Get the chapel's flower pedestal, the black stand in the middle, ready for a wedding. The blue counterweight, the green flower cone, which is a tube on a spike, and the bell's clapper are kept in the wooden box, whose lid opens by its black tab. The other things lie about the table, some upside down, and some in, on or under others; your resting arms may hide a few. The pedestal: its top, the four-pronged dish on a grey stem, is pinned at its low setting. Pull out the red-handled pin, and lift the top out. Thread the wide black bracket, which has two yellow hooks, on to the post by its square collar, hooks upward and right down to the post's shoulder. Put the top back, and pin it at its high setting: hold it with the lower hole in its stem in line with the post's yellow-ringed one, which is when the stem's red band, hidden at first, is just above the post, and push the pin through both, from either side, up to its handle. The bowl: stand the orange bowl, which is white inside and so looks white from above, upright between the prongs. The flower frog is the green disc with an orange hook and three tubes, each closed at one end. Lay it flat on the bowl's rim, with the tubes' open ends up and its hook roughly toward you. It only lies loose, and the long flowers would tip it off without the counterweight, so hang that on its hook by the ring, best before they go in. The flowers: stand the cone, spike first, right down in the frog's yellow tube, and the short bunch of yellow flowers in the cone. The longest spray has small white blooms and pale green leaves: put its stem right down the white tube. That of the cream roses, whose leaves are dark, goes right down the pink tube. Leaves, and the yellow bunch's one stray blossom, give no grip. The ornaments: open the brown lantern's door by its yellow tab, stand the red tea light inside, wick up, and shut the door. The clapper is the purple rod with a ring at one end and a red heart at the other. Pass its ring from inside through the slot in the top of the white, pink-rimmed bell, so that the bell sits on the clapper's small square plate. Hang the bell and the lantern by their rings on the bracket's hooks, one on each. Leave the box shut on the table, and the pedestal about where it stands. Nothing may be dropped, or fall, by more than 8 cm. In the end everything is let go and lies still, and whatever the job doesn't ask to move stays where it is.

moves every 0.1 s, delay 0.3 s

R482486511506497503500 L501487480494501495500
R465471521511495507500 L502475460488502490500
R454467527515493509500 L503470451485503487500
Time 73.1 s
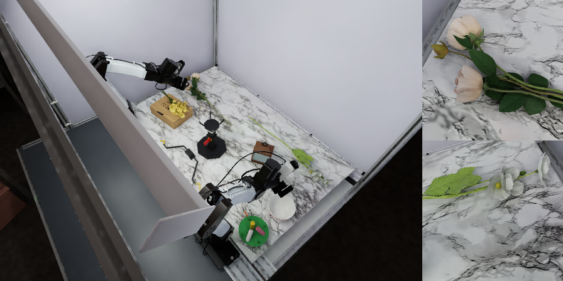C550 R583731394572549549547518414096 L461727547543562566584501445095

R454467527517494510500 L505465453484503484500
R459474524516497511500 L504471460484501486500
R473484516511499510500 L502484473487500491500
R473486516511500510500 L505487473487501491500
R473484516513500509500 L506485473487502490500
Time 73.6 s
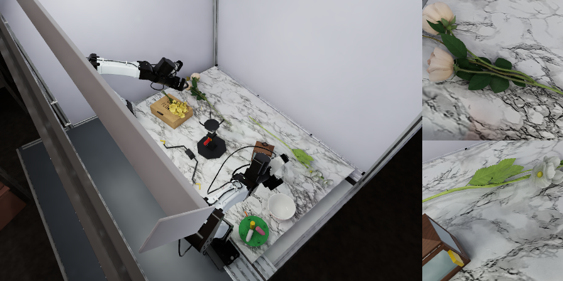C550 R567725402562548562553532422096 L461720532553565555580484442095

R466483521516499510500 L508481468486504487500
R474483517514499507500 L508480475489503489500
R475489515513501508500 L509481476489503488500
R474495515513501509500 L510483475488504488500
R465497519514499510500 L512483470486505487500
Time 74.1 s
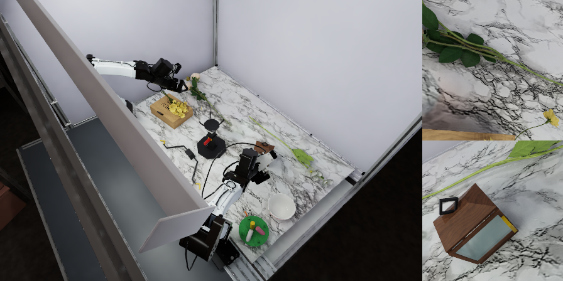C550 R553723409550548572554547430096 L462719522559568543576470442095

R474495515513500508500 L510484476489504489500
R477491516514501508460 L511486476489504489500
R476490518516502508460 L512488475488505489500
R466493522517500510460 L513488471486506487500
R474495518514500508469 L511488477489505488500
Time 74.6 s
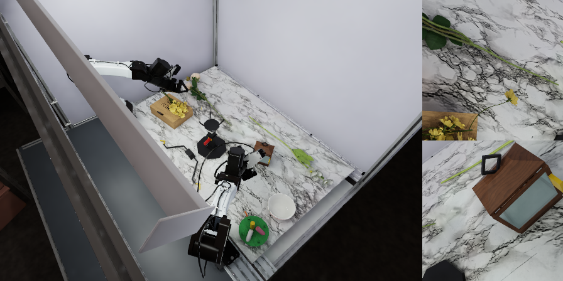C550 R542726414542548577551558436090 L464717515566567533571458444095

R477494518515501509475 L511490477489505488500
R476493519516502509489 L513489476488506487500
R468495523517500511500 L515489471486507486500
R474494519515500509500 L513489477489506488500
R477493519516501509500 L513487476489506487460
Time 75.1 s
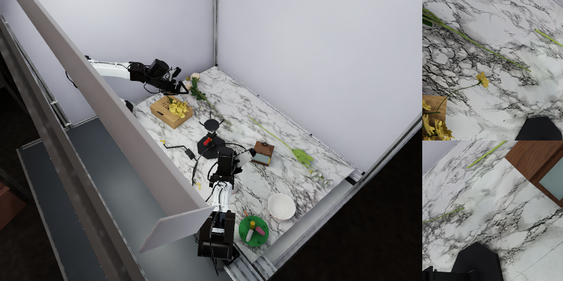C550 R529727420533542584547570446027 L466716507574565520563444446095

R476492520518502510500 L514486475488506487460
R466496524518499511500 L514487470486507485460
R475494518516500509500 L513486476489506487472
R478493518517501510500 L513485476488506487477
R477493519519501511500 L514483475487506486490
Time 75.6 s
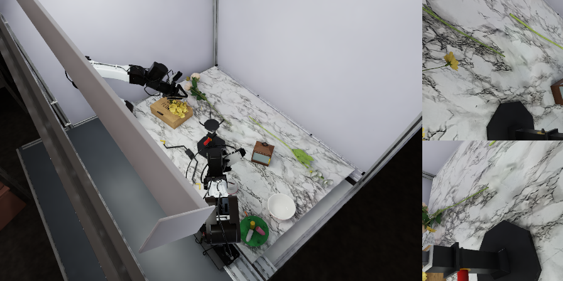C550 R515732427524537590542579456027 L469717499580559507554432450052

R469500522519500512500 L514484471486507485500
R476498517516500510500 L511486476489506487500
R478495517518501510500 L512483476488506487500
R479493518520501511500 L514481475487506485500
R472503519519500512500 L514482471486508485500
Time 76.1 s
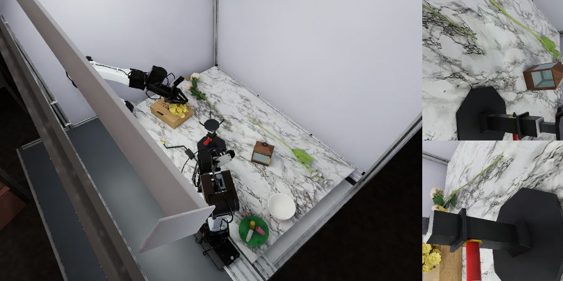C550 R503741432516532593536586464027 L472717491585552495545422457029

R479499515516500510500 L512485476488507487500
R489481513516502509500 L514485473486508486500
R497466513517503508500 L517484468483509483500
R499468511514503506500 L519488462480512482500
R499475509511502504500 L521488460478514480500
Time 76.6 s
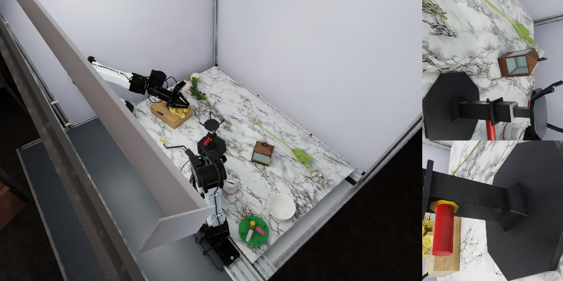C550 R496750435512527596531591471027 L475716484589542484535413465029

R499479508508502503500 L523485466478514479500
R499483507507502503500 L522481471479514478500
R499489504504501502500 L518476476482512478500
R499494502 L514473481485511479500
R499498500 L511473486488510481500
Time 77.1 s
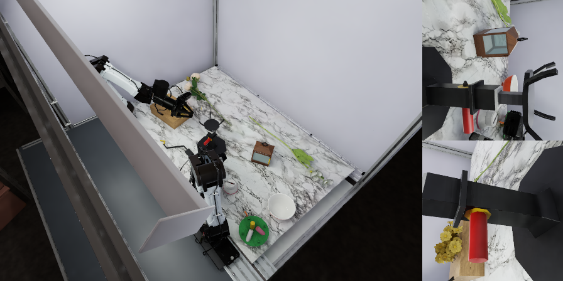C550 R496743438513517598526594480027 L481724473590529466524405481029

L509475490490508483500
L507480492492507486500
L506483495493506488500
L506486497494506489500
L506488498494505489500
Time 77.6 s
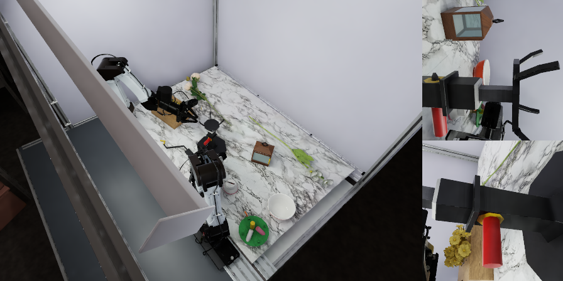C550 R496742438513515598525595482027 L486724468588513455511401493029

L505487498495505490500
R499502500 L503483499496503491500
R499502500 L502479500497502491500
R500502500 L502479501498502492500
R500502500 L502482501498501493500
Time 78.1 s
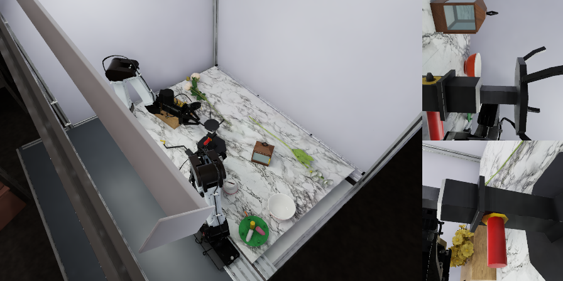C550 R496741438513515598525595482027 L488726467586508450508400497029

R500502500 L502484501498501493500
R500502500 L502485501499501494500
L502489501499501495500
L502494501
L502496500
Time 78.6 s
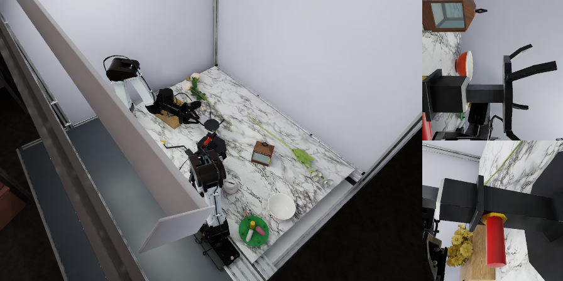C550 R496741438513515598525595482027 L488723466586503449503400499029

L502499499
L501501500
L501503500
L500503500
L500502500
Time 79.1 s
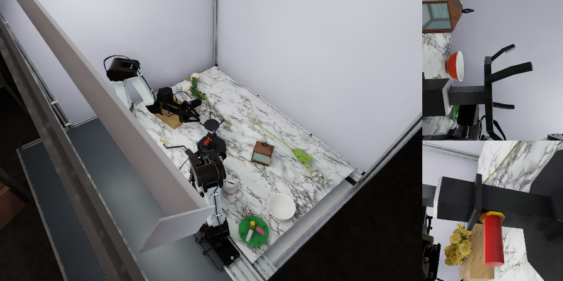C550 R495742438513516598525595482027 L488720467586499448499400500029

hold
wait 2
R503502511500501500500 L509501493
R505504519 L516501488
R505506522 L519501486
R507514520497502499500 L518504486501500502500
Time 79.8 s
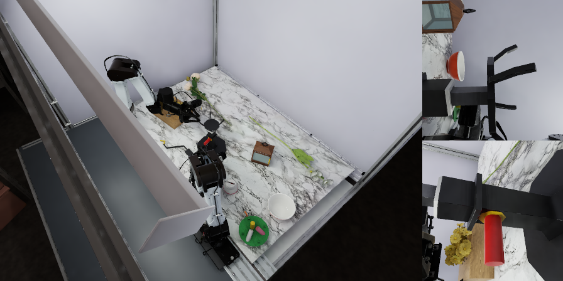C550 R495741438513515598525595482027 L488721467586499448499400500029

R506519515495501498500 L515505489
R504518514495501498500 L514506491501499503500
R504517512496500498500 L512507492501499503500
R503518510496500498500 L510508492501499503500
R501518509495499498500 L509508493501499503500
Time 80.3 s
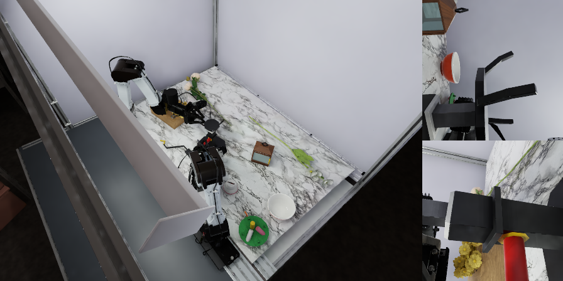C550 R496739447515512598523596485027 L495719463585498447497400500029

R499517509496498498500 L509507493
R498515510496498498500 L509507493
R497514509497497498500 L507507493
R496513507497497498500 L504507495
R495512504497497499500 L502507496
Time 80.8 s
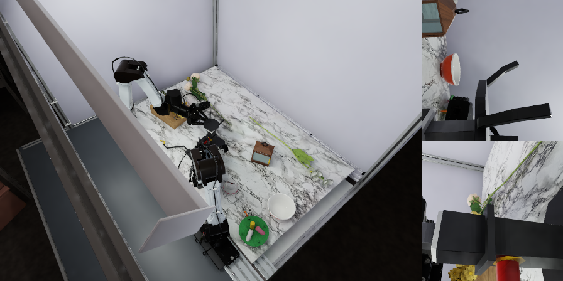C550 R499741450517513598523596483027 L499719461585498447498400500029

R495511503497497499500 L501506497
R495511503497497498500 L501506497
R495511502497497498500 L501506497
R496511502497497499500 L501505497
R498509500497498499500 L501503499
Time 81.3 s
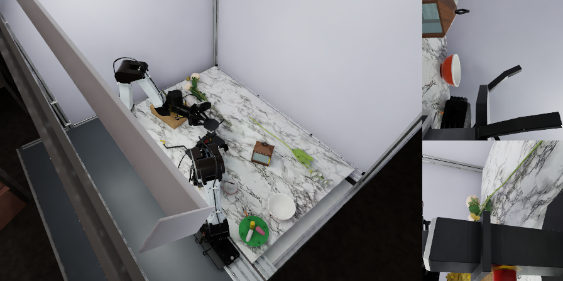C550 R499741451517513598523596483027 L500720460585499447499400500029

R501504498
R503502498
R504500498
R504500498
R504500498
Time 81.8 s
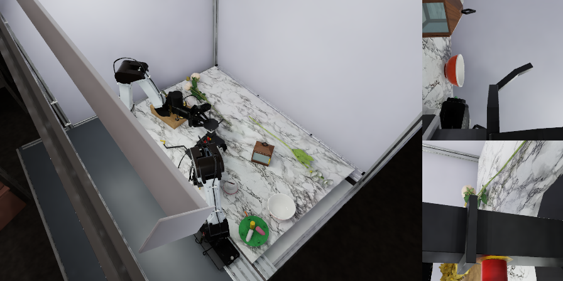C550 R496744452513516598524595482027 L500721460585501448501400500029

R504499498
R504499499
R503499499
R502499499
R502499499
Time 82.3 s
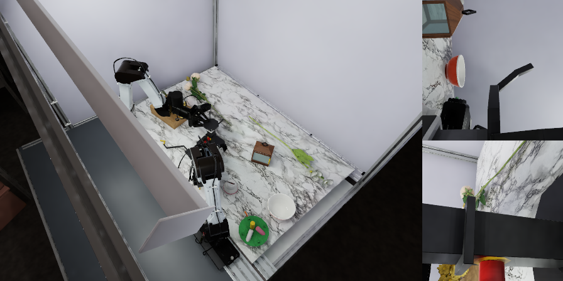C550 R497744452514516598524595481027 L500721460585501448501400499029

hold
R500499499501500500473 L500499499500500499472
R500499499501500500473 L500499499500500499472
R500499499501500500485 L500499500500500499484
R500500499500500500486 L500501500500500500495
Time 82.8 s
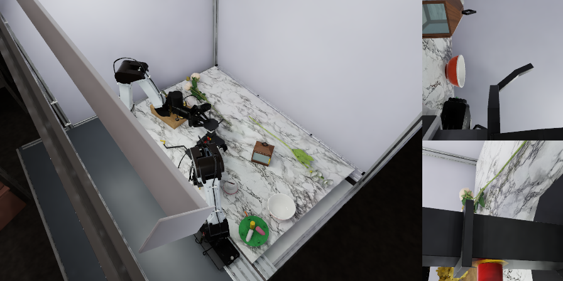C550 R497744452514516598524595481016 L500721460585501448501400499017

R500500499500500500486 L500501500500500500495
L500501500500500500495
R496500495
R491500490
R492500490
R492500488
R493500490
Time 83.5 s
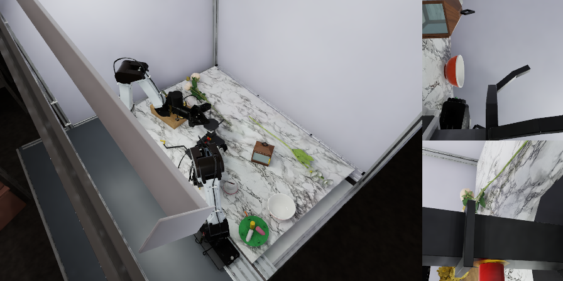C550 R497744451514516598524595481015 L500721460585500448500400499006

R493500489
R495500491
R495500492
R495500492
R495500490
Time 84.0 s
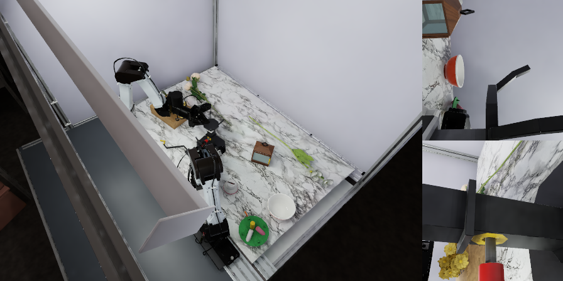C550 R494744448514515598525595482015 L500721460585500448500400499006

R494500490
R496499493
R498499496
R500499497
R500498498
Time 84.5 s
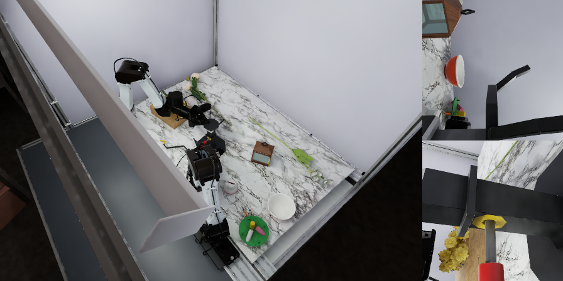C550 R492744446514516598526595481015 L500721460585500448500400499006

R500499498
R500498499
hold
hold
hold
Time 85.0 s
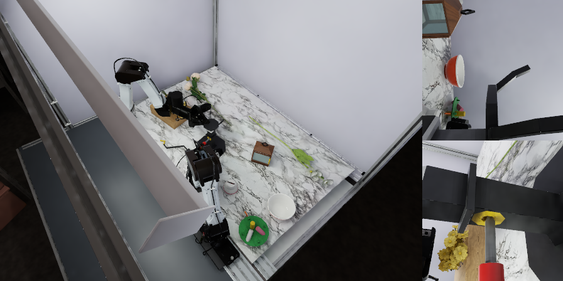C550 R492744445514516598526595481015 L500721460585500448500400499006

hold
hold
L499494500499500498495
L499488500499500496495
L499480500499500496495
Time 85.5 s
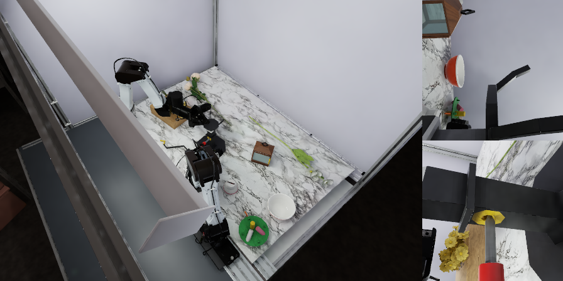C550 R492744445515516598525595481015 L500721460585500448500400499006

L499472500499500496495
L499464500499500496495
L500457500499500496495
L500455500499500496495
L500457501499500497495
L500458501499500497495
L500457501499500496495
L499457500499500497495
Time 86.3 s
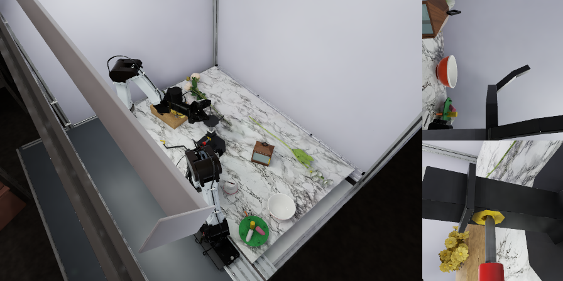C550 R492744445515516598525595481015 L500713460585500448499400499006

L499456500499500496495
L499455500499500496495
L498455501499500496495
L498455501499500496495
L498453501499500496495
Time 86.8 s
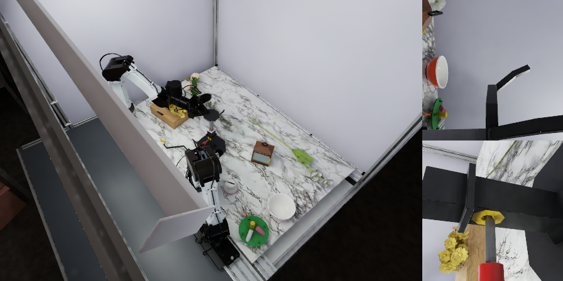C550 R492744445515516598525595481015 L500703459585500448500400499006

L497452501499500495495
L497452501499500495495
L496460501499500495495
L496467500499501495495
L496474501499501495495
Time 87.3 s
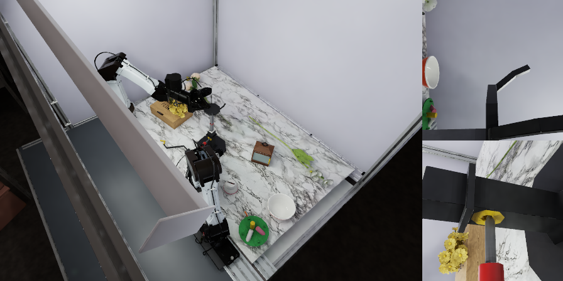C550 R493744445516516597525595481015 L501694459585501448501400499006

L496478500499501495495
L496481501499500496495
L496482501500500496495
L496483501500500496495
L497487501500500497495
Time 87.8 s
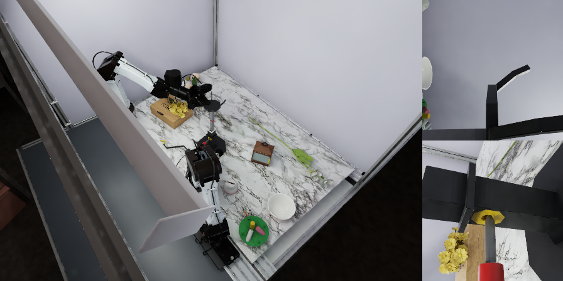C550 R493744445516516597525595481015 L501690459585500448500400499006

L499495501
L501502501
L501504501
L501504501
L501504501
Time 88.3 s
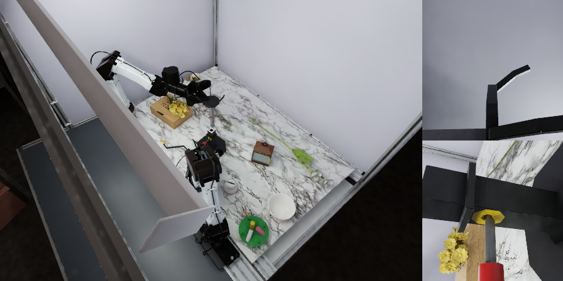C550 R492744445515516598525595481015 L500685459585496448495400500006

L501503501
L501503501
L501503500
L501503500
L501503499
L501503499
L501503499
L501503499
L501503500
L501502500
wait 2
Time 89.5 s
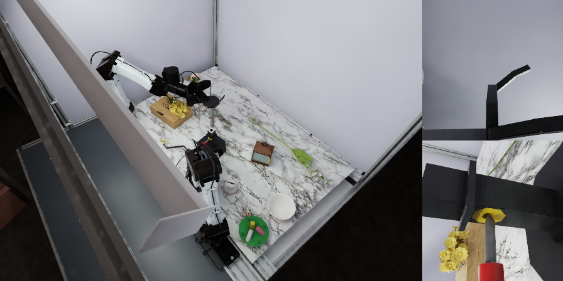C550 R492744445515516598525595481015 L500685460585497448496400500006

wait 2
R499501502500502500490
R498501504500505500490
R500502506500506500490
R501504507500507500490
R502504506500505500490
R503503507501504500490
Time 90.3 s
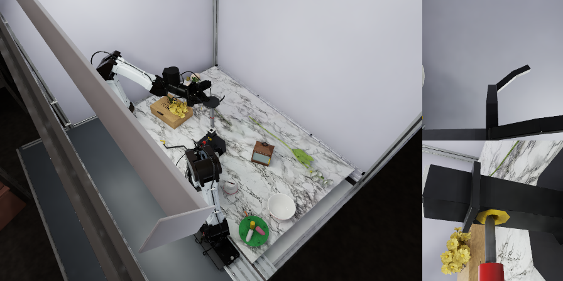C550 R492744446517516597524595480015 L500686459585497448496400500006

R504502507
R506502508
R506502508
R506502509
R506502510
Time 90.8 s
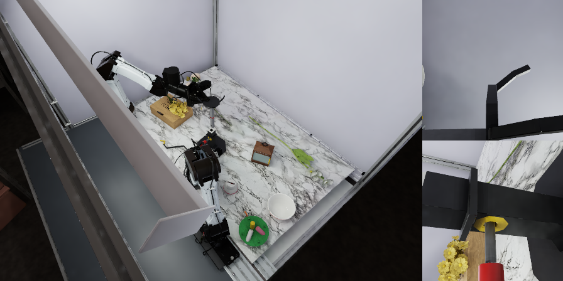C550 R493744447521516596524595479015 L500686460585497448496400500006

R507502510
R505502508
R505502508
R505502509
R506502510
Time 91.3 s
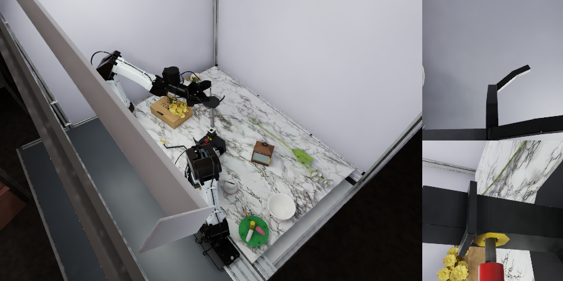C550 R495744450522516596523595479015 L500686460585497448496400500006

R505502509
R503502507
R502502505
R502502504
R502502504
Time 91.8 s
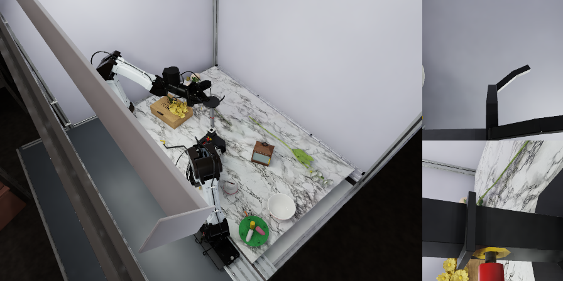C550 R496744451521516596522595479015 L500686460585497448496400500006

R502502504
R501502502
hold
hold
R499502499
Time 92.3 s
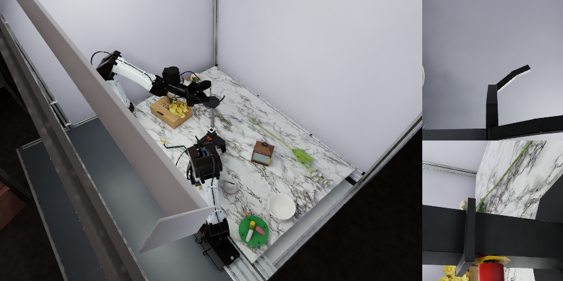C550 R497744453522515596522595480015 L500686460585497448496400500006

R499501499
R499501499
hold
R499501499
hold
hold
R499501499
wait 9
R499501499499500500514 L494494510500497500495
R499501499499500500512 L489488521500494500495
R495499485498499499511 L482485533500490500495
R493496471 L476482539499487499495
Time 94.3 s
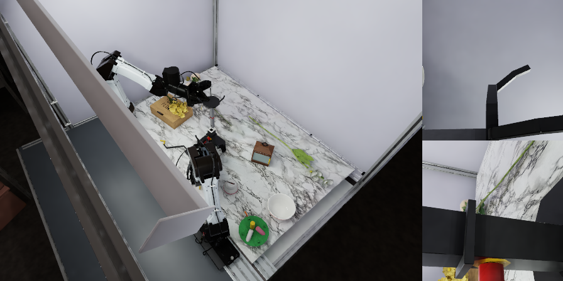C550 R497744453522515596523595480015 L500686460585497448496400499006

R495495468498502498500 L478489532500489500495
R493487474495501494532 L479503533500488503495
R496484483492501490532 L481514537500487506495
R500488486489501487522 L482520537500487507495
R499493486486500484500 L480515540499485505495
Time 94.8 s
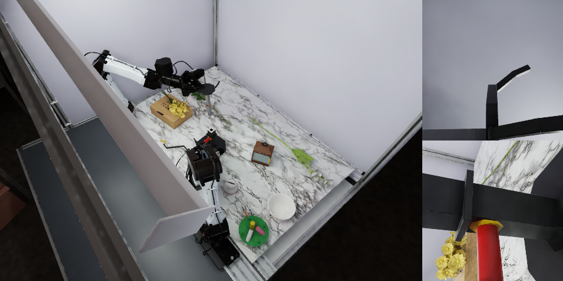C550 R492743446516516597525595480036 L494675471590492457490400499006

R498503486482499481500 L478511540499485504495
R499507488482499482500 L480513536500486504495
R497503490483498481500 L479513539499485504495
R496498493484497481500 L480513540499485504495
R495497494485496482500 L482516537499486505495
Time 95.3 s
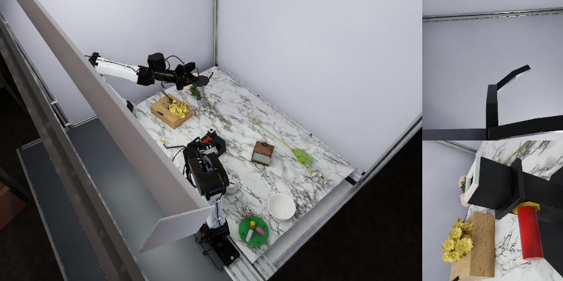C550 R489736442513524596539588473058 L486675486596493472493400499006

R493495494484494481500 L488516525499490505495
R493496493483493479500 L494517512499495505495
R491497493482491476500 L498520504499498505495
R491497492482490475500 L499520503499498505495
R492499492482488474500 L499519502499498504495
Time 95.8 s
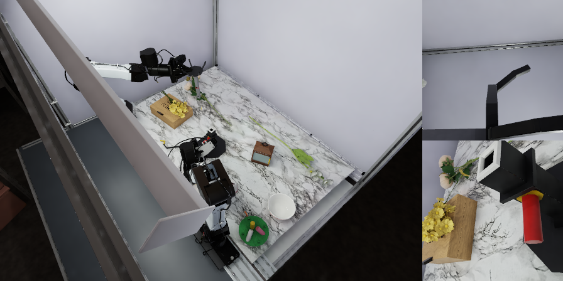C550 R486733440510536593556575465058 L481673496599493485492400498006

R493499492482488474500 L499518502499498504495
R493499493483487474500 L499514502500498503495
R493498494484486474500 L499506501
R493499494485485474500
R494500494485485474500 L499498499
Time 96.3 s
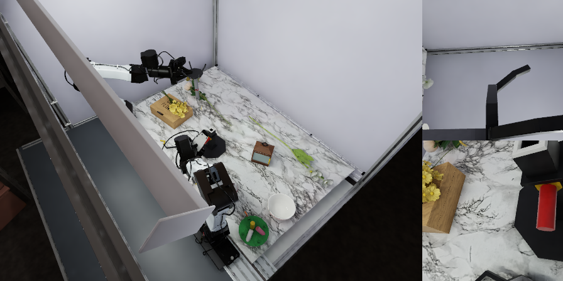C550 R481732439506550587579551465058 L481678497599497486497400499006

R494502495486484474500
R494503496486484474500
R495507496485484474500
R495510496485483474500
R496510496485483474500
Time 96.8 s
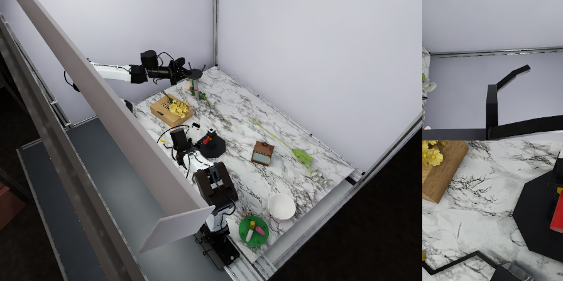C550 R477729439502559581594526478058 L480678498599497488496400498006

R496509496486482474500
R496508497487481475500
R496508497487481475500
R497508496487481475500
R497508496487480475500
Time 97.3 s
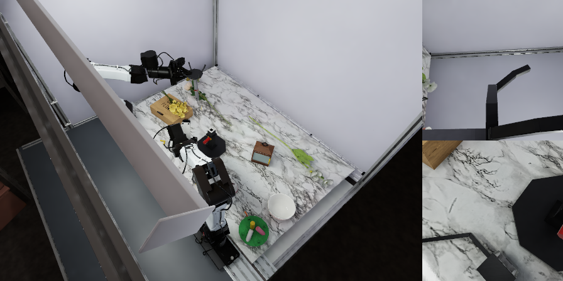C550 R473730439501569572600500499058 L480678498599497488497400498006

R497507495487480476500
R498507495487479476500
R499506494487479477500
R499506494487479477500
R499506493487478477500
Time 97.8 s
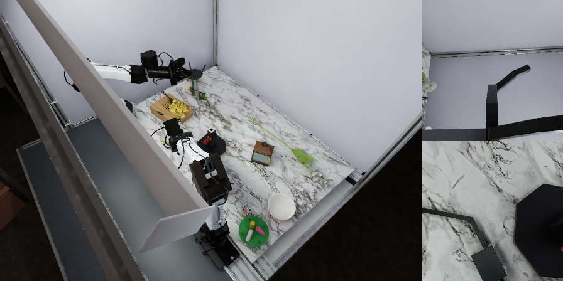C550 R471730439501577564594478525058 L480678498599497488497400498006

R499506492488478478500
R500506491487477478500
R501505490487477478500
R500504491487477479500
R501504490487477479500
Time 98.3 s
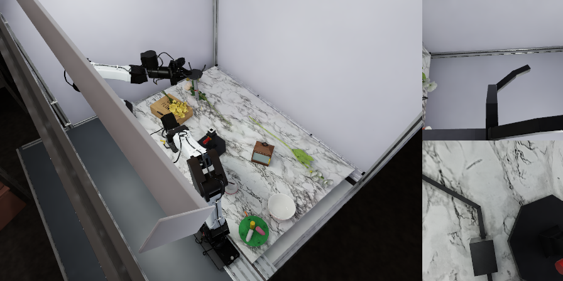C550 R468731438501583555578465552058 L480678498599497488497400498006

R502506489487476479500
R502506489487476479500
R503506489487475480500
R503506489487475480500
R504506489487475480500
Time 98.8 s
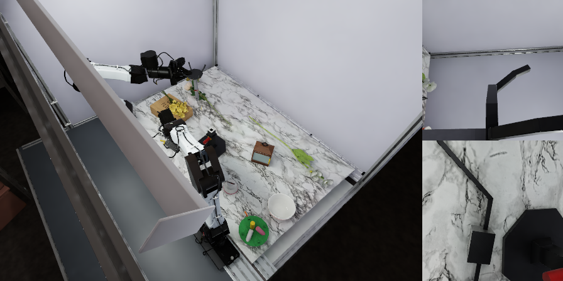C550 R467730437503589546553459575058 L480678498599496488496400498006

R505507489487475480500
R505508490487475480500
R506509490486475481500
R507509491486474481500
R508510491486474481500
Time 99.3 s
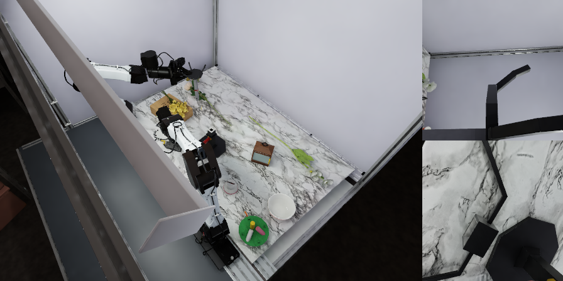C550 R466731436505592538521462590058 L480678498599497488496400498006

R510512492487474481500
R511513493487474481500
R512515496487474481500
R514516498487474481500
R515518500487475481500
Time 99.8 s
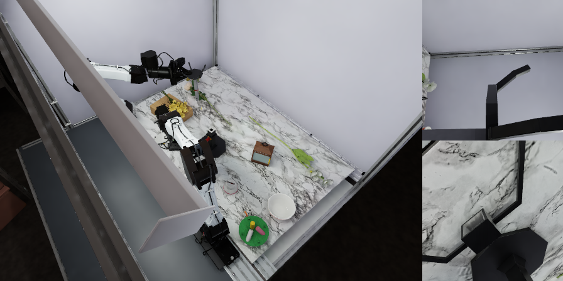C550 R466733436509595530487471595058 L480678498599497488496400498006

R517518500488477481500
R517514500490482483500
R518512501492486485500
R519509501494489486500
R519509502494491487500
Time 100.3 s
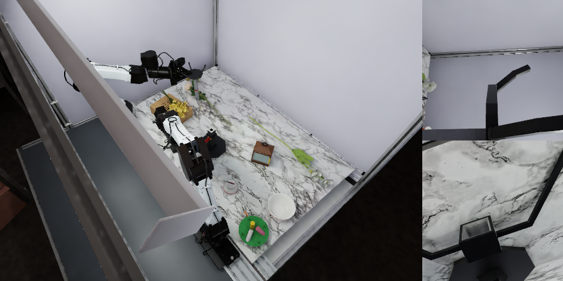C550 R465738437513596524458484589058 L480678498599497488496400498006

R519510502494492487500
R518511502494492487500
R518510501495493487500
R517507500496495489500
R516504499497498490500
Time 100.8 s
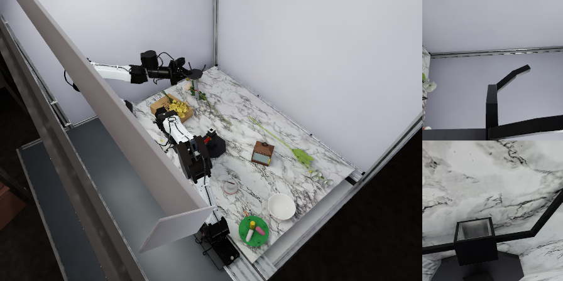C550 R467742439517596522443491582058 L480678498599497488496400498006

R515503499497500491500
R515503499497501492500
R514503499497501492500
R515503498497501492500
R513502497498501493500
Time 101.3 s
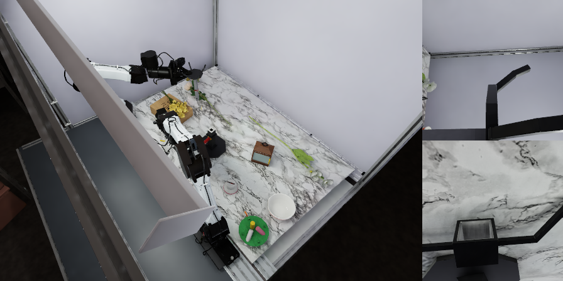C550 R467743439519596522439494579058 L480678498599497488496400498006

R510501496498501495500
R506500497499501497500
R503500498
hold
hold
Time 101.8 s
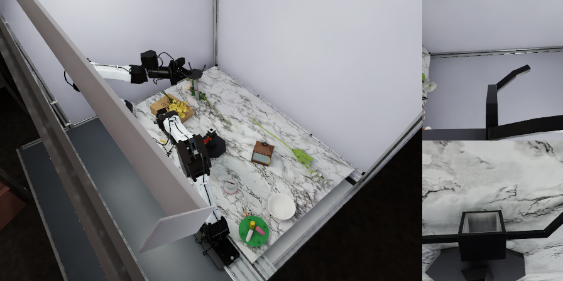C550 R471744439525595520439499579058 L480678498599497488496400498006

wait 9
R502511501
R505519503
R506523503
R506525503
R504523504
R502521503
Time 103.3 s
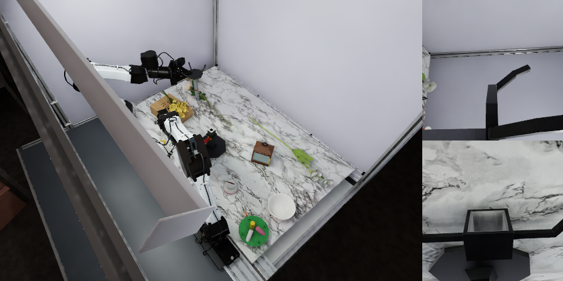C550 R472745439526595520440500580058 L480678498599497488496400498006

R502520503
R502518502
R501516502
R501516501
R501516500
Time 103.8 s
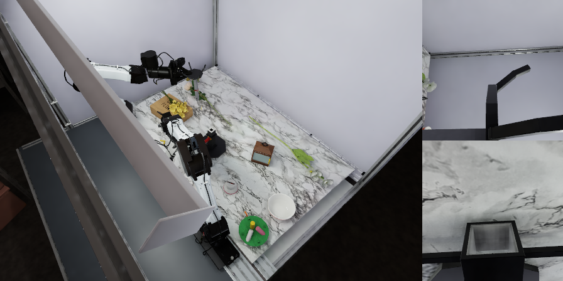C550 R474752441526594520441499581058 L480678498599497488496400498006

R501515499
R501512498
R501510498
R500508497
R500508497
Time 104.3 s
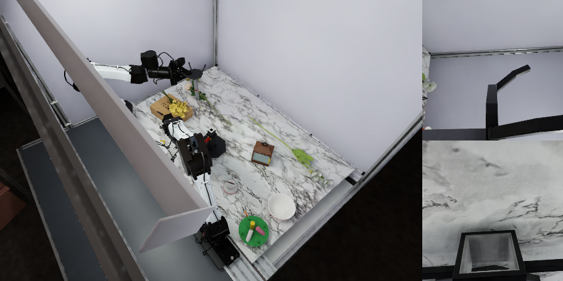C550 R475755442526594520441499581058 L480678498599497488496400498006

R500507497
R500507497
R500506497
R500504498
R500502499
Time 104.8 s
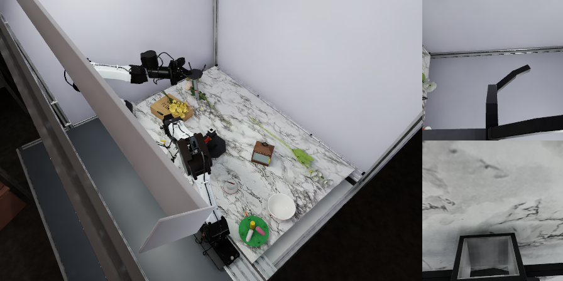C550 R475756442526595520440499580058 L480678498599497488496400498006

hold
hold
hold
hold
R500500500500500499460
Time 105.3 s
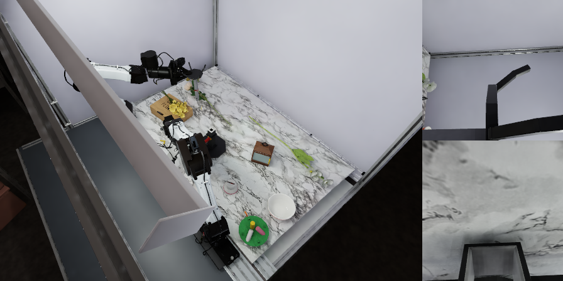C550 R475757441525595520439500580058 L480678498599497488496400498006

R500500500500500499460
R500500500500500499460
R500500500500500499462
R500500500500500499461
R500500500500500499461
R500480500
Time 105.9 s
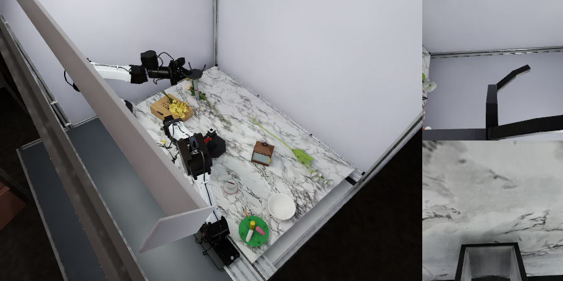C550 R475757441525595520439500580040 L480678498599497488496400498006

R500460499
R506443497502503506490
R513432493504505512490
R519435488504508520490
R522433488505510526490
R518442489506510529490
R512454489505508530490
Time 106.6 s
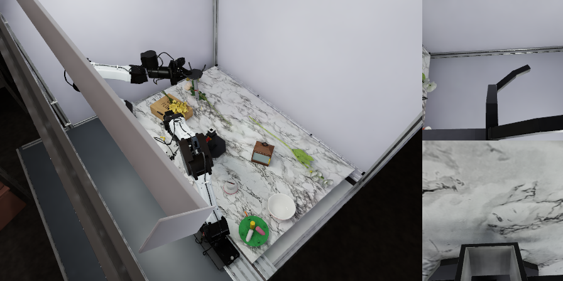C550 R478746441520596518443497582040 L480678498599497488496400498006

R506465491504507530490
R503468495505507531490
R501467500506507532490
R500465504508508533490
R498463507510508533490
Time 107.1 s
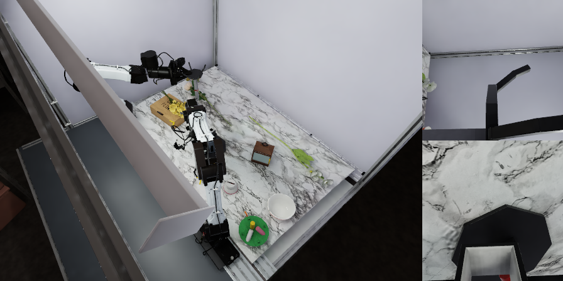C550 R488733438495598519460481589040 L480678498599497488496400498006

R497463508510509534490
R496463508510509534490
R496461509511510534490
R497460509511510534490
R496459510511510535490
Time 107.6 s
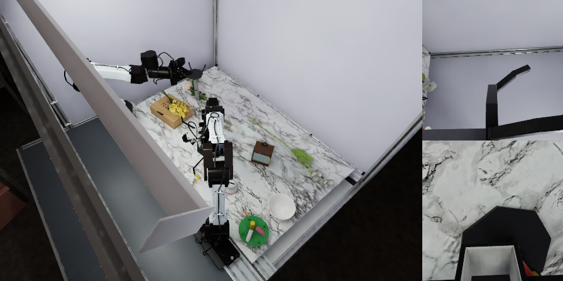C550 R493729439468592522480470593040 L480678498599497488496400498006

R497457511512510535490
R497456511512510535490
R497455510512509535490
R498453510513509535490
R499452511513509535490
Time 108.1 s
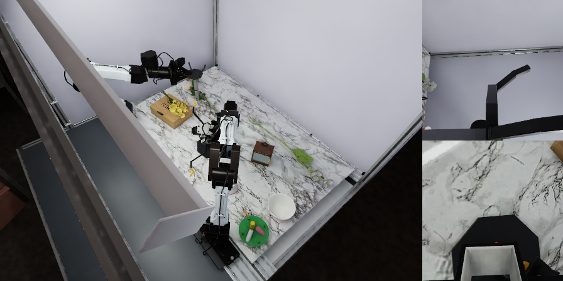C550 R498727441445577532507466594040 L480678498599497488496400498006

R499452511513509535490
R499452512513508534490
R500452512514508534490
R500454513514508533490
R501454514515508533490
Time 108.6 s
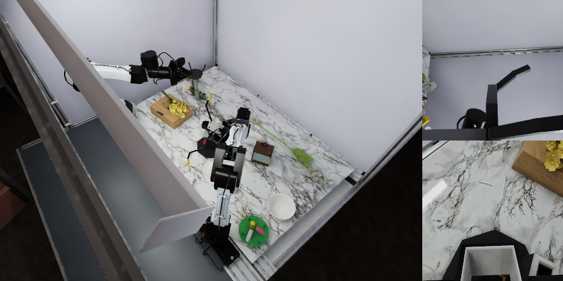C550 R501724444431557544531469590040 L480678498599497488496400498006

R501456517515508532490
R501457520516507531490
R500461522516507530490
R499469523515506529490
R498477518512504524490
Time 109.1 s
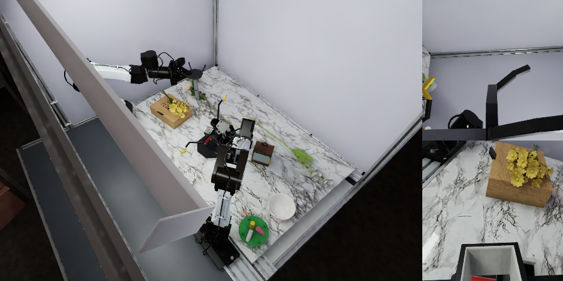C550 R503724449425529560558485580040 L480678498599497488496400498006

R496485512509502519490
R496484506509500513490
R496480503509499507490
R495477501509499503490
R495483500507498501490
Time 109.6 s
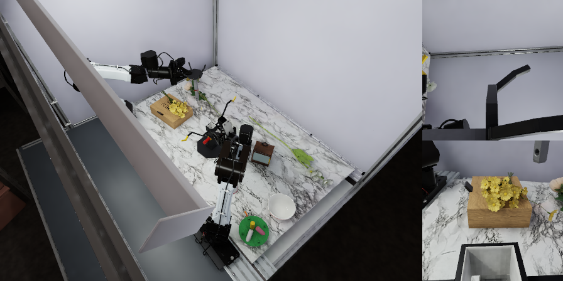C550 R505726455427510567567498574040 L480678498599497488496400498006

R495488499506498500490
R495493499504498500490
R495495499503498500490
R495496499503498500490
R495494499504498500490
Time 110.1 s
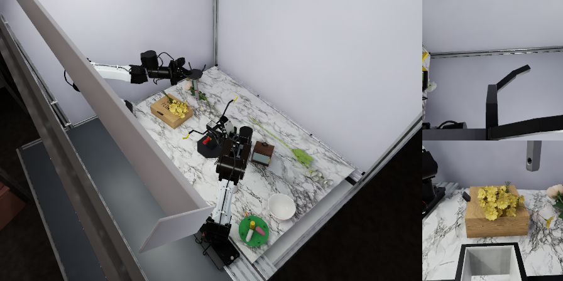C550 R505725456427506568568500573040 L480678498599497488496400498006

R495493499504498500490
R495490499505498500490
R495489499504498500490
R495489499504498500490
R495489499504498500490
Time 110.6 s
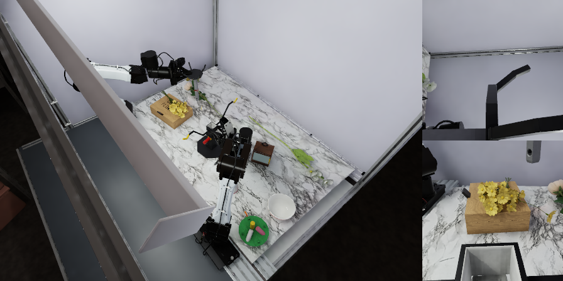C550 R505727457427506568568501573040 L480678498599497488496400498006

R495489499504498500490
R496490499504498499490
R497492498503499499490
R498494498
R499494499
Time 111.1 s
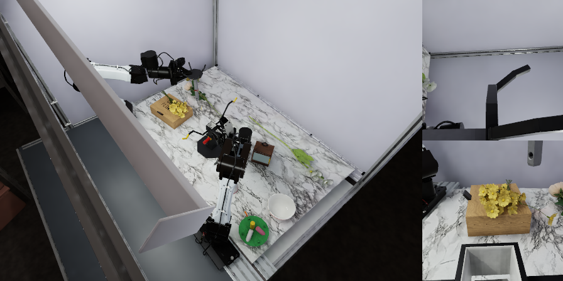C550 R504726457426505568568500574040 L480678498599497488496400498006

R499495499
R499495499
R500496499
R500496499
R500496499
R500497499
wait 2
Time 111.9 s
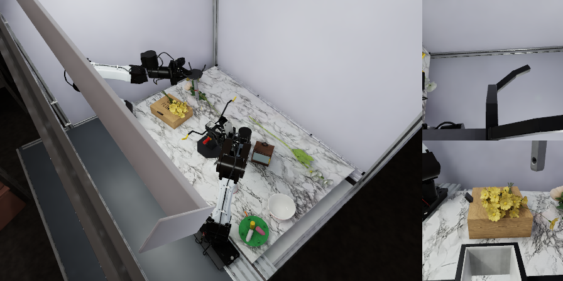C550 R504725457426504567567499574040 L480678498599497488496400498006

R500502500
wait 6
R501504501
R501507501499500501490
R501510501498500501490
R501513501
R501513501497500501490
R501516501497500501490
R501519502496500502490
R501520502496500502490
R501522502496500502490
R501521501
R501519501
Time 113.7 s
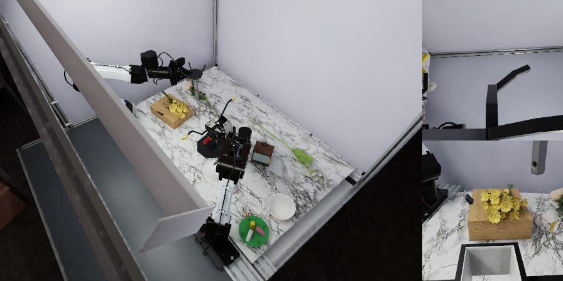C550 R504725456426504567567499574040 L480678498599497488496400498006

R501519501499500500490
R501522501
R501523500
R501525500498500501490
R500528500497500501490
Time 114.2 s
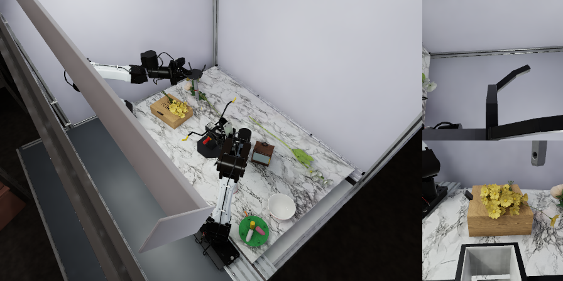C550 R504727457426504567567499574040 L480678498599497488496400498006

R500500500500500500490
R500500500500500500490
hold
hold
hold
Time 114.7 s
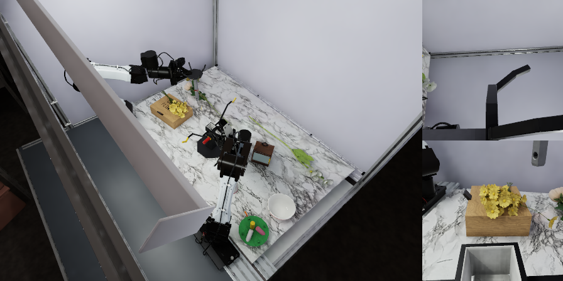C550 R504728457426503567567496574040 L480678498599497488496400498006

R500504500
R500508500499500501490
R500512500498500501490
R500514500
R500517500497500501490
R500520500497500501490
R500523500496500502490
R500525500495500502490
R500524500495500502490
R499519500496499501490
R499515500
R499515500497499501490
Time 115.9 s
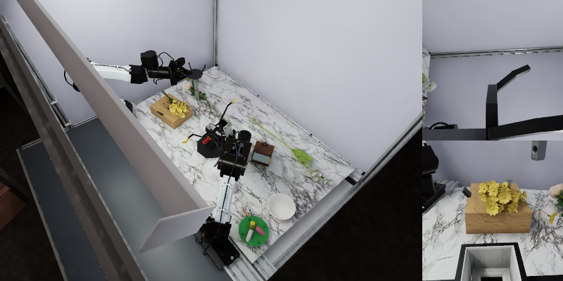C550 R504731457426504567567498574040 L480678498599497488496400498006

R499515500497499501490
R499515500497499501490
R499513500
R499508500
hold
hold
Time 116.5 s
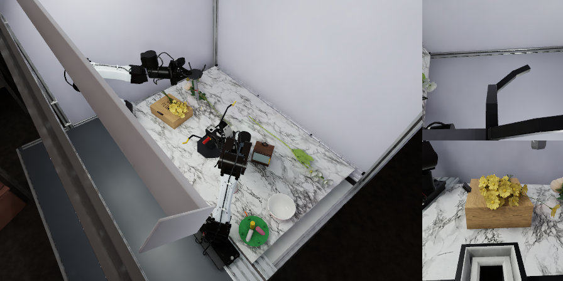C550 R504734457426505567567500574040 L480678498599497488496400498006

hold
R499499499501500500519 L506500486500507501495
R499499499501500500519 L512500472500513501495
R499499499501500500519 L514499467500515501495
R512500491 L515492459500518499495
R525501483 L514482457500520496495
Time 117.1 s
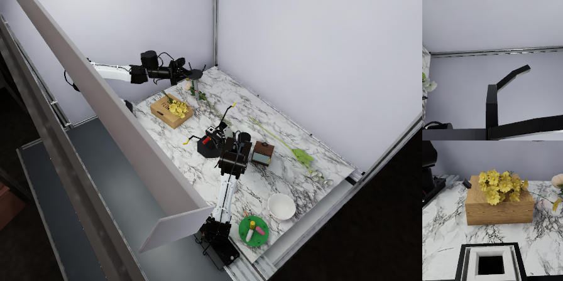C550 R504735457426505567567500574048 L481679497599498487497400498006

R528501480 L512478463500518494495
R530495478497506502500 L513480461500519494495
R525488478496509503500 L513482459500519495495
R517484481496509503500 L511482462500518495495
R514479484495513506500 L513484461500516495495
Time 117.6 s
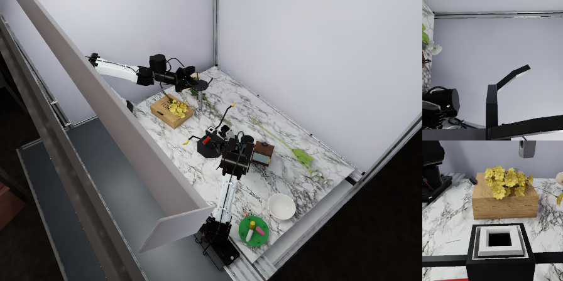C550 R509737452425505566567503575058 L488683482594503465503400499006

R514480487492517510500 L515487463500513495495
R511485487489521514500 L518491463500509495495
R511484490489524515500 L520494466499506495495
R510483494491526516500 L516498476499503494495
R509484497493527517500 L514499485499500494495
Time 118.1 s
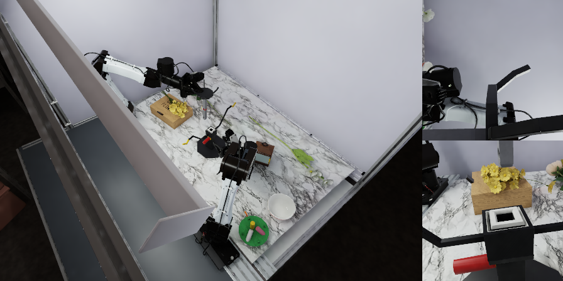C550 R510735443432506573573514567058 L495684468586503448503400499006

R505487499494526518500 L510500494499498493495
R506488500495527519500 L506503499499498493495
R507488500497527520500 L503501501499498495495
R508485500498528520500 L501502502500498497495
R508485500499528521500 L501498502500498497495
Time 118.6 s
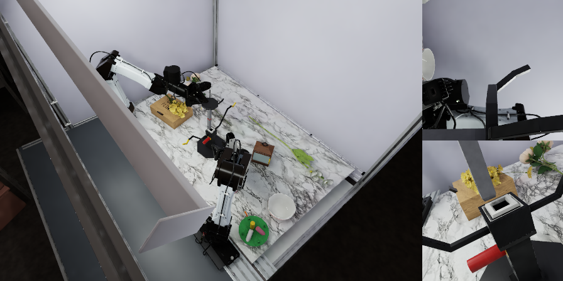C550 R509735439449508586582537545058 L499688460583501445501400499006

R508485500500529521500 L501497501
R509484500501529521468 L501498501
R510485499501530521468
R512485498501530521478
R513485498501530522500 L500502501
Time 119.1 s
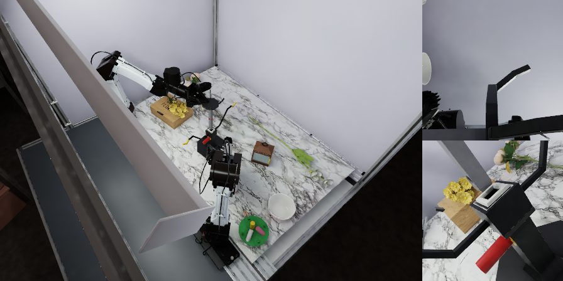C550 R504737438469509595580557521049 L499688460584499446499400499006

R513487497501530523500
R513490497500530523500
R511496496499530524500
R510501497498530524500
R507506500498528525500
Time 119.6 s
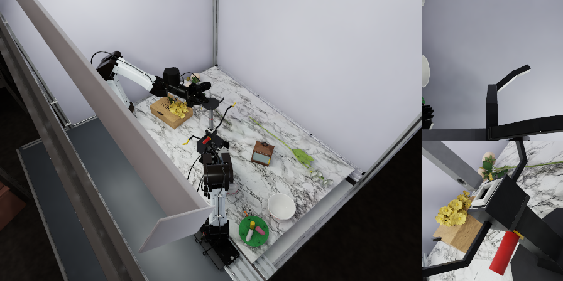C550 R499736437491508599568573501027 L499689460584499446498400499006

R505506504500526525500
R508503506502522520500
R509507506501519516500
R509508505501516513500
R507506506502513511500
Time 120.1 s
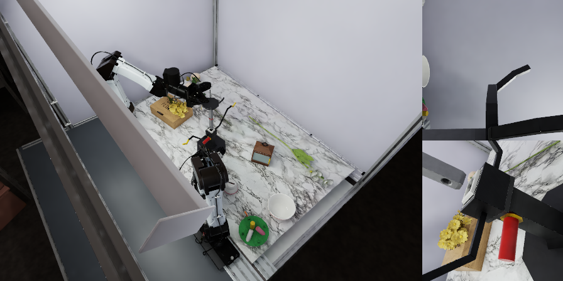C550 R494738437509511599546588486027 L499689460584499446498400499006

R504504506502511510500
R504502505503510509500
R503499505504509509500
R502500506503509508500
R503498505503508508500
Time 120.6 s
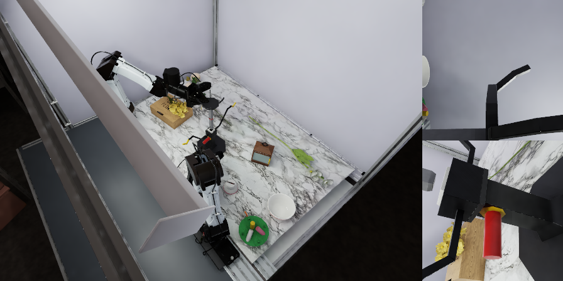C550 R493742438516514598535592481027 L499689460584499446498400499006

R505494505504508506500
R507495503503507504500
R509496502502507502500
R508495502502506502500
R508494503502506502500
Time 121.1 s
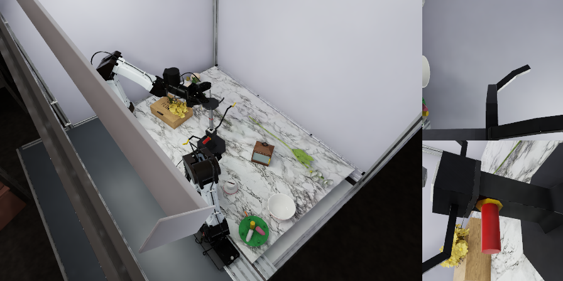C550 R492743439518514597528594481027 L499689460584499446498400499006

R506495502502505502500
R505497502501504501500
R504499500
hold
hold
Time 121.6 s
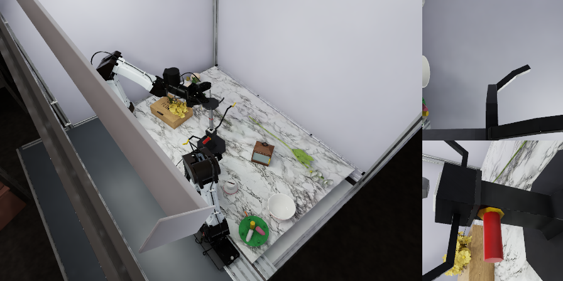C550 R493742440522512597525595482027 L499689460584499446498400499006

hold
hold
hold
hold
R499498501
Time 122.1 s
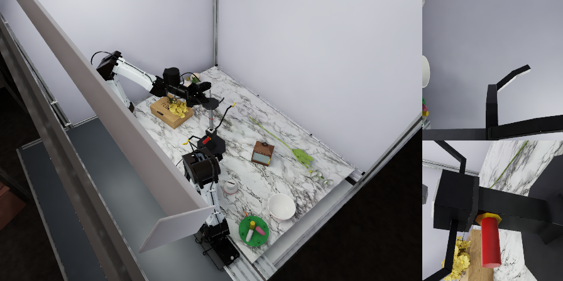C550 R494743439524513596525595481027 L499689460584499446498400499006

R499498501
R502499512 L501503500500500501495
R504501521500500501500 L502505500500500502495
R504502524 L503506500
R505510522497500501500 L503507500
R504518517494499500500 L503506500500500502495
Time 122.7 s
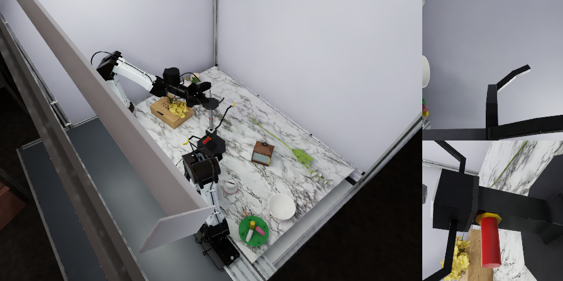C550 R493742441524512596525595482027 L500689460584499446498400499006

R502518516494499500500 L502505500
R499516515495497500500 L502504500
R497515513495497500500 L502504500500500502495
R495514510496496500500 L502504500
R495512509497496500500 L502505500
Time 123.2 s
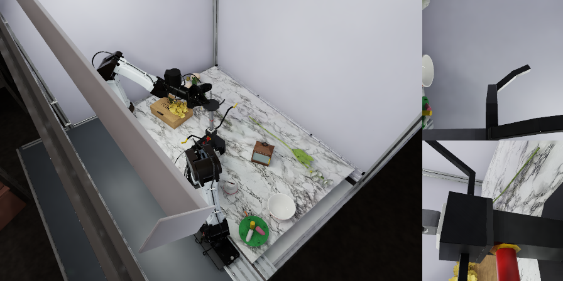C550 R497740448528512595522596482027 L500691460584500446500400499006

R496511510498496500500 L503507500
R499510511 L504509500500500503495
R501509510 L504509500500500503495
R501507508 L504509500500500503495
R500506505 L504509500500500503495
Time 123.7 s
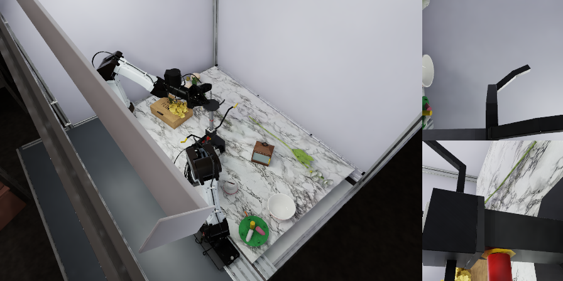C550 R496743452525515596523595479027 L500691460584500446500400499006

R499505504 L504509500500500503495
R499505503 L504509500500500503495
R500505503 L503509500500500503495
R500504502 L503509500500500504495
R501504500 L503509500500500504495
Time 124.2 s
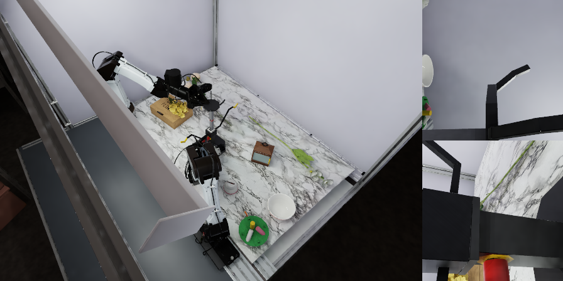C550 R496744453525515596523595479027 L500691460584500446499400499006

L503509500500500504495
L503509500500500504495
L502509500500500504495
L502509500500500504495
L502509500500500504495
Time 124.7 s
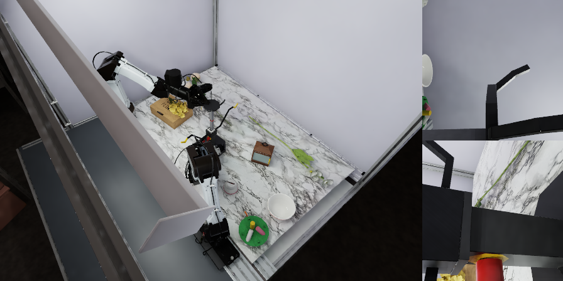C550 R496745454524516596523595479027 L501691460584499446499400499006

L502509500500500504495
R501502499 L502509500500500504495
R501502499 L501508501500500504495
L500506502500500503495
L499505502
L498503503
L498505503500499503495
L498505504500499503495
L499507504500499504495
L500509503500499504495
L500509503500499504495
L500509503500499504495
L499509503500500504495
L499509503500500504495
L499509503500500504495
L500509503500499504495
L500509503500499504495
L500508503500499504495
L499500502
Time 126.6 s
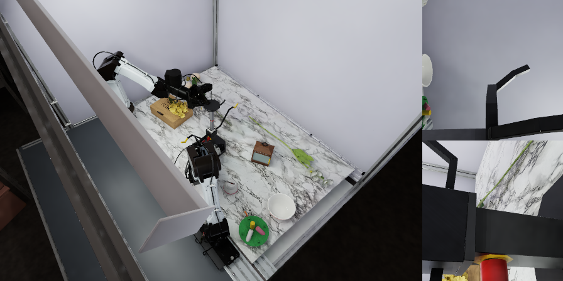C550 R496744454524515596523595479027 L501691460584500446499400499006

L499499502
L499499502
L499498502
L499499502
L499499501
L498498500
L498497500
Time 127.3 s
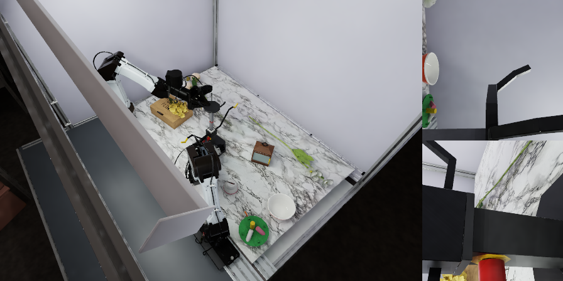C550 R496745454524515596523595479027 L501693460584503446503400499006

L499497500
L499496499
L499496499
L499496499
L499496499
L499496499
L500496499
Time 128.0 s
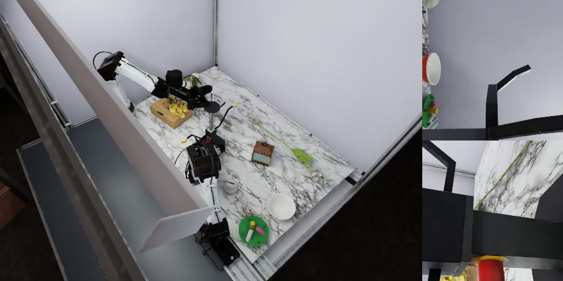C550 R496745454524515596523595479027 L501694461584504446504400499006

L500496499
L500496499
R500500500500500500474 L499499499500500497495
R500500500500500500474 L498501499500500497495
R500500500500500500485 L498504499500500496495
R500500500500500500486 L498506499500501497495
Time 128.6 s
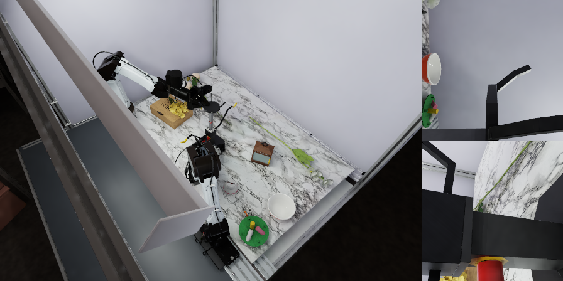C550 R496745454524515596523595479021 L501694461584504446504400499006

R500500500500500500486 L499508499
L500509499
R495500496 L501511499
R490501492 L502513499
R490500492 L503513499
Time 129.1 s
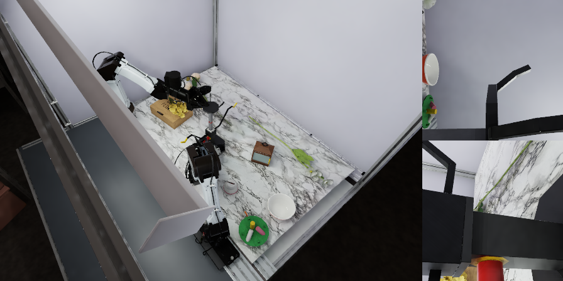C550 R496745454524515596523595479016 L499695461584501446500400499006

R490500490 L504512499
R490500489 L504512499
R490500489 L504512499
R492500491 L504512499
R492500491 L504511499
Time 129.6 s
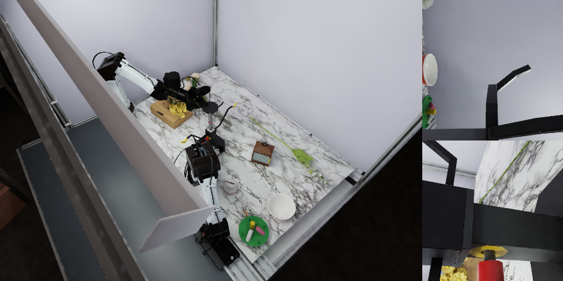C550 R494745452524515596523595480016 L499695461584500446499400499006

R492500491 L504510499
R491500490 L502503499
R491500490 L500498499
R493500492 L499496499
R495499493 L499496499
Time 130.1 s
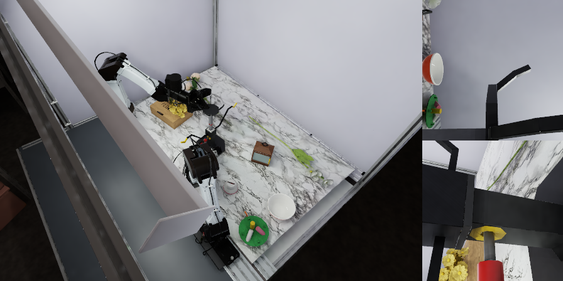C550 R492745450524514596524595480016 L500699461584502446502400499006

R496499495 L500496499
R497499495 L500496499
R497499496 L500496499
R497499496 L500496499
R498499497 L500496499
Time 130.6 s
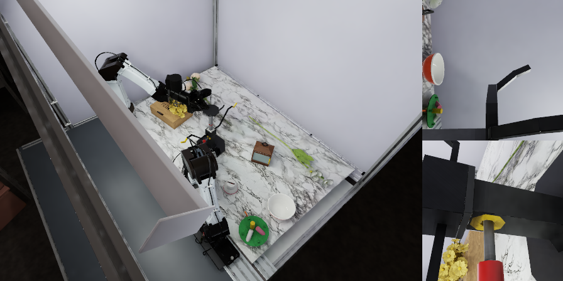C550 R491745449524514596524595480016 L500699461584502446502400499006

R499499498 L500496499
L500496499
L500496500
L500496499
L500496499
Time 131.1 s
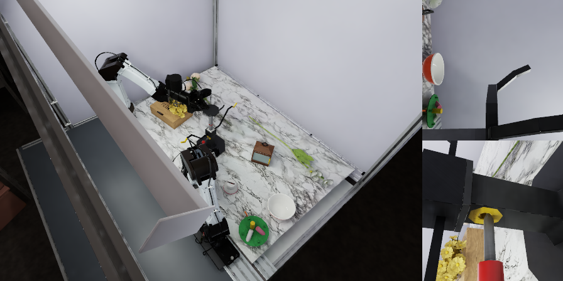C550 R490745448524516596524595479016 L500699461584502446502400499006

L500496500
L500496500
L500496500
L500496500
L500496500
L500497500
L500497500
L500497500
L500498500
L500498500
L500498500
L500498500
hold
L500502500
L499506500
L499511501
L499516501
L499517501
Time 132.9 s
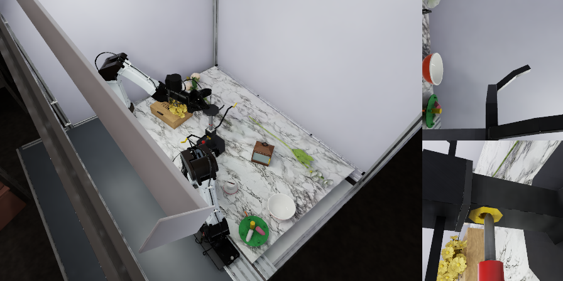C550 R490745448524516596524595479015 L500699461584501446501400499006

L500519501
L501521501
L501522501500499503495
L501521501500499503495
L500522501500499503495
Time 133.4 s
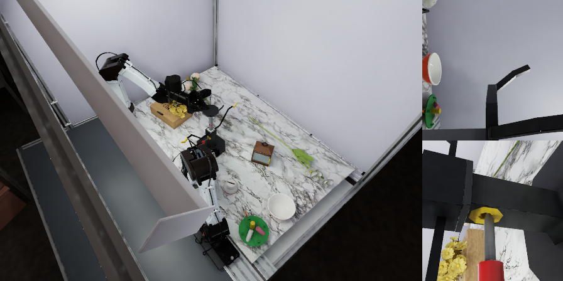C550 R490745448524515596523595479015 L499700461584499445498400499006

L500522501
L500522501
L501520502500498503495
L500516502
L500514502
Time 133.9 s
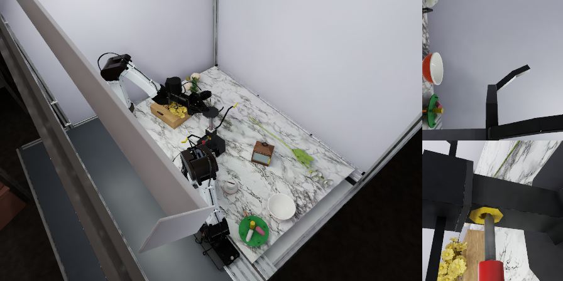C550 R491745448525515596523595479015 L500703461584499445498400499006

L500514501
L500514501
L500513501
L501513501500499503495
L501512501500499503495
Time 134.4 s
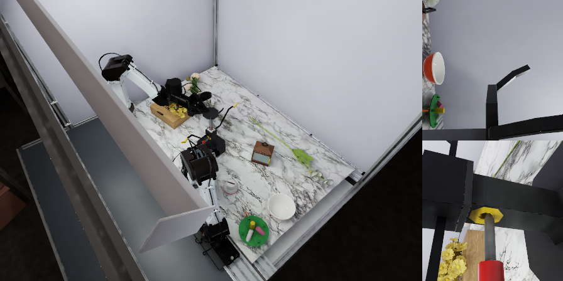C550 R491745448525515596523595479015 L499703461584498445497400499006

L502512501500499504495
L500506500
hold
hold
hold
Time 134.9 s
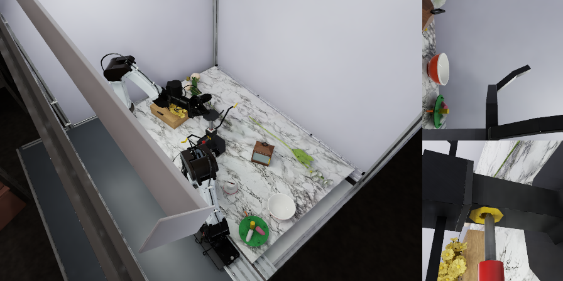C550 R491745448525515596523595479015 L500707461584500446499400499006

hold
hold
hold
hold
hold
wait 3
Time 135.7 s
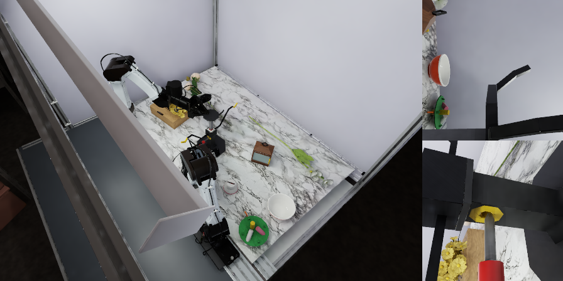C550 R490745448524515596523595479015 L500707461585501447500400499006

hold
R502499502
R505499504
R506498505
R507498507
R509499508
R509500508
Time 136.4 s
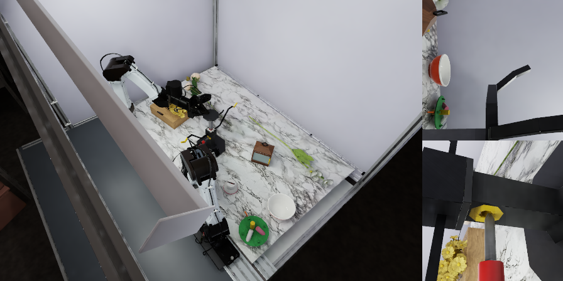C550 R490745448523515596523595479015 L500707461585501447500400499006

R507501506
R507501507
R509501508
R510501509
R509501508
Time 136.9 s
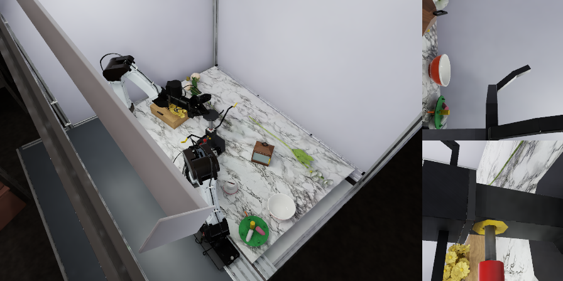C550 R492744450522515596522595480015 L500707461585501447500400499006

R509501508
R509502509
R510502510
R509502509
R507502506
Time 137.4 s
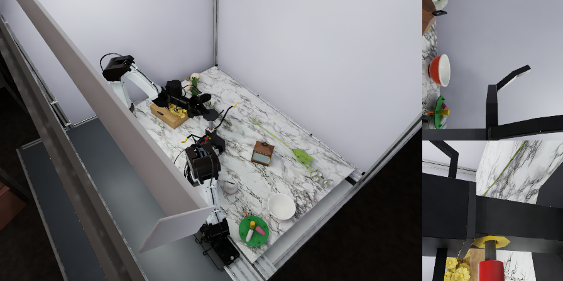C550 R494744452522515596522595480015 L500707461585501447500400499006

R504502504
R504502503
R503502503
R503502503
R503502502
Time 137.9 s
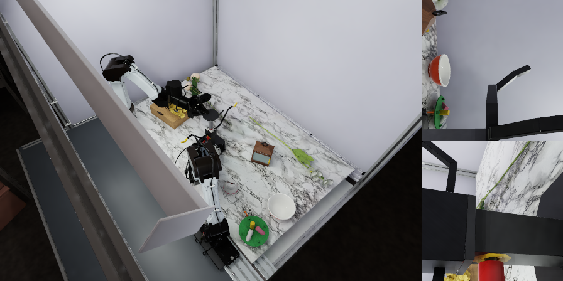C550 R496744454523515596521596480015 L500707461585501447500400499006

R502502501
R502501501
R502501501
R502501501500501500514 L500500500500501500523
R502501501500501500512 L500500500500501500523
R502501500500501500511 L500500500500501500521
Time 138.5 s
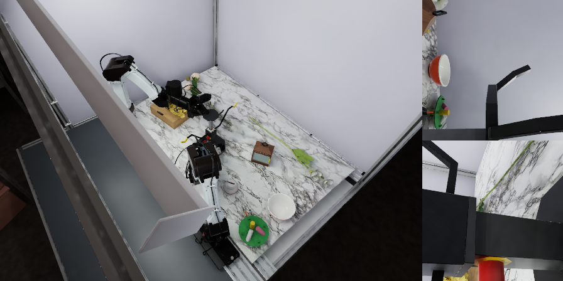C550 R496744454523515596523595479015 L500707461585501447500400499006

R501502498 L501499501
R499502496 L502499502
R499502496 L502500503
R499502496 L502500503
R495500483 L490499511
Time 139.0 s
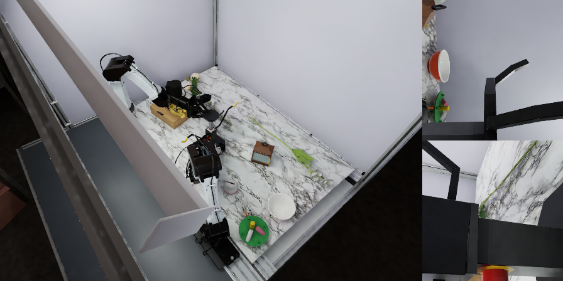C550 R497744455524515596523595480027 L499707460583501445501400500028

R492498470 L477499520501498499500
R492497468 L475499520
R501489466496500498500 L468496517505500495507
R514486467491500496500 L466498512510502492507
R520487469490501495500 L467504509511502493505
R524490469486500492500 L467505509516503491500
R528502468480499489500 L467505508519504490500
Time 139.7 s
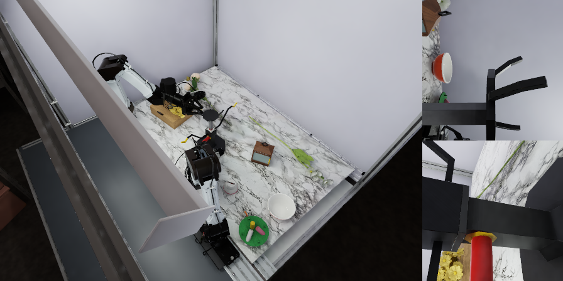C550 R496743445524517596525594477027 L490707467585501447500400498034

R525513470477498489500 L472508507518504491500
R526513468476497488500 L471510508520505492500
R525516466474496488500 L471513508522507493500
R522521467474496488500 L474514508520507495500
R524520464473496488500 L473516509522508496500
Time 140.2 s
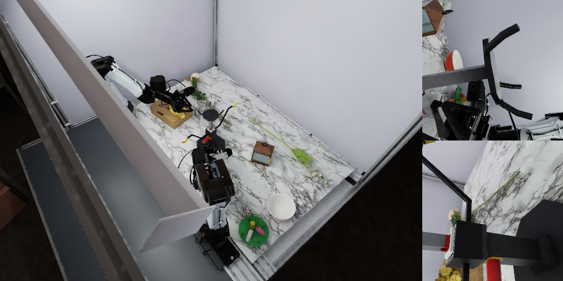C550 R507734436528524593531589468027 L478707471584501445489402481035

R525522462472495488500 L473519509523510499500
R522524464474496489500 L476521508520509501500
R524521462474496489500 L475521510521510502500
R523523461472495489500 L476520511521512502500
R520522465474496491500 L480515510519511502500
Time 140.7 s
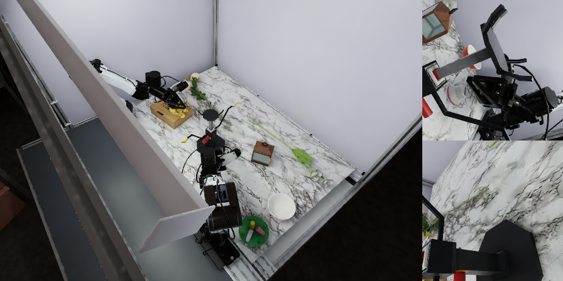C550 R518732426533538586542576450027 L468710477581509443481411459035

R523517464475496491500 L480511511520513502500
R522514465475495490500 L478511510520515503500
R520509470479495492500 L480510510517514503500
R522506469479495491500 L478513511517515504500
R521507468478494491500 L475517510517516505500
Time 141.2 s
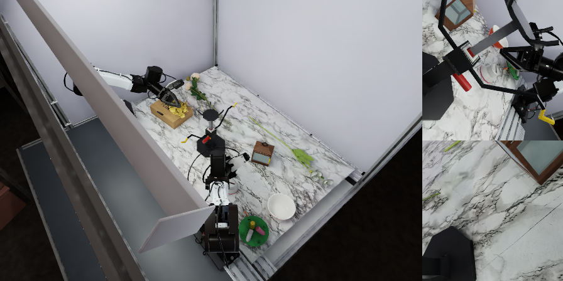C550 R528737414538554575551556434027 L462714484576525440479422441035

R519506471480495492500 L478514508515515505500
R520506469479495492500 L477511509515515504500
R521507468479495491500 L475511508516516505500
R519506471481495493500 L478507509515514504500
R521506470481495492500 L478510513516514505500
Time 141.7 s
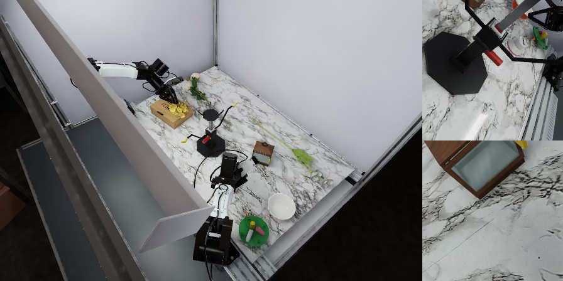C550 R539738404545564563556534425027 L457719491567542439476434429035

R522506470480495492500 L476512514517514506500
R519504474483495492500 L479510513515512505500
R521504472482495492500 L479509515516513506500
R522505471481494491500 L478509515517514506500
R521505473483496493500 L481508515515512506500
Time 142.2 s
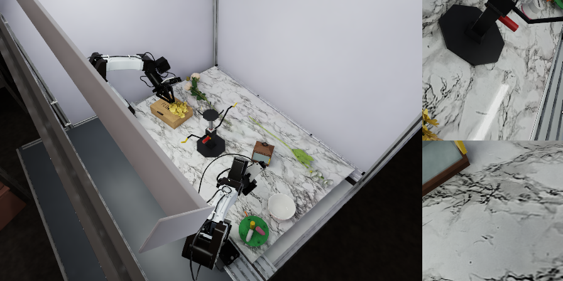C550 R550742392553570548559511420027 L451721498557557441469449420035

R522508472482495492500 L480509516516513507500
R522511471481495492500 L479509517516513507500
R520512473482496493500 L481508516514512507500
R511512482487496496500 L480509520516513508500
R502509492492496498500 L479510523518514509500
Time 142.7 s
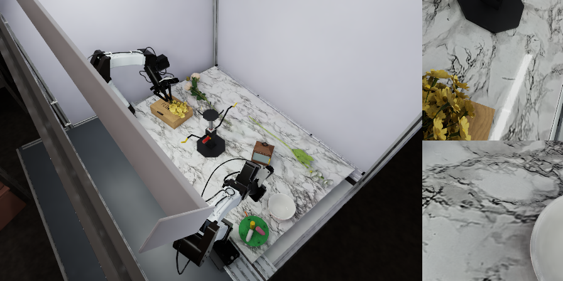C550 R560742383560572535560489421027 L446724504548571448460464415035

R499506496496497499500 L479510527520516510500
R499506497 L479511530521517511500
R498506496 L482511530520519513500
R498506496 L484511530519521514500
R498506496 L489510531517522516500
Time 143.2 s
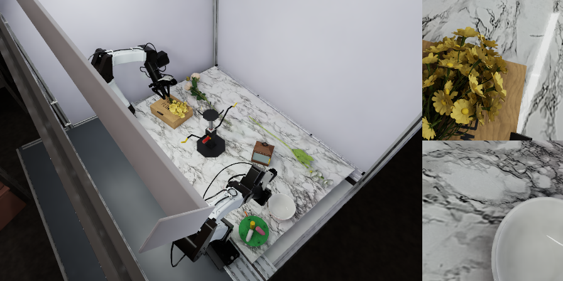C550 R563744379562572531562478425027 L442728514537585462450483415035

R499503498 L492510531516523517500
L496508528513523517500
L498506523510522516500
L498504517507520515500
L495502508504515512500
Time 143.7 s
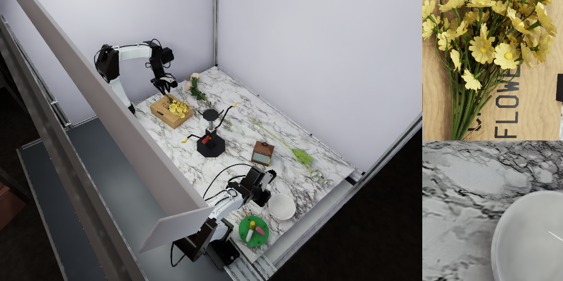C550 R563745378562573530562478425027 L441732527517596477435494424035

L495501504501513511500
L496500502500511511500
L498500503499511510500
L499501502499510510500
L497501501499510510500
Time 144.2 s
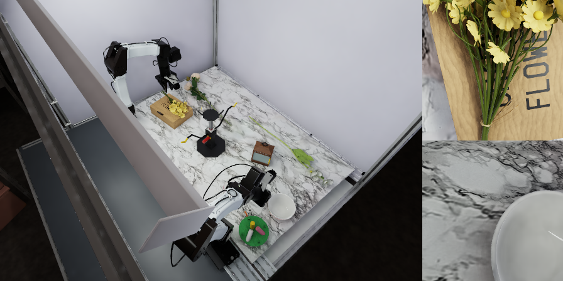C550 R563745378562573530562478425027 L442733534505598484425493434035

L497500501499510510500
L497500500499510510500
L495500497498508509500
L494499495497506508500
L493499493497505507500
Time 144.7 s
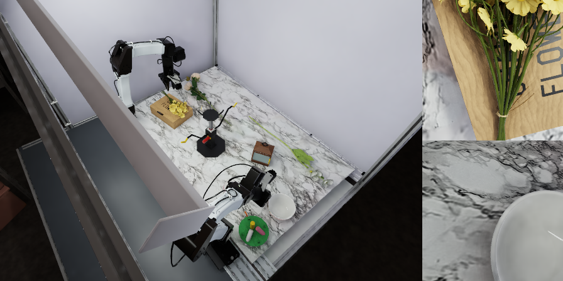C550 R563745378562573530562478425027 L444734537499599486420491440035

L493498493497504506500
L493499493497504506500
L494499493497504506500
L494499493497503505500
L496499495497502504500
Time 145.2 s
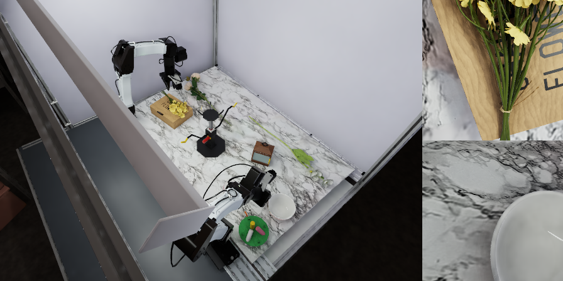C550 R563745378562573530562478425027 L444734538495599487419488443035

L496499497
L498499499
hold
hold
hold
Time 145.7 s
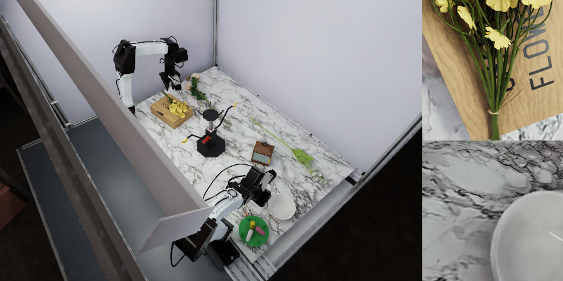C550 R563745378562573530562478425027 L443733536490598484418483446035

hold
R508508503 L500512499
R514514505 L499522498
R515517506 L499526497
R514517507 L499527497
R511513510501497499500 L502522499502499497500
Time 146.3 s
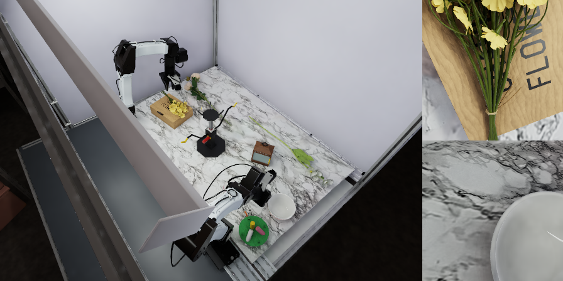C550 R565746379563572529561478424027 L443735536489598483418482446035

R511510510501497499500 L502521498502499497500
R509511509500496499500 L502518498502499497500
R507510507500496499500 L503514499502499497500
R504507505500496500500 L503509499502499497500
R503508504500496500500 L502509499502499497500
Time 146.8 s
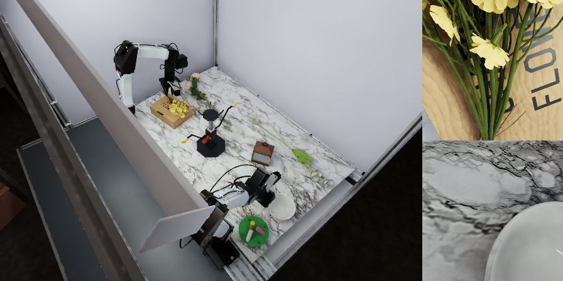C550 R569751380563573527559478423027 L441743535488598482418480446035

R503509504500497500500 L501510497
R504511504499497501500 L500511497
R503512504499496501500 L501509497
R501509503499496501500 L501506498
R500505503500496500500 L501504498
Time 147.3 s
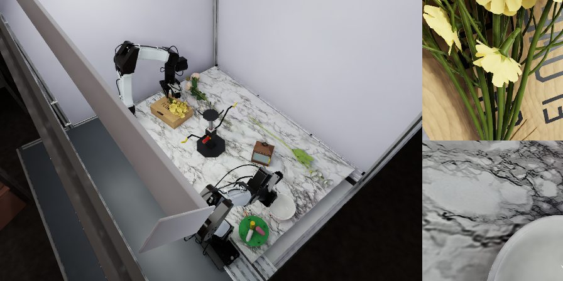C550 R572753381563572528559478423027 L441747534489598483418482446035

R498504503499496500500 L501502498
R498505501499497501500 L501502498
R497506501499497501500 L500501497
R497506501499497501500 L500501498
R498505500 L501499498
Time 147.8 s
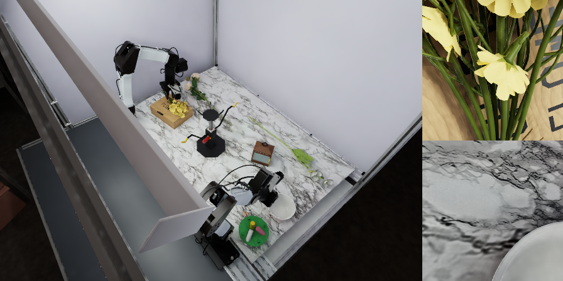C550 R573754382564572529560478423027 L442748535490598484417483446035

R499502500 L501498499
L501498500
hold
hold
hold
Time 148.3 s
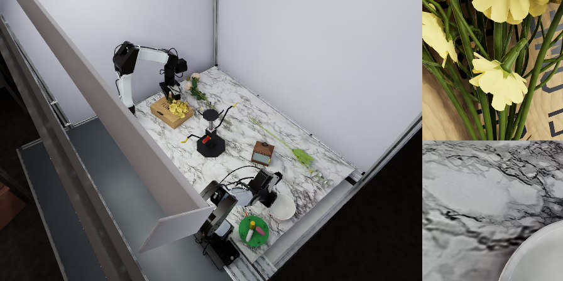C550 R572755382562573530562478425027 L442748534491598485418484446035

R500500499500501500474 L500500499499500500466
R500500500500500500474 L500500499499500500466
R500499500500500500485 L500500499499500500480
R500500500500500501492 L500500499499500500486
R500500500500500501492 L500500500499500500486
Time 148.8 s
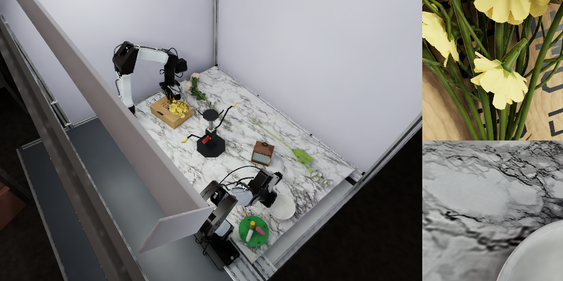C550 R572755382562572530562478425010 L442748534491598485418484445015

R500500500500500501491 L500500500499500500486
R498480501 L501481498499499501490
R497461502499499500491 L501463497500498501490
R491450508499496500491 L504458492500493501490
R489441517501493498491 L506462485500488500490
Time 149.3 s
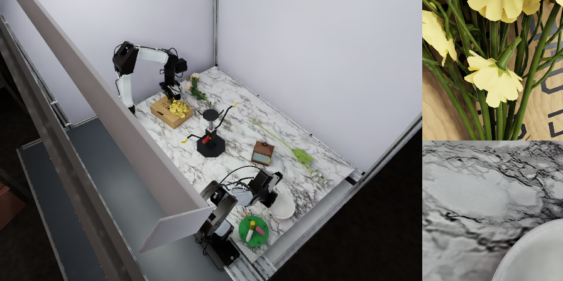C550 R572755382562573530562478425010 L442748534491598484418484446015

R484445522501490498491 L504471478499485501490
R484463516500492499491 L502480480498486502490
R482466516499492500491 L505483483499485501490
R480463518500491499491 L507485485500484500490
R478454524501489498491 L510485483500482500490
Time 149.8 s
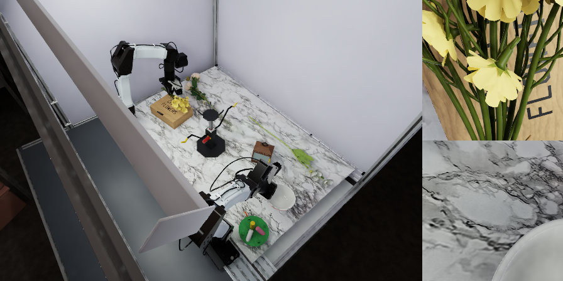C550 R567740386558573535569478431010 L444737530493598484424484437015

R485455521503492496491 L509486486500485499490
R484457520504492497491 L510488486500484499490
R482460520503492498491 L510490485501484499490
R477457524503490498491 L511490483501482499490
R482460522504492497491 L510491486501486498490
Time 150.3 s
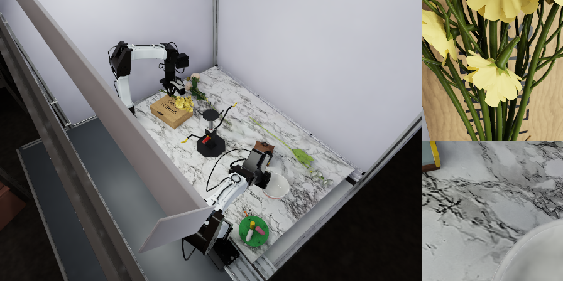C550 R559731393552575541578478441010 L446734524494598481436482425015

R481461523504491497491 L509494486500484498490
R480465522502491498491 L510497486500483499490
R475462527502489498491 L511499483500482499490
R481465523503491498491 L509500486500485499490
R480466523503491498491 L509501486500485499490
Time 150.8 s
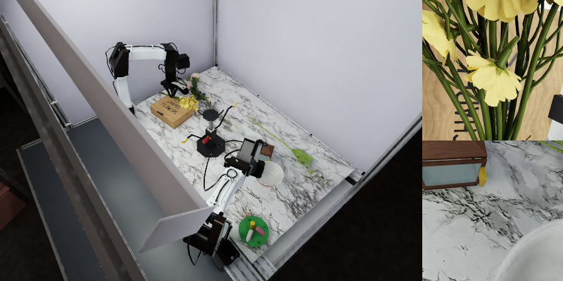C550 R550721400546575548585478453010 L449732519497598481450482415015

R479467523503490498491 L511502487501483498490
R473463529502487498491 L513503484501482498490
R478466525504490498491 L512503486501485498490
R478466525504489498491 L512502487501484498490
R476467524503488498491 L513503487501483498490
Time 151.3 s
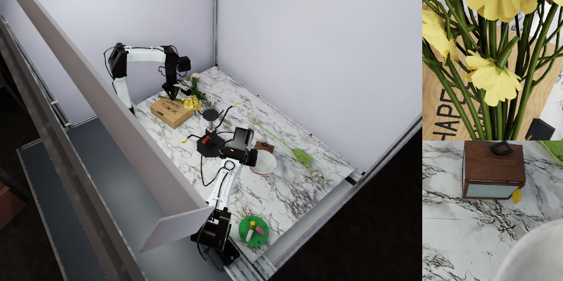C550 R541713409538575554592478467010 L451733513498598481465481408015

R471464529503486498491 L514504485501482498490
R475466525504488498491 L512502488501485497490
R475466525504487498491 L513502488501484497490
R474467524503486498491 L513503488501483497490
R470463529503484498491 L515503485501482497490
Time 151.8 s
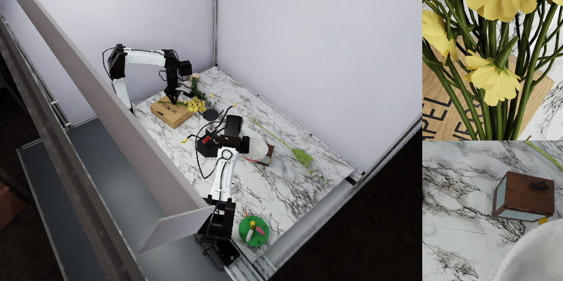C550 R531705419529575560596479480010 L454734507500598481482481403015

R474467525504486498491 L513503487501485497490
R473468524504486498491 L514503488501484497490
R472468523503486498491 L515503488501483496490
R468465528503483498491 L516504485501482496490
R473468524504486498491 L514503488501485496490
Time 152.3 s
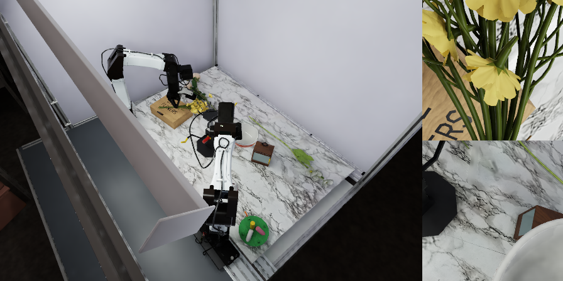C550 R523698426520575563598479494010 L456735502502598482497482402015

R472470523504485498491 L515503488501484496490
R470471523503485498491 L516504489501483496490
R464467528504482498491 L516506486501482497490
R469471524504485499491 L515505489502485497490
R469474523504484499491 L516506490502484497490
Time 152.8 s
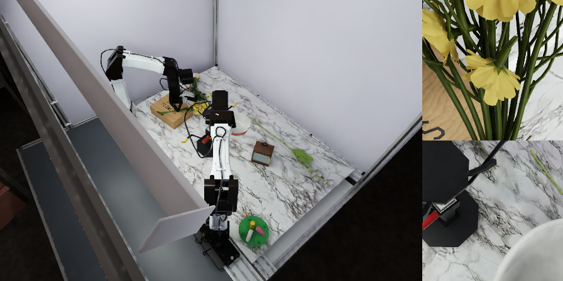C550 R514692435510575565597479509010 L458737496505598482514482403015

R468476522503483499491 L516509490502482497490
R462474528504481499491 L517512488503481497490
R468477522505484499491 L515511492503484497490
R466484521504483499491 L517513492503483497490
R466489521504482499491 L518517492504482497490
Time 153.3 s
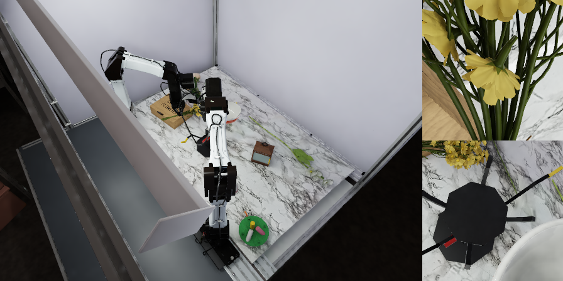C550 R503685446497575566594479528010 L461739489508598483532481407015

R463487526505481499491 L519521489504480498490
R468500522505484500491 L521529485504478498490
R476510512505488500491 L522534485504475498490
R485509504505493500491 L521531489504478497490
R490503503508495500491 L520529495504482497490
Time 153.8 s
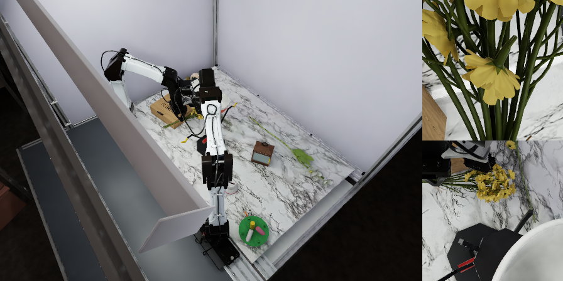C550 R493686455486576564588480543010 L463743483510598484547481414015

R491485505512496500491 L519525500504487495490
R492486501511497501491 L517524503504490495490
R493489501509497501491 L514523502504493496490
R493491501508498501491 L513519502504494496490
R493492500506498500491 L513516503504496496490
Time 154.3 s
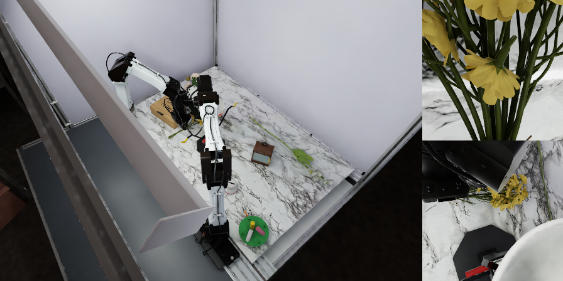C550 R490697456483577561585481549010 L466754478511598487564483425015

R493494500505498500491 L511515504504497496490
R493496500504498500491 L510515505504498496490
R494498499503498500491 L509516505505499497490
R494499499503498500491 L509517505505499497490
R494499499 L509513505505499497490
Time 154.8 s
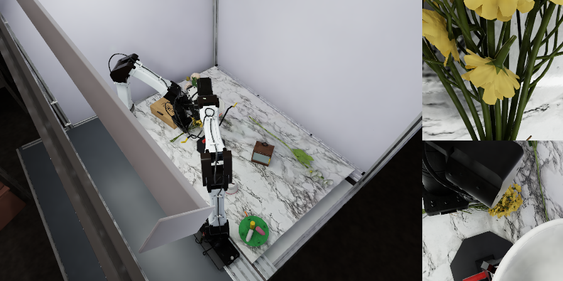C550 R490697457482574564585479548010 L467758477513598487567482428015

R494499499 L508510505504499497490
R494499499 L508507505504499497490
R494499499 L508506505504499497490
R495499498 L507506505504500498490
R495499498 L507506505504500498490
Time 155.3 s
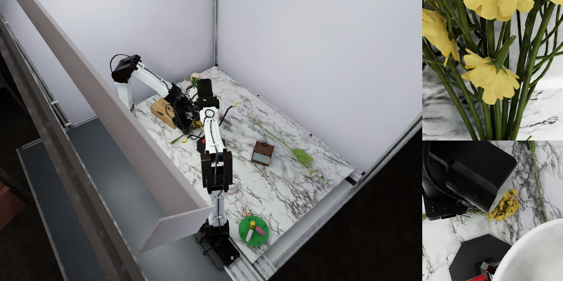C550 R490697457482573566585478548010 L468761477513598488567482428015

R496499499 L506506504504500498490
R498499499 L504504503503500498490
L503501502
hold
hold
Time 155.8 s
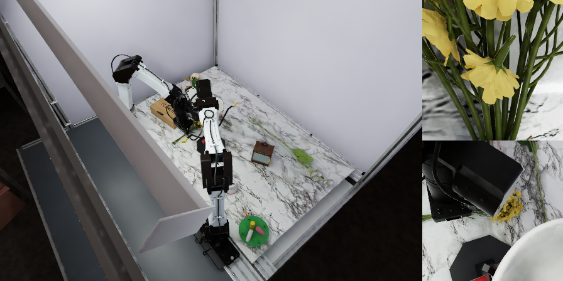C550 R489697457481573566584477549010 L469762478515598490567483427015

hold
R499499500500500500521 L500500501501500500520
R499499500500500500521 L500500501501500500520
R499499500500500500520 L500500500500500500519
hold
R502499500 L499500498
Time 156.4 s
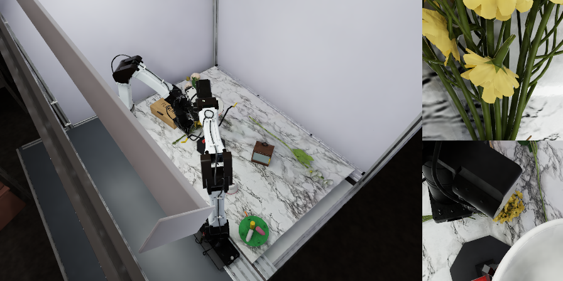C550 R488697457481573566584477549029 L470762479516598492567483427033

R502499500 L498500498
R502499500 L499500498
R507487489 L496488500
R511476478 L495475502
R512469471495506499500 L493463504
R512462467492511498500 L495451504
R516467467490518497500 L499457502499500497500
R520487466485524497500 L499470503
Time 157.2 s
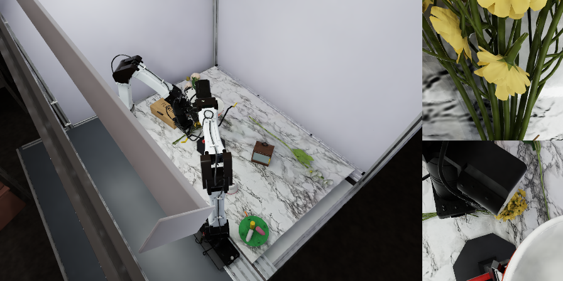C550 R488695453481574564584478550030 L468761479513599493567486427034

R521516463480527499500 L497485503
R524528461480529501500 L497490503
R528532460483531504500 L500490503
R530531457487531506500 L502490502
R524518464492525505500 L503490502
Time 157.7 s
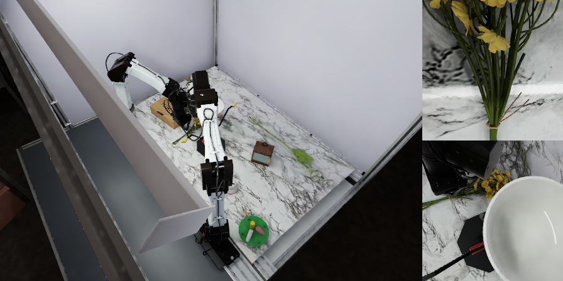C550 R493684443494579560592482534030 L467753479514599492567485427034

R524513466496524506500 L504490502
R524514468498524506500 L503493501
R523520472497522505500 L501496500
R524519473498523506500
R523517475500523507500
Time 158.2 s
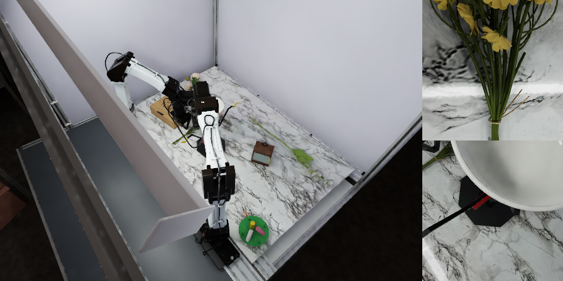C550 R499694429502587549599491511030 L467750480515599492567484428034

R522517478499521506500
R522519475499522507500
R521519474499522508500
R520521475498520508500
R520521473497520509500
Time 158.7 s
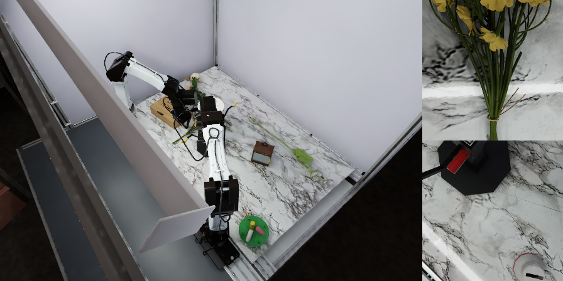C550 R505701419506589545600498491030 L467750480515598492567483427034

R519521473497520509500
R516521475497519509500
R517523472496519509500
R517523471496519510500
R516523473495518509500
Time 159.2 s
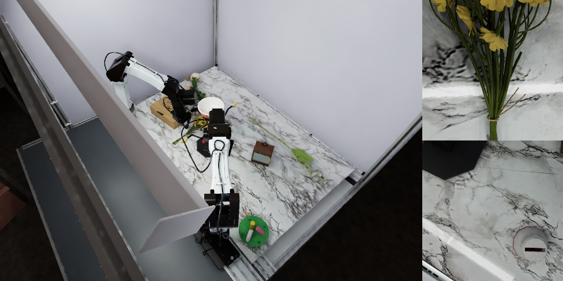C550 R512709408507591540595506470030 L467750480515598492567483427034

R516524471494518509500
R515524469494518510500
R515524469493517510500
R515524466493517509500
R514525465492516509500
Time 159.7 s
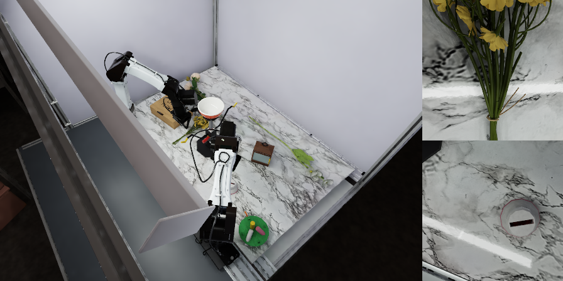C550 R519718396505594534585514449030 L467750480515598492567483427034

R513526464490515509500
R514526461489515509500
R514525459488515508500
R512525457487513508500
R512523454486513506500
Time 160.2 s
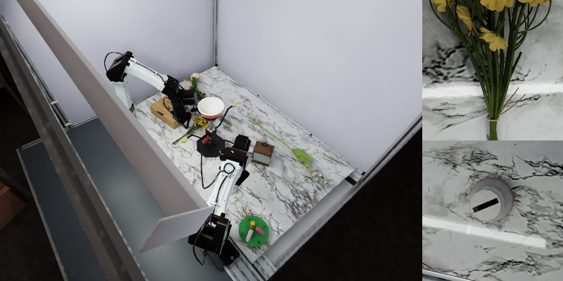C550 R527726385503596529569519430030 L467750480515598492567483427034

R513521453485512505500
R512520454485511505500
R513519452484512503500
R512517453483511501500
R511515455483510500500
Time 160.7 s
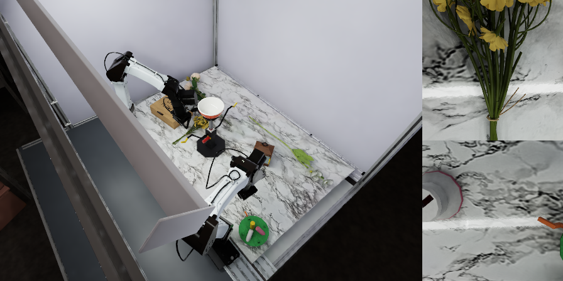C550 R535733372502598519552515416030 L467750480515598492567483427034

R506511464485506501500
R505509468486505501500
R503508471487505501500
R502508471487505501500
R501508473488505502500
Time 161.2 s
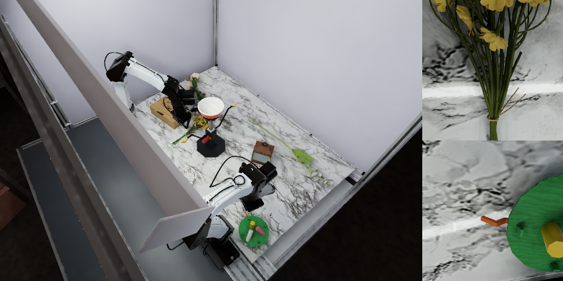C550 R541737361506599508540505408030 L467750480515598492567483427034

R500507475489504502500
R500506477490504502500
R499506478490503502500
R500506479490503502500
R500506480491503502500
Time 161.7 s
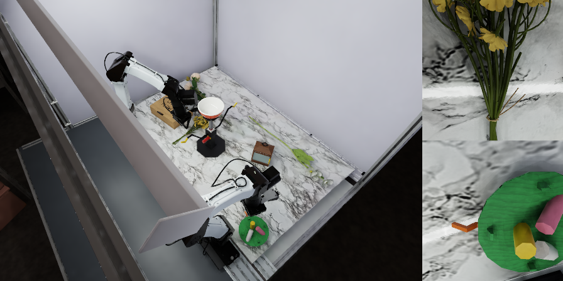C550 R543738356509600502534499406030 L468750480515598492567483427034

R499505483492502502500
R498505486493501503500
R497504489493500503500
R497504490494500503500
R497504490494500503500
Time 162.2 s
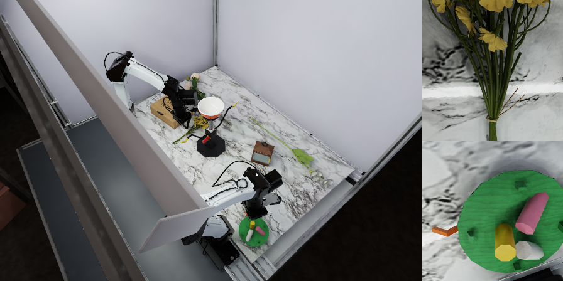C550 R544738353510599497530495405030 L468750480516598492567483427034

R496504490494500503500
R496504491494500503500
R496503493496500503500
R496501495497500502500
R496500496
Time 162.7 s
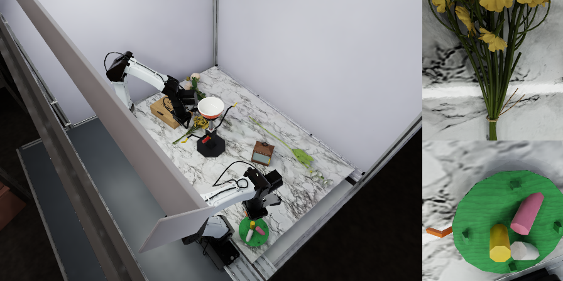C550 R545739351509599495531492405030 L468750480515598492567483427034

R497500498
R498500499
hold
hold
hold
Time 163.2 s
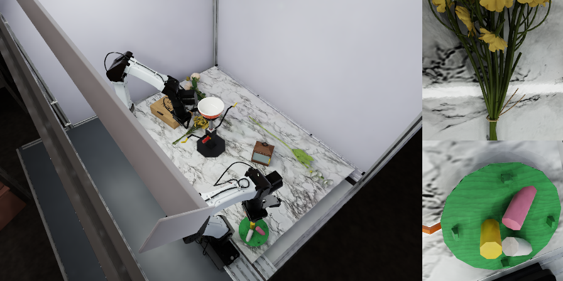C550 R544740350507599492531490405030 L468750480515598492567483427034

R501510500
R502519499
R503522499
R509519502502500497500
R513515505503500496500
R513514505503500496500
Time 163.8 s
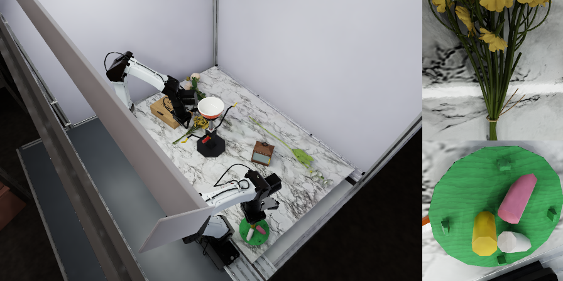C550 R541744348504599489531489406030 L468750480515598492567483427034

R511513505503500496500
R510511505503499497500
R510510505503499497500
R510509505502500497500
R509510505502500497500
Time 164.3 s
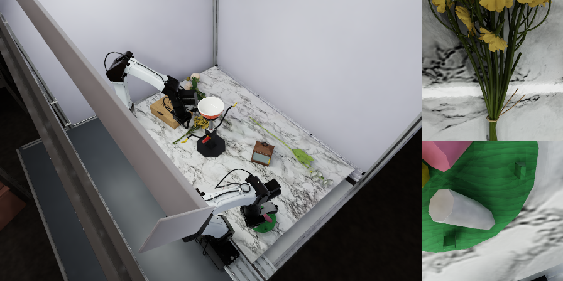C550 R542750348505599490531489406030 L468750480515598492567483427034

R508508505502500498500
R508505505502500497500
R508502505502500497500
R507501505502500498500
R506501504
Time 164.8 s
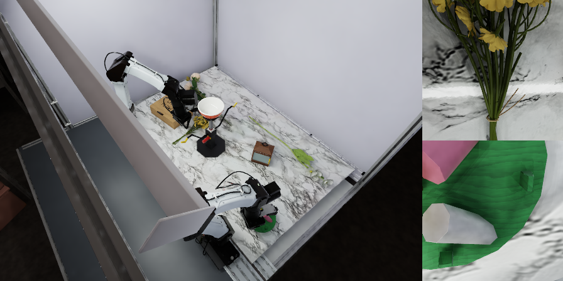C550 R543753348506599490531489406030 L468750480515598492567483427034

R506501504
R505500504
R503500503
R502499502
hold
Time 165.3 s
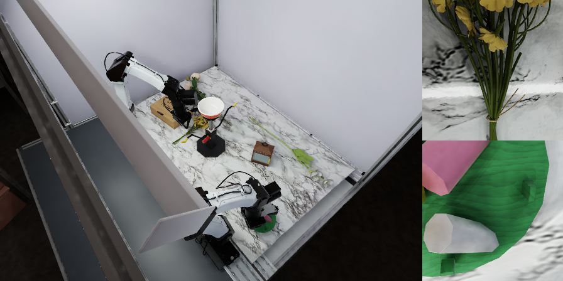C550 R544753348507599491531489406030 L468750480515598492567483427034

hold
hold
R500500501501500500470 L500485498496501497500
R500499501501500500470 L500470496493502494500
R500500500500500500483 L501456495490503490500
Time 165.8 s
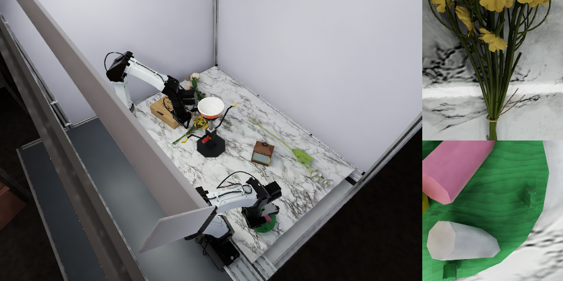C550 R545753349507599492531490405030 L468750480515598492567483427034

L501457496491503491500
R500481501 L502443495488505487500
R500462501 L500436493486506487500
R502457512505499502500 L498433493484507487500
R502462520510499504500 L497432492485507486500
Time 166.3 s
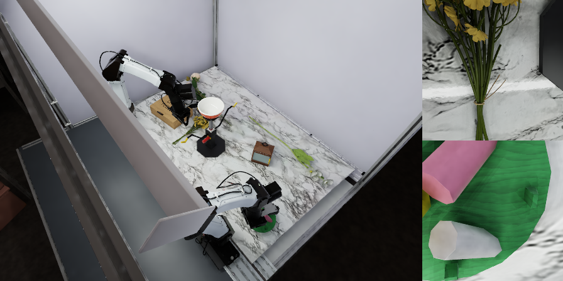C550 R545753349507599492531490405000 L468742479522596485564474428034

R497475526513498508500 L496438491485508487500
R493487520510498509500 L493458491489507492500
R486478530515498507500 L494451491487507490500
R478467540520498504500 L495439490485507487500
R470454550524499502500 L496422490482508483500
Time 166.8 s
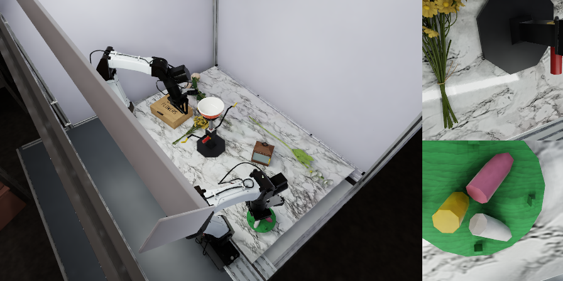C550 R548741355505600502532500405000 L470719477537587468554452431034

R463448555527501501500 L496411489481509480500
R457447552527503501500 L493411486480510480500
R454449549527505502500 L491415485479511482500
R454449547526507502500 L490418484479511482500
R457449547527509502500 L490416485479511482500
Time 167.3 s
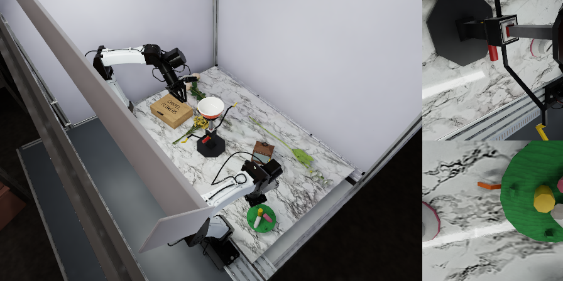C550 R539728372505596528539524411000 L471696476549573453541433438034

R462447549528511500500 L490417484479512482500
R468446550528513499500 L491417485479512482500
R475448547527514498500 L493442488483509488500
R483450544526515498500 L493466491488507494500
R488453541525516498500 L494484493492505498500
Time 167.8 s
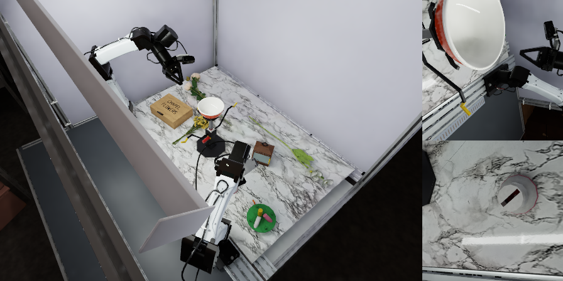C550 R518712388502585553544547423000 L471666473559548435517414451034

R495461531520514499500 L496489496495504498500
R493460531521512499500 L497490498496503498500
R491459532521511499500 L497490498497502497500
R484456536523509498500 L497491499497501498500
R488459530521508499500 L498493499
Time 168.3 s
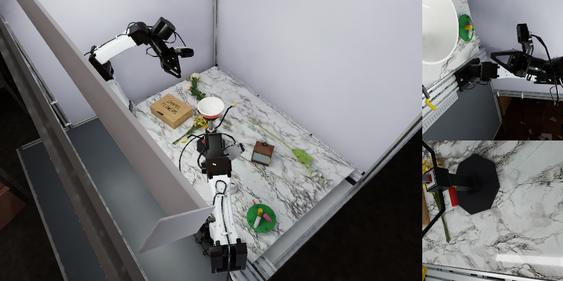C550 R509702399509572569541560431000 L470660471557541428512410458034

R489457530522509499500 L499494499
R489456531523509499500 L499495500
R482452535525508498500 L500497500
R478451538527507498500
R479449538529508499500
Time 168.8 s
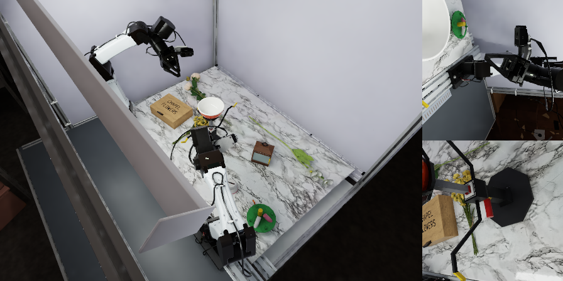C550 R503695408513562577542567439000 L469659470556538427511409461034

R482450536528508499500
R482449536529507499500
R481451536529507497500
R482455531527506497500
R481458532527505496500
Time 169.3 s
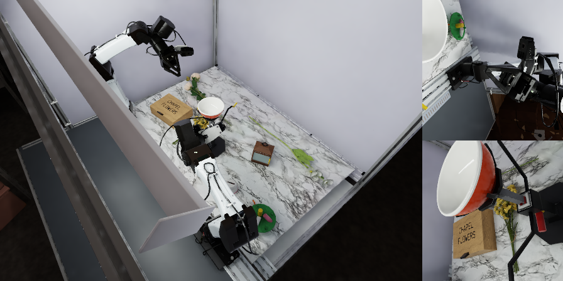C550 R492686421518541589545577455000 L470658470557537427510408461034

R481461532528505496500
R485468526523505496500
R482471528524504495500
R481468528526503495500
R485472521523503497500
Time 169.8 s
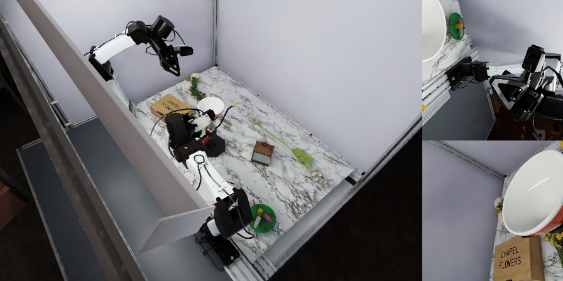C550 R485677433521518596549583474000 L469658470557537427510408461034

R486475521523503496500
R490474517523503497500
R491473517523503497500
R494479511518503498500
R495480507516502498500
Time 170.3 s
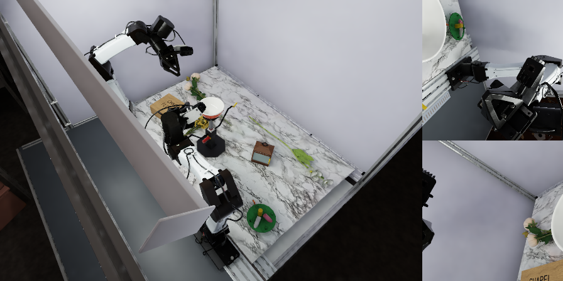C550 R478673444524495597555583490000 L469658470557537427510408461034

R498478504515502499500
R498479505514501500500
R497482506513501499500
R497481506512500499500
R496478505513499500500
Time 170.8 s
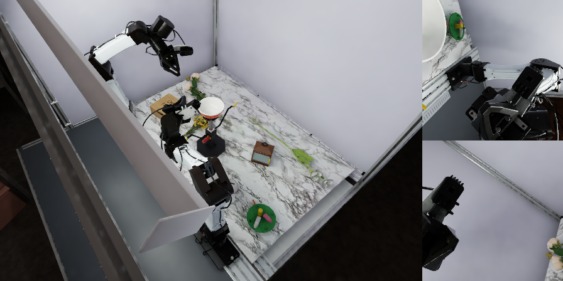C550 R474671451526478594560580502000 L469658470557537427510408461034

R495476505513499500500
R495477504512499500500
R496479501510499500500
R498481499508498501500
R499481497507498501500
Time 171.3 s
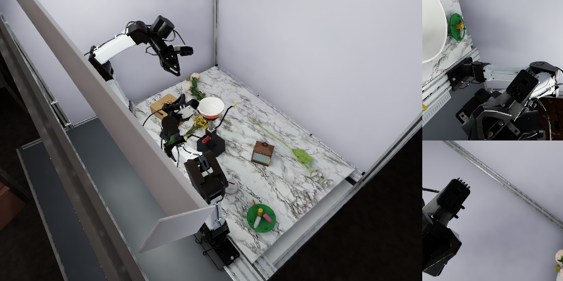C550 R473670454526471592562578507000 L469658470557538427510409461034

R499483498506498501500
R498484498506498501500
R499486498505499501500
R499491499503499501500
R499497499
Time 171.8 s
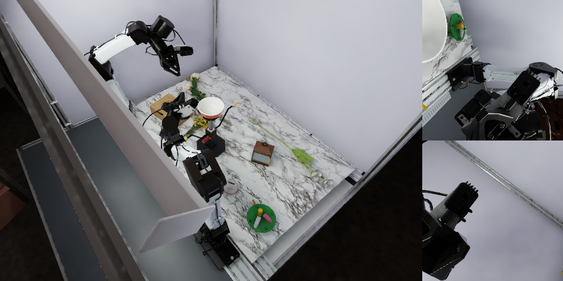C550 R473668454526467591562578511000 L469658470557538427510409461034

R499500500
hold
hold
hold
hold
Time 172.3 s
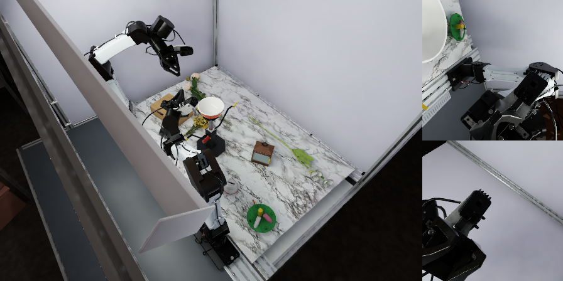C550 R473665454525464590561578514000 L469658470557538427510409461034

R509510491493500502532
R517518482487501503532
R522523476484501504526
R529526469482502506500
R531531469480502507500
R528539474478503506500
R530545474476503506500
R530548473475504506500
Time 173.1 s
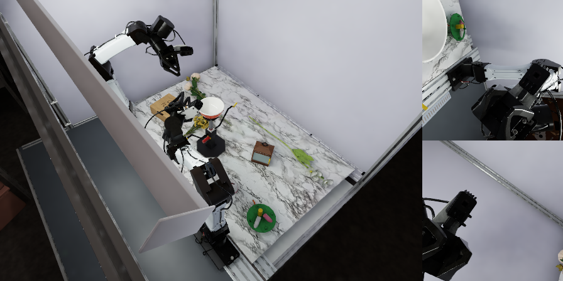C550 R479667446525476594558581505032 L469658470557538427510409461034

R530551473475504505500
R531550471475504505500
R531551469474504504500
R528551471475503504500
R528552469475503504500
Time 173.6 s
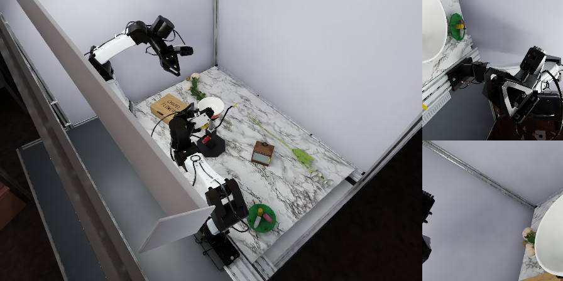C550 R489674436527499596552584486032 L469658470557538427510409461034

R529552468474503504500
R527549469476503504500
R528548466475503504500
R528545465476502505500
R526541467477502505500
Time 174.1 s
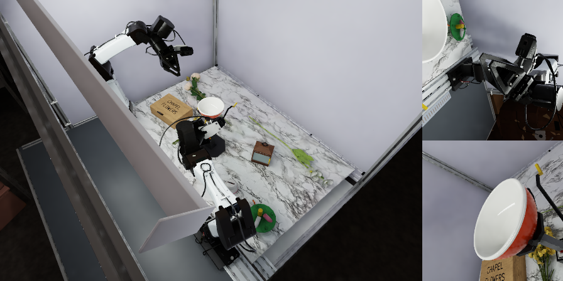C550 R499685427528524593548580465032 L469658470557538427510409461034

R527538465478503505500
R525537464478502505500
R524533466479502505500
R525531465480502506500
R524530465479502506500
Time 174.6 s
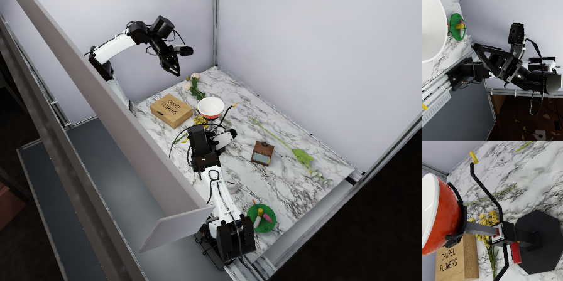C550 R509698416527548583544571445032 L469658470557538427510409461034

R522528467480501505500
R521527465479500504500
R521528464479498504500
R520526466480498503500
R520527465480498503500
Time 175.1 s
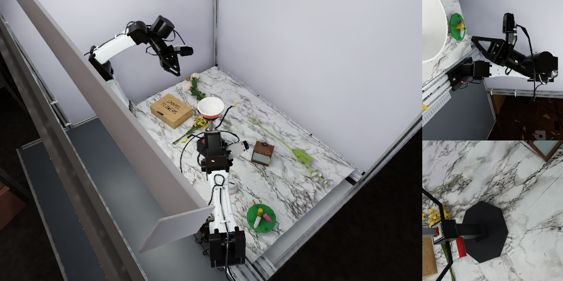C550 R519707405526568569535560428032 L469658470557538427510409461034

R519527465479497503500
R519526467480497503500
R520527466479497504500
R519528466478496504500
R518526467479496504500
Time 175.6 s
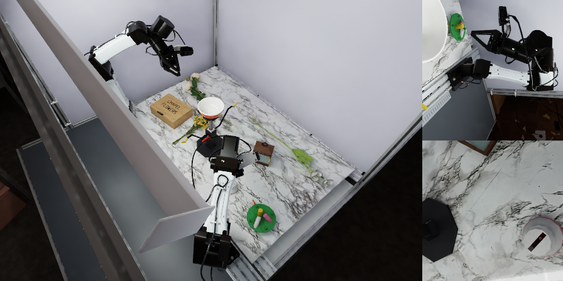C550 R530716394523583551529544415032 L469658470557538427510409461034

R519526466479496504500
R520526465479496505500
R519524466480496504500
R519525465479496505500
R518523466479496505500
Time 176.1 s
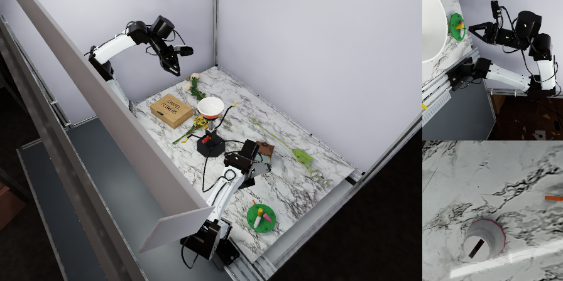C550 R539725383518593531526526407032 L469658470557538427510409461034

R518523466479497504500
R512516474484497503500
R510512476486496501500
R509510476486497501500
R510511476486499501500
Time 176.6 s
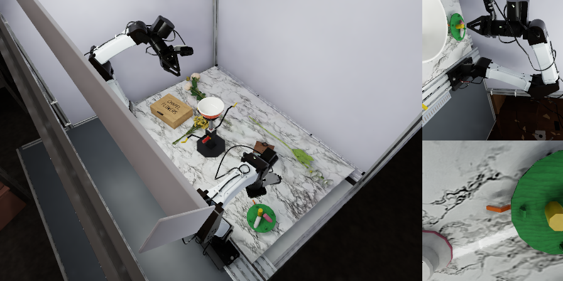C550 R547734374510599512526509404032 L469658470557538427510409461034

R509511477486499501500
R507509479488499501500
R506507481489499500500
R505506482489500501500
R505506482490500501500
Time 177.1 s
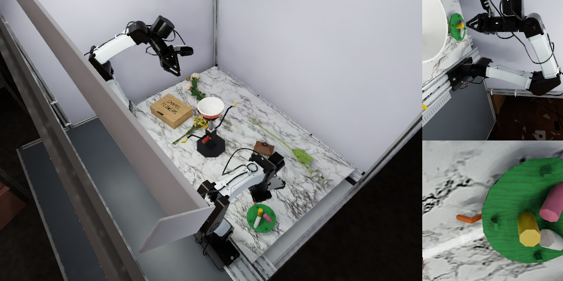C550 R551737370508600504527501404032 L469658470557538427510409461034

R505506482490500501500
R504504483491500500500
R502503486492500500500
R501502488493500500500
R500502489493500500500
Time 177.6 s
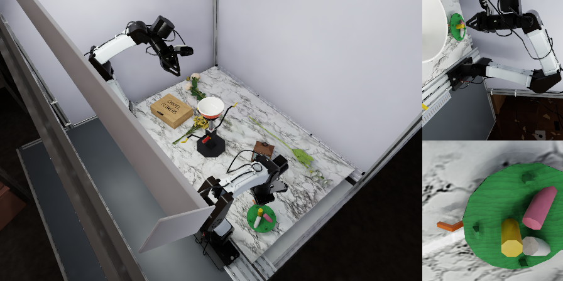C550 R553739367507600498527497404032 L469658470557538427510409461034

R500501489493500499500
R500501490494500499500
R499501491494500500500
R498501493496500501500
R498501495497500501500
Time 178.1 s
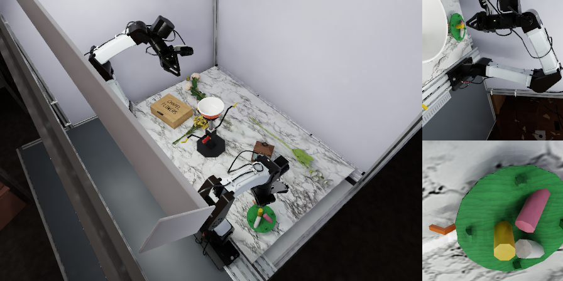C550 R553739366507600496528494404032 L469658470557538427510409461034

R498500498
hold
hold
hold
hold
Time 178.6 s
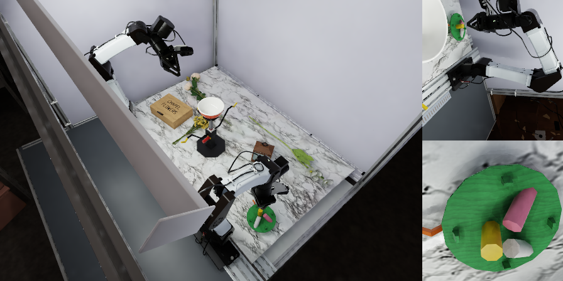C550 R553740364508599492527490404032 L469658470557538427510409461034

hold
R501511500
R501520499
R500524498
R500527498500499500500
R503524499
R504522500
R503520499
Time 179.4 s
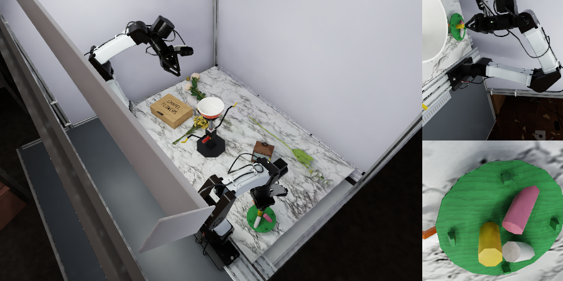C550 R553744363507599491528489404032 L469658470557538427510409461034

R503518499
R502517499
R502517499
R501517499
R501515498
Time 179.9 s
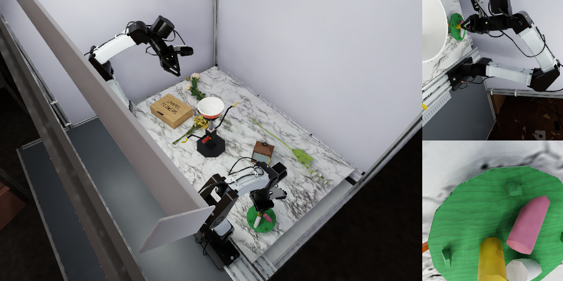C550 R553749363508599492528490405032 L469658470557538427510409461034

R501512498
R501510498
R500509498
R499508498
R498508498
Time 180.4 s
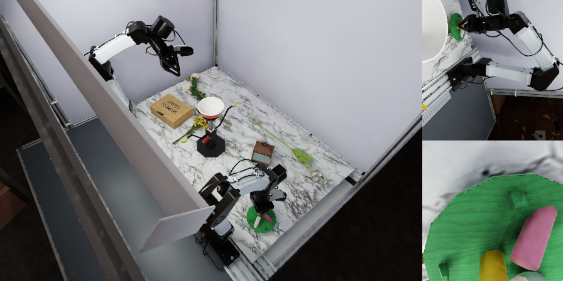C550 R554751363508599492528490405032 L469658470557538427510409461034

R498508497
R498507498
R499504499
hold
hold
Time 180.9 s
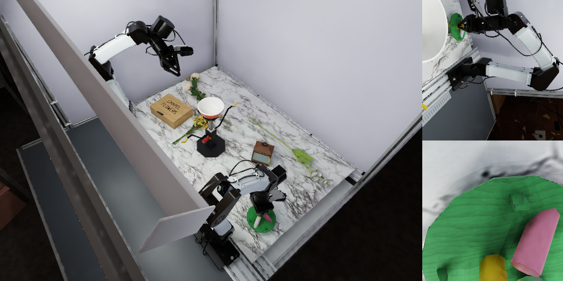C550 R554752363508599492528490405032 L469658470557538427510409461034

hold
hold
hold
R499500500500499501468
R499500500500499501468
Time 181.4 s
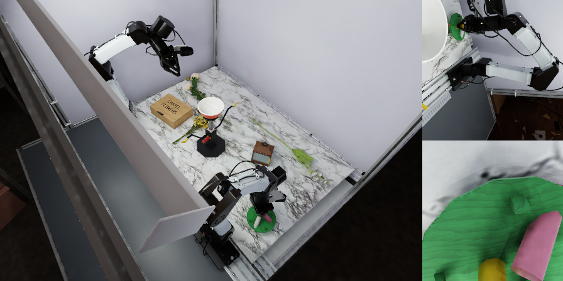C550 R554753362508599492528490405032 L469658470557538427510409461034

R498485500501499500482
R497470501501500500484
R497461501501500500484
R490452506506500497484
R481452509510500495490
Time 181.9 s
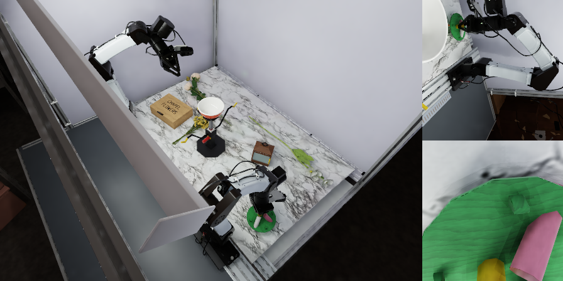C550 R554753362508599492529490405018 L469658470557538427510409461034

R470454510513500495490
R473462509511501497490
R474464512513503497490
R473464515514503497490
R469461518517503496490
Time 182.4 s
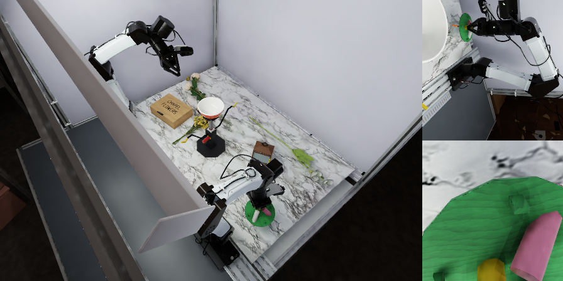C550 R549739364513599500531495405018 L469658470557538427510409461034

R475465515515503496490
R476465517516504497490
R475466519516504497490
R472462524518504497490
R471459526521504495490
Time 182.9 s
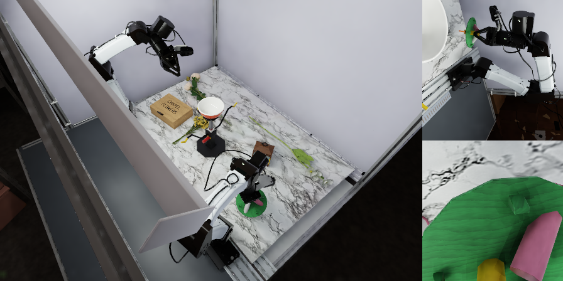C550 R540729368519597515533508406018 L469658470557538427510409461034

R474458526522506495490
R477461525521507495490
R480461527522508495490
R482460530524509495490
R484459531525509495490
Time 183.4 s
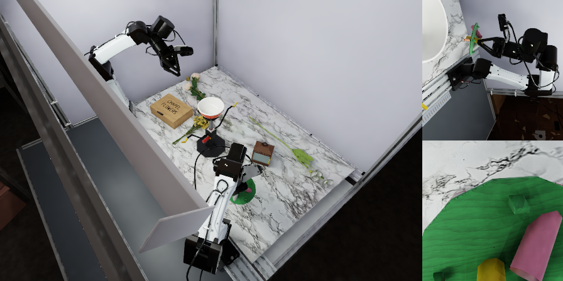C550 R526718378521591535541524412018 L469658470557538427510409461034

R485456535528509496490
R485454537529509496490
R485455537529509497490
R483453539530508497490
R482452540530508497490
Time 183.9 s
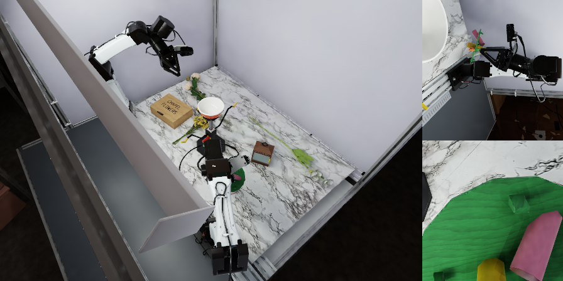C550 R517711385525583550544536418018 L469658470557538427510409461034

R483452539529507498490
R482450539530506498490
R482448539531506499490
R481448536531505499490
R479447536531504499490
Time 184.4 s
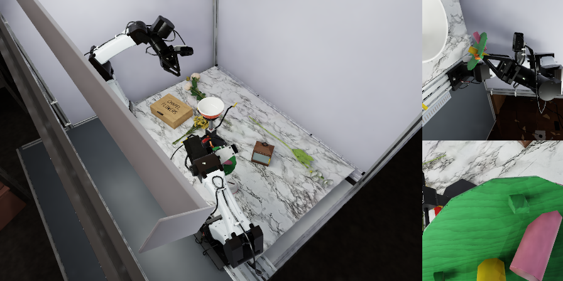C550 R508703396529568567548550428018 L469658470557538427510409461034

R478446537531504499490
R479448535530503499490
R478448535529503499490
R478449534529502498490
R478454532527502498490
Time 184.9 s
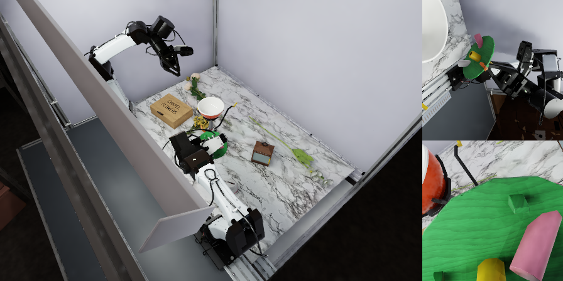C550 R499693408532548582551564442018 L469658470557538427510409461034

R477456532527501497490
R476455533527500497490
R478456530526500498490
R478455532527499499490
R478455533528499499490
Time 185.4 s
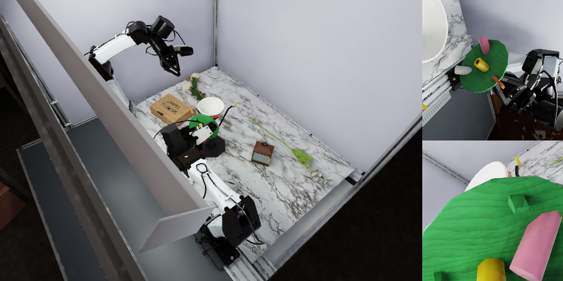C550 R489683422532522592556574462018 L469658470557538427510409461034

R481457531527499500490
R481459533527498500490
R484459533528497501490
R485459531528496502490
R488462520523496503490
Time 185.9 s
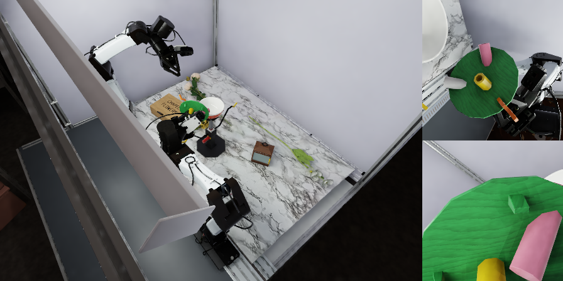C550 R480677434531502595562576479018 L469658470557538427510409461034

R490460515522495504490
R493456512522495505490
R494457514521495505490
R493464514519496504490
R492467510517495503490
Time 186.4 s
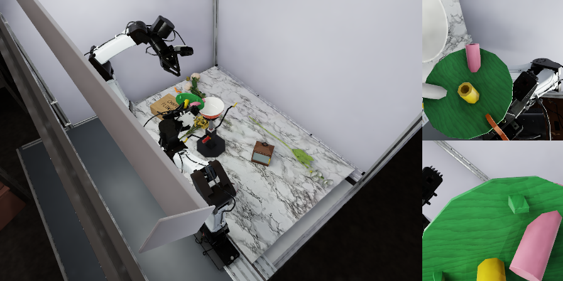C550 R476675446530483594564577493018 L469658470557538427510409461034

R493467507516495503490
R494466506515495503490
R495467506515496503490
R494468506514496503490
R494471505513496502490
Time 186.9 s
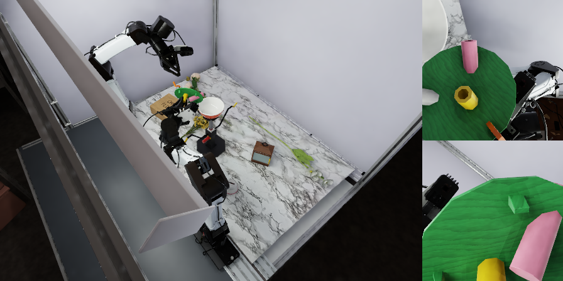C550 R474674452529475592563577501018 L469658470557538427510409461034

R495472502511496502490
R496471499511496502490
R496471497510496503490
R496472497510496503490
R496473498509496502490
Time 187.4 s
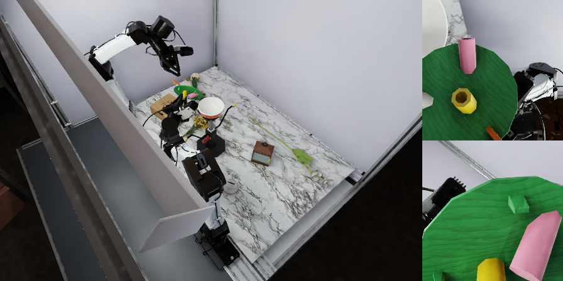C550 R474673454528471591563577505018 L469658470557538427510409461034

R496474498509496502490
R497477498508496502490
R498485498505498501490
R499494499
hold
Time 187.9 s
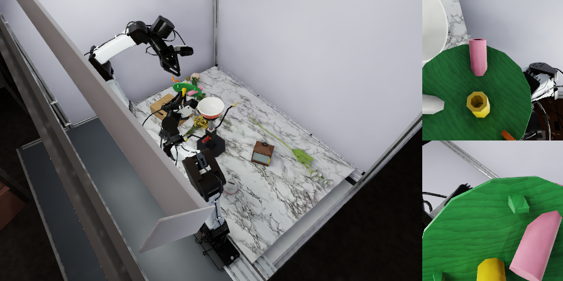C550 R473667454527466590561578512018 L469658470557538427510409461034

hold
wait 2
L506503491
L511506484500501500500
L513507482
L515504483
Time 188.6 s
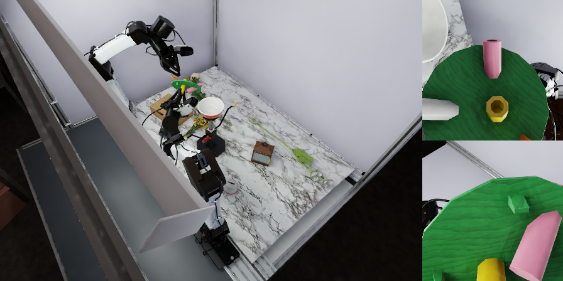C550 R473665454526464589561578514018 L469658470557538427510409461034

L516501489501498497500
L516500491501498497500
L515500492500498497500
L514501493500498497500
L513502494501498497500
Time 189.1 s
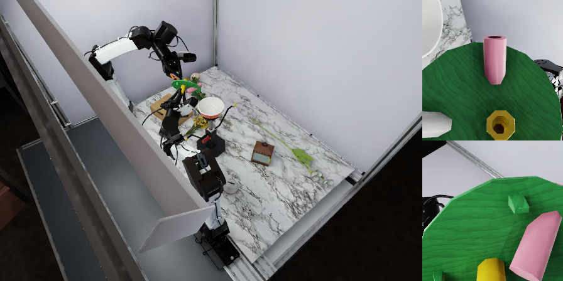C550 R473665454526464589561578514018 L472661464554538425512408461034

L512501494501498497500
L511500494501498497500
L510501495501498497500
L509500497501498497500
L508499499501498497500
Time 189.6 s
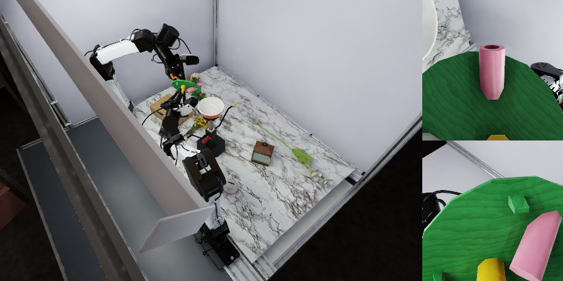C550 R473666454526464590561578514018 L475662461554538425512408462034

L506498500501499497500
L505498500501499497500
L505499500
L505498500
L504499500
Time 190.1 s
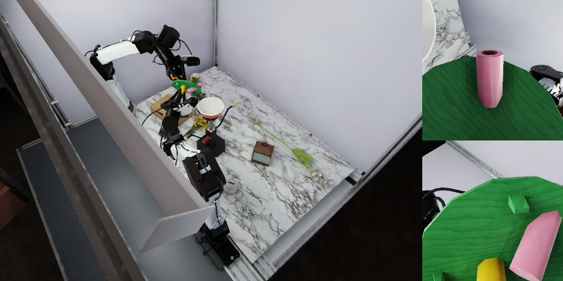C550 R473666454526464590561578513018 L476663460555538426512408462034

L503499500
hold
hold
hold
hold
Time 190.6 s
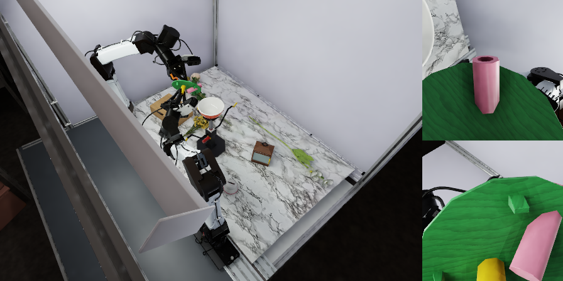C550 R473666454526464590561578513018 L477662460556537426510408461034

hold
L499501499500500501466
L499501499500500501466
L499500500500500501481
L499500499500501500484
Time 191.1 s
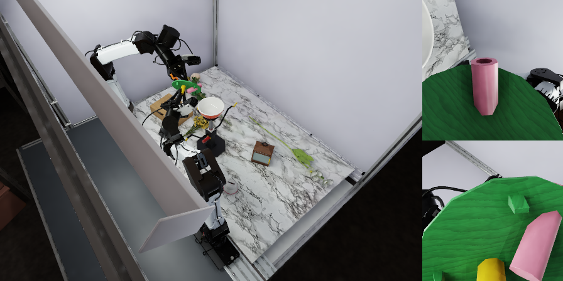C550 R473666454526464590561578513018 L477662460557537426510408461020

L499500499500501500484
L499500499500500501484
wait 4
R500500500500499500516
R500500500500499500516
R500500500500499500515
L500496502
L499493503500500497490
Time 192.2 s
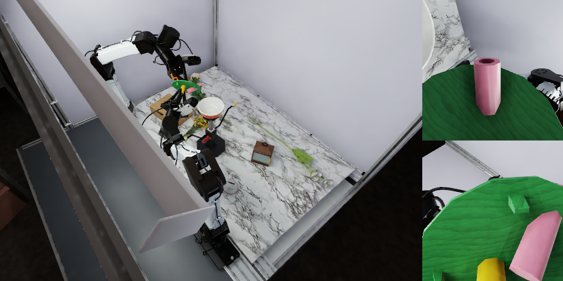C550 R473666454526464590561578513031 L477663460556538426511409461018

L499492503500500496490
L499493502500500497490
R495505487 L499494501
R490511473 L499494501
R490512470 L499495501
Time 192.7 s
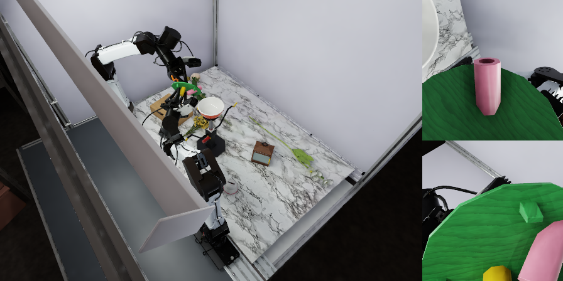C550 R473666454526464590561578513032 L477664459555539426513409461018

R498516465498502495500 L499497501
R510517465497505490500 L499498501
R524523467494508483500 L506501500507501496490
R528523470493509479500 L512504499515501494490
R529523473492508477500 L519508498523501493490
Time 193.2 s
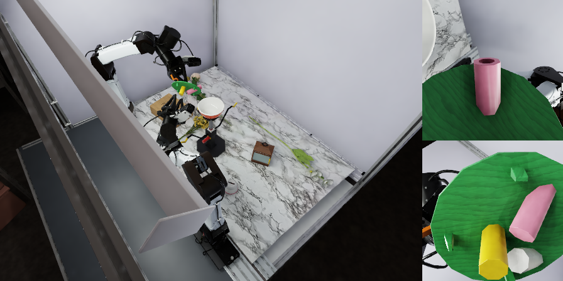C550 R470671446522466591565575512032 L477663459555539426512409461018

R528525475491508475500 L524518498528500495490
R528526477490507473500 L524528496530500497490
R526527478489507472500 L523531499531499498490
R524529479488506471500 L522530501532499498490
R524532480487506470500 L522527501532499497490
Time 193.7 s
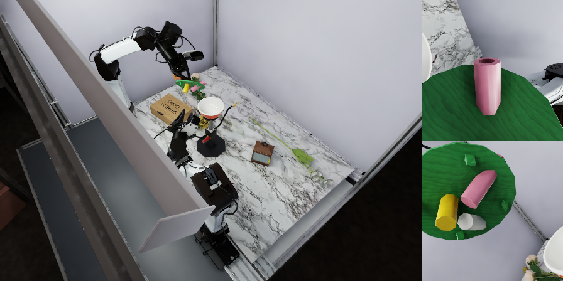C550 R480679435521469593581559501032 L482660459559544432501416446018

R524534481487506469500 L522526502533499496490
R524536481486506469500 L521527502533499496490
R523536481486506469500 L522526503533499496490
R523536481486506469500 L522525504533498496490
R515528488489505477500 L523525504534498496490
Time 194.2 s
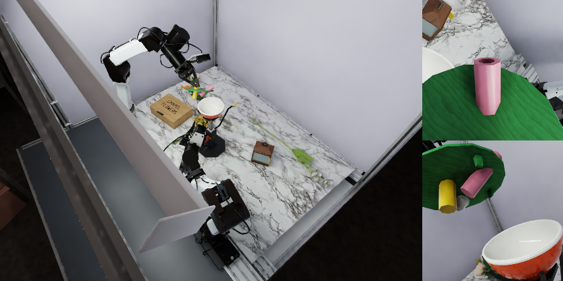C550 R492688426519474595595528489032 L491665457563560451494441420018

R507521495491503484500 L522524504534498496490
R500515501494501491500 L521528505532498496490
R499513502495501494500 L518532506529498497490
R501510501497501496500 L513528507522497498490
R502510500497502497500 L510524506515498498490
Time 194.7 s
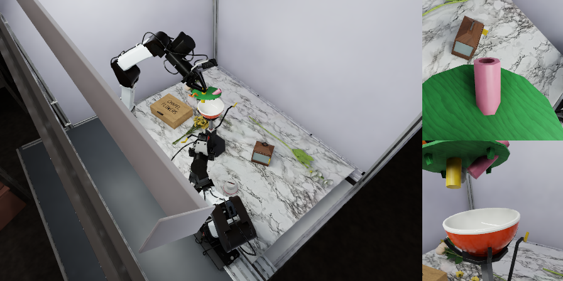C550 R498695421517479596599504483032 L499669455568568472489471405018

R502509500498502498500 L507515504509498496490
R502508500 L504512503505498496490
R501504501 L502506501503499495490
L502501500502499494490
R502495499 L502501500502499494490
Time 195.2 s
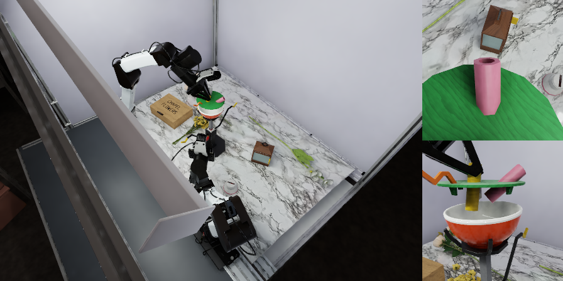C550 R498697421517481597599500483032 L501681456565574484490487401018

R502494498 L502503500502499495490
R501495499 L502505500503499496490
R500497499 L502505499503499497490
L502503500503499497490
L500500500503499497490
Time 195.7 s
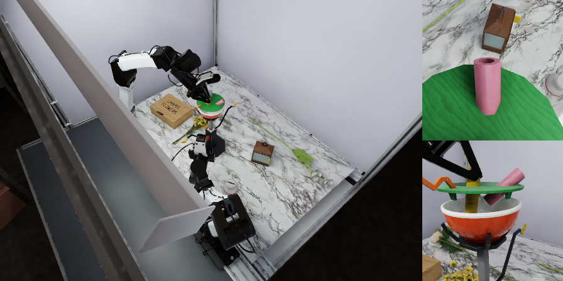C550 R498698421518481597598500482032 L501684457567573484490487401018

L499499500503499497490
L499499501503499497490
L499499501503498497490
L498499500503498498490
L499498500502499498490
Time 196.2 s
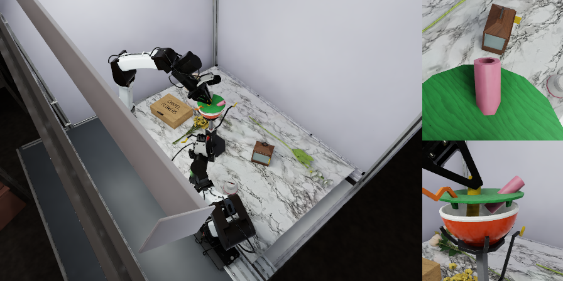C550 R498697421518480596598500482032 L502685457567572484490488401018

hold
hold
hold
hold
hold
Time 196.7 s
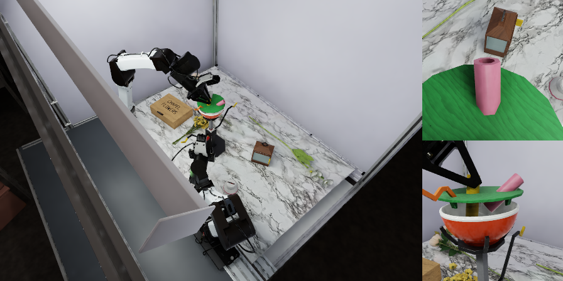C550 R498697421518480596598500482032 L502684456569571486491490401018

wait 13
L499505500
L499507501501500501490
L499509501
L500504501
L500501500
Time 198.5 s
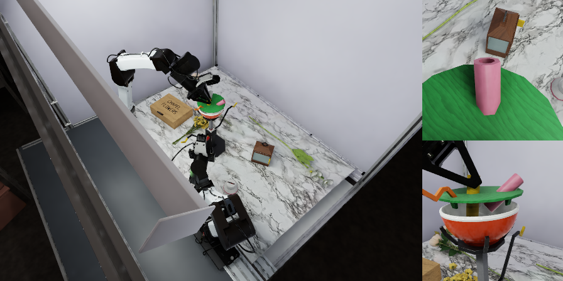C550 R498697421518480596598500482032 L501687457568572487491491401018

L500499500
L500501500
L500501501
hold
hold
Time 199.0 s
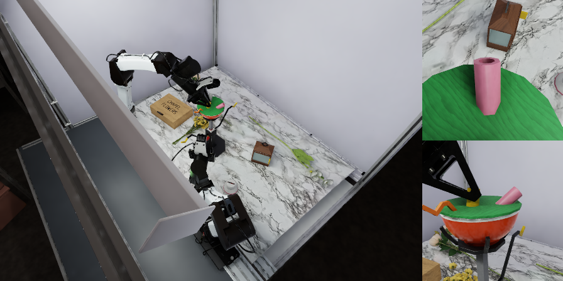C550 R498697421518480596598500482032 L501689457568572487491491401018

hold
hold
R508511507493502501536 L499500500501500500520
R517522514487504503536 L499501500501500500520
R518524515486505504524 L499500500500500500518
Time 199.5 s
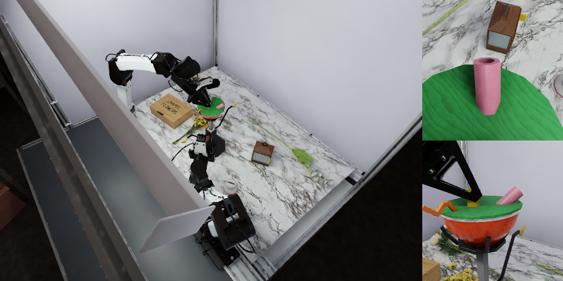C550 R498697421518481596598500482032 L502689457569571487491491401018

R520526516484504505500 L492488503
R518529515481502506500 L484475504
R515524512484501505500 L483473504
R515527508482500506500 L473473510500496501518
R514530504481499506500 L464480516500492503518
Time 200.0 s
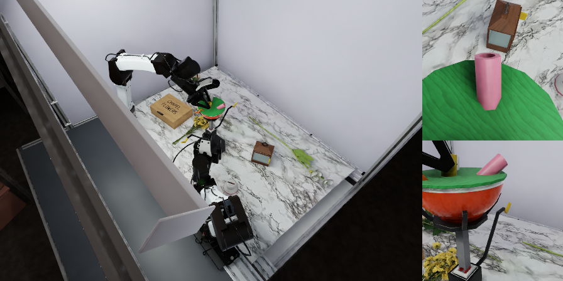C550 R506707424526498597597498474067 L501689457568572487490491401036

R512523503484499506500 L468490515500492504513
R511521500485499506500 L467502518500489506500
R508520498486498506500 L467518521500486508500
R511521496485499507500 L464532525500483511500
R508513498489499506500 L474526519500486509500
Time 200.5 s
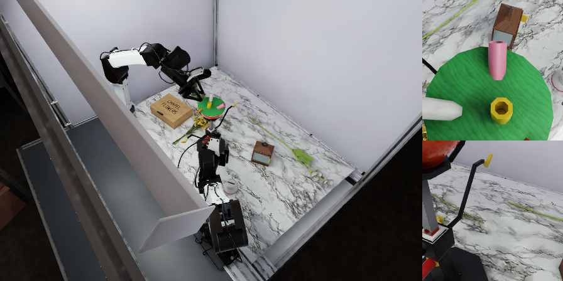C550 R513718425528521594596496472067 L491679461571570489494490401054

R506512495489499506500 L474522519499485507500
R506512493489499507500 L474521520499485506500
R511514490487500508500 L468529524500483508500
R508508493491500506500 L477520518500486506500
R506510491490500507500 L477520519500485506500
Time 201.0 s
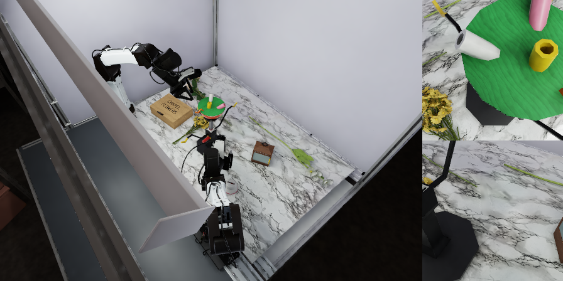C550 R517727422527539588596496472067 L480687468565576499509490401054

R504511488489500507500 L476524521500484506500
R508513485487501508500 L469533525500483509500
R507506490491501507500 L475524520500486507500
R505508487490501507500 L476522521500485506500
R503509483489500508500 L475526522501484506500
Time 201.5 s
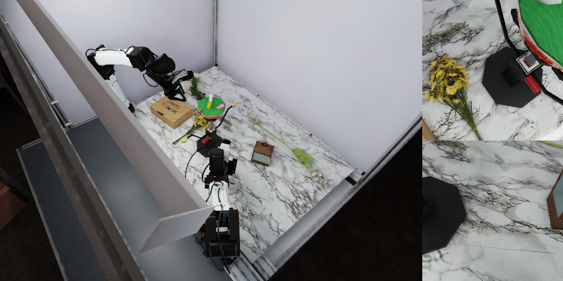C550 R521734417526554580596498471067 L469695475560580507524490403054

R504510479487501508500 L469535526501483508500
R503505484491501507500 L477526521501486507500
R500506482489501507500 L477524522501485506500
R499507477488501507500 L477526524501484507500
R501508472486502507500 L470535529502482509500
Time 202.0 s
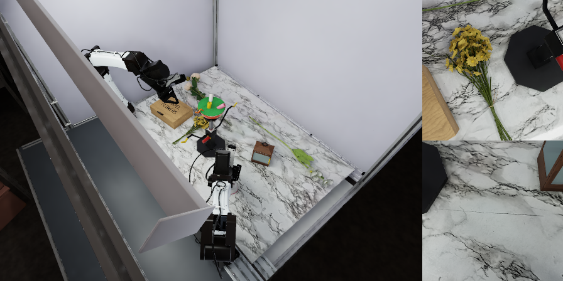C550 R524739410523568570595500468067 L459704480555583513536490407054

R501504479490502506500 L477526524502485507500
R498505475488501505500 L476526523502485507500
R495505471487501505500 L475528524502484507500
R494505465485501505500 L469535528502482509500
R496502473489502504500 L476527523502485507500
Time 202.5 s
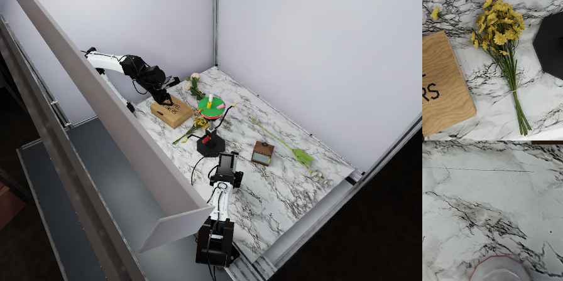C550 R525743400521579558594500466067 L451711486550585518548491413054

R498501483492502503500 L477526523502485507500
R499499493496501503500 L475528523502485507500
R500496499 L471534526502484508500
R500494502 L477526521503487507500
R500493503 L481521518503488506500
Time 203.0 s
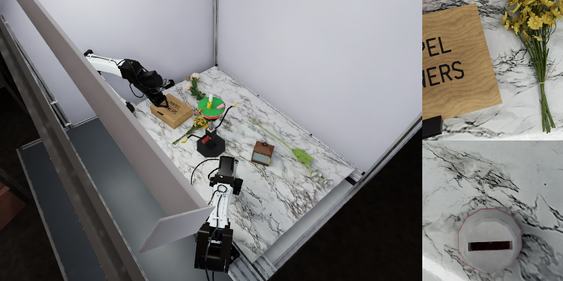C550 R523746391518587547594499466067 L442721492542588523559493420054

R500494504 L485519516503489506500
R500498502 L484520517503489506500
L485517516502490505500
L488513514502491504500
L490512512502492504500
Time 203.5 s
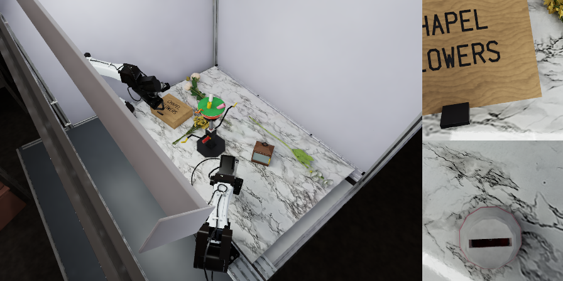C550 R523744392517587547594500465067 L436729496535590527567496426054

L490512511502493504500
L490511510502493505500
L490511510502493505500
L491510510502493505500
L492509509502494504500
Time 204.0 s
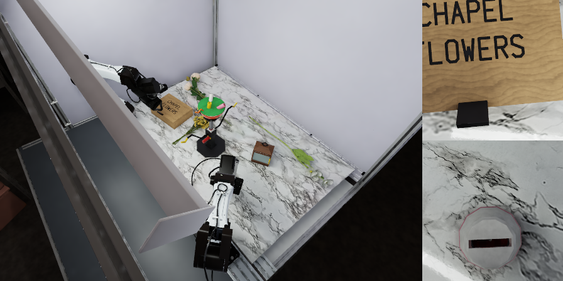C550 R523744392517587547594500465067 L432734499533590529571497430054

L493506508502494504500
L495504506502495504500
L495504506502495504500
L495504506502496504500
L495503506502496503500
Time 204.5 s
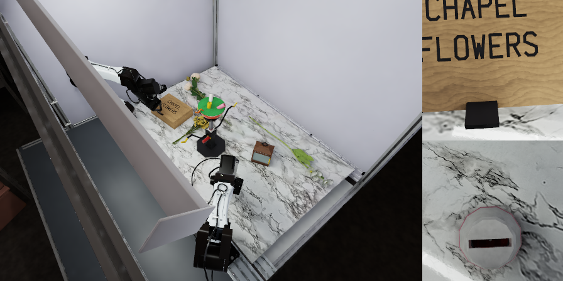C550 R523744392517587547594500465067 L431735500532590529573497431054

L495503506502496504500
L495503505502497504500
L495503503502498504500
L496501502502499502500
L497500501
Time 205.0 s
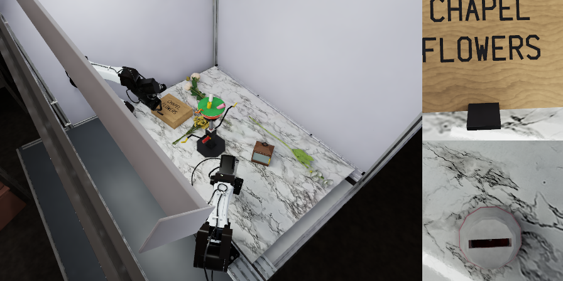C550 R523744392517587547594500465067 L431735501530590531575497434054

hold
hold
hold
hold
hold
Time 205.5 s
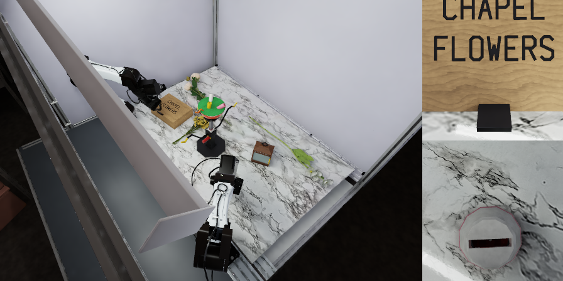C550 R523744392517587547594500465067 L430736502528590533576500435054

R502511506 L499510498499502500500
R504519510 L498518497
R504522512 L499520497
R504520513 L505516498499503498500
R504514514504499498500 L511512499499502496500
R504511515504499498500 L512511501499502496500
R504511512503499498500 L512510501499502497500
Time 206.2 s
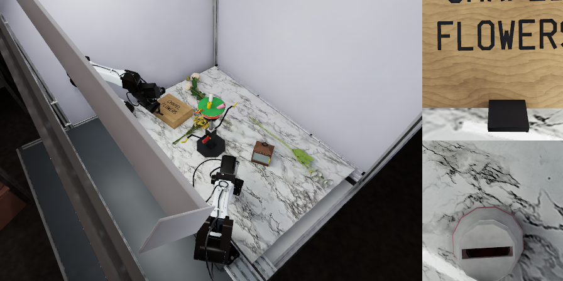C550 R524751393517589543593500464067 L427741503524591533576503435054

R503509511503499499500 L512508502499501497500
R502506508503499499500 L510505501
R502506507503499499500 L509506501
R502507506 L509507501
R502509506 L509508502
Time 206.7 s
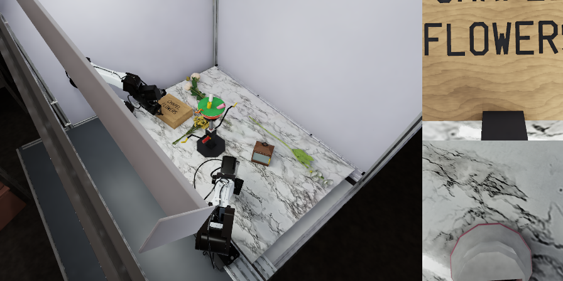C550 R525755397517588545593500464067 L429745503527590533576502435054

R502509505 L508508501
R501506504 L508505500
R501503503 L507503499498502499500
R501502502 L507501498498502499500
R500502501 L506502498
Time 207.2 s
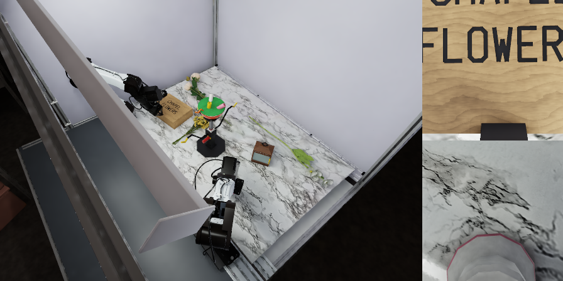C550 R526757398517587545593501463067 L429747504527590534576502435054

R500502500 L505501498
R500503500 L505501498
R500503499 L504501498
L503501497
L502501498
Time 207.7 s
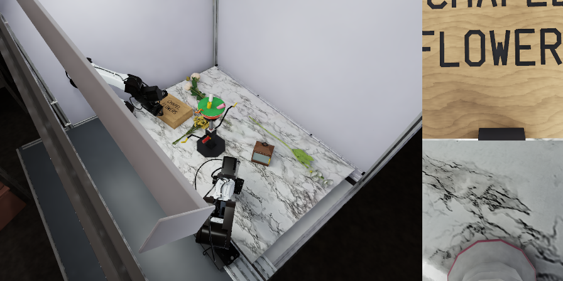C550 R526757399518587547593501463067 L430747504528590534575501434054

hold
hold
hold
hold
hold
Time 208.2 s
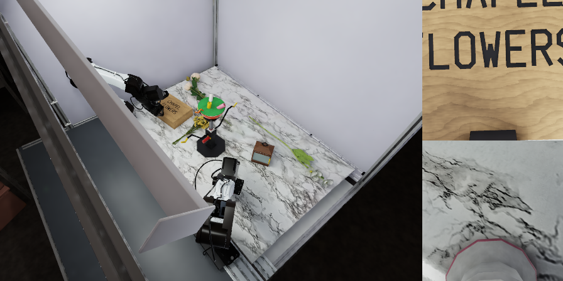C550 R526758399518587547593500464067 L431747504529590532574500433054

R500499500500500500460 L499500500500499500474
R500499500500500500460 L499500500500499500474
R500499500500500500460 L499500500500499500482
R500499500500500500460
R500499500500500500460
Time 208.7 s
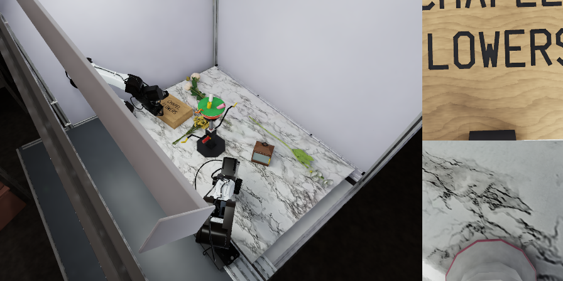C550 R526758399517587547594500465044 L431747504529590532574500433030

R500499500500500500460
R500487500 L502489503498500502500
R500475500 L504477505497500503500
R500463500 L507467509495500505500
R501454503 L509459511495500505500
R514461502500494500490 L511459513496501504500
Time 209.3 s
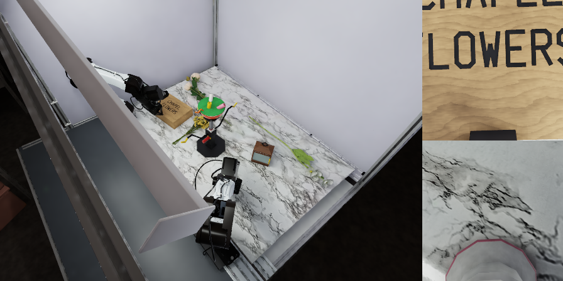C550 R526757398517587546594500465044 L431747504527591530575499433030

R527472500497489500490 L512462514497503504500
R530483498496486500490 L511469513498503503500
R530488502497480500490 L512470514499503502500
R528489507498475500490 L514470516499503501500
R527489509500474500490 L514470517499502501500
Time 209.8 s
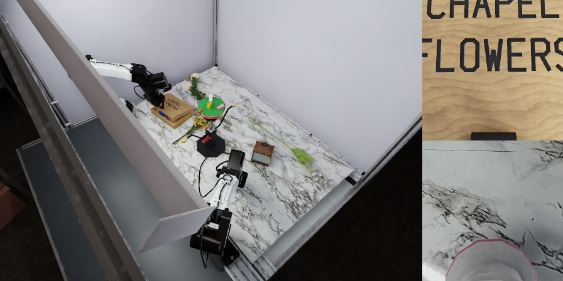C550 R535744399518586548594500465044 L434736507518596522576501435030

R531489511501474499490 L516470519499502500500
R531490511502472499490 L517471520499502500500
R528492511502474500490 L517474519500502500500
R531494511502473500490 L518474521500502501500
R530496511502473500490 L519476522500502501500
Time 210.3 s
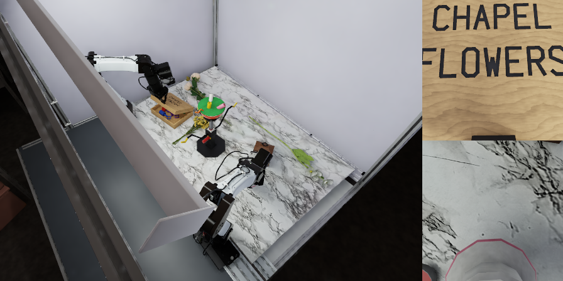C550 R549742400507588548599500486044 L438729512513598515576500435030

R528497510502475501490 L520477522500502500500
R529500508502475501490 L516482517501502498500
R529502508502475502490 L512486512503502496500
R527503507502476502490 L509489510504502496500
R528506507502476503490 L509490509504502496500
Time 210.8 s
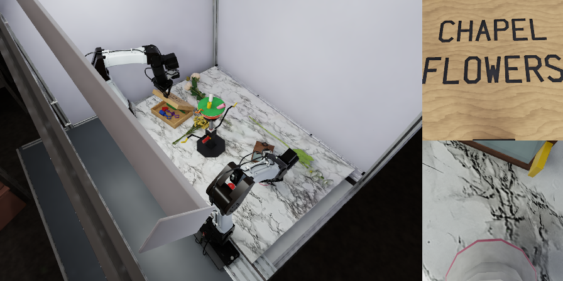C550 R566743402497588548600498510044 L442724517507599510576501435030

R525508506502477503490 L509490509504502496500
R524508506502478504490 L509490509504502496500
R513505504502483504490 L508490508504501496500
R503508503501487505490 L506492506503501496500
R496509502501490505490 L504494504503501497500
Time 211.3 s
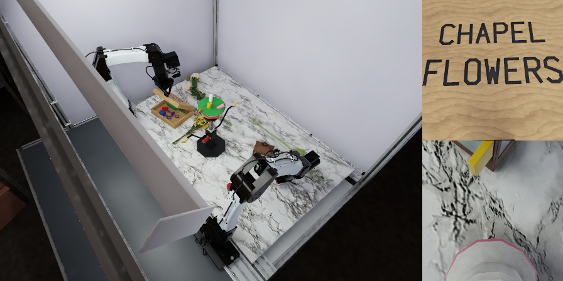C550 R582748405487588546594497533044 L443723518508599510575501434030

R496511504502492505490 L503496502
R498512504502494505490 L502497501
R498508504502496505490 L501498500
R498505504502497504490
R498503505503498503490
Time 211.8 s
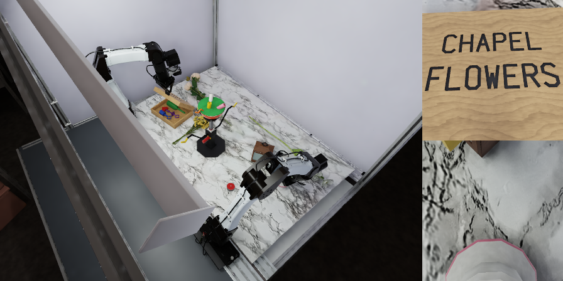C550 R585754405481588543590498544044 L445721519510599512575501434030

R497504505503499503490
R497506505503499503490
R496508504503499504490
R494508503502499505490 L499500499
R493506502502499505490 L498500498
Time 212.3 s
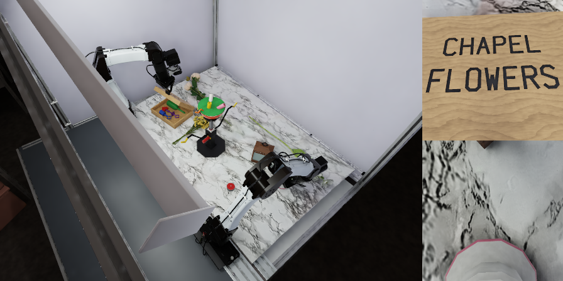C550 R586756405481588543589497546044 L445721520511598514575501433030

R492504502502500505490 L498501498
R491503502502500505490 L498501498
R491503502501500506490 L497501498
R491503502501500506490 L498501498
R491503501501500505490 L498501498
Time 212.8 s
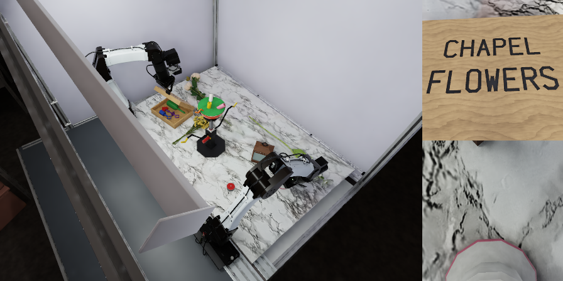C550 R587757405481588543589496546044 L445721520512598514575501433030

R492502501500500505490 L498501497
R494502500499500504490 L498501498
R495502499 L498501498
R497502499 L498501498
R498502498 L498501498
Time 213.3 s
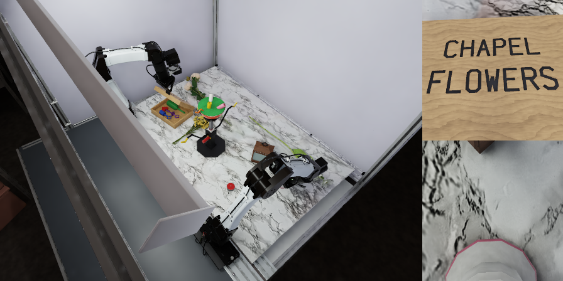C550 R586757406479587545589497546044 L445721520512598514575501433030

R499502498 L498501498
R499502498 L498501498
R500501498 L498501498
R500501498 L498501498
R500501497 L498501498
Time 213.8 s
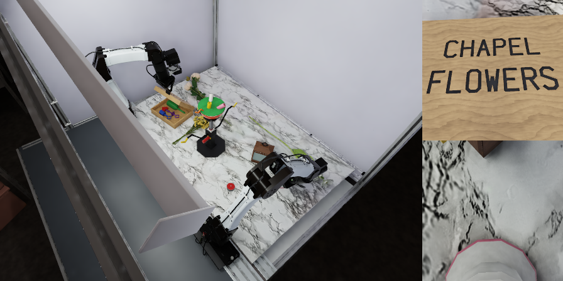C550 R585757407477586546589499546044 L445721520512598514575501433030

R500501498 L497501499
R500501498 L498501499
L497501499
R501501498 L498501499
L498501499
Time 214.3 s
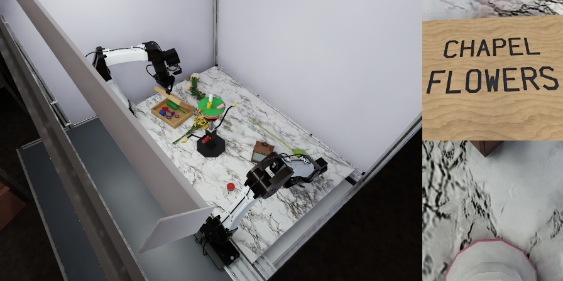C550 R585757406477586545589500546044 L445721520512598514575501433030

L498501499
L499501499
L499501499
R501501499500500499525 L499501500499500501514
R500501499500500499525 L499501500499500501514
R500501500500500499525 L500501500500500500511
R500498503 L504501501
R501496504503500500500 L505502502
R501496504503500500500 L505502503
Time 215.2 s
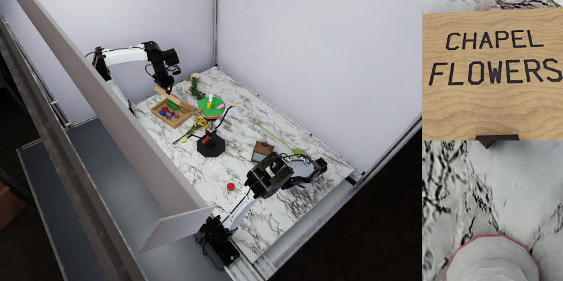C550 R585759405477588542589501546068 L443720519510599513575501433044

R501496505503500500500 L505501503
R501488503503500500500 L496510493502500498500
R503481500503500500500 L487518482503500497500
R503476499 L481521477504500496500
R506467497503500499500 L484522479506499494500
R509459495503500497500 L489525486507497493500
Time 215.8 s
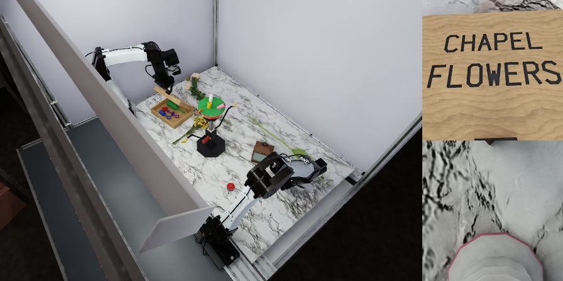C550 R584759405476588542589502546068 L442723517511599513574501433044

R508462497504499497500 L502518504506496496500
R505468499504499496500 L516506519505495497500
R503474501504498496500 L528488531504496497500
R503478502504498496500 L532479536504497497500
R504479502504498496500 L533475536504500497500
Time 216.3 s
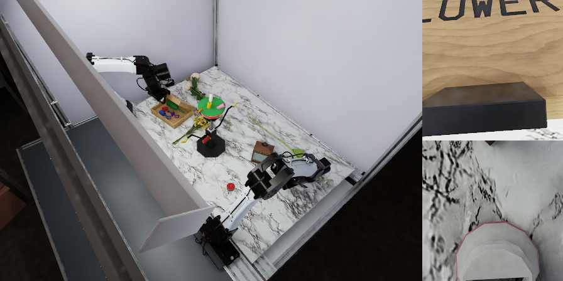C550 R586754403475587542589504545068 L436732510515598515572500431044

R505479503504498495500 L533475536504501497500
R505480503504499495500 L532481536503501498500
R504485502503499496500 L531486535
R502493501 L522491525
L520494523
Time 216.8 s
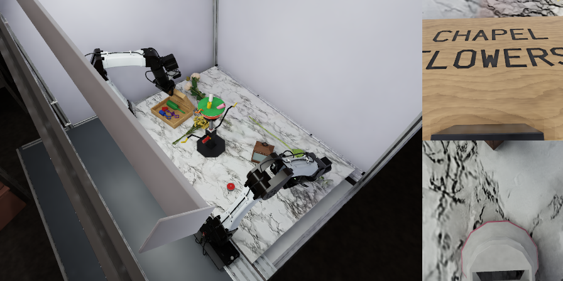C550 R586750403476587543589502546068 L447725522516597519576500435044

R500504500 L519495522
R500505500 L522494524
R500505500 L518495519
R500505500 L515496517
R500505500 L513497515
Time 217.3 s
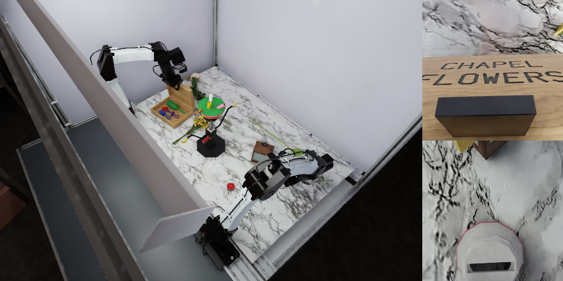C550 R586747403478587544588499547068 L454724530515597518575500434044

R500504500 L514497516
R500504500 L515497516
R500504500 L514497515
R500504500 L514497515
R500504500 L514497515
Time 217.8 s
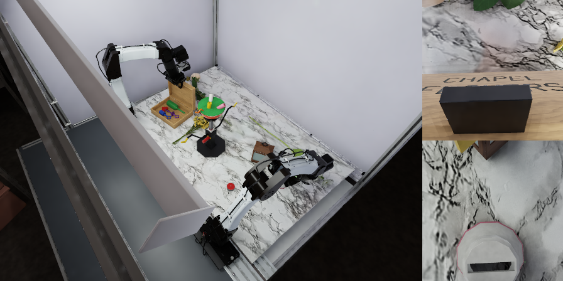C550 R586747403478587544588499547068 L457724534515597518575501434044

R500502500 L513497514
L511496512
L509496510
L507495509
L507496508
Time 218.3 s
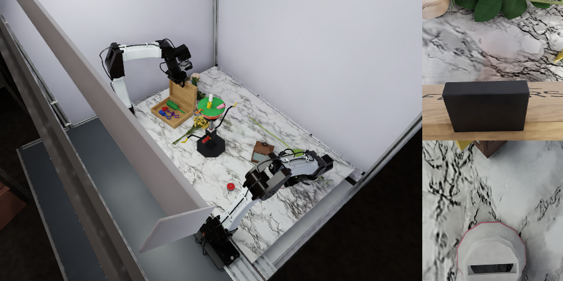C550 R586748403477587544588500547068 L459725536515597518575501434044

L507496508
L506496507
L505497505
L503499503
hold
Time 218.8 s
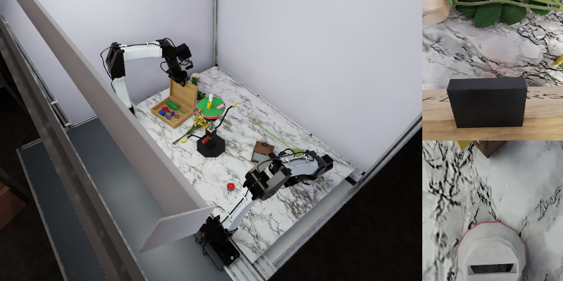C550 R586748403477587544588500547068 L461724538516597519575501434044

hold
hold
hold
L490496488
L480492477
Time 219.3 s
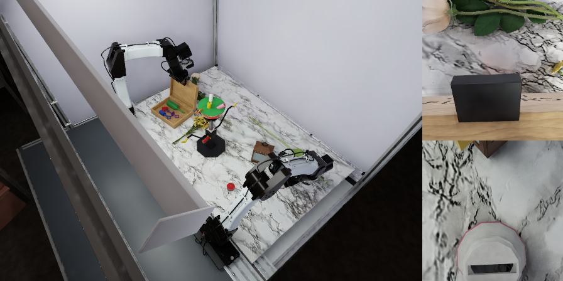C550 R586748403477587544588500547068 L462724539517597520575500434044

L478492475499499500500
L477485477496491497500
L480483482493484495500
L482488485489478495500
L483490485488475493500
L483493487487472492500
L484496489488471490500
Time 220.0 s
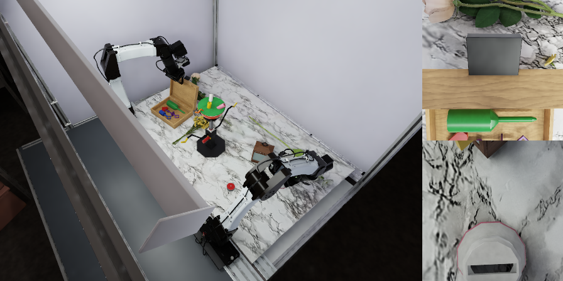C550 R586748403477587544588500547068 L458719534521596520580495440044

L483504488487471491500
L484512488486471491500
L487515489487471490500
L490515491488471489500
L491514492488471488500
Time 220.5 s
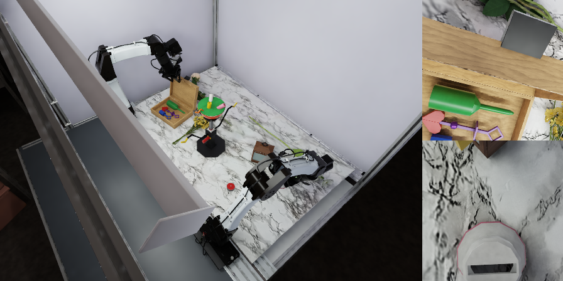C550 R586748403477587544588500547068 L453717532527595516593480468044

L493514493488471488500
L493515493488471488500
L493516493488472488500
L493517493488472488500
L493518494488471488500
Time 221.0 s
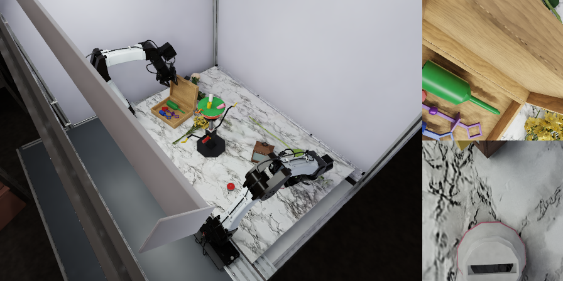C550 R586748403477587544588500547068 L450722530533593515594466502044

L494522494488471488500
L494525494488471488500
L494530495489471488500
L495530496490473488500
L498524497492478490500
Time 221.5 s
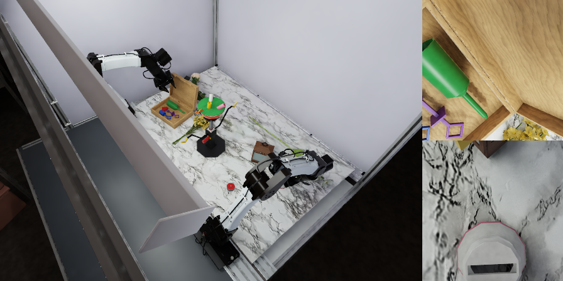C550 R586748403477587544588500547068 L447730529540590516584457534044

L499521499493482491500
L500518500495486492500
L498519498495488494500
L497517497495490495500
L498514497496491496500
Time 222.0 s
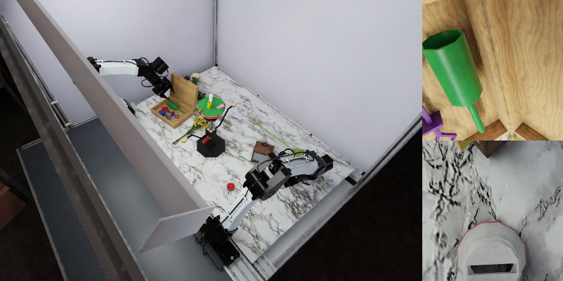C550 R586748403477587544588500547068 L446739528545587519568453556044

L498513497496492496500
L497514496496493497500
L496514496497493497500
L495514495497494498500
L495511496497495499500
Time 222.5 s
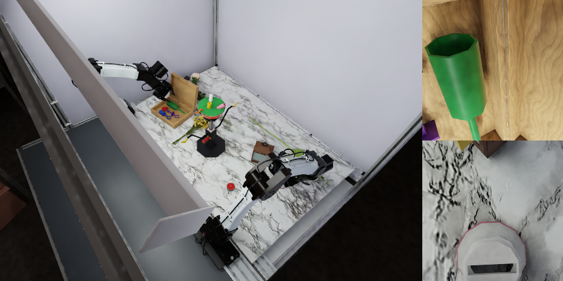C550 R586748403477587544588500547068 L446743528547586520560452563044

L496507496498497499500
L496506496
L495507495
L495507495
L494508495
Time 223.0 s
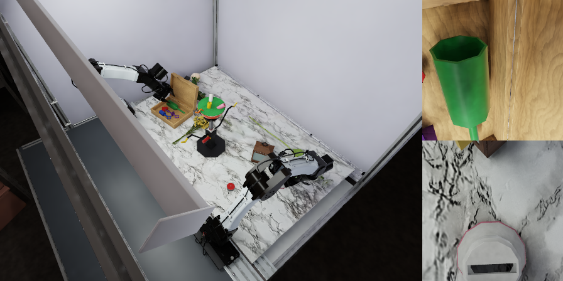C550 R586748403477587544588500547068 L446745528548585521557451566044

L495507495
L497504497
L499501498
hold
hold
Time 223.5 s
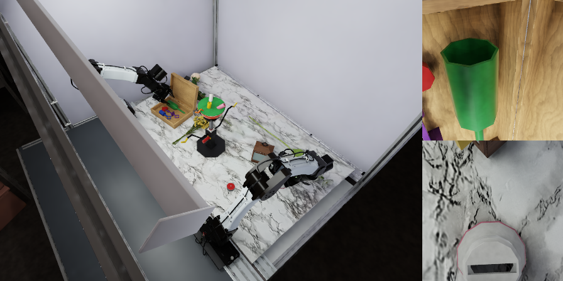C550 R586748403477587544588500547068 L445746527548585521556452568044

L503509498497500504505
L506517498494499508505
L507524499492499511500
L510521501493500510500
L512510504496500506500
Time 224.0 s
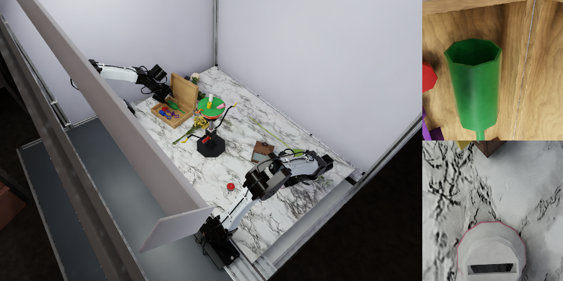C550 R586748403477587544588500547068 L445747527547586520556453569047

L514501505499501503500
L511503504498501504500
L510504504498501504500
L509501503
L507502502499501502500
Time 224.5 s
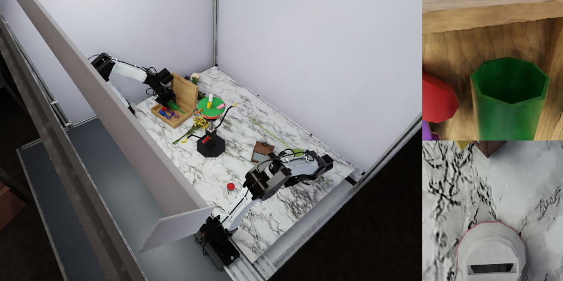C550 R586748403477587544588500547068 L446756526536593512560468573048

L506503502499501503500
L507505502498501504500
L507506502498501505500
L507502501499501503500
L506498501
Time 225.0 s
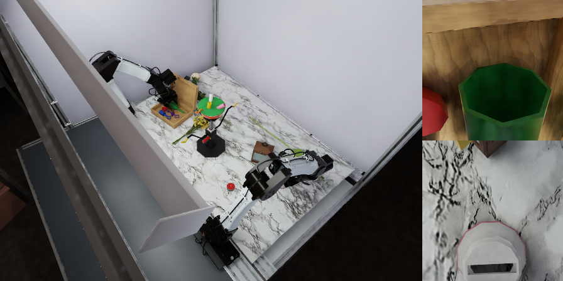C550 R586748403477587544588500547068 L447759527532594509562472573048

L505496501
L504496501
L504496501
L504496501
L503497501
hold
L498502499
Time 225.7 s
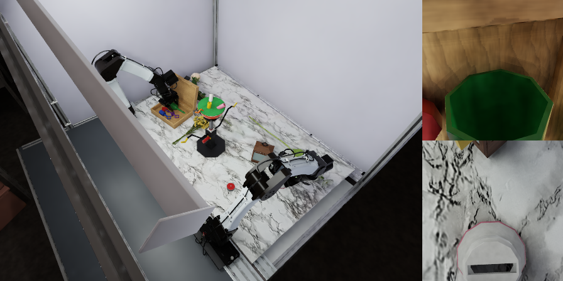C550 R586748403477587544588500547068 L449760527531595508563473573048

L497502499
L498501499
hold
hold
hold
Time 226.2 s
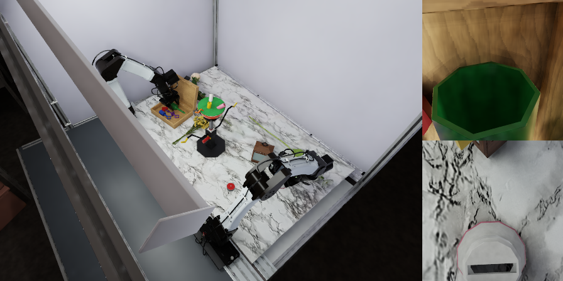C550 R586748403477587544588500547068 L449759527530595508563475573048

hold
R488492505505501502500 L500500501500500500460
R477484510510502503500 L500500501500500500460
R465476515514503505500 L500500501500500500464
R468475515514502505500 L500500501500500500464
R460468523519503506500 L500480501500500500464
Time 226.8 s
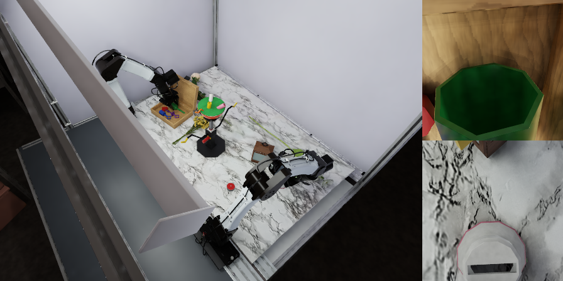C550 R585748403477586545589500546068 L449759527529595508563475573038

R451465527523504508500 L500461501
R439462529527505511500 L499442495503503498490
R437452533530505510500 L496432489506506497490
R440448536532505510500 L490436475510511497490
R442449535532505511500 L488442467513515498490
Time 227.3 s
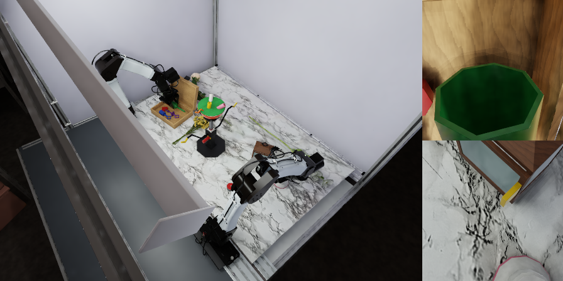C550 R569737407475576560591498541068 L451751528531595508563473573038

R442450534532505512500 L490449464516517499490
R444449534532505513500 L494451467519517499490
R445447534532505513500 L500453472521516499490
R447444534533506512500 L503455476522515498490
R448443532532507512500 L506457480523514498490
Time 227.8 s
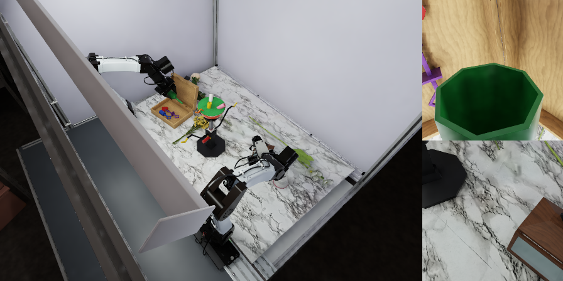C550 R545721417474550583594494533068 L451727516541590517572457555038

R451442531532509512500 L508457482523513497490
R455440530532511511500 L512457483524513497490
R458439529533513512500 L514458484525513497490
R467445524530514511500 L515465487524512498490
R475449520528514511500 L513470491522510498490
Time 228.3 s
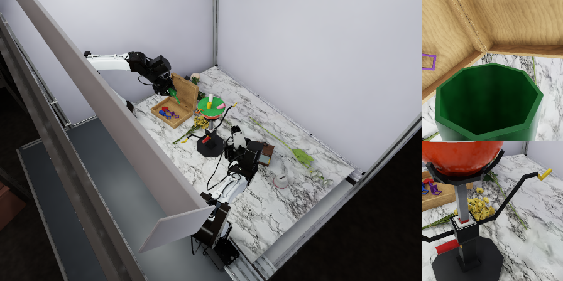C550 R519705427470517594595496531068 L455710503550582527579444525038

R482456517525515510500 L512472494520509498490
R493471512518513508500 L508479499516506499490
R501481506513511506500 L512475494517508498490
R511486502509509504500 L514471489519510498490
R511491500507507503500 L513474490517509498490
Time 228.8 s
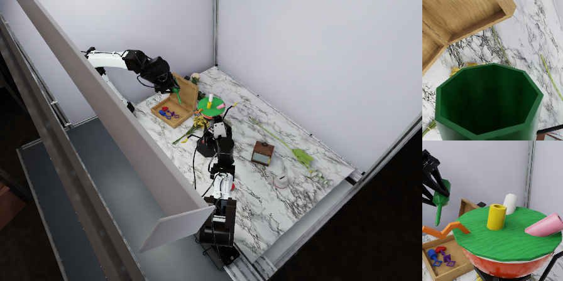C550 R503691435475491596597498525068 L461700496557575534579439501038

R508496501505505502500 L515470488519510497490
R505498500504503501500 L515469490521511497490
R504500500503502501500 L514473491518509497490
R503500499 L516470488519511497490
L517468488521511496490
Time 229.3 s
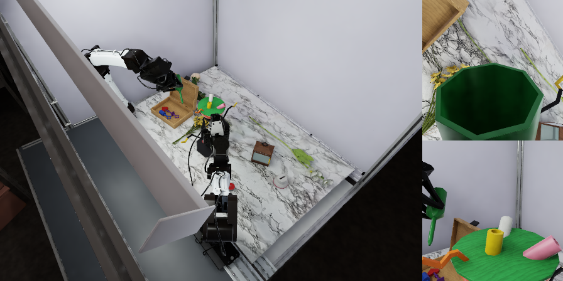C550 R504686436482483597598500518068 L466690490564567539577439479038

L515471490518510496490
L517468487519511496490
R499502500 L520465486520512495490
R499503501 L518468487517509495490
R500503501 L520466484518511494490
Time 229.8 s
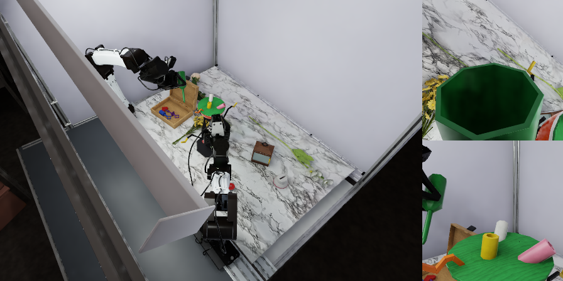C550 R504686435483480596599500517068 L471682483570559540571444457038

R499502501 L521465484520512495490
L519469487516510495490
L522466484518511494490
L524465482519512494490
L520469485516510494490
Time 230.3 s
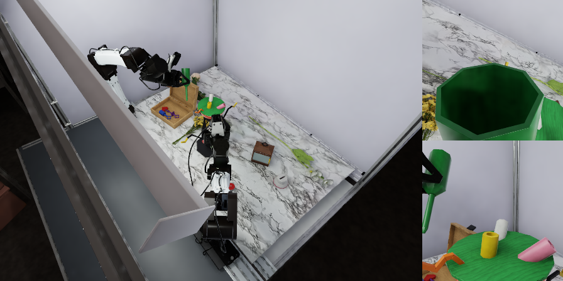C550 R504686436483480597599500517068 L478672476578549538561453436038

L524467483517511494490
L527467482519513495490
L523471486515510495490
L528472484517512495490
L531473483518513496490
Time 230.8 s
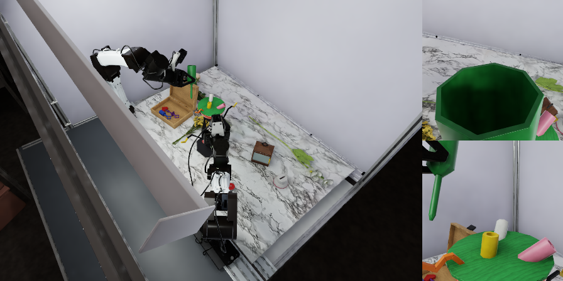C550 R504686436483480597599500517068 L485664470584542535550466421038

L527475486514511496490
L532477484514513496490
L533482487513513497490
L535481488513513497490
L530490490509510497490
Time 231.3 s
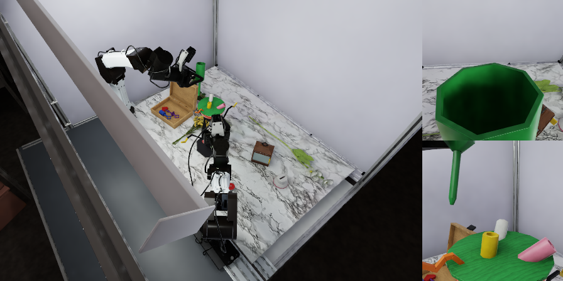C550 R504686436483480597599500517068 L494659464588535531538482409038

L521499492507508497490
L513503494504506496490
L511505497502505496490
L507500499501503495490
L504492501499502494490
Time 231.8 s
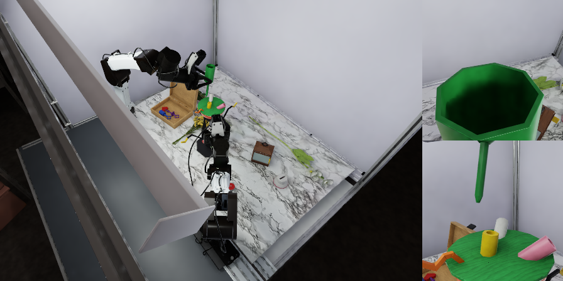C550 R504687436483481597599500517068 L502659460591534525528495404038

L501489503498501493490
L499490503497501493490
L498493503497501494490
L498491503497501493490
L498487503497501493490
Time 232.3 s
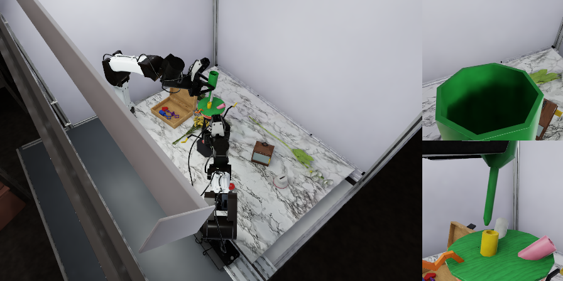C550 R504687436483481597599500517068 L504665459591535524526498404038

L499487503497501494490
L499487502498501494490
L499487502498501494490
L499487502498501494490
L499487503498501495490
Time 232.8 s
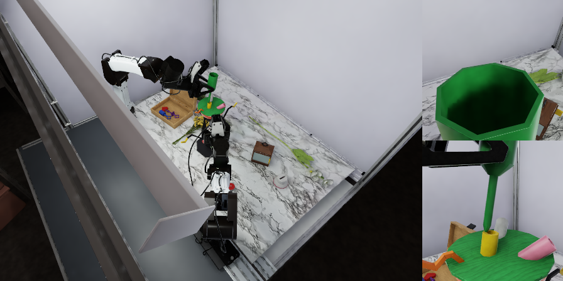C550 R504687436483481597599500517068 L504666459591534524526498404038

L498487503498501495490
L499489502498501496490
L500494502
L502499501
L503504501
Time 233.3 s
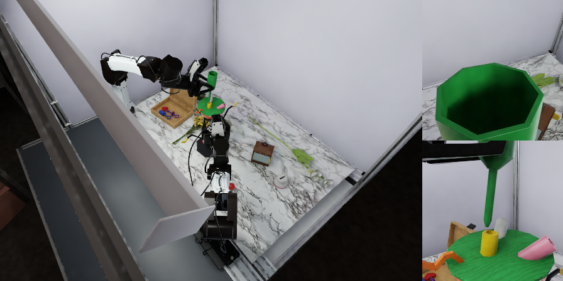C550 R504687436483481597599500517068 L503663459593530523525495403038

L502505500
L502505499
L501505499
L501505499
L501504499
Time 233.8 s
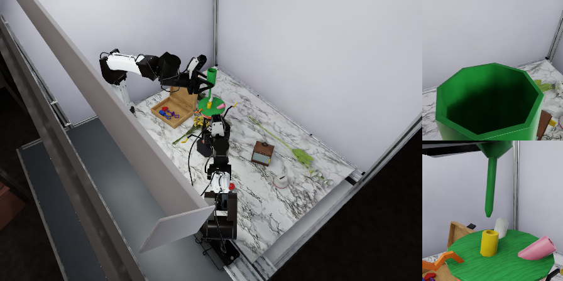C550 R504687436483481597599500517068 L504662460593529522525494403038

L501504499
L501504499
L501504499
L501504499
L501504499
L501503499
L501503500
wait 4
L500500500
L501502500
L502504499500500501490
L503506499
L503509498501500502490
L502511497
L502510498
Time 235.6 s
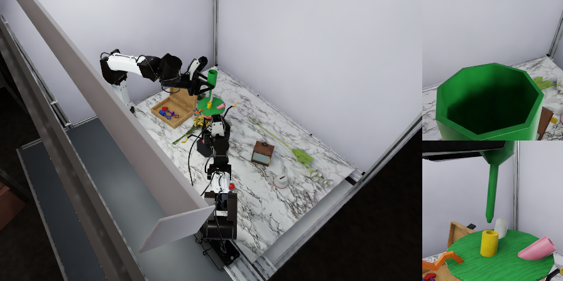C550 R504687436483481597599500517068 L504663459593530522525495403038

L501511497501500503490
L501510497
L501508497
L500509497501501501490
L500510496
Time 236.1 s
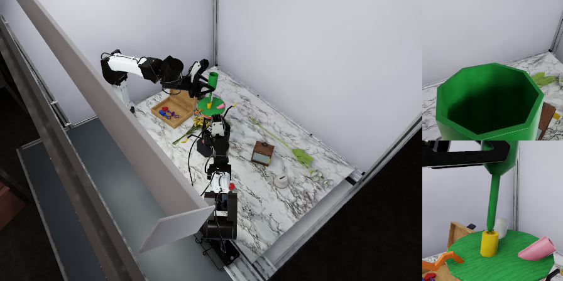C550 R504687436483481597599500517068 L505666459592532523525497403038

L500510496
L499505496
L499501496498501497490
L498499496498501496490
L497497496497501496490
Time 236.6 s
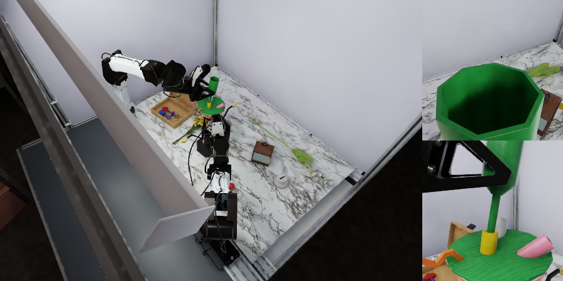C550 R504687436483481597599500517068 L505672459590535524525500403038

L495497497497501496490
L494495498497501496490
L494497498497501495490
L494498498497501495490
L494497497497501495490
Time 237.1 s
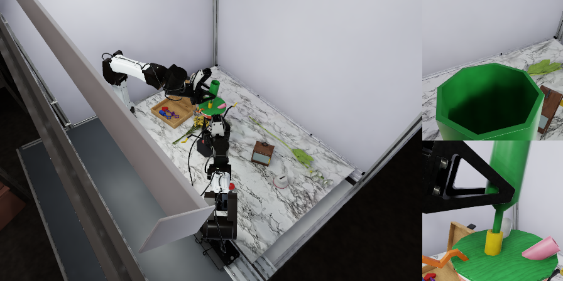C550 R504687436483481597599500517068 L505675459591535523525500403038

L494496497497501495490
L494496498497501495490
L494495498497501496490
L494495497497501495490
L494495497497501495490
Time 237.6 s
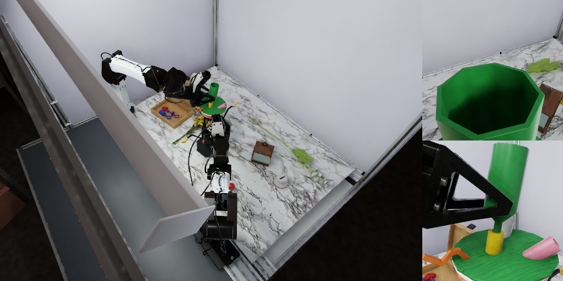C550 R504687436483481597599500517068 L505679459591535523525499403038

L493496497497501495490
L494495497497501495490
L494498496497501496490
L494499496497501496490
L494499496498501497490
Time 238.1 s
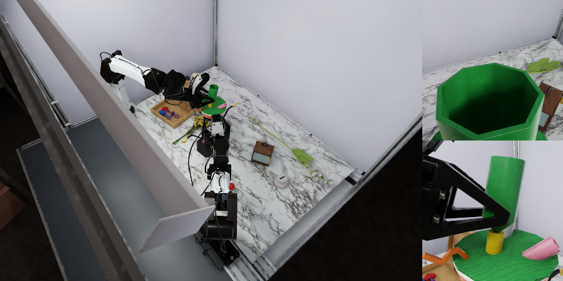C550 R504686436483481597599500517068 L504681459592533523525497403038

L495499495
L495499495
L495499495
L495499495
L496499496
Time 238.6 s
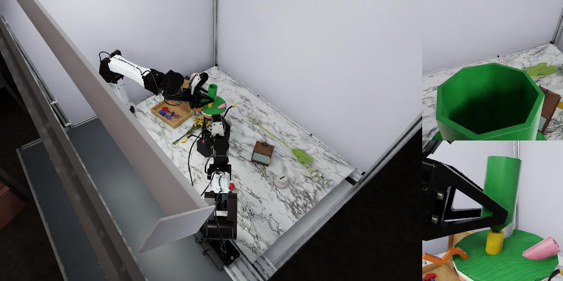C550 R504686436483481597599500517068 L504681459592531522525495403038

L497499497
L498499499
hold
hold
hold
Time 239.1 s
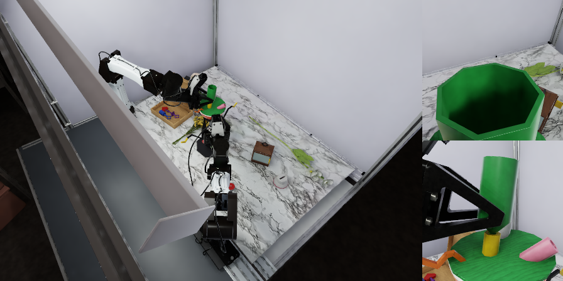C550 R504686436483481597599500517068 L503681458593530521524495403038

hold
hold
L500499500500500500518
L500499501500500500518
L500499501500500500517
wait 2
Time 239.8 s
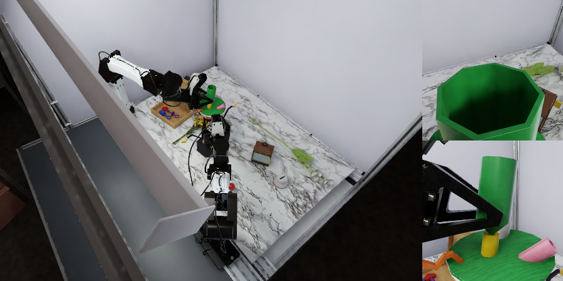C550 R504686436483481597599500517068 L503681458593530521524495403046

hold
L486495498
L472490495
L471490495
L466494506501501502500
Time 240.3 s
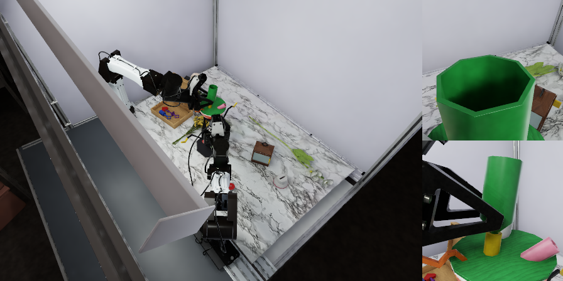C550 R504686436483481597599500517068 L503681458593531521524495403054

L467505519503500506500
L468515523505501509500
L470521525506503511500
L474527525507506513500
L476534527509507516500
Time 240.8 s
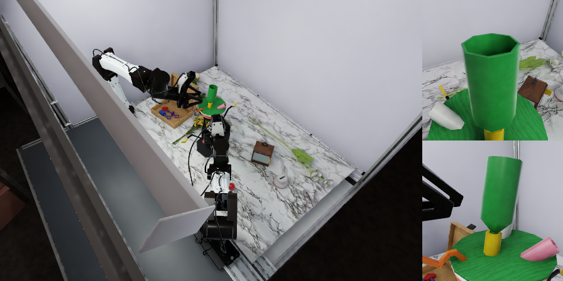C550 R504686436483481597599500517068 L489678458593533517520496402054

L477537528510509518500
L477538526511511519500
L479537522510511518500
L479538521511512518500
L479539520511513518500
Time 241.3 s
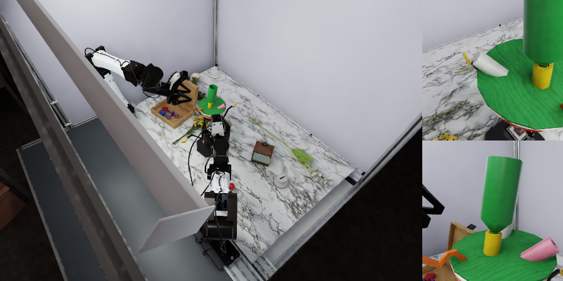C550 R504686436483481597599500517068 L478687469588545514514504401054

L480537519510512517500
L479537520510513518500
L479537520510513518500
L481536518510513517500
L479537519510513518468
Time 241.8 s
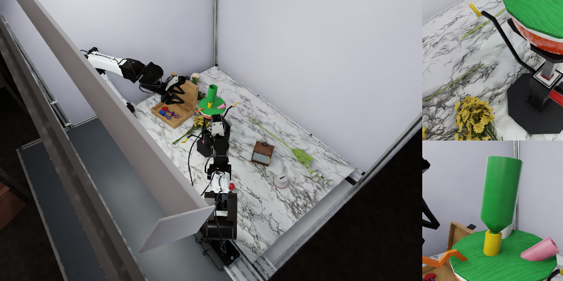C550 R504686436483481597599500517068 L469698478579560510501515401054

L478537519510514519468
L480534518509513517479
L478536520509513518500
L477537519509514518500
L479534518508514517500
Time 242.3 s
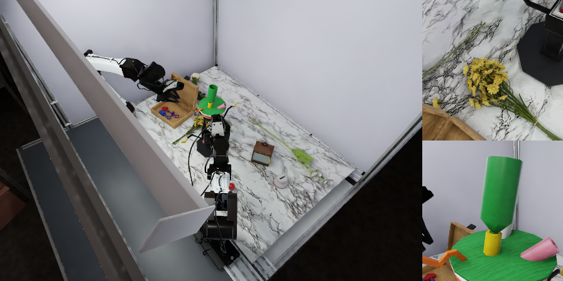C550 R504686436483481597599500517068 L461710487567573509488524404023

L478535519508514518500
L478536519508515518500
L479534517508514517500
L478536517508515518500
L479537517508515519500
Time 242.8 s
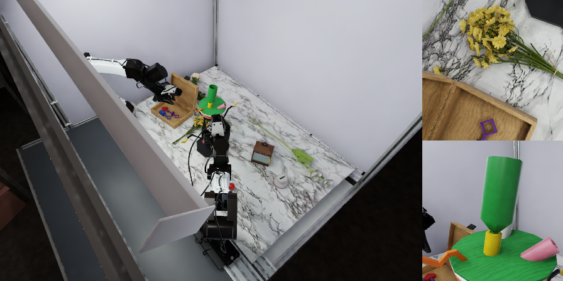C550 R504686436483481597599500517068 L453721495554584510473528408023

L481534516507513517500
L482537517507513519500
L483535516506513518500
L484533516506512517500
L487525512505510513500
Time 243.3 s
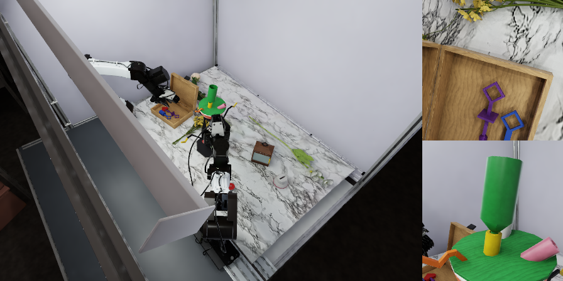C550 R504686436483481597599500517068 L446732502538591513456530415023

L490521510505509511500
L493518510504507510500
L493519511504506510500
L494518511504505509500
L495516510504505508500
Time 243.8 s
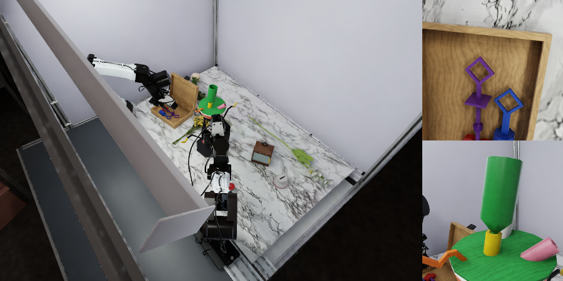C550 R504686436483481597599500517068 L441740505527595514443527422023

L496514510504504507500
L497514510504503507500
L496513510503503507500
L496512509503503506500
L497510507502502505500
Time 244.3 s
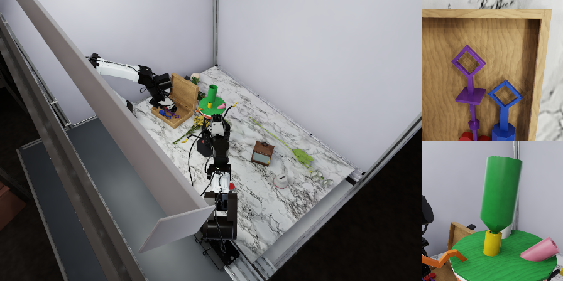C550 R504686436483481597599500517068 L440745508521597516438526426023

L497508506502501504500
L498507505501501504500
L498506504501501504500
L498506504501501504500
L498506504501501504500
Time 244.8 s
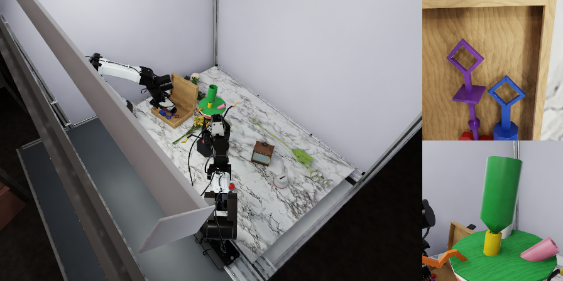C550 R504686436483481597599500517068 L439746509519597518436526427023

L498505504
L499503503
hold
hold
hold
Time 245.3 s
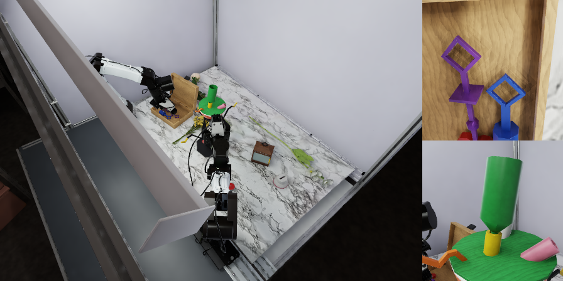C550 R504686436483481597599500517068 L439748510516597518435524428023

hold
L498508501498499505500
L496517503497498510500
L495523503496498513500
L497521503497498513500
L501512501497499508500
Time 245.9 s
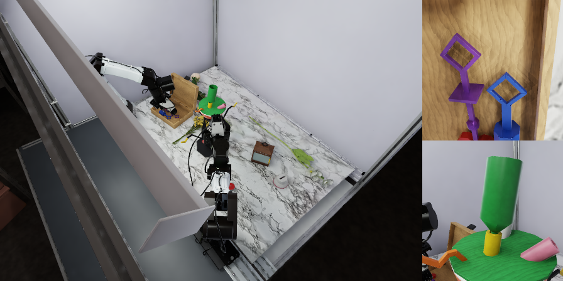C550 R504686436483481597599500517068 L438750510511598518434520428023

L503508501498499506500
L506504502498499504500
L507503502498499503500
L507500501
L506500501499500502500
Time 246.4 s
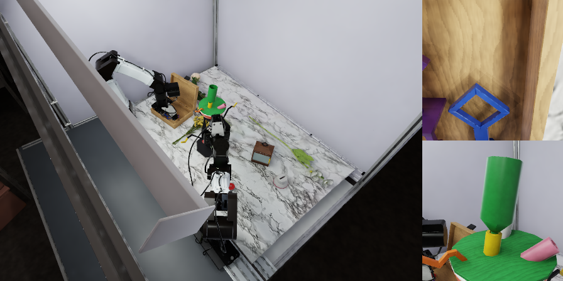C550 R504686436483481597599500517068 L435758511495599514433507426023

L505500500499500503500
L504503501498500504500
L504503501498499504500
L503500500499499503500
L503497499
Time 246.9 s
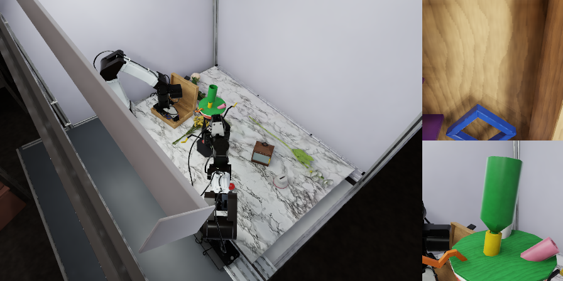C550 R504686436483481597599500517068 L435761512489599513434502425023

L503497499
L503497499
L503497499
L503497499
L502497499
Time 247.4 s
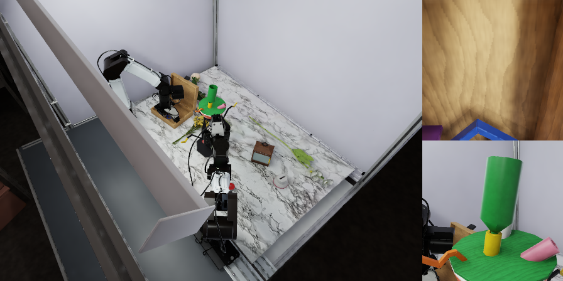C550 R504686436483481597599500517068 L435762512487598512434500425023

L501497499
L501498499
hold
hold
hold
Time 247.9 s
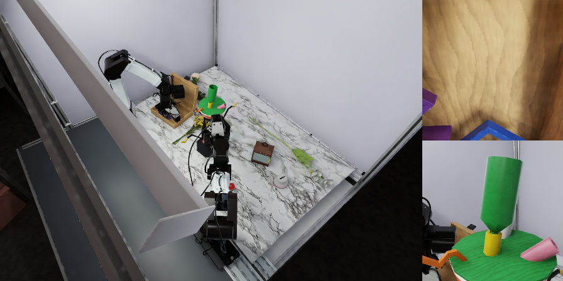C550 R504686436483481597599500517068 L437762512487598512434501425023

hold
R491508491500496500500 L499499500499500500478
R481517483500492500500 L499499500499500500478
R479520480500491500500 L499499500500501500488
R474528477498489500500 L500484500500501499493
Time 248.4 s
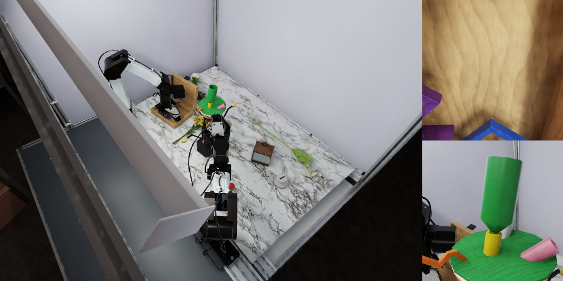C550 R504686436483481597599500517068 L437762512487598512434501425013

R472529477498488500500 L499469500500501499493
R473529477498488500500 L500461500500501499493
R480522484498491501500 L503456493499499494493
R489515491498494501500 L503459484498497492493
R494510495498497501500 L500471483497496494493
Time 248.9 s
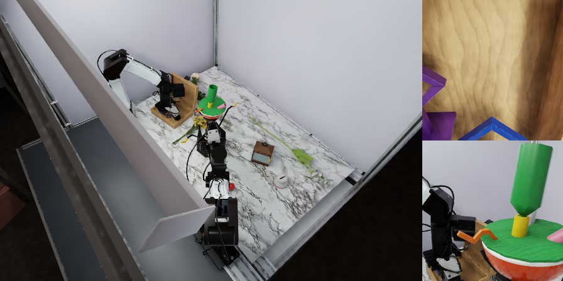C550 R496692428472480594596499528068 L438755512489599512434502425008

R496511496498498501500 L506473475495494488493
R497512497497498502500 L511476471494491484493
R497513497497498502500 L516474465494489478493
R497513498497498501500 L520471463493488475493
R498509499497499501500 L523472463493486474493
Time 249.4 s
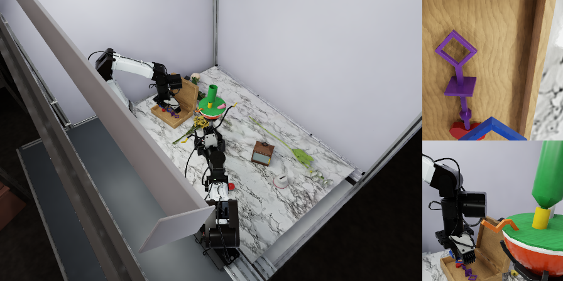C550 R494693426469479593595498531068 L440743508500599511438509422008

R499505500 L526474465492485473493
R499503501 L528475465492484472493
R500503501 L529474466492484471493
R501503501 L530474468493483471493
R501503501 L531474470493483471493
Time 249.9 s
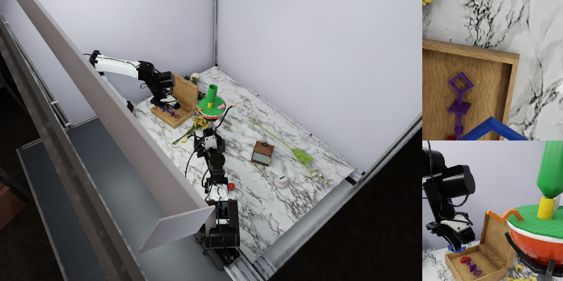C550 R493695425468480592594500533068 L446732494528596507451520415008

R501503501 L533472472493482470493
R501503501 L534470472493481469493
R501503501 L535467473493480467493
R501503501 L535465473493480466493
R501503501 L536463474492480466493
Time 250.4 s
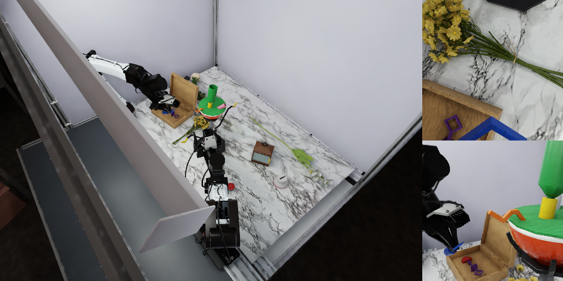C550 R493695425467480592594500533068 L452723480553585505469525408008

R501502501 L536462475492479465493
R501502501 L536462474492479465493
L535458473492480464493
L534454473491480463493
L534450474489480462493
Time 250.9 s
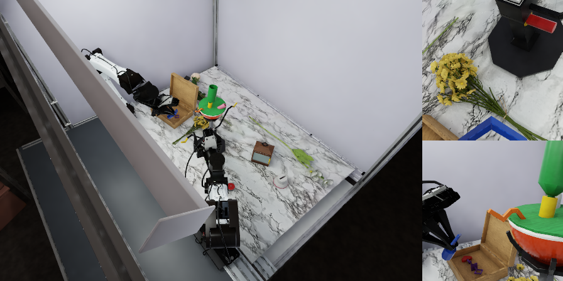C550 R493695425467481593594500533068 L460715468574566511490528404008

L533446473488480461493
L532441472487480460493
L530446472487482464493
L527452475488484469493
L523460480488486474493
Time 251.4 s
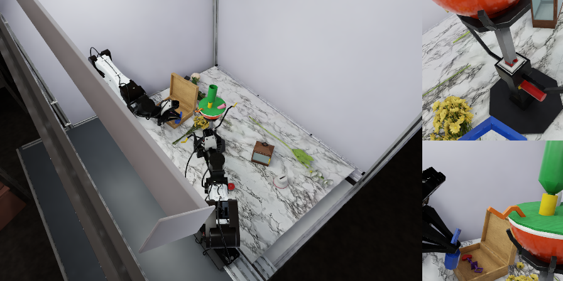C550 R493696425467481593594500533068 L468709457587544521509526404008

L516466488490489479493
L514472492491492484493
L513477494492494487493
L514480494493495490493
L513484494494495491493
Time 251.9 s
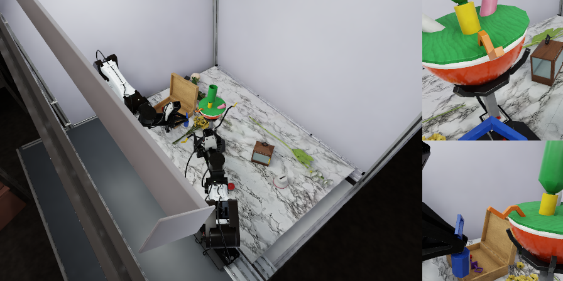C550 R493696425467481593594500533068 L477701447593523529526516405008

L512486495495496492493
L509485498495496492493
L509485502494496493493
L511483505493496493493
L513483506493496493493
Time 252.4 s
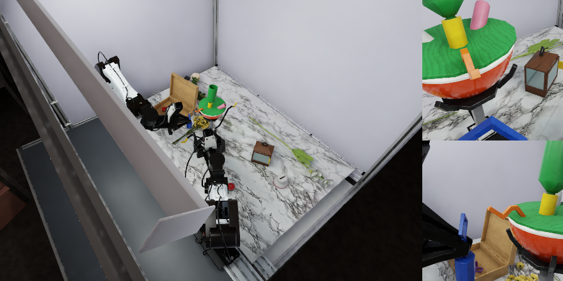C550 R493696425467481593594500533068 L481700444593521529527512404008

L512486505494497494493
L509488502494498494493
L507488499494499494493
L506488499494498494493
L506488499495498494493
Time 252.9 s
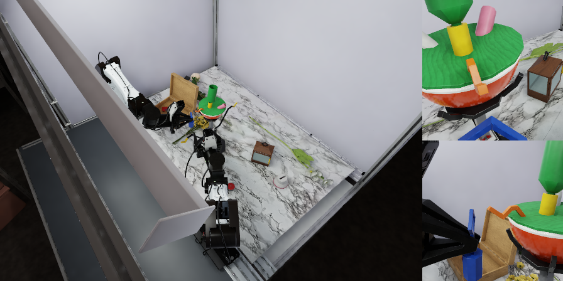C550 R493696425467481593594500533068 L482699446593521531529511405008

L506488500495498494493
L505488500495498494493
L504489501496498495493
L502492501497499496493
L501495501
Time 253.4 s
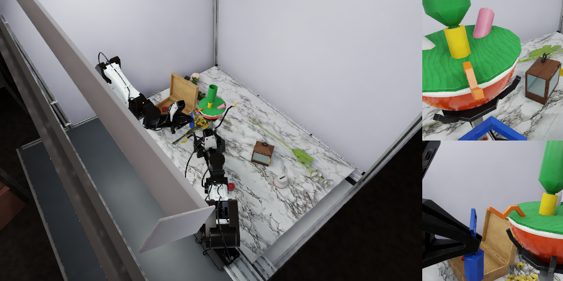C550 R493696425467481593594500533068 L483698445593520530529508405008

L500499502
L499501502
L499502502
L499503502
L499503502
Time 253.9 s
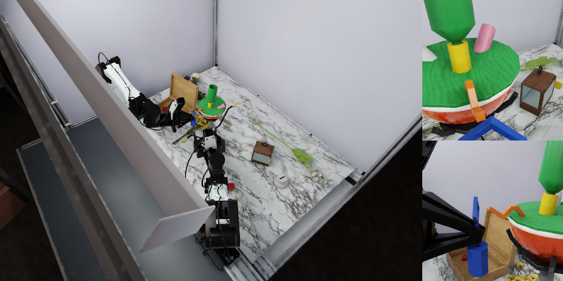C550 R493696425467481593594500533068 L484695445594517530530503405008

L499503501
L499503501
L499503501
L499503501
L499503501
L499503501
L499503501
L499503501
L499503501
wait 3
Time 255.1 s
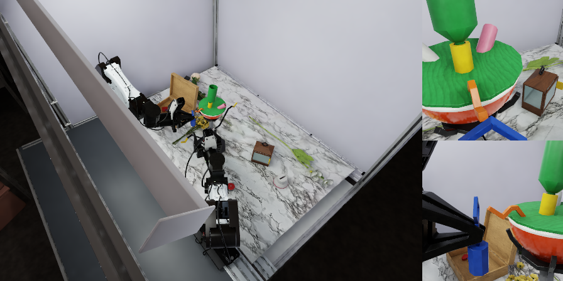C550 R493696425467481593594500533068 L484696445594517531530504405008

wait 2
L501497500
L502496501498500499493
L503494501497500498493
L504492500496500497493
L503493498496500497493
L502493497496501497493
L502493496496501497493
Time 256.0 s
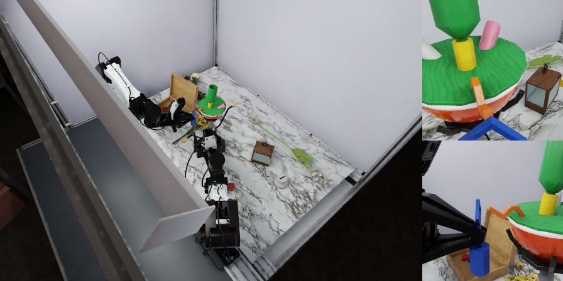C550 R493696425467481593594500533068 L484696446593517532531505405008

L502493496496501497493
L502493496496501497493
L502494497496501497493
L501495497497501498493
L501496497
L500498498
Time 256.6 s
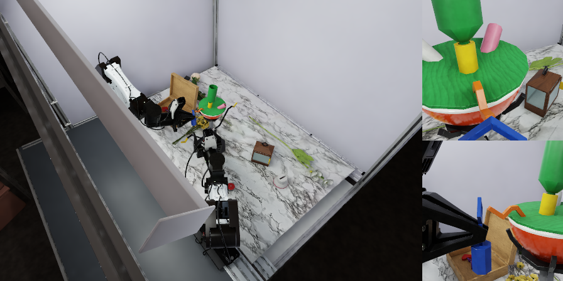C550 R493696425467481593594500533068 L485696446593516532532503405008

L500498498
L500498498
L500498499
L500498499
L500498499
L500498500
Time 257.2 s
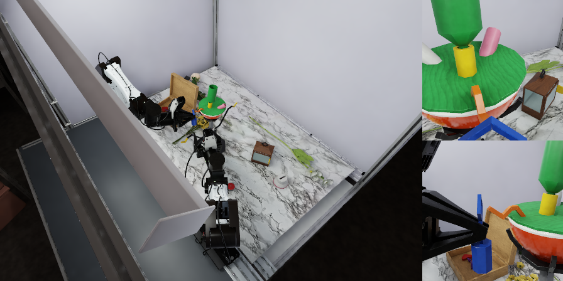C550 R493696425467481593594500533068 L485695446594516531531501405008

L500498500
L500498500
L500498500
L500498500
hold
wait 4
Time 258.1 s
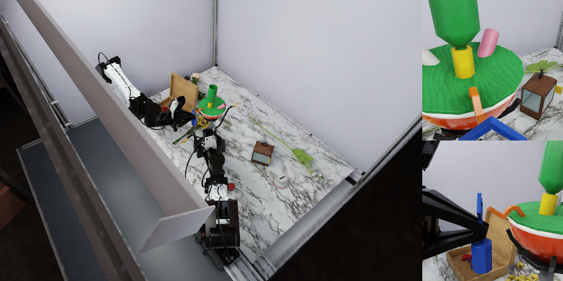C550 R493696425467481593594500533068 L485695445594516530531501405008

L501501501
L501501501
L503502502500501501493
L505502503
L507503505499501502493
L507503505
L507503505499501502493
L507504504499502502493
L505504503
L503503502
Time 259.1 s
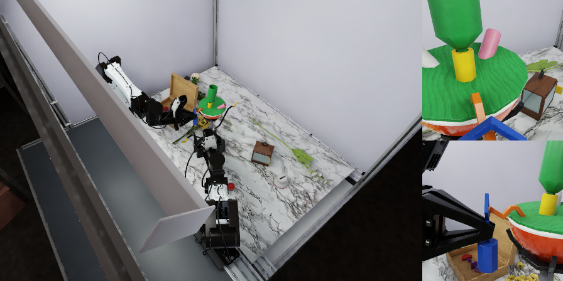C550 R493696425467481593594500533068 L487695447594517530530500405008

L501503500
L500502500
L500502501
L500502501
L500502501
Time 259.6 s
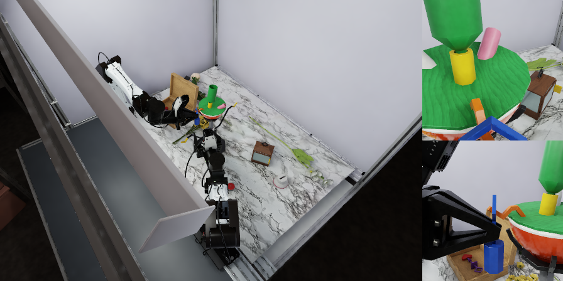C550 R493696425467481593594500533068 L488696447594519528529499404008

L500502501
L500501501
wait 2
R512508496498506501500 L501504502501499501494
R525516493495512502500 L502506504
R530520491494514503500 L502507504
R538530489490518504500 L503509504502498502493
R541540489487520505500 L504511503502498502493
R536542491486518505500 L504511503502498502493
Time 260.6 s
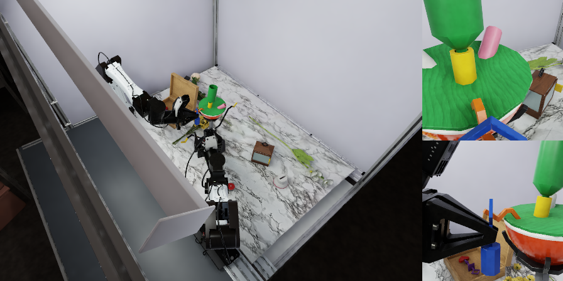C550 R497695424473480594596500528068 L489696448594519529529500404008

R539545490485519505500 L504511502502499502493
R541546489485520506500 L503511500
R537543489486518506500 L503511499
R538545487485519507500 L502511498
R539546487485520507500 L502511498
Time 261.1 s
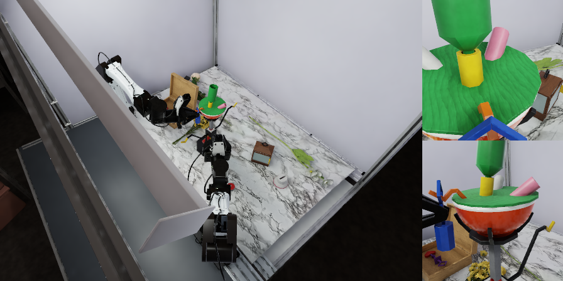C550 R509701421493486599600504508068 L489696450593519530531500405008

R536544487486518507500 L502510498
R538547486485519507500 L502509499502500502522
R539547485485520507500 L501506500501500501522
R535543485487518507500 L500503500500500500519
R537544484487519507500 L486500495
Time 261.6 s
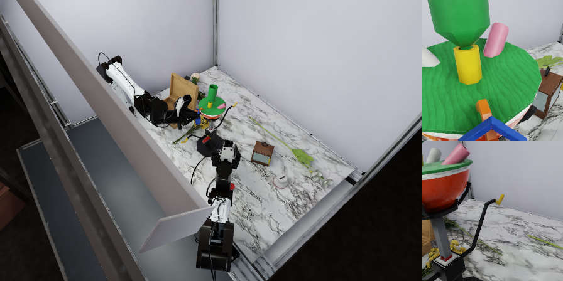C550 R521710418514497599599509487068 L490698449593520530531501405009

R539545483487520507500 L472497491
R535543484487518507500 L468497490
R534545483487518507500 L463501503502502505528
R533543482487518507500 L463506521504502508528
R533543481488518507500 L464513532505502511519
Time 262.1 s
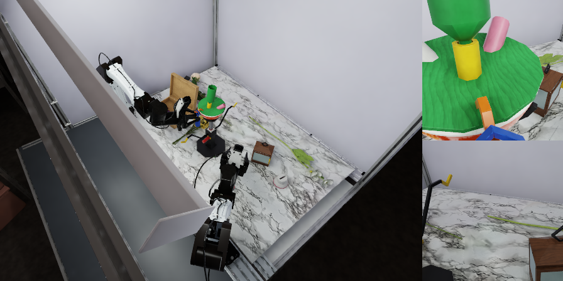C550 R535718415535507593593511465068 L487698447593521529529501404028

R533541480488518506500 L468518535506505513500
R532539480489518506500 L472524534506507515500
R532537481490518506500 L475530537507508518500
R525529483493515505500 L480526527506507515500
R525523484495515504500 L480525526507509516500
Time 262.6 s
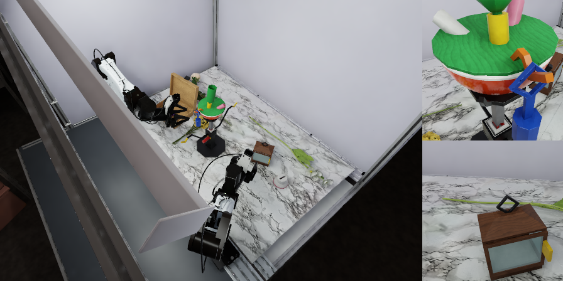C550 R546728411551520584584510447068 L475700455593527526526505404056

R526517485497515503500 L479528526508510517500
R531519484496517503500 L476532532509511518500
R525515487497514503500 L479525525507509515500
R526510489498515502500 L478526523507511516500
R528508490499515501500 L478528523507511517500
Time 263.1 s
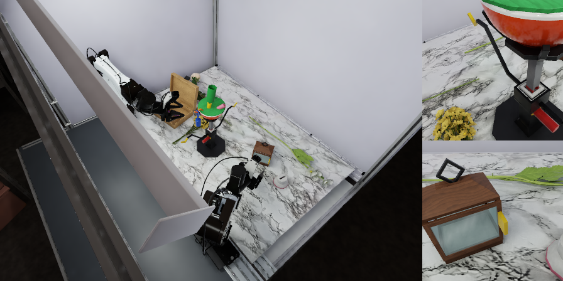C550 R555739406562532571574506433068 L468708469589540523519512403056

R533512488497518501500 L475533531508512519500
R527511487498515501500 L478527523507511516500
R526509487498515501500 L477527521507512516500
R527509487498516501500 L477529520507513517500
R532513486497518502500 L474533528508513519500
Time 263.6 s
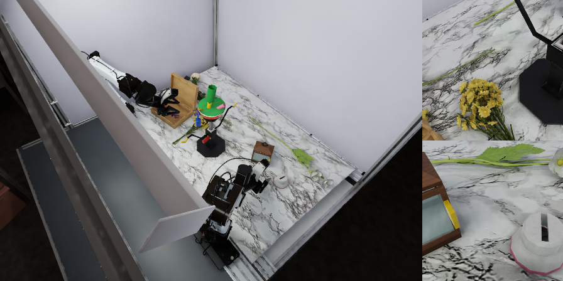C550 R565746404571539558562502422068 L462715482583552520512519402056

R526512487497515502500 L477527521506512516500
R516507488499511501500 L477527517506514516500
R508501491500507500500 L476529517505516517500
R504500493501505500500 L474532525505515519500
R504500494501505500500 L477527518504514516500
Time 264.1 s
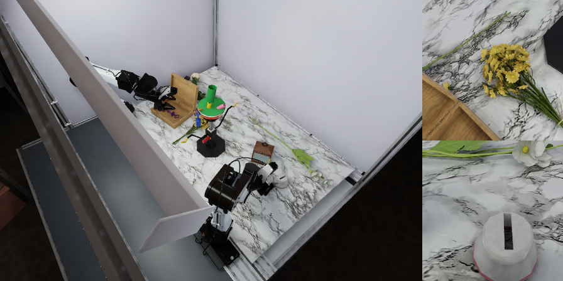C550 R573750401578543546551500414068 L455721493576562518502525403056

R503500494501504500500 L478527512504516516500
R503500494500504500500 L477528511503518516500
R503501495500504500500 L475530519503517518500
R502501495 L478525515502515515500
R501501497 L479527511502517516500
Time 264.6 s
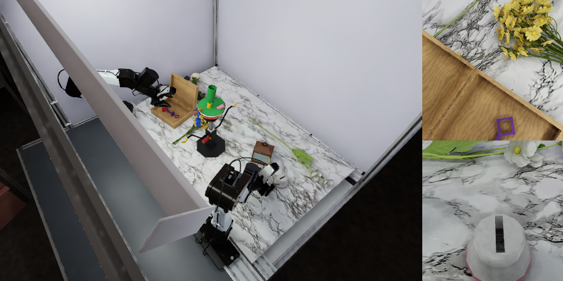C550 R574750401579542544549500413068 L448728505567573517491530405056

L479526511501518515500
L477527517501517516500
L480524514501515514500
L484520508500516512500
L488514504500515509500
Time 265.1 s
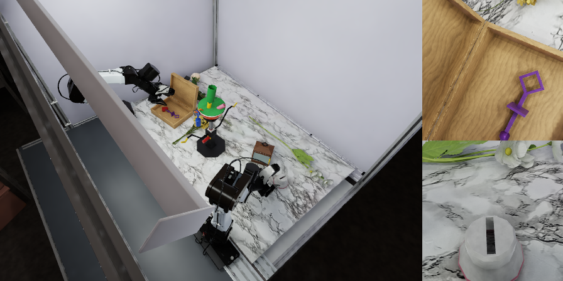C550 R574750399581542542546500411068 L440737518553583517480532407056

L488512505499513508500
L490509504499511506500
L493506502499510505500
L495504500499509503500
L497502499498508503500
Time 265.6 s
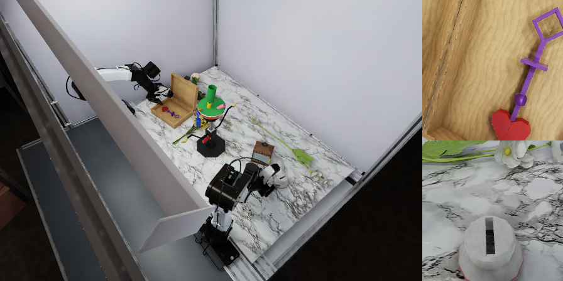C550 R574750399581542542546500411068 L434744525543589515467531411056

L497501500498507502500
L498501500498506502500
L499500500498506501500
L500498499499506500500
L502496498499505499500
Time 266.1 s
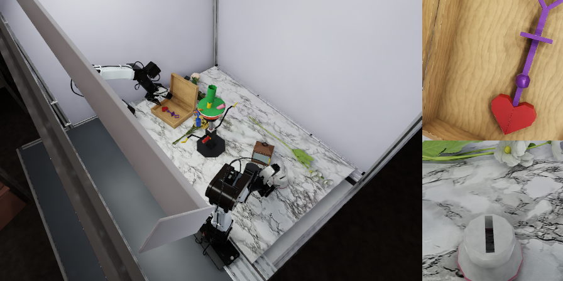C550 R574750399580543541546500411068 L431747527537592513461528412056

L503495497498504499500
L504494496498504499500
L504494496498503498500
L504493496498503498500
L504493496498503498500
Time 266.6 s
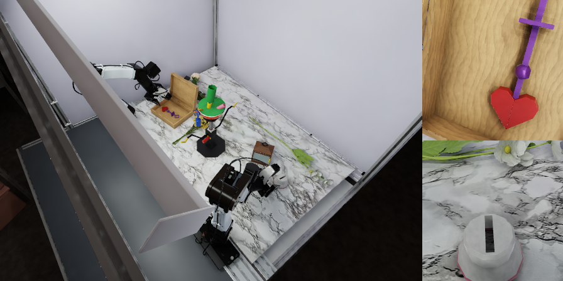C550 R574750399580543541546500411068 L431748528536592513459528413056

L504494496498502498500
L502497495498502499500
L499500495
L499501496
L499501498
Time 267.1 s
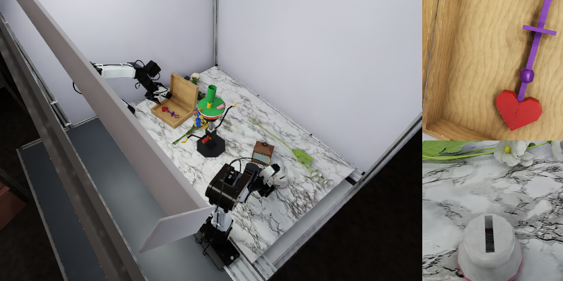C550 R574750399580543541546500411068 L432747528538592512458529414056

hold
hold
hold
R511505505500499500500 L502509499496501504500
R521510510 L503517498492502508500
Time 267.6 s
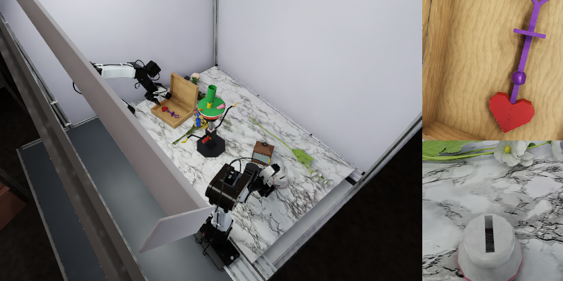C550 R574750399580543541546500411068 L432747527538592510457527414056

R520510510 L503517498492502508500
R521506512502498498500 L504520497491503509500
R518500513503497497500 L503518495492503508500
R521499514503497496500 L505514496494504507500
R515498510503497497500 L504511496495503505500
R512498508503498497500 L503511496495503505500
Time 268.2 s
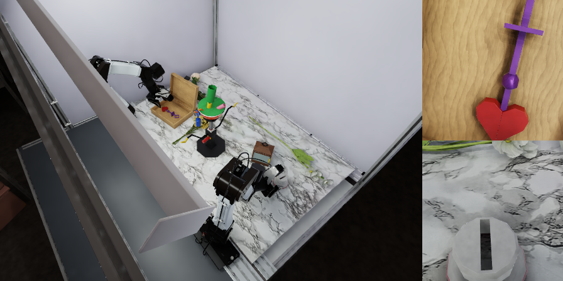C550 R580756402579546540546499411068 L432753527529596500455514412056

R509497507502498497500 L503511496496503505500
R510498507502499497500 L503512496495503505500
R508497505502499497500 L502510495496503504500
R506496503502499497500 L502508496497503504500
R504495502502499498500 L503508496497503503500
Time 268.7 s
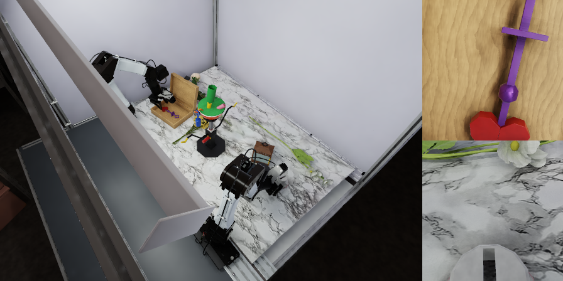C550 R585757405579545542547500412068 L433757527523597494452506412056

R503495502 L503509496496503504500
R503496501 L502511495496503505500
R503496501 L502508496497502504500
R502497500 L502505496498502502500
R501498500 L501503496
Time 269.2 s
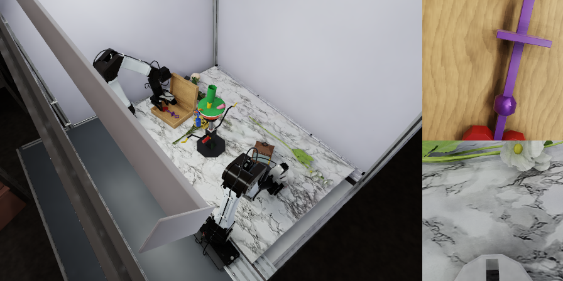C550 R586757406579544543548500412068 L433760526517598489451499413056

L500502497
L500502497
L500502497
R499502499 L500502497
R499502499 L500502497
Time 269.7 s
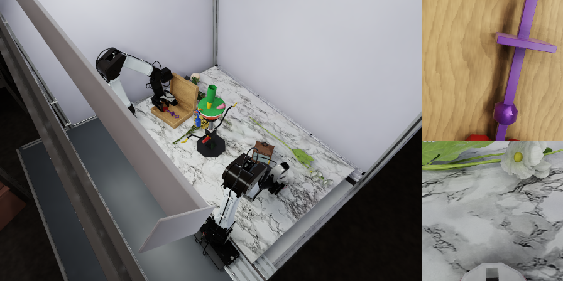C550 R587756406579542544548501412068 L434761526516598487450497413056

L500501498
hold
hold
hold
hold
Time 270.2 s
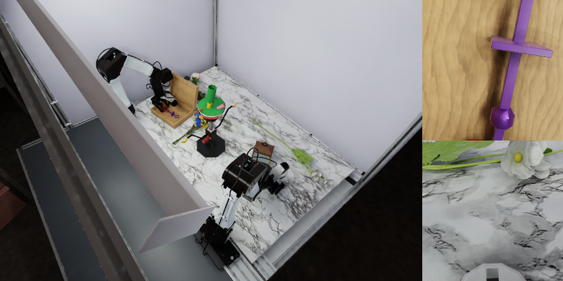C550 R587756406579542544548501412068 L434761525516598487449496414056

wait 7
R500501499499500500460 L500500499500500500460
R500501499499500500460 L500500499500500500460
R500501499499500500460 L500500499500500500460
R500501499499500500460 L499500500500500500461
R500501499499500500460 L499500500500500500461
R500501499499500500460 L499500500500500500461
R500483500 L499481500
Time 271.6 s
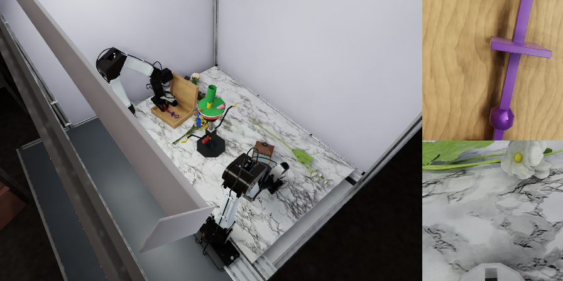C550 R587756406579542544548501412044 L434761525516598487449496414041

R500464501 L499461500
R502446514501496497490 L501441493497498497490
R506431529503491493490 L501428486494497494490
R507431543503487492490 L499427472487494491490
R502439549501484493490 L497429461480492490490
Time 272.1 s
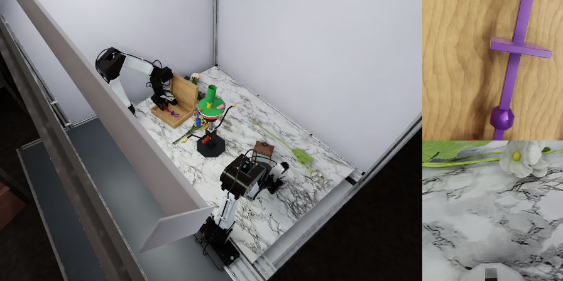C550 R586751405579543543548500412044 L435754526516598487449497414041

R495443554500481495490 L503433459477489488490
R491440557501480495490 L511434463476486487490
R488438559501480497490 L523438474477483485490
R484437560502480498490 L533442482477481484490
R482444554501482499490 L540452491480481485490
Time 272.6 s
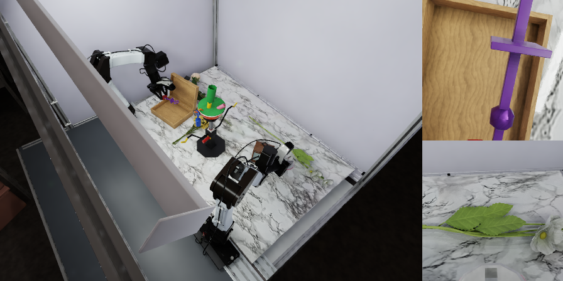C550 R590730422575535556561497421044 L438728517532591475452493412041

R481454548500483500490 L544461498483482486490
R482466542498485502490 L547468503485483487490
R486482529498489502490 L537477505490488490490
R486483530498489503490 L540479510493488489490
R484480531499489502490 L544479514495487488490
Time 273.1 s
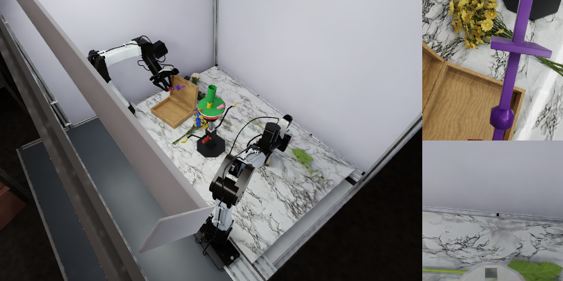C550 R587711439566531569573497432044 L449713514550580467467482407041

R483470538500488502490 L552478517495486487490
R484469533501489501490 L545479515496488488490
R481471532501489502490 L547479517497488487490
R480475533500489504490 L549480518498488487490
R477474538499488505490 L555479519498487485490
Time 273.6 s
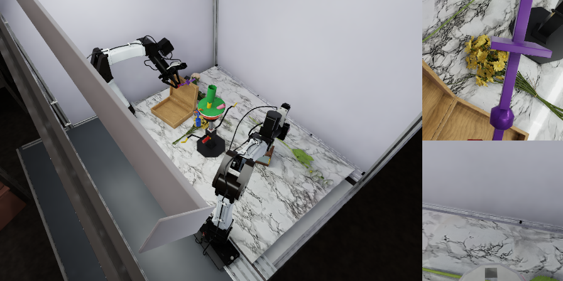C550 R583703451556534575581497441044 L463710516561572468479476405041

R478478532500490505490 L548480518499489487490
R474480530500490507490 L549480520499488486490
R471485529500491509490 L550479521500488486490
R468484535500490512490 L556480523500487485490
R470486529501492511490 L548481521502488487490
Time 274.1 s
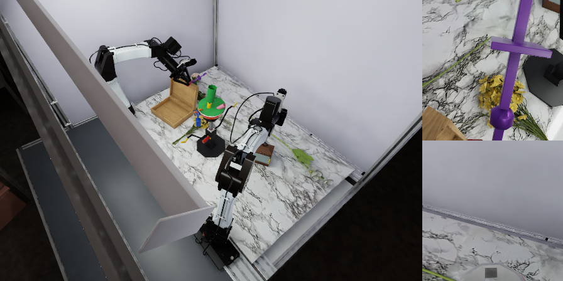C550 R578697462547537580586499449044 L476708519570565471487472405041

R478489518501494509490 L549480522502487486490
R486493506501497506490 L551477522502487485490
R492492503502499504490 L557476522502486483490
R493489504503499503490 L548477521503488485490
R494488504504499503490 L549477520502487484490
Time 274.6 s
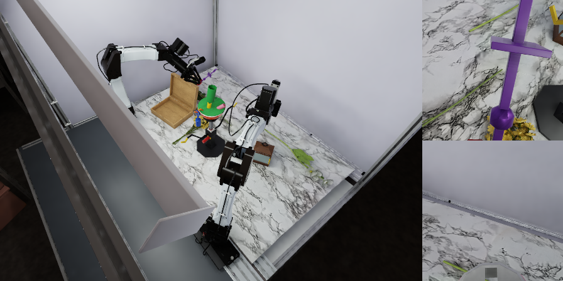C550 R571695470538542582590504456044 L490709522577559475493469405041

R494487504504499503490 L551473520502486483490
R494487505504499502490 L558472520502485481490
R495491504503499501490 L548473517502487483490
R496495503 L548473517501487482490
R498500501 L549470517501487480490
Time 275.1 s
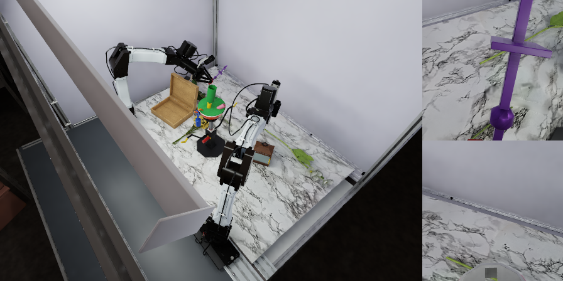C550 R571694471537543582589507456044 L507709525584551483500467406041

L557467516500486478490
L547470514501488480490
L547470512500487480490
L547467512500487478490
L554464511499486476490
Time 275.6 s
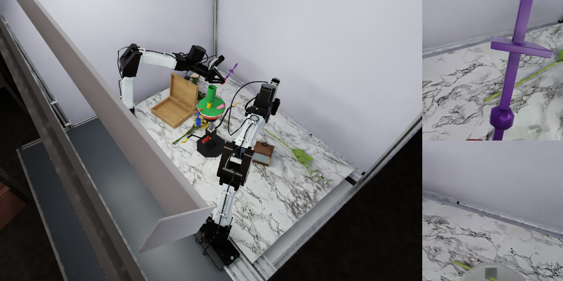C550 R569692471536542583590509457044 L523711526590542489505464407041

L544467509500488478490
L543469507499489478490
L543468506499489476490
L550466504499489473490
L540469503500490477490
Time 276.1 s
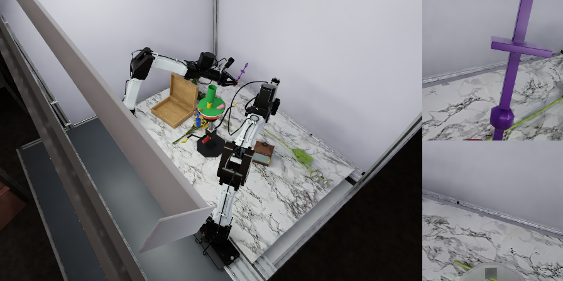C550 R569692471536542583590509457044 L537713525595531495508461408041

L536474499500492478490
L534473496501494477490
L540472494502495474490
L531474495501495477490
L526481489502498479490
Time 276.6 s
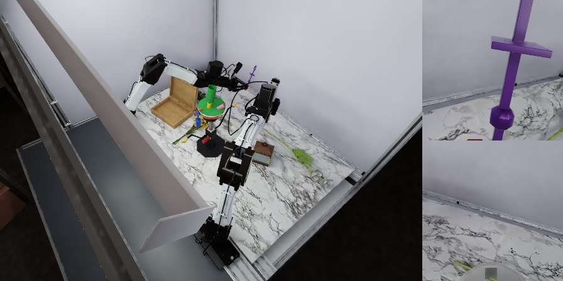C550 R569692471536542583590509457044 L551715522598519499507458409041

L522483486503501481490
L526481483505503479490
L520479486504503481490
L516486480506506484490
L512490475508509486490
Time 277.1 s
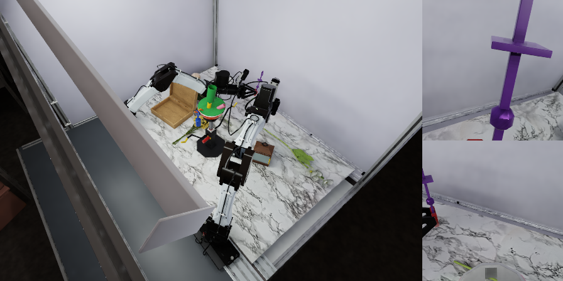C550 R569692471536542583590509457044 L564720516600505496498460408041

L514490470510512485490
L510487476508509486490
L508492472508511488490
L505493472509512490490
L506490471509513489490
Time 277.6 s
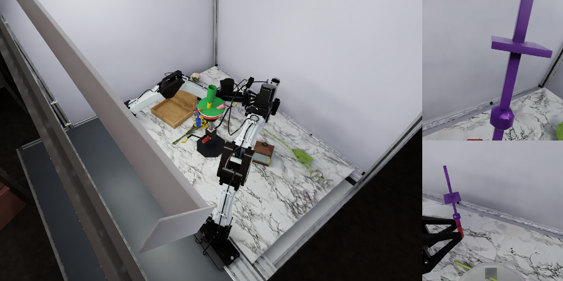C550 R569692471536542583590509457044 L570728506599500484485465407041

L504489478508510490490
L503492480507508492490
L503493483506507493490
L503493485506506494490
L504493487505506494490
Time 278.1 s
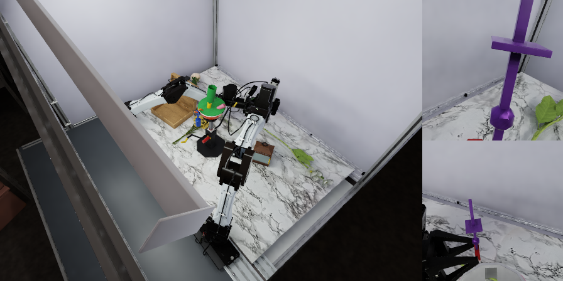C550 R569692471536542583590509457044 L572732496595499469470472409041

L503493489505504495490
L503492491504504494490
L502492492503503495490
L503491492503503494490
L503492493503502495490
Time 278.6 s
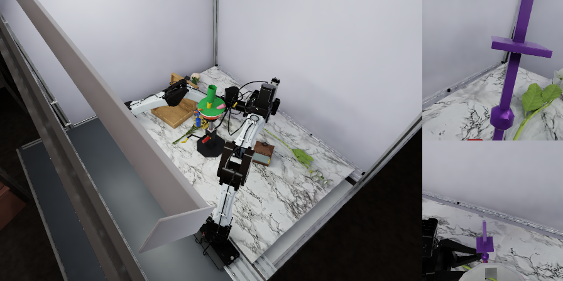C550 R569692471536541584590509457044 L573735491592501461462477411041

L503490495503501494490
L502489497502500494490
L502486499502499494490
L502485501501499494490
L503484502501499494490
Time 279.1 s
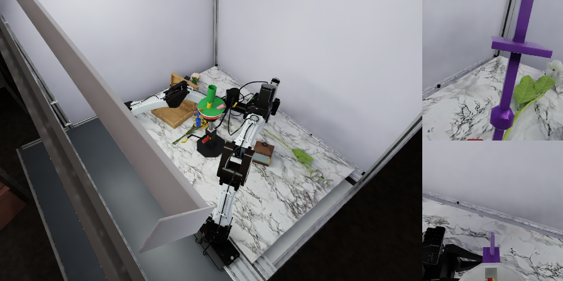C550 R569692471536542583590509457044 L573737488590502456458478412041

L503484502501498494490
L502485502501498494490
L501490502501498495490
L501492502500498496490
L501493501500499497490
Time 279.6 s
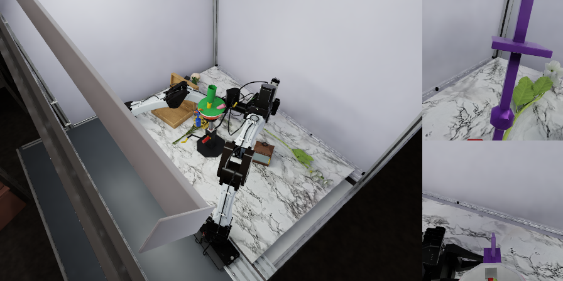C550 R569692471536542583590509457044 L573736488590501456457479412041

L501495501
L501497502
L501498502
hold
hold
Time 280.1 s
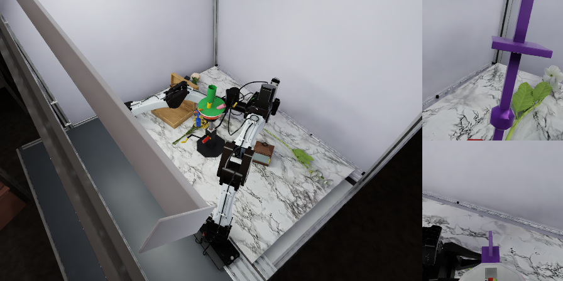C550 R569692471536542583590509457044 L573734488590498456457482412041

hold
L500502500
L500502500
L500503500
L500503500
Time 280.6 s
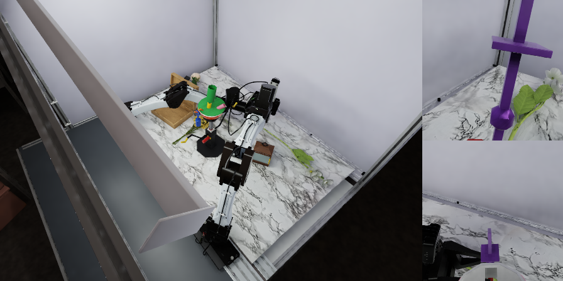C550 R569692471536542583590509457044 L574733488590497457457482412040

L500503500
L500502500
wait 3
R507499513
R513498527
R514497529
R515498533500501500490
R515500529
R513495526
R508507518500502500490
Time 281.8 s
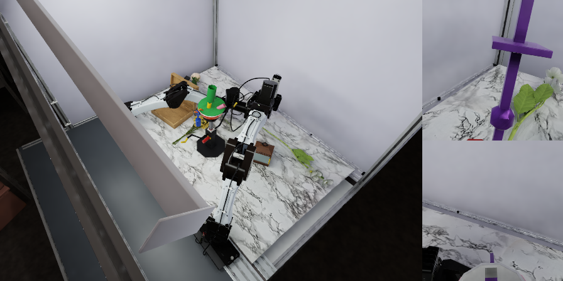C550 R573693480536540584590509457044 L574733488590497457457482412040

R502520507499502500490
R500520503
R499518502
R498506503504501499490
R498502503505501498490
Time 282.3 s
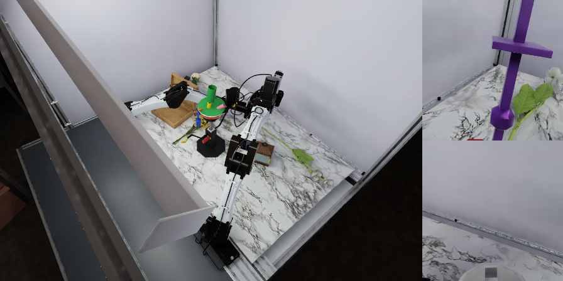C550 R576698487537541583590508456044 L574733488590497457457482412040

R497499502505501499490
R497492502505501499490
R497491502503501499490
R497493502
R497495502
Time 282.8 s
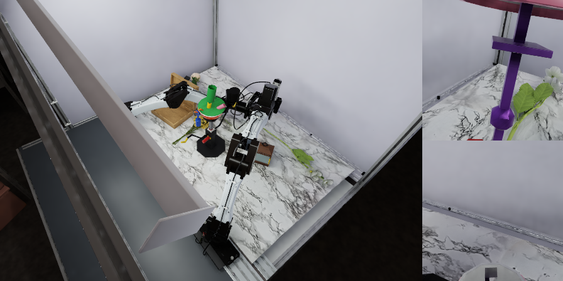C550 R577705487537541583589508456044 L574734488590498457457482412040

R497494502
R497495502
R497494502
R497494502
R497495501
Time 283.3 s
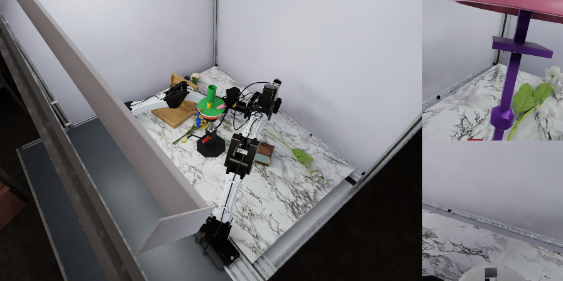C550 R577705488538541583589508456044 L574734488590498457457482412040

R497494501
R497495501
R498496501
R499496500
R500496499
R501497499
R500497499
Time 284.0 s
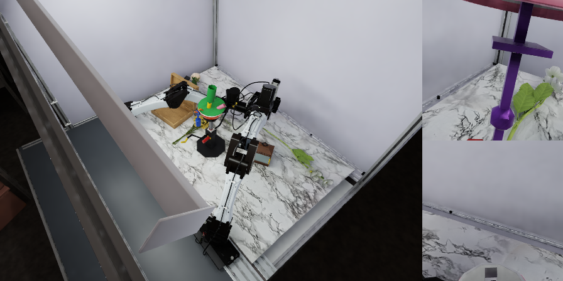C550 R576705488538540583589507456044 L574734488590498457457482412040

R500497499
R500497499
R500497499
R500497499
R500497499
R500497499
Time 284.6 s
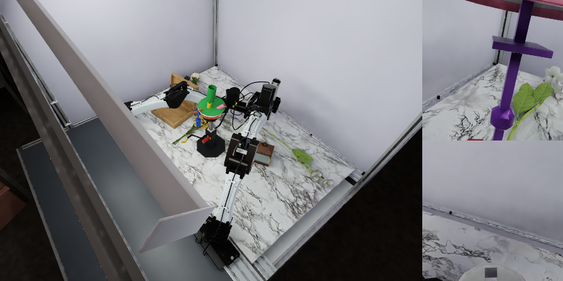C550 R576705488538540583589508455044 L574734488590498457457482412040

R500497499
R500497499
R500497499
R500497499
R500497499
R500497499
R500498499
R501502500499500501490
R501506501
R501509502
R502512502498500501490
R502515502497500501490
R502517503497500502490
R502517503497500502490
R502517503497500502490
R502517503497500501490
R502517503497500501490
R502517503497500501490
R502516503497500501490
R502516503497499501490
R502512502
R500505501
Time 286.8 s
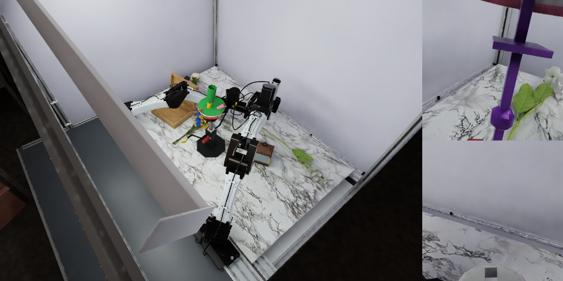C550 R576705488538540583589508455044 L574734488590498457457482412040

R499498500
R498495500
R499495500
R499495500
R499495500
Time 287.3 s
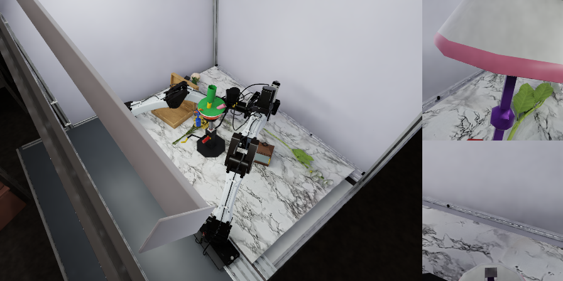C550 R576710489538543582589508455044 L574734488590498457457482412040

R500495500
R500495500
R500494500
R500495500
R500496500
R500497499
R500497500
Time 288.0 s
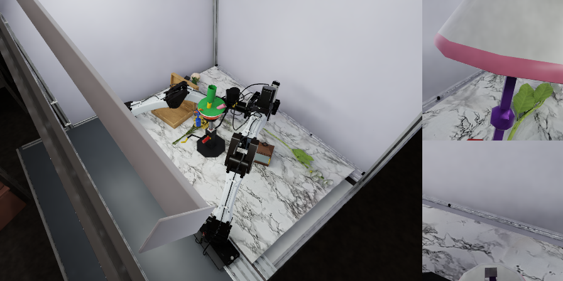C550 R576709489537543582589508455044 L574734488590498457457482412040

R500497500
R500497500
R500497500
R500497499
R500503500
R499510500
R499510500
R499515500
R499518499
R499519499
R499517499
R499515499
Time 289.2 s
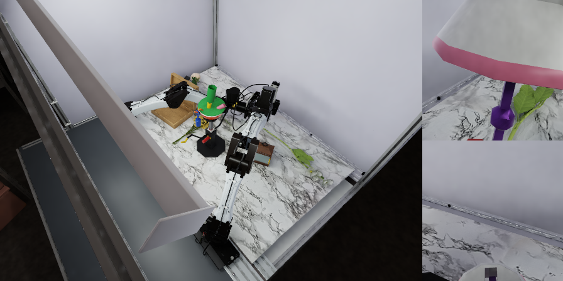C550 R576710489538542583589508456044 L574734488590498457458481411040

R500514499501501500490
R499517499
R499520499
R499515499
R499512500
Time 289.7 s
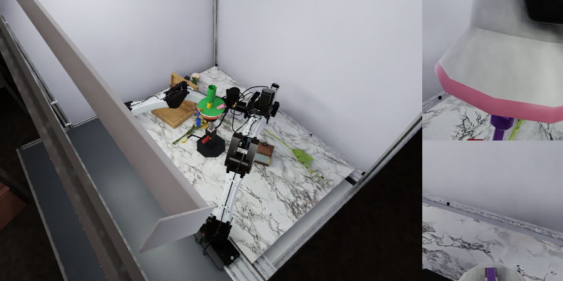C550 R576714489537542583589508456044 L574734488590498457458481411040

R499511500
R499511499
R499512499
R498512499
R498511499
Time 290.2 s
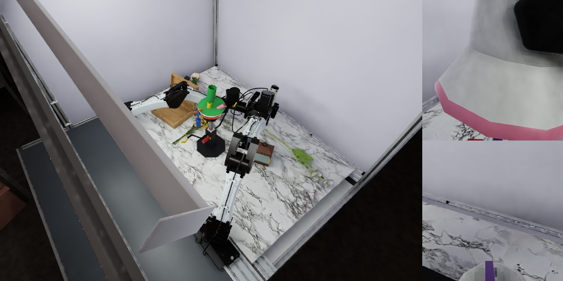C550 R576715489538541583589508456044 L574734488590498457458481411040

R499505500
hold
hold
hold
hold
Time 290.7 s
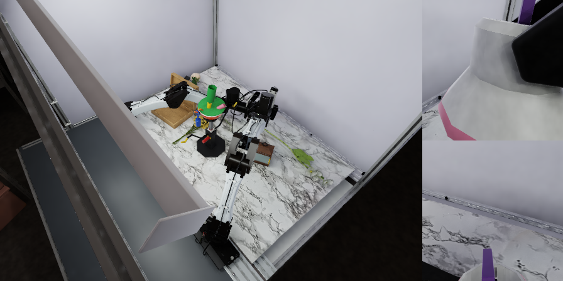C550 R576717489537542583589508456044 L574734488590498457458481411040

hold
R499502500500500500514
R500502500500500500513
R500502500500500500513
hold
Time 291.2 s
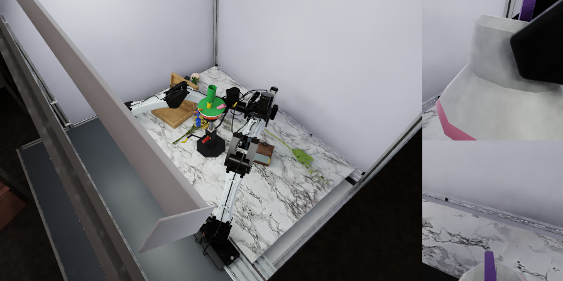C550 R576717489538541583589508456044 L574734488590498457458481411040

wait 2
R498490496501500500500
R497478492502500500500
R496474489509501496500
R495467487517502492500
R497464489522502490500
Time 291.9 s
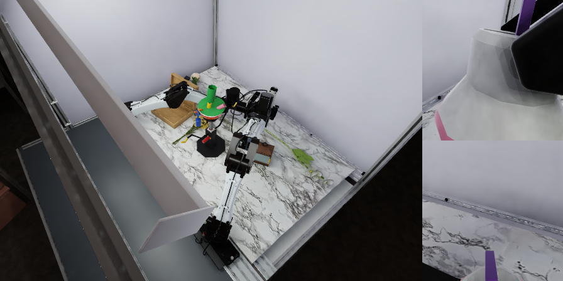C550 R575718489538542583589508455056 L574734488590498457458481411040

R500459496525502488500
R502458502521501490500
R502461502515501493500
R501465501511500495500
R500472500507500496500
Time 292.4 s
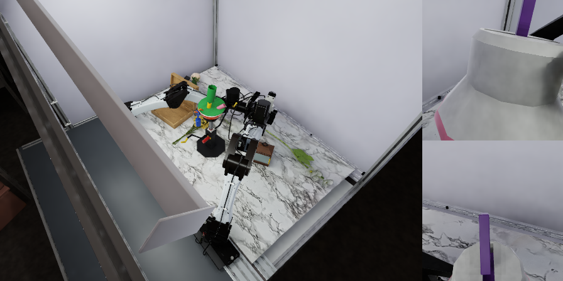C550 R574717485542527587589508455056 L574734488590498457458481411040

R499477499505500497500
R499480499504500498500
R499482499503500498500
R499485499503500498500
R500490499
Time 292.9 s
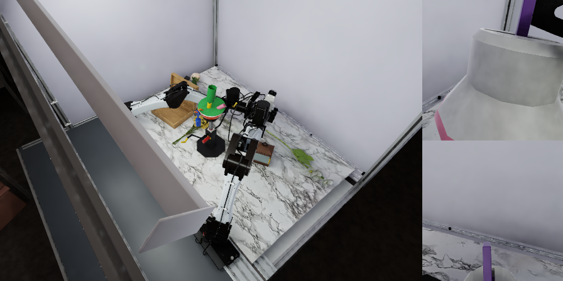C550 R575712485543520588589509455056 L574734488590498457458481411040

R500497500
hold
R500504500
R500504500
R500504500
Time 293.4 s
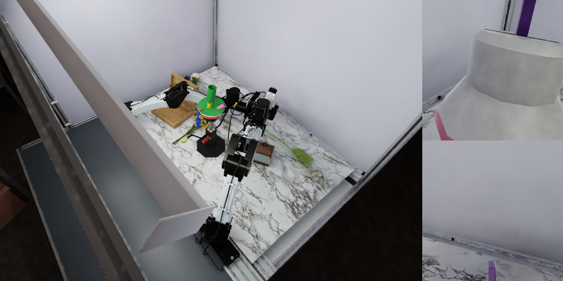C550 R574708485543516589589509455056 L574734488590498457458481411040

R500504500
R500504500
R500504500
R500504500
R500504500
R500504500
R500504500
R500504500
R500504500
R500503500
R500503501
R500502501
R500502501
R500502501499500501460
R501502501499500501460
R501502500499500501460
R501502500499500501483
R501502500499500501491
hold
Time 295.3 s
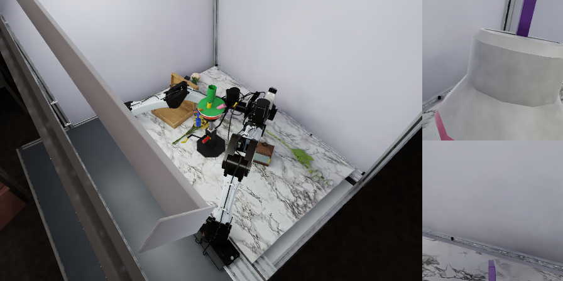C550 R574708485543516589589509455014 L574734488590498457458481411040

hold
R500502501
hold
hold
hold
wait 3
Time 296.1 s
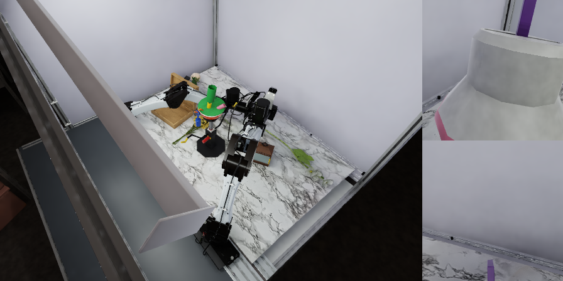C550 R574708485543517589589509455003 L574734488590498457457481412040

hold
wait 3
L500500501501500500519
L500500501501500500519
L500500500501500500518
R501497500
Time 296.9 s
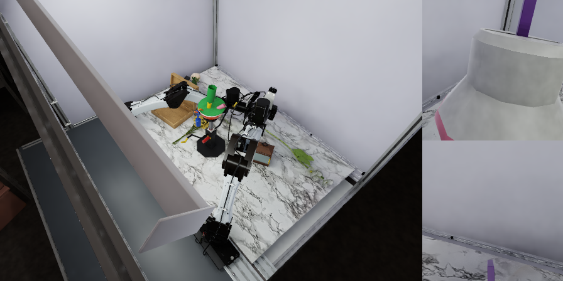C550 R574708485543517589589509455003 L574734488590498457457481412040

R501493501503500498498
R501492501503500498498
R501492501503500498498
R501492501503500498498 L488503508
R501493501503500499498 L475506516
R500494500 L473506516
R500496500 L473481524503501502500
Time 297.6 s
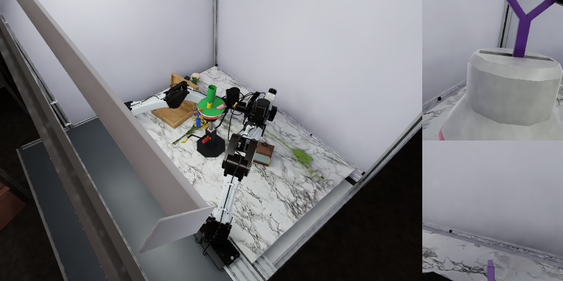C550 R574710485543520588589508455003 L573734488590498457457482411058

R500498500 L477456530506501503500
L480453526507502504500
L482449524509503507500
L483460521511503513500
L484482516510503518500
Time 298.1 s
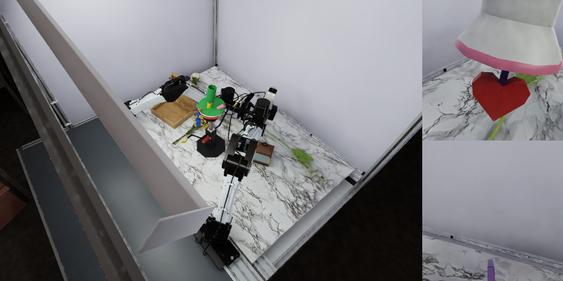C550 R574708485543517589589509455003 L564734495590506458459481411058

R496502500500495499498 L480483515511501519500
R493503501500489497498 L475477515512500517500
R490504502499485496498 L470470514513499515500
R486507502499482496498 L464464511513496510500
R486511500497481495498 L460464507514493505500
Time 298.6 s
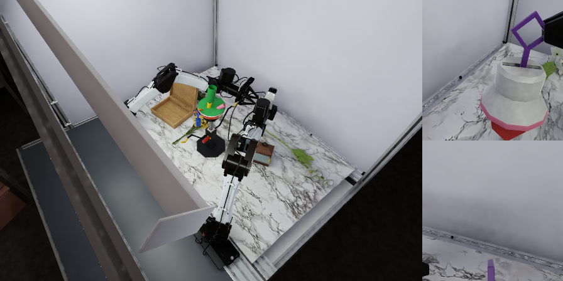C550 R573708486541516590590509458003 L560721501588522458460488409058

R484513500497480495498 L455471504513490503500
R486513500497484496498 L467487503510492503500
R485514501497484496498 L468496501509491502500
R485516501497483496498 L466501498508490500500
R484517501497481496498 L457505494508489500500
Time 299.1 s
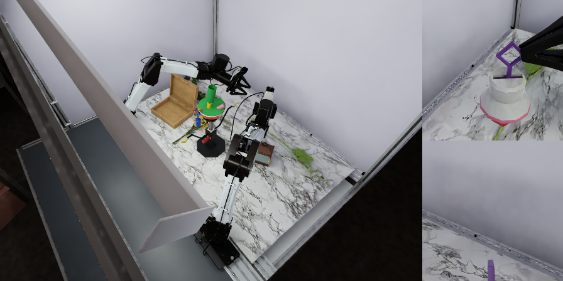C550 R569706487523514596597505477003 L546704503590531468466501406058

R489515500497485496498 L468493495507492496500
R488512500498485496498 L470482496507491491500
R487508500498484495498 L468484497506489489500
R485506501499482495498 L458496495506487491500
R489505501499485496498 L470496495504490492500
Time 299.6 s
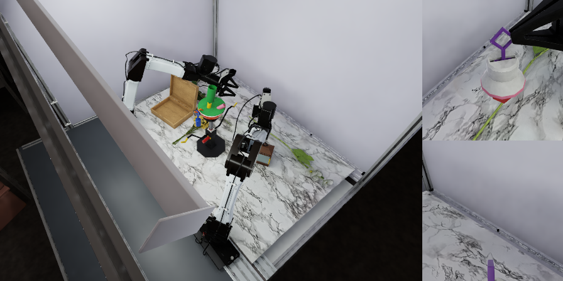C550 R565710488506515599600502493003 L533703502592533480476509403058

R489504501499485496498 L472494494502489489500
R487505501498483495498 L471498494500488487500
R485506501498481495498 L462510490498486488500
R484509501497479495498 L462511484494485486500
R482512500496478496498 L466506484491484483500
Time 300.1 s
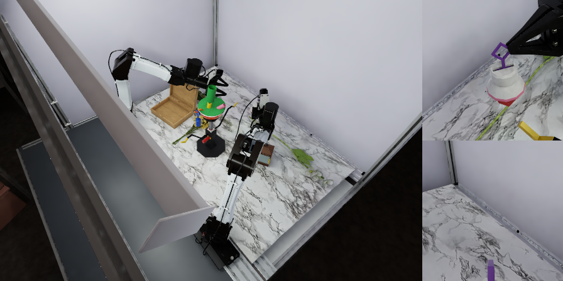C550 R560710489490513599599498511003 L519704498596526492487517402058

R483513499495479496498 L471503487490484483500
R481514498495478496498 L472506488488483483500
R481514497495477496498 L472507487486483482500
R482514497495479497498 L474506489486484483500
R477516499495479498498 L482502496488488487500
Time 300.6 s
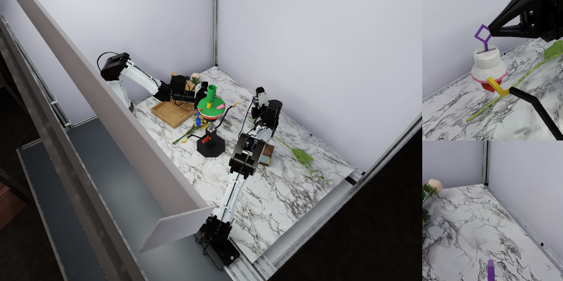C550 R555710491469514594594491533003 L506712489599515504502514401058

R473518501494479499498 L492500506491490492500
R474518501494482499498 L496501510494493496500
R475517502494486501498 L497507508496495499500
R473517501493489503498 L498511505497497501500
R473514502494491504498 L498513504497498502500
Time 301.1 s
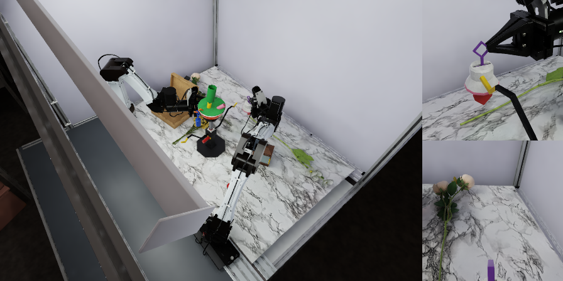C550 R550711493450516585584485552003 L500711484599500514514503401058

R477512502495492504498 L499514503498499503500
R481511501495494504498 L499512502
R486509500495495503498 L500506500
R487508497495494504498 L500502500
R486507495495493505498
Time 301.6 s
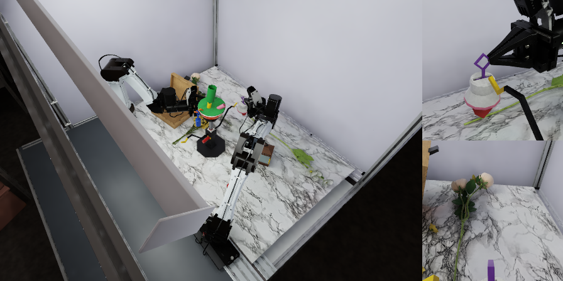C550 R543714495444517581580487558003 L499713485599501516516500401058

R484508492494491506498
R486508493494492505498
R487509494494494505498
R489509495494495504498
R490508496494496504498
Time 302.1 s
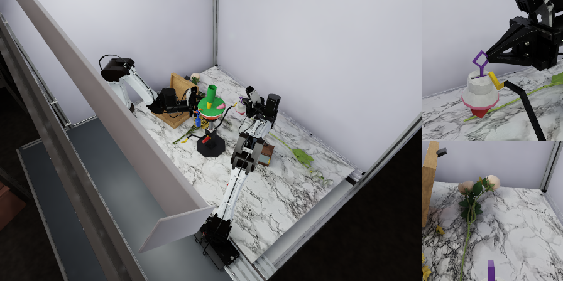C550 R541714494440516579578488562003 L499713485599501516516500401058

R491508496495496504498
R491508496495496504498
R492507497495497503498
R494507498496498502498
R497505499497499502498
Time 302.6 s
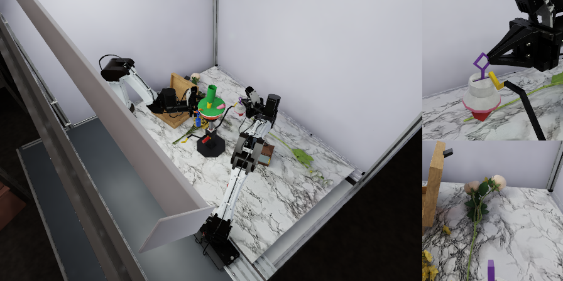C550 R540715494438517577577490564003 L499713485599501516516500401058

hold
hold
R502498500
R502497500
R502498500
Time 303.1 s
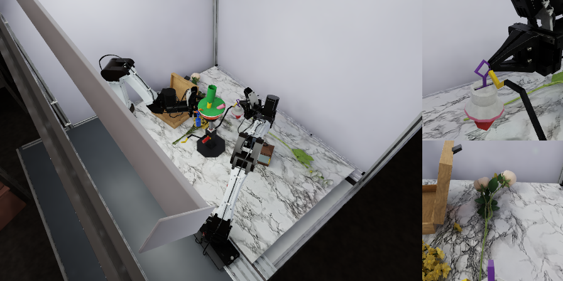C550 R538717493436518575575495566003 L499714485599502516516500401058

R502498500
R502498500
R502498500
R502498500
R502498500
R501498500
R500498500
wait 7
R500500497499499501498
R500501495499498502498
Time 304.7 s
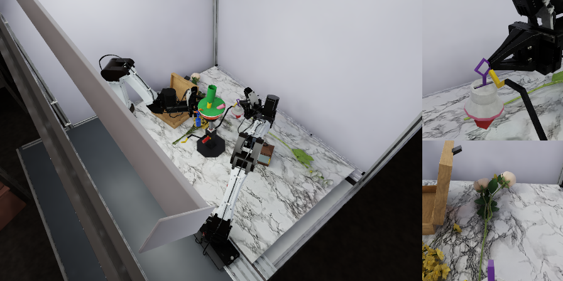C550 R538717493436518575575494566003 L499714485599502516516500401058

R498501493498496503498
R495502492497495503498
R494503491496495504498
R494504491495495504498
R494505491495495505498
R494506491494495505498
R496505492495496504498
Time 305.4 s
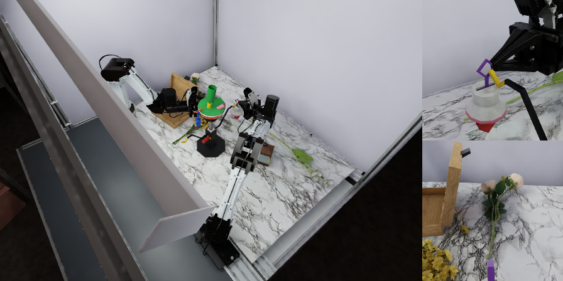C550 R536716492432517572572497569003 L499714485599502516516500401058

R497505494495498503498
R499504496497499502498
R500503497497499501498
R500503497497499501498
R500503497
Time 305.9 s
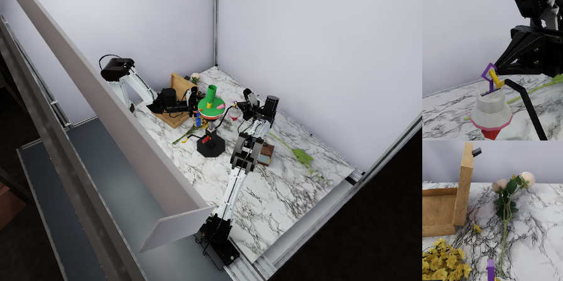C550 R535717490429517569570501571003 L499714485599502516516500401058

R500502497
R500502498
hold
hold
hold
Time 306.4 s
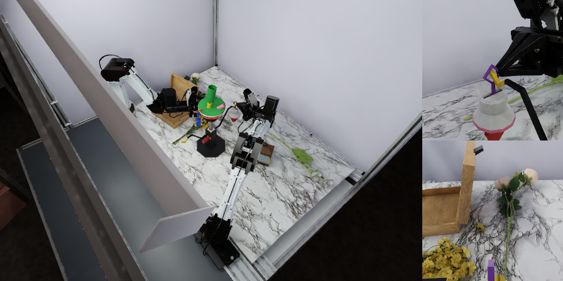C550 R535718489429518568570505572003 L499714485599502516516500401058

hold
hold
hold
hold
R499504499499500501498 L495495513497496506500
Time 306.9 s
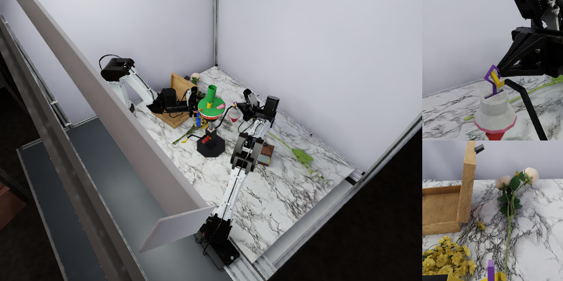C550 R535718489429518568569504572003 L499714485599502516516500401058

R498507498 L489490526493493512500
R498507498 L490489526493493512500
R497510497497500502498 L488488528490492514500
R496514496496500502498 L487502528489492521500
R495517495495500503498 L484514534487491528500
R494518495495499503498 L480511538485490529500
R494514495496500503498 L478512536484490529500
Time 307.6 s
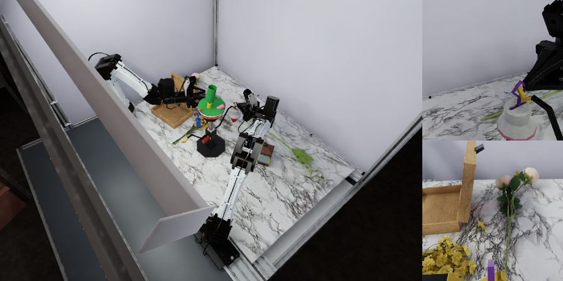C550 R535718489429518568569505572003 L496706495596512524525496403058

R495510497497500502498 L477518534483491531500
R496510497497500501498 L475523532483491532500
R497508499497501501498 L473524532483491532500
R497508499497501501518 L473526531482491532495
R497508499496501501518 L474530530482491532495
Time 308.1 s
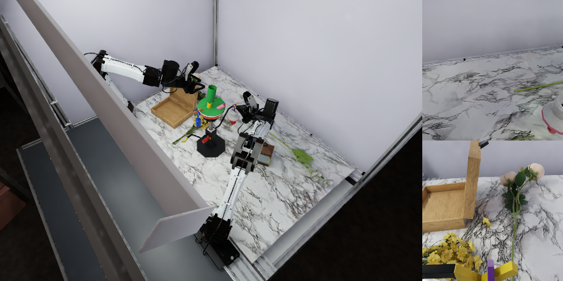C550 R534721488427518566568507573003 L490700512585540535542490410058

R509505489497502501516 L474531528482491531500
R521500480497502500500 L474529524483492529500
R524496477 L477525516485494524500
R528479470498505498512 L477523516485494522500
R523466465496507497512 L476522517485493522500
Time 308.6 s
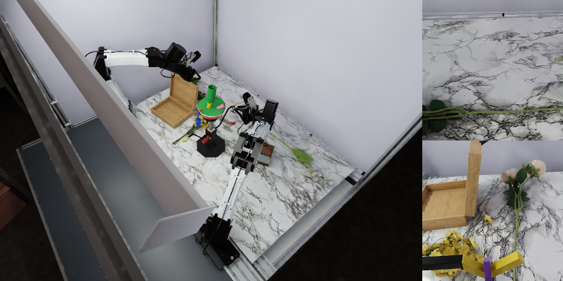C550 R534725486427519566568511572020 L483702528564568537557491418054

R513462468497506497508 L480519516487493519500
R511461467494511494500 L478521519486492521500
R512470465489515493500 L476523520485492524500
R515486460483519494500 L474523526484490526500
R520491458482522493500 L471525529483490528500
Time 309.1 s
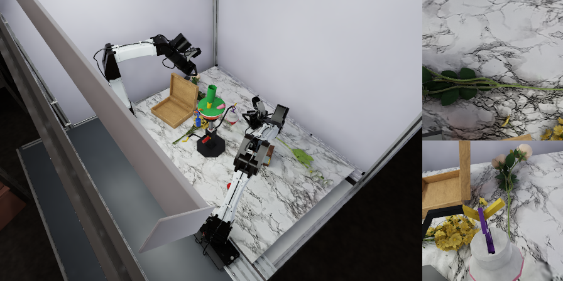C550 R544718476433524571574514565031 L477706538545583533566493425054

R522498457481523493500 L474523514486493522500
R522505457480523493500 L478518500489497516500
R522508458480524494500 L483513488492500511500
R522512457479524494500 L489507488494501507500
R522513456479525495500 L494505490496502505500
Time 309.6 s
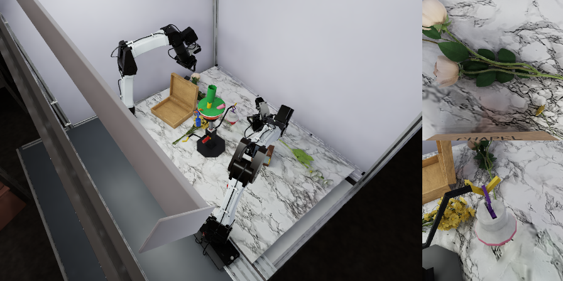C550 R550714461453543577588518544031 L472710551522594525576500435054

R523512455480525494500 L497505492496502504500
R524513455480525494500 L498505493497501503500
R524514454480526494500 L499505495498501502500
R524517454480526494500 L500505497
R524521452479526495500 L500503498
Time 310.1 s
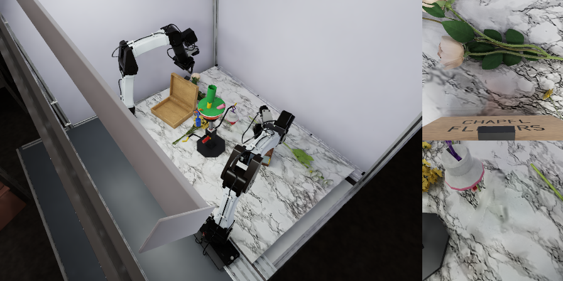C550 R556719446477563574597517516031 L469711549518596521576501435054

R518516465485520496500 L501503499
R519519466485519496500 L501503499
R517521468487518496500 L501503499
R516520468487517496500 L500502499
R515519471489516496500
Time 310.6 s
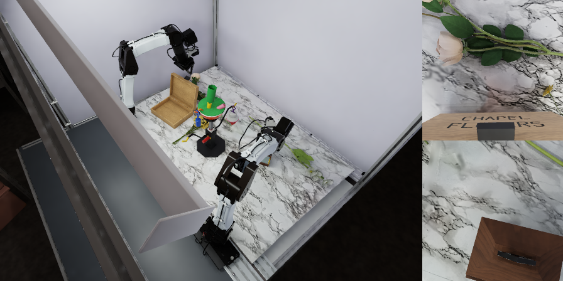C550 R562725433498578563599512489031 L469712548517596520576501434054

R515514477492513495500
R513513481494512496500
R513509485495510495500
R513504490497509495500
R512501493499508495500 L501498501
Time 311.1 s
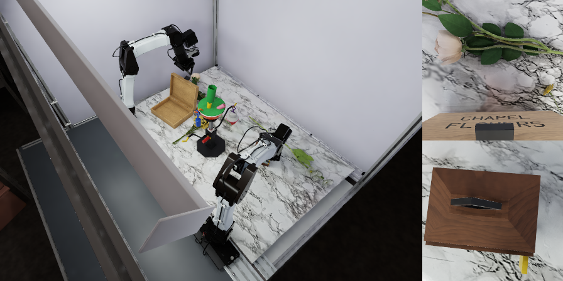C550 R565735423507587550596507474031 L469712548516597520575501434054

R511501494500507495500 L501498501
R511501494500507495500 L501498501
R511500494500507495500 L501498501
R512498495500506495500 L501498501
R511496497501505496500 L500498500
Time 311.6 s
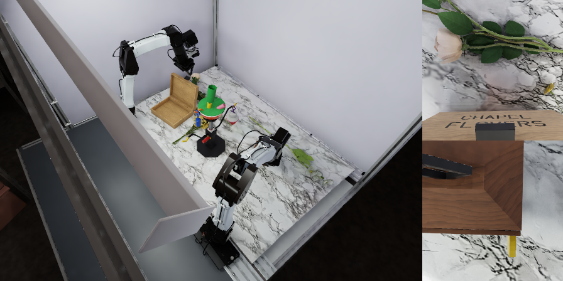C550 R566739420511589545595504469031 L469713548516597520575501434054

R510494498501505496500
R509494499502504497500
R508494500502504497500
R507494500502503497500
R507494500502503497500
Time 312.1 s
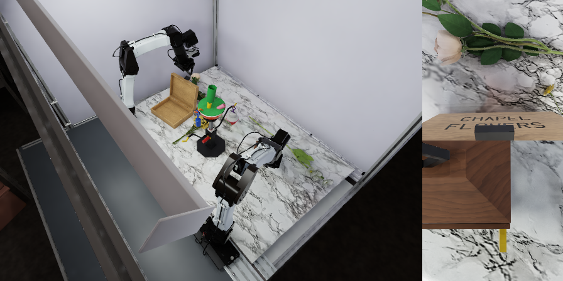C550 R567740418513589543594502466031 L469713548516597520575501434054

R506495500501503497500
R504496500501502498500
R502498500
hold
hold
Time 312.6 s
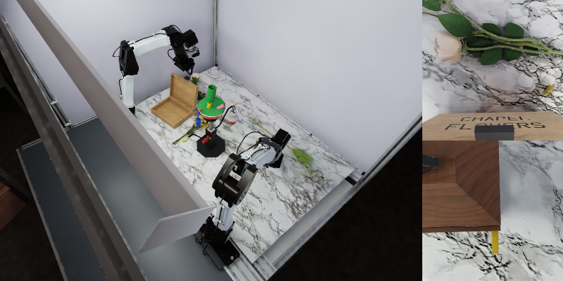C550 R569739418517589543593501463031 L469713548516597520575501434054

hold
hold
hold
hold
hold
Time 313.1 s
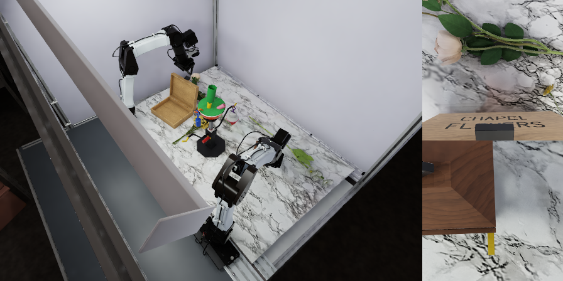C550 R569739418517588544593500463031 L469712548517596520575501434054

R501510505 L503515503
R502519511500499500500 L505529506
R502521512 L506531507
R503529515 L508532509
R504534516 L511530511502500497500
R504533516 L504524504
R502529516 L498512496
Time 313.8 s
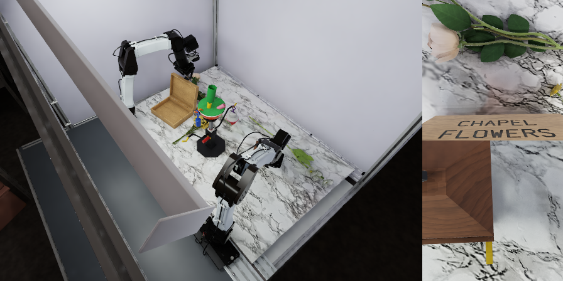C550 R570741420518588545593500463031 L469721548514597519575502434054

R500520512 L486500485500500500500
R499513509 L477495476
R498510506 L471495470497500504500
R497511505 L468497468496499504500
R496511504498498501500 L466499467495498505500
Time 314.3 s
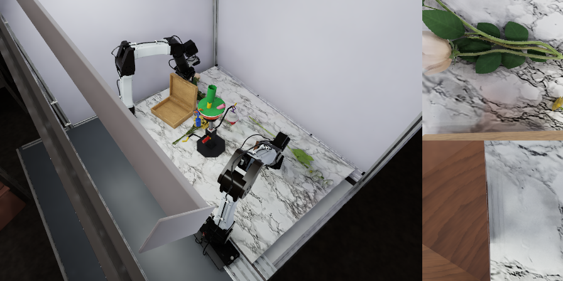C550 R572748423518588545593500462031 L469725546519596521574500433054

R496510503498498501500 L466501466495498506500
R497507502 L466503466495497506500
R499502501 L466506466495497506500
L465509467496497506500
L467511471496497506500
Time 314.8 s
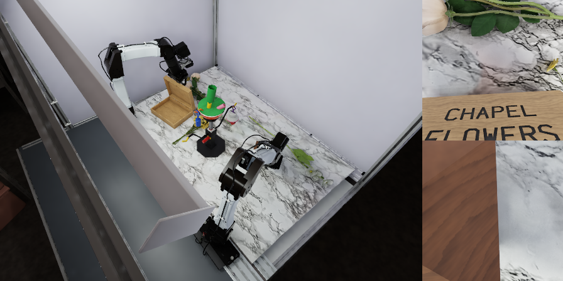C550 R571751424517588544593500463031 L459722535520596520573499432054

L475510479497497506500
L479509483497496506500
L481508486497496506500
L481509486497496506500
L481507488497497506500
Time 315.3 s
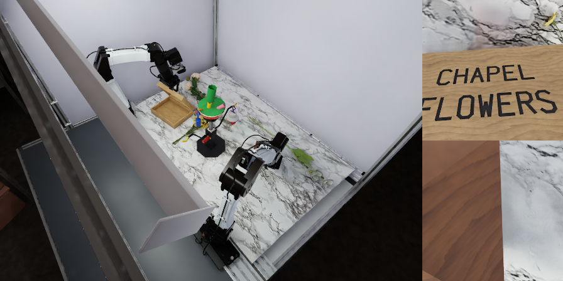C550 R571751424517588544593500463031 L451723524519597517573498432054

L485503491497497506500
L487500494497497506500
L489498494497497506500
L490496495497497506500
L492492495497498505500
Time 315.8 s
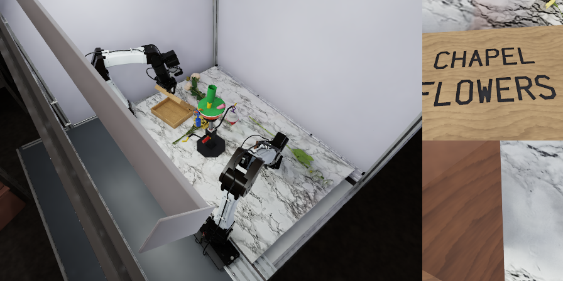C550 R571751424517588544593500463031 L447723520517597516573498432054

L494492497498498504500
L496493498498498503500
L498496499498498503500
L499497499498498502500
L500496500499498501500
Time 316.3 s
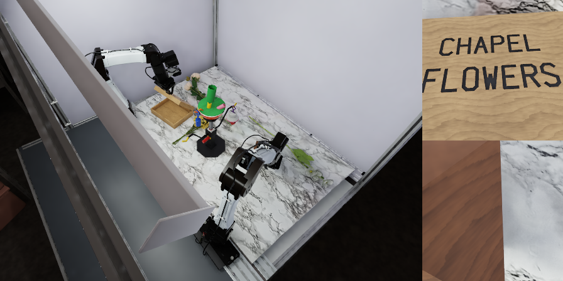C550 R571751424517588544593500463031 L444722519513598514574500432054

L500497500499498502500
L500498500
hold
L500503500
L499502500
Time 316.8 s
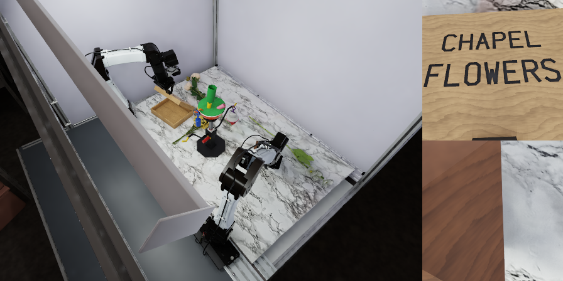C550 R571751424517588544593500464031 L444721519513598514574500433054

hold
hold
hold
hold
R500500500500500500469 L501500500500500499474
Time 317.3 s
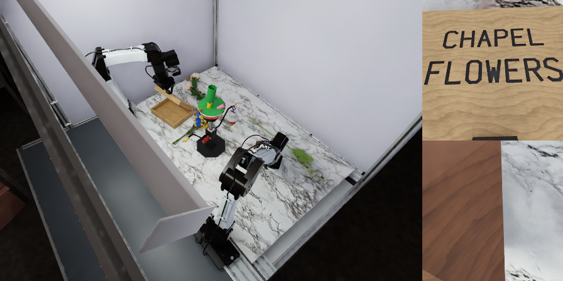C550 R571751424517588544593500464031 L444722519510599513575501434054

R500500500500500500469 L501500500500500499474
R500500500500500500482 L501500500500500499483
hold
hold
hold
R499502496501505503496 L495506494502500498500
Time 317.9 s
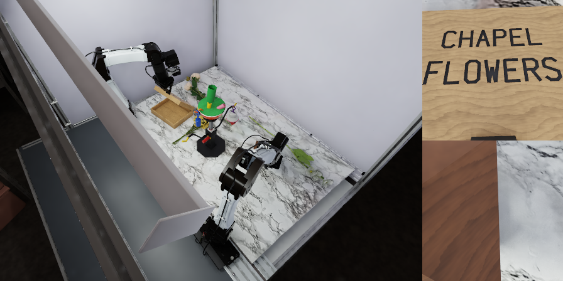C550 R571751424517588544593500464005 L444722519510599513575501434030

R499503491502511505496 L489513488504500496500
R494503487501518505496 L485519482506500495500
R491503484501524505496 L482524480506499495500
R487503481500528504496 L482527480505499497500
R485502479499530504496 L482530481504499497500
R484502479499532504496 L484531483504499497500
R483502479499532505496 L485533485504499496500
R482502480499532505496 L488531488504498497500
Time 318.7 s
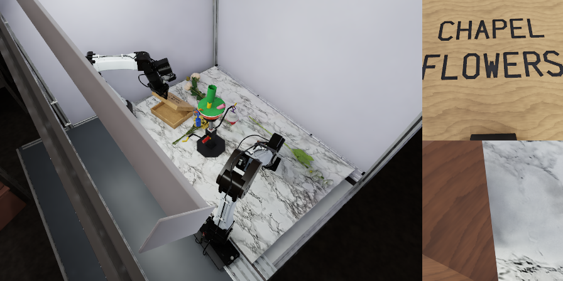C550 R569751422525588541584502446005 L438728512519596522575501434030

R481502480499532505496 L490529490504498497500
R479502480499532504496 L494526493504497497500
R477502480499532503496 L495525494503497497500
R477501481499531502496 L496523496503497497500
R478501482499528502496 L497520497503497497500
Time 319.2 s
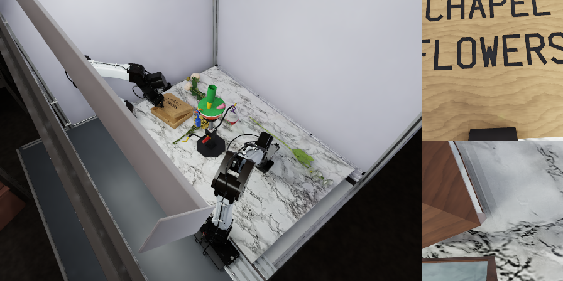C550 R564751419536588530562501422005 L433738506523594526573501432030

R482500483499524501496 L498518499503498497500
R487500484498518501496 L500513500502498497500
R491499486498512502496 L500512501502498497500
R495499488498508502496 L500512501502498498500
R497499489498505502496 L500514500502498498500
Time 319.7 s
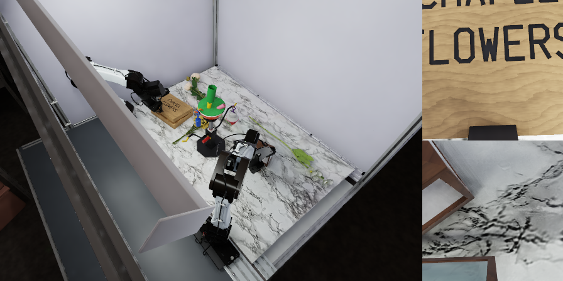C550 R558751417544587520539501408005 L431744504525592529574501432030

R498499489497505502496 L500515500503498498500
R498499489497504502496 L500513501502498498500
R498498490498504501496 L501509502502498498500
R500499492498503501496 L501506502501498498500
R500499493 L502505503
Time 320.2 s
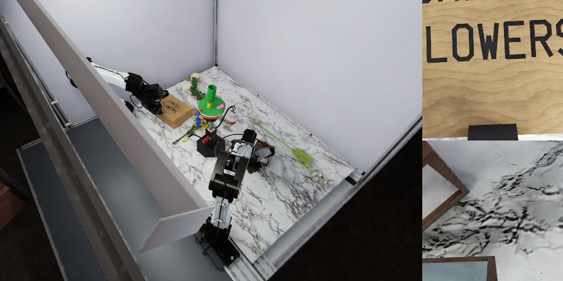C550 R557751416545588518535502406005 L430747503526592530574501433030

R502500496 L502505503
L502505503
L502504502
L502502502
L502500502
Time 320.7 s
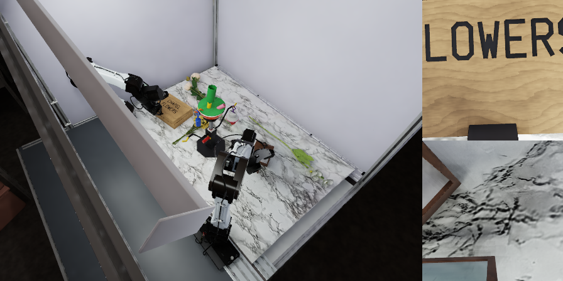C550 R556751414544588516532501405005 L430748503527591530574501433030

L502499503
L502499502
L502499502
L502499502
L501498502
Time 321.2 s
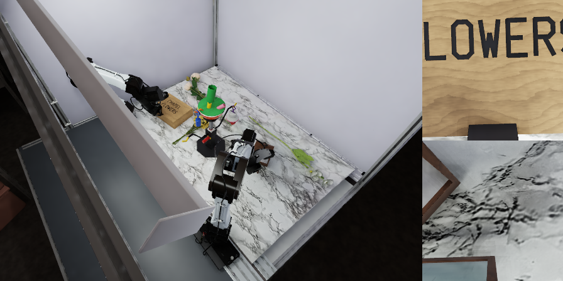C550 R556751414544588516532501405005 L430749503527591530575500434030

L501498502
L500499502
L500499501
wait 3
R500501499500500500518 L500499501501500500520
R500501499500500500518 L500499501501500500520
R500500500500500500516 L499500499500501501515
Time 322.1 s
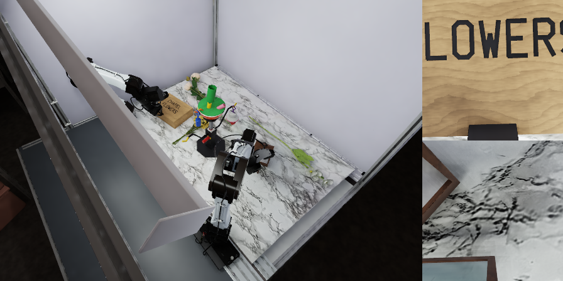C550 R556751414544588516533500406005 L431749503528591531575500434030

R499499504 L495502497498501503500
R499499505 L494503496498501503500
R499499505 L495503496498501503500
R496486504 L495503496498501503500
R493473502 L495503497498501503500
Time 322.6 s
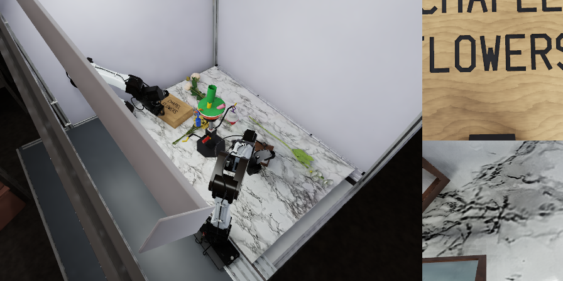C550 R556751412544589513532499405021 L432748505530589534576500435050

R496458504 L496485497498501502500
R499445507503500500500 L497468498
R511448516502499502479 L503460493498504498500
R520460519500499505479 L508459488499507495500
R523476520498498507489 L506471485499510495500
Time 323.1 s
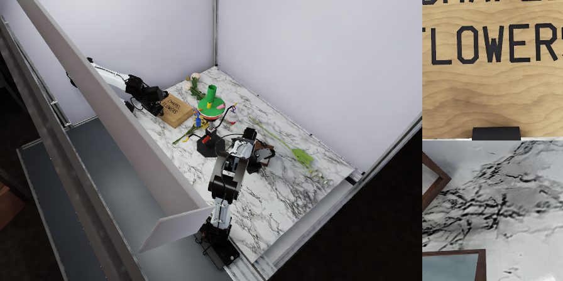C550 R556745414543589513532498405021 L430746504527591533575502434050

R522506517495497509500 L508478481499514494500
R517525515494496510500 L512479480499515491500
R510528514496495509500 L514481481499515491500
R505529511499496507500 L518479478498518488500
R500527509502497504500 L523477476498520485500
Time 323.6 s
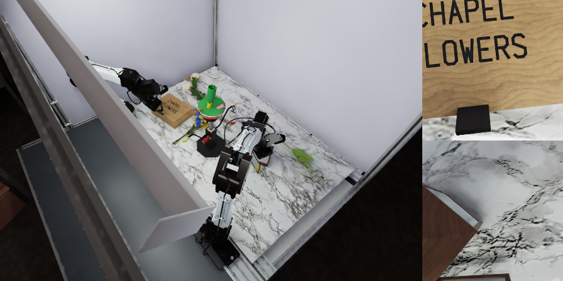C550 R566736422541590513532499405000 L433735499537589528567495426050

R489517501505498502500 L526476472497523482500
R479515492504498502500 L528476470496525481500
R470508487504498502500 L528479471496525481500
R466494490507499501500 L527483471497526481500
R462486498509499500500 L525486471497526481500
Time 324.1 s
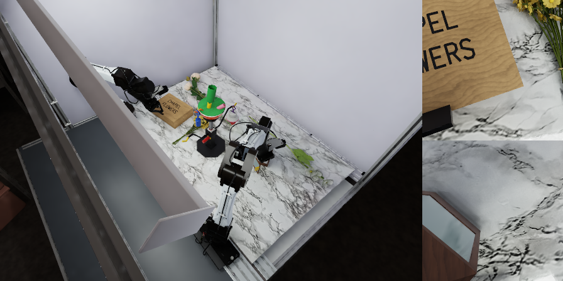C550 R567747422536593508534495406000 L437729492552583517550486415050

R460488501508501500500 L525485471497527480500
R460492505506502501500 L526482470496527479500
R460496507505503501500 L526481470496527479500
R462496510504504501500 L526479470495527478500
R463496511503504501500 L525478470495528477500
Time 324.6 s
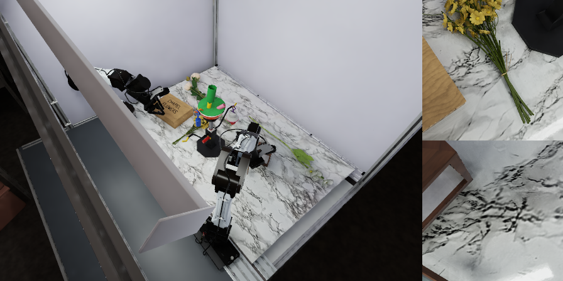C550 R553748418535593511538497408000 L443726482569572494518475405050

R475496506502505501500 L524476470495529476500
R487495503502505501500 L523475469495529475500
R497495501502505500500 L522474468495530474500
R499495501501504500500 L521475468495530474500
R499496502501503500500 L520476470495529475500
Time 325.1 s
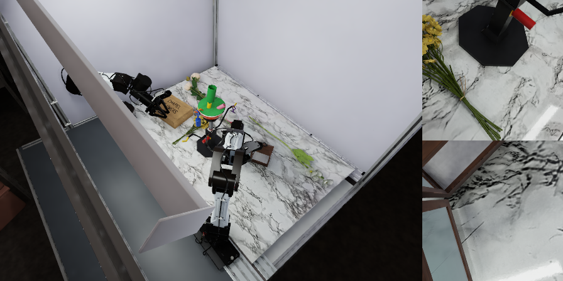C550 R541748421534593513539499408000 L449724475576558471487470406050

R500496502501503500500 L519476471495529474500
R500497502 L517475471495529473500
L515475472495529472500
L513475473495529471500
L512474475495529470500
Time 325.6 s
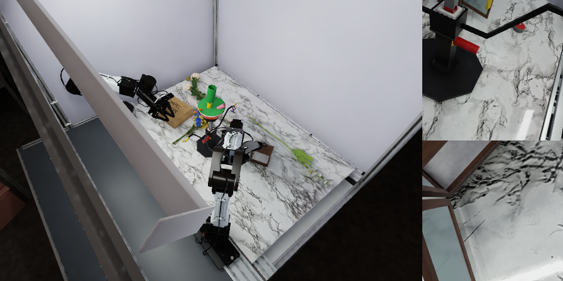C550 R542747422535593513535500406000 L455722466573542446455469416050

L510475477495528470500
L508476479495528470500
L503477485496521474500
L500478487496520474500
L499478489497518475500
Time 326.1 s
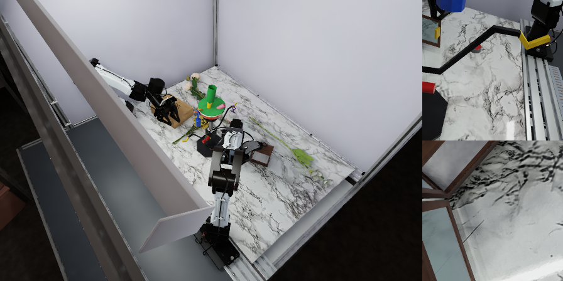C550 R542747422535593512534500406000 L461722458559526424428473435050

L500484490497518477500
L499487494498513482500
L499484495498513480500
L500484495497513480500
L501487494497515480500
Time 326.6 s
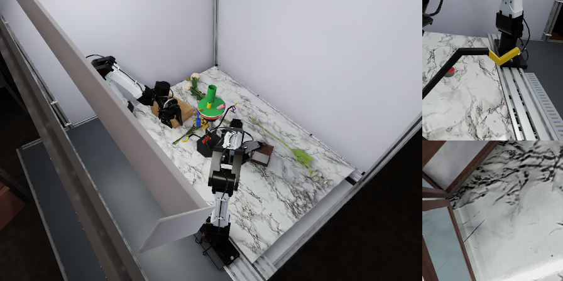C550 R541747422535593513535500406000 L463721453547513413414483452050

L502488496497513482500
L500482498498509484500
L499479500499506485500
L499481501499504488500
L500484502500503491500
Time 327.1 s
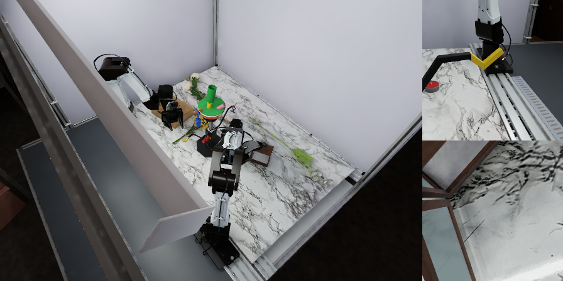C550 R541747422535593513535500406000 L463722451536505407407491463050

L501486503500502492500
L502490503500501494500
L501493502500500496500
L500496501
hold
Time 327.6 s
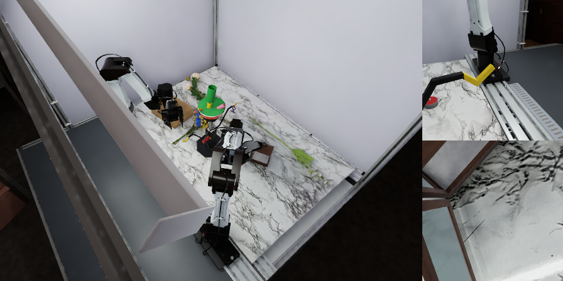C550 R541747422535593513535500406000 L463718451534502406406499466050

hold
hold
hold
hold
hold
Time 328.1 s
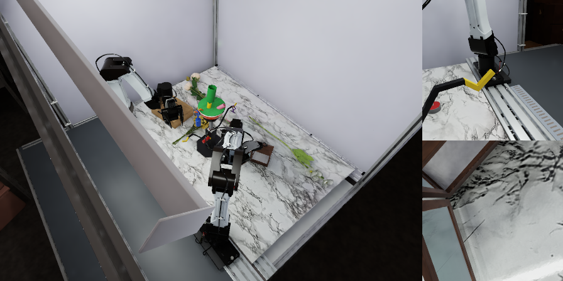C550 R541747422535593513535500406000 L463717451533501406406501467050

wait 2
R503486496
R506472493
R504465481503498495540
R501463469506496489540
R495472456509494483540
R491485452510493479517
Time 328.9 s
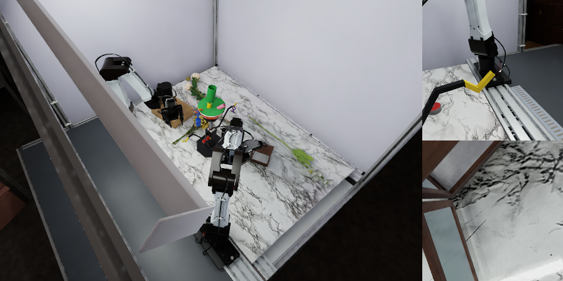C550 R542743422536592514536500407008 L463716451533501406406501467050

R485500460511493476513
R484508467512494475505
R483513474514496475500
R483515477516498476500
R490510484515502481500
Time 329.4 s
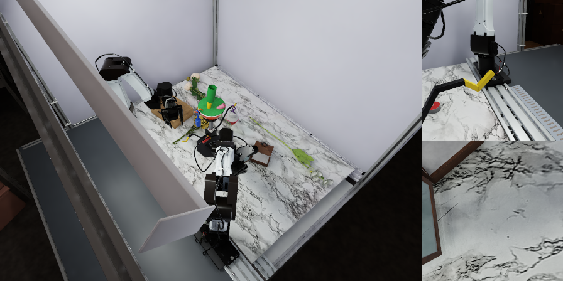C550 R535738405552581528547500412055 L463717451533501406406500467050

R489512485515503482500
R489513486516504484500
R487518483515504484500
R494514486511505488500
R498510488511506490500
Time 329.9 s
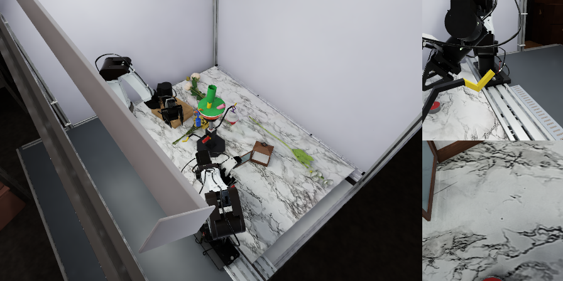C550 R526744399565563543556498417055 L463717451533501406406500467050

R500507489511506492500
R499510488509504492500
R499511487507503492500
R503508486506504493500
R504506487506503493500
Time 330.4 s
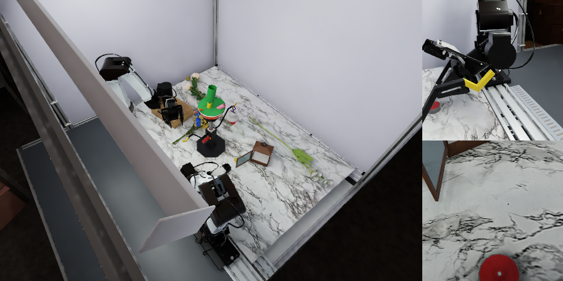C550 R520750396570553548557499418055 L463717451533501406406500467050

R505505487505503493500
R506504487504503493500
R506504487502502492500
R507502488502502493500
R508499491502502494500
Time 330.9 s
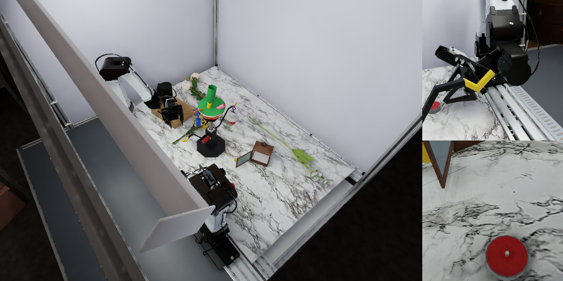C550 R516754395573546551557501418055 L463717451533501406406500467050

R509496492502502495500
R509495493501502496500
R509496493500501495500
R509496493500501495500
R508497494500501496500
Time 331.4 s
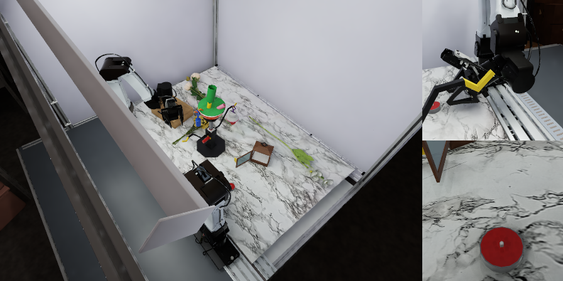C550 R516755393574544551556502417055 L463717451533501406406500467050

R507498494499501497500
R505500495
R504500496
R502500498
R501501500
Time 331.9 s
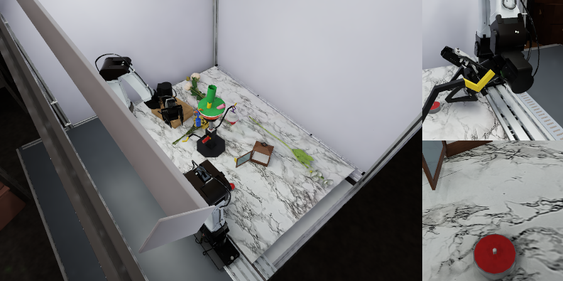C550 R517754393576541551555501417055 L463717451533501406406500467050

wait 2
R498500501
R502503504
R506506506
R509509509
R510509512
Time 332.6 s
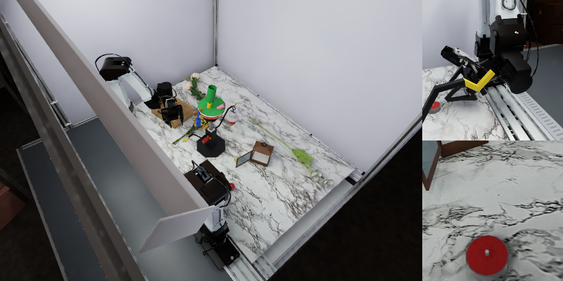C550 R518754392576541550555499417055 L463717451533501406406500467050

R507508515503498501500
R506508517504498501500
R505507517504498501500
R504505517504498501500
R503505516503498501500
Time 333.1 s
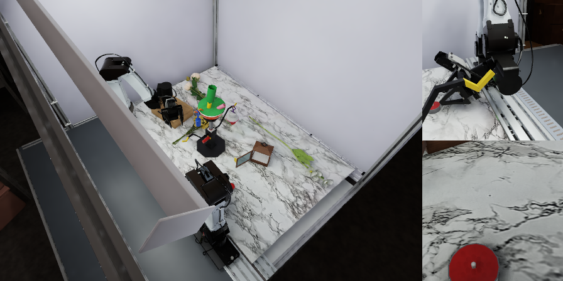C550 R523758392577542548554497416055 L463717451533501406406500467050

R503505514
R503506513
R503506512
R502506511
R500504509
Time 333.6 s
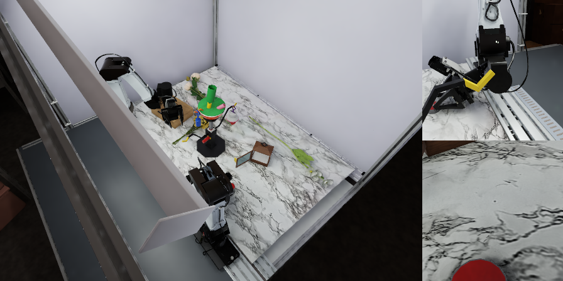C550 R526760395577541549554499416055 L463717451533501406406500467050

R498503508
R497503507
R497503505
R498504504
R498503504
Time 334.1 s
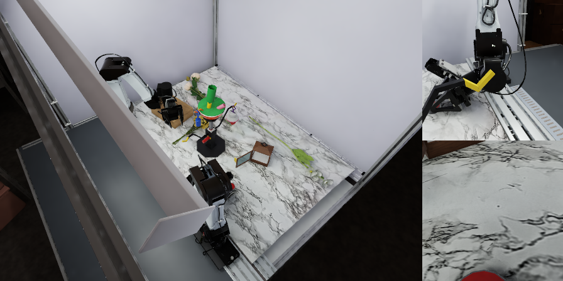C550 R527761397577540550555499416055 L463717451533501406406500467050

R498503503
R498502502
R498502501
hold
hold
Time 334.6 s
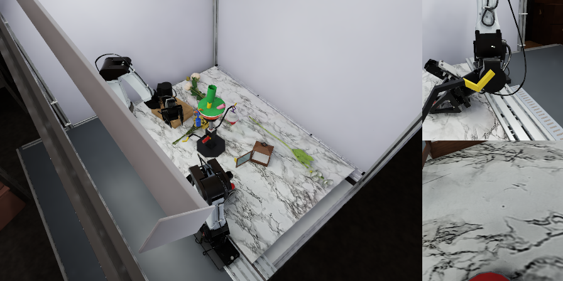C550 R527761398576540550555500417055 L463717451533501406406500467050

hold
hold
hold
R500499500500500499460
R500499500500500499460
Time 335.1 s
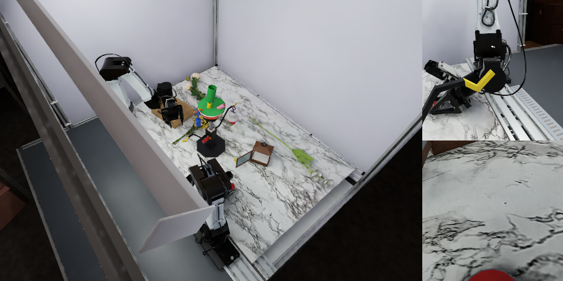C550 R526762398576541551555500417055 L463717451533501406406500467050

R500499500500500499460
R500499500500500500464
R500499500500500499464
R500499500500500499464
R503482501500499500490
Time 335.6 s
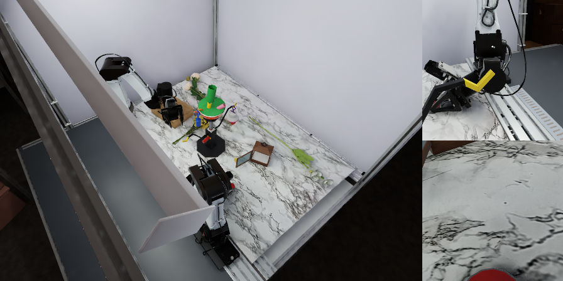C550 R526762398576541551555500417038 L463717451533501406406500467050

R506466502501497501490
R517459507503490503490
R528463510503484504490
R536481512498478501490
R531489525498471499490
R514489533500471498490
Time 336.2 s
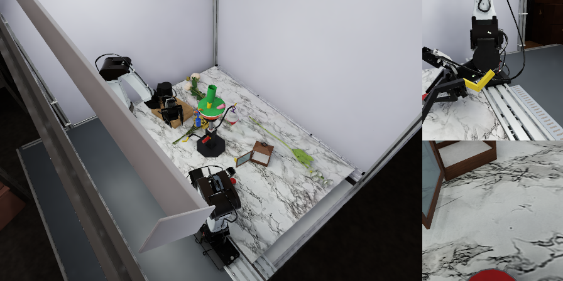C550 R532751399573541554556509418038 L463717451533501406406500467050

R511487541503468497490
R510486545506467497490
R513486540507471497490
R516483544509472496490
R513474552512471494490
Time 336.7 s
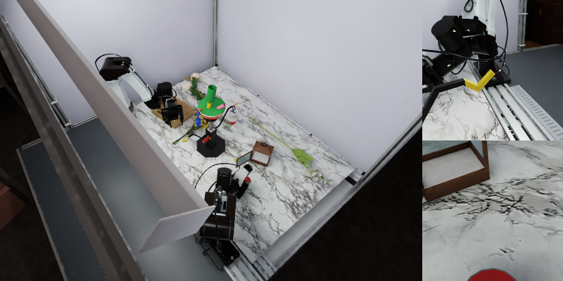C550 R546753402561548563570504429038 L463717451533501406406500467050

R516471553513473493490
R510470542513479492490
R505473536512482491490
R502478532511485491490
R506482530509488492490
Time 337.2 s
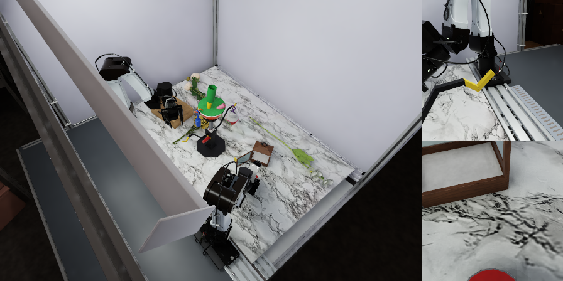C550 R555757411546551573583505444038 L463717451533501406406500467050

R508481527509491492490
R509477525510492492490
R508476523510493492490
R508479522509493493490
R507480521509493493490
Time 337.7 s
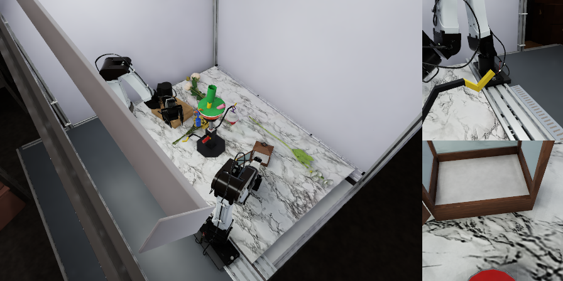C550 R555759417539550577588503453038 L463717451533501406406500467050

R508480521509494493490
R506479518509494494490
R504477516509495494490
R503476514510495494490
R503476513509496495490
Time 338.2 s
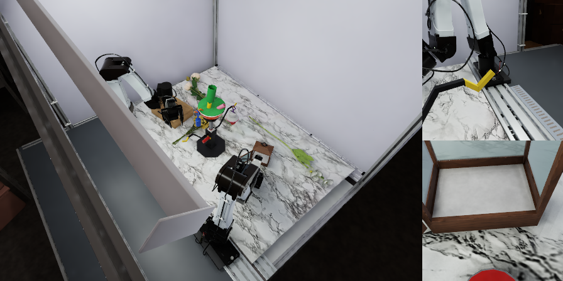C550 R557760419538550578590501456038 L463717451533501406406500467050

R503477513509496495490
R503478513509496495490
R503478512509497495490
R502482509507498496490
R501489505504499498490
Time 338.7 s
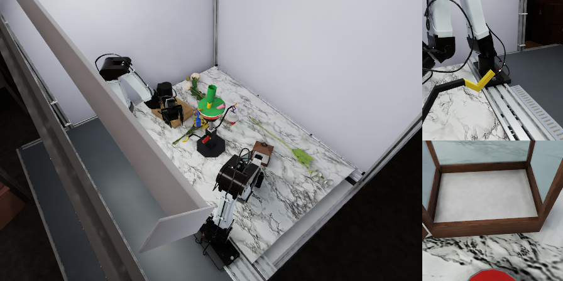C550 R557759421537547580591501458038 L463717451533501406406500467050

R501495502
R500497501
hold
hold
hold
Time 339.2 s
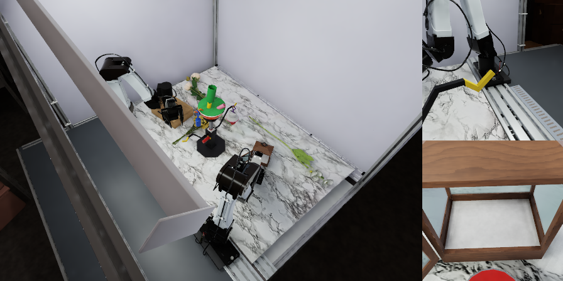C550 R558755423537541583592500460038 L463717451533501406406500467050

R504500507
R507500515500500500490
R510502523
R510510524497500501490
R505518515495500503490
R502521512494500504490
R500521510494500504490
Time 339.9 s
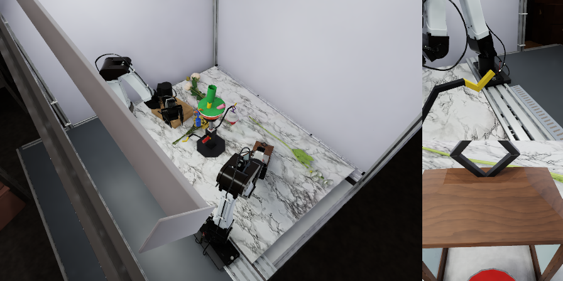C550 R562749430538535586592499460038 L463717451533501406406500467050

R500520511494500504490
R500520509494500504490
R499520507494500504490
R498522505494501504490
R498525504494501504490
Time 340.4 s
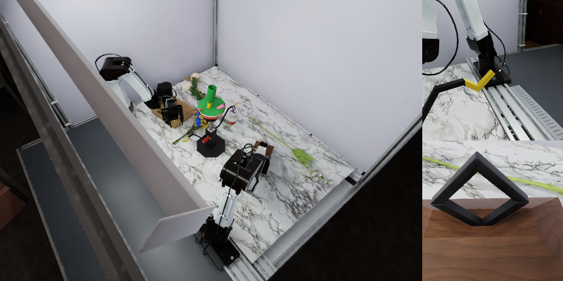C550 R565750435537535586592499460038 L463717451533501406406500467050

R498525504494501503490
R498524502495501503490
R497520501495501503490
R496516500496500503490
R496514500497500502490
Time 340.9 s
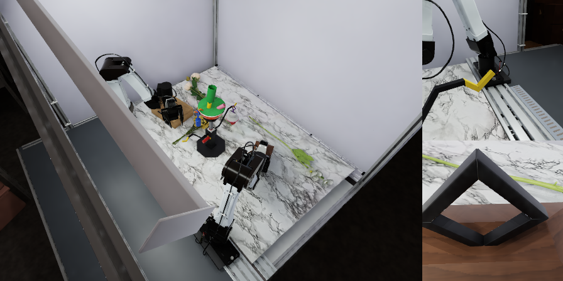C550 R566753438537537585592499460038 L463717451533501406406500467050

R496514500497500502490
R496514499496501502490
R496512499497501502490
R498507499
R500506499
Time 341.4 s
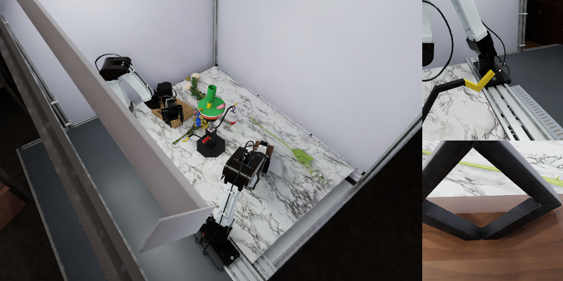C550 R566754438537538585592499460038 L463717451533501406406500467050

R501505498
R500503499
hold
hold
hold
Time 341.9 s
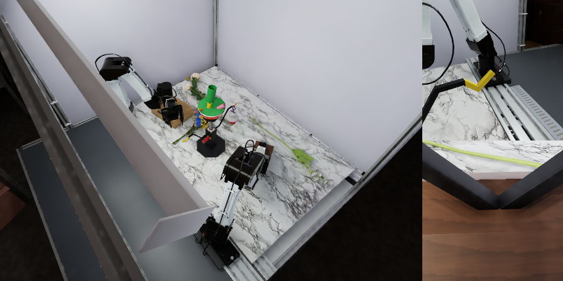C550 R565757438537541584592499460038 L463717451533501406406500467050

hold
R500500500500499501514
R499500500500499500510
R499499500500499500510
hold
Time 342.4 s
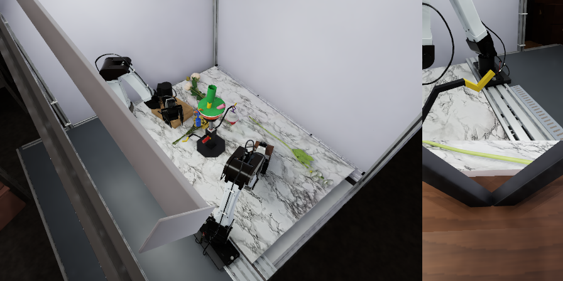C550 R565757438537541583591500459038 L463717451533501406406500467050

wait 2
R497497490
R493495480
R488490469
R484484462
R484466463500499498500
R484456464498497499500
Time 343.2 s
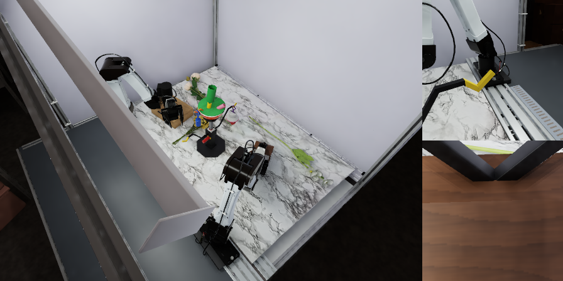C550 R562758434536543583592500460048 L463717451533501406406500467050

R477449476490493500500
R470453484483490503500
R462477496473488507460
R457496506467487510460
R464519501469490509467
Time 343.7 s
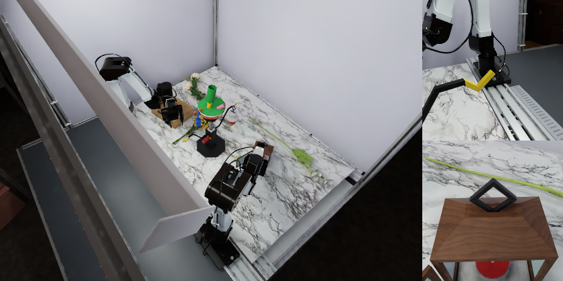C550 R558734425536537586592498462048 L463717451533501406406500467050

R466527499468492509494
R468527500468493508500
R475519503474494505500
R475519510478494504500
R478528510479496504500
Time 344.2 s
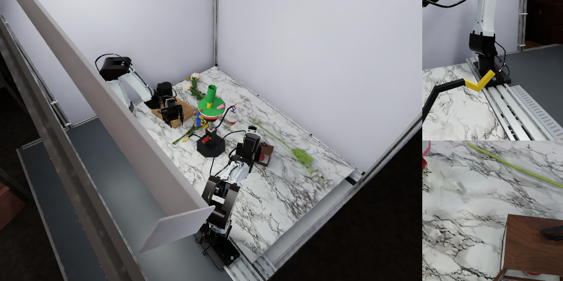C550 R545728431520562576597498476000 L463717451533501406406500467050

R478533515479497505500
R479539517482498504500
R485542514486500504500
R492535507490501502500
R498531498494502501500
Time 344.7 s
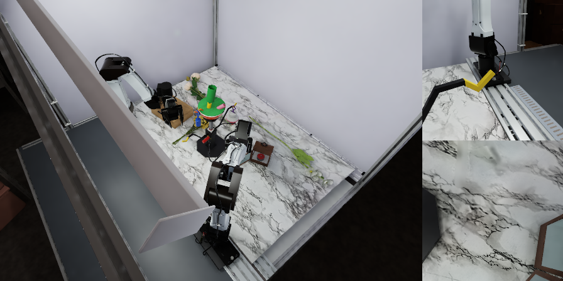C550 R534734440509578562599500486000 L463717451533501406406500467050

R501524492498502500500
R504517483
R504515473
R508506469
R512496470503501498500
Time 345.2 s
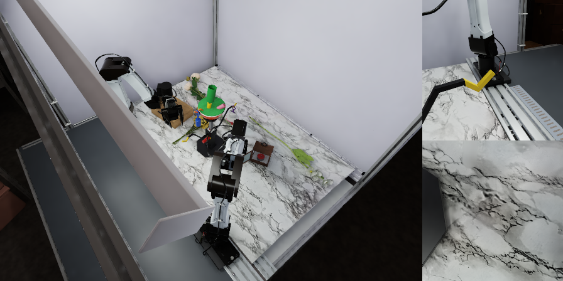C550 R532745440507583555599501486000 L463717451533501406406500467050

R517494472503501498500
R517499472
R519503473
R520505474499497499500
R522505476499496499500
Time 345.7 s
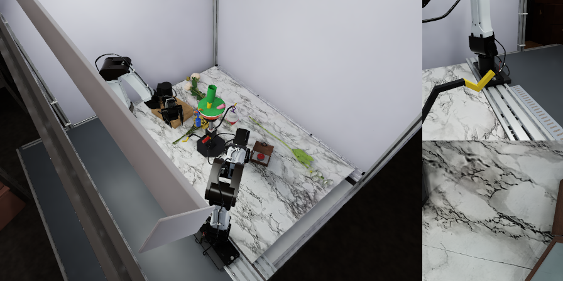C550 R536745429509583555598501482000 L463717451533501406406500467050

R522506478499496499500
R522507480498496499500
R522507482498495500500
R522507486498495500500
R524507490498495501500
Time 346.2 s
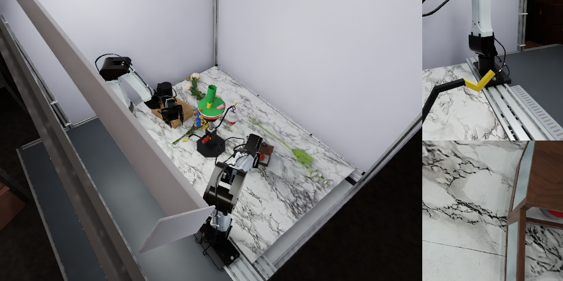C550 R546745424511582556598500481000 L463717451533501406406500467050

R525507498498495501500
R526505505498495500500
R517503505498496500500
R514502506499496500500
R511503506499496501500
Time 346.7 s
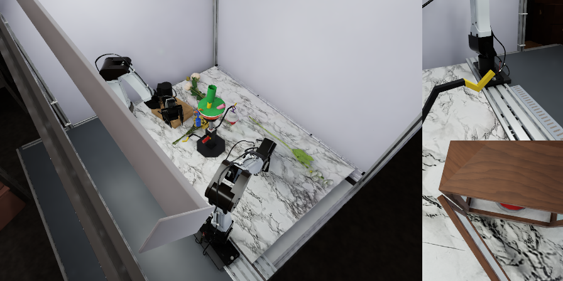C550 R558746421511582556598500481000 L463717451533501406406500467050

R513503507499497501500
R510504505499497501500
R507504504499497501500
R505504504499497501500
R506503505
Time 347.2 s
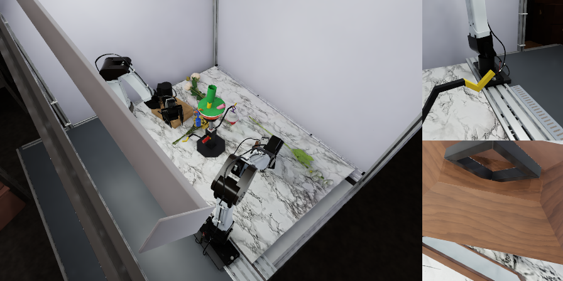C550 R563746424511582556598499482000 L463717451533501406406500467050

R507503506
R507503505
R507504505
R505504503
R503504501
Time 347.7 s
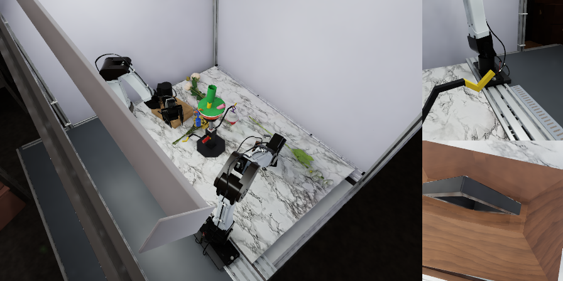C550 R565746427510582556599499483000 L463717451533501406406500467050

R501503500
R501503500
R501503500
R501503500
R501502500
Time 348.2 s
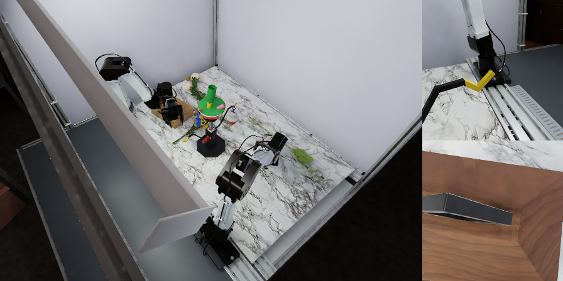C550 R566746428510583555599499483000 L463717451533501406406500467050

R500502500
hold
hold
hold
R498487496
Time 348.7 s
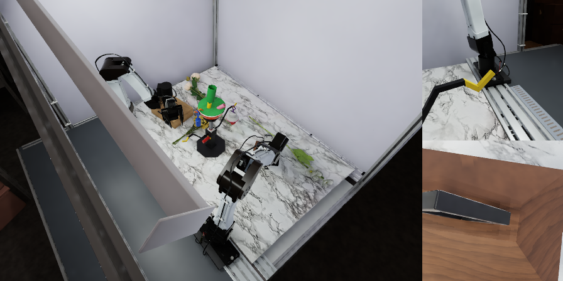C550 R567747428509583555599500485000 L463717451533501406406500467050

R496473492
R493463494505504499540
R491456497510507497540
R489455503516511495540
R488463505519515496514
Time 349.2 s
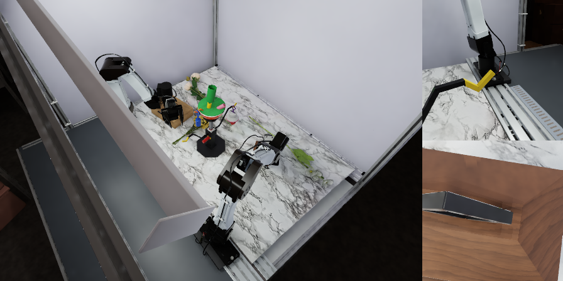C550 R566744427508583555599501485008 L463717451533501406406500467050

R487472509521517496510
R490472511522519495500
R498475510518516495500
R503478507514513496500
R507484504510510497500
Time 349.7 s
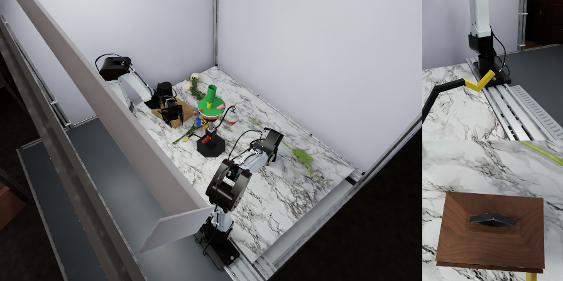C550 R561732429518571568597500474052 L463717451533501406406500467050

R505492500506507498500
R502496498504505499500
R501497497503505499500
R500497498503504499500
R500495499502502499500
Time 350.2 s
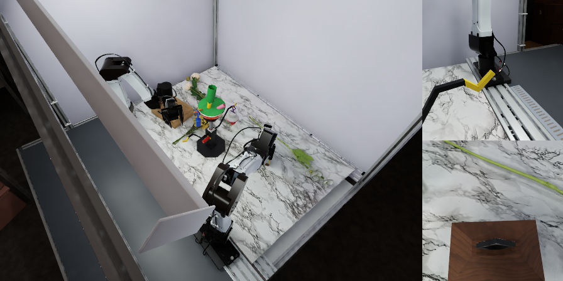C550 R562727431525564573594500467052 L463717451533501406406500467050

R500496501
hold
hold
hold
hold
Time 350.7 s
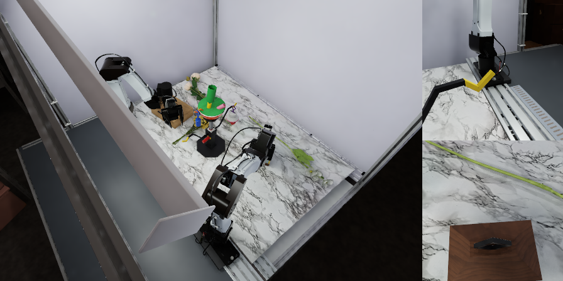C550 R562726430528561574593500464052 L463717451533501406406500467050

R503508508
R507513514500498500500
R508516516
R509517518499497500500
R508510517500497499500
R508504518501496498500
R508501518502496498500
R507499517502496498500
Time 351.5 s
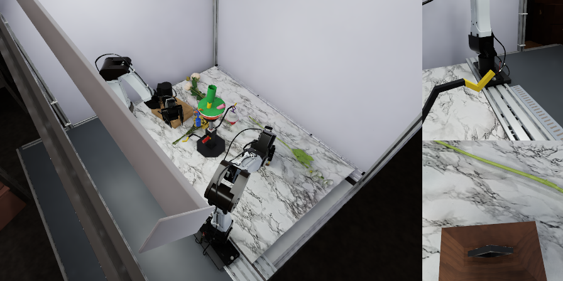C550 R564732433527563572593501464052 L463717451533501406406500467050

R506500516502496498500
R505501515502496498500
R504501515502496498500
R504500514501496498500
R503498512501497498500
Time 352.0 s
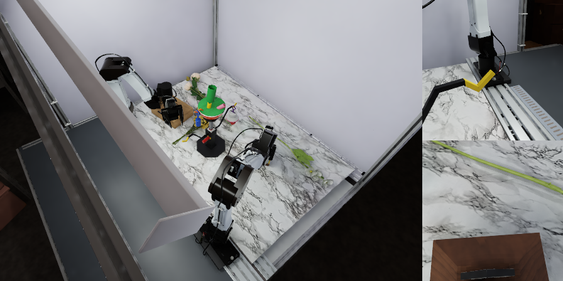C550 R566735437527563573593501464052 L463717451533501406406500467050

R502496511501497498500
R501496509501497498500
R501497509501497498500
R502497508501497498500
R502497507501497499500
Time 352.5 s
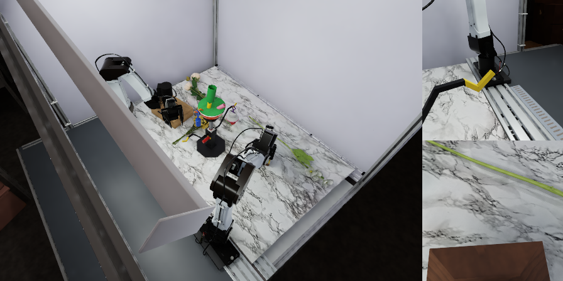C550 R566736438527563573594501465052 L463717451533501406406500467050

R500499504
R499499502
hold
hold
hold
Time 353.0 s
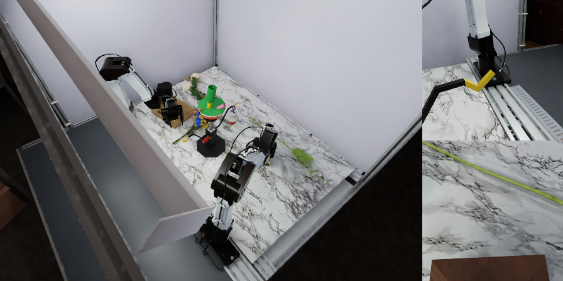C550 R566735440526561575594500467052 L463717451533501406406500467050

hold
hold
R501501499499501500460
R501501499499501500460
R501501499499501500461
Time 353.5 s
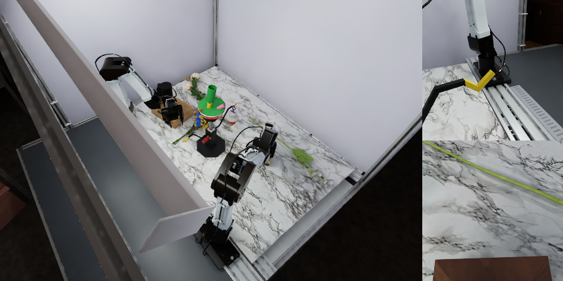C550 R566734440525561575595500468052 L463717451533501406406500467050

R501501499499501500469
R501501499499501500469
R501501499499501500469
R500482498
R499462497
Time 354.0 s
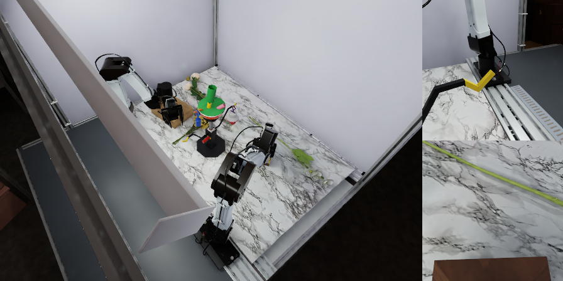C550 R566734440525561575595500468032 L463717451533501406406500467050

R483448488500502500490
R467437480502503498490
R455443473503504497490
R452455473504505498490
R457476472502507500490
R471498474498508502490
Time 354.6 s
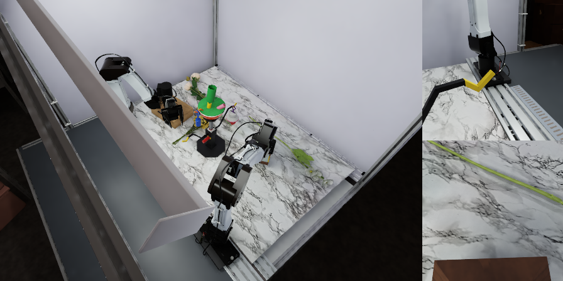C550 R559721437526564572595498468033 L463717451533501406406500467050

R471507475497509503490
R470505476499509501490
R463501475501509500490
R470497479503508500490
R473497481503509500490
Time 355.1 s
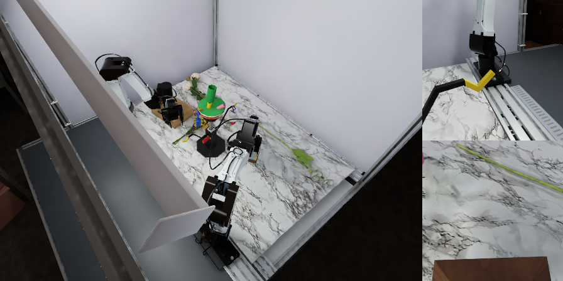C550 R544716431528565571594497465033 L463717451533501406406500467050

R474502481503510500490
R468508479501511500490
R472507481502509500490
R476505482502511500490
R478506482503512499490
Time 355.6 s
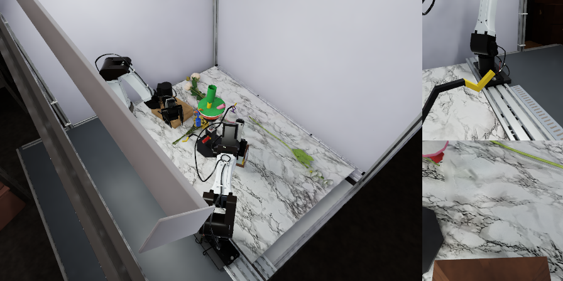C550 R528717425530565570593496464033 L463717451533501406406500467050

R472508481502513499490
R476508483502511499490
R479507483502512499490
R481508485502514499490
R475509485501514498490
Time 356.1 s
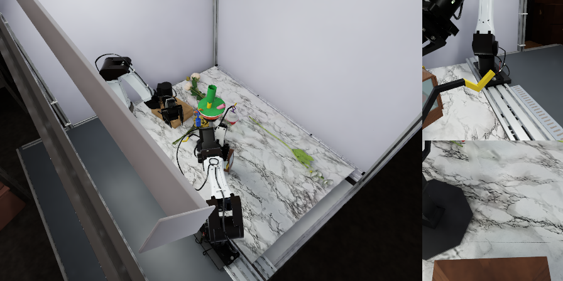C550 R511719421530565569593496463033 L463717451533501406406500467050

R478506488502512498490
R479497491504513498490
R479491493506514498490
R473489494505513497490
R479492494505511497490
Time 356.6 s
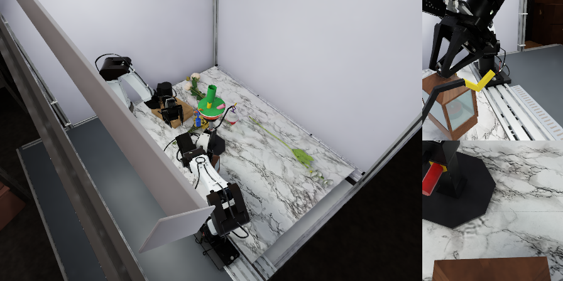C550 R497724417533568565591494459033 L463717451533501406406500467050

R482489494504512496490
R483484494504513496490
R476478496504513495490
R482481496504510495490
R488482499503510494490
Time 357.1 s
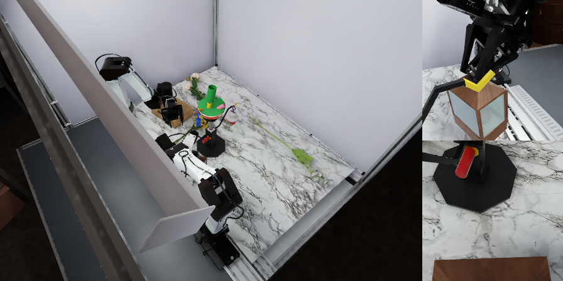C550 R483723416537568563588495453033 L463717451533501406406500467050

R495483501503510492490
R493481506503509492490
R494483505504507492490
R502487505503507493490
R509490507504506493490
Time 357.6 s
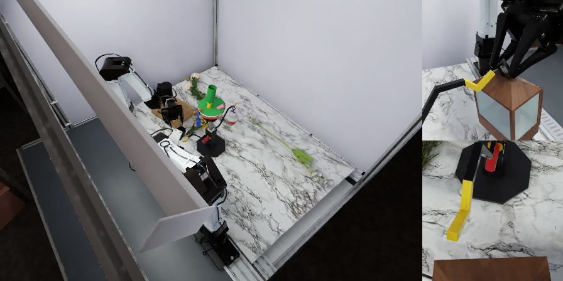C550 R469719419540569560585497448033 L463717451533501406406500467050

R512492509504506493490
R512493509504505493490
R512492509504505493490
R516491509505506494490
R519490509505507494490
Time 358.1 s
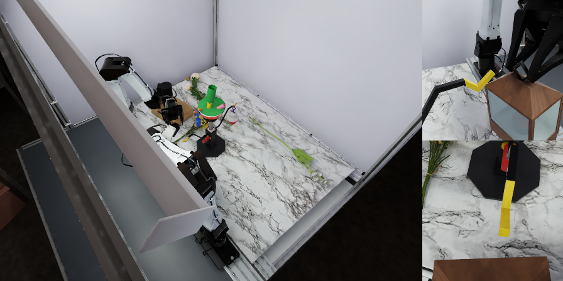C550 R464719421541569559584497446033 L463717451533501406406500467050

R522490508505507495490
R520489507505506495490
R518490504505505494490
R515490502505504494490
R513490502505504494490
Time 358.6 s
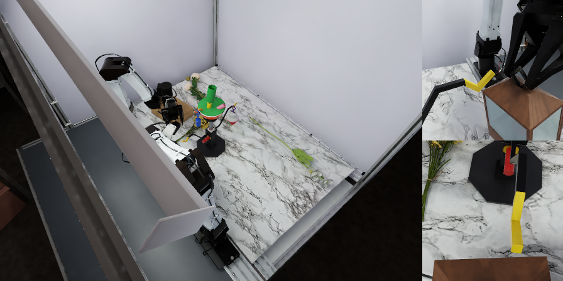C550 R465719424543569558582498443033 L463717451533501406406500467050

R513490502505504494490
R513490502505504494490
R513490501504503494490
R511492501503502495490
R509494501502502496490
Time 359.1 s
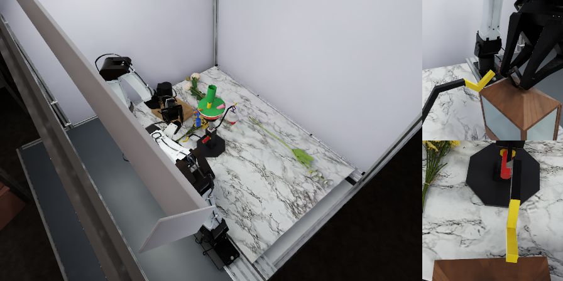C550 R466719425543569558581498442033 L463717451533501406406500467050

R505496500
R502497499
hold
hold
hold
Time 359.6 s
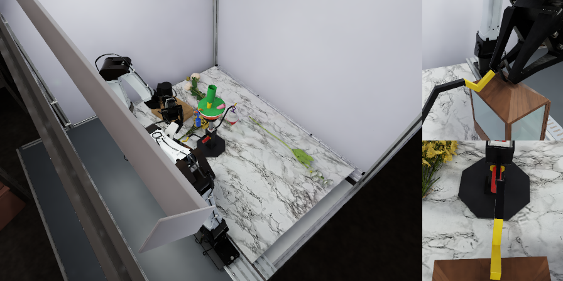C550 R469716425549564559579496439033 L463717451533501406406500467050

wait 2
R499500501
R500499503501500500490
R501498504502500500490
R502498505
R502498504
R501498504
R501498504
R500498504
R500498504
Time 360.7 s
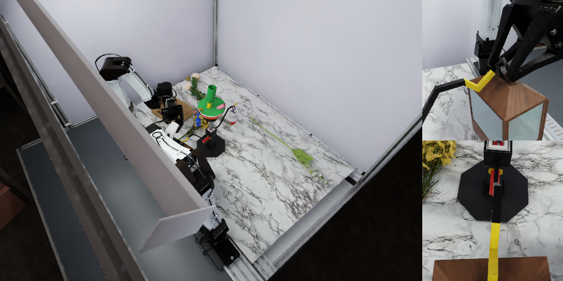C550 R470716425549564559579496439033 L463717451533501406406500467050

R500498503
R500499503
hold
hold
hold
hold
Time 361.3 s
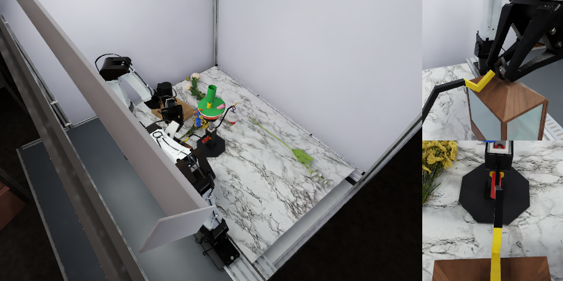C550 R470716426549563560579497439033 L463717451533501406406500467050

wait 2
R502500499500501500490
R503500500
R505500502501502501490
R507501503501503502490
R507501504501503503490
R507502505500503504490
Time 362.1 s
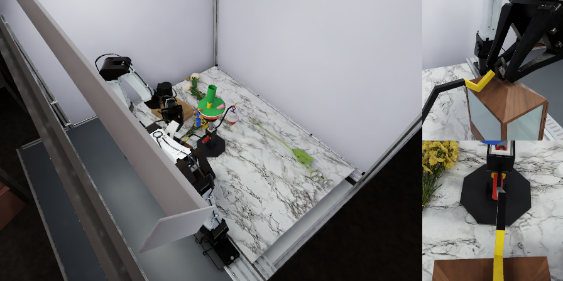C550 R470716427549563560579497439033 L463717451533501406406500467050

R506504504500503505490
R505505504499503505490
R504504503499503505490
R503503502500502504490
R501502501500501503490
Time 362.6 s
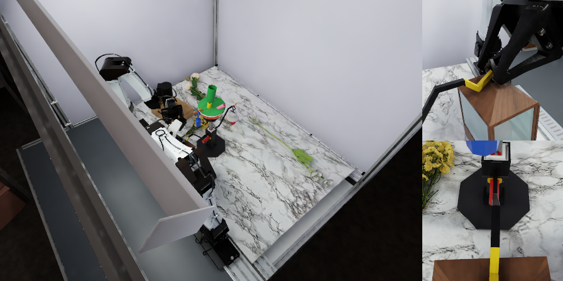C550 R472716429550564559577499436033 L463717451533501406406500467050

R500502501
R500502501
R500502501
hold
hold
hold
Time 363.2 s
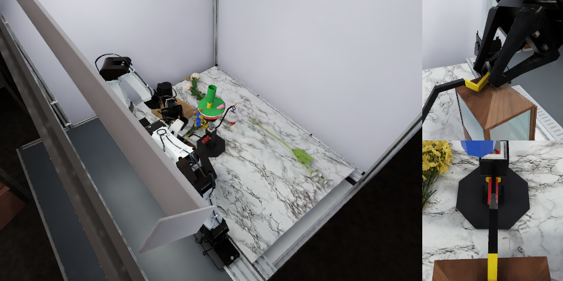C550 R473716429549565558576500435033 L463717451533501406406500467050

hold
hold
hold
R499500498
R500500498
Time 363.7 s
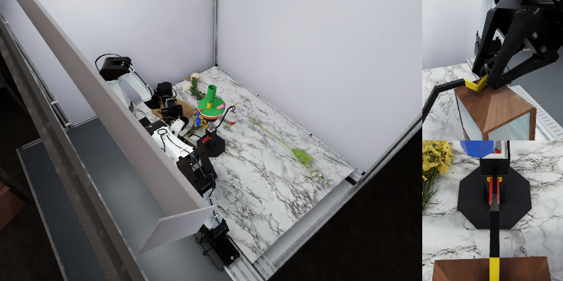C550 R473717430549565558576502435033 L463717451533501406406500467050

R501502500499501500490 L501504503501495506500
R502505502498501499490 L502508506502490512500
R502509503497502498490 L502512509502485517500
R503512504497502498490 L502516511503483521500
R502515504496502497490 L503523512503481524500
R502518504495502496490 L504527513504481526500
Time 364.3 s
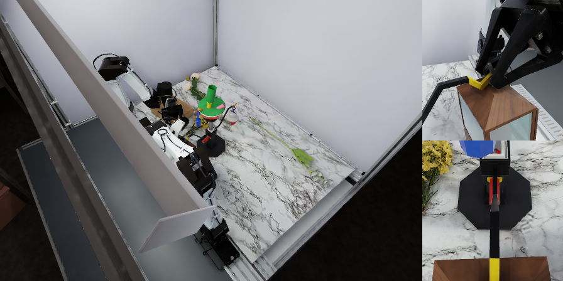C550 R473717430549565558576502434033 L463716451537503407407497463050

R502521504494502495490 L503528513504481527500
R501523504494502495490 L502529512504481527500
R500519502495501496490 L502528512503481527500
R500515502496501497490 L502526512503481527500
R500512501497501497490 L502523511503481526500
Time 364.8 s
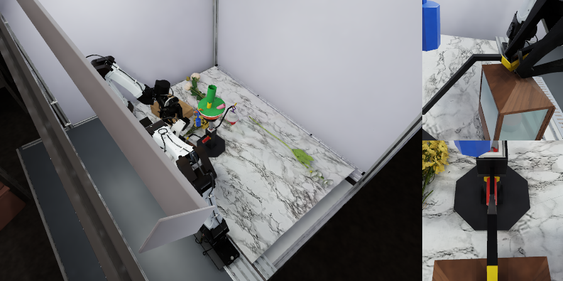C550 R474719431550566556575499433033 L465721457556518419422477441050

R500512501497501497490 L503519511503481525500
R500512501497501497521 L504514511503481524500
R500512501497501497521 L504512511502481523500
R491502493497500497520 L503512511502481522500
R483490484497500498500 L502512511502481521500
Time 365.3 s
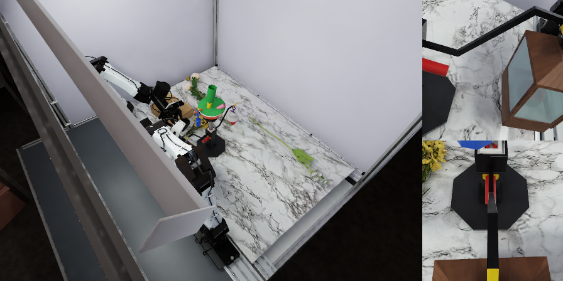C550 R474720431551566555575498433033 L465729461564539434446461425050

R482484482 L502508509502485516500
R490470484501494499500 L503506509502486515486
R505464487502490498500 L503506509502485516486
R511468490501490498500 L503504506502488513490
R519459494504486498500 L503506506502488514500
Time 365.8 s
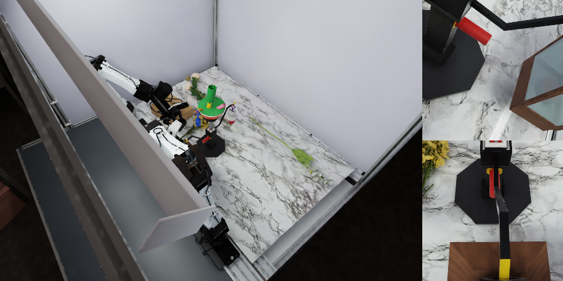C550 R469718429551566556575499434052 L465734465564556448473453416046

R522457501506483499500 L502509507502487516500
R521467504505483498500 L502507506501488514500
R520464507506480498500 L502507506501487515500
R516463510507476499500 L501508507502486516500
R510472509505478499500 L502506505502488514500
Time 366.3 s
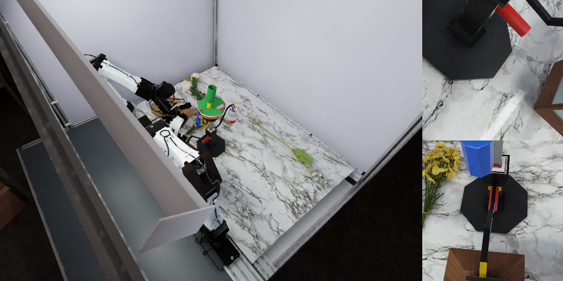C550 R477706427544562565582500443052 L466737468560569459494453412037

R510468510506476500500 L502507505502487515500
R507465512507473501500 L500509507502486516500
R503474510505475500500 L500507505502488513500
R506469510507473500500 L500508506502487514500
R503466511508470500500 L499508507502486516500
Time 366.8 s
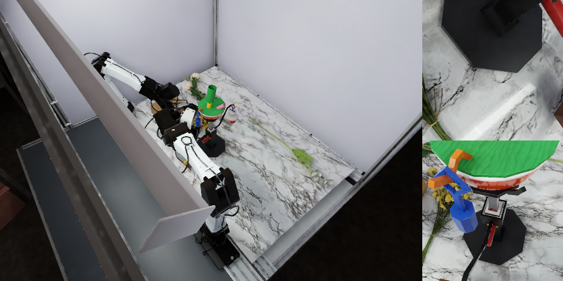C550 R487694429532556576591503459052 L466741471553579469515456412037

R499475510506473500500 L500506505502488513500
R502470510508471500500 L500507507503487515500
R500467510510467500500 L498509508503485517500
R504464511511464500500 L499511509503483520500
R508459511513462500500 L498512510504481521500
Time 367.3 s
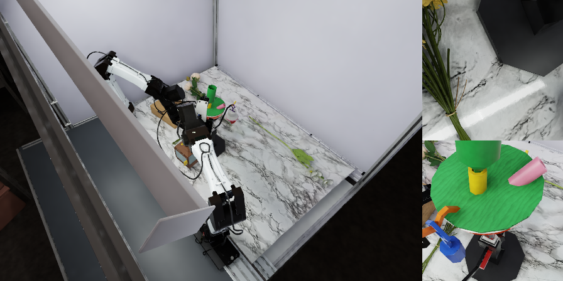C550 R497685432517551584597505477052 L467744474543588478535462414037

R501456510515459500500 L495513512504481522500
R497451510517457500500 L494513513504480523500
R496446510519456500500 L494508510503485517500
R495449511519456499500 L492505507503490511500
R487461507516463499500 L492501506502494506500
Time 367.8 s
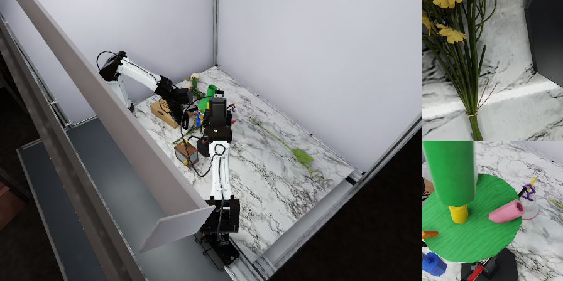C550 R509678435497547588600507500052 L468748476526595487556473422037

R485466503515465499500 L494499505502496504500
R485468499514467499500 L496498503502498503500
R490465499514469499500 L498498503502498502500
R492473497511475499500 L499498503
R488480495509476499500 L500498502
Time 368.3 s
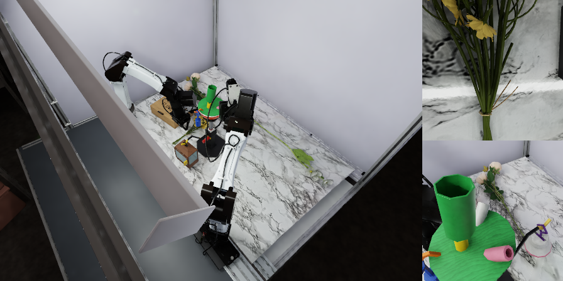C550 R516667440467535587594507533052 L467750478517598490565482427037

R486483493508478500500
R489481494508480500500
R491483494508481501500
R491484494508482501500
R491484494507482501500
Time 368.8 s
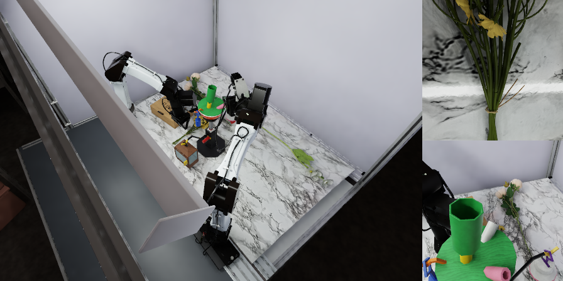C550 R520663442454530584588504547052 L466749478516598492567484427037

R492484494507483501500
R490485493507484501500
R487488492506486501500
R486490491505488501500
R486488492505490501500
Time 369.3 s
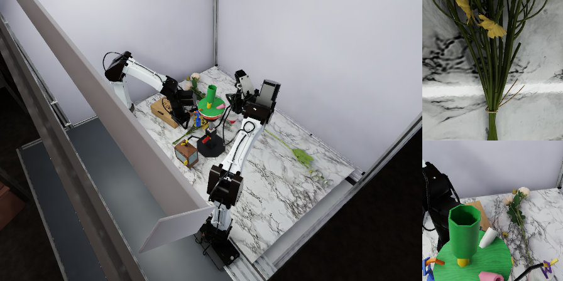C550 R523660443446527580583501555052 L466749478516598492567484427037

R486488493505490501500
R487489493505491502500
R488489494504491502500
R490493495503493502500
R493494496502495501500
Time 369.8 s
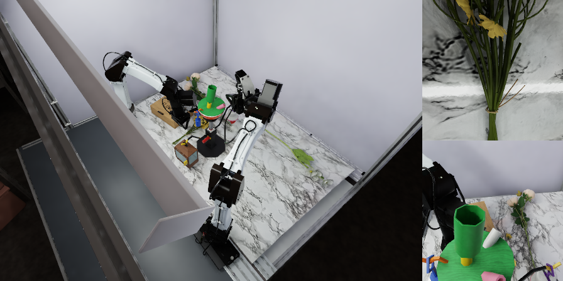C550 R522659442443526578581500559052 L466749478515598492567484427037

R495498498501497501500
R498500499
hold
hold
hold
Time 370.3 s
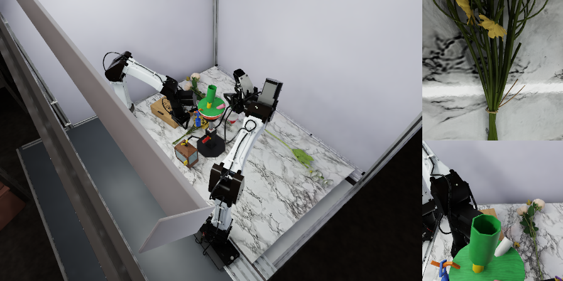C550 R519657441438522575577500564052 L466749478515598492567484427037

hold
L500511496499501500500
L499520493499502500500
L498522493
L496525493
L497523494
L498521493
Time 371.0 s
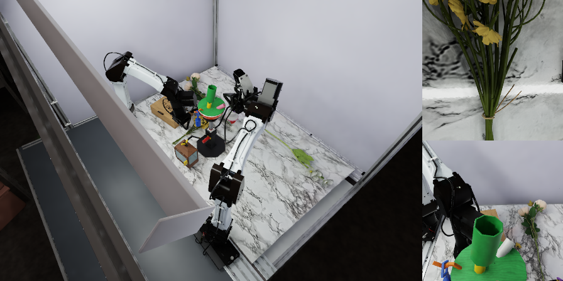C550 R519657441438522575577500564052 L467752478516598492567483427037

L497520493
L496518493
L495513494
L494513494
L494514494
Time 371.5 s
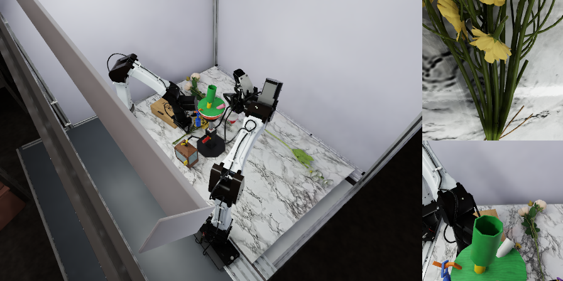C550 R519657441438522575577500564052 L468758478516598492566483427037

L493516493
L493515494
L492512494
L492508494
L491507494
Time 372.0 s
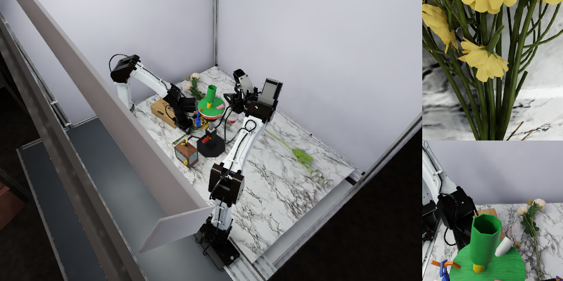C550 R519657441438523575577500564052 L469761478517598492566483427037

L491507495
L490507495
L491506496
L495503497
L499501498
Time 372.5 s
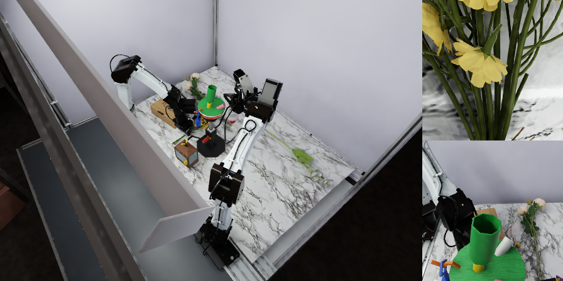C550 R520657441438523575577500563052 L469762477517598492566483427037

hold
hold
hold
hold
L500500500500501500464
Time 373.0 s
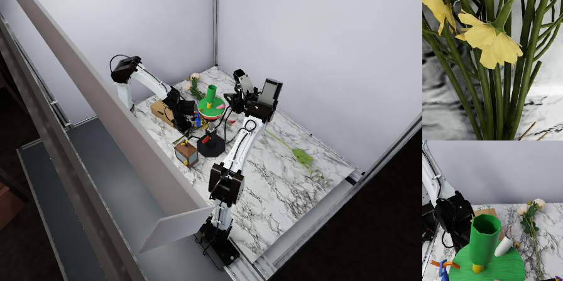C550 R520657441438523575577500563052 L467763476515598492566483427037

L500500500500501500464
L500500500500501500480
L500500500500501500490
L500500500500501500490
L500500500500501500490
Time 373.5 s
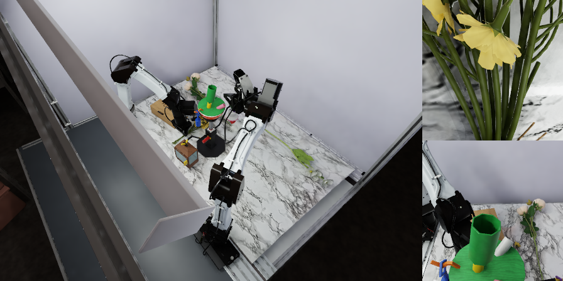C550 R520657441438523575577500563052 L467763476516598492566483427011

L500480501
L499461501500501499490
L499440506500505492490
L500423511500509484490
L500417514500512478490
L500420517500514477490
L501426517501515477490
L503429515501516477490
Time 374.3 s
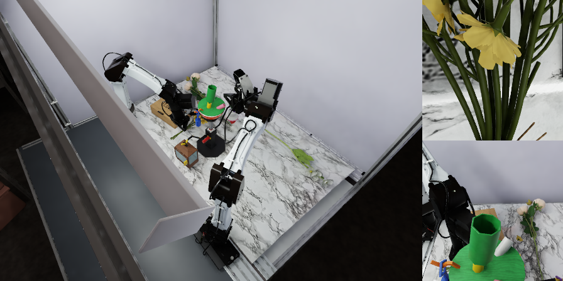C550 R520657441438523575577500563052 L467746477525596490559476423011

L505427512501517476490
L507425510501517475490
L509424508501517474490
L510424505501518474490
L511424503501518473490
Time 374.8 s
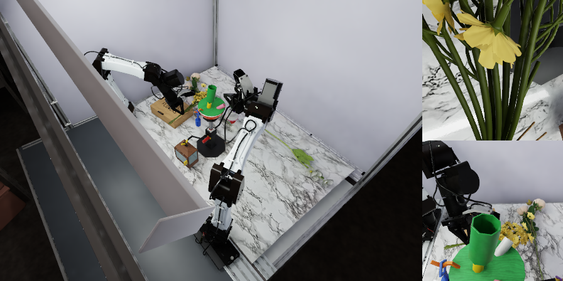C550 R520657441438523575577500563052 L467722483548586484538463415011

L512423501501518473490
L513423498501519472490
L515421495501519471490
L517421492501519471490
L519421490501519470490
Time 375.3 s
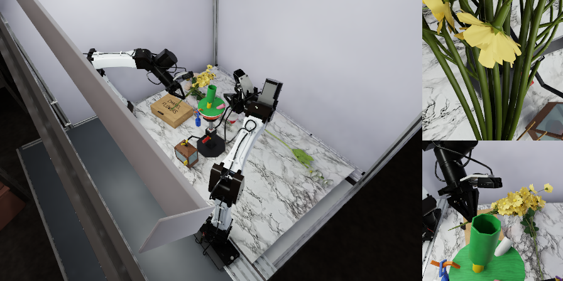C550 R520657441438523575577500563052 L471702485564573475514457411011

L524421488501519469490
L528422487501518469490
L531421483501518468490
L532420480501518467490
L534420476501519467490
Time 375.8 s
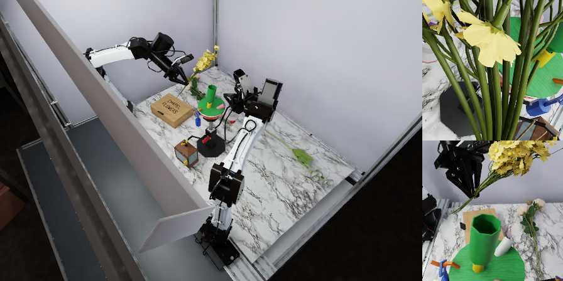C550 R520657441438523575577500563052 L478678482576552460482457411011

L535419472501519466490
L524435477502515473490
L525437472501515473490
L527436469501515473490
L537431462501516470490
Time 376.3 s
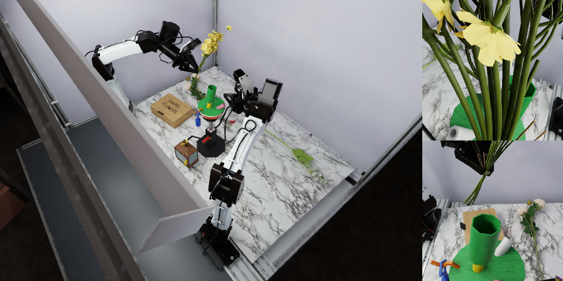C550 R520657441438523575577500563052 L493657475578529445455466417011

L543433458501516469490
L527454469501512476490
L511470482501507482490
L495482494500503487490
L491483497500502488490
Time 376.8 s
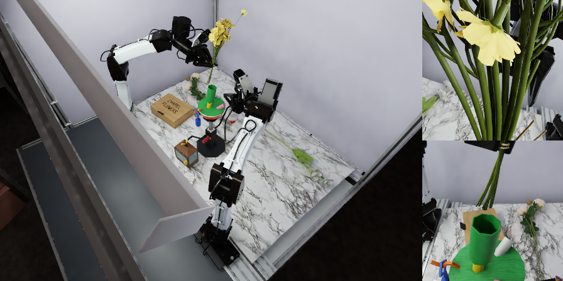C550 R520657441438523575577500563052 L507644464573514433437477426011

L490486497500502489490
L488481497500502488490
L486483496500502489490
L487483496500502491490
L488483496500502492490
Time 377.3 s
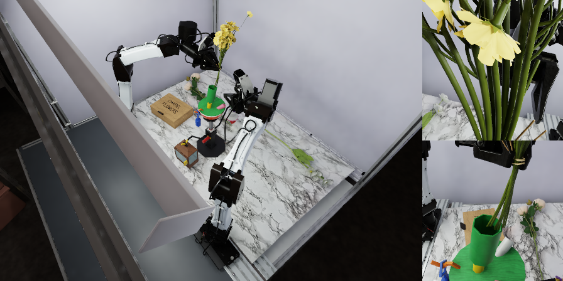C550 R520657441438523575577500563052 L511646461572509431433481428011

L489483497500502494490
L490483497500501494490
L490483498500501494490
L490483498500501494490
L490484498500501494490
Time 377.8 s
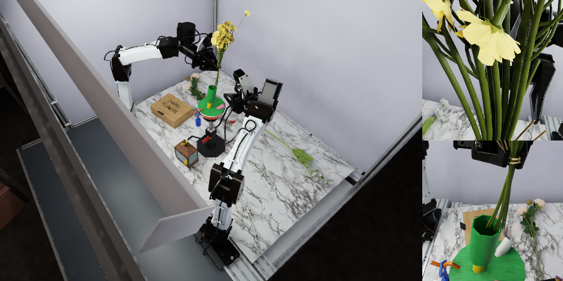C550 R520657441438523575577500563052 L510646461572507431432483428011

L491485499500501494490
L493488499500501495490
L497494500
hold
L504504501
L504505501
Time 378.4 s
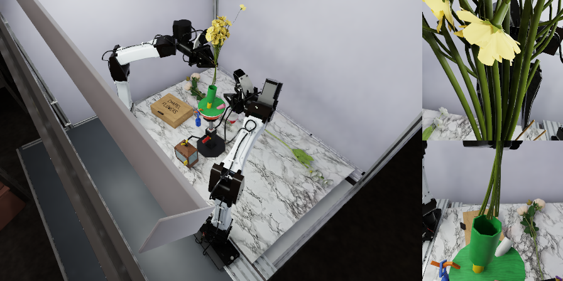C550 R520657441438523575577500563052 L507640460571502430430487429011

L504504501
L504504501
L503504501
L503504501
L503504501
L503504501
L503504501
L503504501
L503503501
L502502501
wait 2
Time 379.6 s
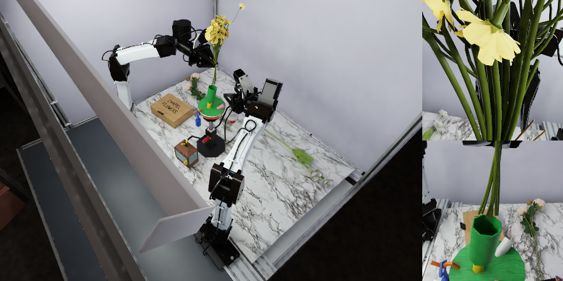C550 R520657441438523575577500563052 L507641460571503429430487430011

L499498500
L499498500
L498499501
L497500502
L496501503
L495502503
L494502503
L493497503
L492493503
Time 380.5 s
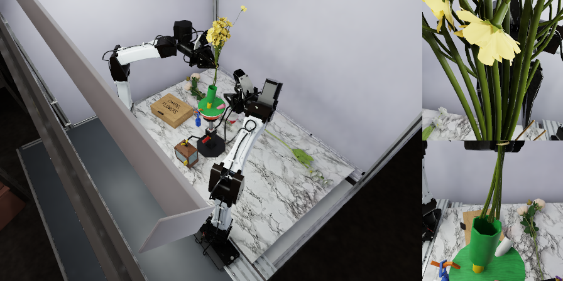C550 R520657441438523575577500563052 L508643460571504429431486430011

L491490503501499496490
L491493502501500496490
L491496502500500496490
L492498502500500497490
L493500502500500497490
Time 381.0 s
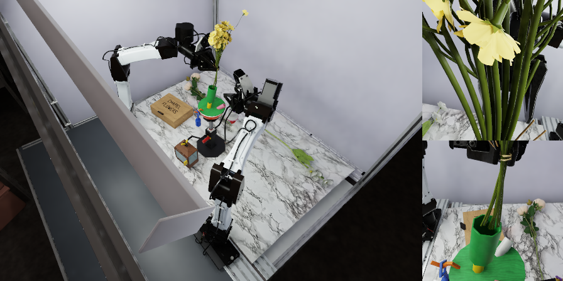C550 R520657441438523575577500563052 L509645460571506429431485429011

L494499501500500497490
L494499501500500496490
L494498501500500496490
L493498500500500495490
L493497500500500495490
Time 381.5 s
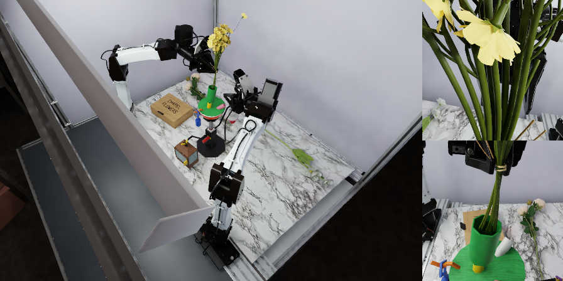C550 R520657441438523575577500563052 L508649460571507429431484429011

L493498500500500495490
L494497500500500495490
L494497499500500495490
L494498499500500496490
L494499499500500496490
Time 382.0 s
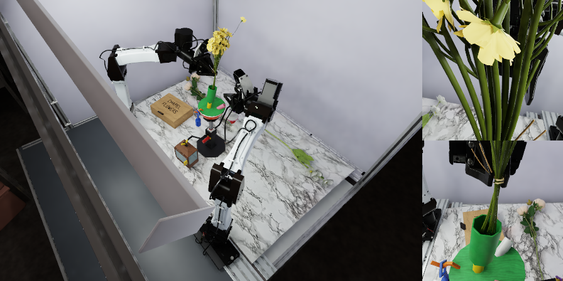C550 R520657441438523575577500563052 L507652460571507429431484429011

L494498498500500496490
L494499498500500496490
L494499498500500495490
L494498499500500495490
L494498499500499495490
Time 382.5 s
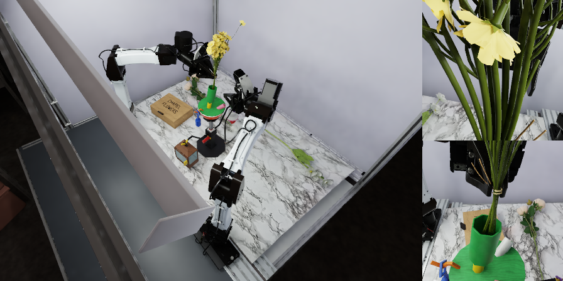C550 R520657441438523575577500563052 L507655460571507429431484429011

L494498499500499495490
L494498498500500496490
L495498499500499496490
L495498499500500496490
L495500499500499496490
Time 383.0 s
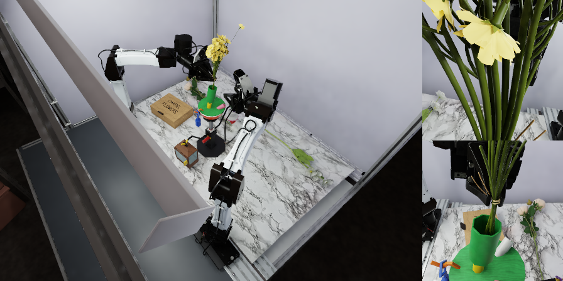C550 R520657441438523575577500563052 L506658460571507429431484429011

L495500498500499496490
L495500498500499496490
L495500498500500496490
L496500498
L497500498
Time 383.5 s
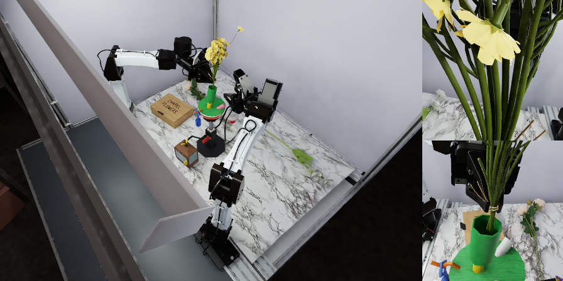C550 R520657441438523575577500563052 L505660460571506429431485429011

L498500498
L498500498
L498500498
L498500498
L499500498
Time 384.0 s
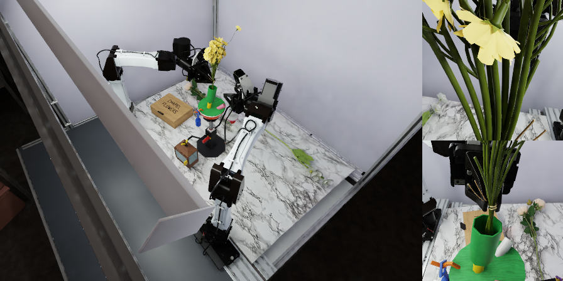C550 R520657441438523575577500563052 L505660460571504429430487429011

L499501498
hold
hold
hold
hold
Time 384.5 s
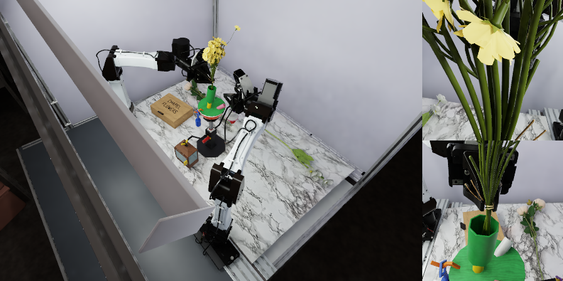C550 R520657441438523575577500563052 L504660459571503429430488430011

L500501500500500501524
L500501500500500501524
L500501500500500501522
hold
hold
hold
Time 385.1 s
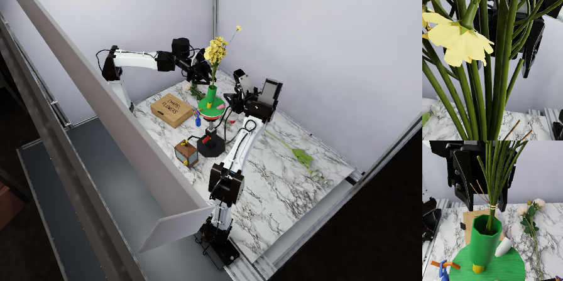C550 R520657441438523575577500563052 L504660459571503429430488430034

L491500512
L480499523
L479499524
L481502528497496502500
L486508526494493506500
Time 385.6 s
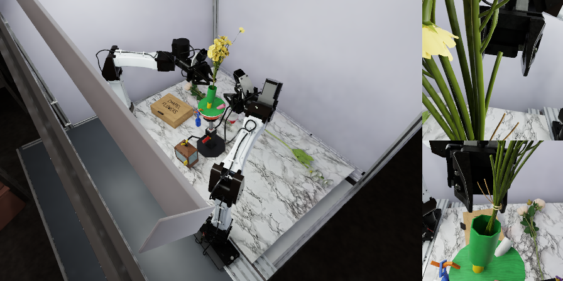C550 R520657441438523575577500563052 L503661460571504429430487430034

L495521525491490512500
L502524526488486515500
L508524526486483516500
L510527527485481518500
L511526529484480518500
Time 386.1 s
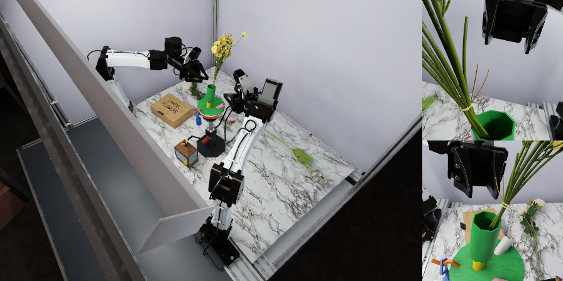C550 R520657441438523575577500563052 L496665468575507434437478426034

L511525530484479518500
L510526531484479518500
L509527531484479518500
L509528532484478518500
L508529532484478519500
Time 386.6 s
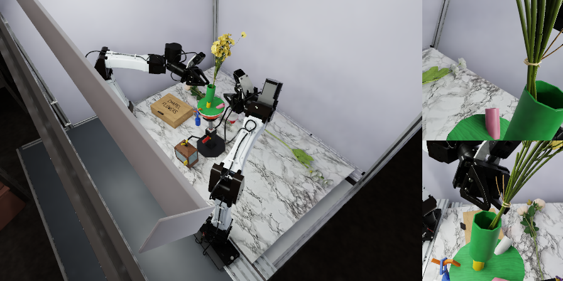C550 R520657441438523575577500563052 L498676475584515449460455421034

L508529532484478519500
L508529531484478519500
L508532531484478519500
L509535531484479520500
L510538532484479520500
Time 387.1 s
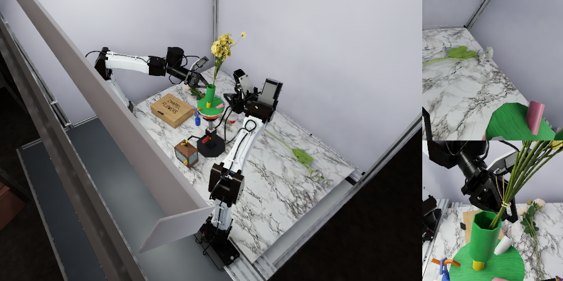C550 R520657441438523575577500563052 L500685482590527465489436424034

L511539532484478521500
L510536532484478520500
L510531530485478519500
L510525531485478517500
L511524531485478517500
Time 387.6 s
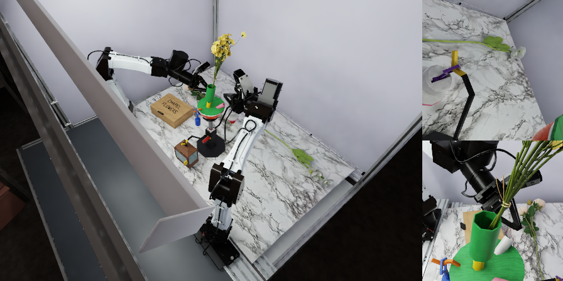C550 R520657441438523575577500563052 L501698490587544478521426436034

L510526531485478517494
L509528531485478518494
L508529530485478518495
L507529530485478518500
L507529529485478518500
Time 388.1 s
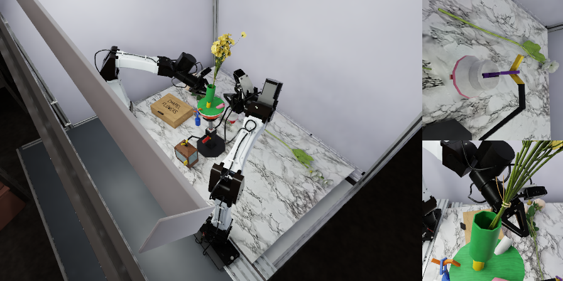C550 R520657441438523575577500563052 L503708497579560488550425456029

L506529529485478518500
L506530529485478519500
L504531528486478519500
L504532528486478519500
L502533527486478520500
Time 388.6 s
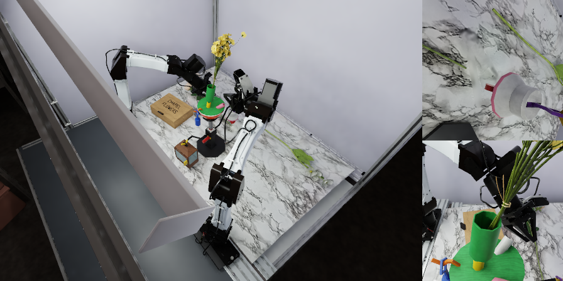C550 R520657441438523575577500563052 L505719505567574494572433481029

L501533527485478520500
L500533527485478520500
L499533526485478520500
L498534525485478521500
L498534524484479521500
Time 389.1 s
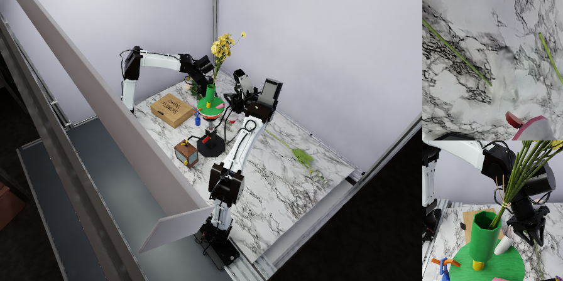C550 R520657441438523575577500563052 L508729513551586494586450508029

L496535522484479521500
L493527515487484517500
L491525513487485516500
L491521510487486515500
L495519511488486514500
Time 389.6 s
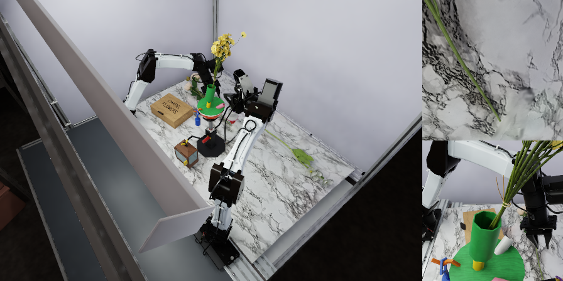C550 R520657441438523575577500563052 L510740521534594491590470533029

L493518510490488512500
L490519508490490512500
L490516506491491511500
L494514507491491509500
L494516508492491509500
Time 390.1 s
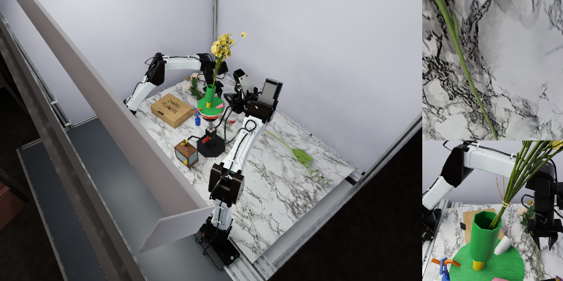C550 R520657441438523575577500563052 L510745524524596486588484545029

L492517507491491510500
L492516507492491510500
L492514506492491509500
L490512504493493508500
L490510503494494507500
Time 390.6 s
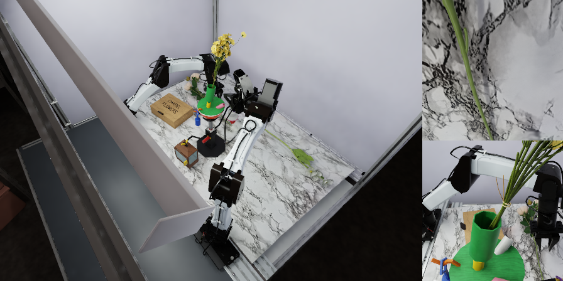C550 R520657441438523575577500563052 L511747526520596483586491551029

L492508503495495505500
L493507503496496504500
L494508503496496504500
L494508503496496504500
L494508503496496504500
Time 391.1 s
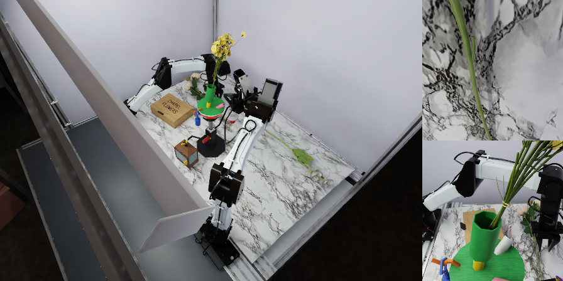C550 R520657441438523575577500563052 L510748526517597481584495553029

L496506502497497503500
L497502500
L500498499
L501497498
L502497499
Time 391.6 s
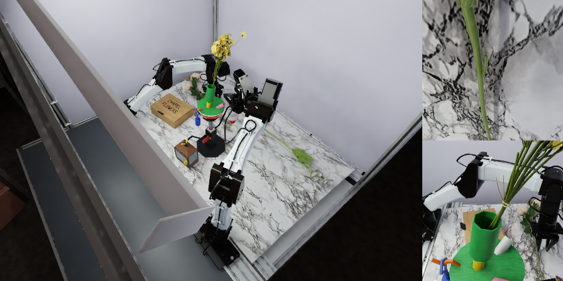C550 R520657441438523575577500563052 L508751527514597478582501557029

L502498499
L501498500
hold
hold
L499510493503501502500
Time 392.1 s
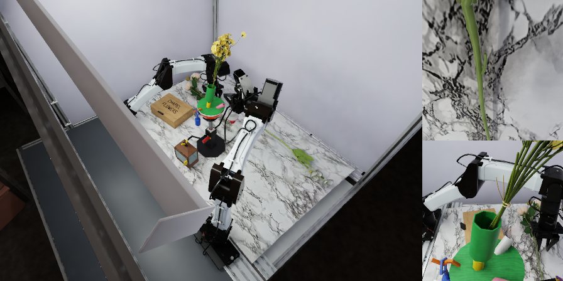C550 R520657441438523575577500563052 L509750527515596478582500557029

L498518488505501503500
L497520488505501504500
L503514490506501500500
L510503496506501496500
L509503500505500495500
L508501502505500496500
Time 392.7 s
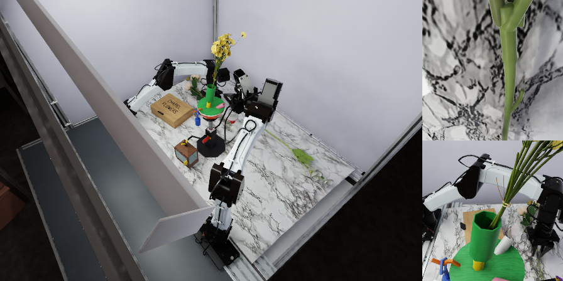C550 R520657441438523575577500563052 L506759524507597478582507556029

L506502501505500496500
L506497501505500496500
L505499500504500497500
L506496499504501496500
L506498499504501497500
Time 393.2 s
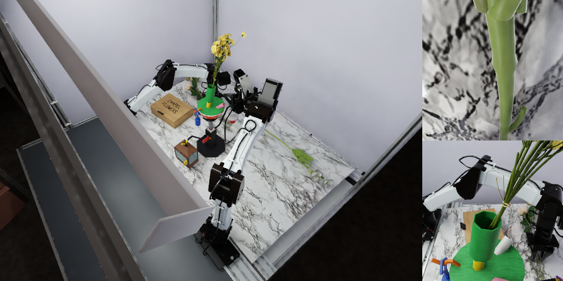C550 R520657441438523575577500563052 L507764523509597479582505557029

L504500498504501498500
L504500498504501498500
L503499498503501498500
L502499499503501499500
L502499499503501499500
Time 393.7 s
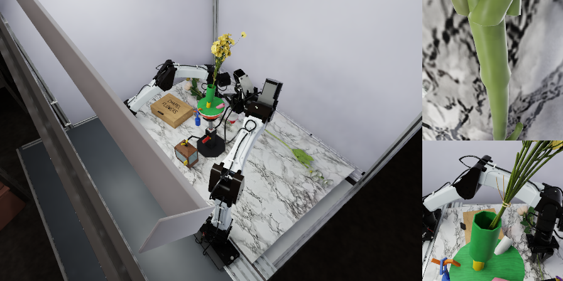C550 R520657441438523575577500563052 L509764523511597480582503557029

L502499499503501499500
L502499499503501499500
L502499499503501499500
hold
hold
hold
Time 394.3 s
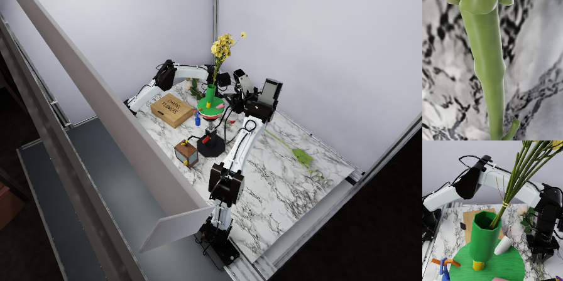C550 R520657441438523575577500563052 L509764523511597481582502557028

hold
hold
R509509508497504501500 L499499500500499500472
R519518516494508502500 L499499500500499500472
R527525522492511502500 L500499501500500500485
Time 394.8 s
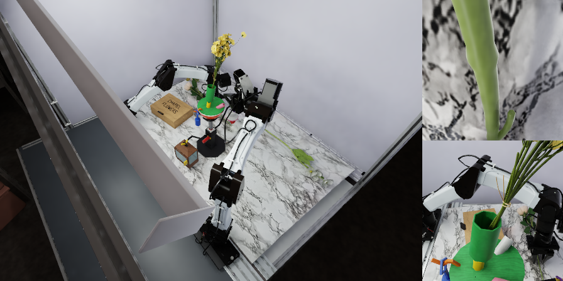C550 R520657441438523575577500563052 L509764523511598482583501556028

R535533529490514502500 L501486502500500499500
R542539534488516503500 L502473502501500498500
R543542536487517503500 L503461503
R543542535487518503476 L512460506504501492498
R543539534488518502476 L518465509506501488498
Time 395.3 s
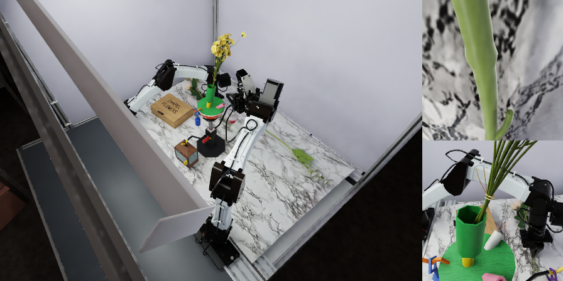C550 R525662446444526579582505557052 L509763523512598482583500556003

R542535533490518501483 L520476510507502487498
R544533533490518501500 L525479511508503484498
R544530533491518501500 L530480511510504482498
R544526532492518500500 L532479511511505481498
R544526532492518500500 L535475509512507480498
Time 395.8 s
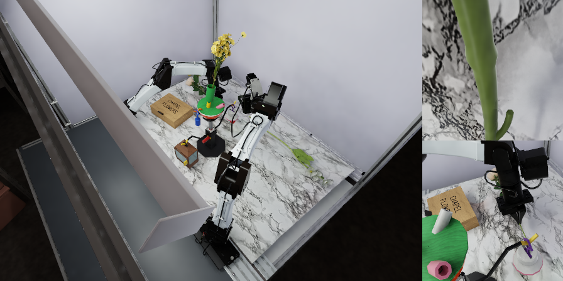C550 R535675455455536581589516543029 L513754525520597486582491556003

R544527532491518500500 L537473508513508479498
R544528531491518500500 L535472508514509480498
R534522522493514500500 L537468505516511479498
R523516512495510500500 L541464504519513478498
R515508505497506500500 L543459500521515477498
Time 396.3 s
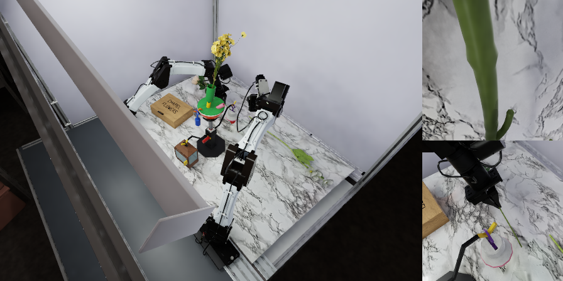C550 R548686467469546583595521523029 L523751527537593495581470550003

R511502503499505499500 L544455497522516477498
R510501503499504499500 L542453495523517477498
R510502503499504499500 L540450494524517478498
R509502503499503499500 L538447493525517478498
R507504502 L537444491525517478498
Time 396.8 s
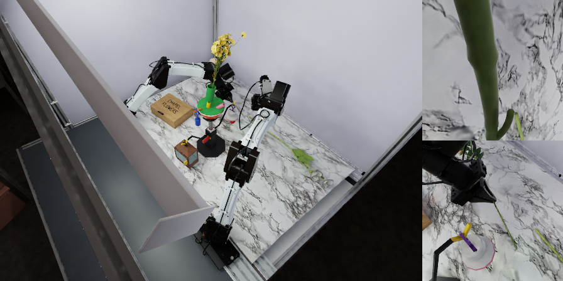C550 R551690469474549583596522517029 L535744524554584504579447530003

R504506502 L536441489526516478498
R501505501 L534438488526516478498
L533435487526515478498
R498498500 L532432486527515477498
R498497500 L530427485527515477498
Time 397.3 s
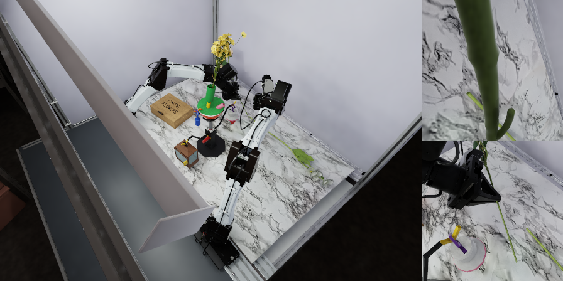C550 R554691470477550583597521513029 L545734518569572510572431501003

R498498500 L528421483527515476498
R498498500 L522428490521511479498
R498498500 L517435496515507481498
R498498500 L515432494515508481498
R498498500 L515428487518510480498
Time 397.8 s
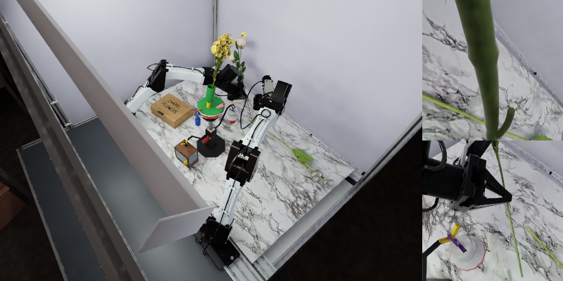C550 R554691470477550583597522513029 L552724510580560511560425471003

R499498500 L514428485517510481498
R499498500 L511423476517512481498
L508430483513509483498
L505429481514511484498
L503429480514512484498
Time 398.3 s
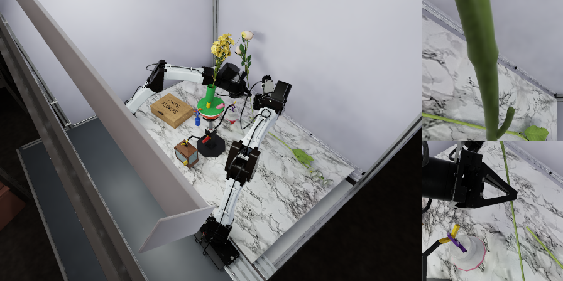C550 R554691470477550583597521513029 L555717506584553510552426458003

L504437484511510486498
L500442480509511488498
L497446479508511490498
L495451480507511492498
L494453481506510492498
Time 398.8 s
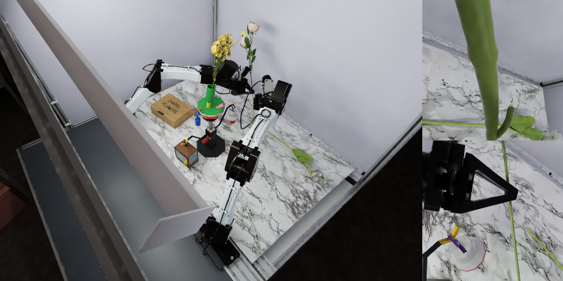C550 R554691470477550583597521513029 L556705499589545506541428444003

L495453483505509492498
L496456485505508492498
L497457487504508491498
L497459488504508491498
L497462488504508492498
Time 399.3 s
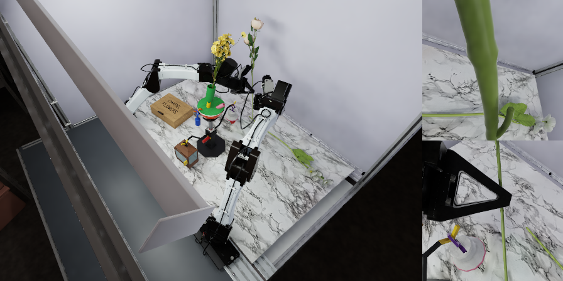C550 R554691470477550583597521513029 L554700493589546501537430438003

L497461488504507492498
L498461490504506492498
L499461492503506491498
L500465494503505491498
L500468496502504492498
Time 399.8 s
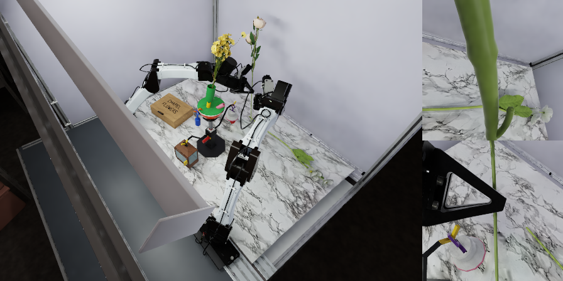C550 R554691470477550583597521513029 L553698490589546498534432435003

L500468497502504492498
L500468497502504491498
L501470498502503491498
L501477499501502493498
L502484500501501495498
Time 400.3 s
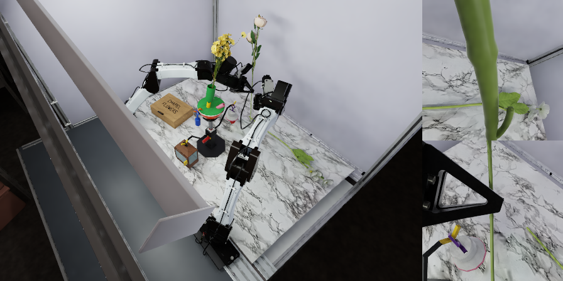C550 R554691470477550583597522514029 L553696489589545497532432434003

L502491501500500497498
L502497501
L502502501
L501504501
L501504501
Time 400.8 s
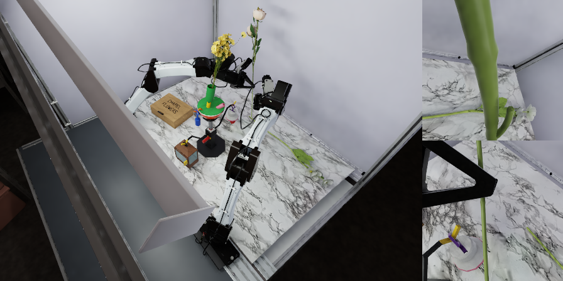C550 R554691470477550583597522514029 L553689488592539495526431432003

L501505501
L501506501
L501505501
L501505501
L501505501
L501505501
L501505501
L501505500
L501505500
L501505500
L501505500
L501505500
L501505500
R495503509501499500500 L501505500
R492505517501498499500 L501505500
R491506519 L500505500
R492509523 L500505500
R494513522 L500504500
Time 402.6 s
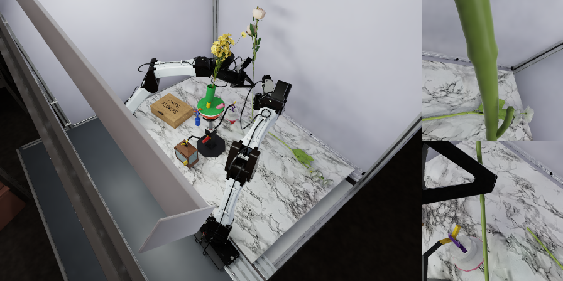C550 R554691470477550583597521514029 L553688488592538495525431432003

R499511521 L500504500
R501509520 L500504500
R502507518502502498500 L500503500
R502506517502502498500 L500503500
R502506517501502498500 L500502500
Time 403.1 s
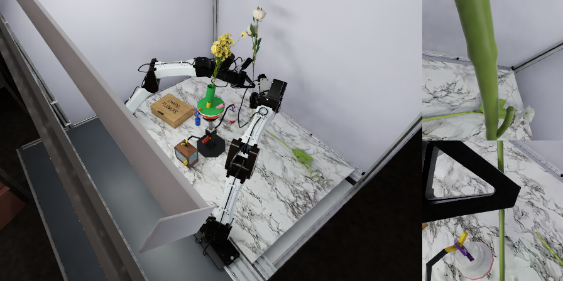C550 R550694475474550582596522517029 L553688488592539495525431432003

R502506517501503498500
R502506516501503499500
R502507512
R503505510
R504505509
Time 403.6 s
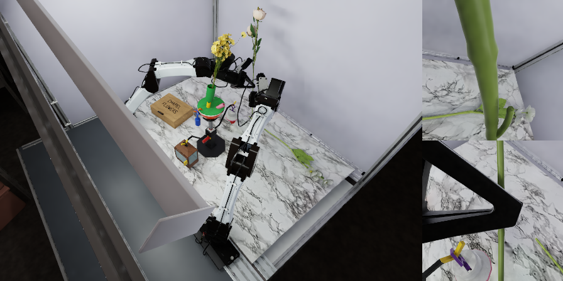C550 R549695478474550583596521517029 L553689488592539495526431433003

R504504509
R503504508
R502503506
R501500503
R500497501
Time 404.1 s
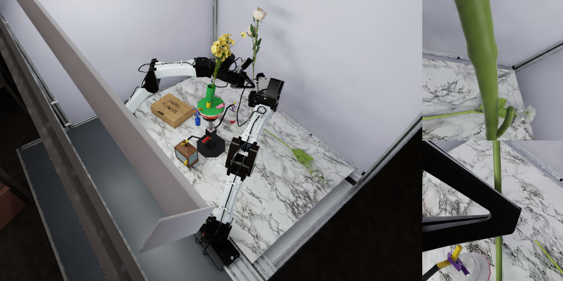C550 R550696480476550583597521516029 L553689488592539495526431433003

R500496499
R500497499
R499498499
R499498498
R499499498
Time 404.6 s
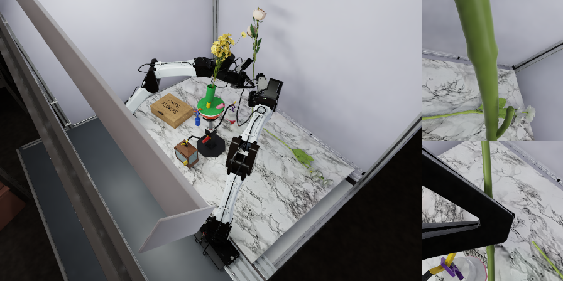C550 R550697481477550583597520515029 L553689488592539495526431433003

R499499498
R499499498
R499499498
R499499498
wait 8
R499499499500499500472
R499498499500499500472
R499497499500500500484
R499497499
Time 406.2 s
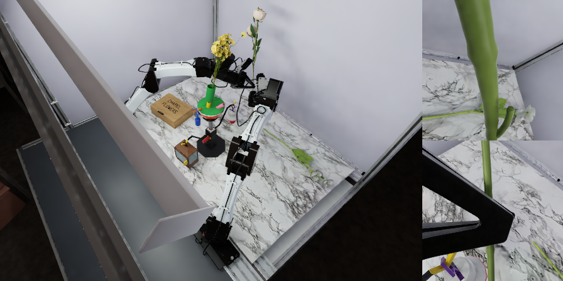C550 R550697481477550583597521515017 L553689488592539495526431433003

R499498499
R499497499
R499497499
R499497499
R499497499
R500497499
R500497500
R500497500
R500497500
R500497500
R500497501
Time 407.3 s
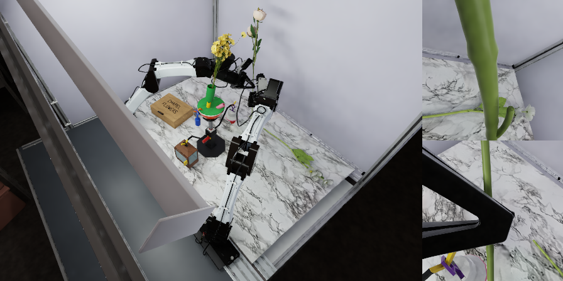C550 R550697481477550583597521515003 L553689488592540494526430433003

R500497501
R500497501
R500497501
R500498501
R500498501
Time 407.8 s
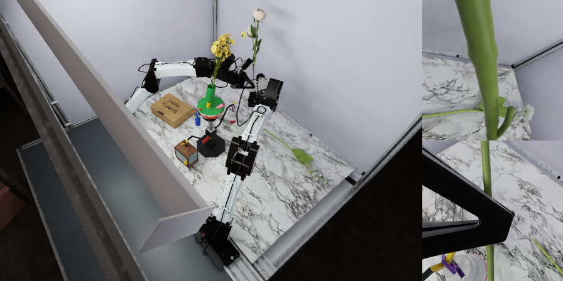C550 R550697481477551583597521514003 L553689488592539494526430433003

R500498501
R500498501
R500498501
R500498501
R500498501
R500498501
R500498501
R500498501
R500498501
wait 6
L499502501500500500525
L499502500500500500525
L499501500500500500521
R502502500 L499490498
R502502500 L499490498
R502502500 L499489498
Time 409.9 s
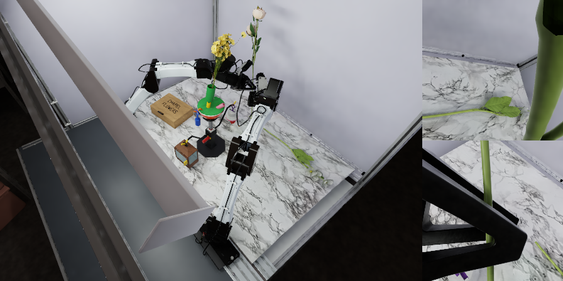C550 R549696481475550583596521516003 L553692488591541495527432431027

R502502500 L485484500
R502502500 L471479501
R502502500 L469478501
R505502500 L465473500501505496500
R508503499 L469470500503510492500
R506495491504506503498 L469476499507516490500
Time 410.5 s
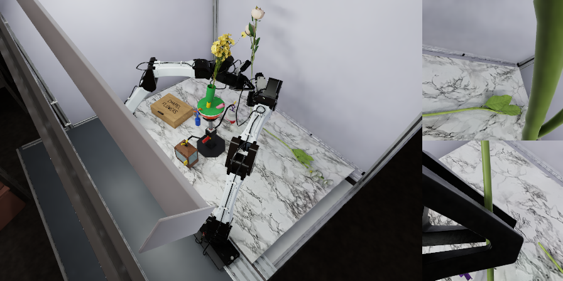C550 R547696481474549583596521518003 L548691488591542495527433431027

R503487485509510507498 L471471498509520486500
R499480479514513511498 L472466496511522482500
R498469482519515512498 L472465492513524480500
R499465486522516512498 L469467488514525478500
R501470488521516514498 L467468487515525478500
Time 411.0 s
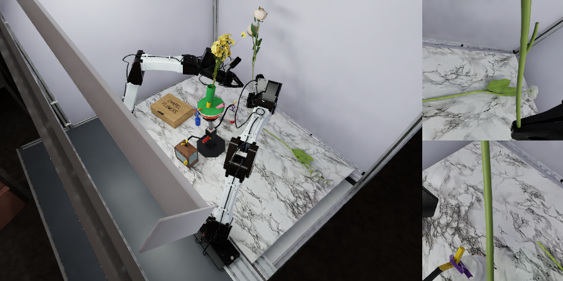C550 R548695478477547585596523513003 L538688489591539488517436425027

R501475489520517515498 L464471487515524477500
R501478489519517516498 L462472487515524476500
R500478487519517516498 L460475487516523476500
R498477486519516516498 L458477486516523476500
R497476486520516516498 L456480486517522475500
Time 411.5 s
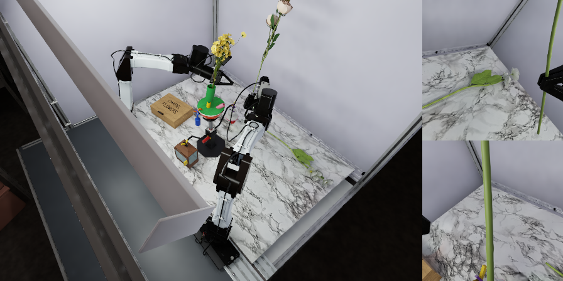C550 R548682468492520598594535501003 L525683486591525468485449415027

R498477485519516516498 L454483485517522475500
R499480485519517516498 L453487485517521475500
R500482484518517517498 L452489485517521475500
R501484483518517517498 L452492485517520475500
R502487484516516516498 L454494486516519477500
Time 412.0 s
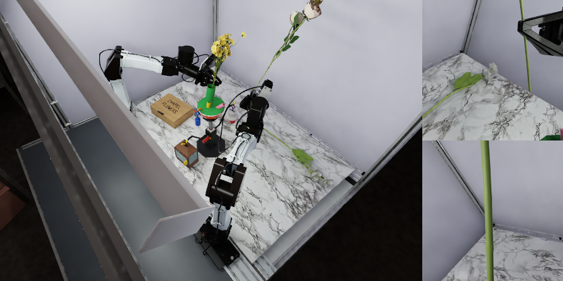C550 R546670460508496600587550495003 L509681483587513452457471415027

R504495489512513514498 L463494488513515481500
R504498490511512513498 L476494491508511486500
R503502492509512513498 L487495494505508491500
R502506493508511512498 L493497497502505495500
R501509497505508510498 L495500499501504498500
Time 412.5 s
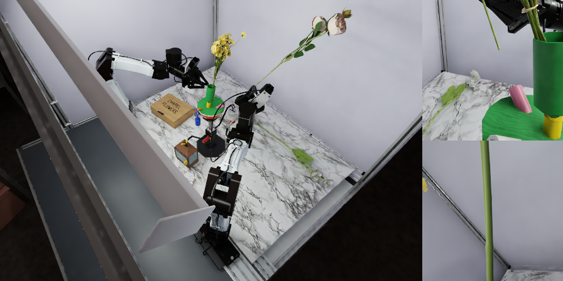C550 R545658453526477594578563494003 L495680479579503439439496421027

R500516501501505507498 L496501500
R497523506498502506498 L497502501
R493529509495500505498 L497502501
R491531511494499505498 L498502500
R491530511494499504498 L499503499
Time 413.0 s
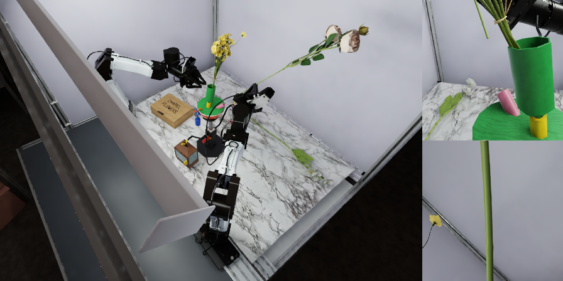C550 R545654449536469588572569495003 L494679478577501436436500423027

R491530510494499504498
R492529510494499504498
R494527509494499503498
R496524509495500503498
R497524508495500502498
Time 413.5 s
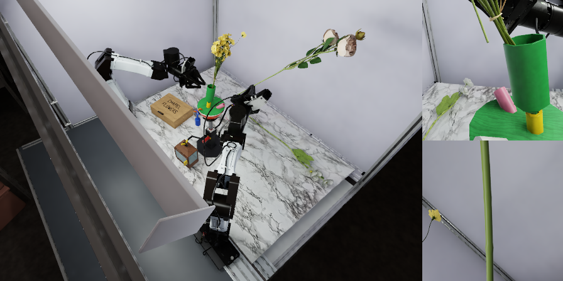C550 R542656450536471589570571495003 L493679478576501435435500424027

R497524509495500502498
R496525509494499502498
R497522509495499502498
R499517508496499502498
R501513507496500501498
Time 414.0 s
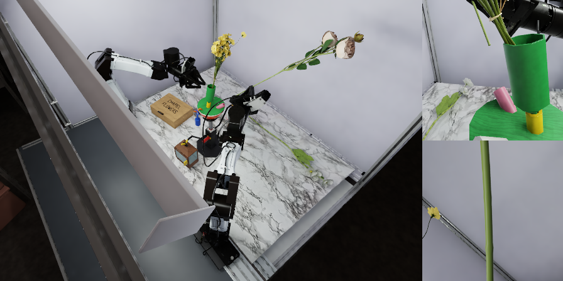C550 R541658450536472589570572494003 L493679478576501435435500424027

R501511506497500501498
R501509504
R500506503
R500503501
hold
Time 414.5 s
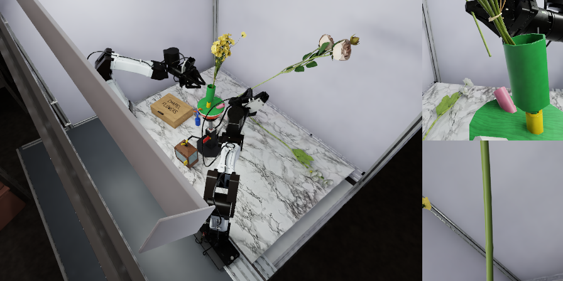C550 R541662451536475590569572493003 L493679478576501435435500424027

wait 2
R498506504498499500498 L499493491500492502500
R496510507497499500498 L498485481500485503500
R494513509496498501498 L496480474500478505500
R493515510496498501498 L494476472501475505500
R493512507497498500498 L498480481500471506500
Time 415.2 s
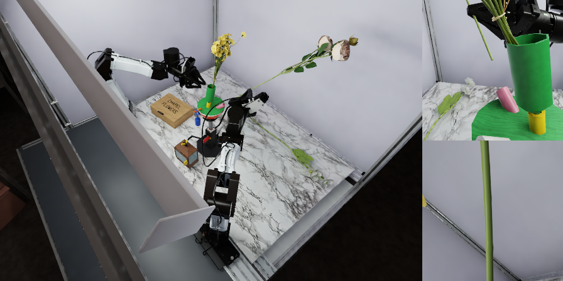C550 R541663452536476590568573492003 L494679477579502438438500421027

R493509504 L503484488500467508500
R495506502 L503486490500466508500
R497502501 L501485491500465507500
L499485493499465506500
R501497499 L499487494499464506500
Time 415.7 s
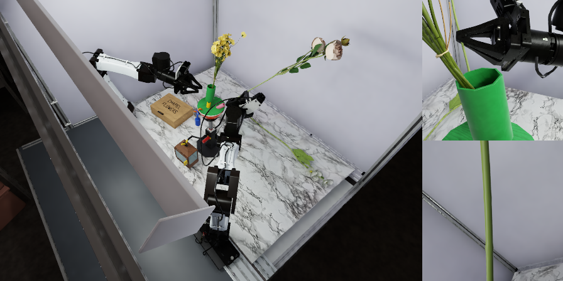C550 R538669455533481592568573491003 L491673461591508459459499409027

R501496499 L501493494499464506500
R501496499 L501499494499464507500
R501497499 L499502495500465506500
R501496499 L497500498499468505500
R500497499 L495499501499472503500
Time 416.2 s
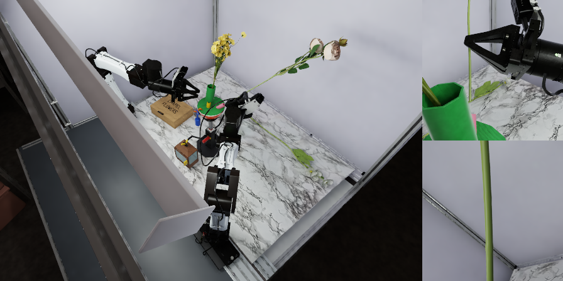C550 R537669455533481592568573490003 L490670450598515490490499401027

R500497499 L495497507499479502500
R500498499 L495497507499482501500
L495497504499485501500
L495497498499487501500
L495499495499488501500
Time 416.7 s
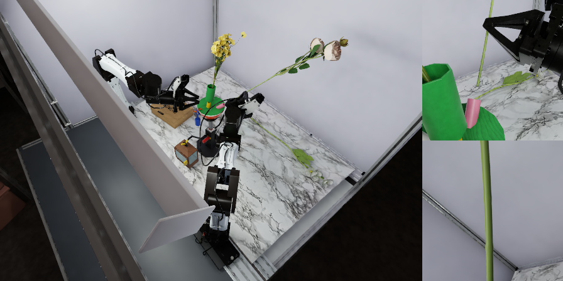C550 R538668455534480592568573491003 L490672447597521516516501401027

L495500496500489501500
L495500496500489501500
L495499498500491501500
L495497500500493500500
L495496503500494500500
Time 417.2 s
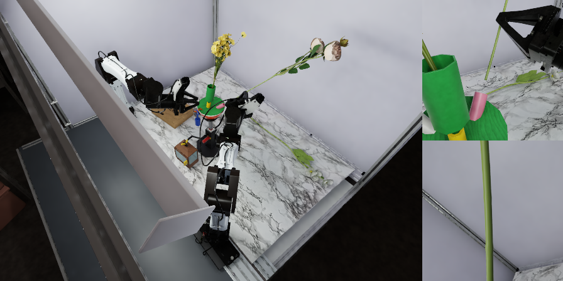C550 R538668455534479592568573491003 L490673444594522527527501404027

L496495504500496499500
L497494502500497499500
L497495501
L497495500
L498496500
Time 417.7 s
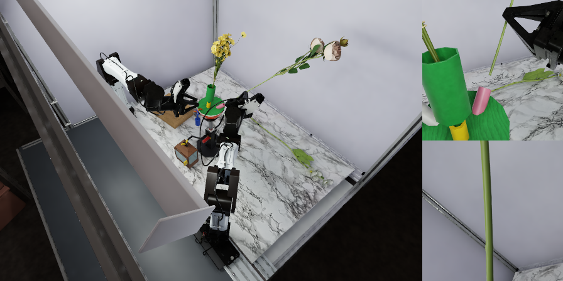C550 R538668455534479592568573491003 L489674444592523531532501405027

hold
hold
hold
hold
hold
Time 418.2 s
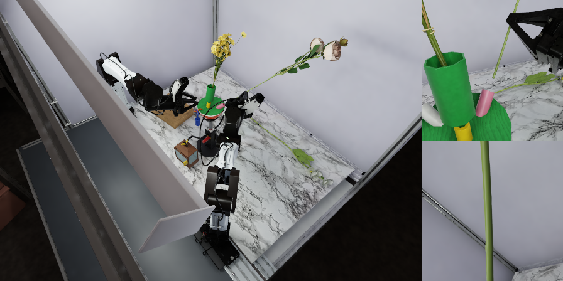C550 R538668455534479592568573491003 L488672444592522533533501406027

hold
R498501501499499501498
R496503501
R495504502498498501498
R493505503
R493506503498498501498
R493508503498498501498
R493509504497498501498
R493509504497498501498
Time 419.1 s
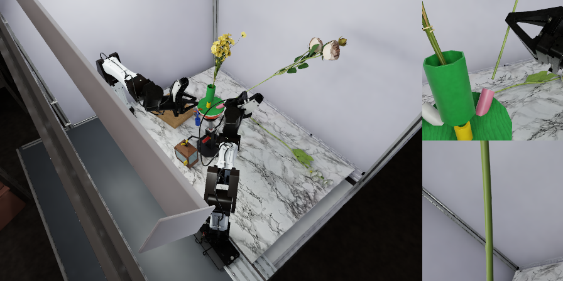C550 R536668455533480592568573492003 L488672444592522533534501406027

R493508504497498501498
R493510504497498501498
R494511505497498501498
R494512505496498501498
R494512505497498501498
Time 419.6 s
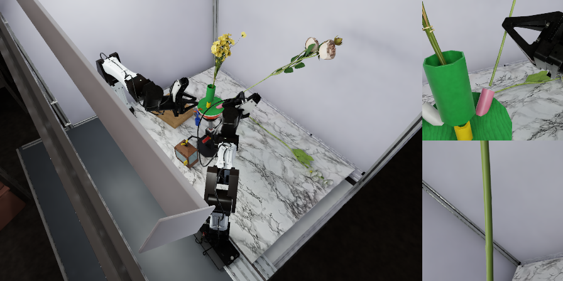C550 R534670456531480593568572493003 L488672444592522533534501406027

R493512505497498501498
R493513505497498501498
R493512504498499502498
R494510503
R494509502
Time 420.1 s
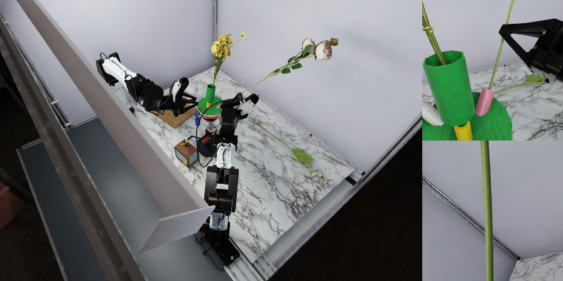C550 R532672457529483594568573492003 L488672444592522533534501406027

R495508502501500503498
R496506501502501503498
R495506501503501503498
R495506501503501504498
R496505501503500504498
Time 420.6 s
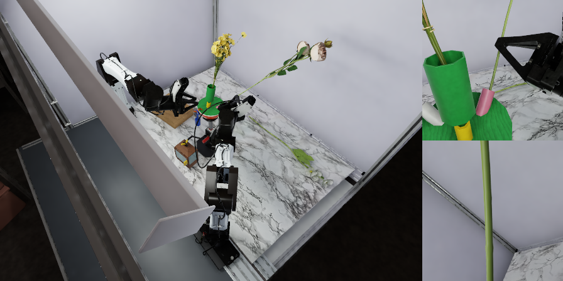C550 R529676457528485595568573491003 L488672444592522533534501406027

R496504501503500504498
R496504500503500504498
R496505500503501504498
R495506501503500504498
R495506501503501505498
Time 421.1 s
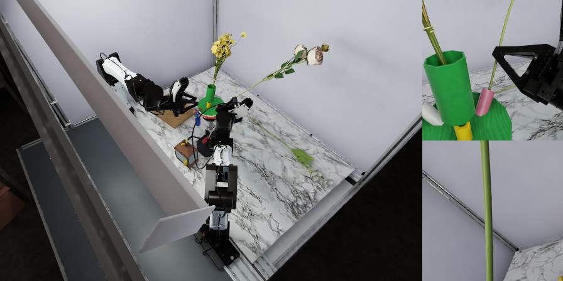C550 R527678457529484594567573492003 L488672444592522533533501406027

R496505501503500505498
R496505500503500505498
R496505500503500505498
R496505500503501505498
R497504501503500504498
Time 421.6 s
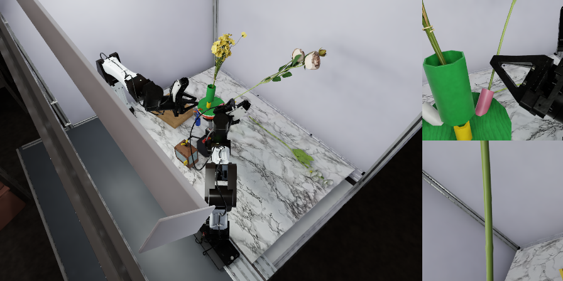C550 R525681457529484594566575492003 L488672444592522533533501406027

R499502501502500503498
R501500501502500503498
R500500501502500503498
R500500501502500503498
R500500501502500503498
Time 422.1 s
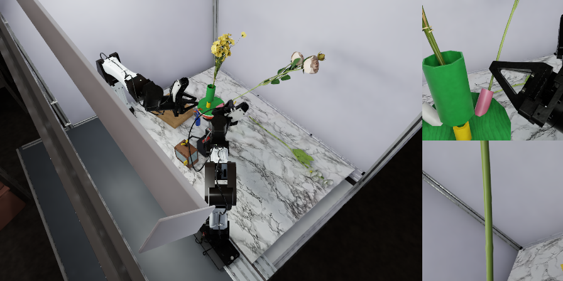C550 R524682457530483594565576493003 L488672444592522533533501406027

hold
hold
hold
hold
hold
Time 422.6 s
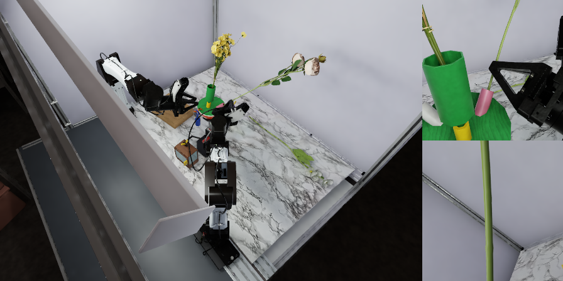C550 R524682457531482593563577494003 L488672444592522533533501406027

hold
hold
R500500500499500499528
R500500500499500500528
R500500500499500500524
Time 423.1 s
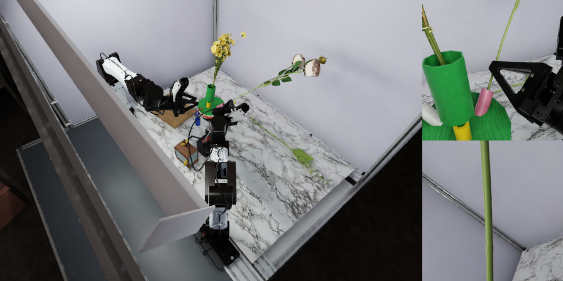C550 R524682457531482593563578494003 L488672444592522533533501406027

hold
hold
hold
hold
R495503486
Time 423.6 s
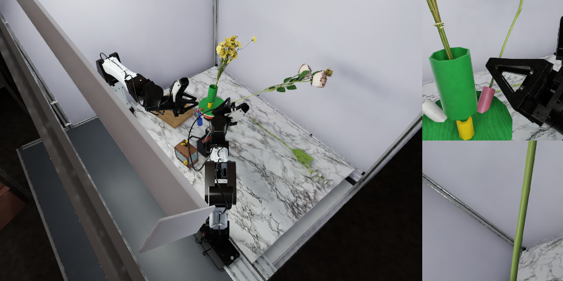C550 R524682457531482593563578494030 L488672444592522533533501406027

R490506472
R491506471
R504507469500503505500
R518511472499507510500
R530526477496510516500
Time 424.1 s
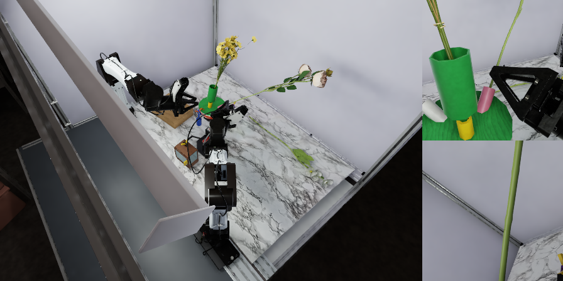C550 R521686452530485594562578493030 L488672444592522533533501406027

R537533483494511520500
R534527490495510517500
R535531493493509518500
R534534495493509520500
R530529495494508517500
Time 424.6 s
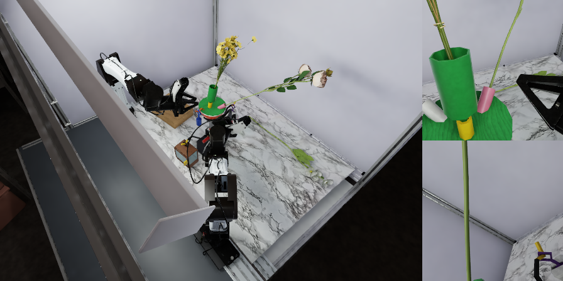C550 R528690446539492592550586486030 L488672444592522533533501406027

R533530498493508518500
R533532501493508519500
R531527503494507517500
R531528506494506518500
R530528508494505519500
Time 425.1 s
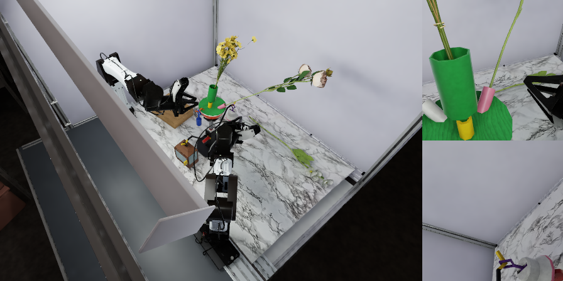C550 R539701444548508587531592475030 L488672444592522533533501406027

R527523508495505517500
R530526508495505518492
R530528508494505520492
R528525508495505518494
R530527508494505519500
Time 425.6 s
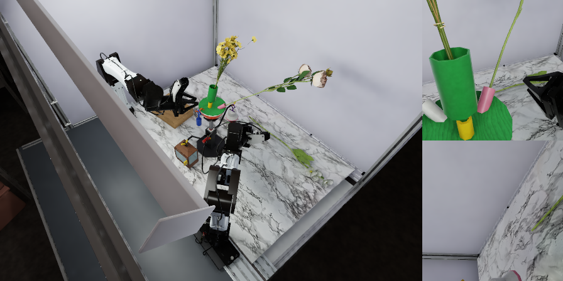C550 R549712446552525581510593465028 L488672444592522533533501406027

R529530508494505519500
R526526507494505517500
R529528507494506518500
R529530508493506519500
R527525508494505518500
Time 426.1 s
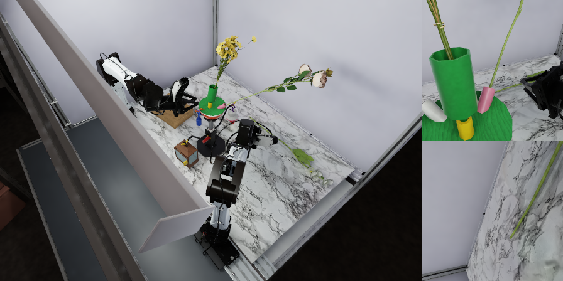C550 R561722449551542575488590458023 L488672444592522533533501406027

R530529508493505518500
R529531508493505519500
R527529509493505518500
R528531510492505518500
R526532509491505518500
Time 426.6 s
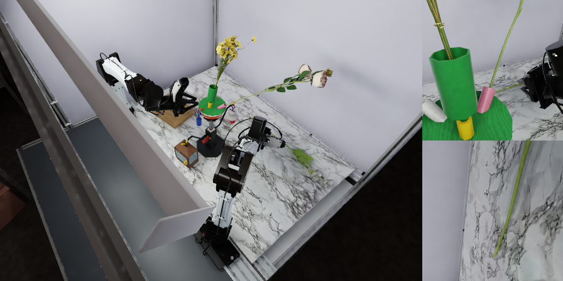C550 R571732453546557568468582452023 L488672444592522533533501406027

R526530510492505518500
R518524504494504514500
R515522502494504513500
R512519502494503511500
R514515506495503510500
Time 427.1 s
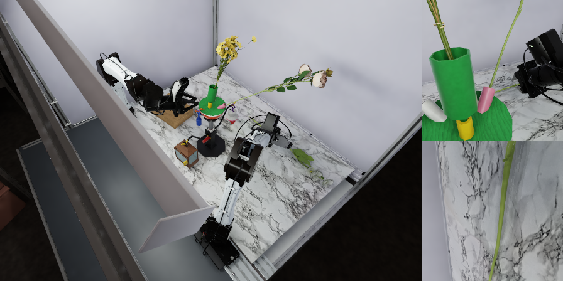C550 R581741459539569561453572448023 L488672444592522533533501406027

R514515504495503509500
R512516499495503508500
R511513499496503507500
R510511498496503507500
R510510499497503506500
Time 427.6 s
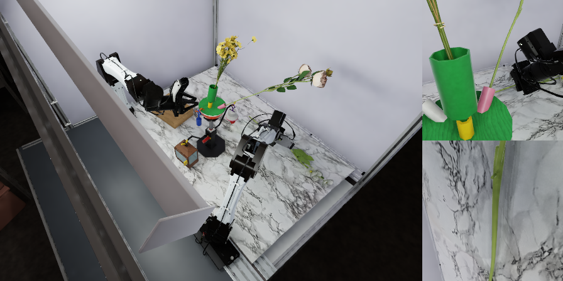C550 R585747462533577555445563446023 L488672444592522533533501406027

R510509499497503506500
R510510498497502506500
R508508497497502505500
R507507496498502504500
R505505494498502503500
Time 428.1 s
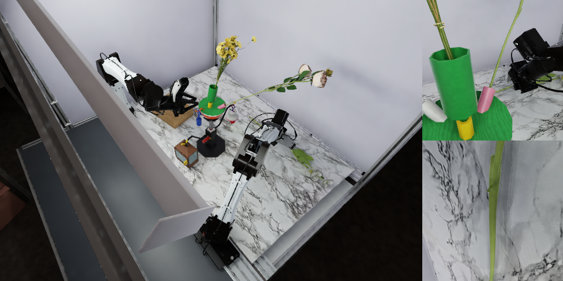C550 R587749464530579553442559445023 L488672444592522533533501406027

R505503496499502502500
R505503496499502502500
R505503496
R505503496
R504503497
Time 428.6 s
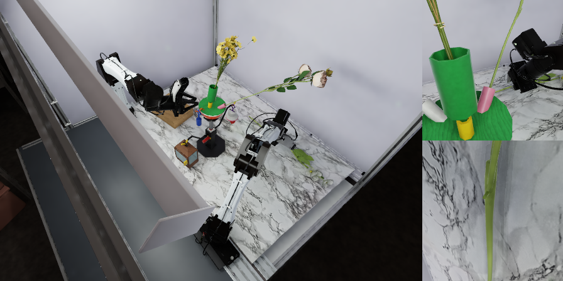C550 R587750464529581551440557444023 L488672444592522533533501406027

R502501499
hold
hold
hold
hold
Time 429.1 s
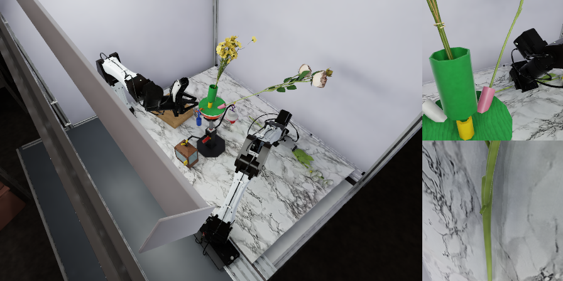C550 R589751462528582550438556445023 L488672444592522533533501406027

hold
R502508506
R505516511
R506518512
R506520512
R506514511
R507507512
R506504511503500498500
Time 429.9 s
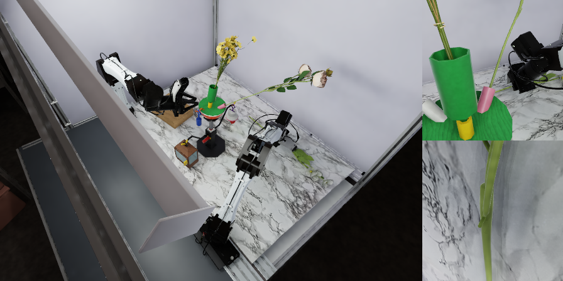C550 R590757464527583549438554444023 L488672444592522533533501406027

R505504509
R505505509
R506504510
R506504511503500498500
R506502510503500498500
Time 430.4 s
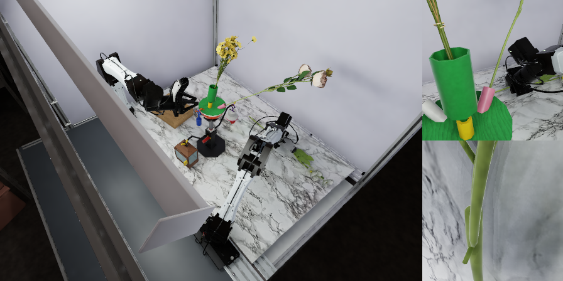C550 R591760466527583549437554443023 L488672444592522533533501406027

R504499508502500498500
R503498506
R502498504
R502499503
R501499503
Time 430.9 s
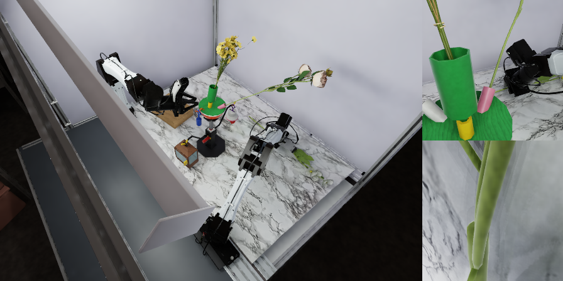C550 R592762469528582549438555444023 L488672444592522533533501406027

R501499503
R501499503
R501498503
R501498502
R501499502
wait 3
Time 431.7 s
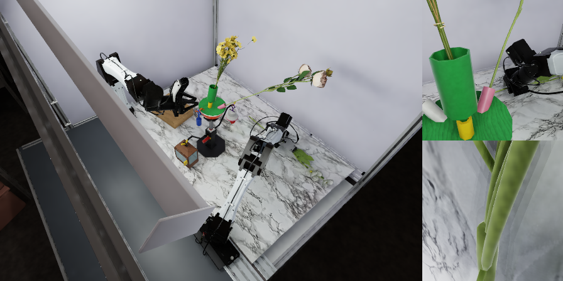C550 R593762469528582550438556445023 L488672444592522533533501406027

hold
hold
R499500500500500500478 L505502492497506503500
R500500500500500500478 L509504484494512506500
R499485498500499500488 L512504477492516508500
R499471497 L514503475490518508500
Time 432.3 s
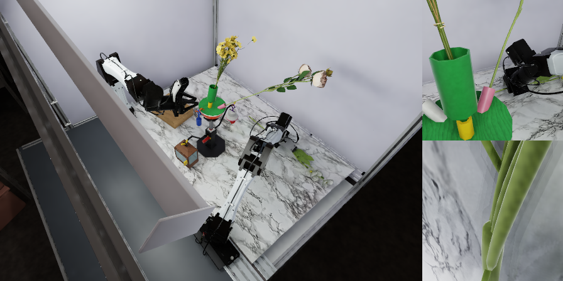C550 R593762469529582550438556445013 L488672444592522532533501406027

R499464496 L514502478491515507500
R495456486498494497500 L515508477492516508500
R490453475496490494496 L515510475493516509500
R488452469495487492496 L514509476493516509500
R486446464496486488496 L514507476492516509500
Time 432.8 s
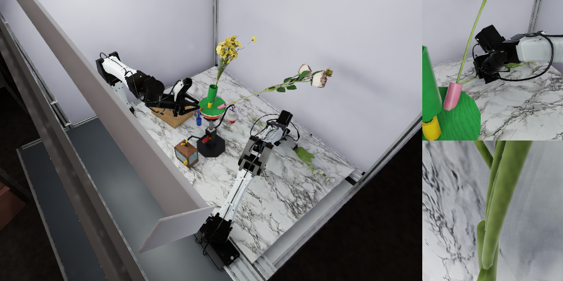C550 R594758470529581551438557445005 L491673437594531513516493401027

R486446464496485485496 L514506475492517509500
R486456465496486485496 L513505477492516508500
R488457467497486483496 L513506475492517508500
R488457468497486481496 L512507474492517508500
R487461470497487482496 L512505475493516507500
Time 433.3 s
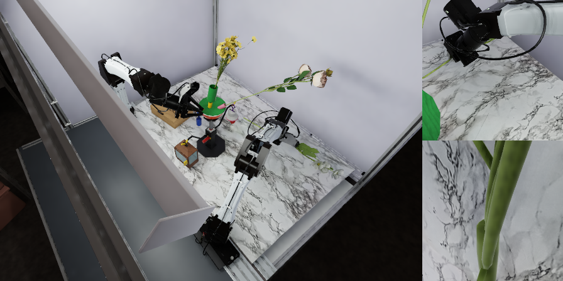C550 R587745459530582550453558433005 L495675430591540493499485401027

R486457470498487480496 L512504475492517507500
R484455471499487479496 L512504475492517508500
R484460472498488481496 L511503477493517507500
R483458471498488480496 L508502482495512505500
R484457471498488480496 L504502488497509503500
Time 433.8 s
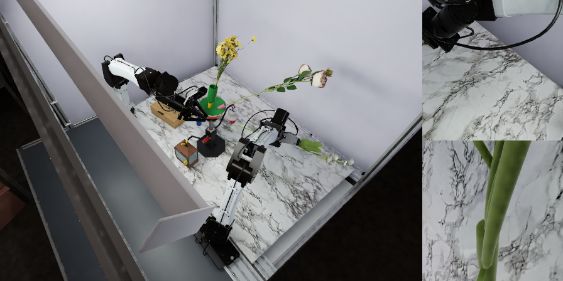C550 R583736450536578551471561426005 L498677424586546476486477404027

R483463470498488481496 L503500492498505502500
R481462470497488481496 L504497495499504500500
R481462470497488480496 L505497497
R481465470496488481496 L505498498
R480465469496488482496 L505498499
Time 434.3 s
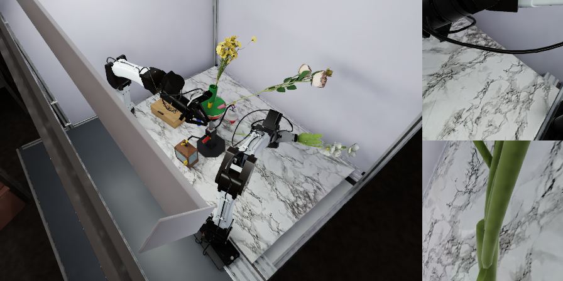C550 R576722439544571555495563423005 L500678419580549465477471407027

R480465468495487482496 L504499499
R479470468494488483496 L502499499
R476473466492487484496
R475475465491487484496
R475478465491487485496
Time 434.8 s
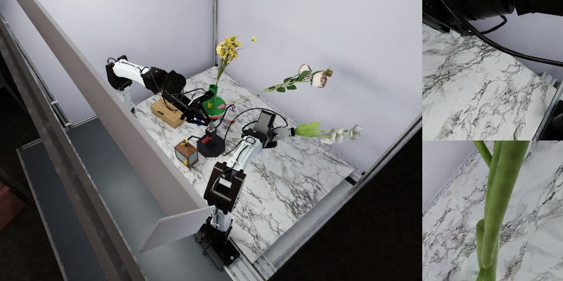C550 R569707431549562561518562423005 L501678419579549464476471408027

R474478466491487486496
R473478467491486487496
R472478469491485488496
R479486476492488492496
R477480480495486494496
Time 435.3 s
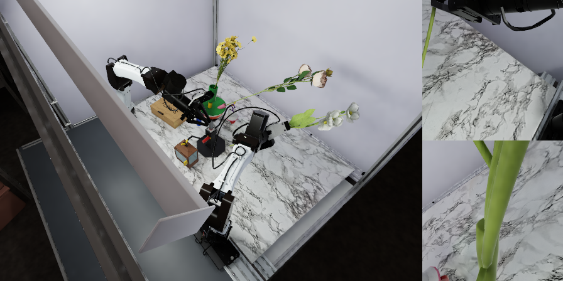C550 R560693421551554567539555426005 L501678419579549463475471408027

R475473483497484495496
R470464483499481496496
R476470485500485496496
R474469487503484499496
R471472491503482502496
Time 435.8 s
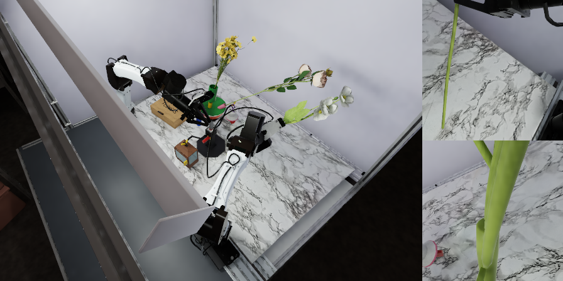C550 R553685415545554571553547430005 L501678419579549463475471408027

R472474493503481503496
R473470495506481505496
R475476497506482506496
R475480499506483507496
R479486500504485505496
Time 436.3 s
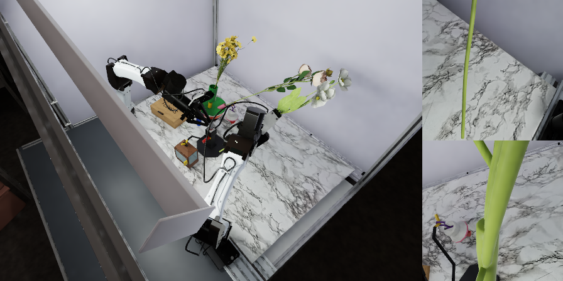C550 R545672413532549581564552443005 L501678419579549463475471408027

R482488501504487505496
R485490501504488505496
R486489500504489504496
R487489500504490504496
R487489500504491503496
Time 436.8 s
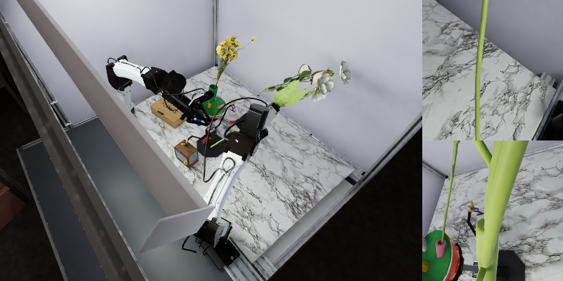C550 R540666414517546587567560455005 L501678419579549463475471408027

R489489499504492503496
R489490499504492503496
R491490498504493503496
R492493498503495503496
R494495498502496502496
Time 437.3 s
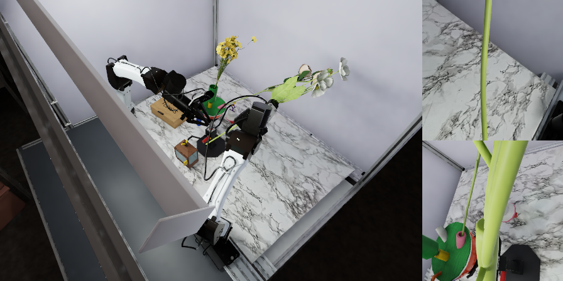C550 R537662415509543590567564463005 L501678419579549463475471408027

R495496498502497501496
R496497497502497501496
R496497497501497501496
R496497497501497501496
R496497497
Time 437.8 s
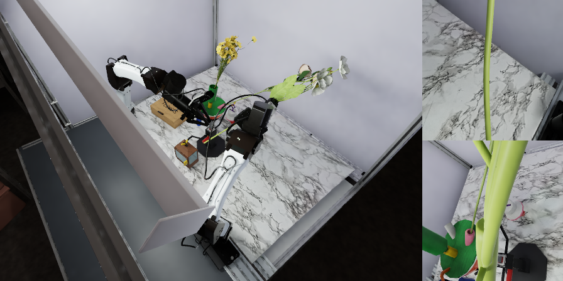C550 R536661415506542591567565465005 L501678419579549463475471408027

R497498498
R498499498
R499499498
R500499498
hold
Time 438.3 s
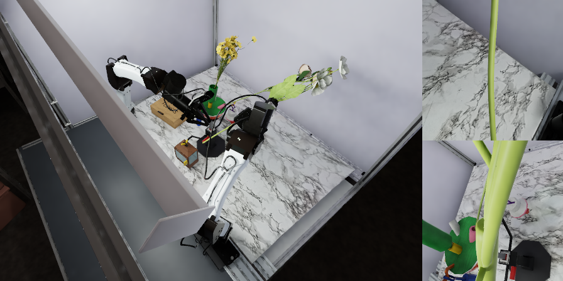C550 R536661415503541591567567468005 L501678419579549463475471408027

hold
hold
hold
hold
hold
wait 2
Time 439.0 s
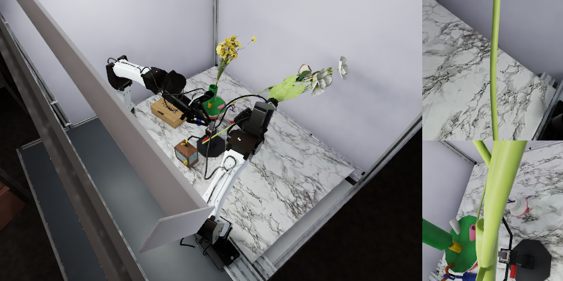C550 R536661414503541591567567468005 L501678419579549463475471408027

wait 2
L509505495499499501500
L516509491
L519511489
L523513488
L521511489
L520506491
L518502492
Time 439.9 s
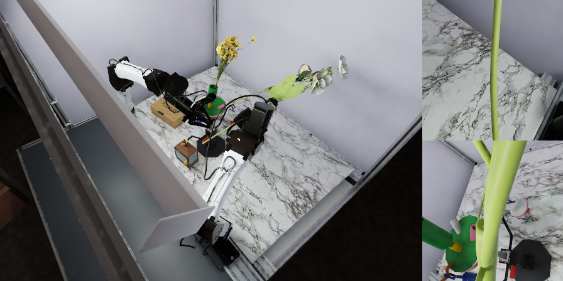C550 R535660414503541591567567468005 L504681417579550464476471407027

L517501494
L514500496
L514501496
L514502496
L516503496
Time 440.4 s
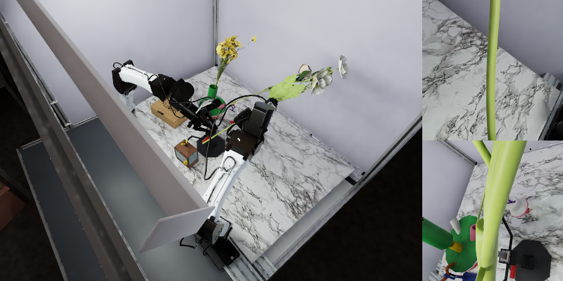C550 R535660414503541591567567468005 L508684414579550464476471407027

L515504497
L513503498
L511501499
L509498499
L509498499
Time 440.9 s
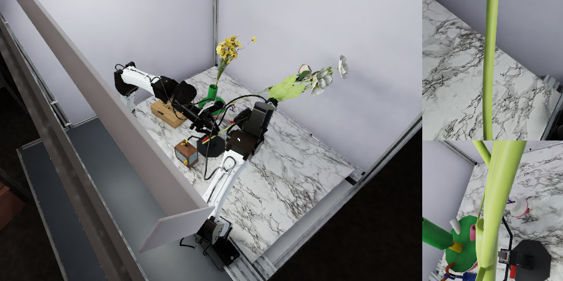C550 R535660414503541591567566468005 L510685413579550464476471407027

L509499499
L509499499
L507501500
L504501500
hold
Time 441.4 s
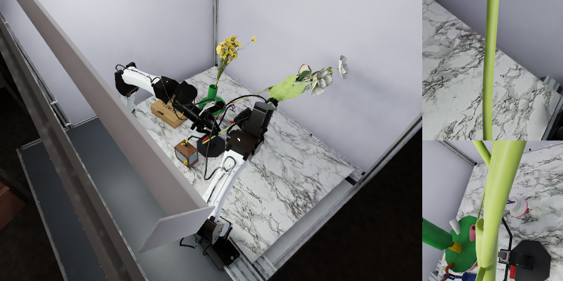C550 R536660414503541591567566468005 L511685413579549464476471407027

hold
L500500499499500501473
L500500500499500501473
L500500500500500501485
hold
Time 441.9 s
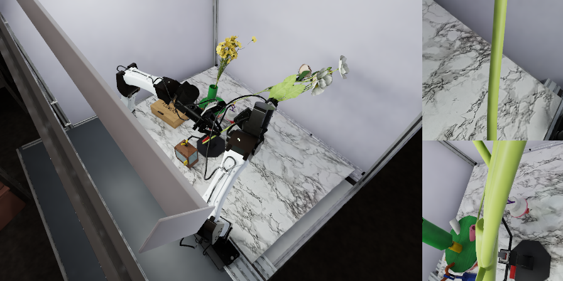C550 R536660414503541591567566468005 L512685413579549464477470408016

hold
hold
hold
hold
hold
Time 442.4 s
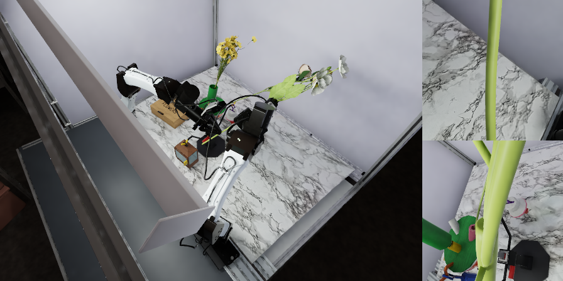C550 R536661414504541591568566468005 L512685412579549463476470408005

hold
L500501501500500500514
L500501501500500500512
L500501501500500500510
hold
L499501499
L498501499
L498501499
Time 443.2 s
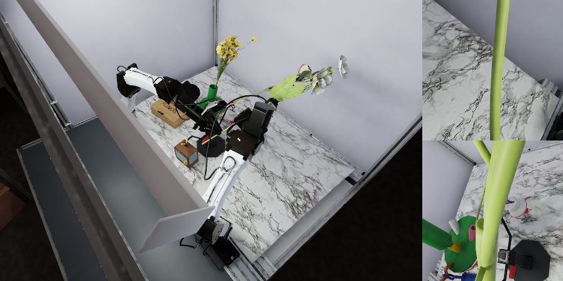C550 R536661414504541591567566468005 L512685413579550463477469408016

L499501499
L500502498
L501502498
L503503497
L504504497
L504504497
L504504497
L504504497501500500485
L504504497501500500485
L503504497501500500493
L504504498
L503504498
L503503499
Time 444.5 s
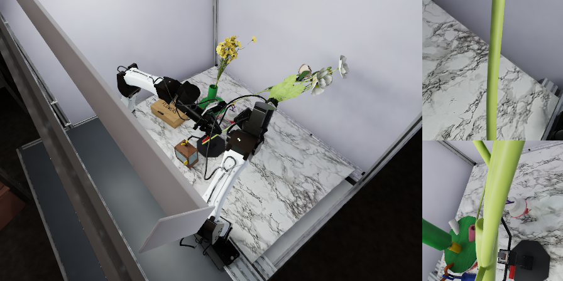C550 R536661414504541591568566468005 L513685412579549463476469408005

R498499501 L502503499
L501503500
L500503500
R498499501 L500503500
R498499501 L500503500
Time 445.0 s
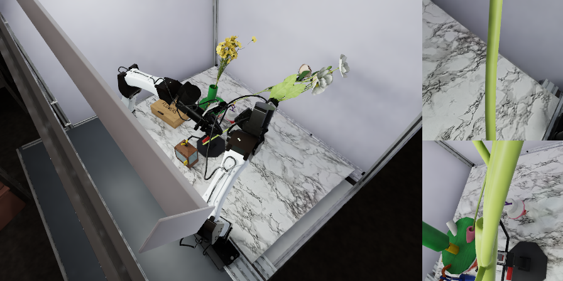C550 R536661414505541591568565467005 L513685412579549463476469408005

R498499501 L500503500
R498499500 L500503500
R498499500 L500502500
R498499500 L500502500
R498499500 L500502501
R498499500 L501502501
R498499500 L501502501
R498499500 L500502501
R498499500 L500502500
L500502500
L500502500
L500502500
L500502500
L500502500
R499499500501500501518 L500502500
R499499500501500501518 L500502500
R499499500501499499516 L500502501
R501500499500499495500 L498498501
R501500499500499494500 L497497500
R501501499500499494500 L497498501
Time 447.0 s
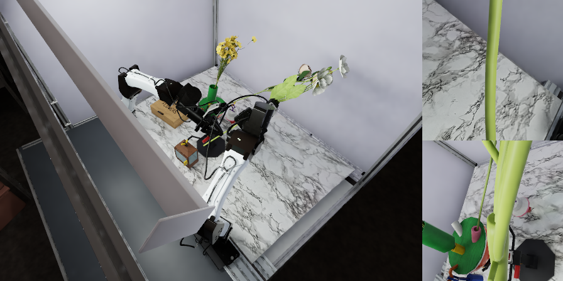C550 R536660414504541591563570466022 L514686412579550465478469407005

R501501499500499494500 L497498501
R502501499500499495500 L497498500
R502501499499499496500 L497499501
R501498489 L497499501
R501493479 L497499501
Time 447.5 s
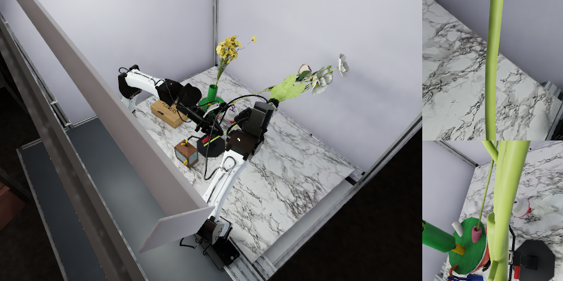C550 R536660414504540592566568468022 L514686412580549464478469408005

R500489470 L497499501
R497485463 L498498502
R497492471498501502500 L488483505500499498497
R498505482495501505500 L478468507500497495497
R501515493492502507500 L467459511501495494497
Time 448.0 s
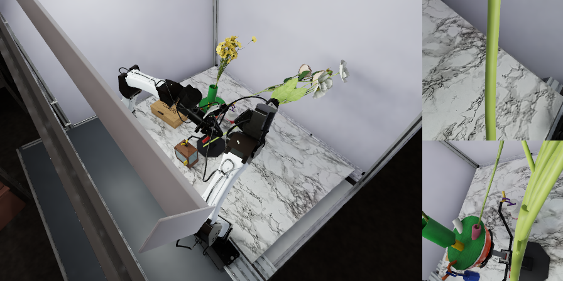C550 R536656410504537593570566471022 L513689412578552465478470407005

R505517498492503507500 L471457509500495493497
R507516498492504506500 L468454509499494492497
R508514499493504506500 L469458511500492493497
R508513499493504505500 L466464516501490495497
R506510498495504504500 L474470513501491496497
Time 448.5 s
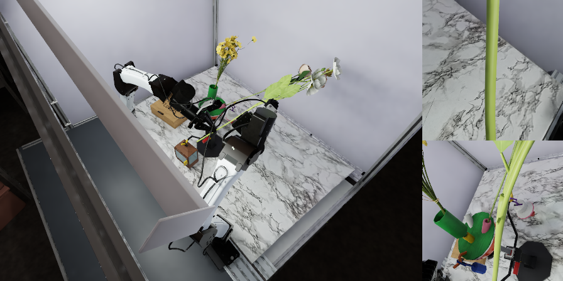C550 R533653404502535594571565474022 L505681415579552468480473406005

R504506497497503502500 L473468517500490495497
R502502497 L473467521500489494497
R501500498 L468463524500487494497
R500498499 L473467519499490494497
R500498499 L475466524498488493497
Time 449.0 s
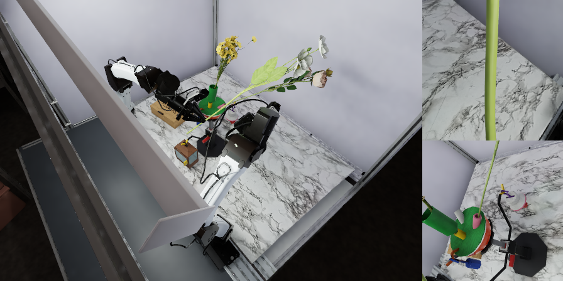C550 R535656404503541591568567468022 L496674419582551475485476404005

R499497500 L477467529497487492497
R499497500 L475466534497485492497
R499498500 L479472526497488493497
R495501509502496496500 L482472531496486492497
R492505517504493492500 L486477535496485491497
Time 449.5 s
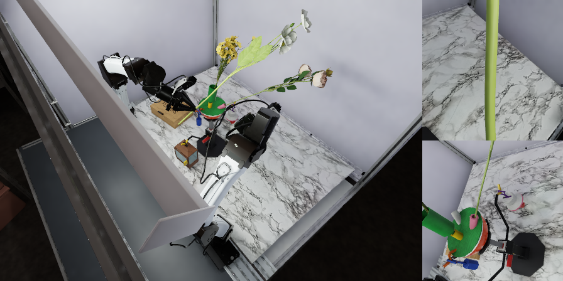C550 R535656404504541591567566467022 L486665428587547485495478403005

R490509526505490488500 L486479542496483491497
R494510524504492490500 L489479534496486492497
R497508527505492487500 L493475537493484489497
R498507529506491485500 L496477540492483489497
R494511533507489483500 L498481546492482489497
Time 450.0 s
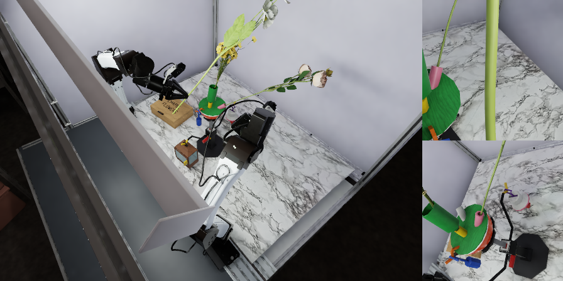C550 R532658407500539592572564473022 L480660439590543495505477403005

R493512534507488482500 L500477552490480487497
R493511535508488481500 L501474553489480485497
R493509535508488481500 L501475551489481485497
R493510537508488481500 L505477550488481485497
R493513538508488481500 L508480549488482485497
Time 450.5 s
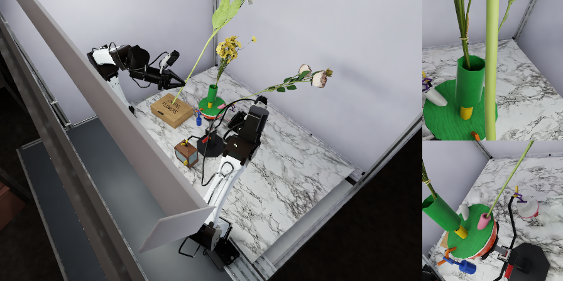C550 R528662416494534594583554486022 L477656455593535509520470407005

R492514537507488482500 L510483546488482486497
R491514536508488482500 L515488544488484486497
R490513535508488481500 L519490542487485486497
R489514535508487481500 L522493543487485486497
R491511526506490486500 L517490527489491488497
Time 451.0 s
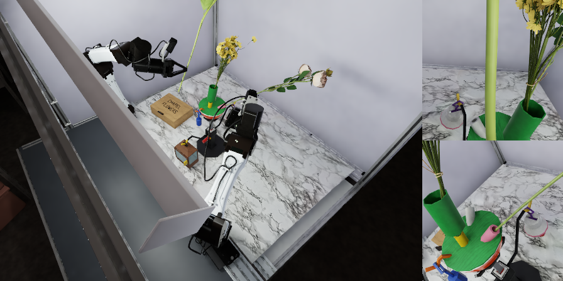C550 R525666427486528595592538502022 L478653474593527525534459416005

R491512526506489486500 L520492522489493488497
R488513526506488486500 L524495521488494489497
R485516530506486484500 L530502528487492489497
R486517525504488487500 L526502520489494491497
R487518525505488487500 L530507516490496492497
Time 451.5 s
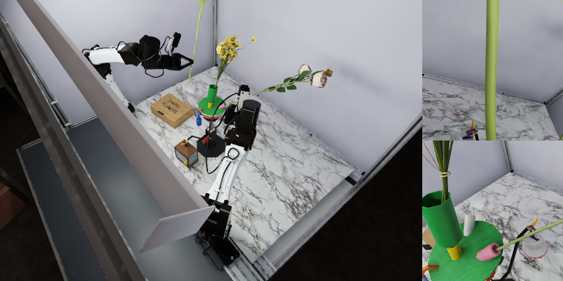C550 R523668436481524595596522514022 L484655489590522537543448426005

R486516525506488486500 L533508515489496492497
R484517529506486485500 L538509522488495491497
R485518524504489488500 L532507517490495492497
R489513515503492491500 L532508515491496492497
R491503506504494494500 L530506512491497492497
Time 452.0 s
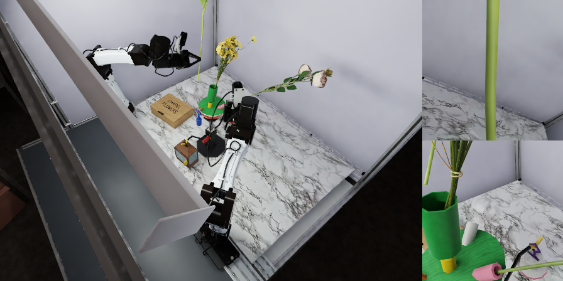C550 R520672445473523594596508526022 L493659499587522543547438437005

R492499503504495496500 L531505515491497491497
R493501502503496497500 L530506515492496493497
R493502502502496498500 L525502510493498493497
R494503502501497498500 L519499501495499493497
R495506502 L514494495496501493497
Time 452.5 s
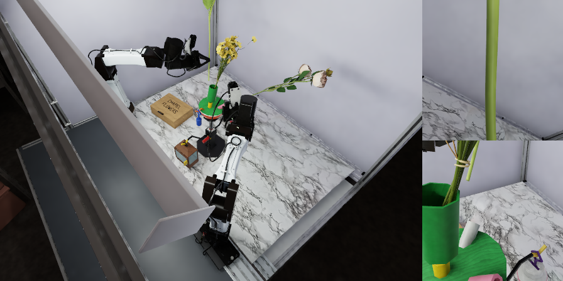C550 R519674448471523593595502530022 L501665506585524546549433445005

R497507502 L511492492497501493497
R500507501 L511495491497502494497
R501506501 L512498489497502495497
R501504501 L512501489498502496497
R501503501 L512504488498502497497
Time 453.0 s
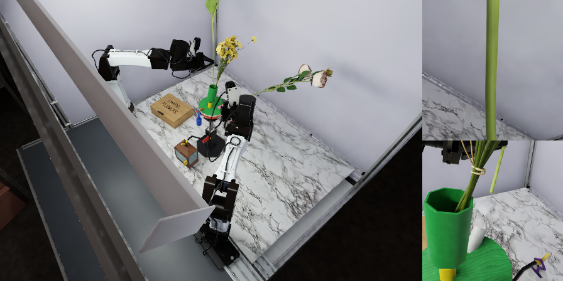C550 R517674449468522592594499533022 L505668507585525546549429448005

R501502500 L511503488498502498497
L510501489498502497497
L510499490499502497497
L509498492499501497497
L509498492499501497497
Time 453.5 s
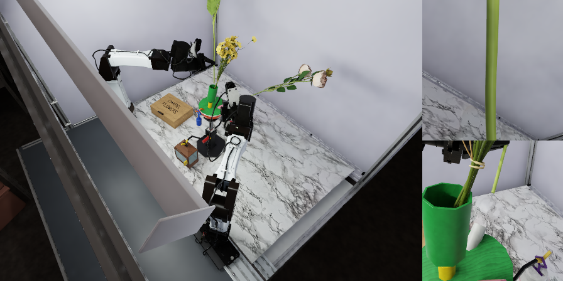C550 R517675449468522592594499533022 L506670506586525545548429449005

L508498492499501497497
L507497493499501497497
L504494496499500497497
L502493499500500497497
L500493501
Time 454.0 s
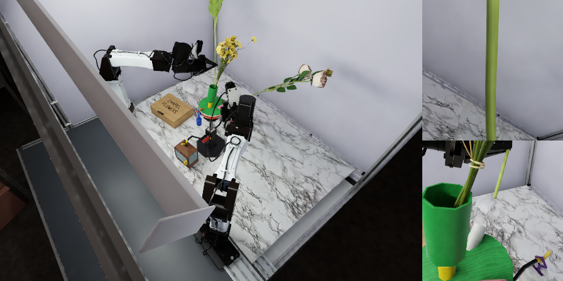C550 R517675449468522592594499533022 L508671504586526544547428449005

L500494501
L499496501
L499497501
L499497501
L499497501
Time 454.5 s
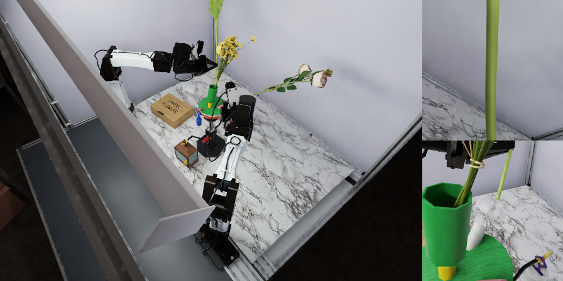C550 R517675449468522592594499533022 L509670504587524543545427449005

L499497501
L499498501
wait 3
R490496497504507500500 L497504496500501501497
R479493494508514500500 L494507492500502502497
R469490491512520500500 L493510489501503503497
R469476490517524500500 L493512487501503503497
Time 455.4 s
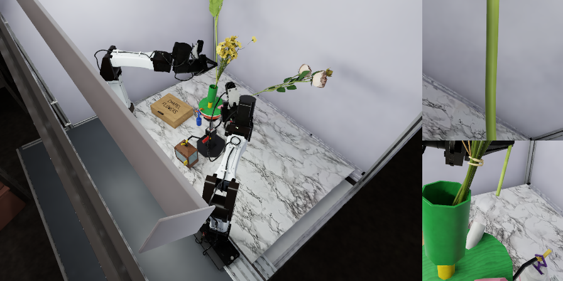C550 R517675449469523592595500532022 L509669504587523543545427449005

R479471491521529500500 L493514489501503503497
R486474493521532501500 L493513491500502503497
R488482494520533501500 L494510495
R489485493520534502500 L494506497
R489487491521534503500 L494506499
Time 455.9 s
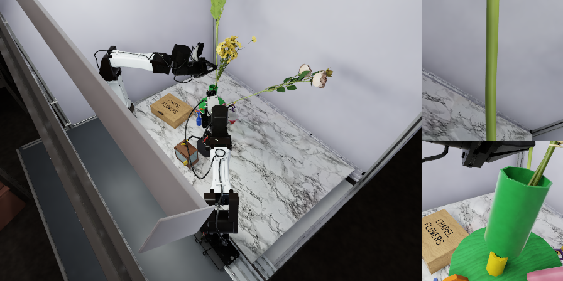C550 R499679444487516598599494514022 L509672500588525540545428447005

R489491490521535504500 L494506499
R490498491520533503500 L494506499
R493500490518531503500 L494506499
R498497489517527503500 L495505499
R501493489515523504500 L497502500
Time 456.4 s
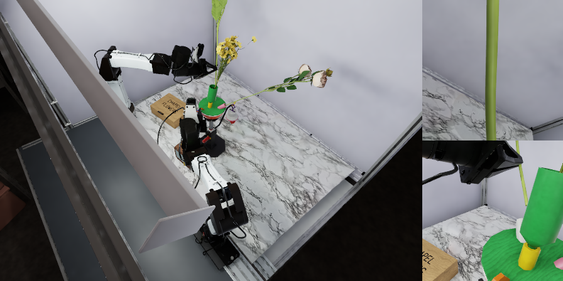C550 R485682441516500599598492484022 L508672499588525540545428447005

R502492489513519504500 L498502500
R501494490511515503500 L500502500
R499496492509512502500 L500502500
R498498493507509502500
R497499494506508501500
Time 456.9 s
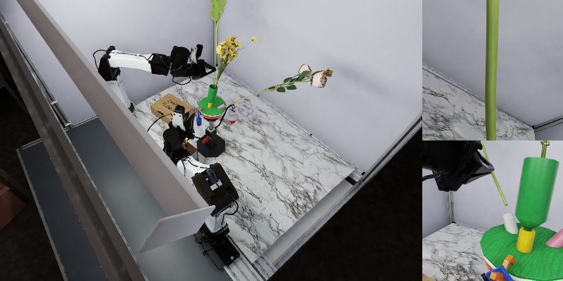C550 R482685439539487591591495460022 L507673499588526540545429446005

R495499495505506501500
R493501496504506501500
R494499497504504501500
R496496498503503501500
R498492499503501501500
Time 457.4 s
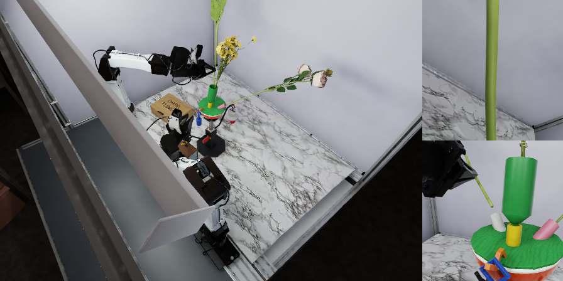C550 R481687437548483586587498451022 L507673499588526540545428447005

R498491500503501501500
R496492501
R496493501
R495494502
R496496502
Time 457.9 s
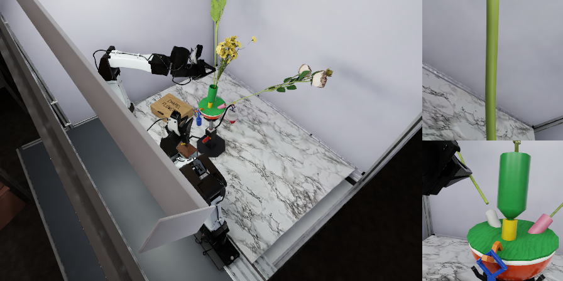C550 R481687436551482584586499448022 L507673499588526540545428447005

R498498501
hold
hold
hold
L500502499
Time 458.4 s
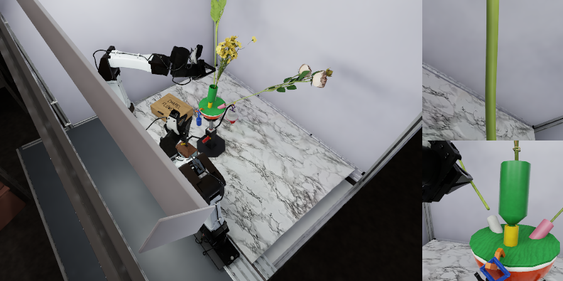C550 R480686437551481584586500448022 L507673499588526540545428447005

L500503498501501501497
L500505497
L501506497
L501508496501501502497
L501507496
L501506498
L501506499
L501505500
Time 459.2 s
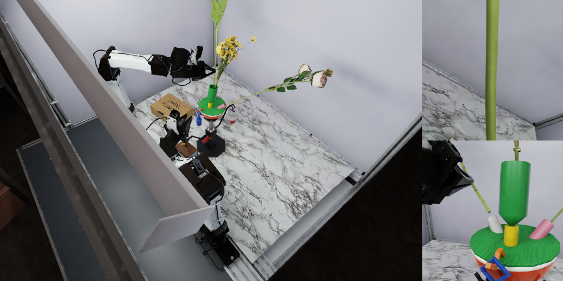C550 R480686437551481584586500448022 L507674498588526539545429446005

L501504500
L501504500
L501504500
L501504501
L501504500
L501502500
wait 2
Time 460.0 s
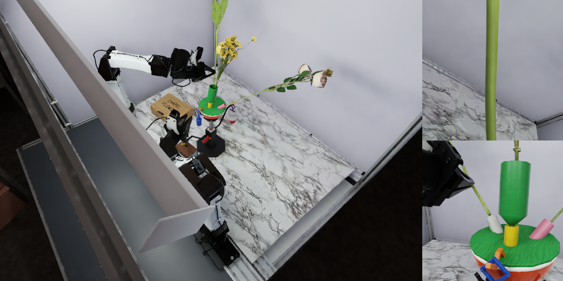C550 R480686437551481584586500448022 L507675497588527539546429446005

hold
L501499499
L502499497500501500497
L502500495
L502501494500502501497
L502503493
L502504493500502501497
L502504493
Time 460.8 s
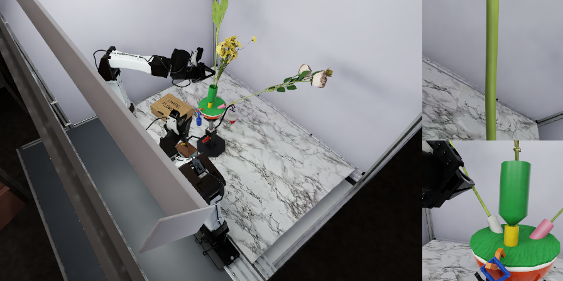C550 R480686437551481584586500448022 L507676496588528539546430446005

L502505493500502502497
L502507493
L502508493500502502497
L501508492
L500508492
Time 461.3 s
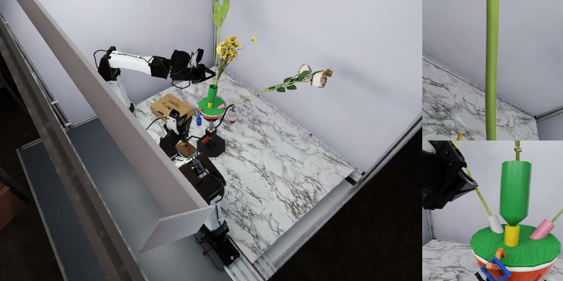C550 R480686437550481584586500449022 L507677494589528537545430445005

L500507493
L500507493500501500497
L500506494
L500505494
L500503494
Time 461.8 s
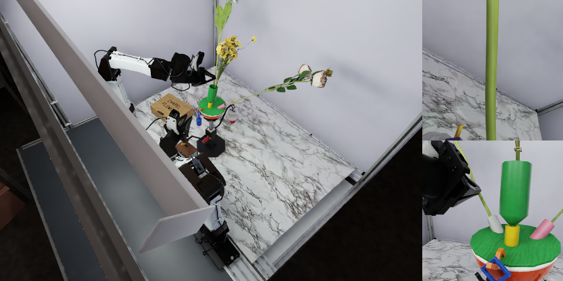C550 R480686437550481584586500449022 L507679491589529535545431443005

L500503494500500500497
L500504495
L500505494
L500506494500500500497
L500506494
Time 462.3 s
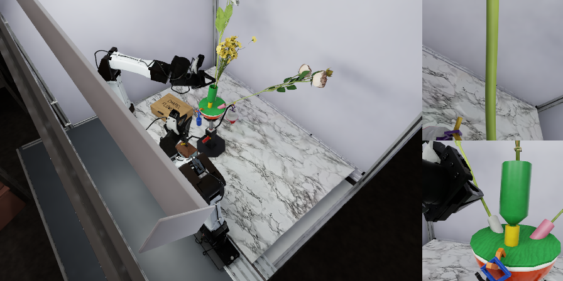C550 R480686437550481584586500449022 L507680488589529534545432442005

L500506494
L500506494
L500505494499500499497
L500506494
L500506494
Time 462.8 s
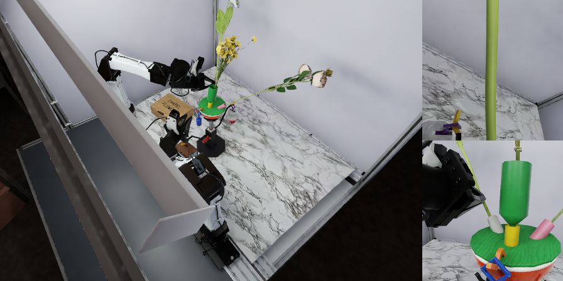C550 R480686437550481584586500449022 L507682486589529534544432441005

L500505495499500500497
L500504497
L501503499
L501502500
L501502500
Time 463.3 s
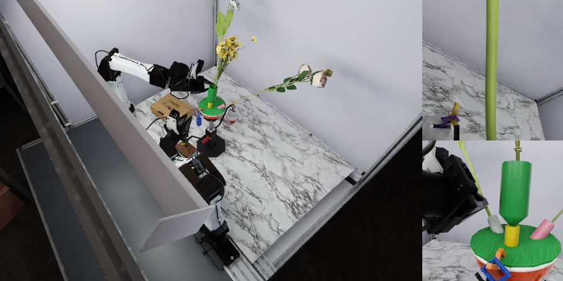C550 R480686437550481584586500449022 L506684483590529533543432440005

L501502500
L501502500
L501502500
hold
hold
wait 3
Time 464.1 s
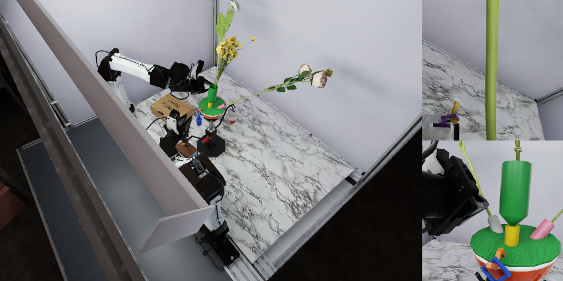C550 R480686437550481584586500449022 L507684483590529533544432441005

hold
hold
L500500500501500500527
L500500500501500500527
L500500500500500500523
hold
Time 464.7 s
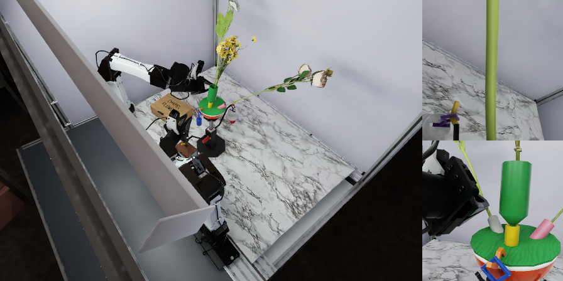C550 R480686437550481584586500449022 L507684483590529533544432442006

hold
hold
hold
hold
R513494497501495500500 L490497496
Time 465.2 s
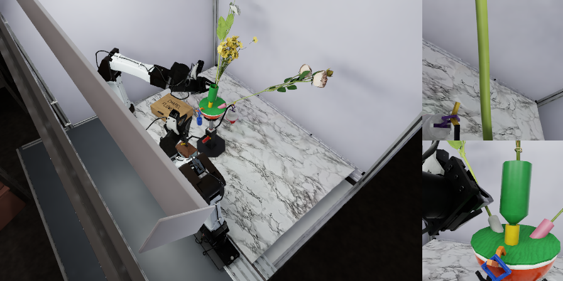C550 R480686437550481584586500449022 L507684483590529534544432442030

R526488494503491500500 L481494492
R538480490504488501500 L472491490
R534473491507490504500 L472491495
R531475489506487503500 L469490502502501499500
R527485489502484501500 L468494507505503499500
R532491486499482499500 L465499506507506499500
R537487479499482500500 L466496506510509498500
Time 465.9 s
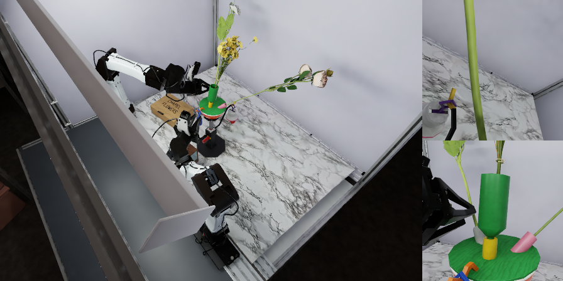C550 R491680433542477588590502457022 L501682479591528531542432440030

R532489476498479500500 L469493505511512496500
R525498478495479499500 L474493504512514495500
R521505478491478498500 L475495503513516495500
R518510477489477498500 L475495503514517495500
R515514477488478498500 L477495504513516495500
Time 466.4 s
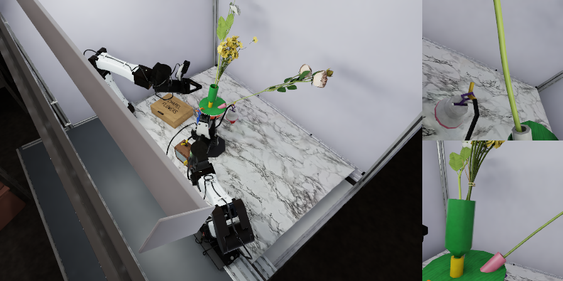C550 R507675424526476594596501474022 L488684481593525526536438430030

R514517474486478499500 L475494504514517495500
R511519473485476499500 L475495503515518495500
R507518476486478500500 L477498502514517496500
R501514470486477501500 L475498500514518496500
R494510466486475501500 L474499499515519496500
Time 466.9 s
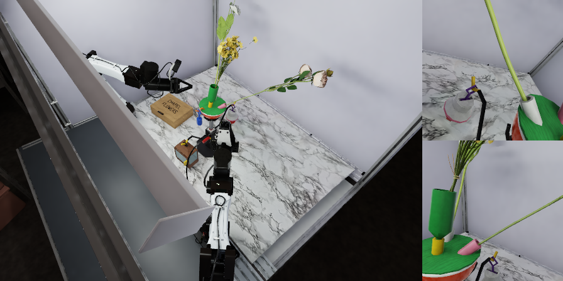C550 R520677414508487599599495491022 L478684484597519513521449417030

R491502467489477500500 L477502498514518497500
R488504464489480499500 L474504498515519498500
R481510463487480498500 L473508496516520499500
R481510466488482497500 L475510495514519500500
R484504476493487497500 L472514494516521501500
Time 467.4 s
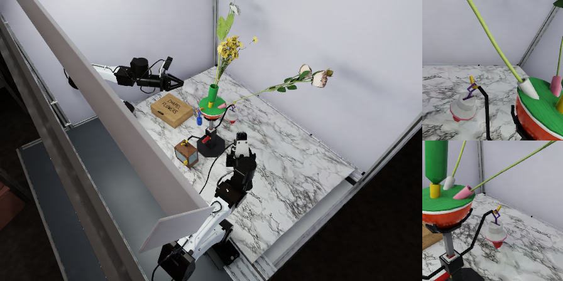C550 R528685402492506600600501508022 L469682487599511500504461408030

R484503488497489498500 L468514493518524501500
R486501495499493498500 L465516494519524501500
R493495496501496496500 L466517491517524502500
R497492498502498495500 L469516485515525502500
R498491498502499495500 L478514483510521502500
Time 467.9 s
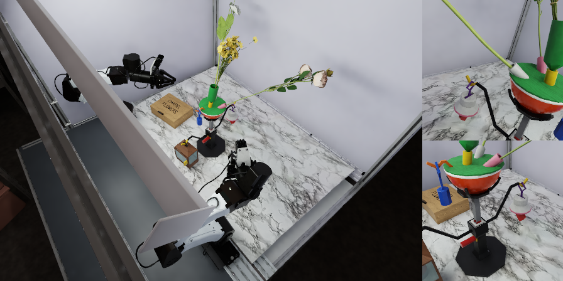C550 R524690394478516596598504522022 L458683491599509487489480403030

R499490499502500496500 L480512484508519502500
R500492499502500497500 L481509484506517501500
R501495500 L482507488506515500500
R501498500 L483505491505513500500
R502499500 L483503490505513500500
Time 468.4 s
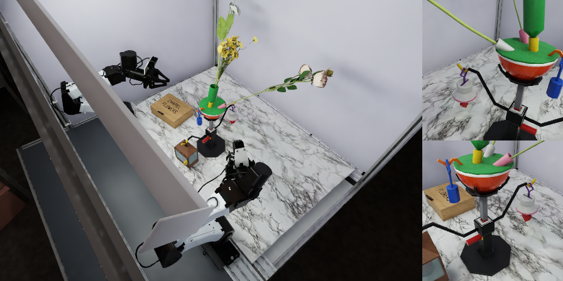C550 R522688394477516596597501524022 L452686491596513473474492404030

R502499500 L483502490504512500500
R502499500 L483499491504512499500
L486497490503510499500
L489496490502509499500
L493497490500507500500
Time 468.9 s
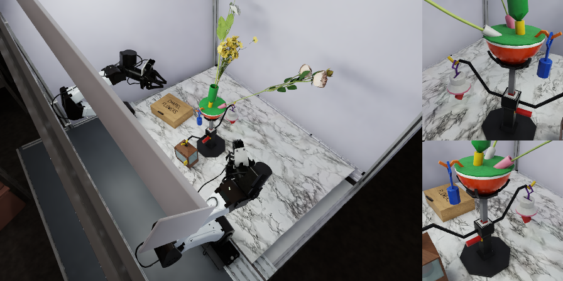C550 R522688394476516596597500524022 L447689491593516467466499406030

L495497492499506500500
L496496494498504500500
L496496495498504500500
L496496496498503500500
L497497497
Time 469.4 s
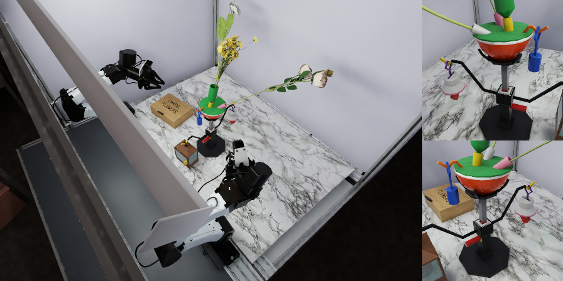C550 R522688394477516596597499524022 L445689490591516462461503408030

L499499498
hold
hold
hold
hold
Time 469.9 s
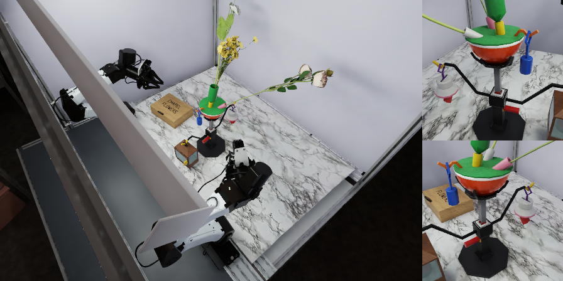C550 R523688394477515596597499524022 L444687488590515459458501409030

hold
hold
hold
hold
hold
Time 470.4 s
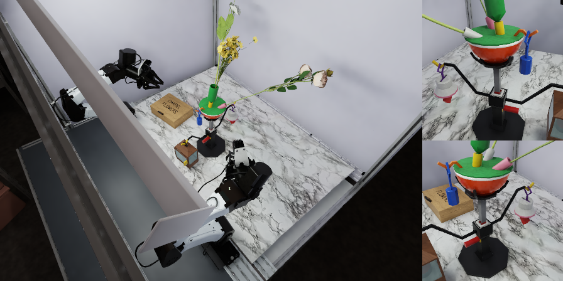C550 R523688394477515596597499524022 L444687488590515459458501409030

hold
hold
hold
hold
hold
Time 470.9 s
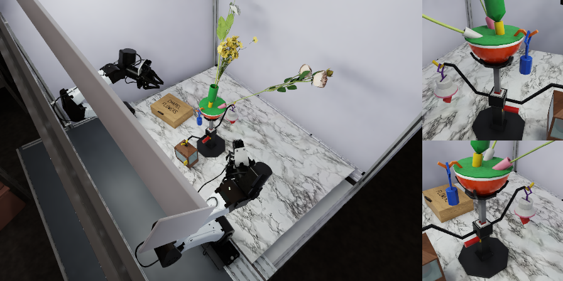C550 R523688394477515596597499524022 L444687488590515459458501409030

done
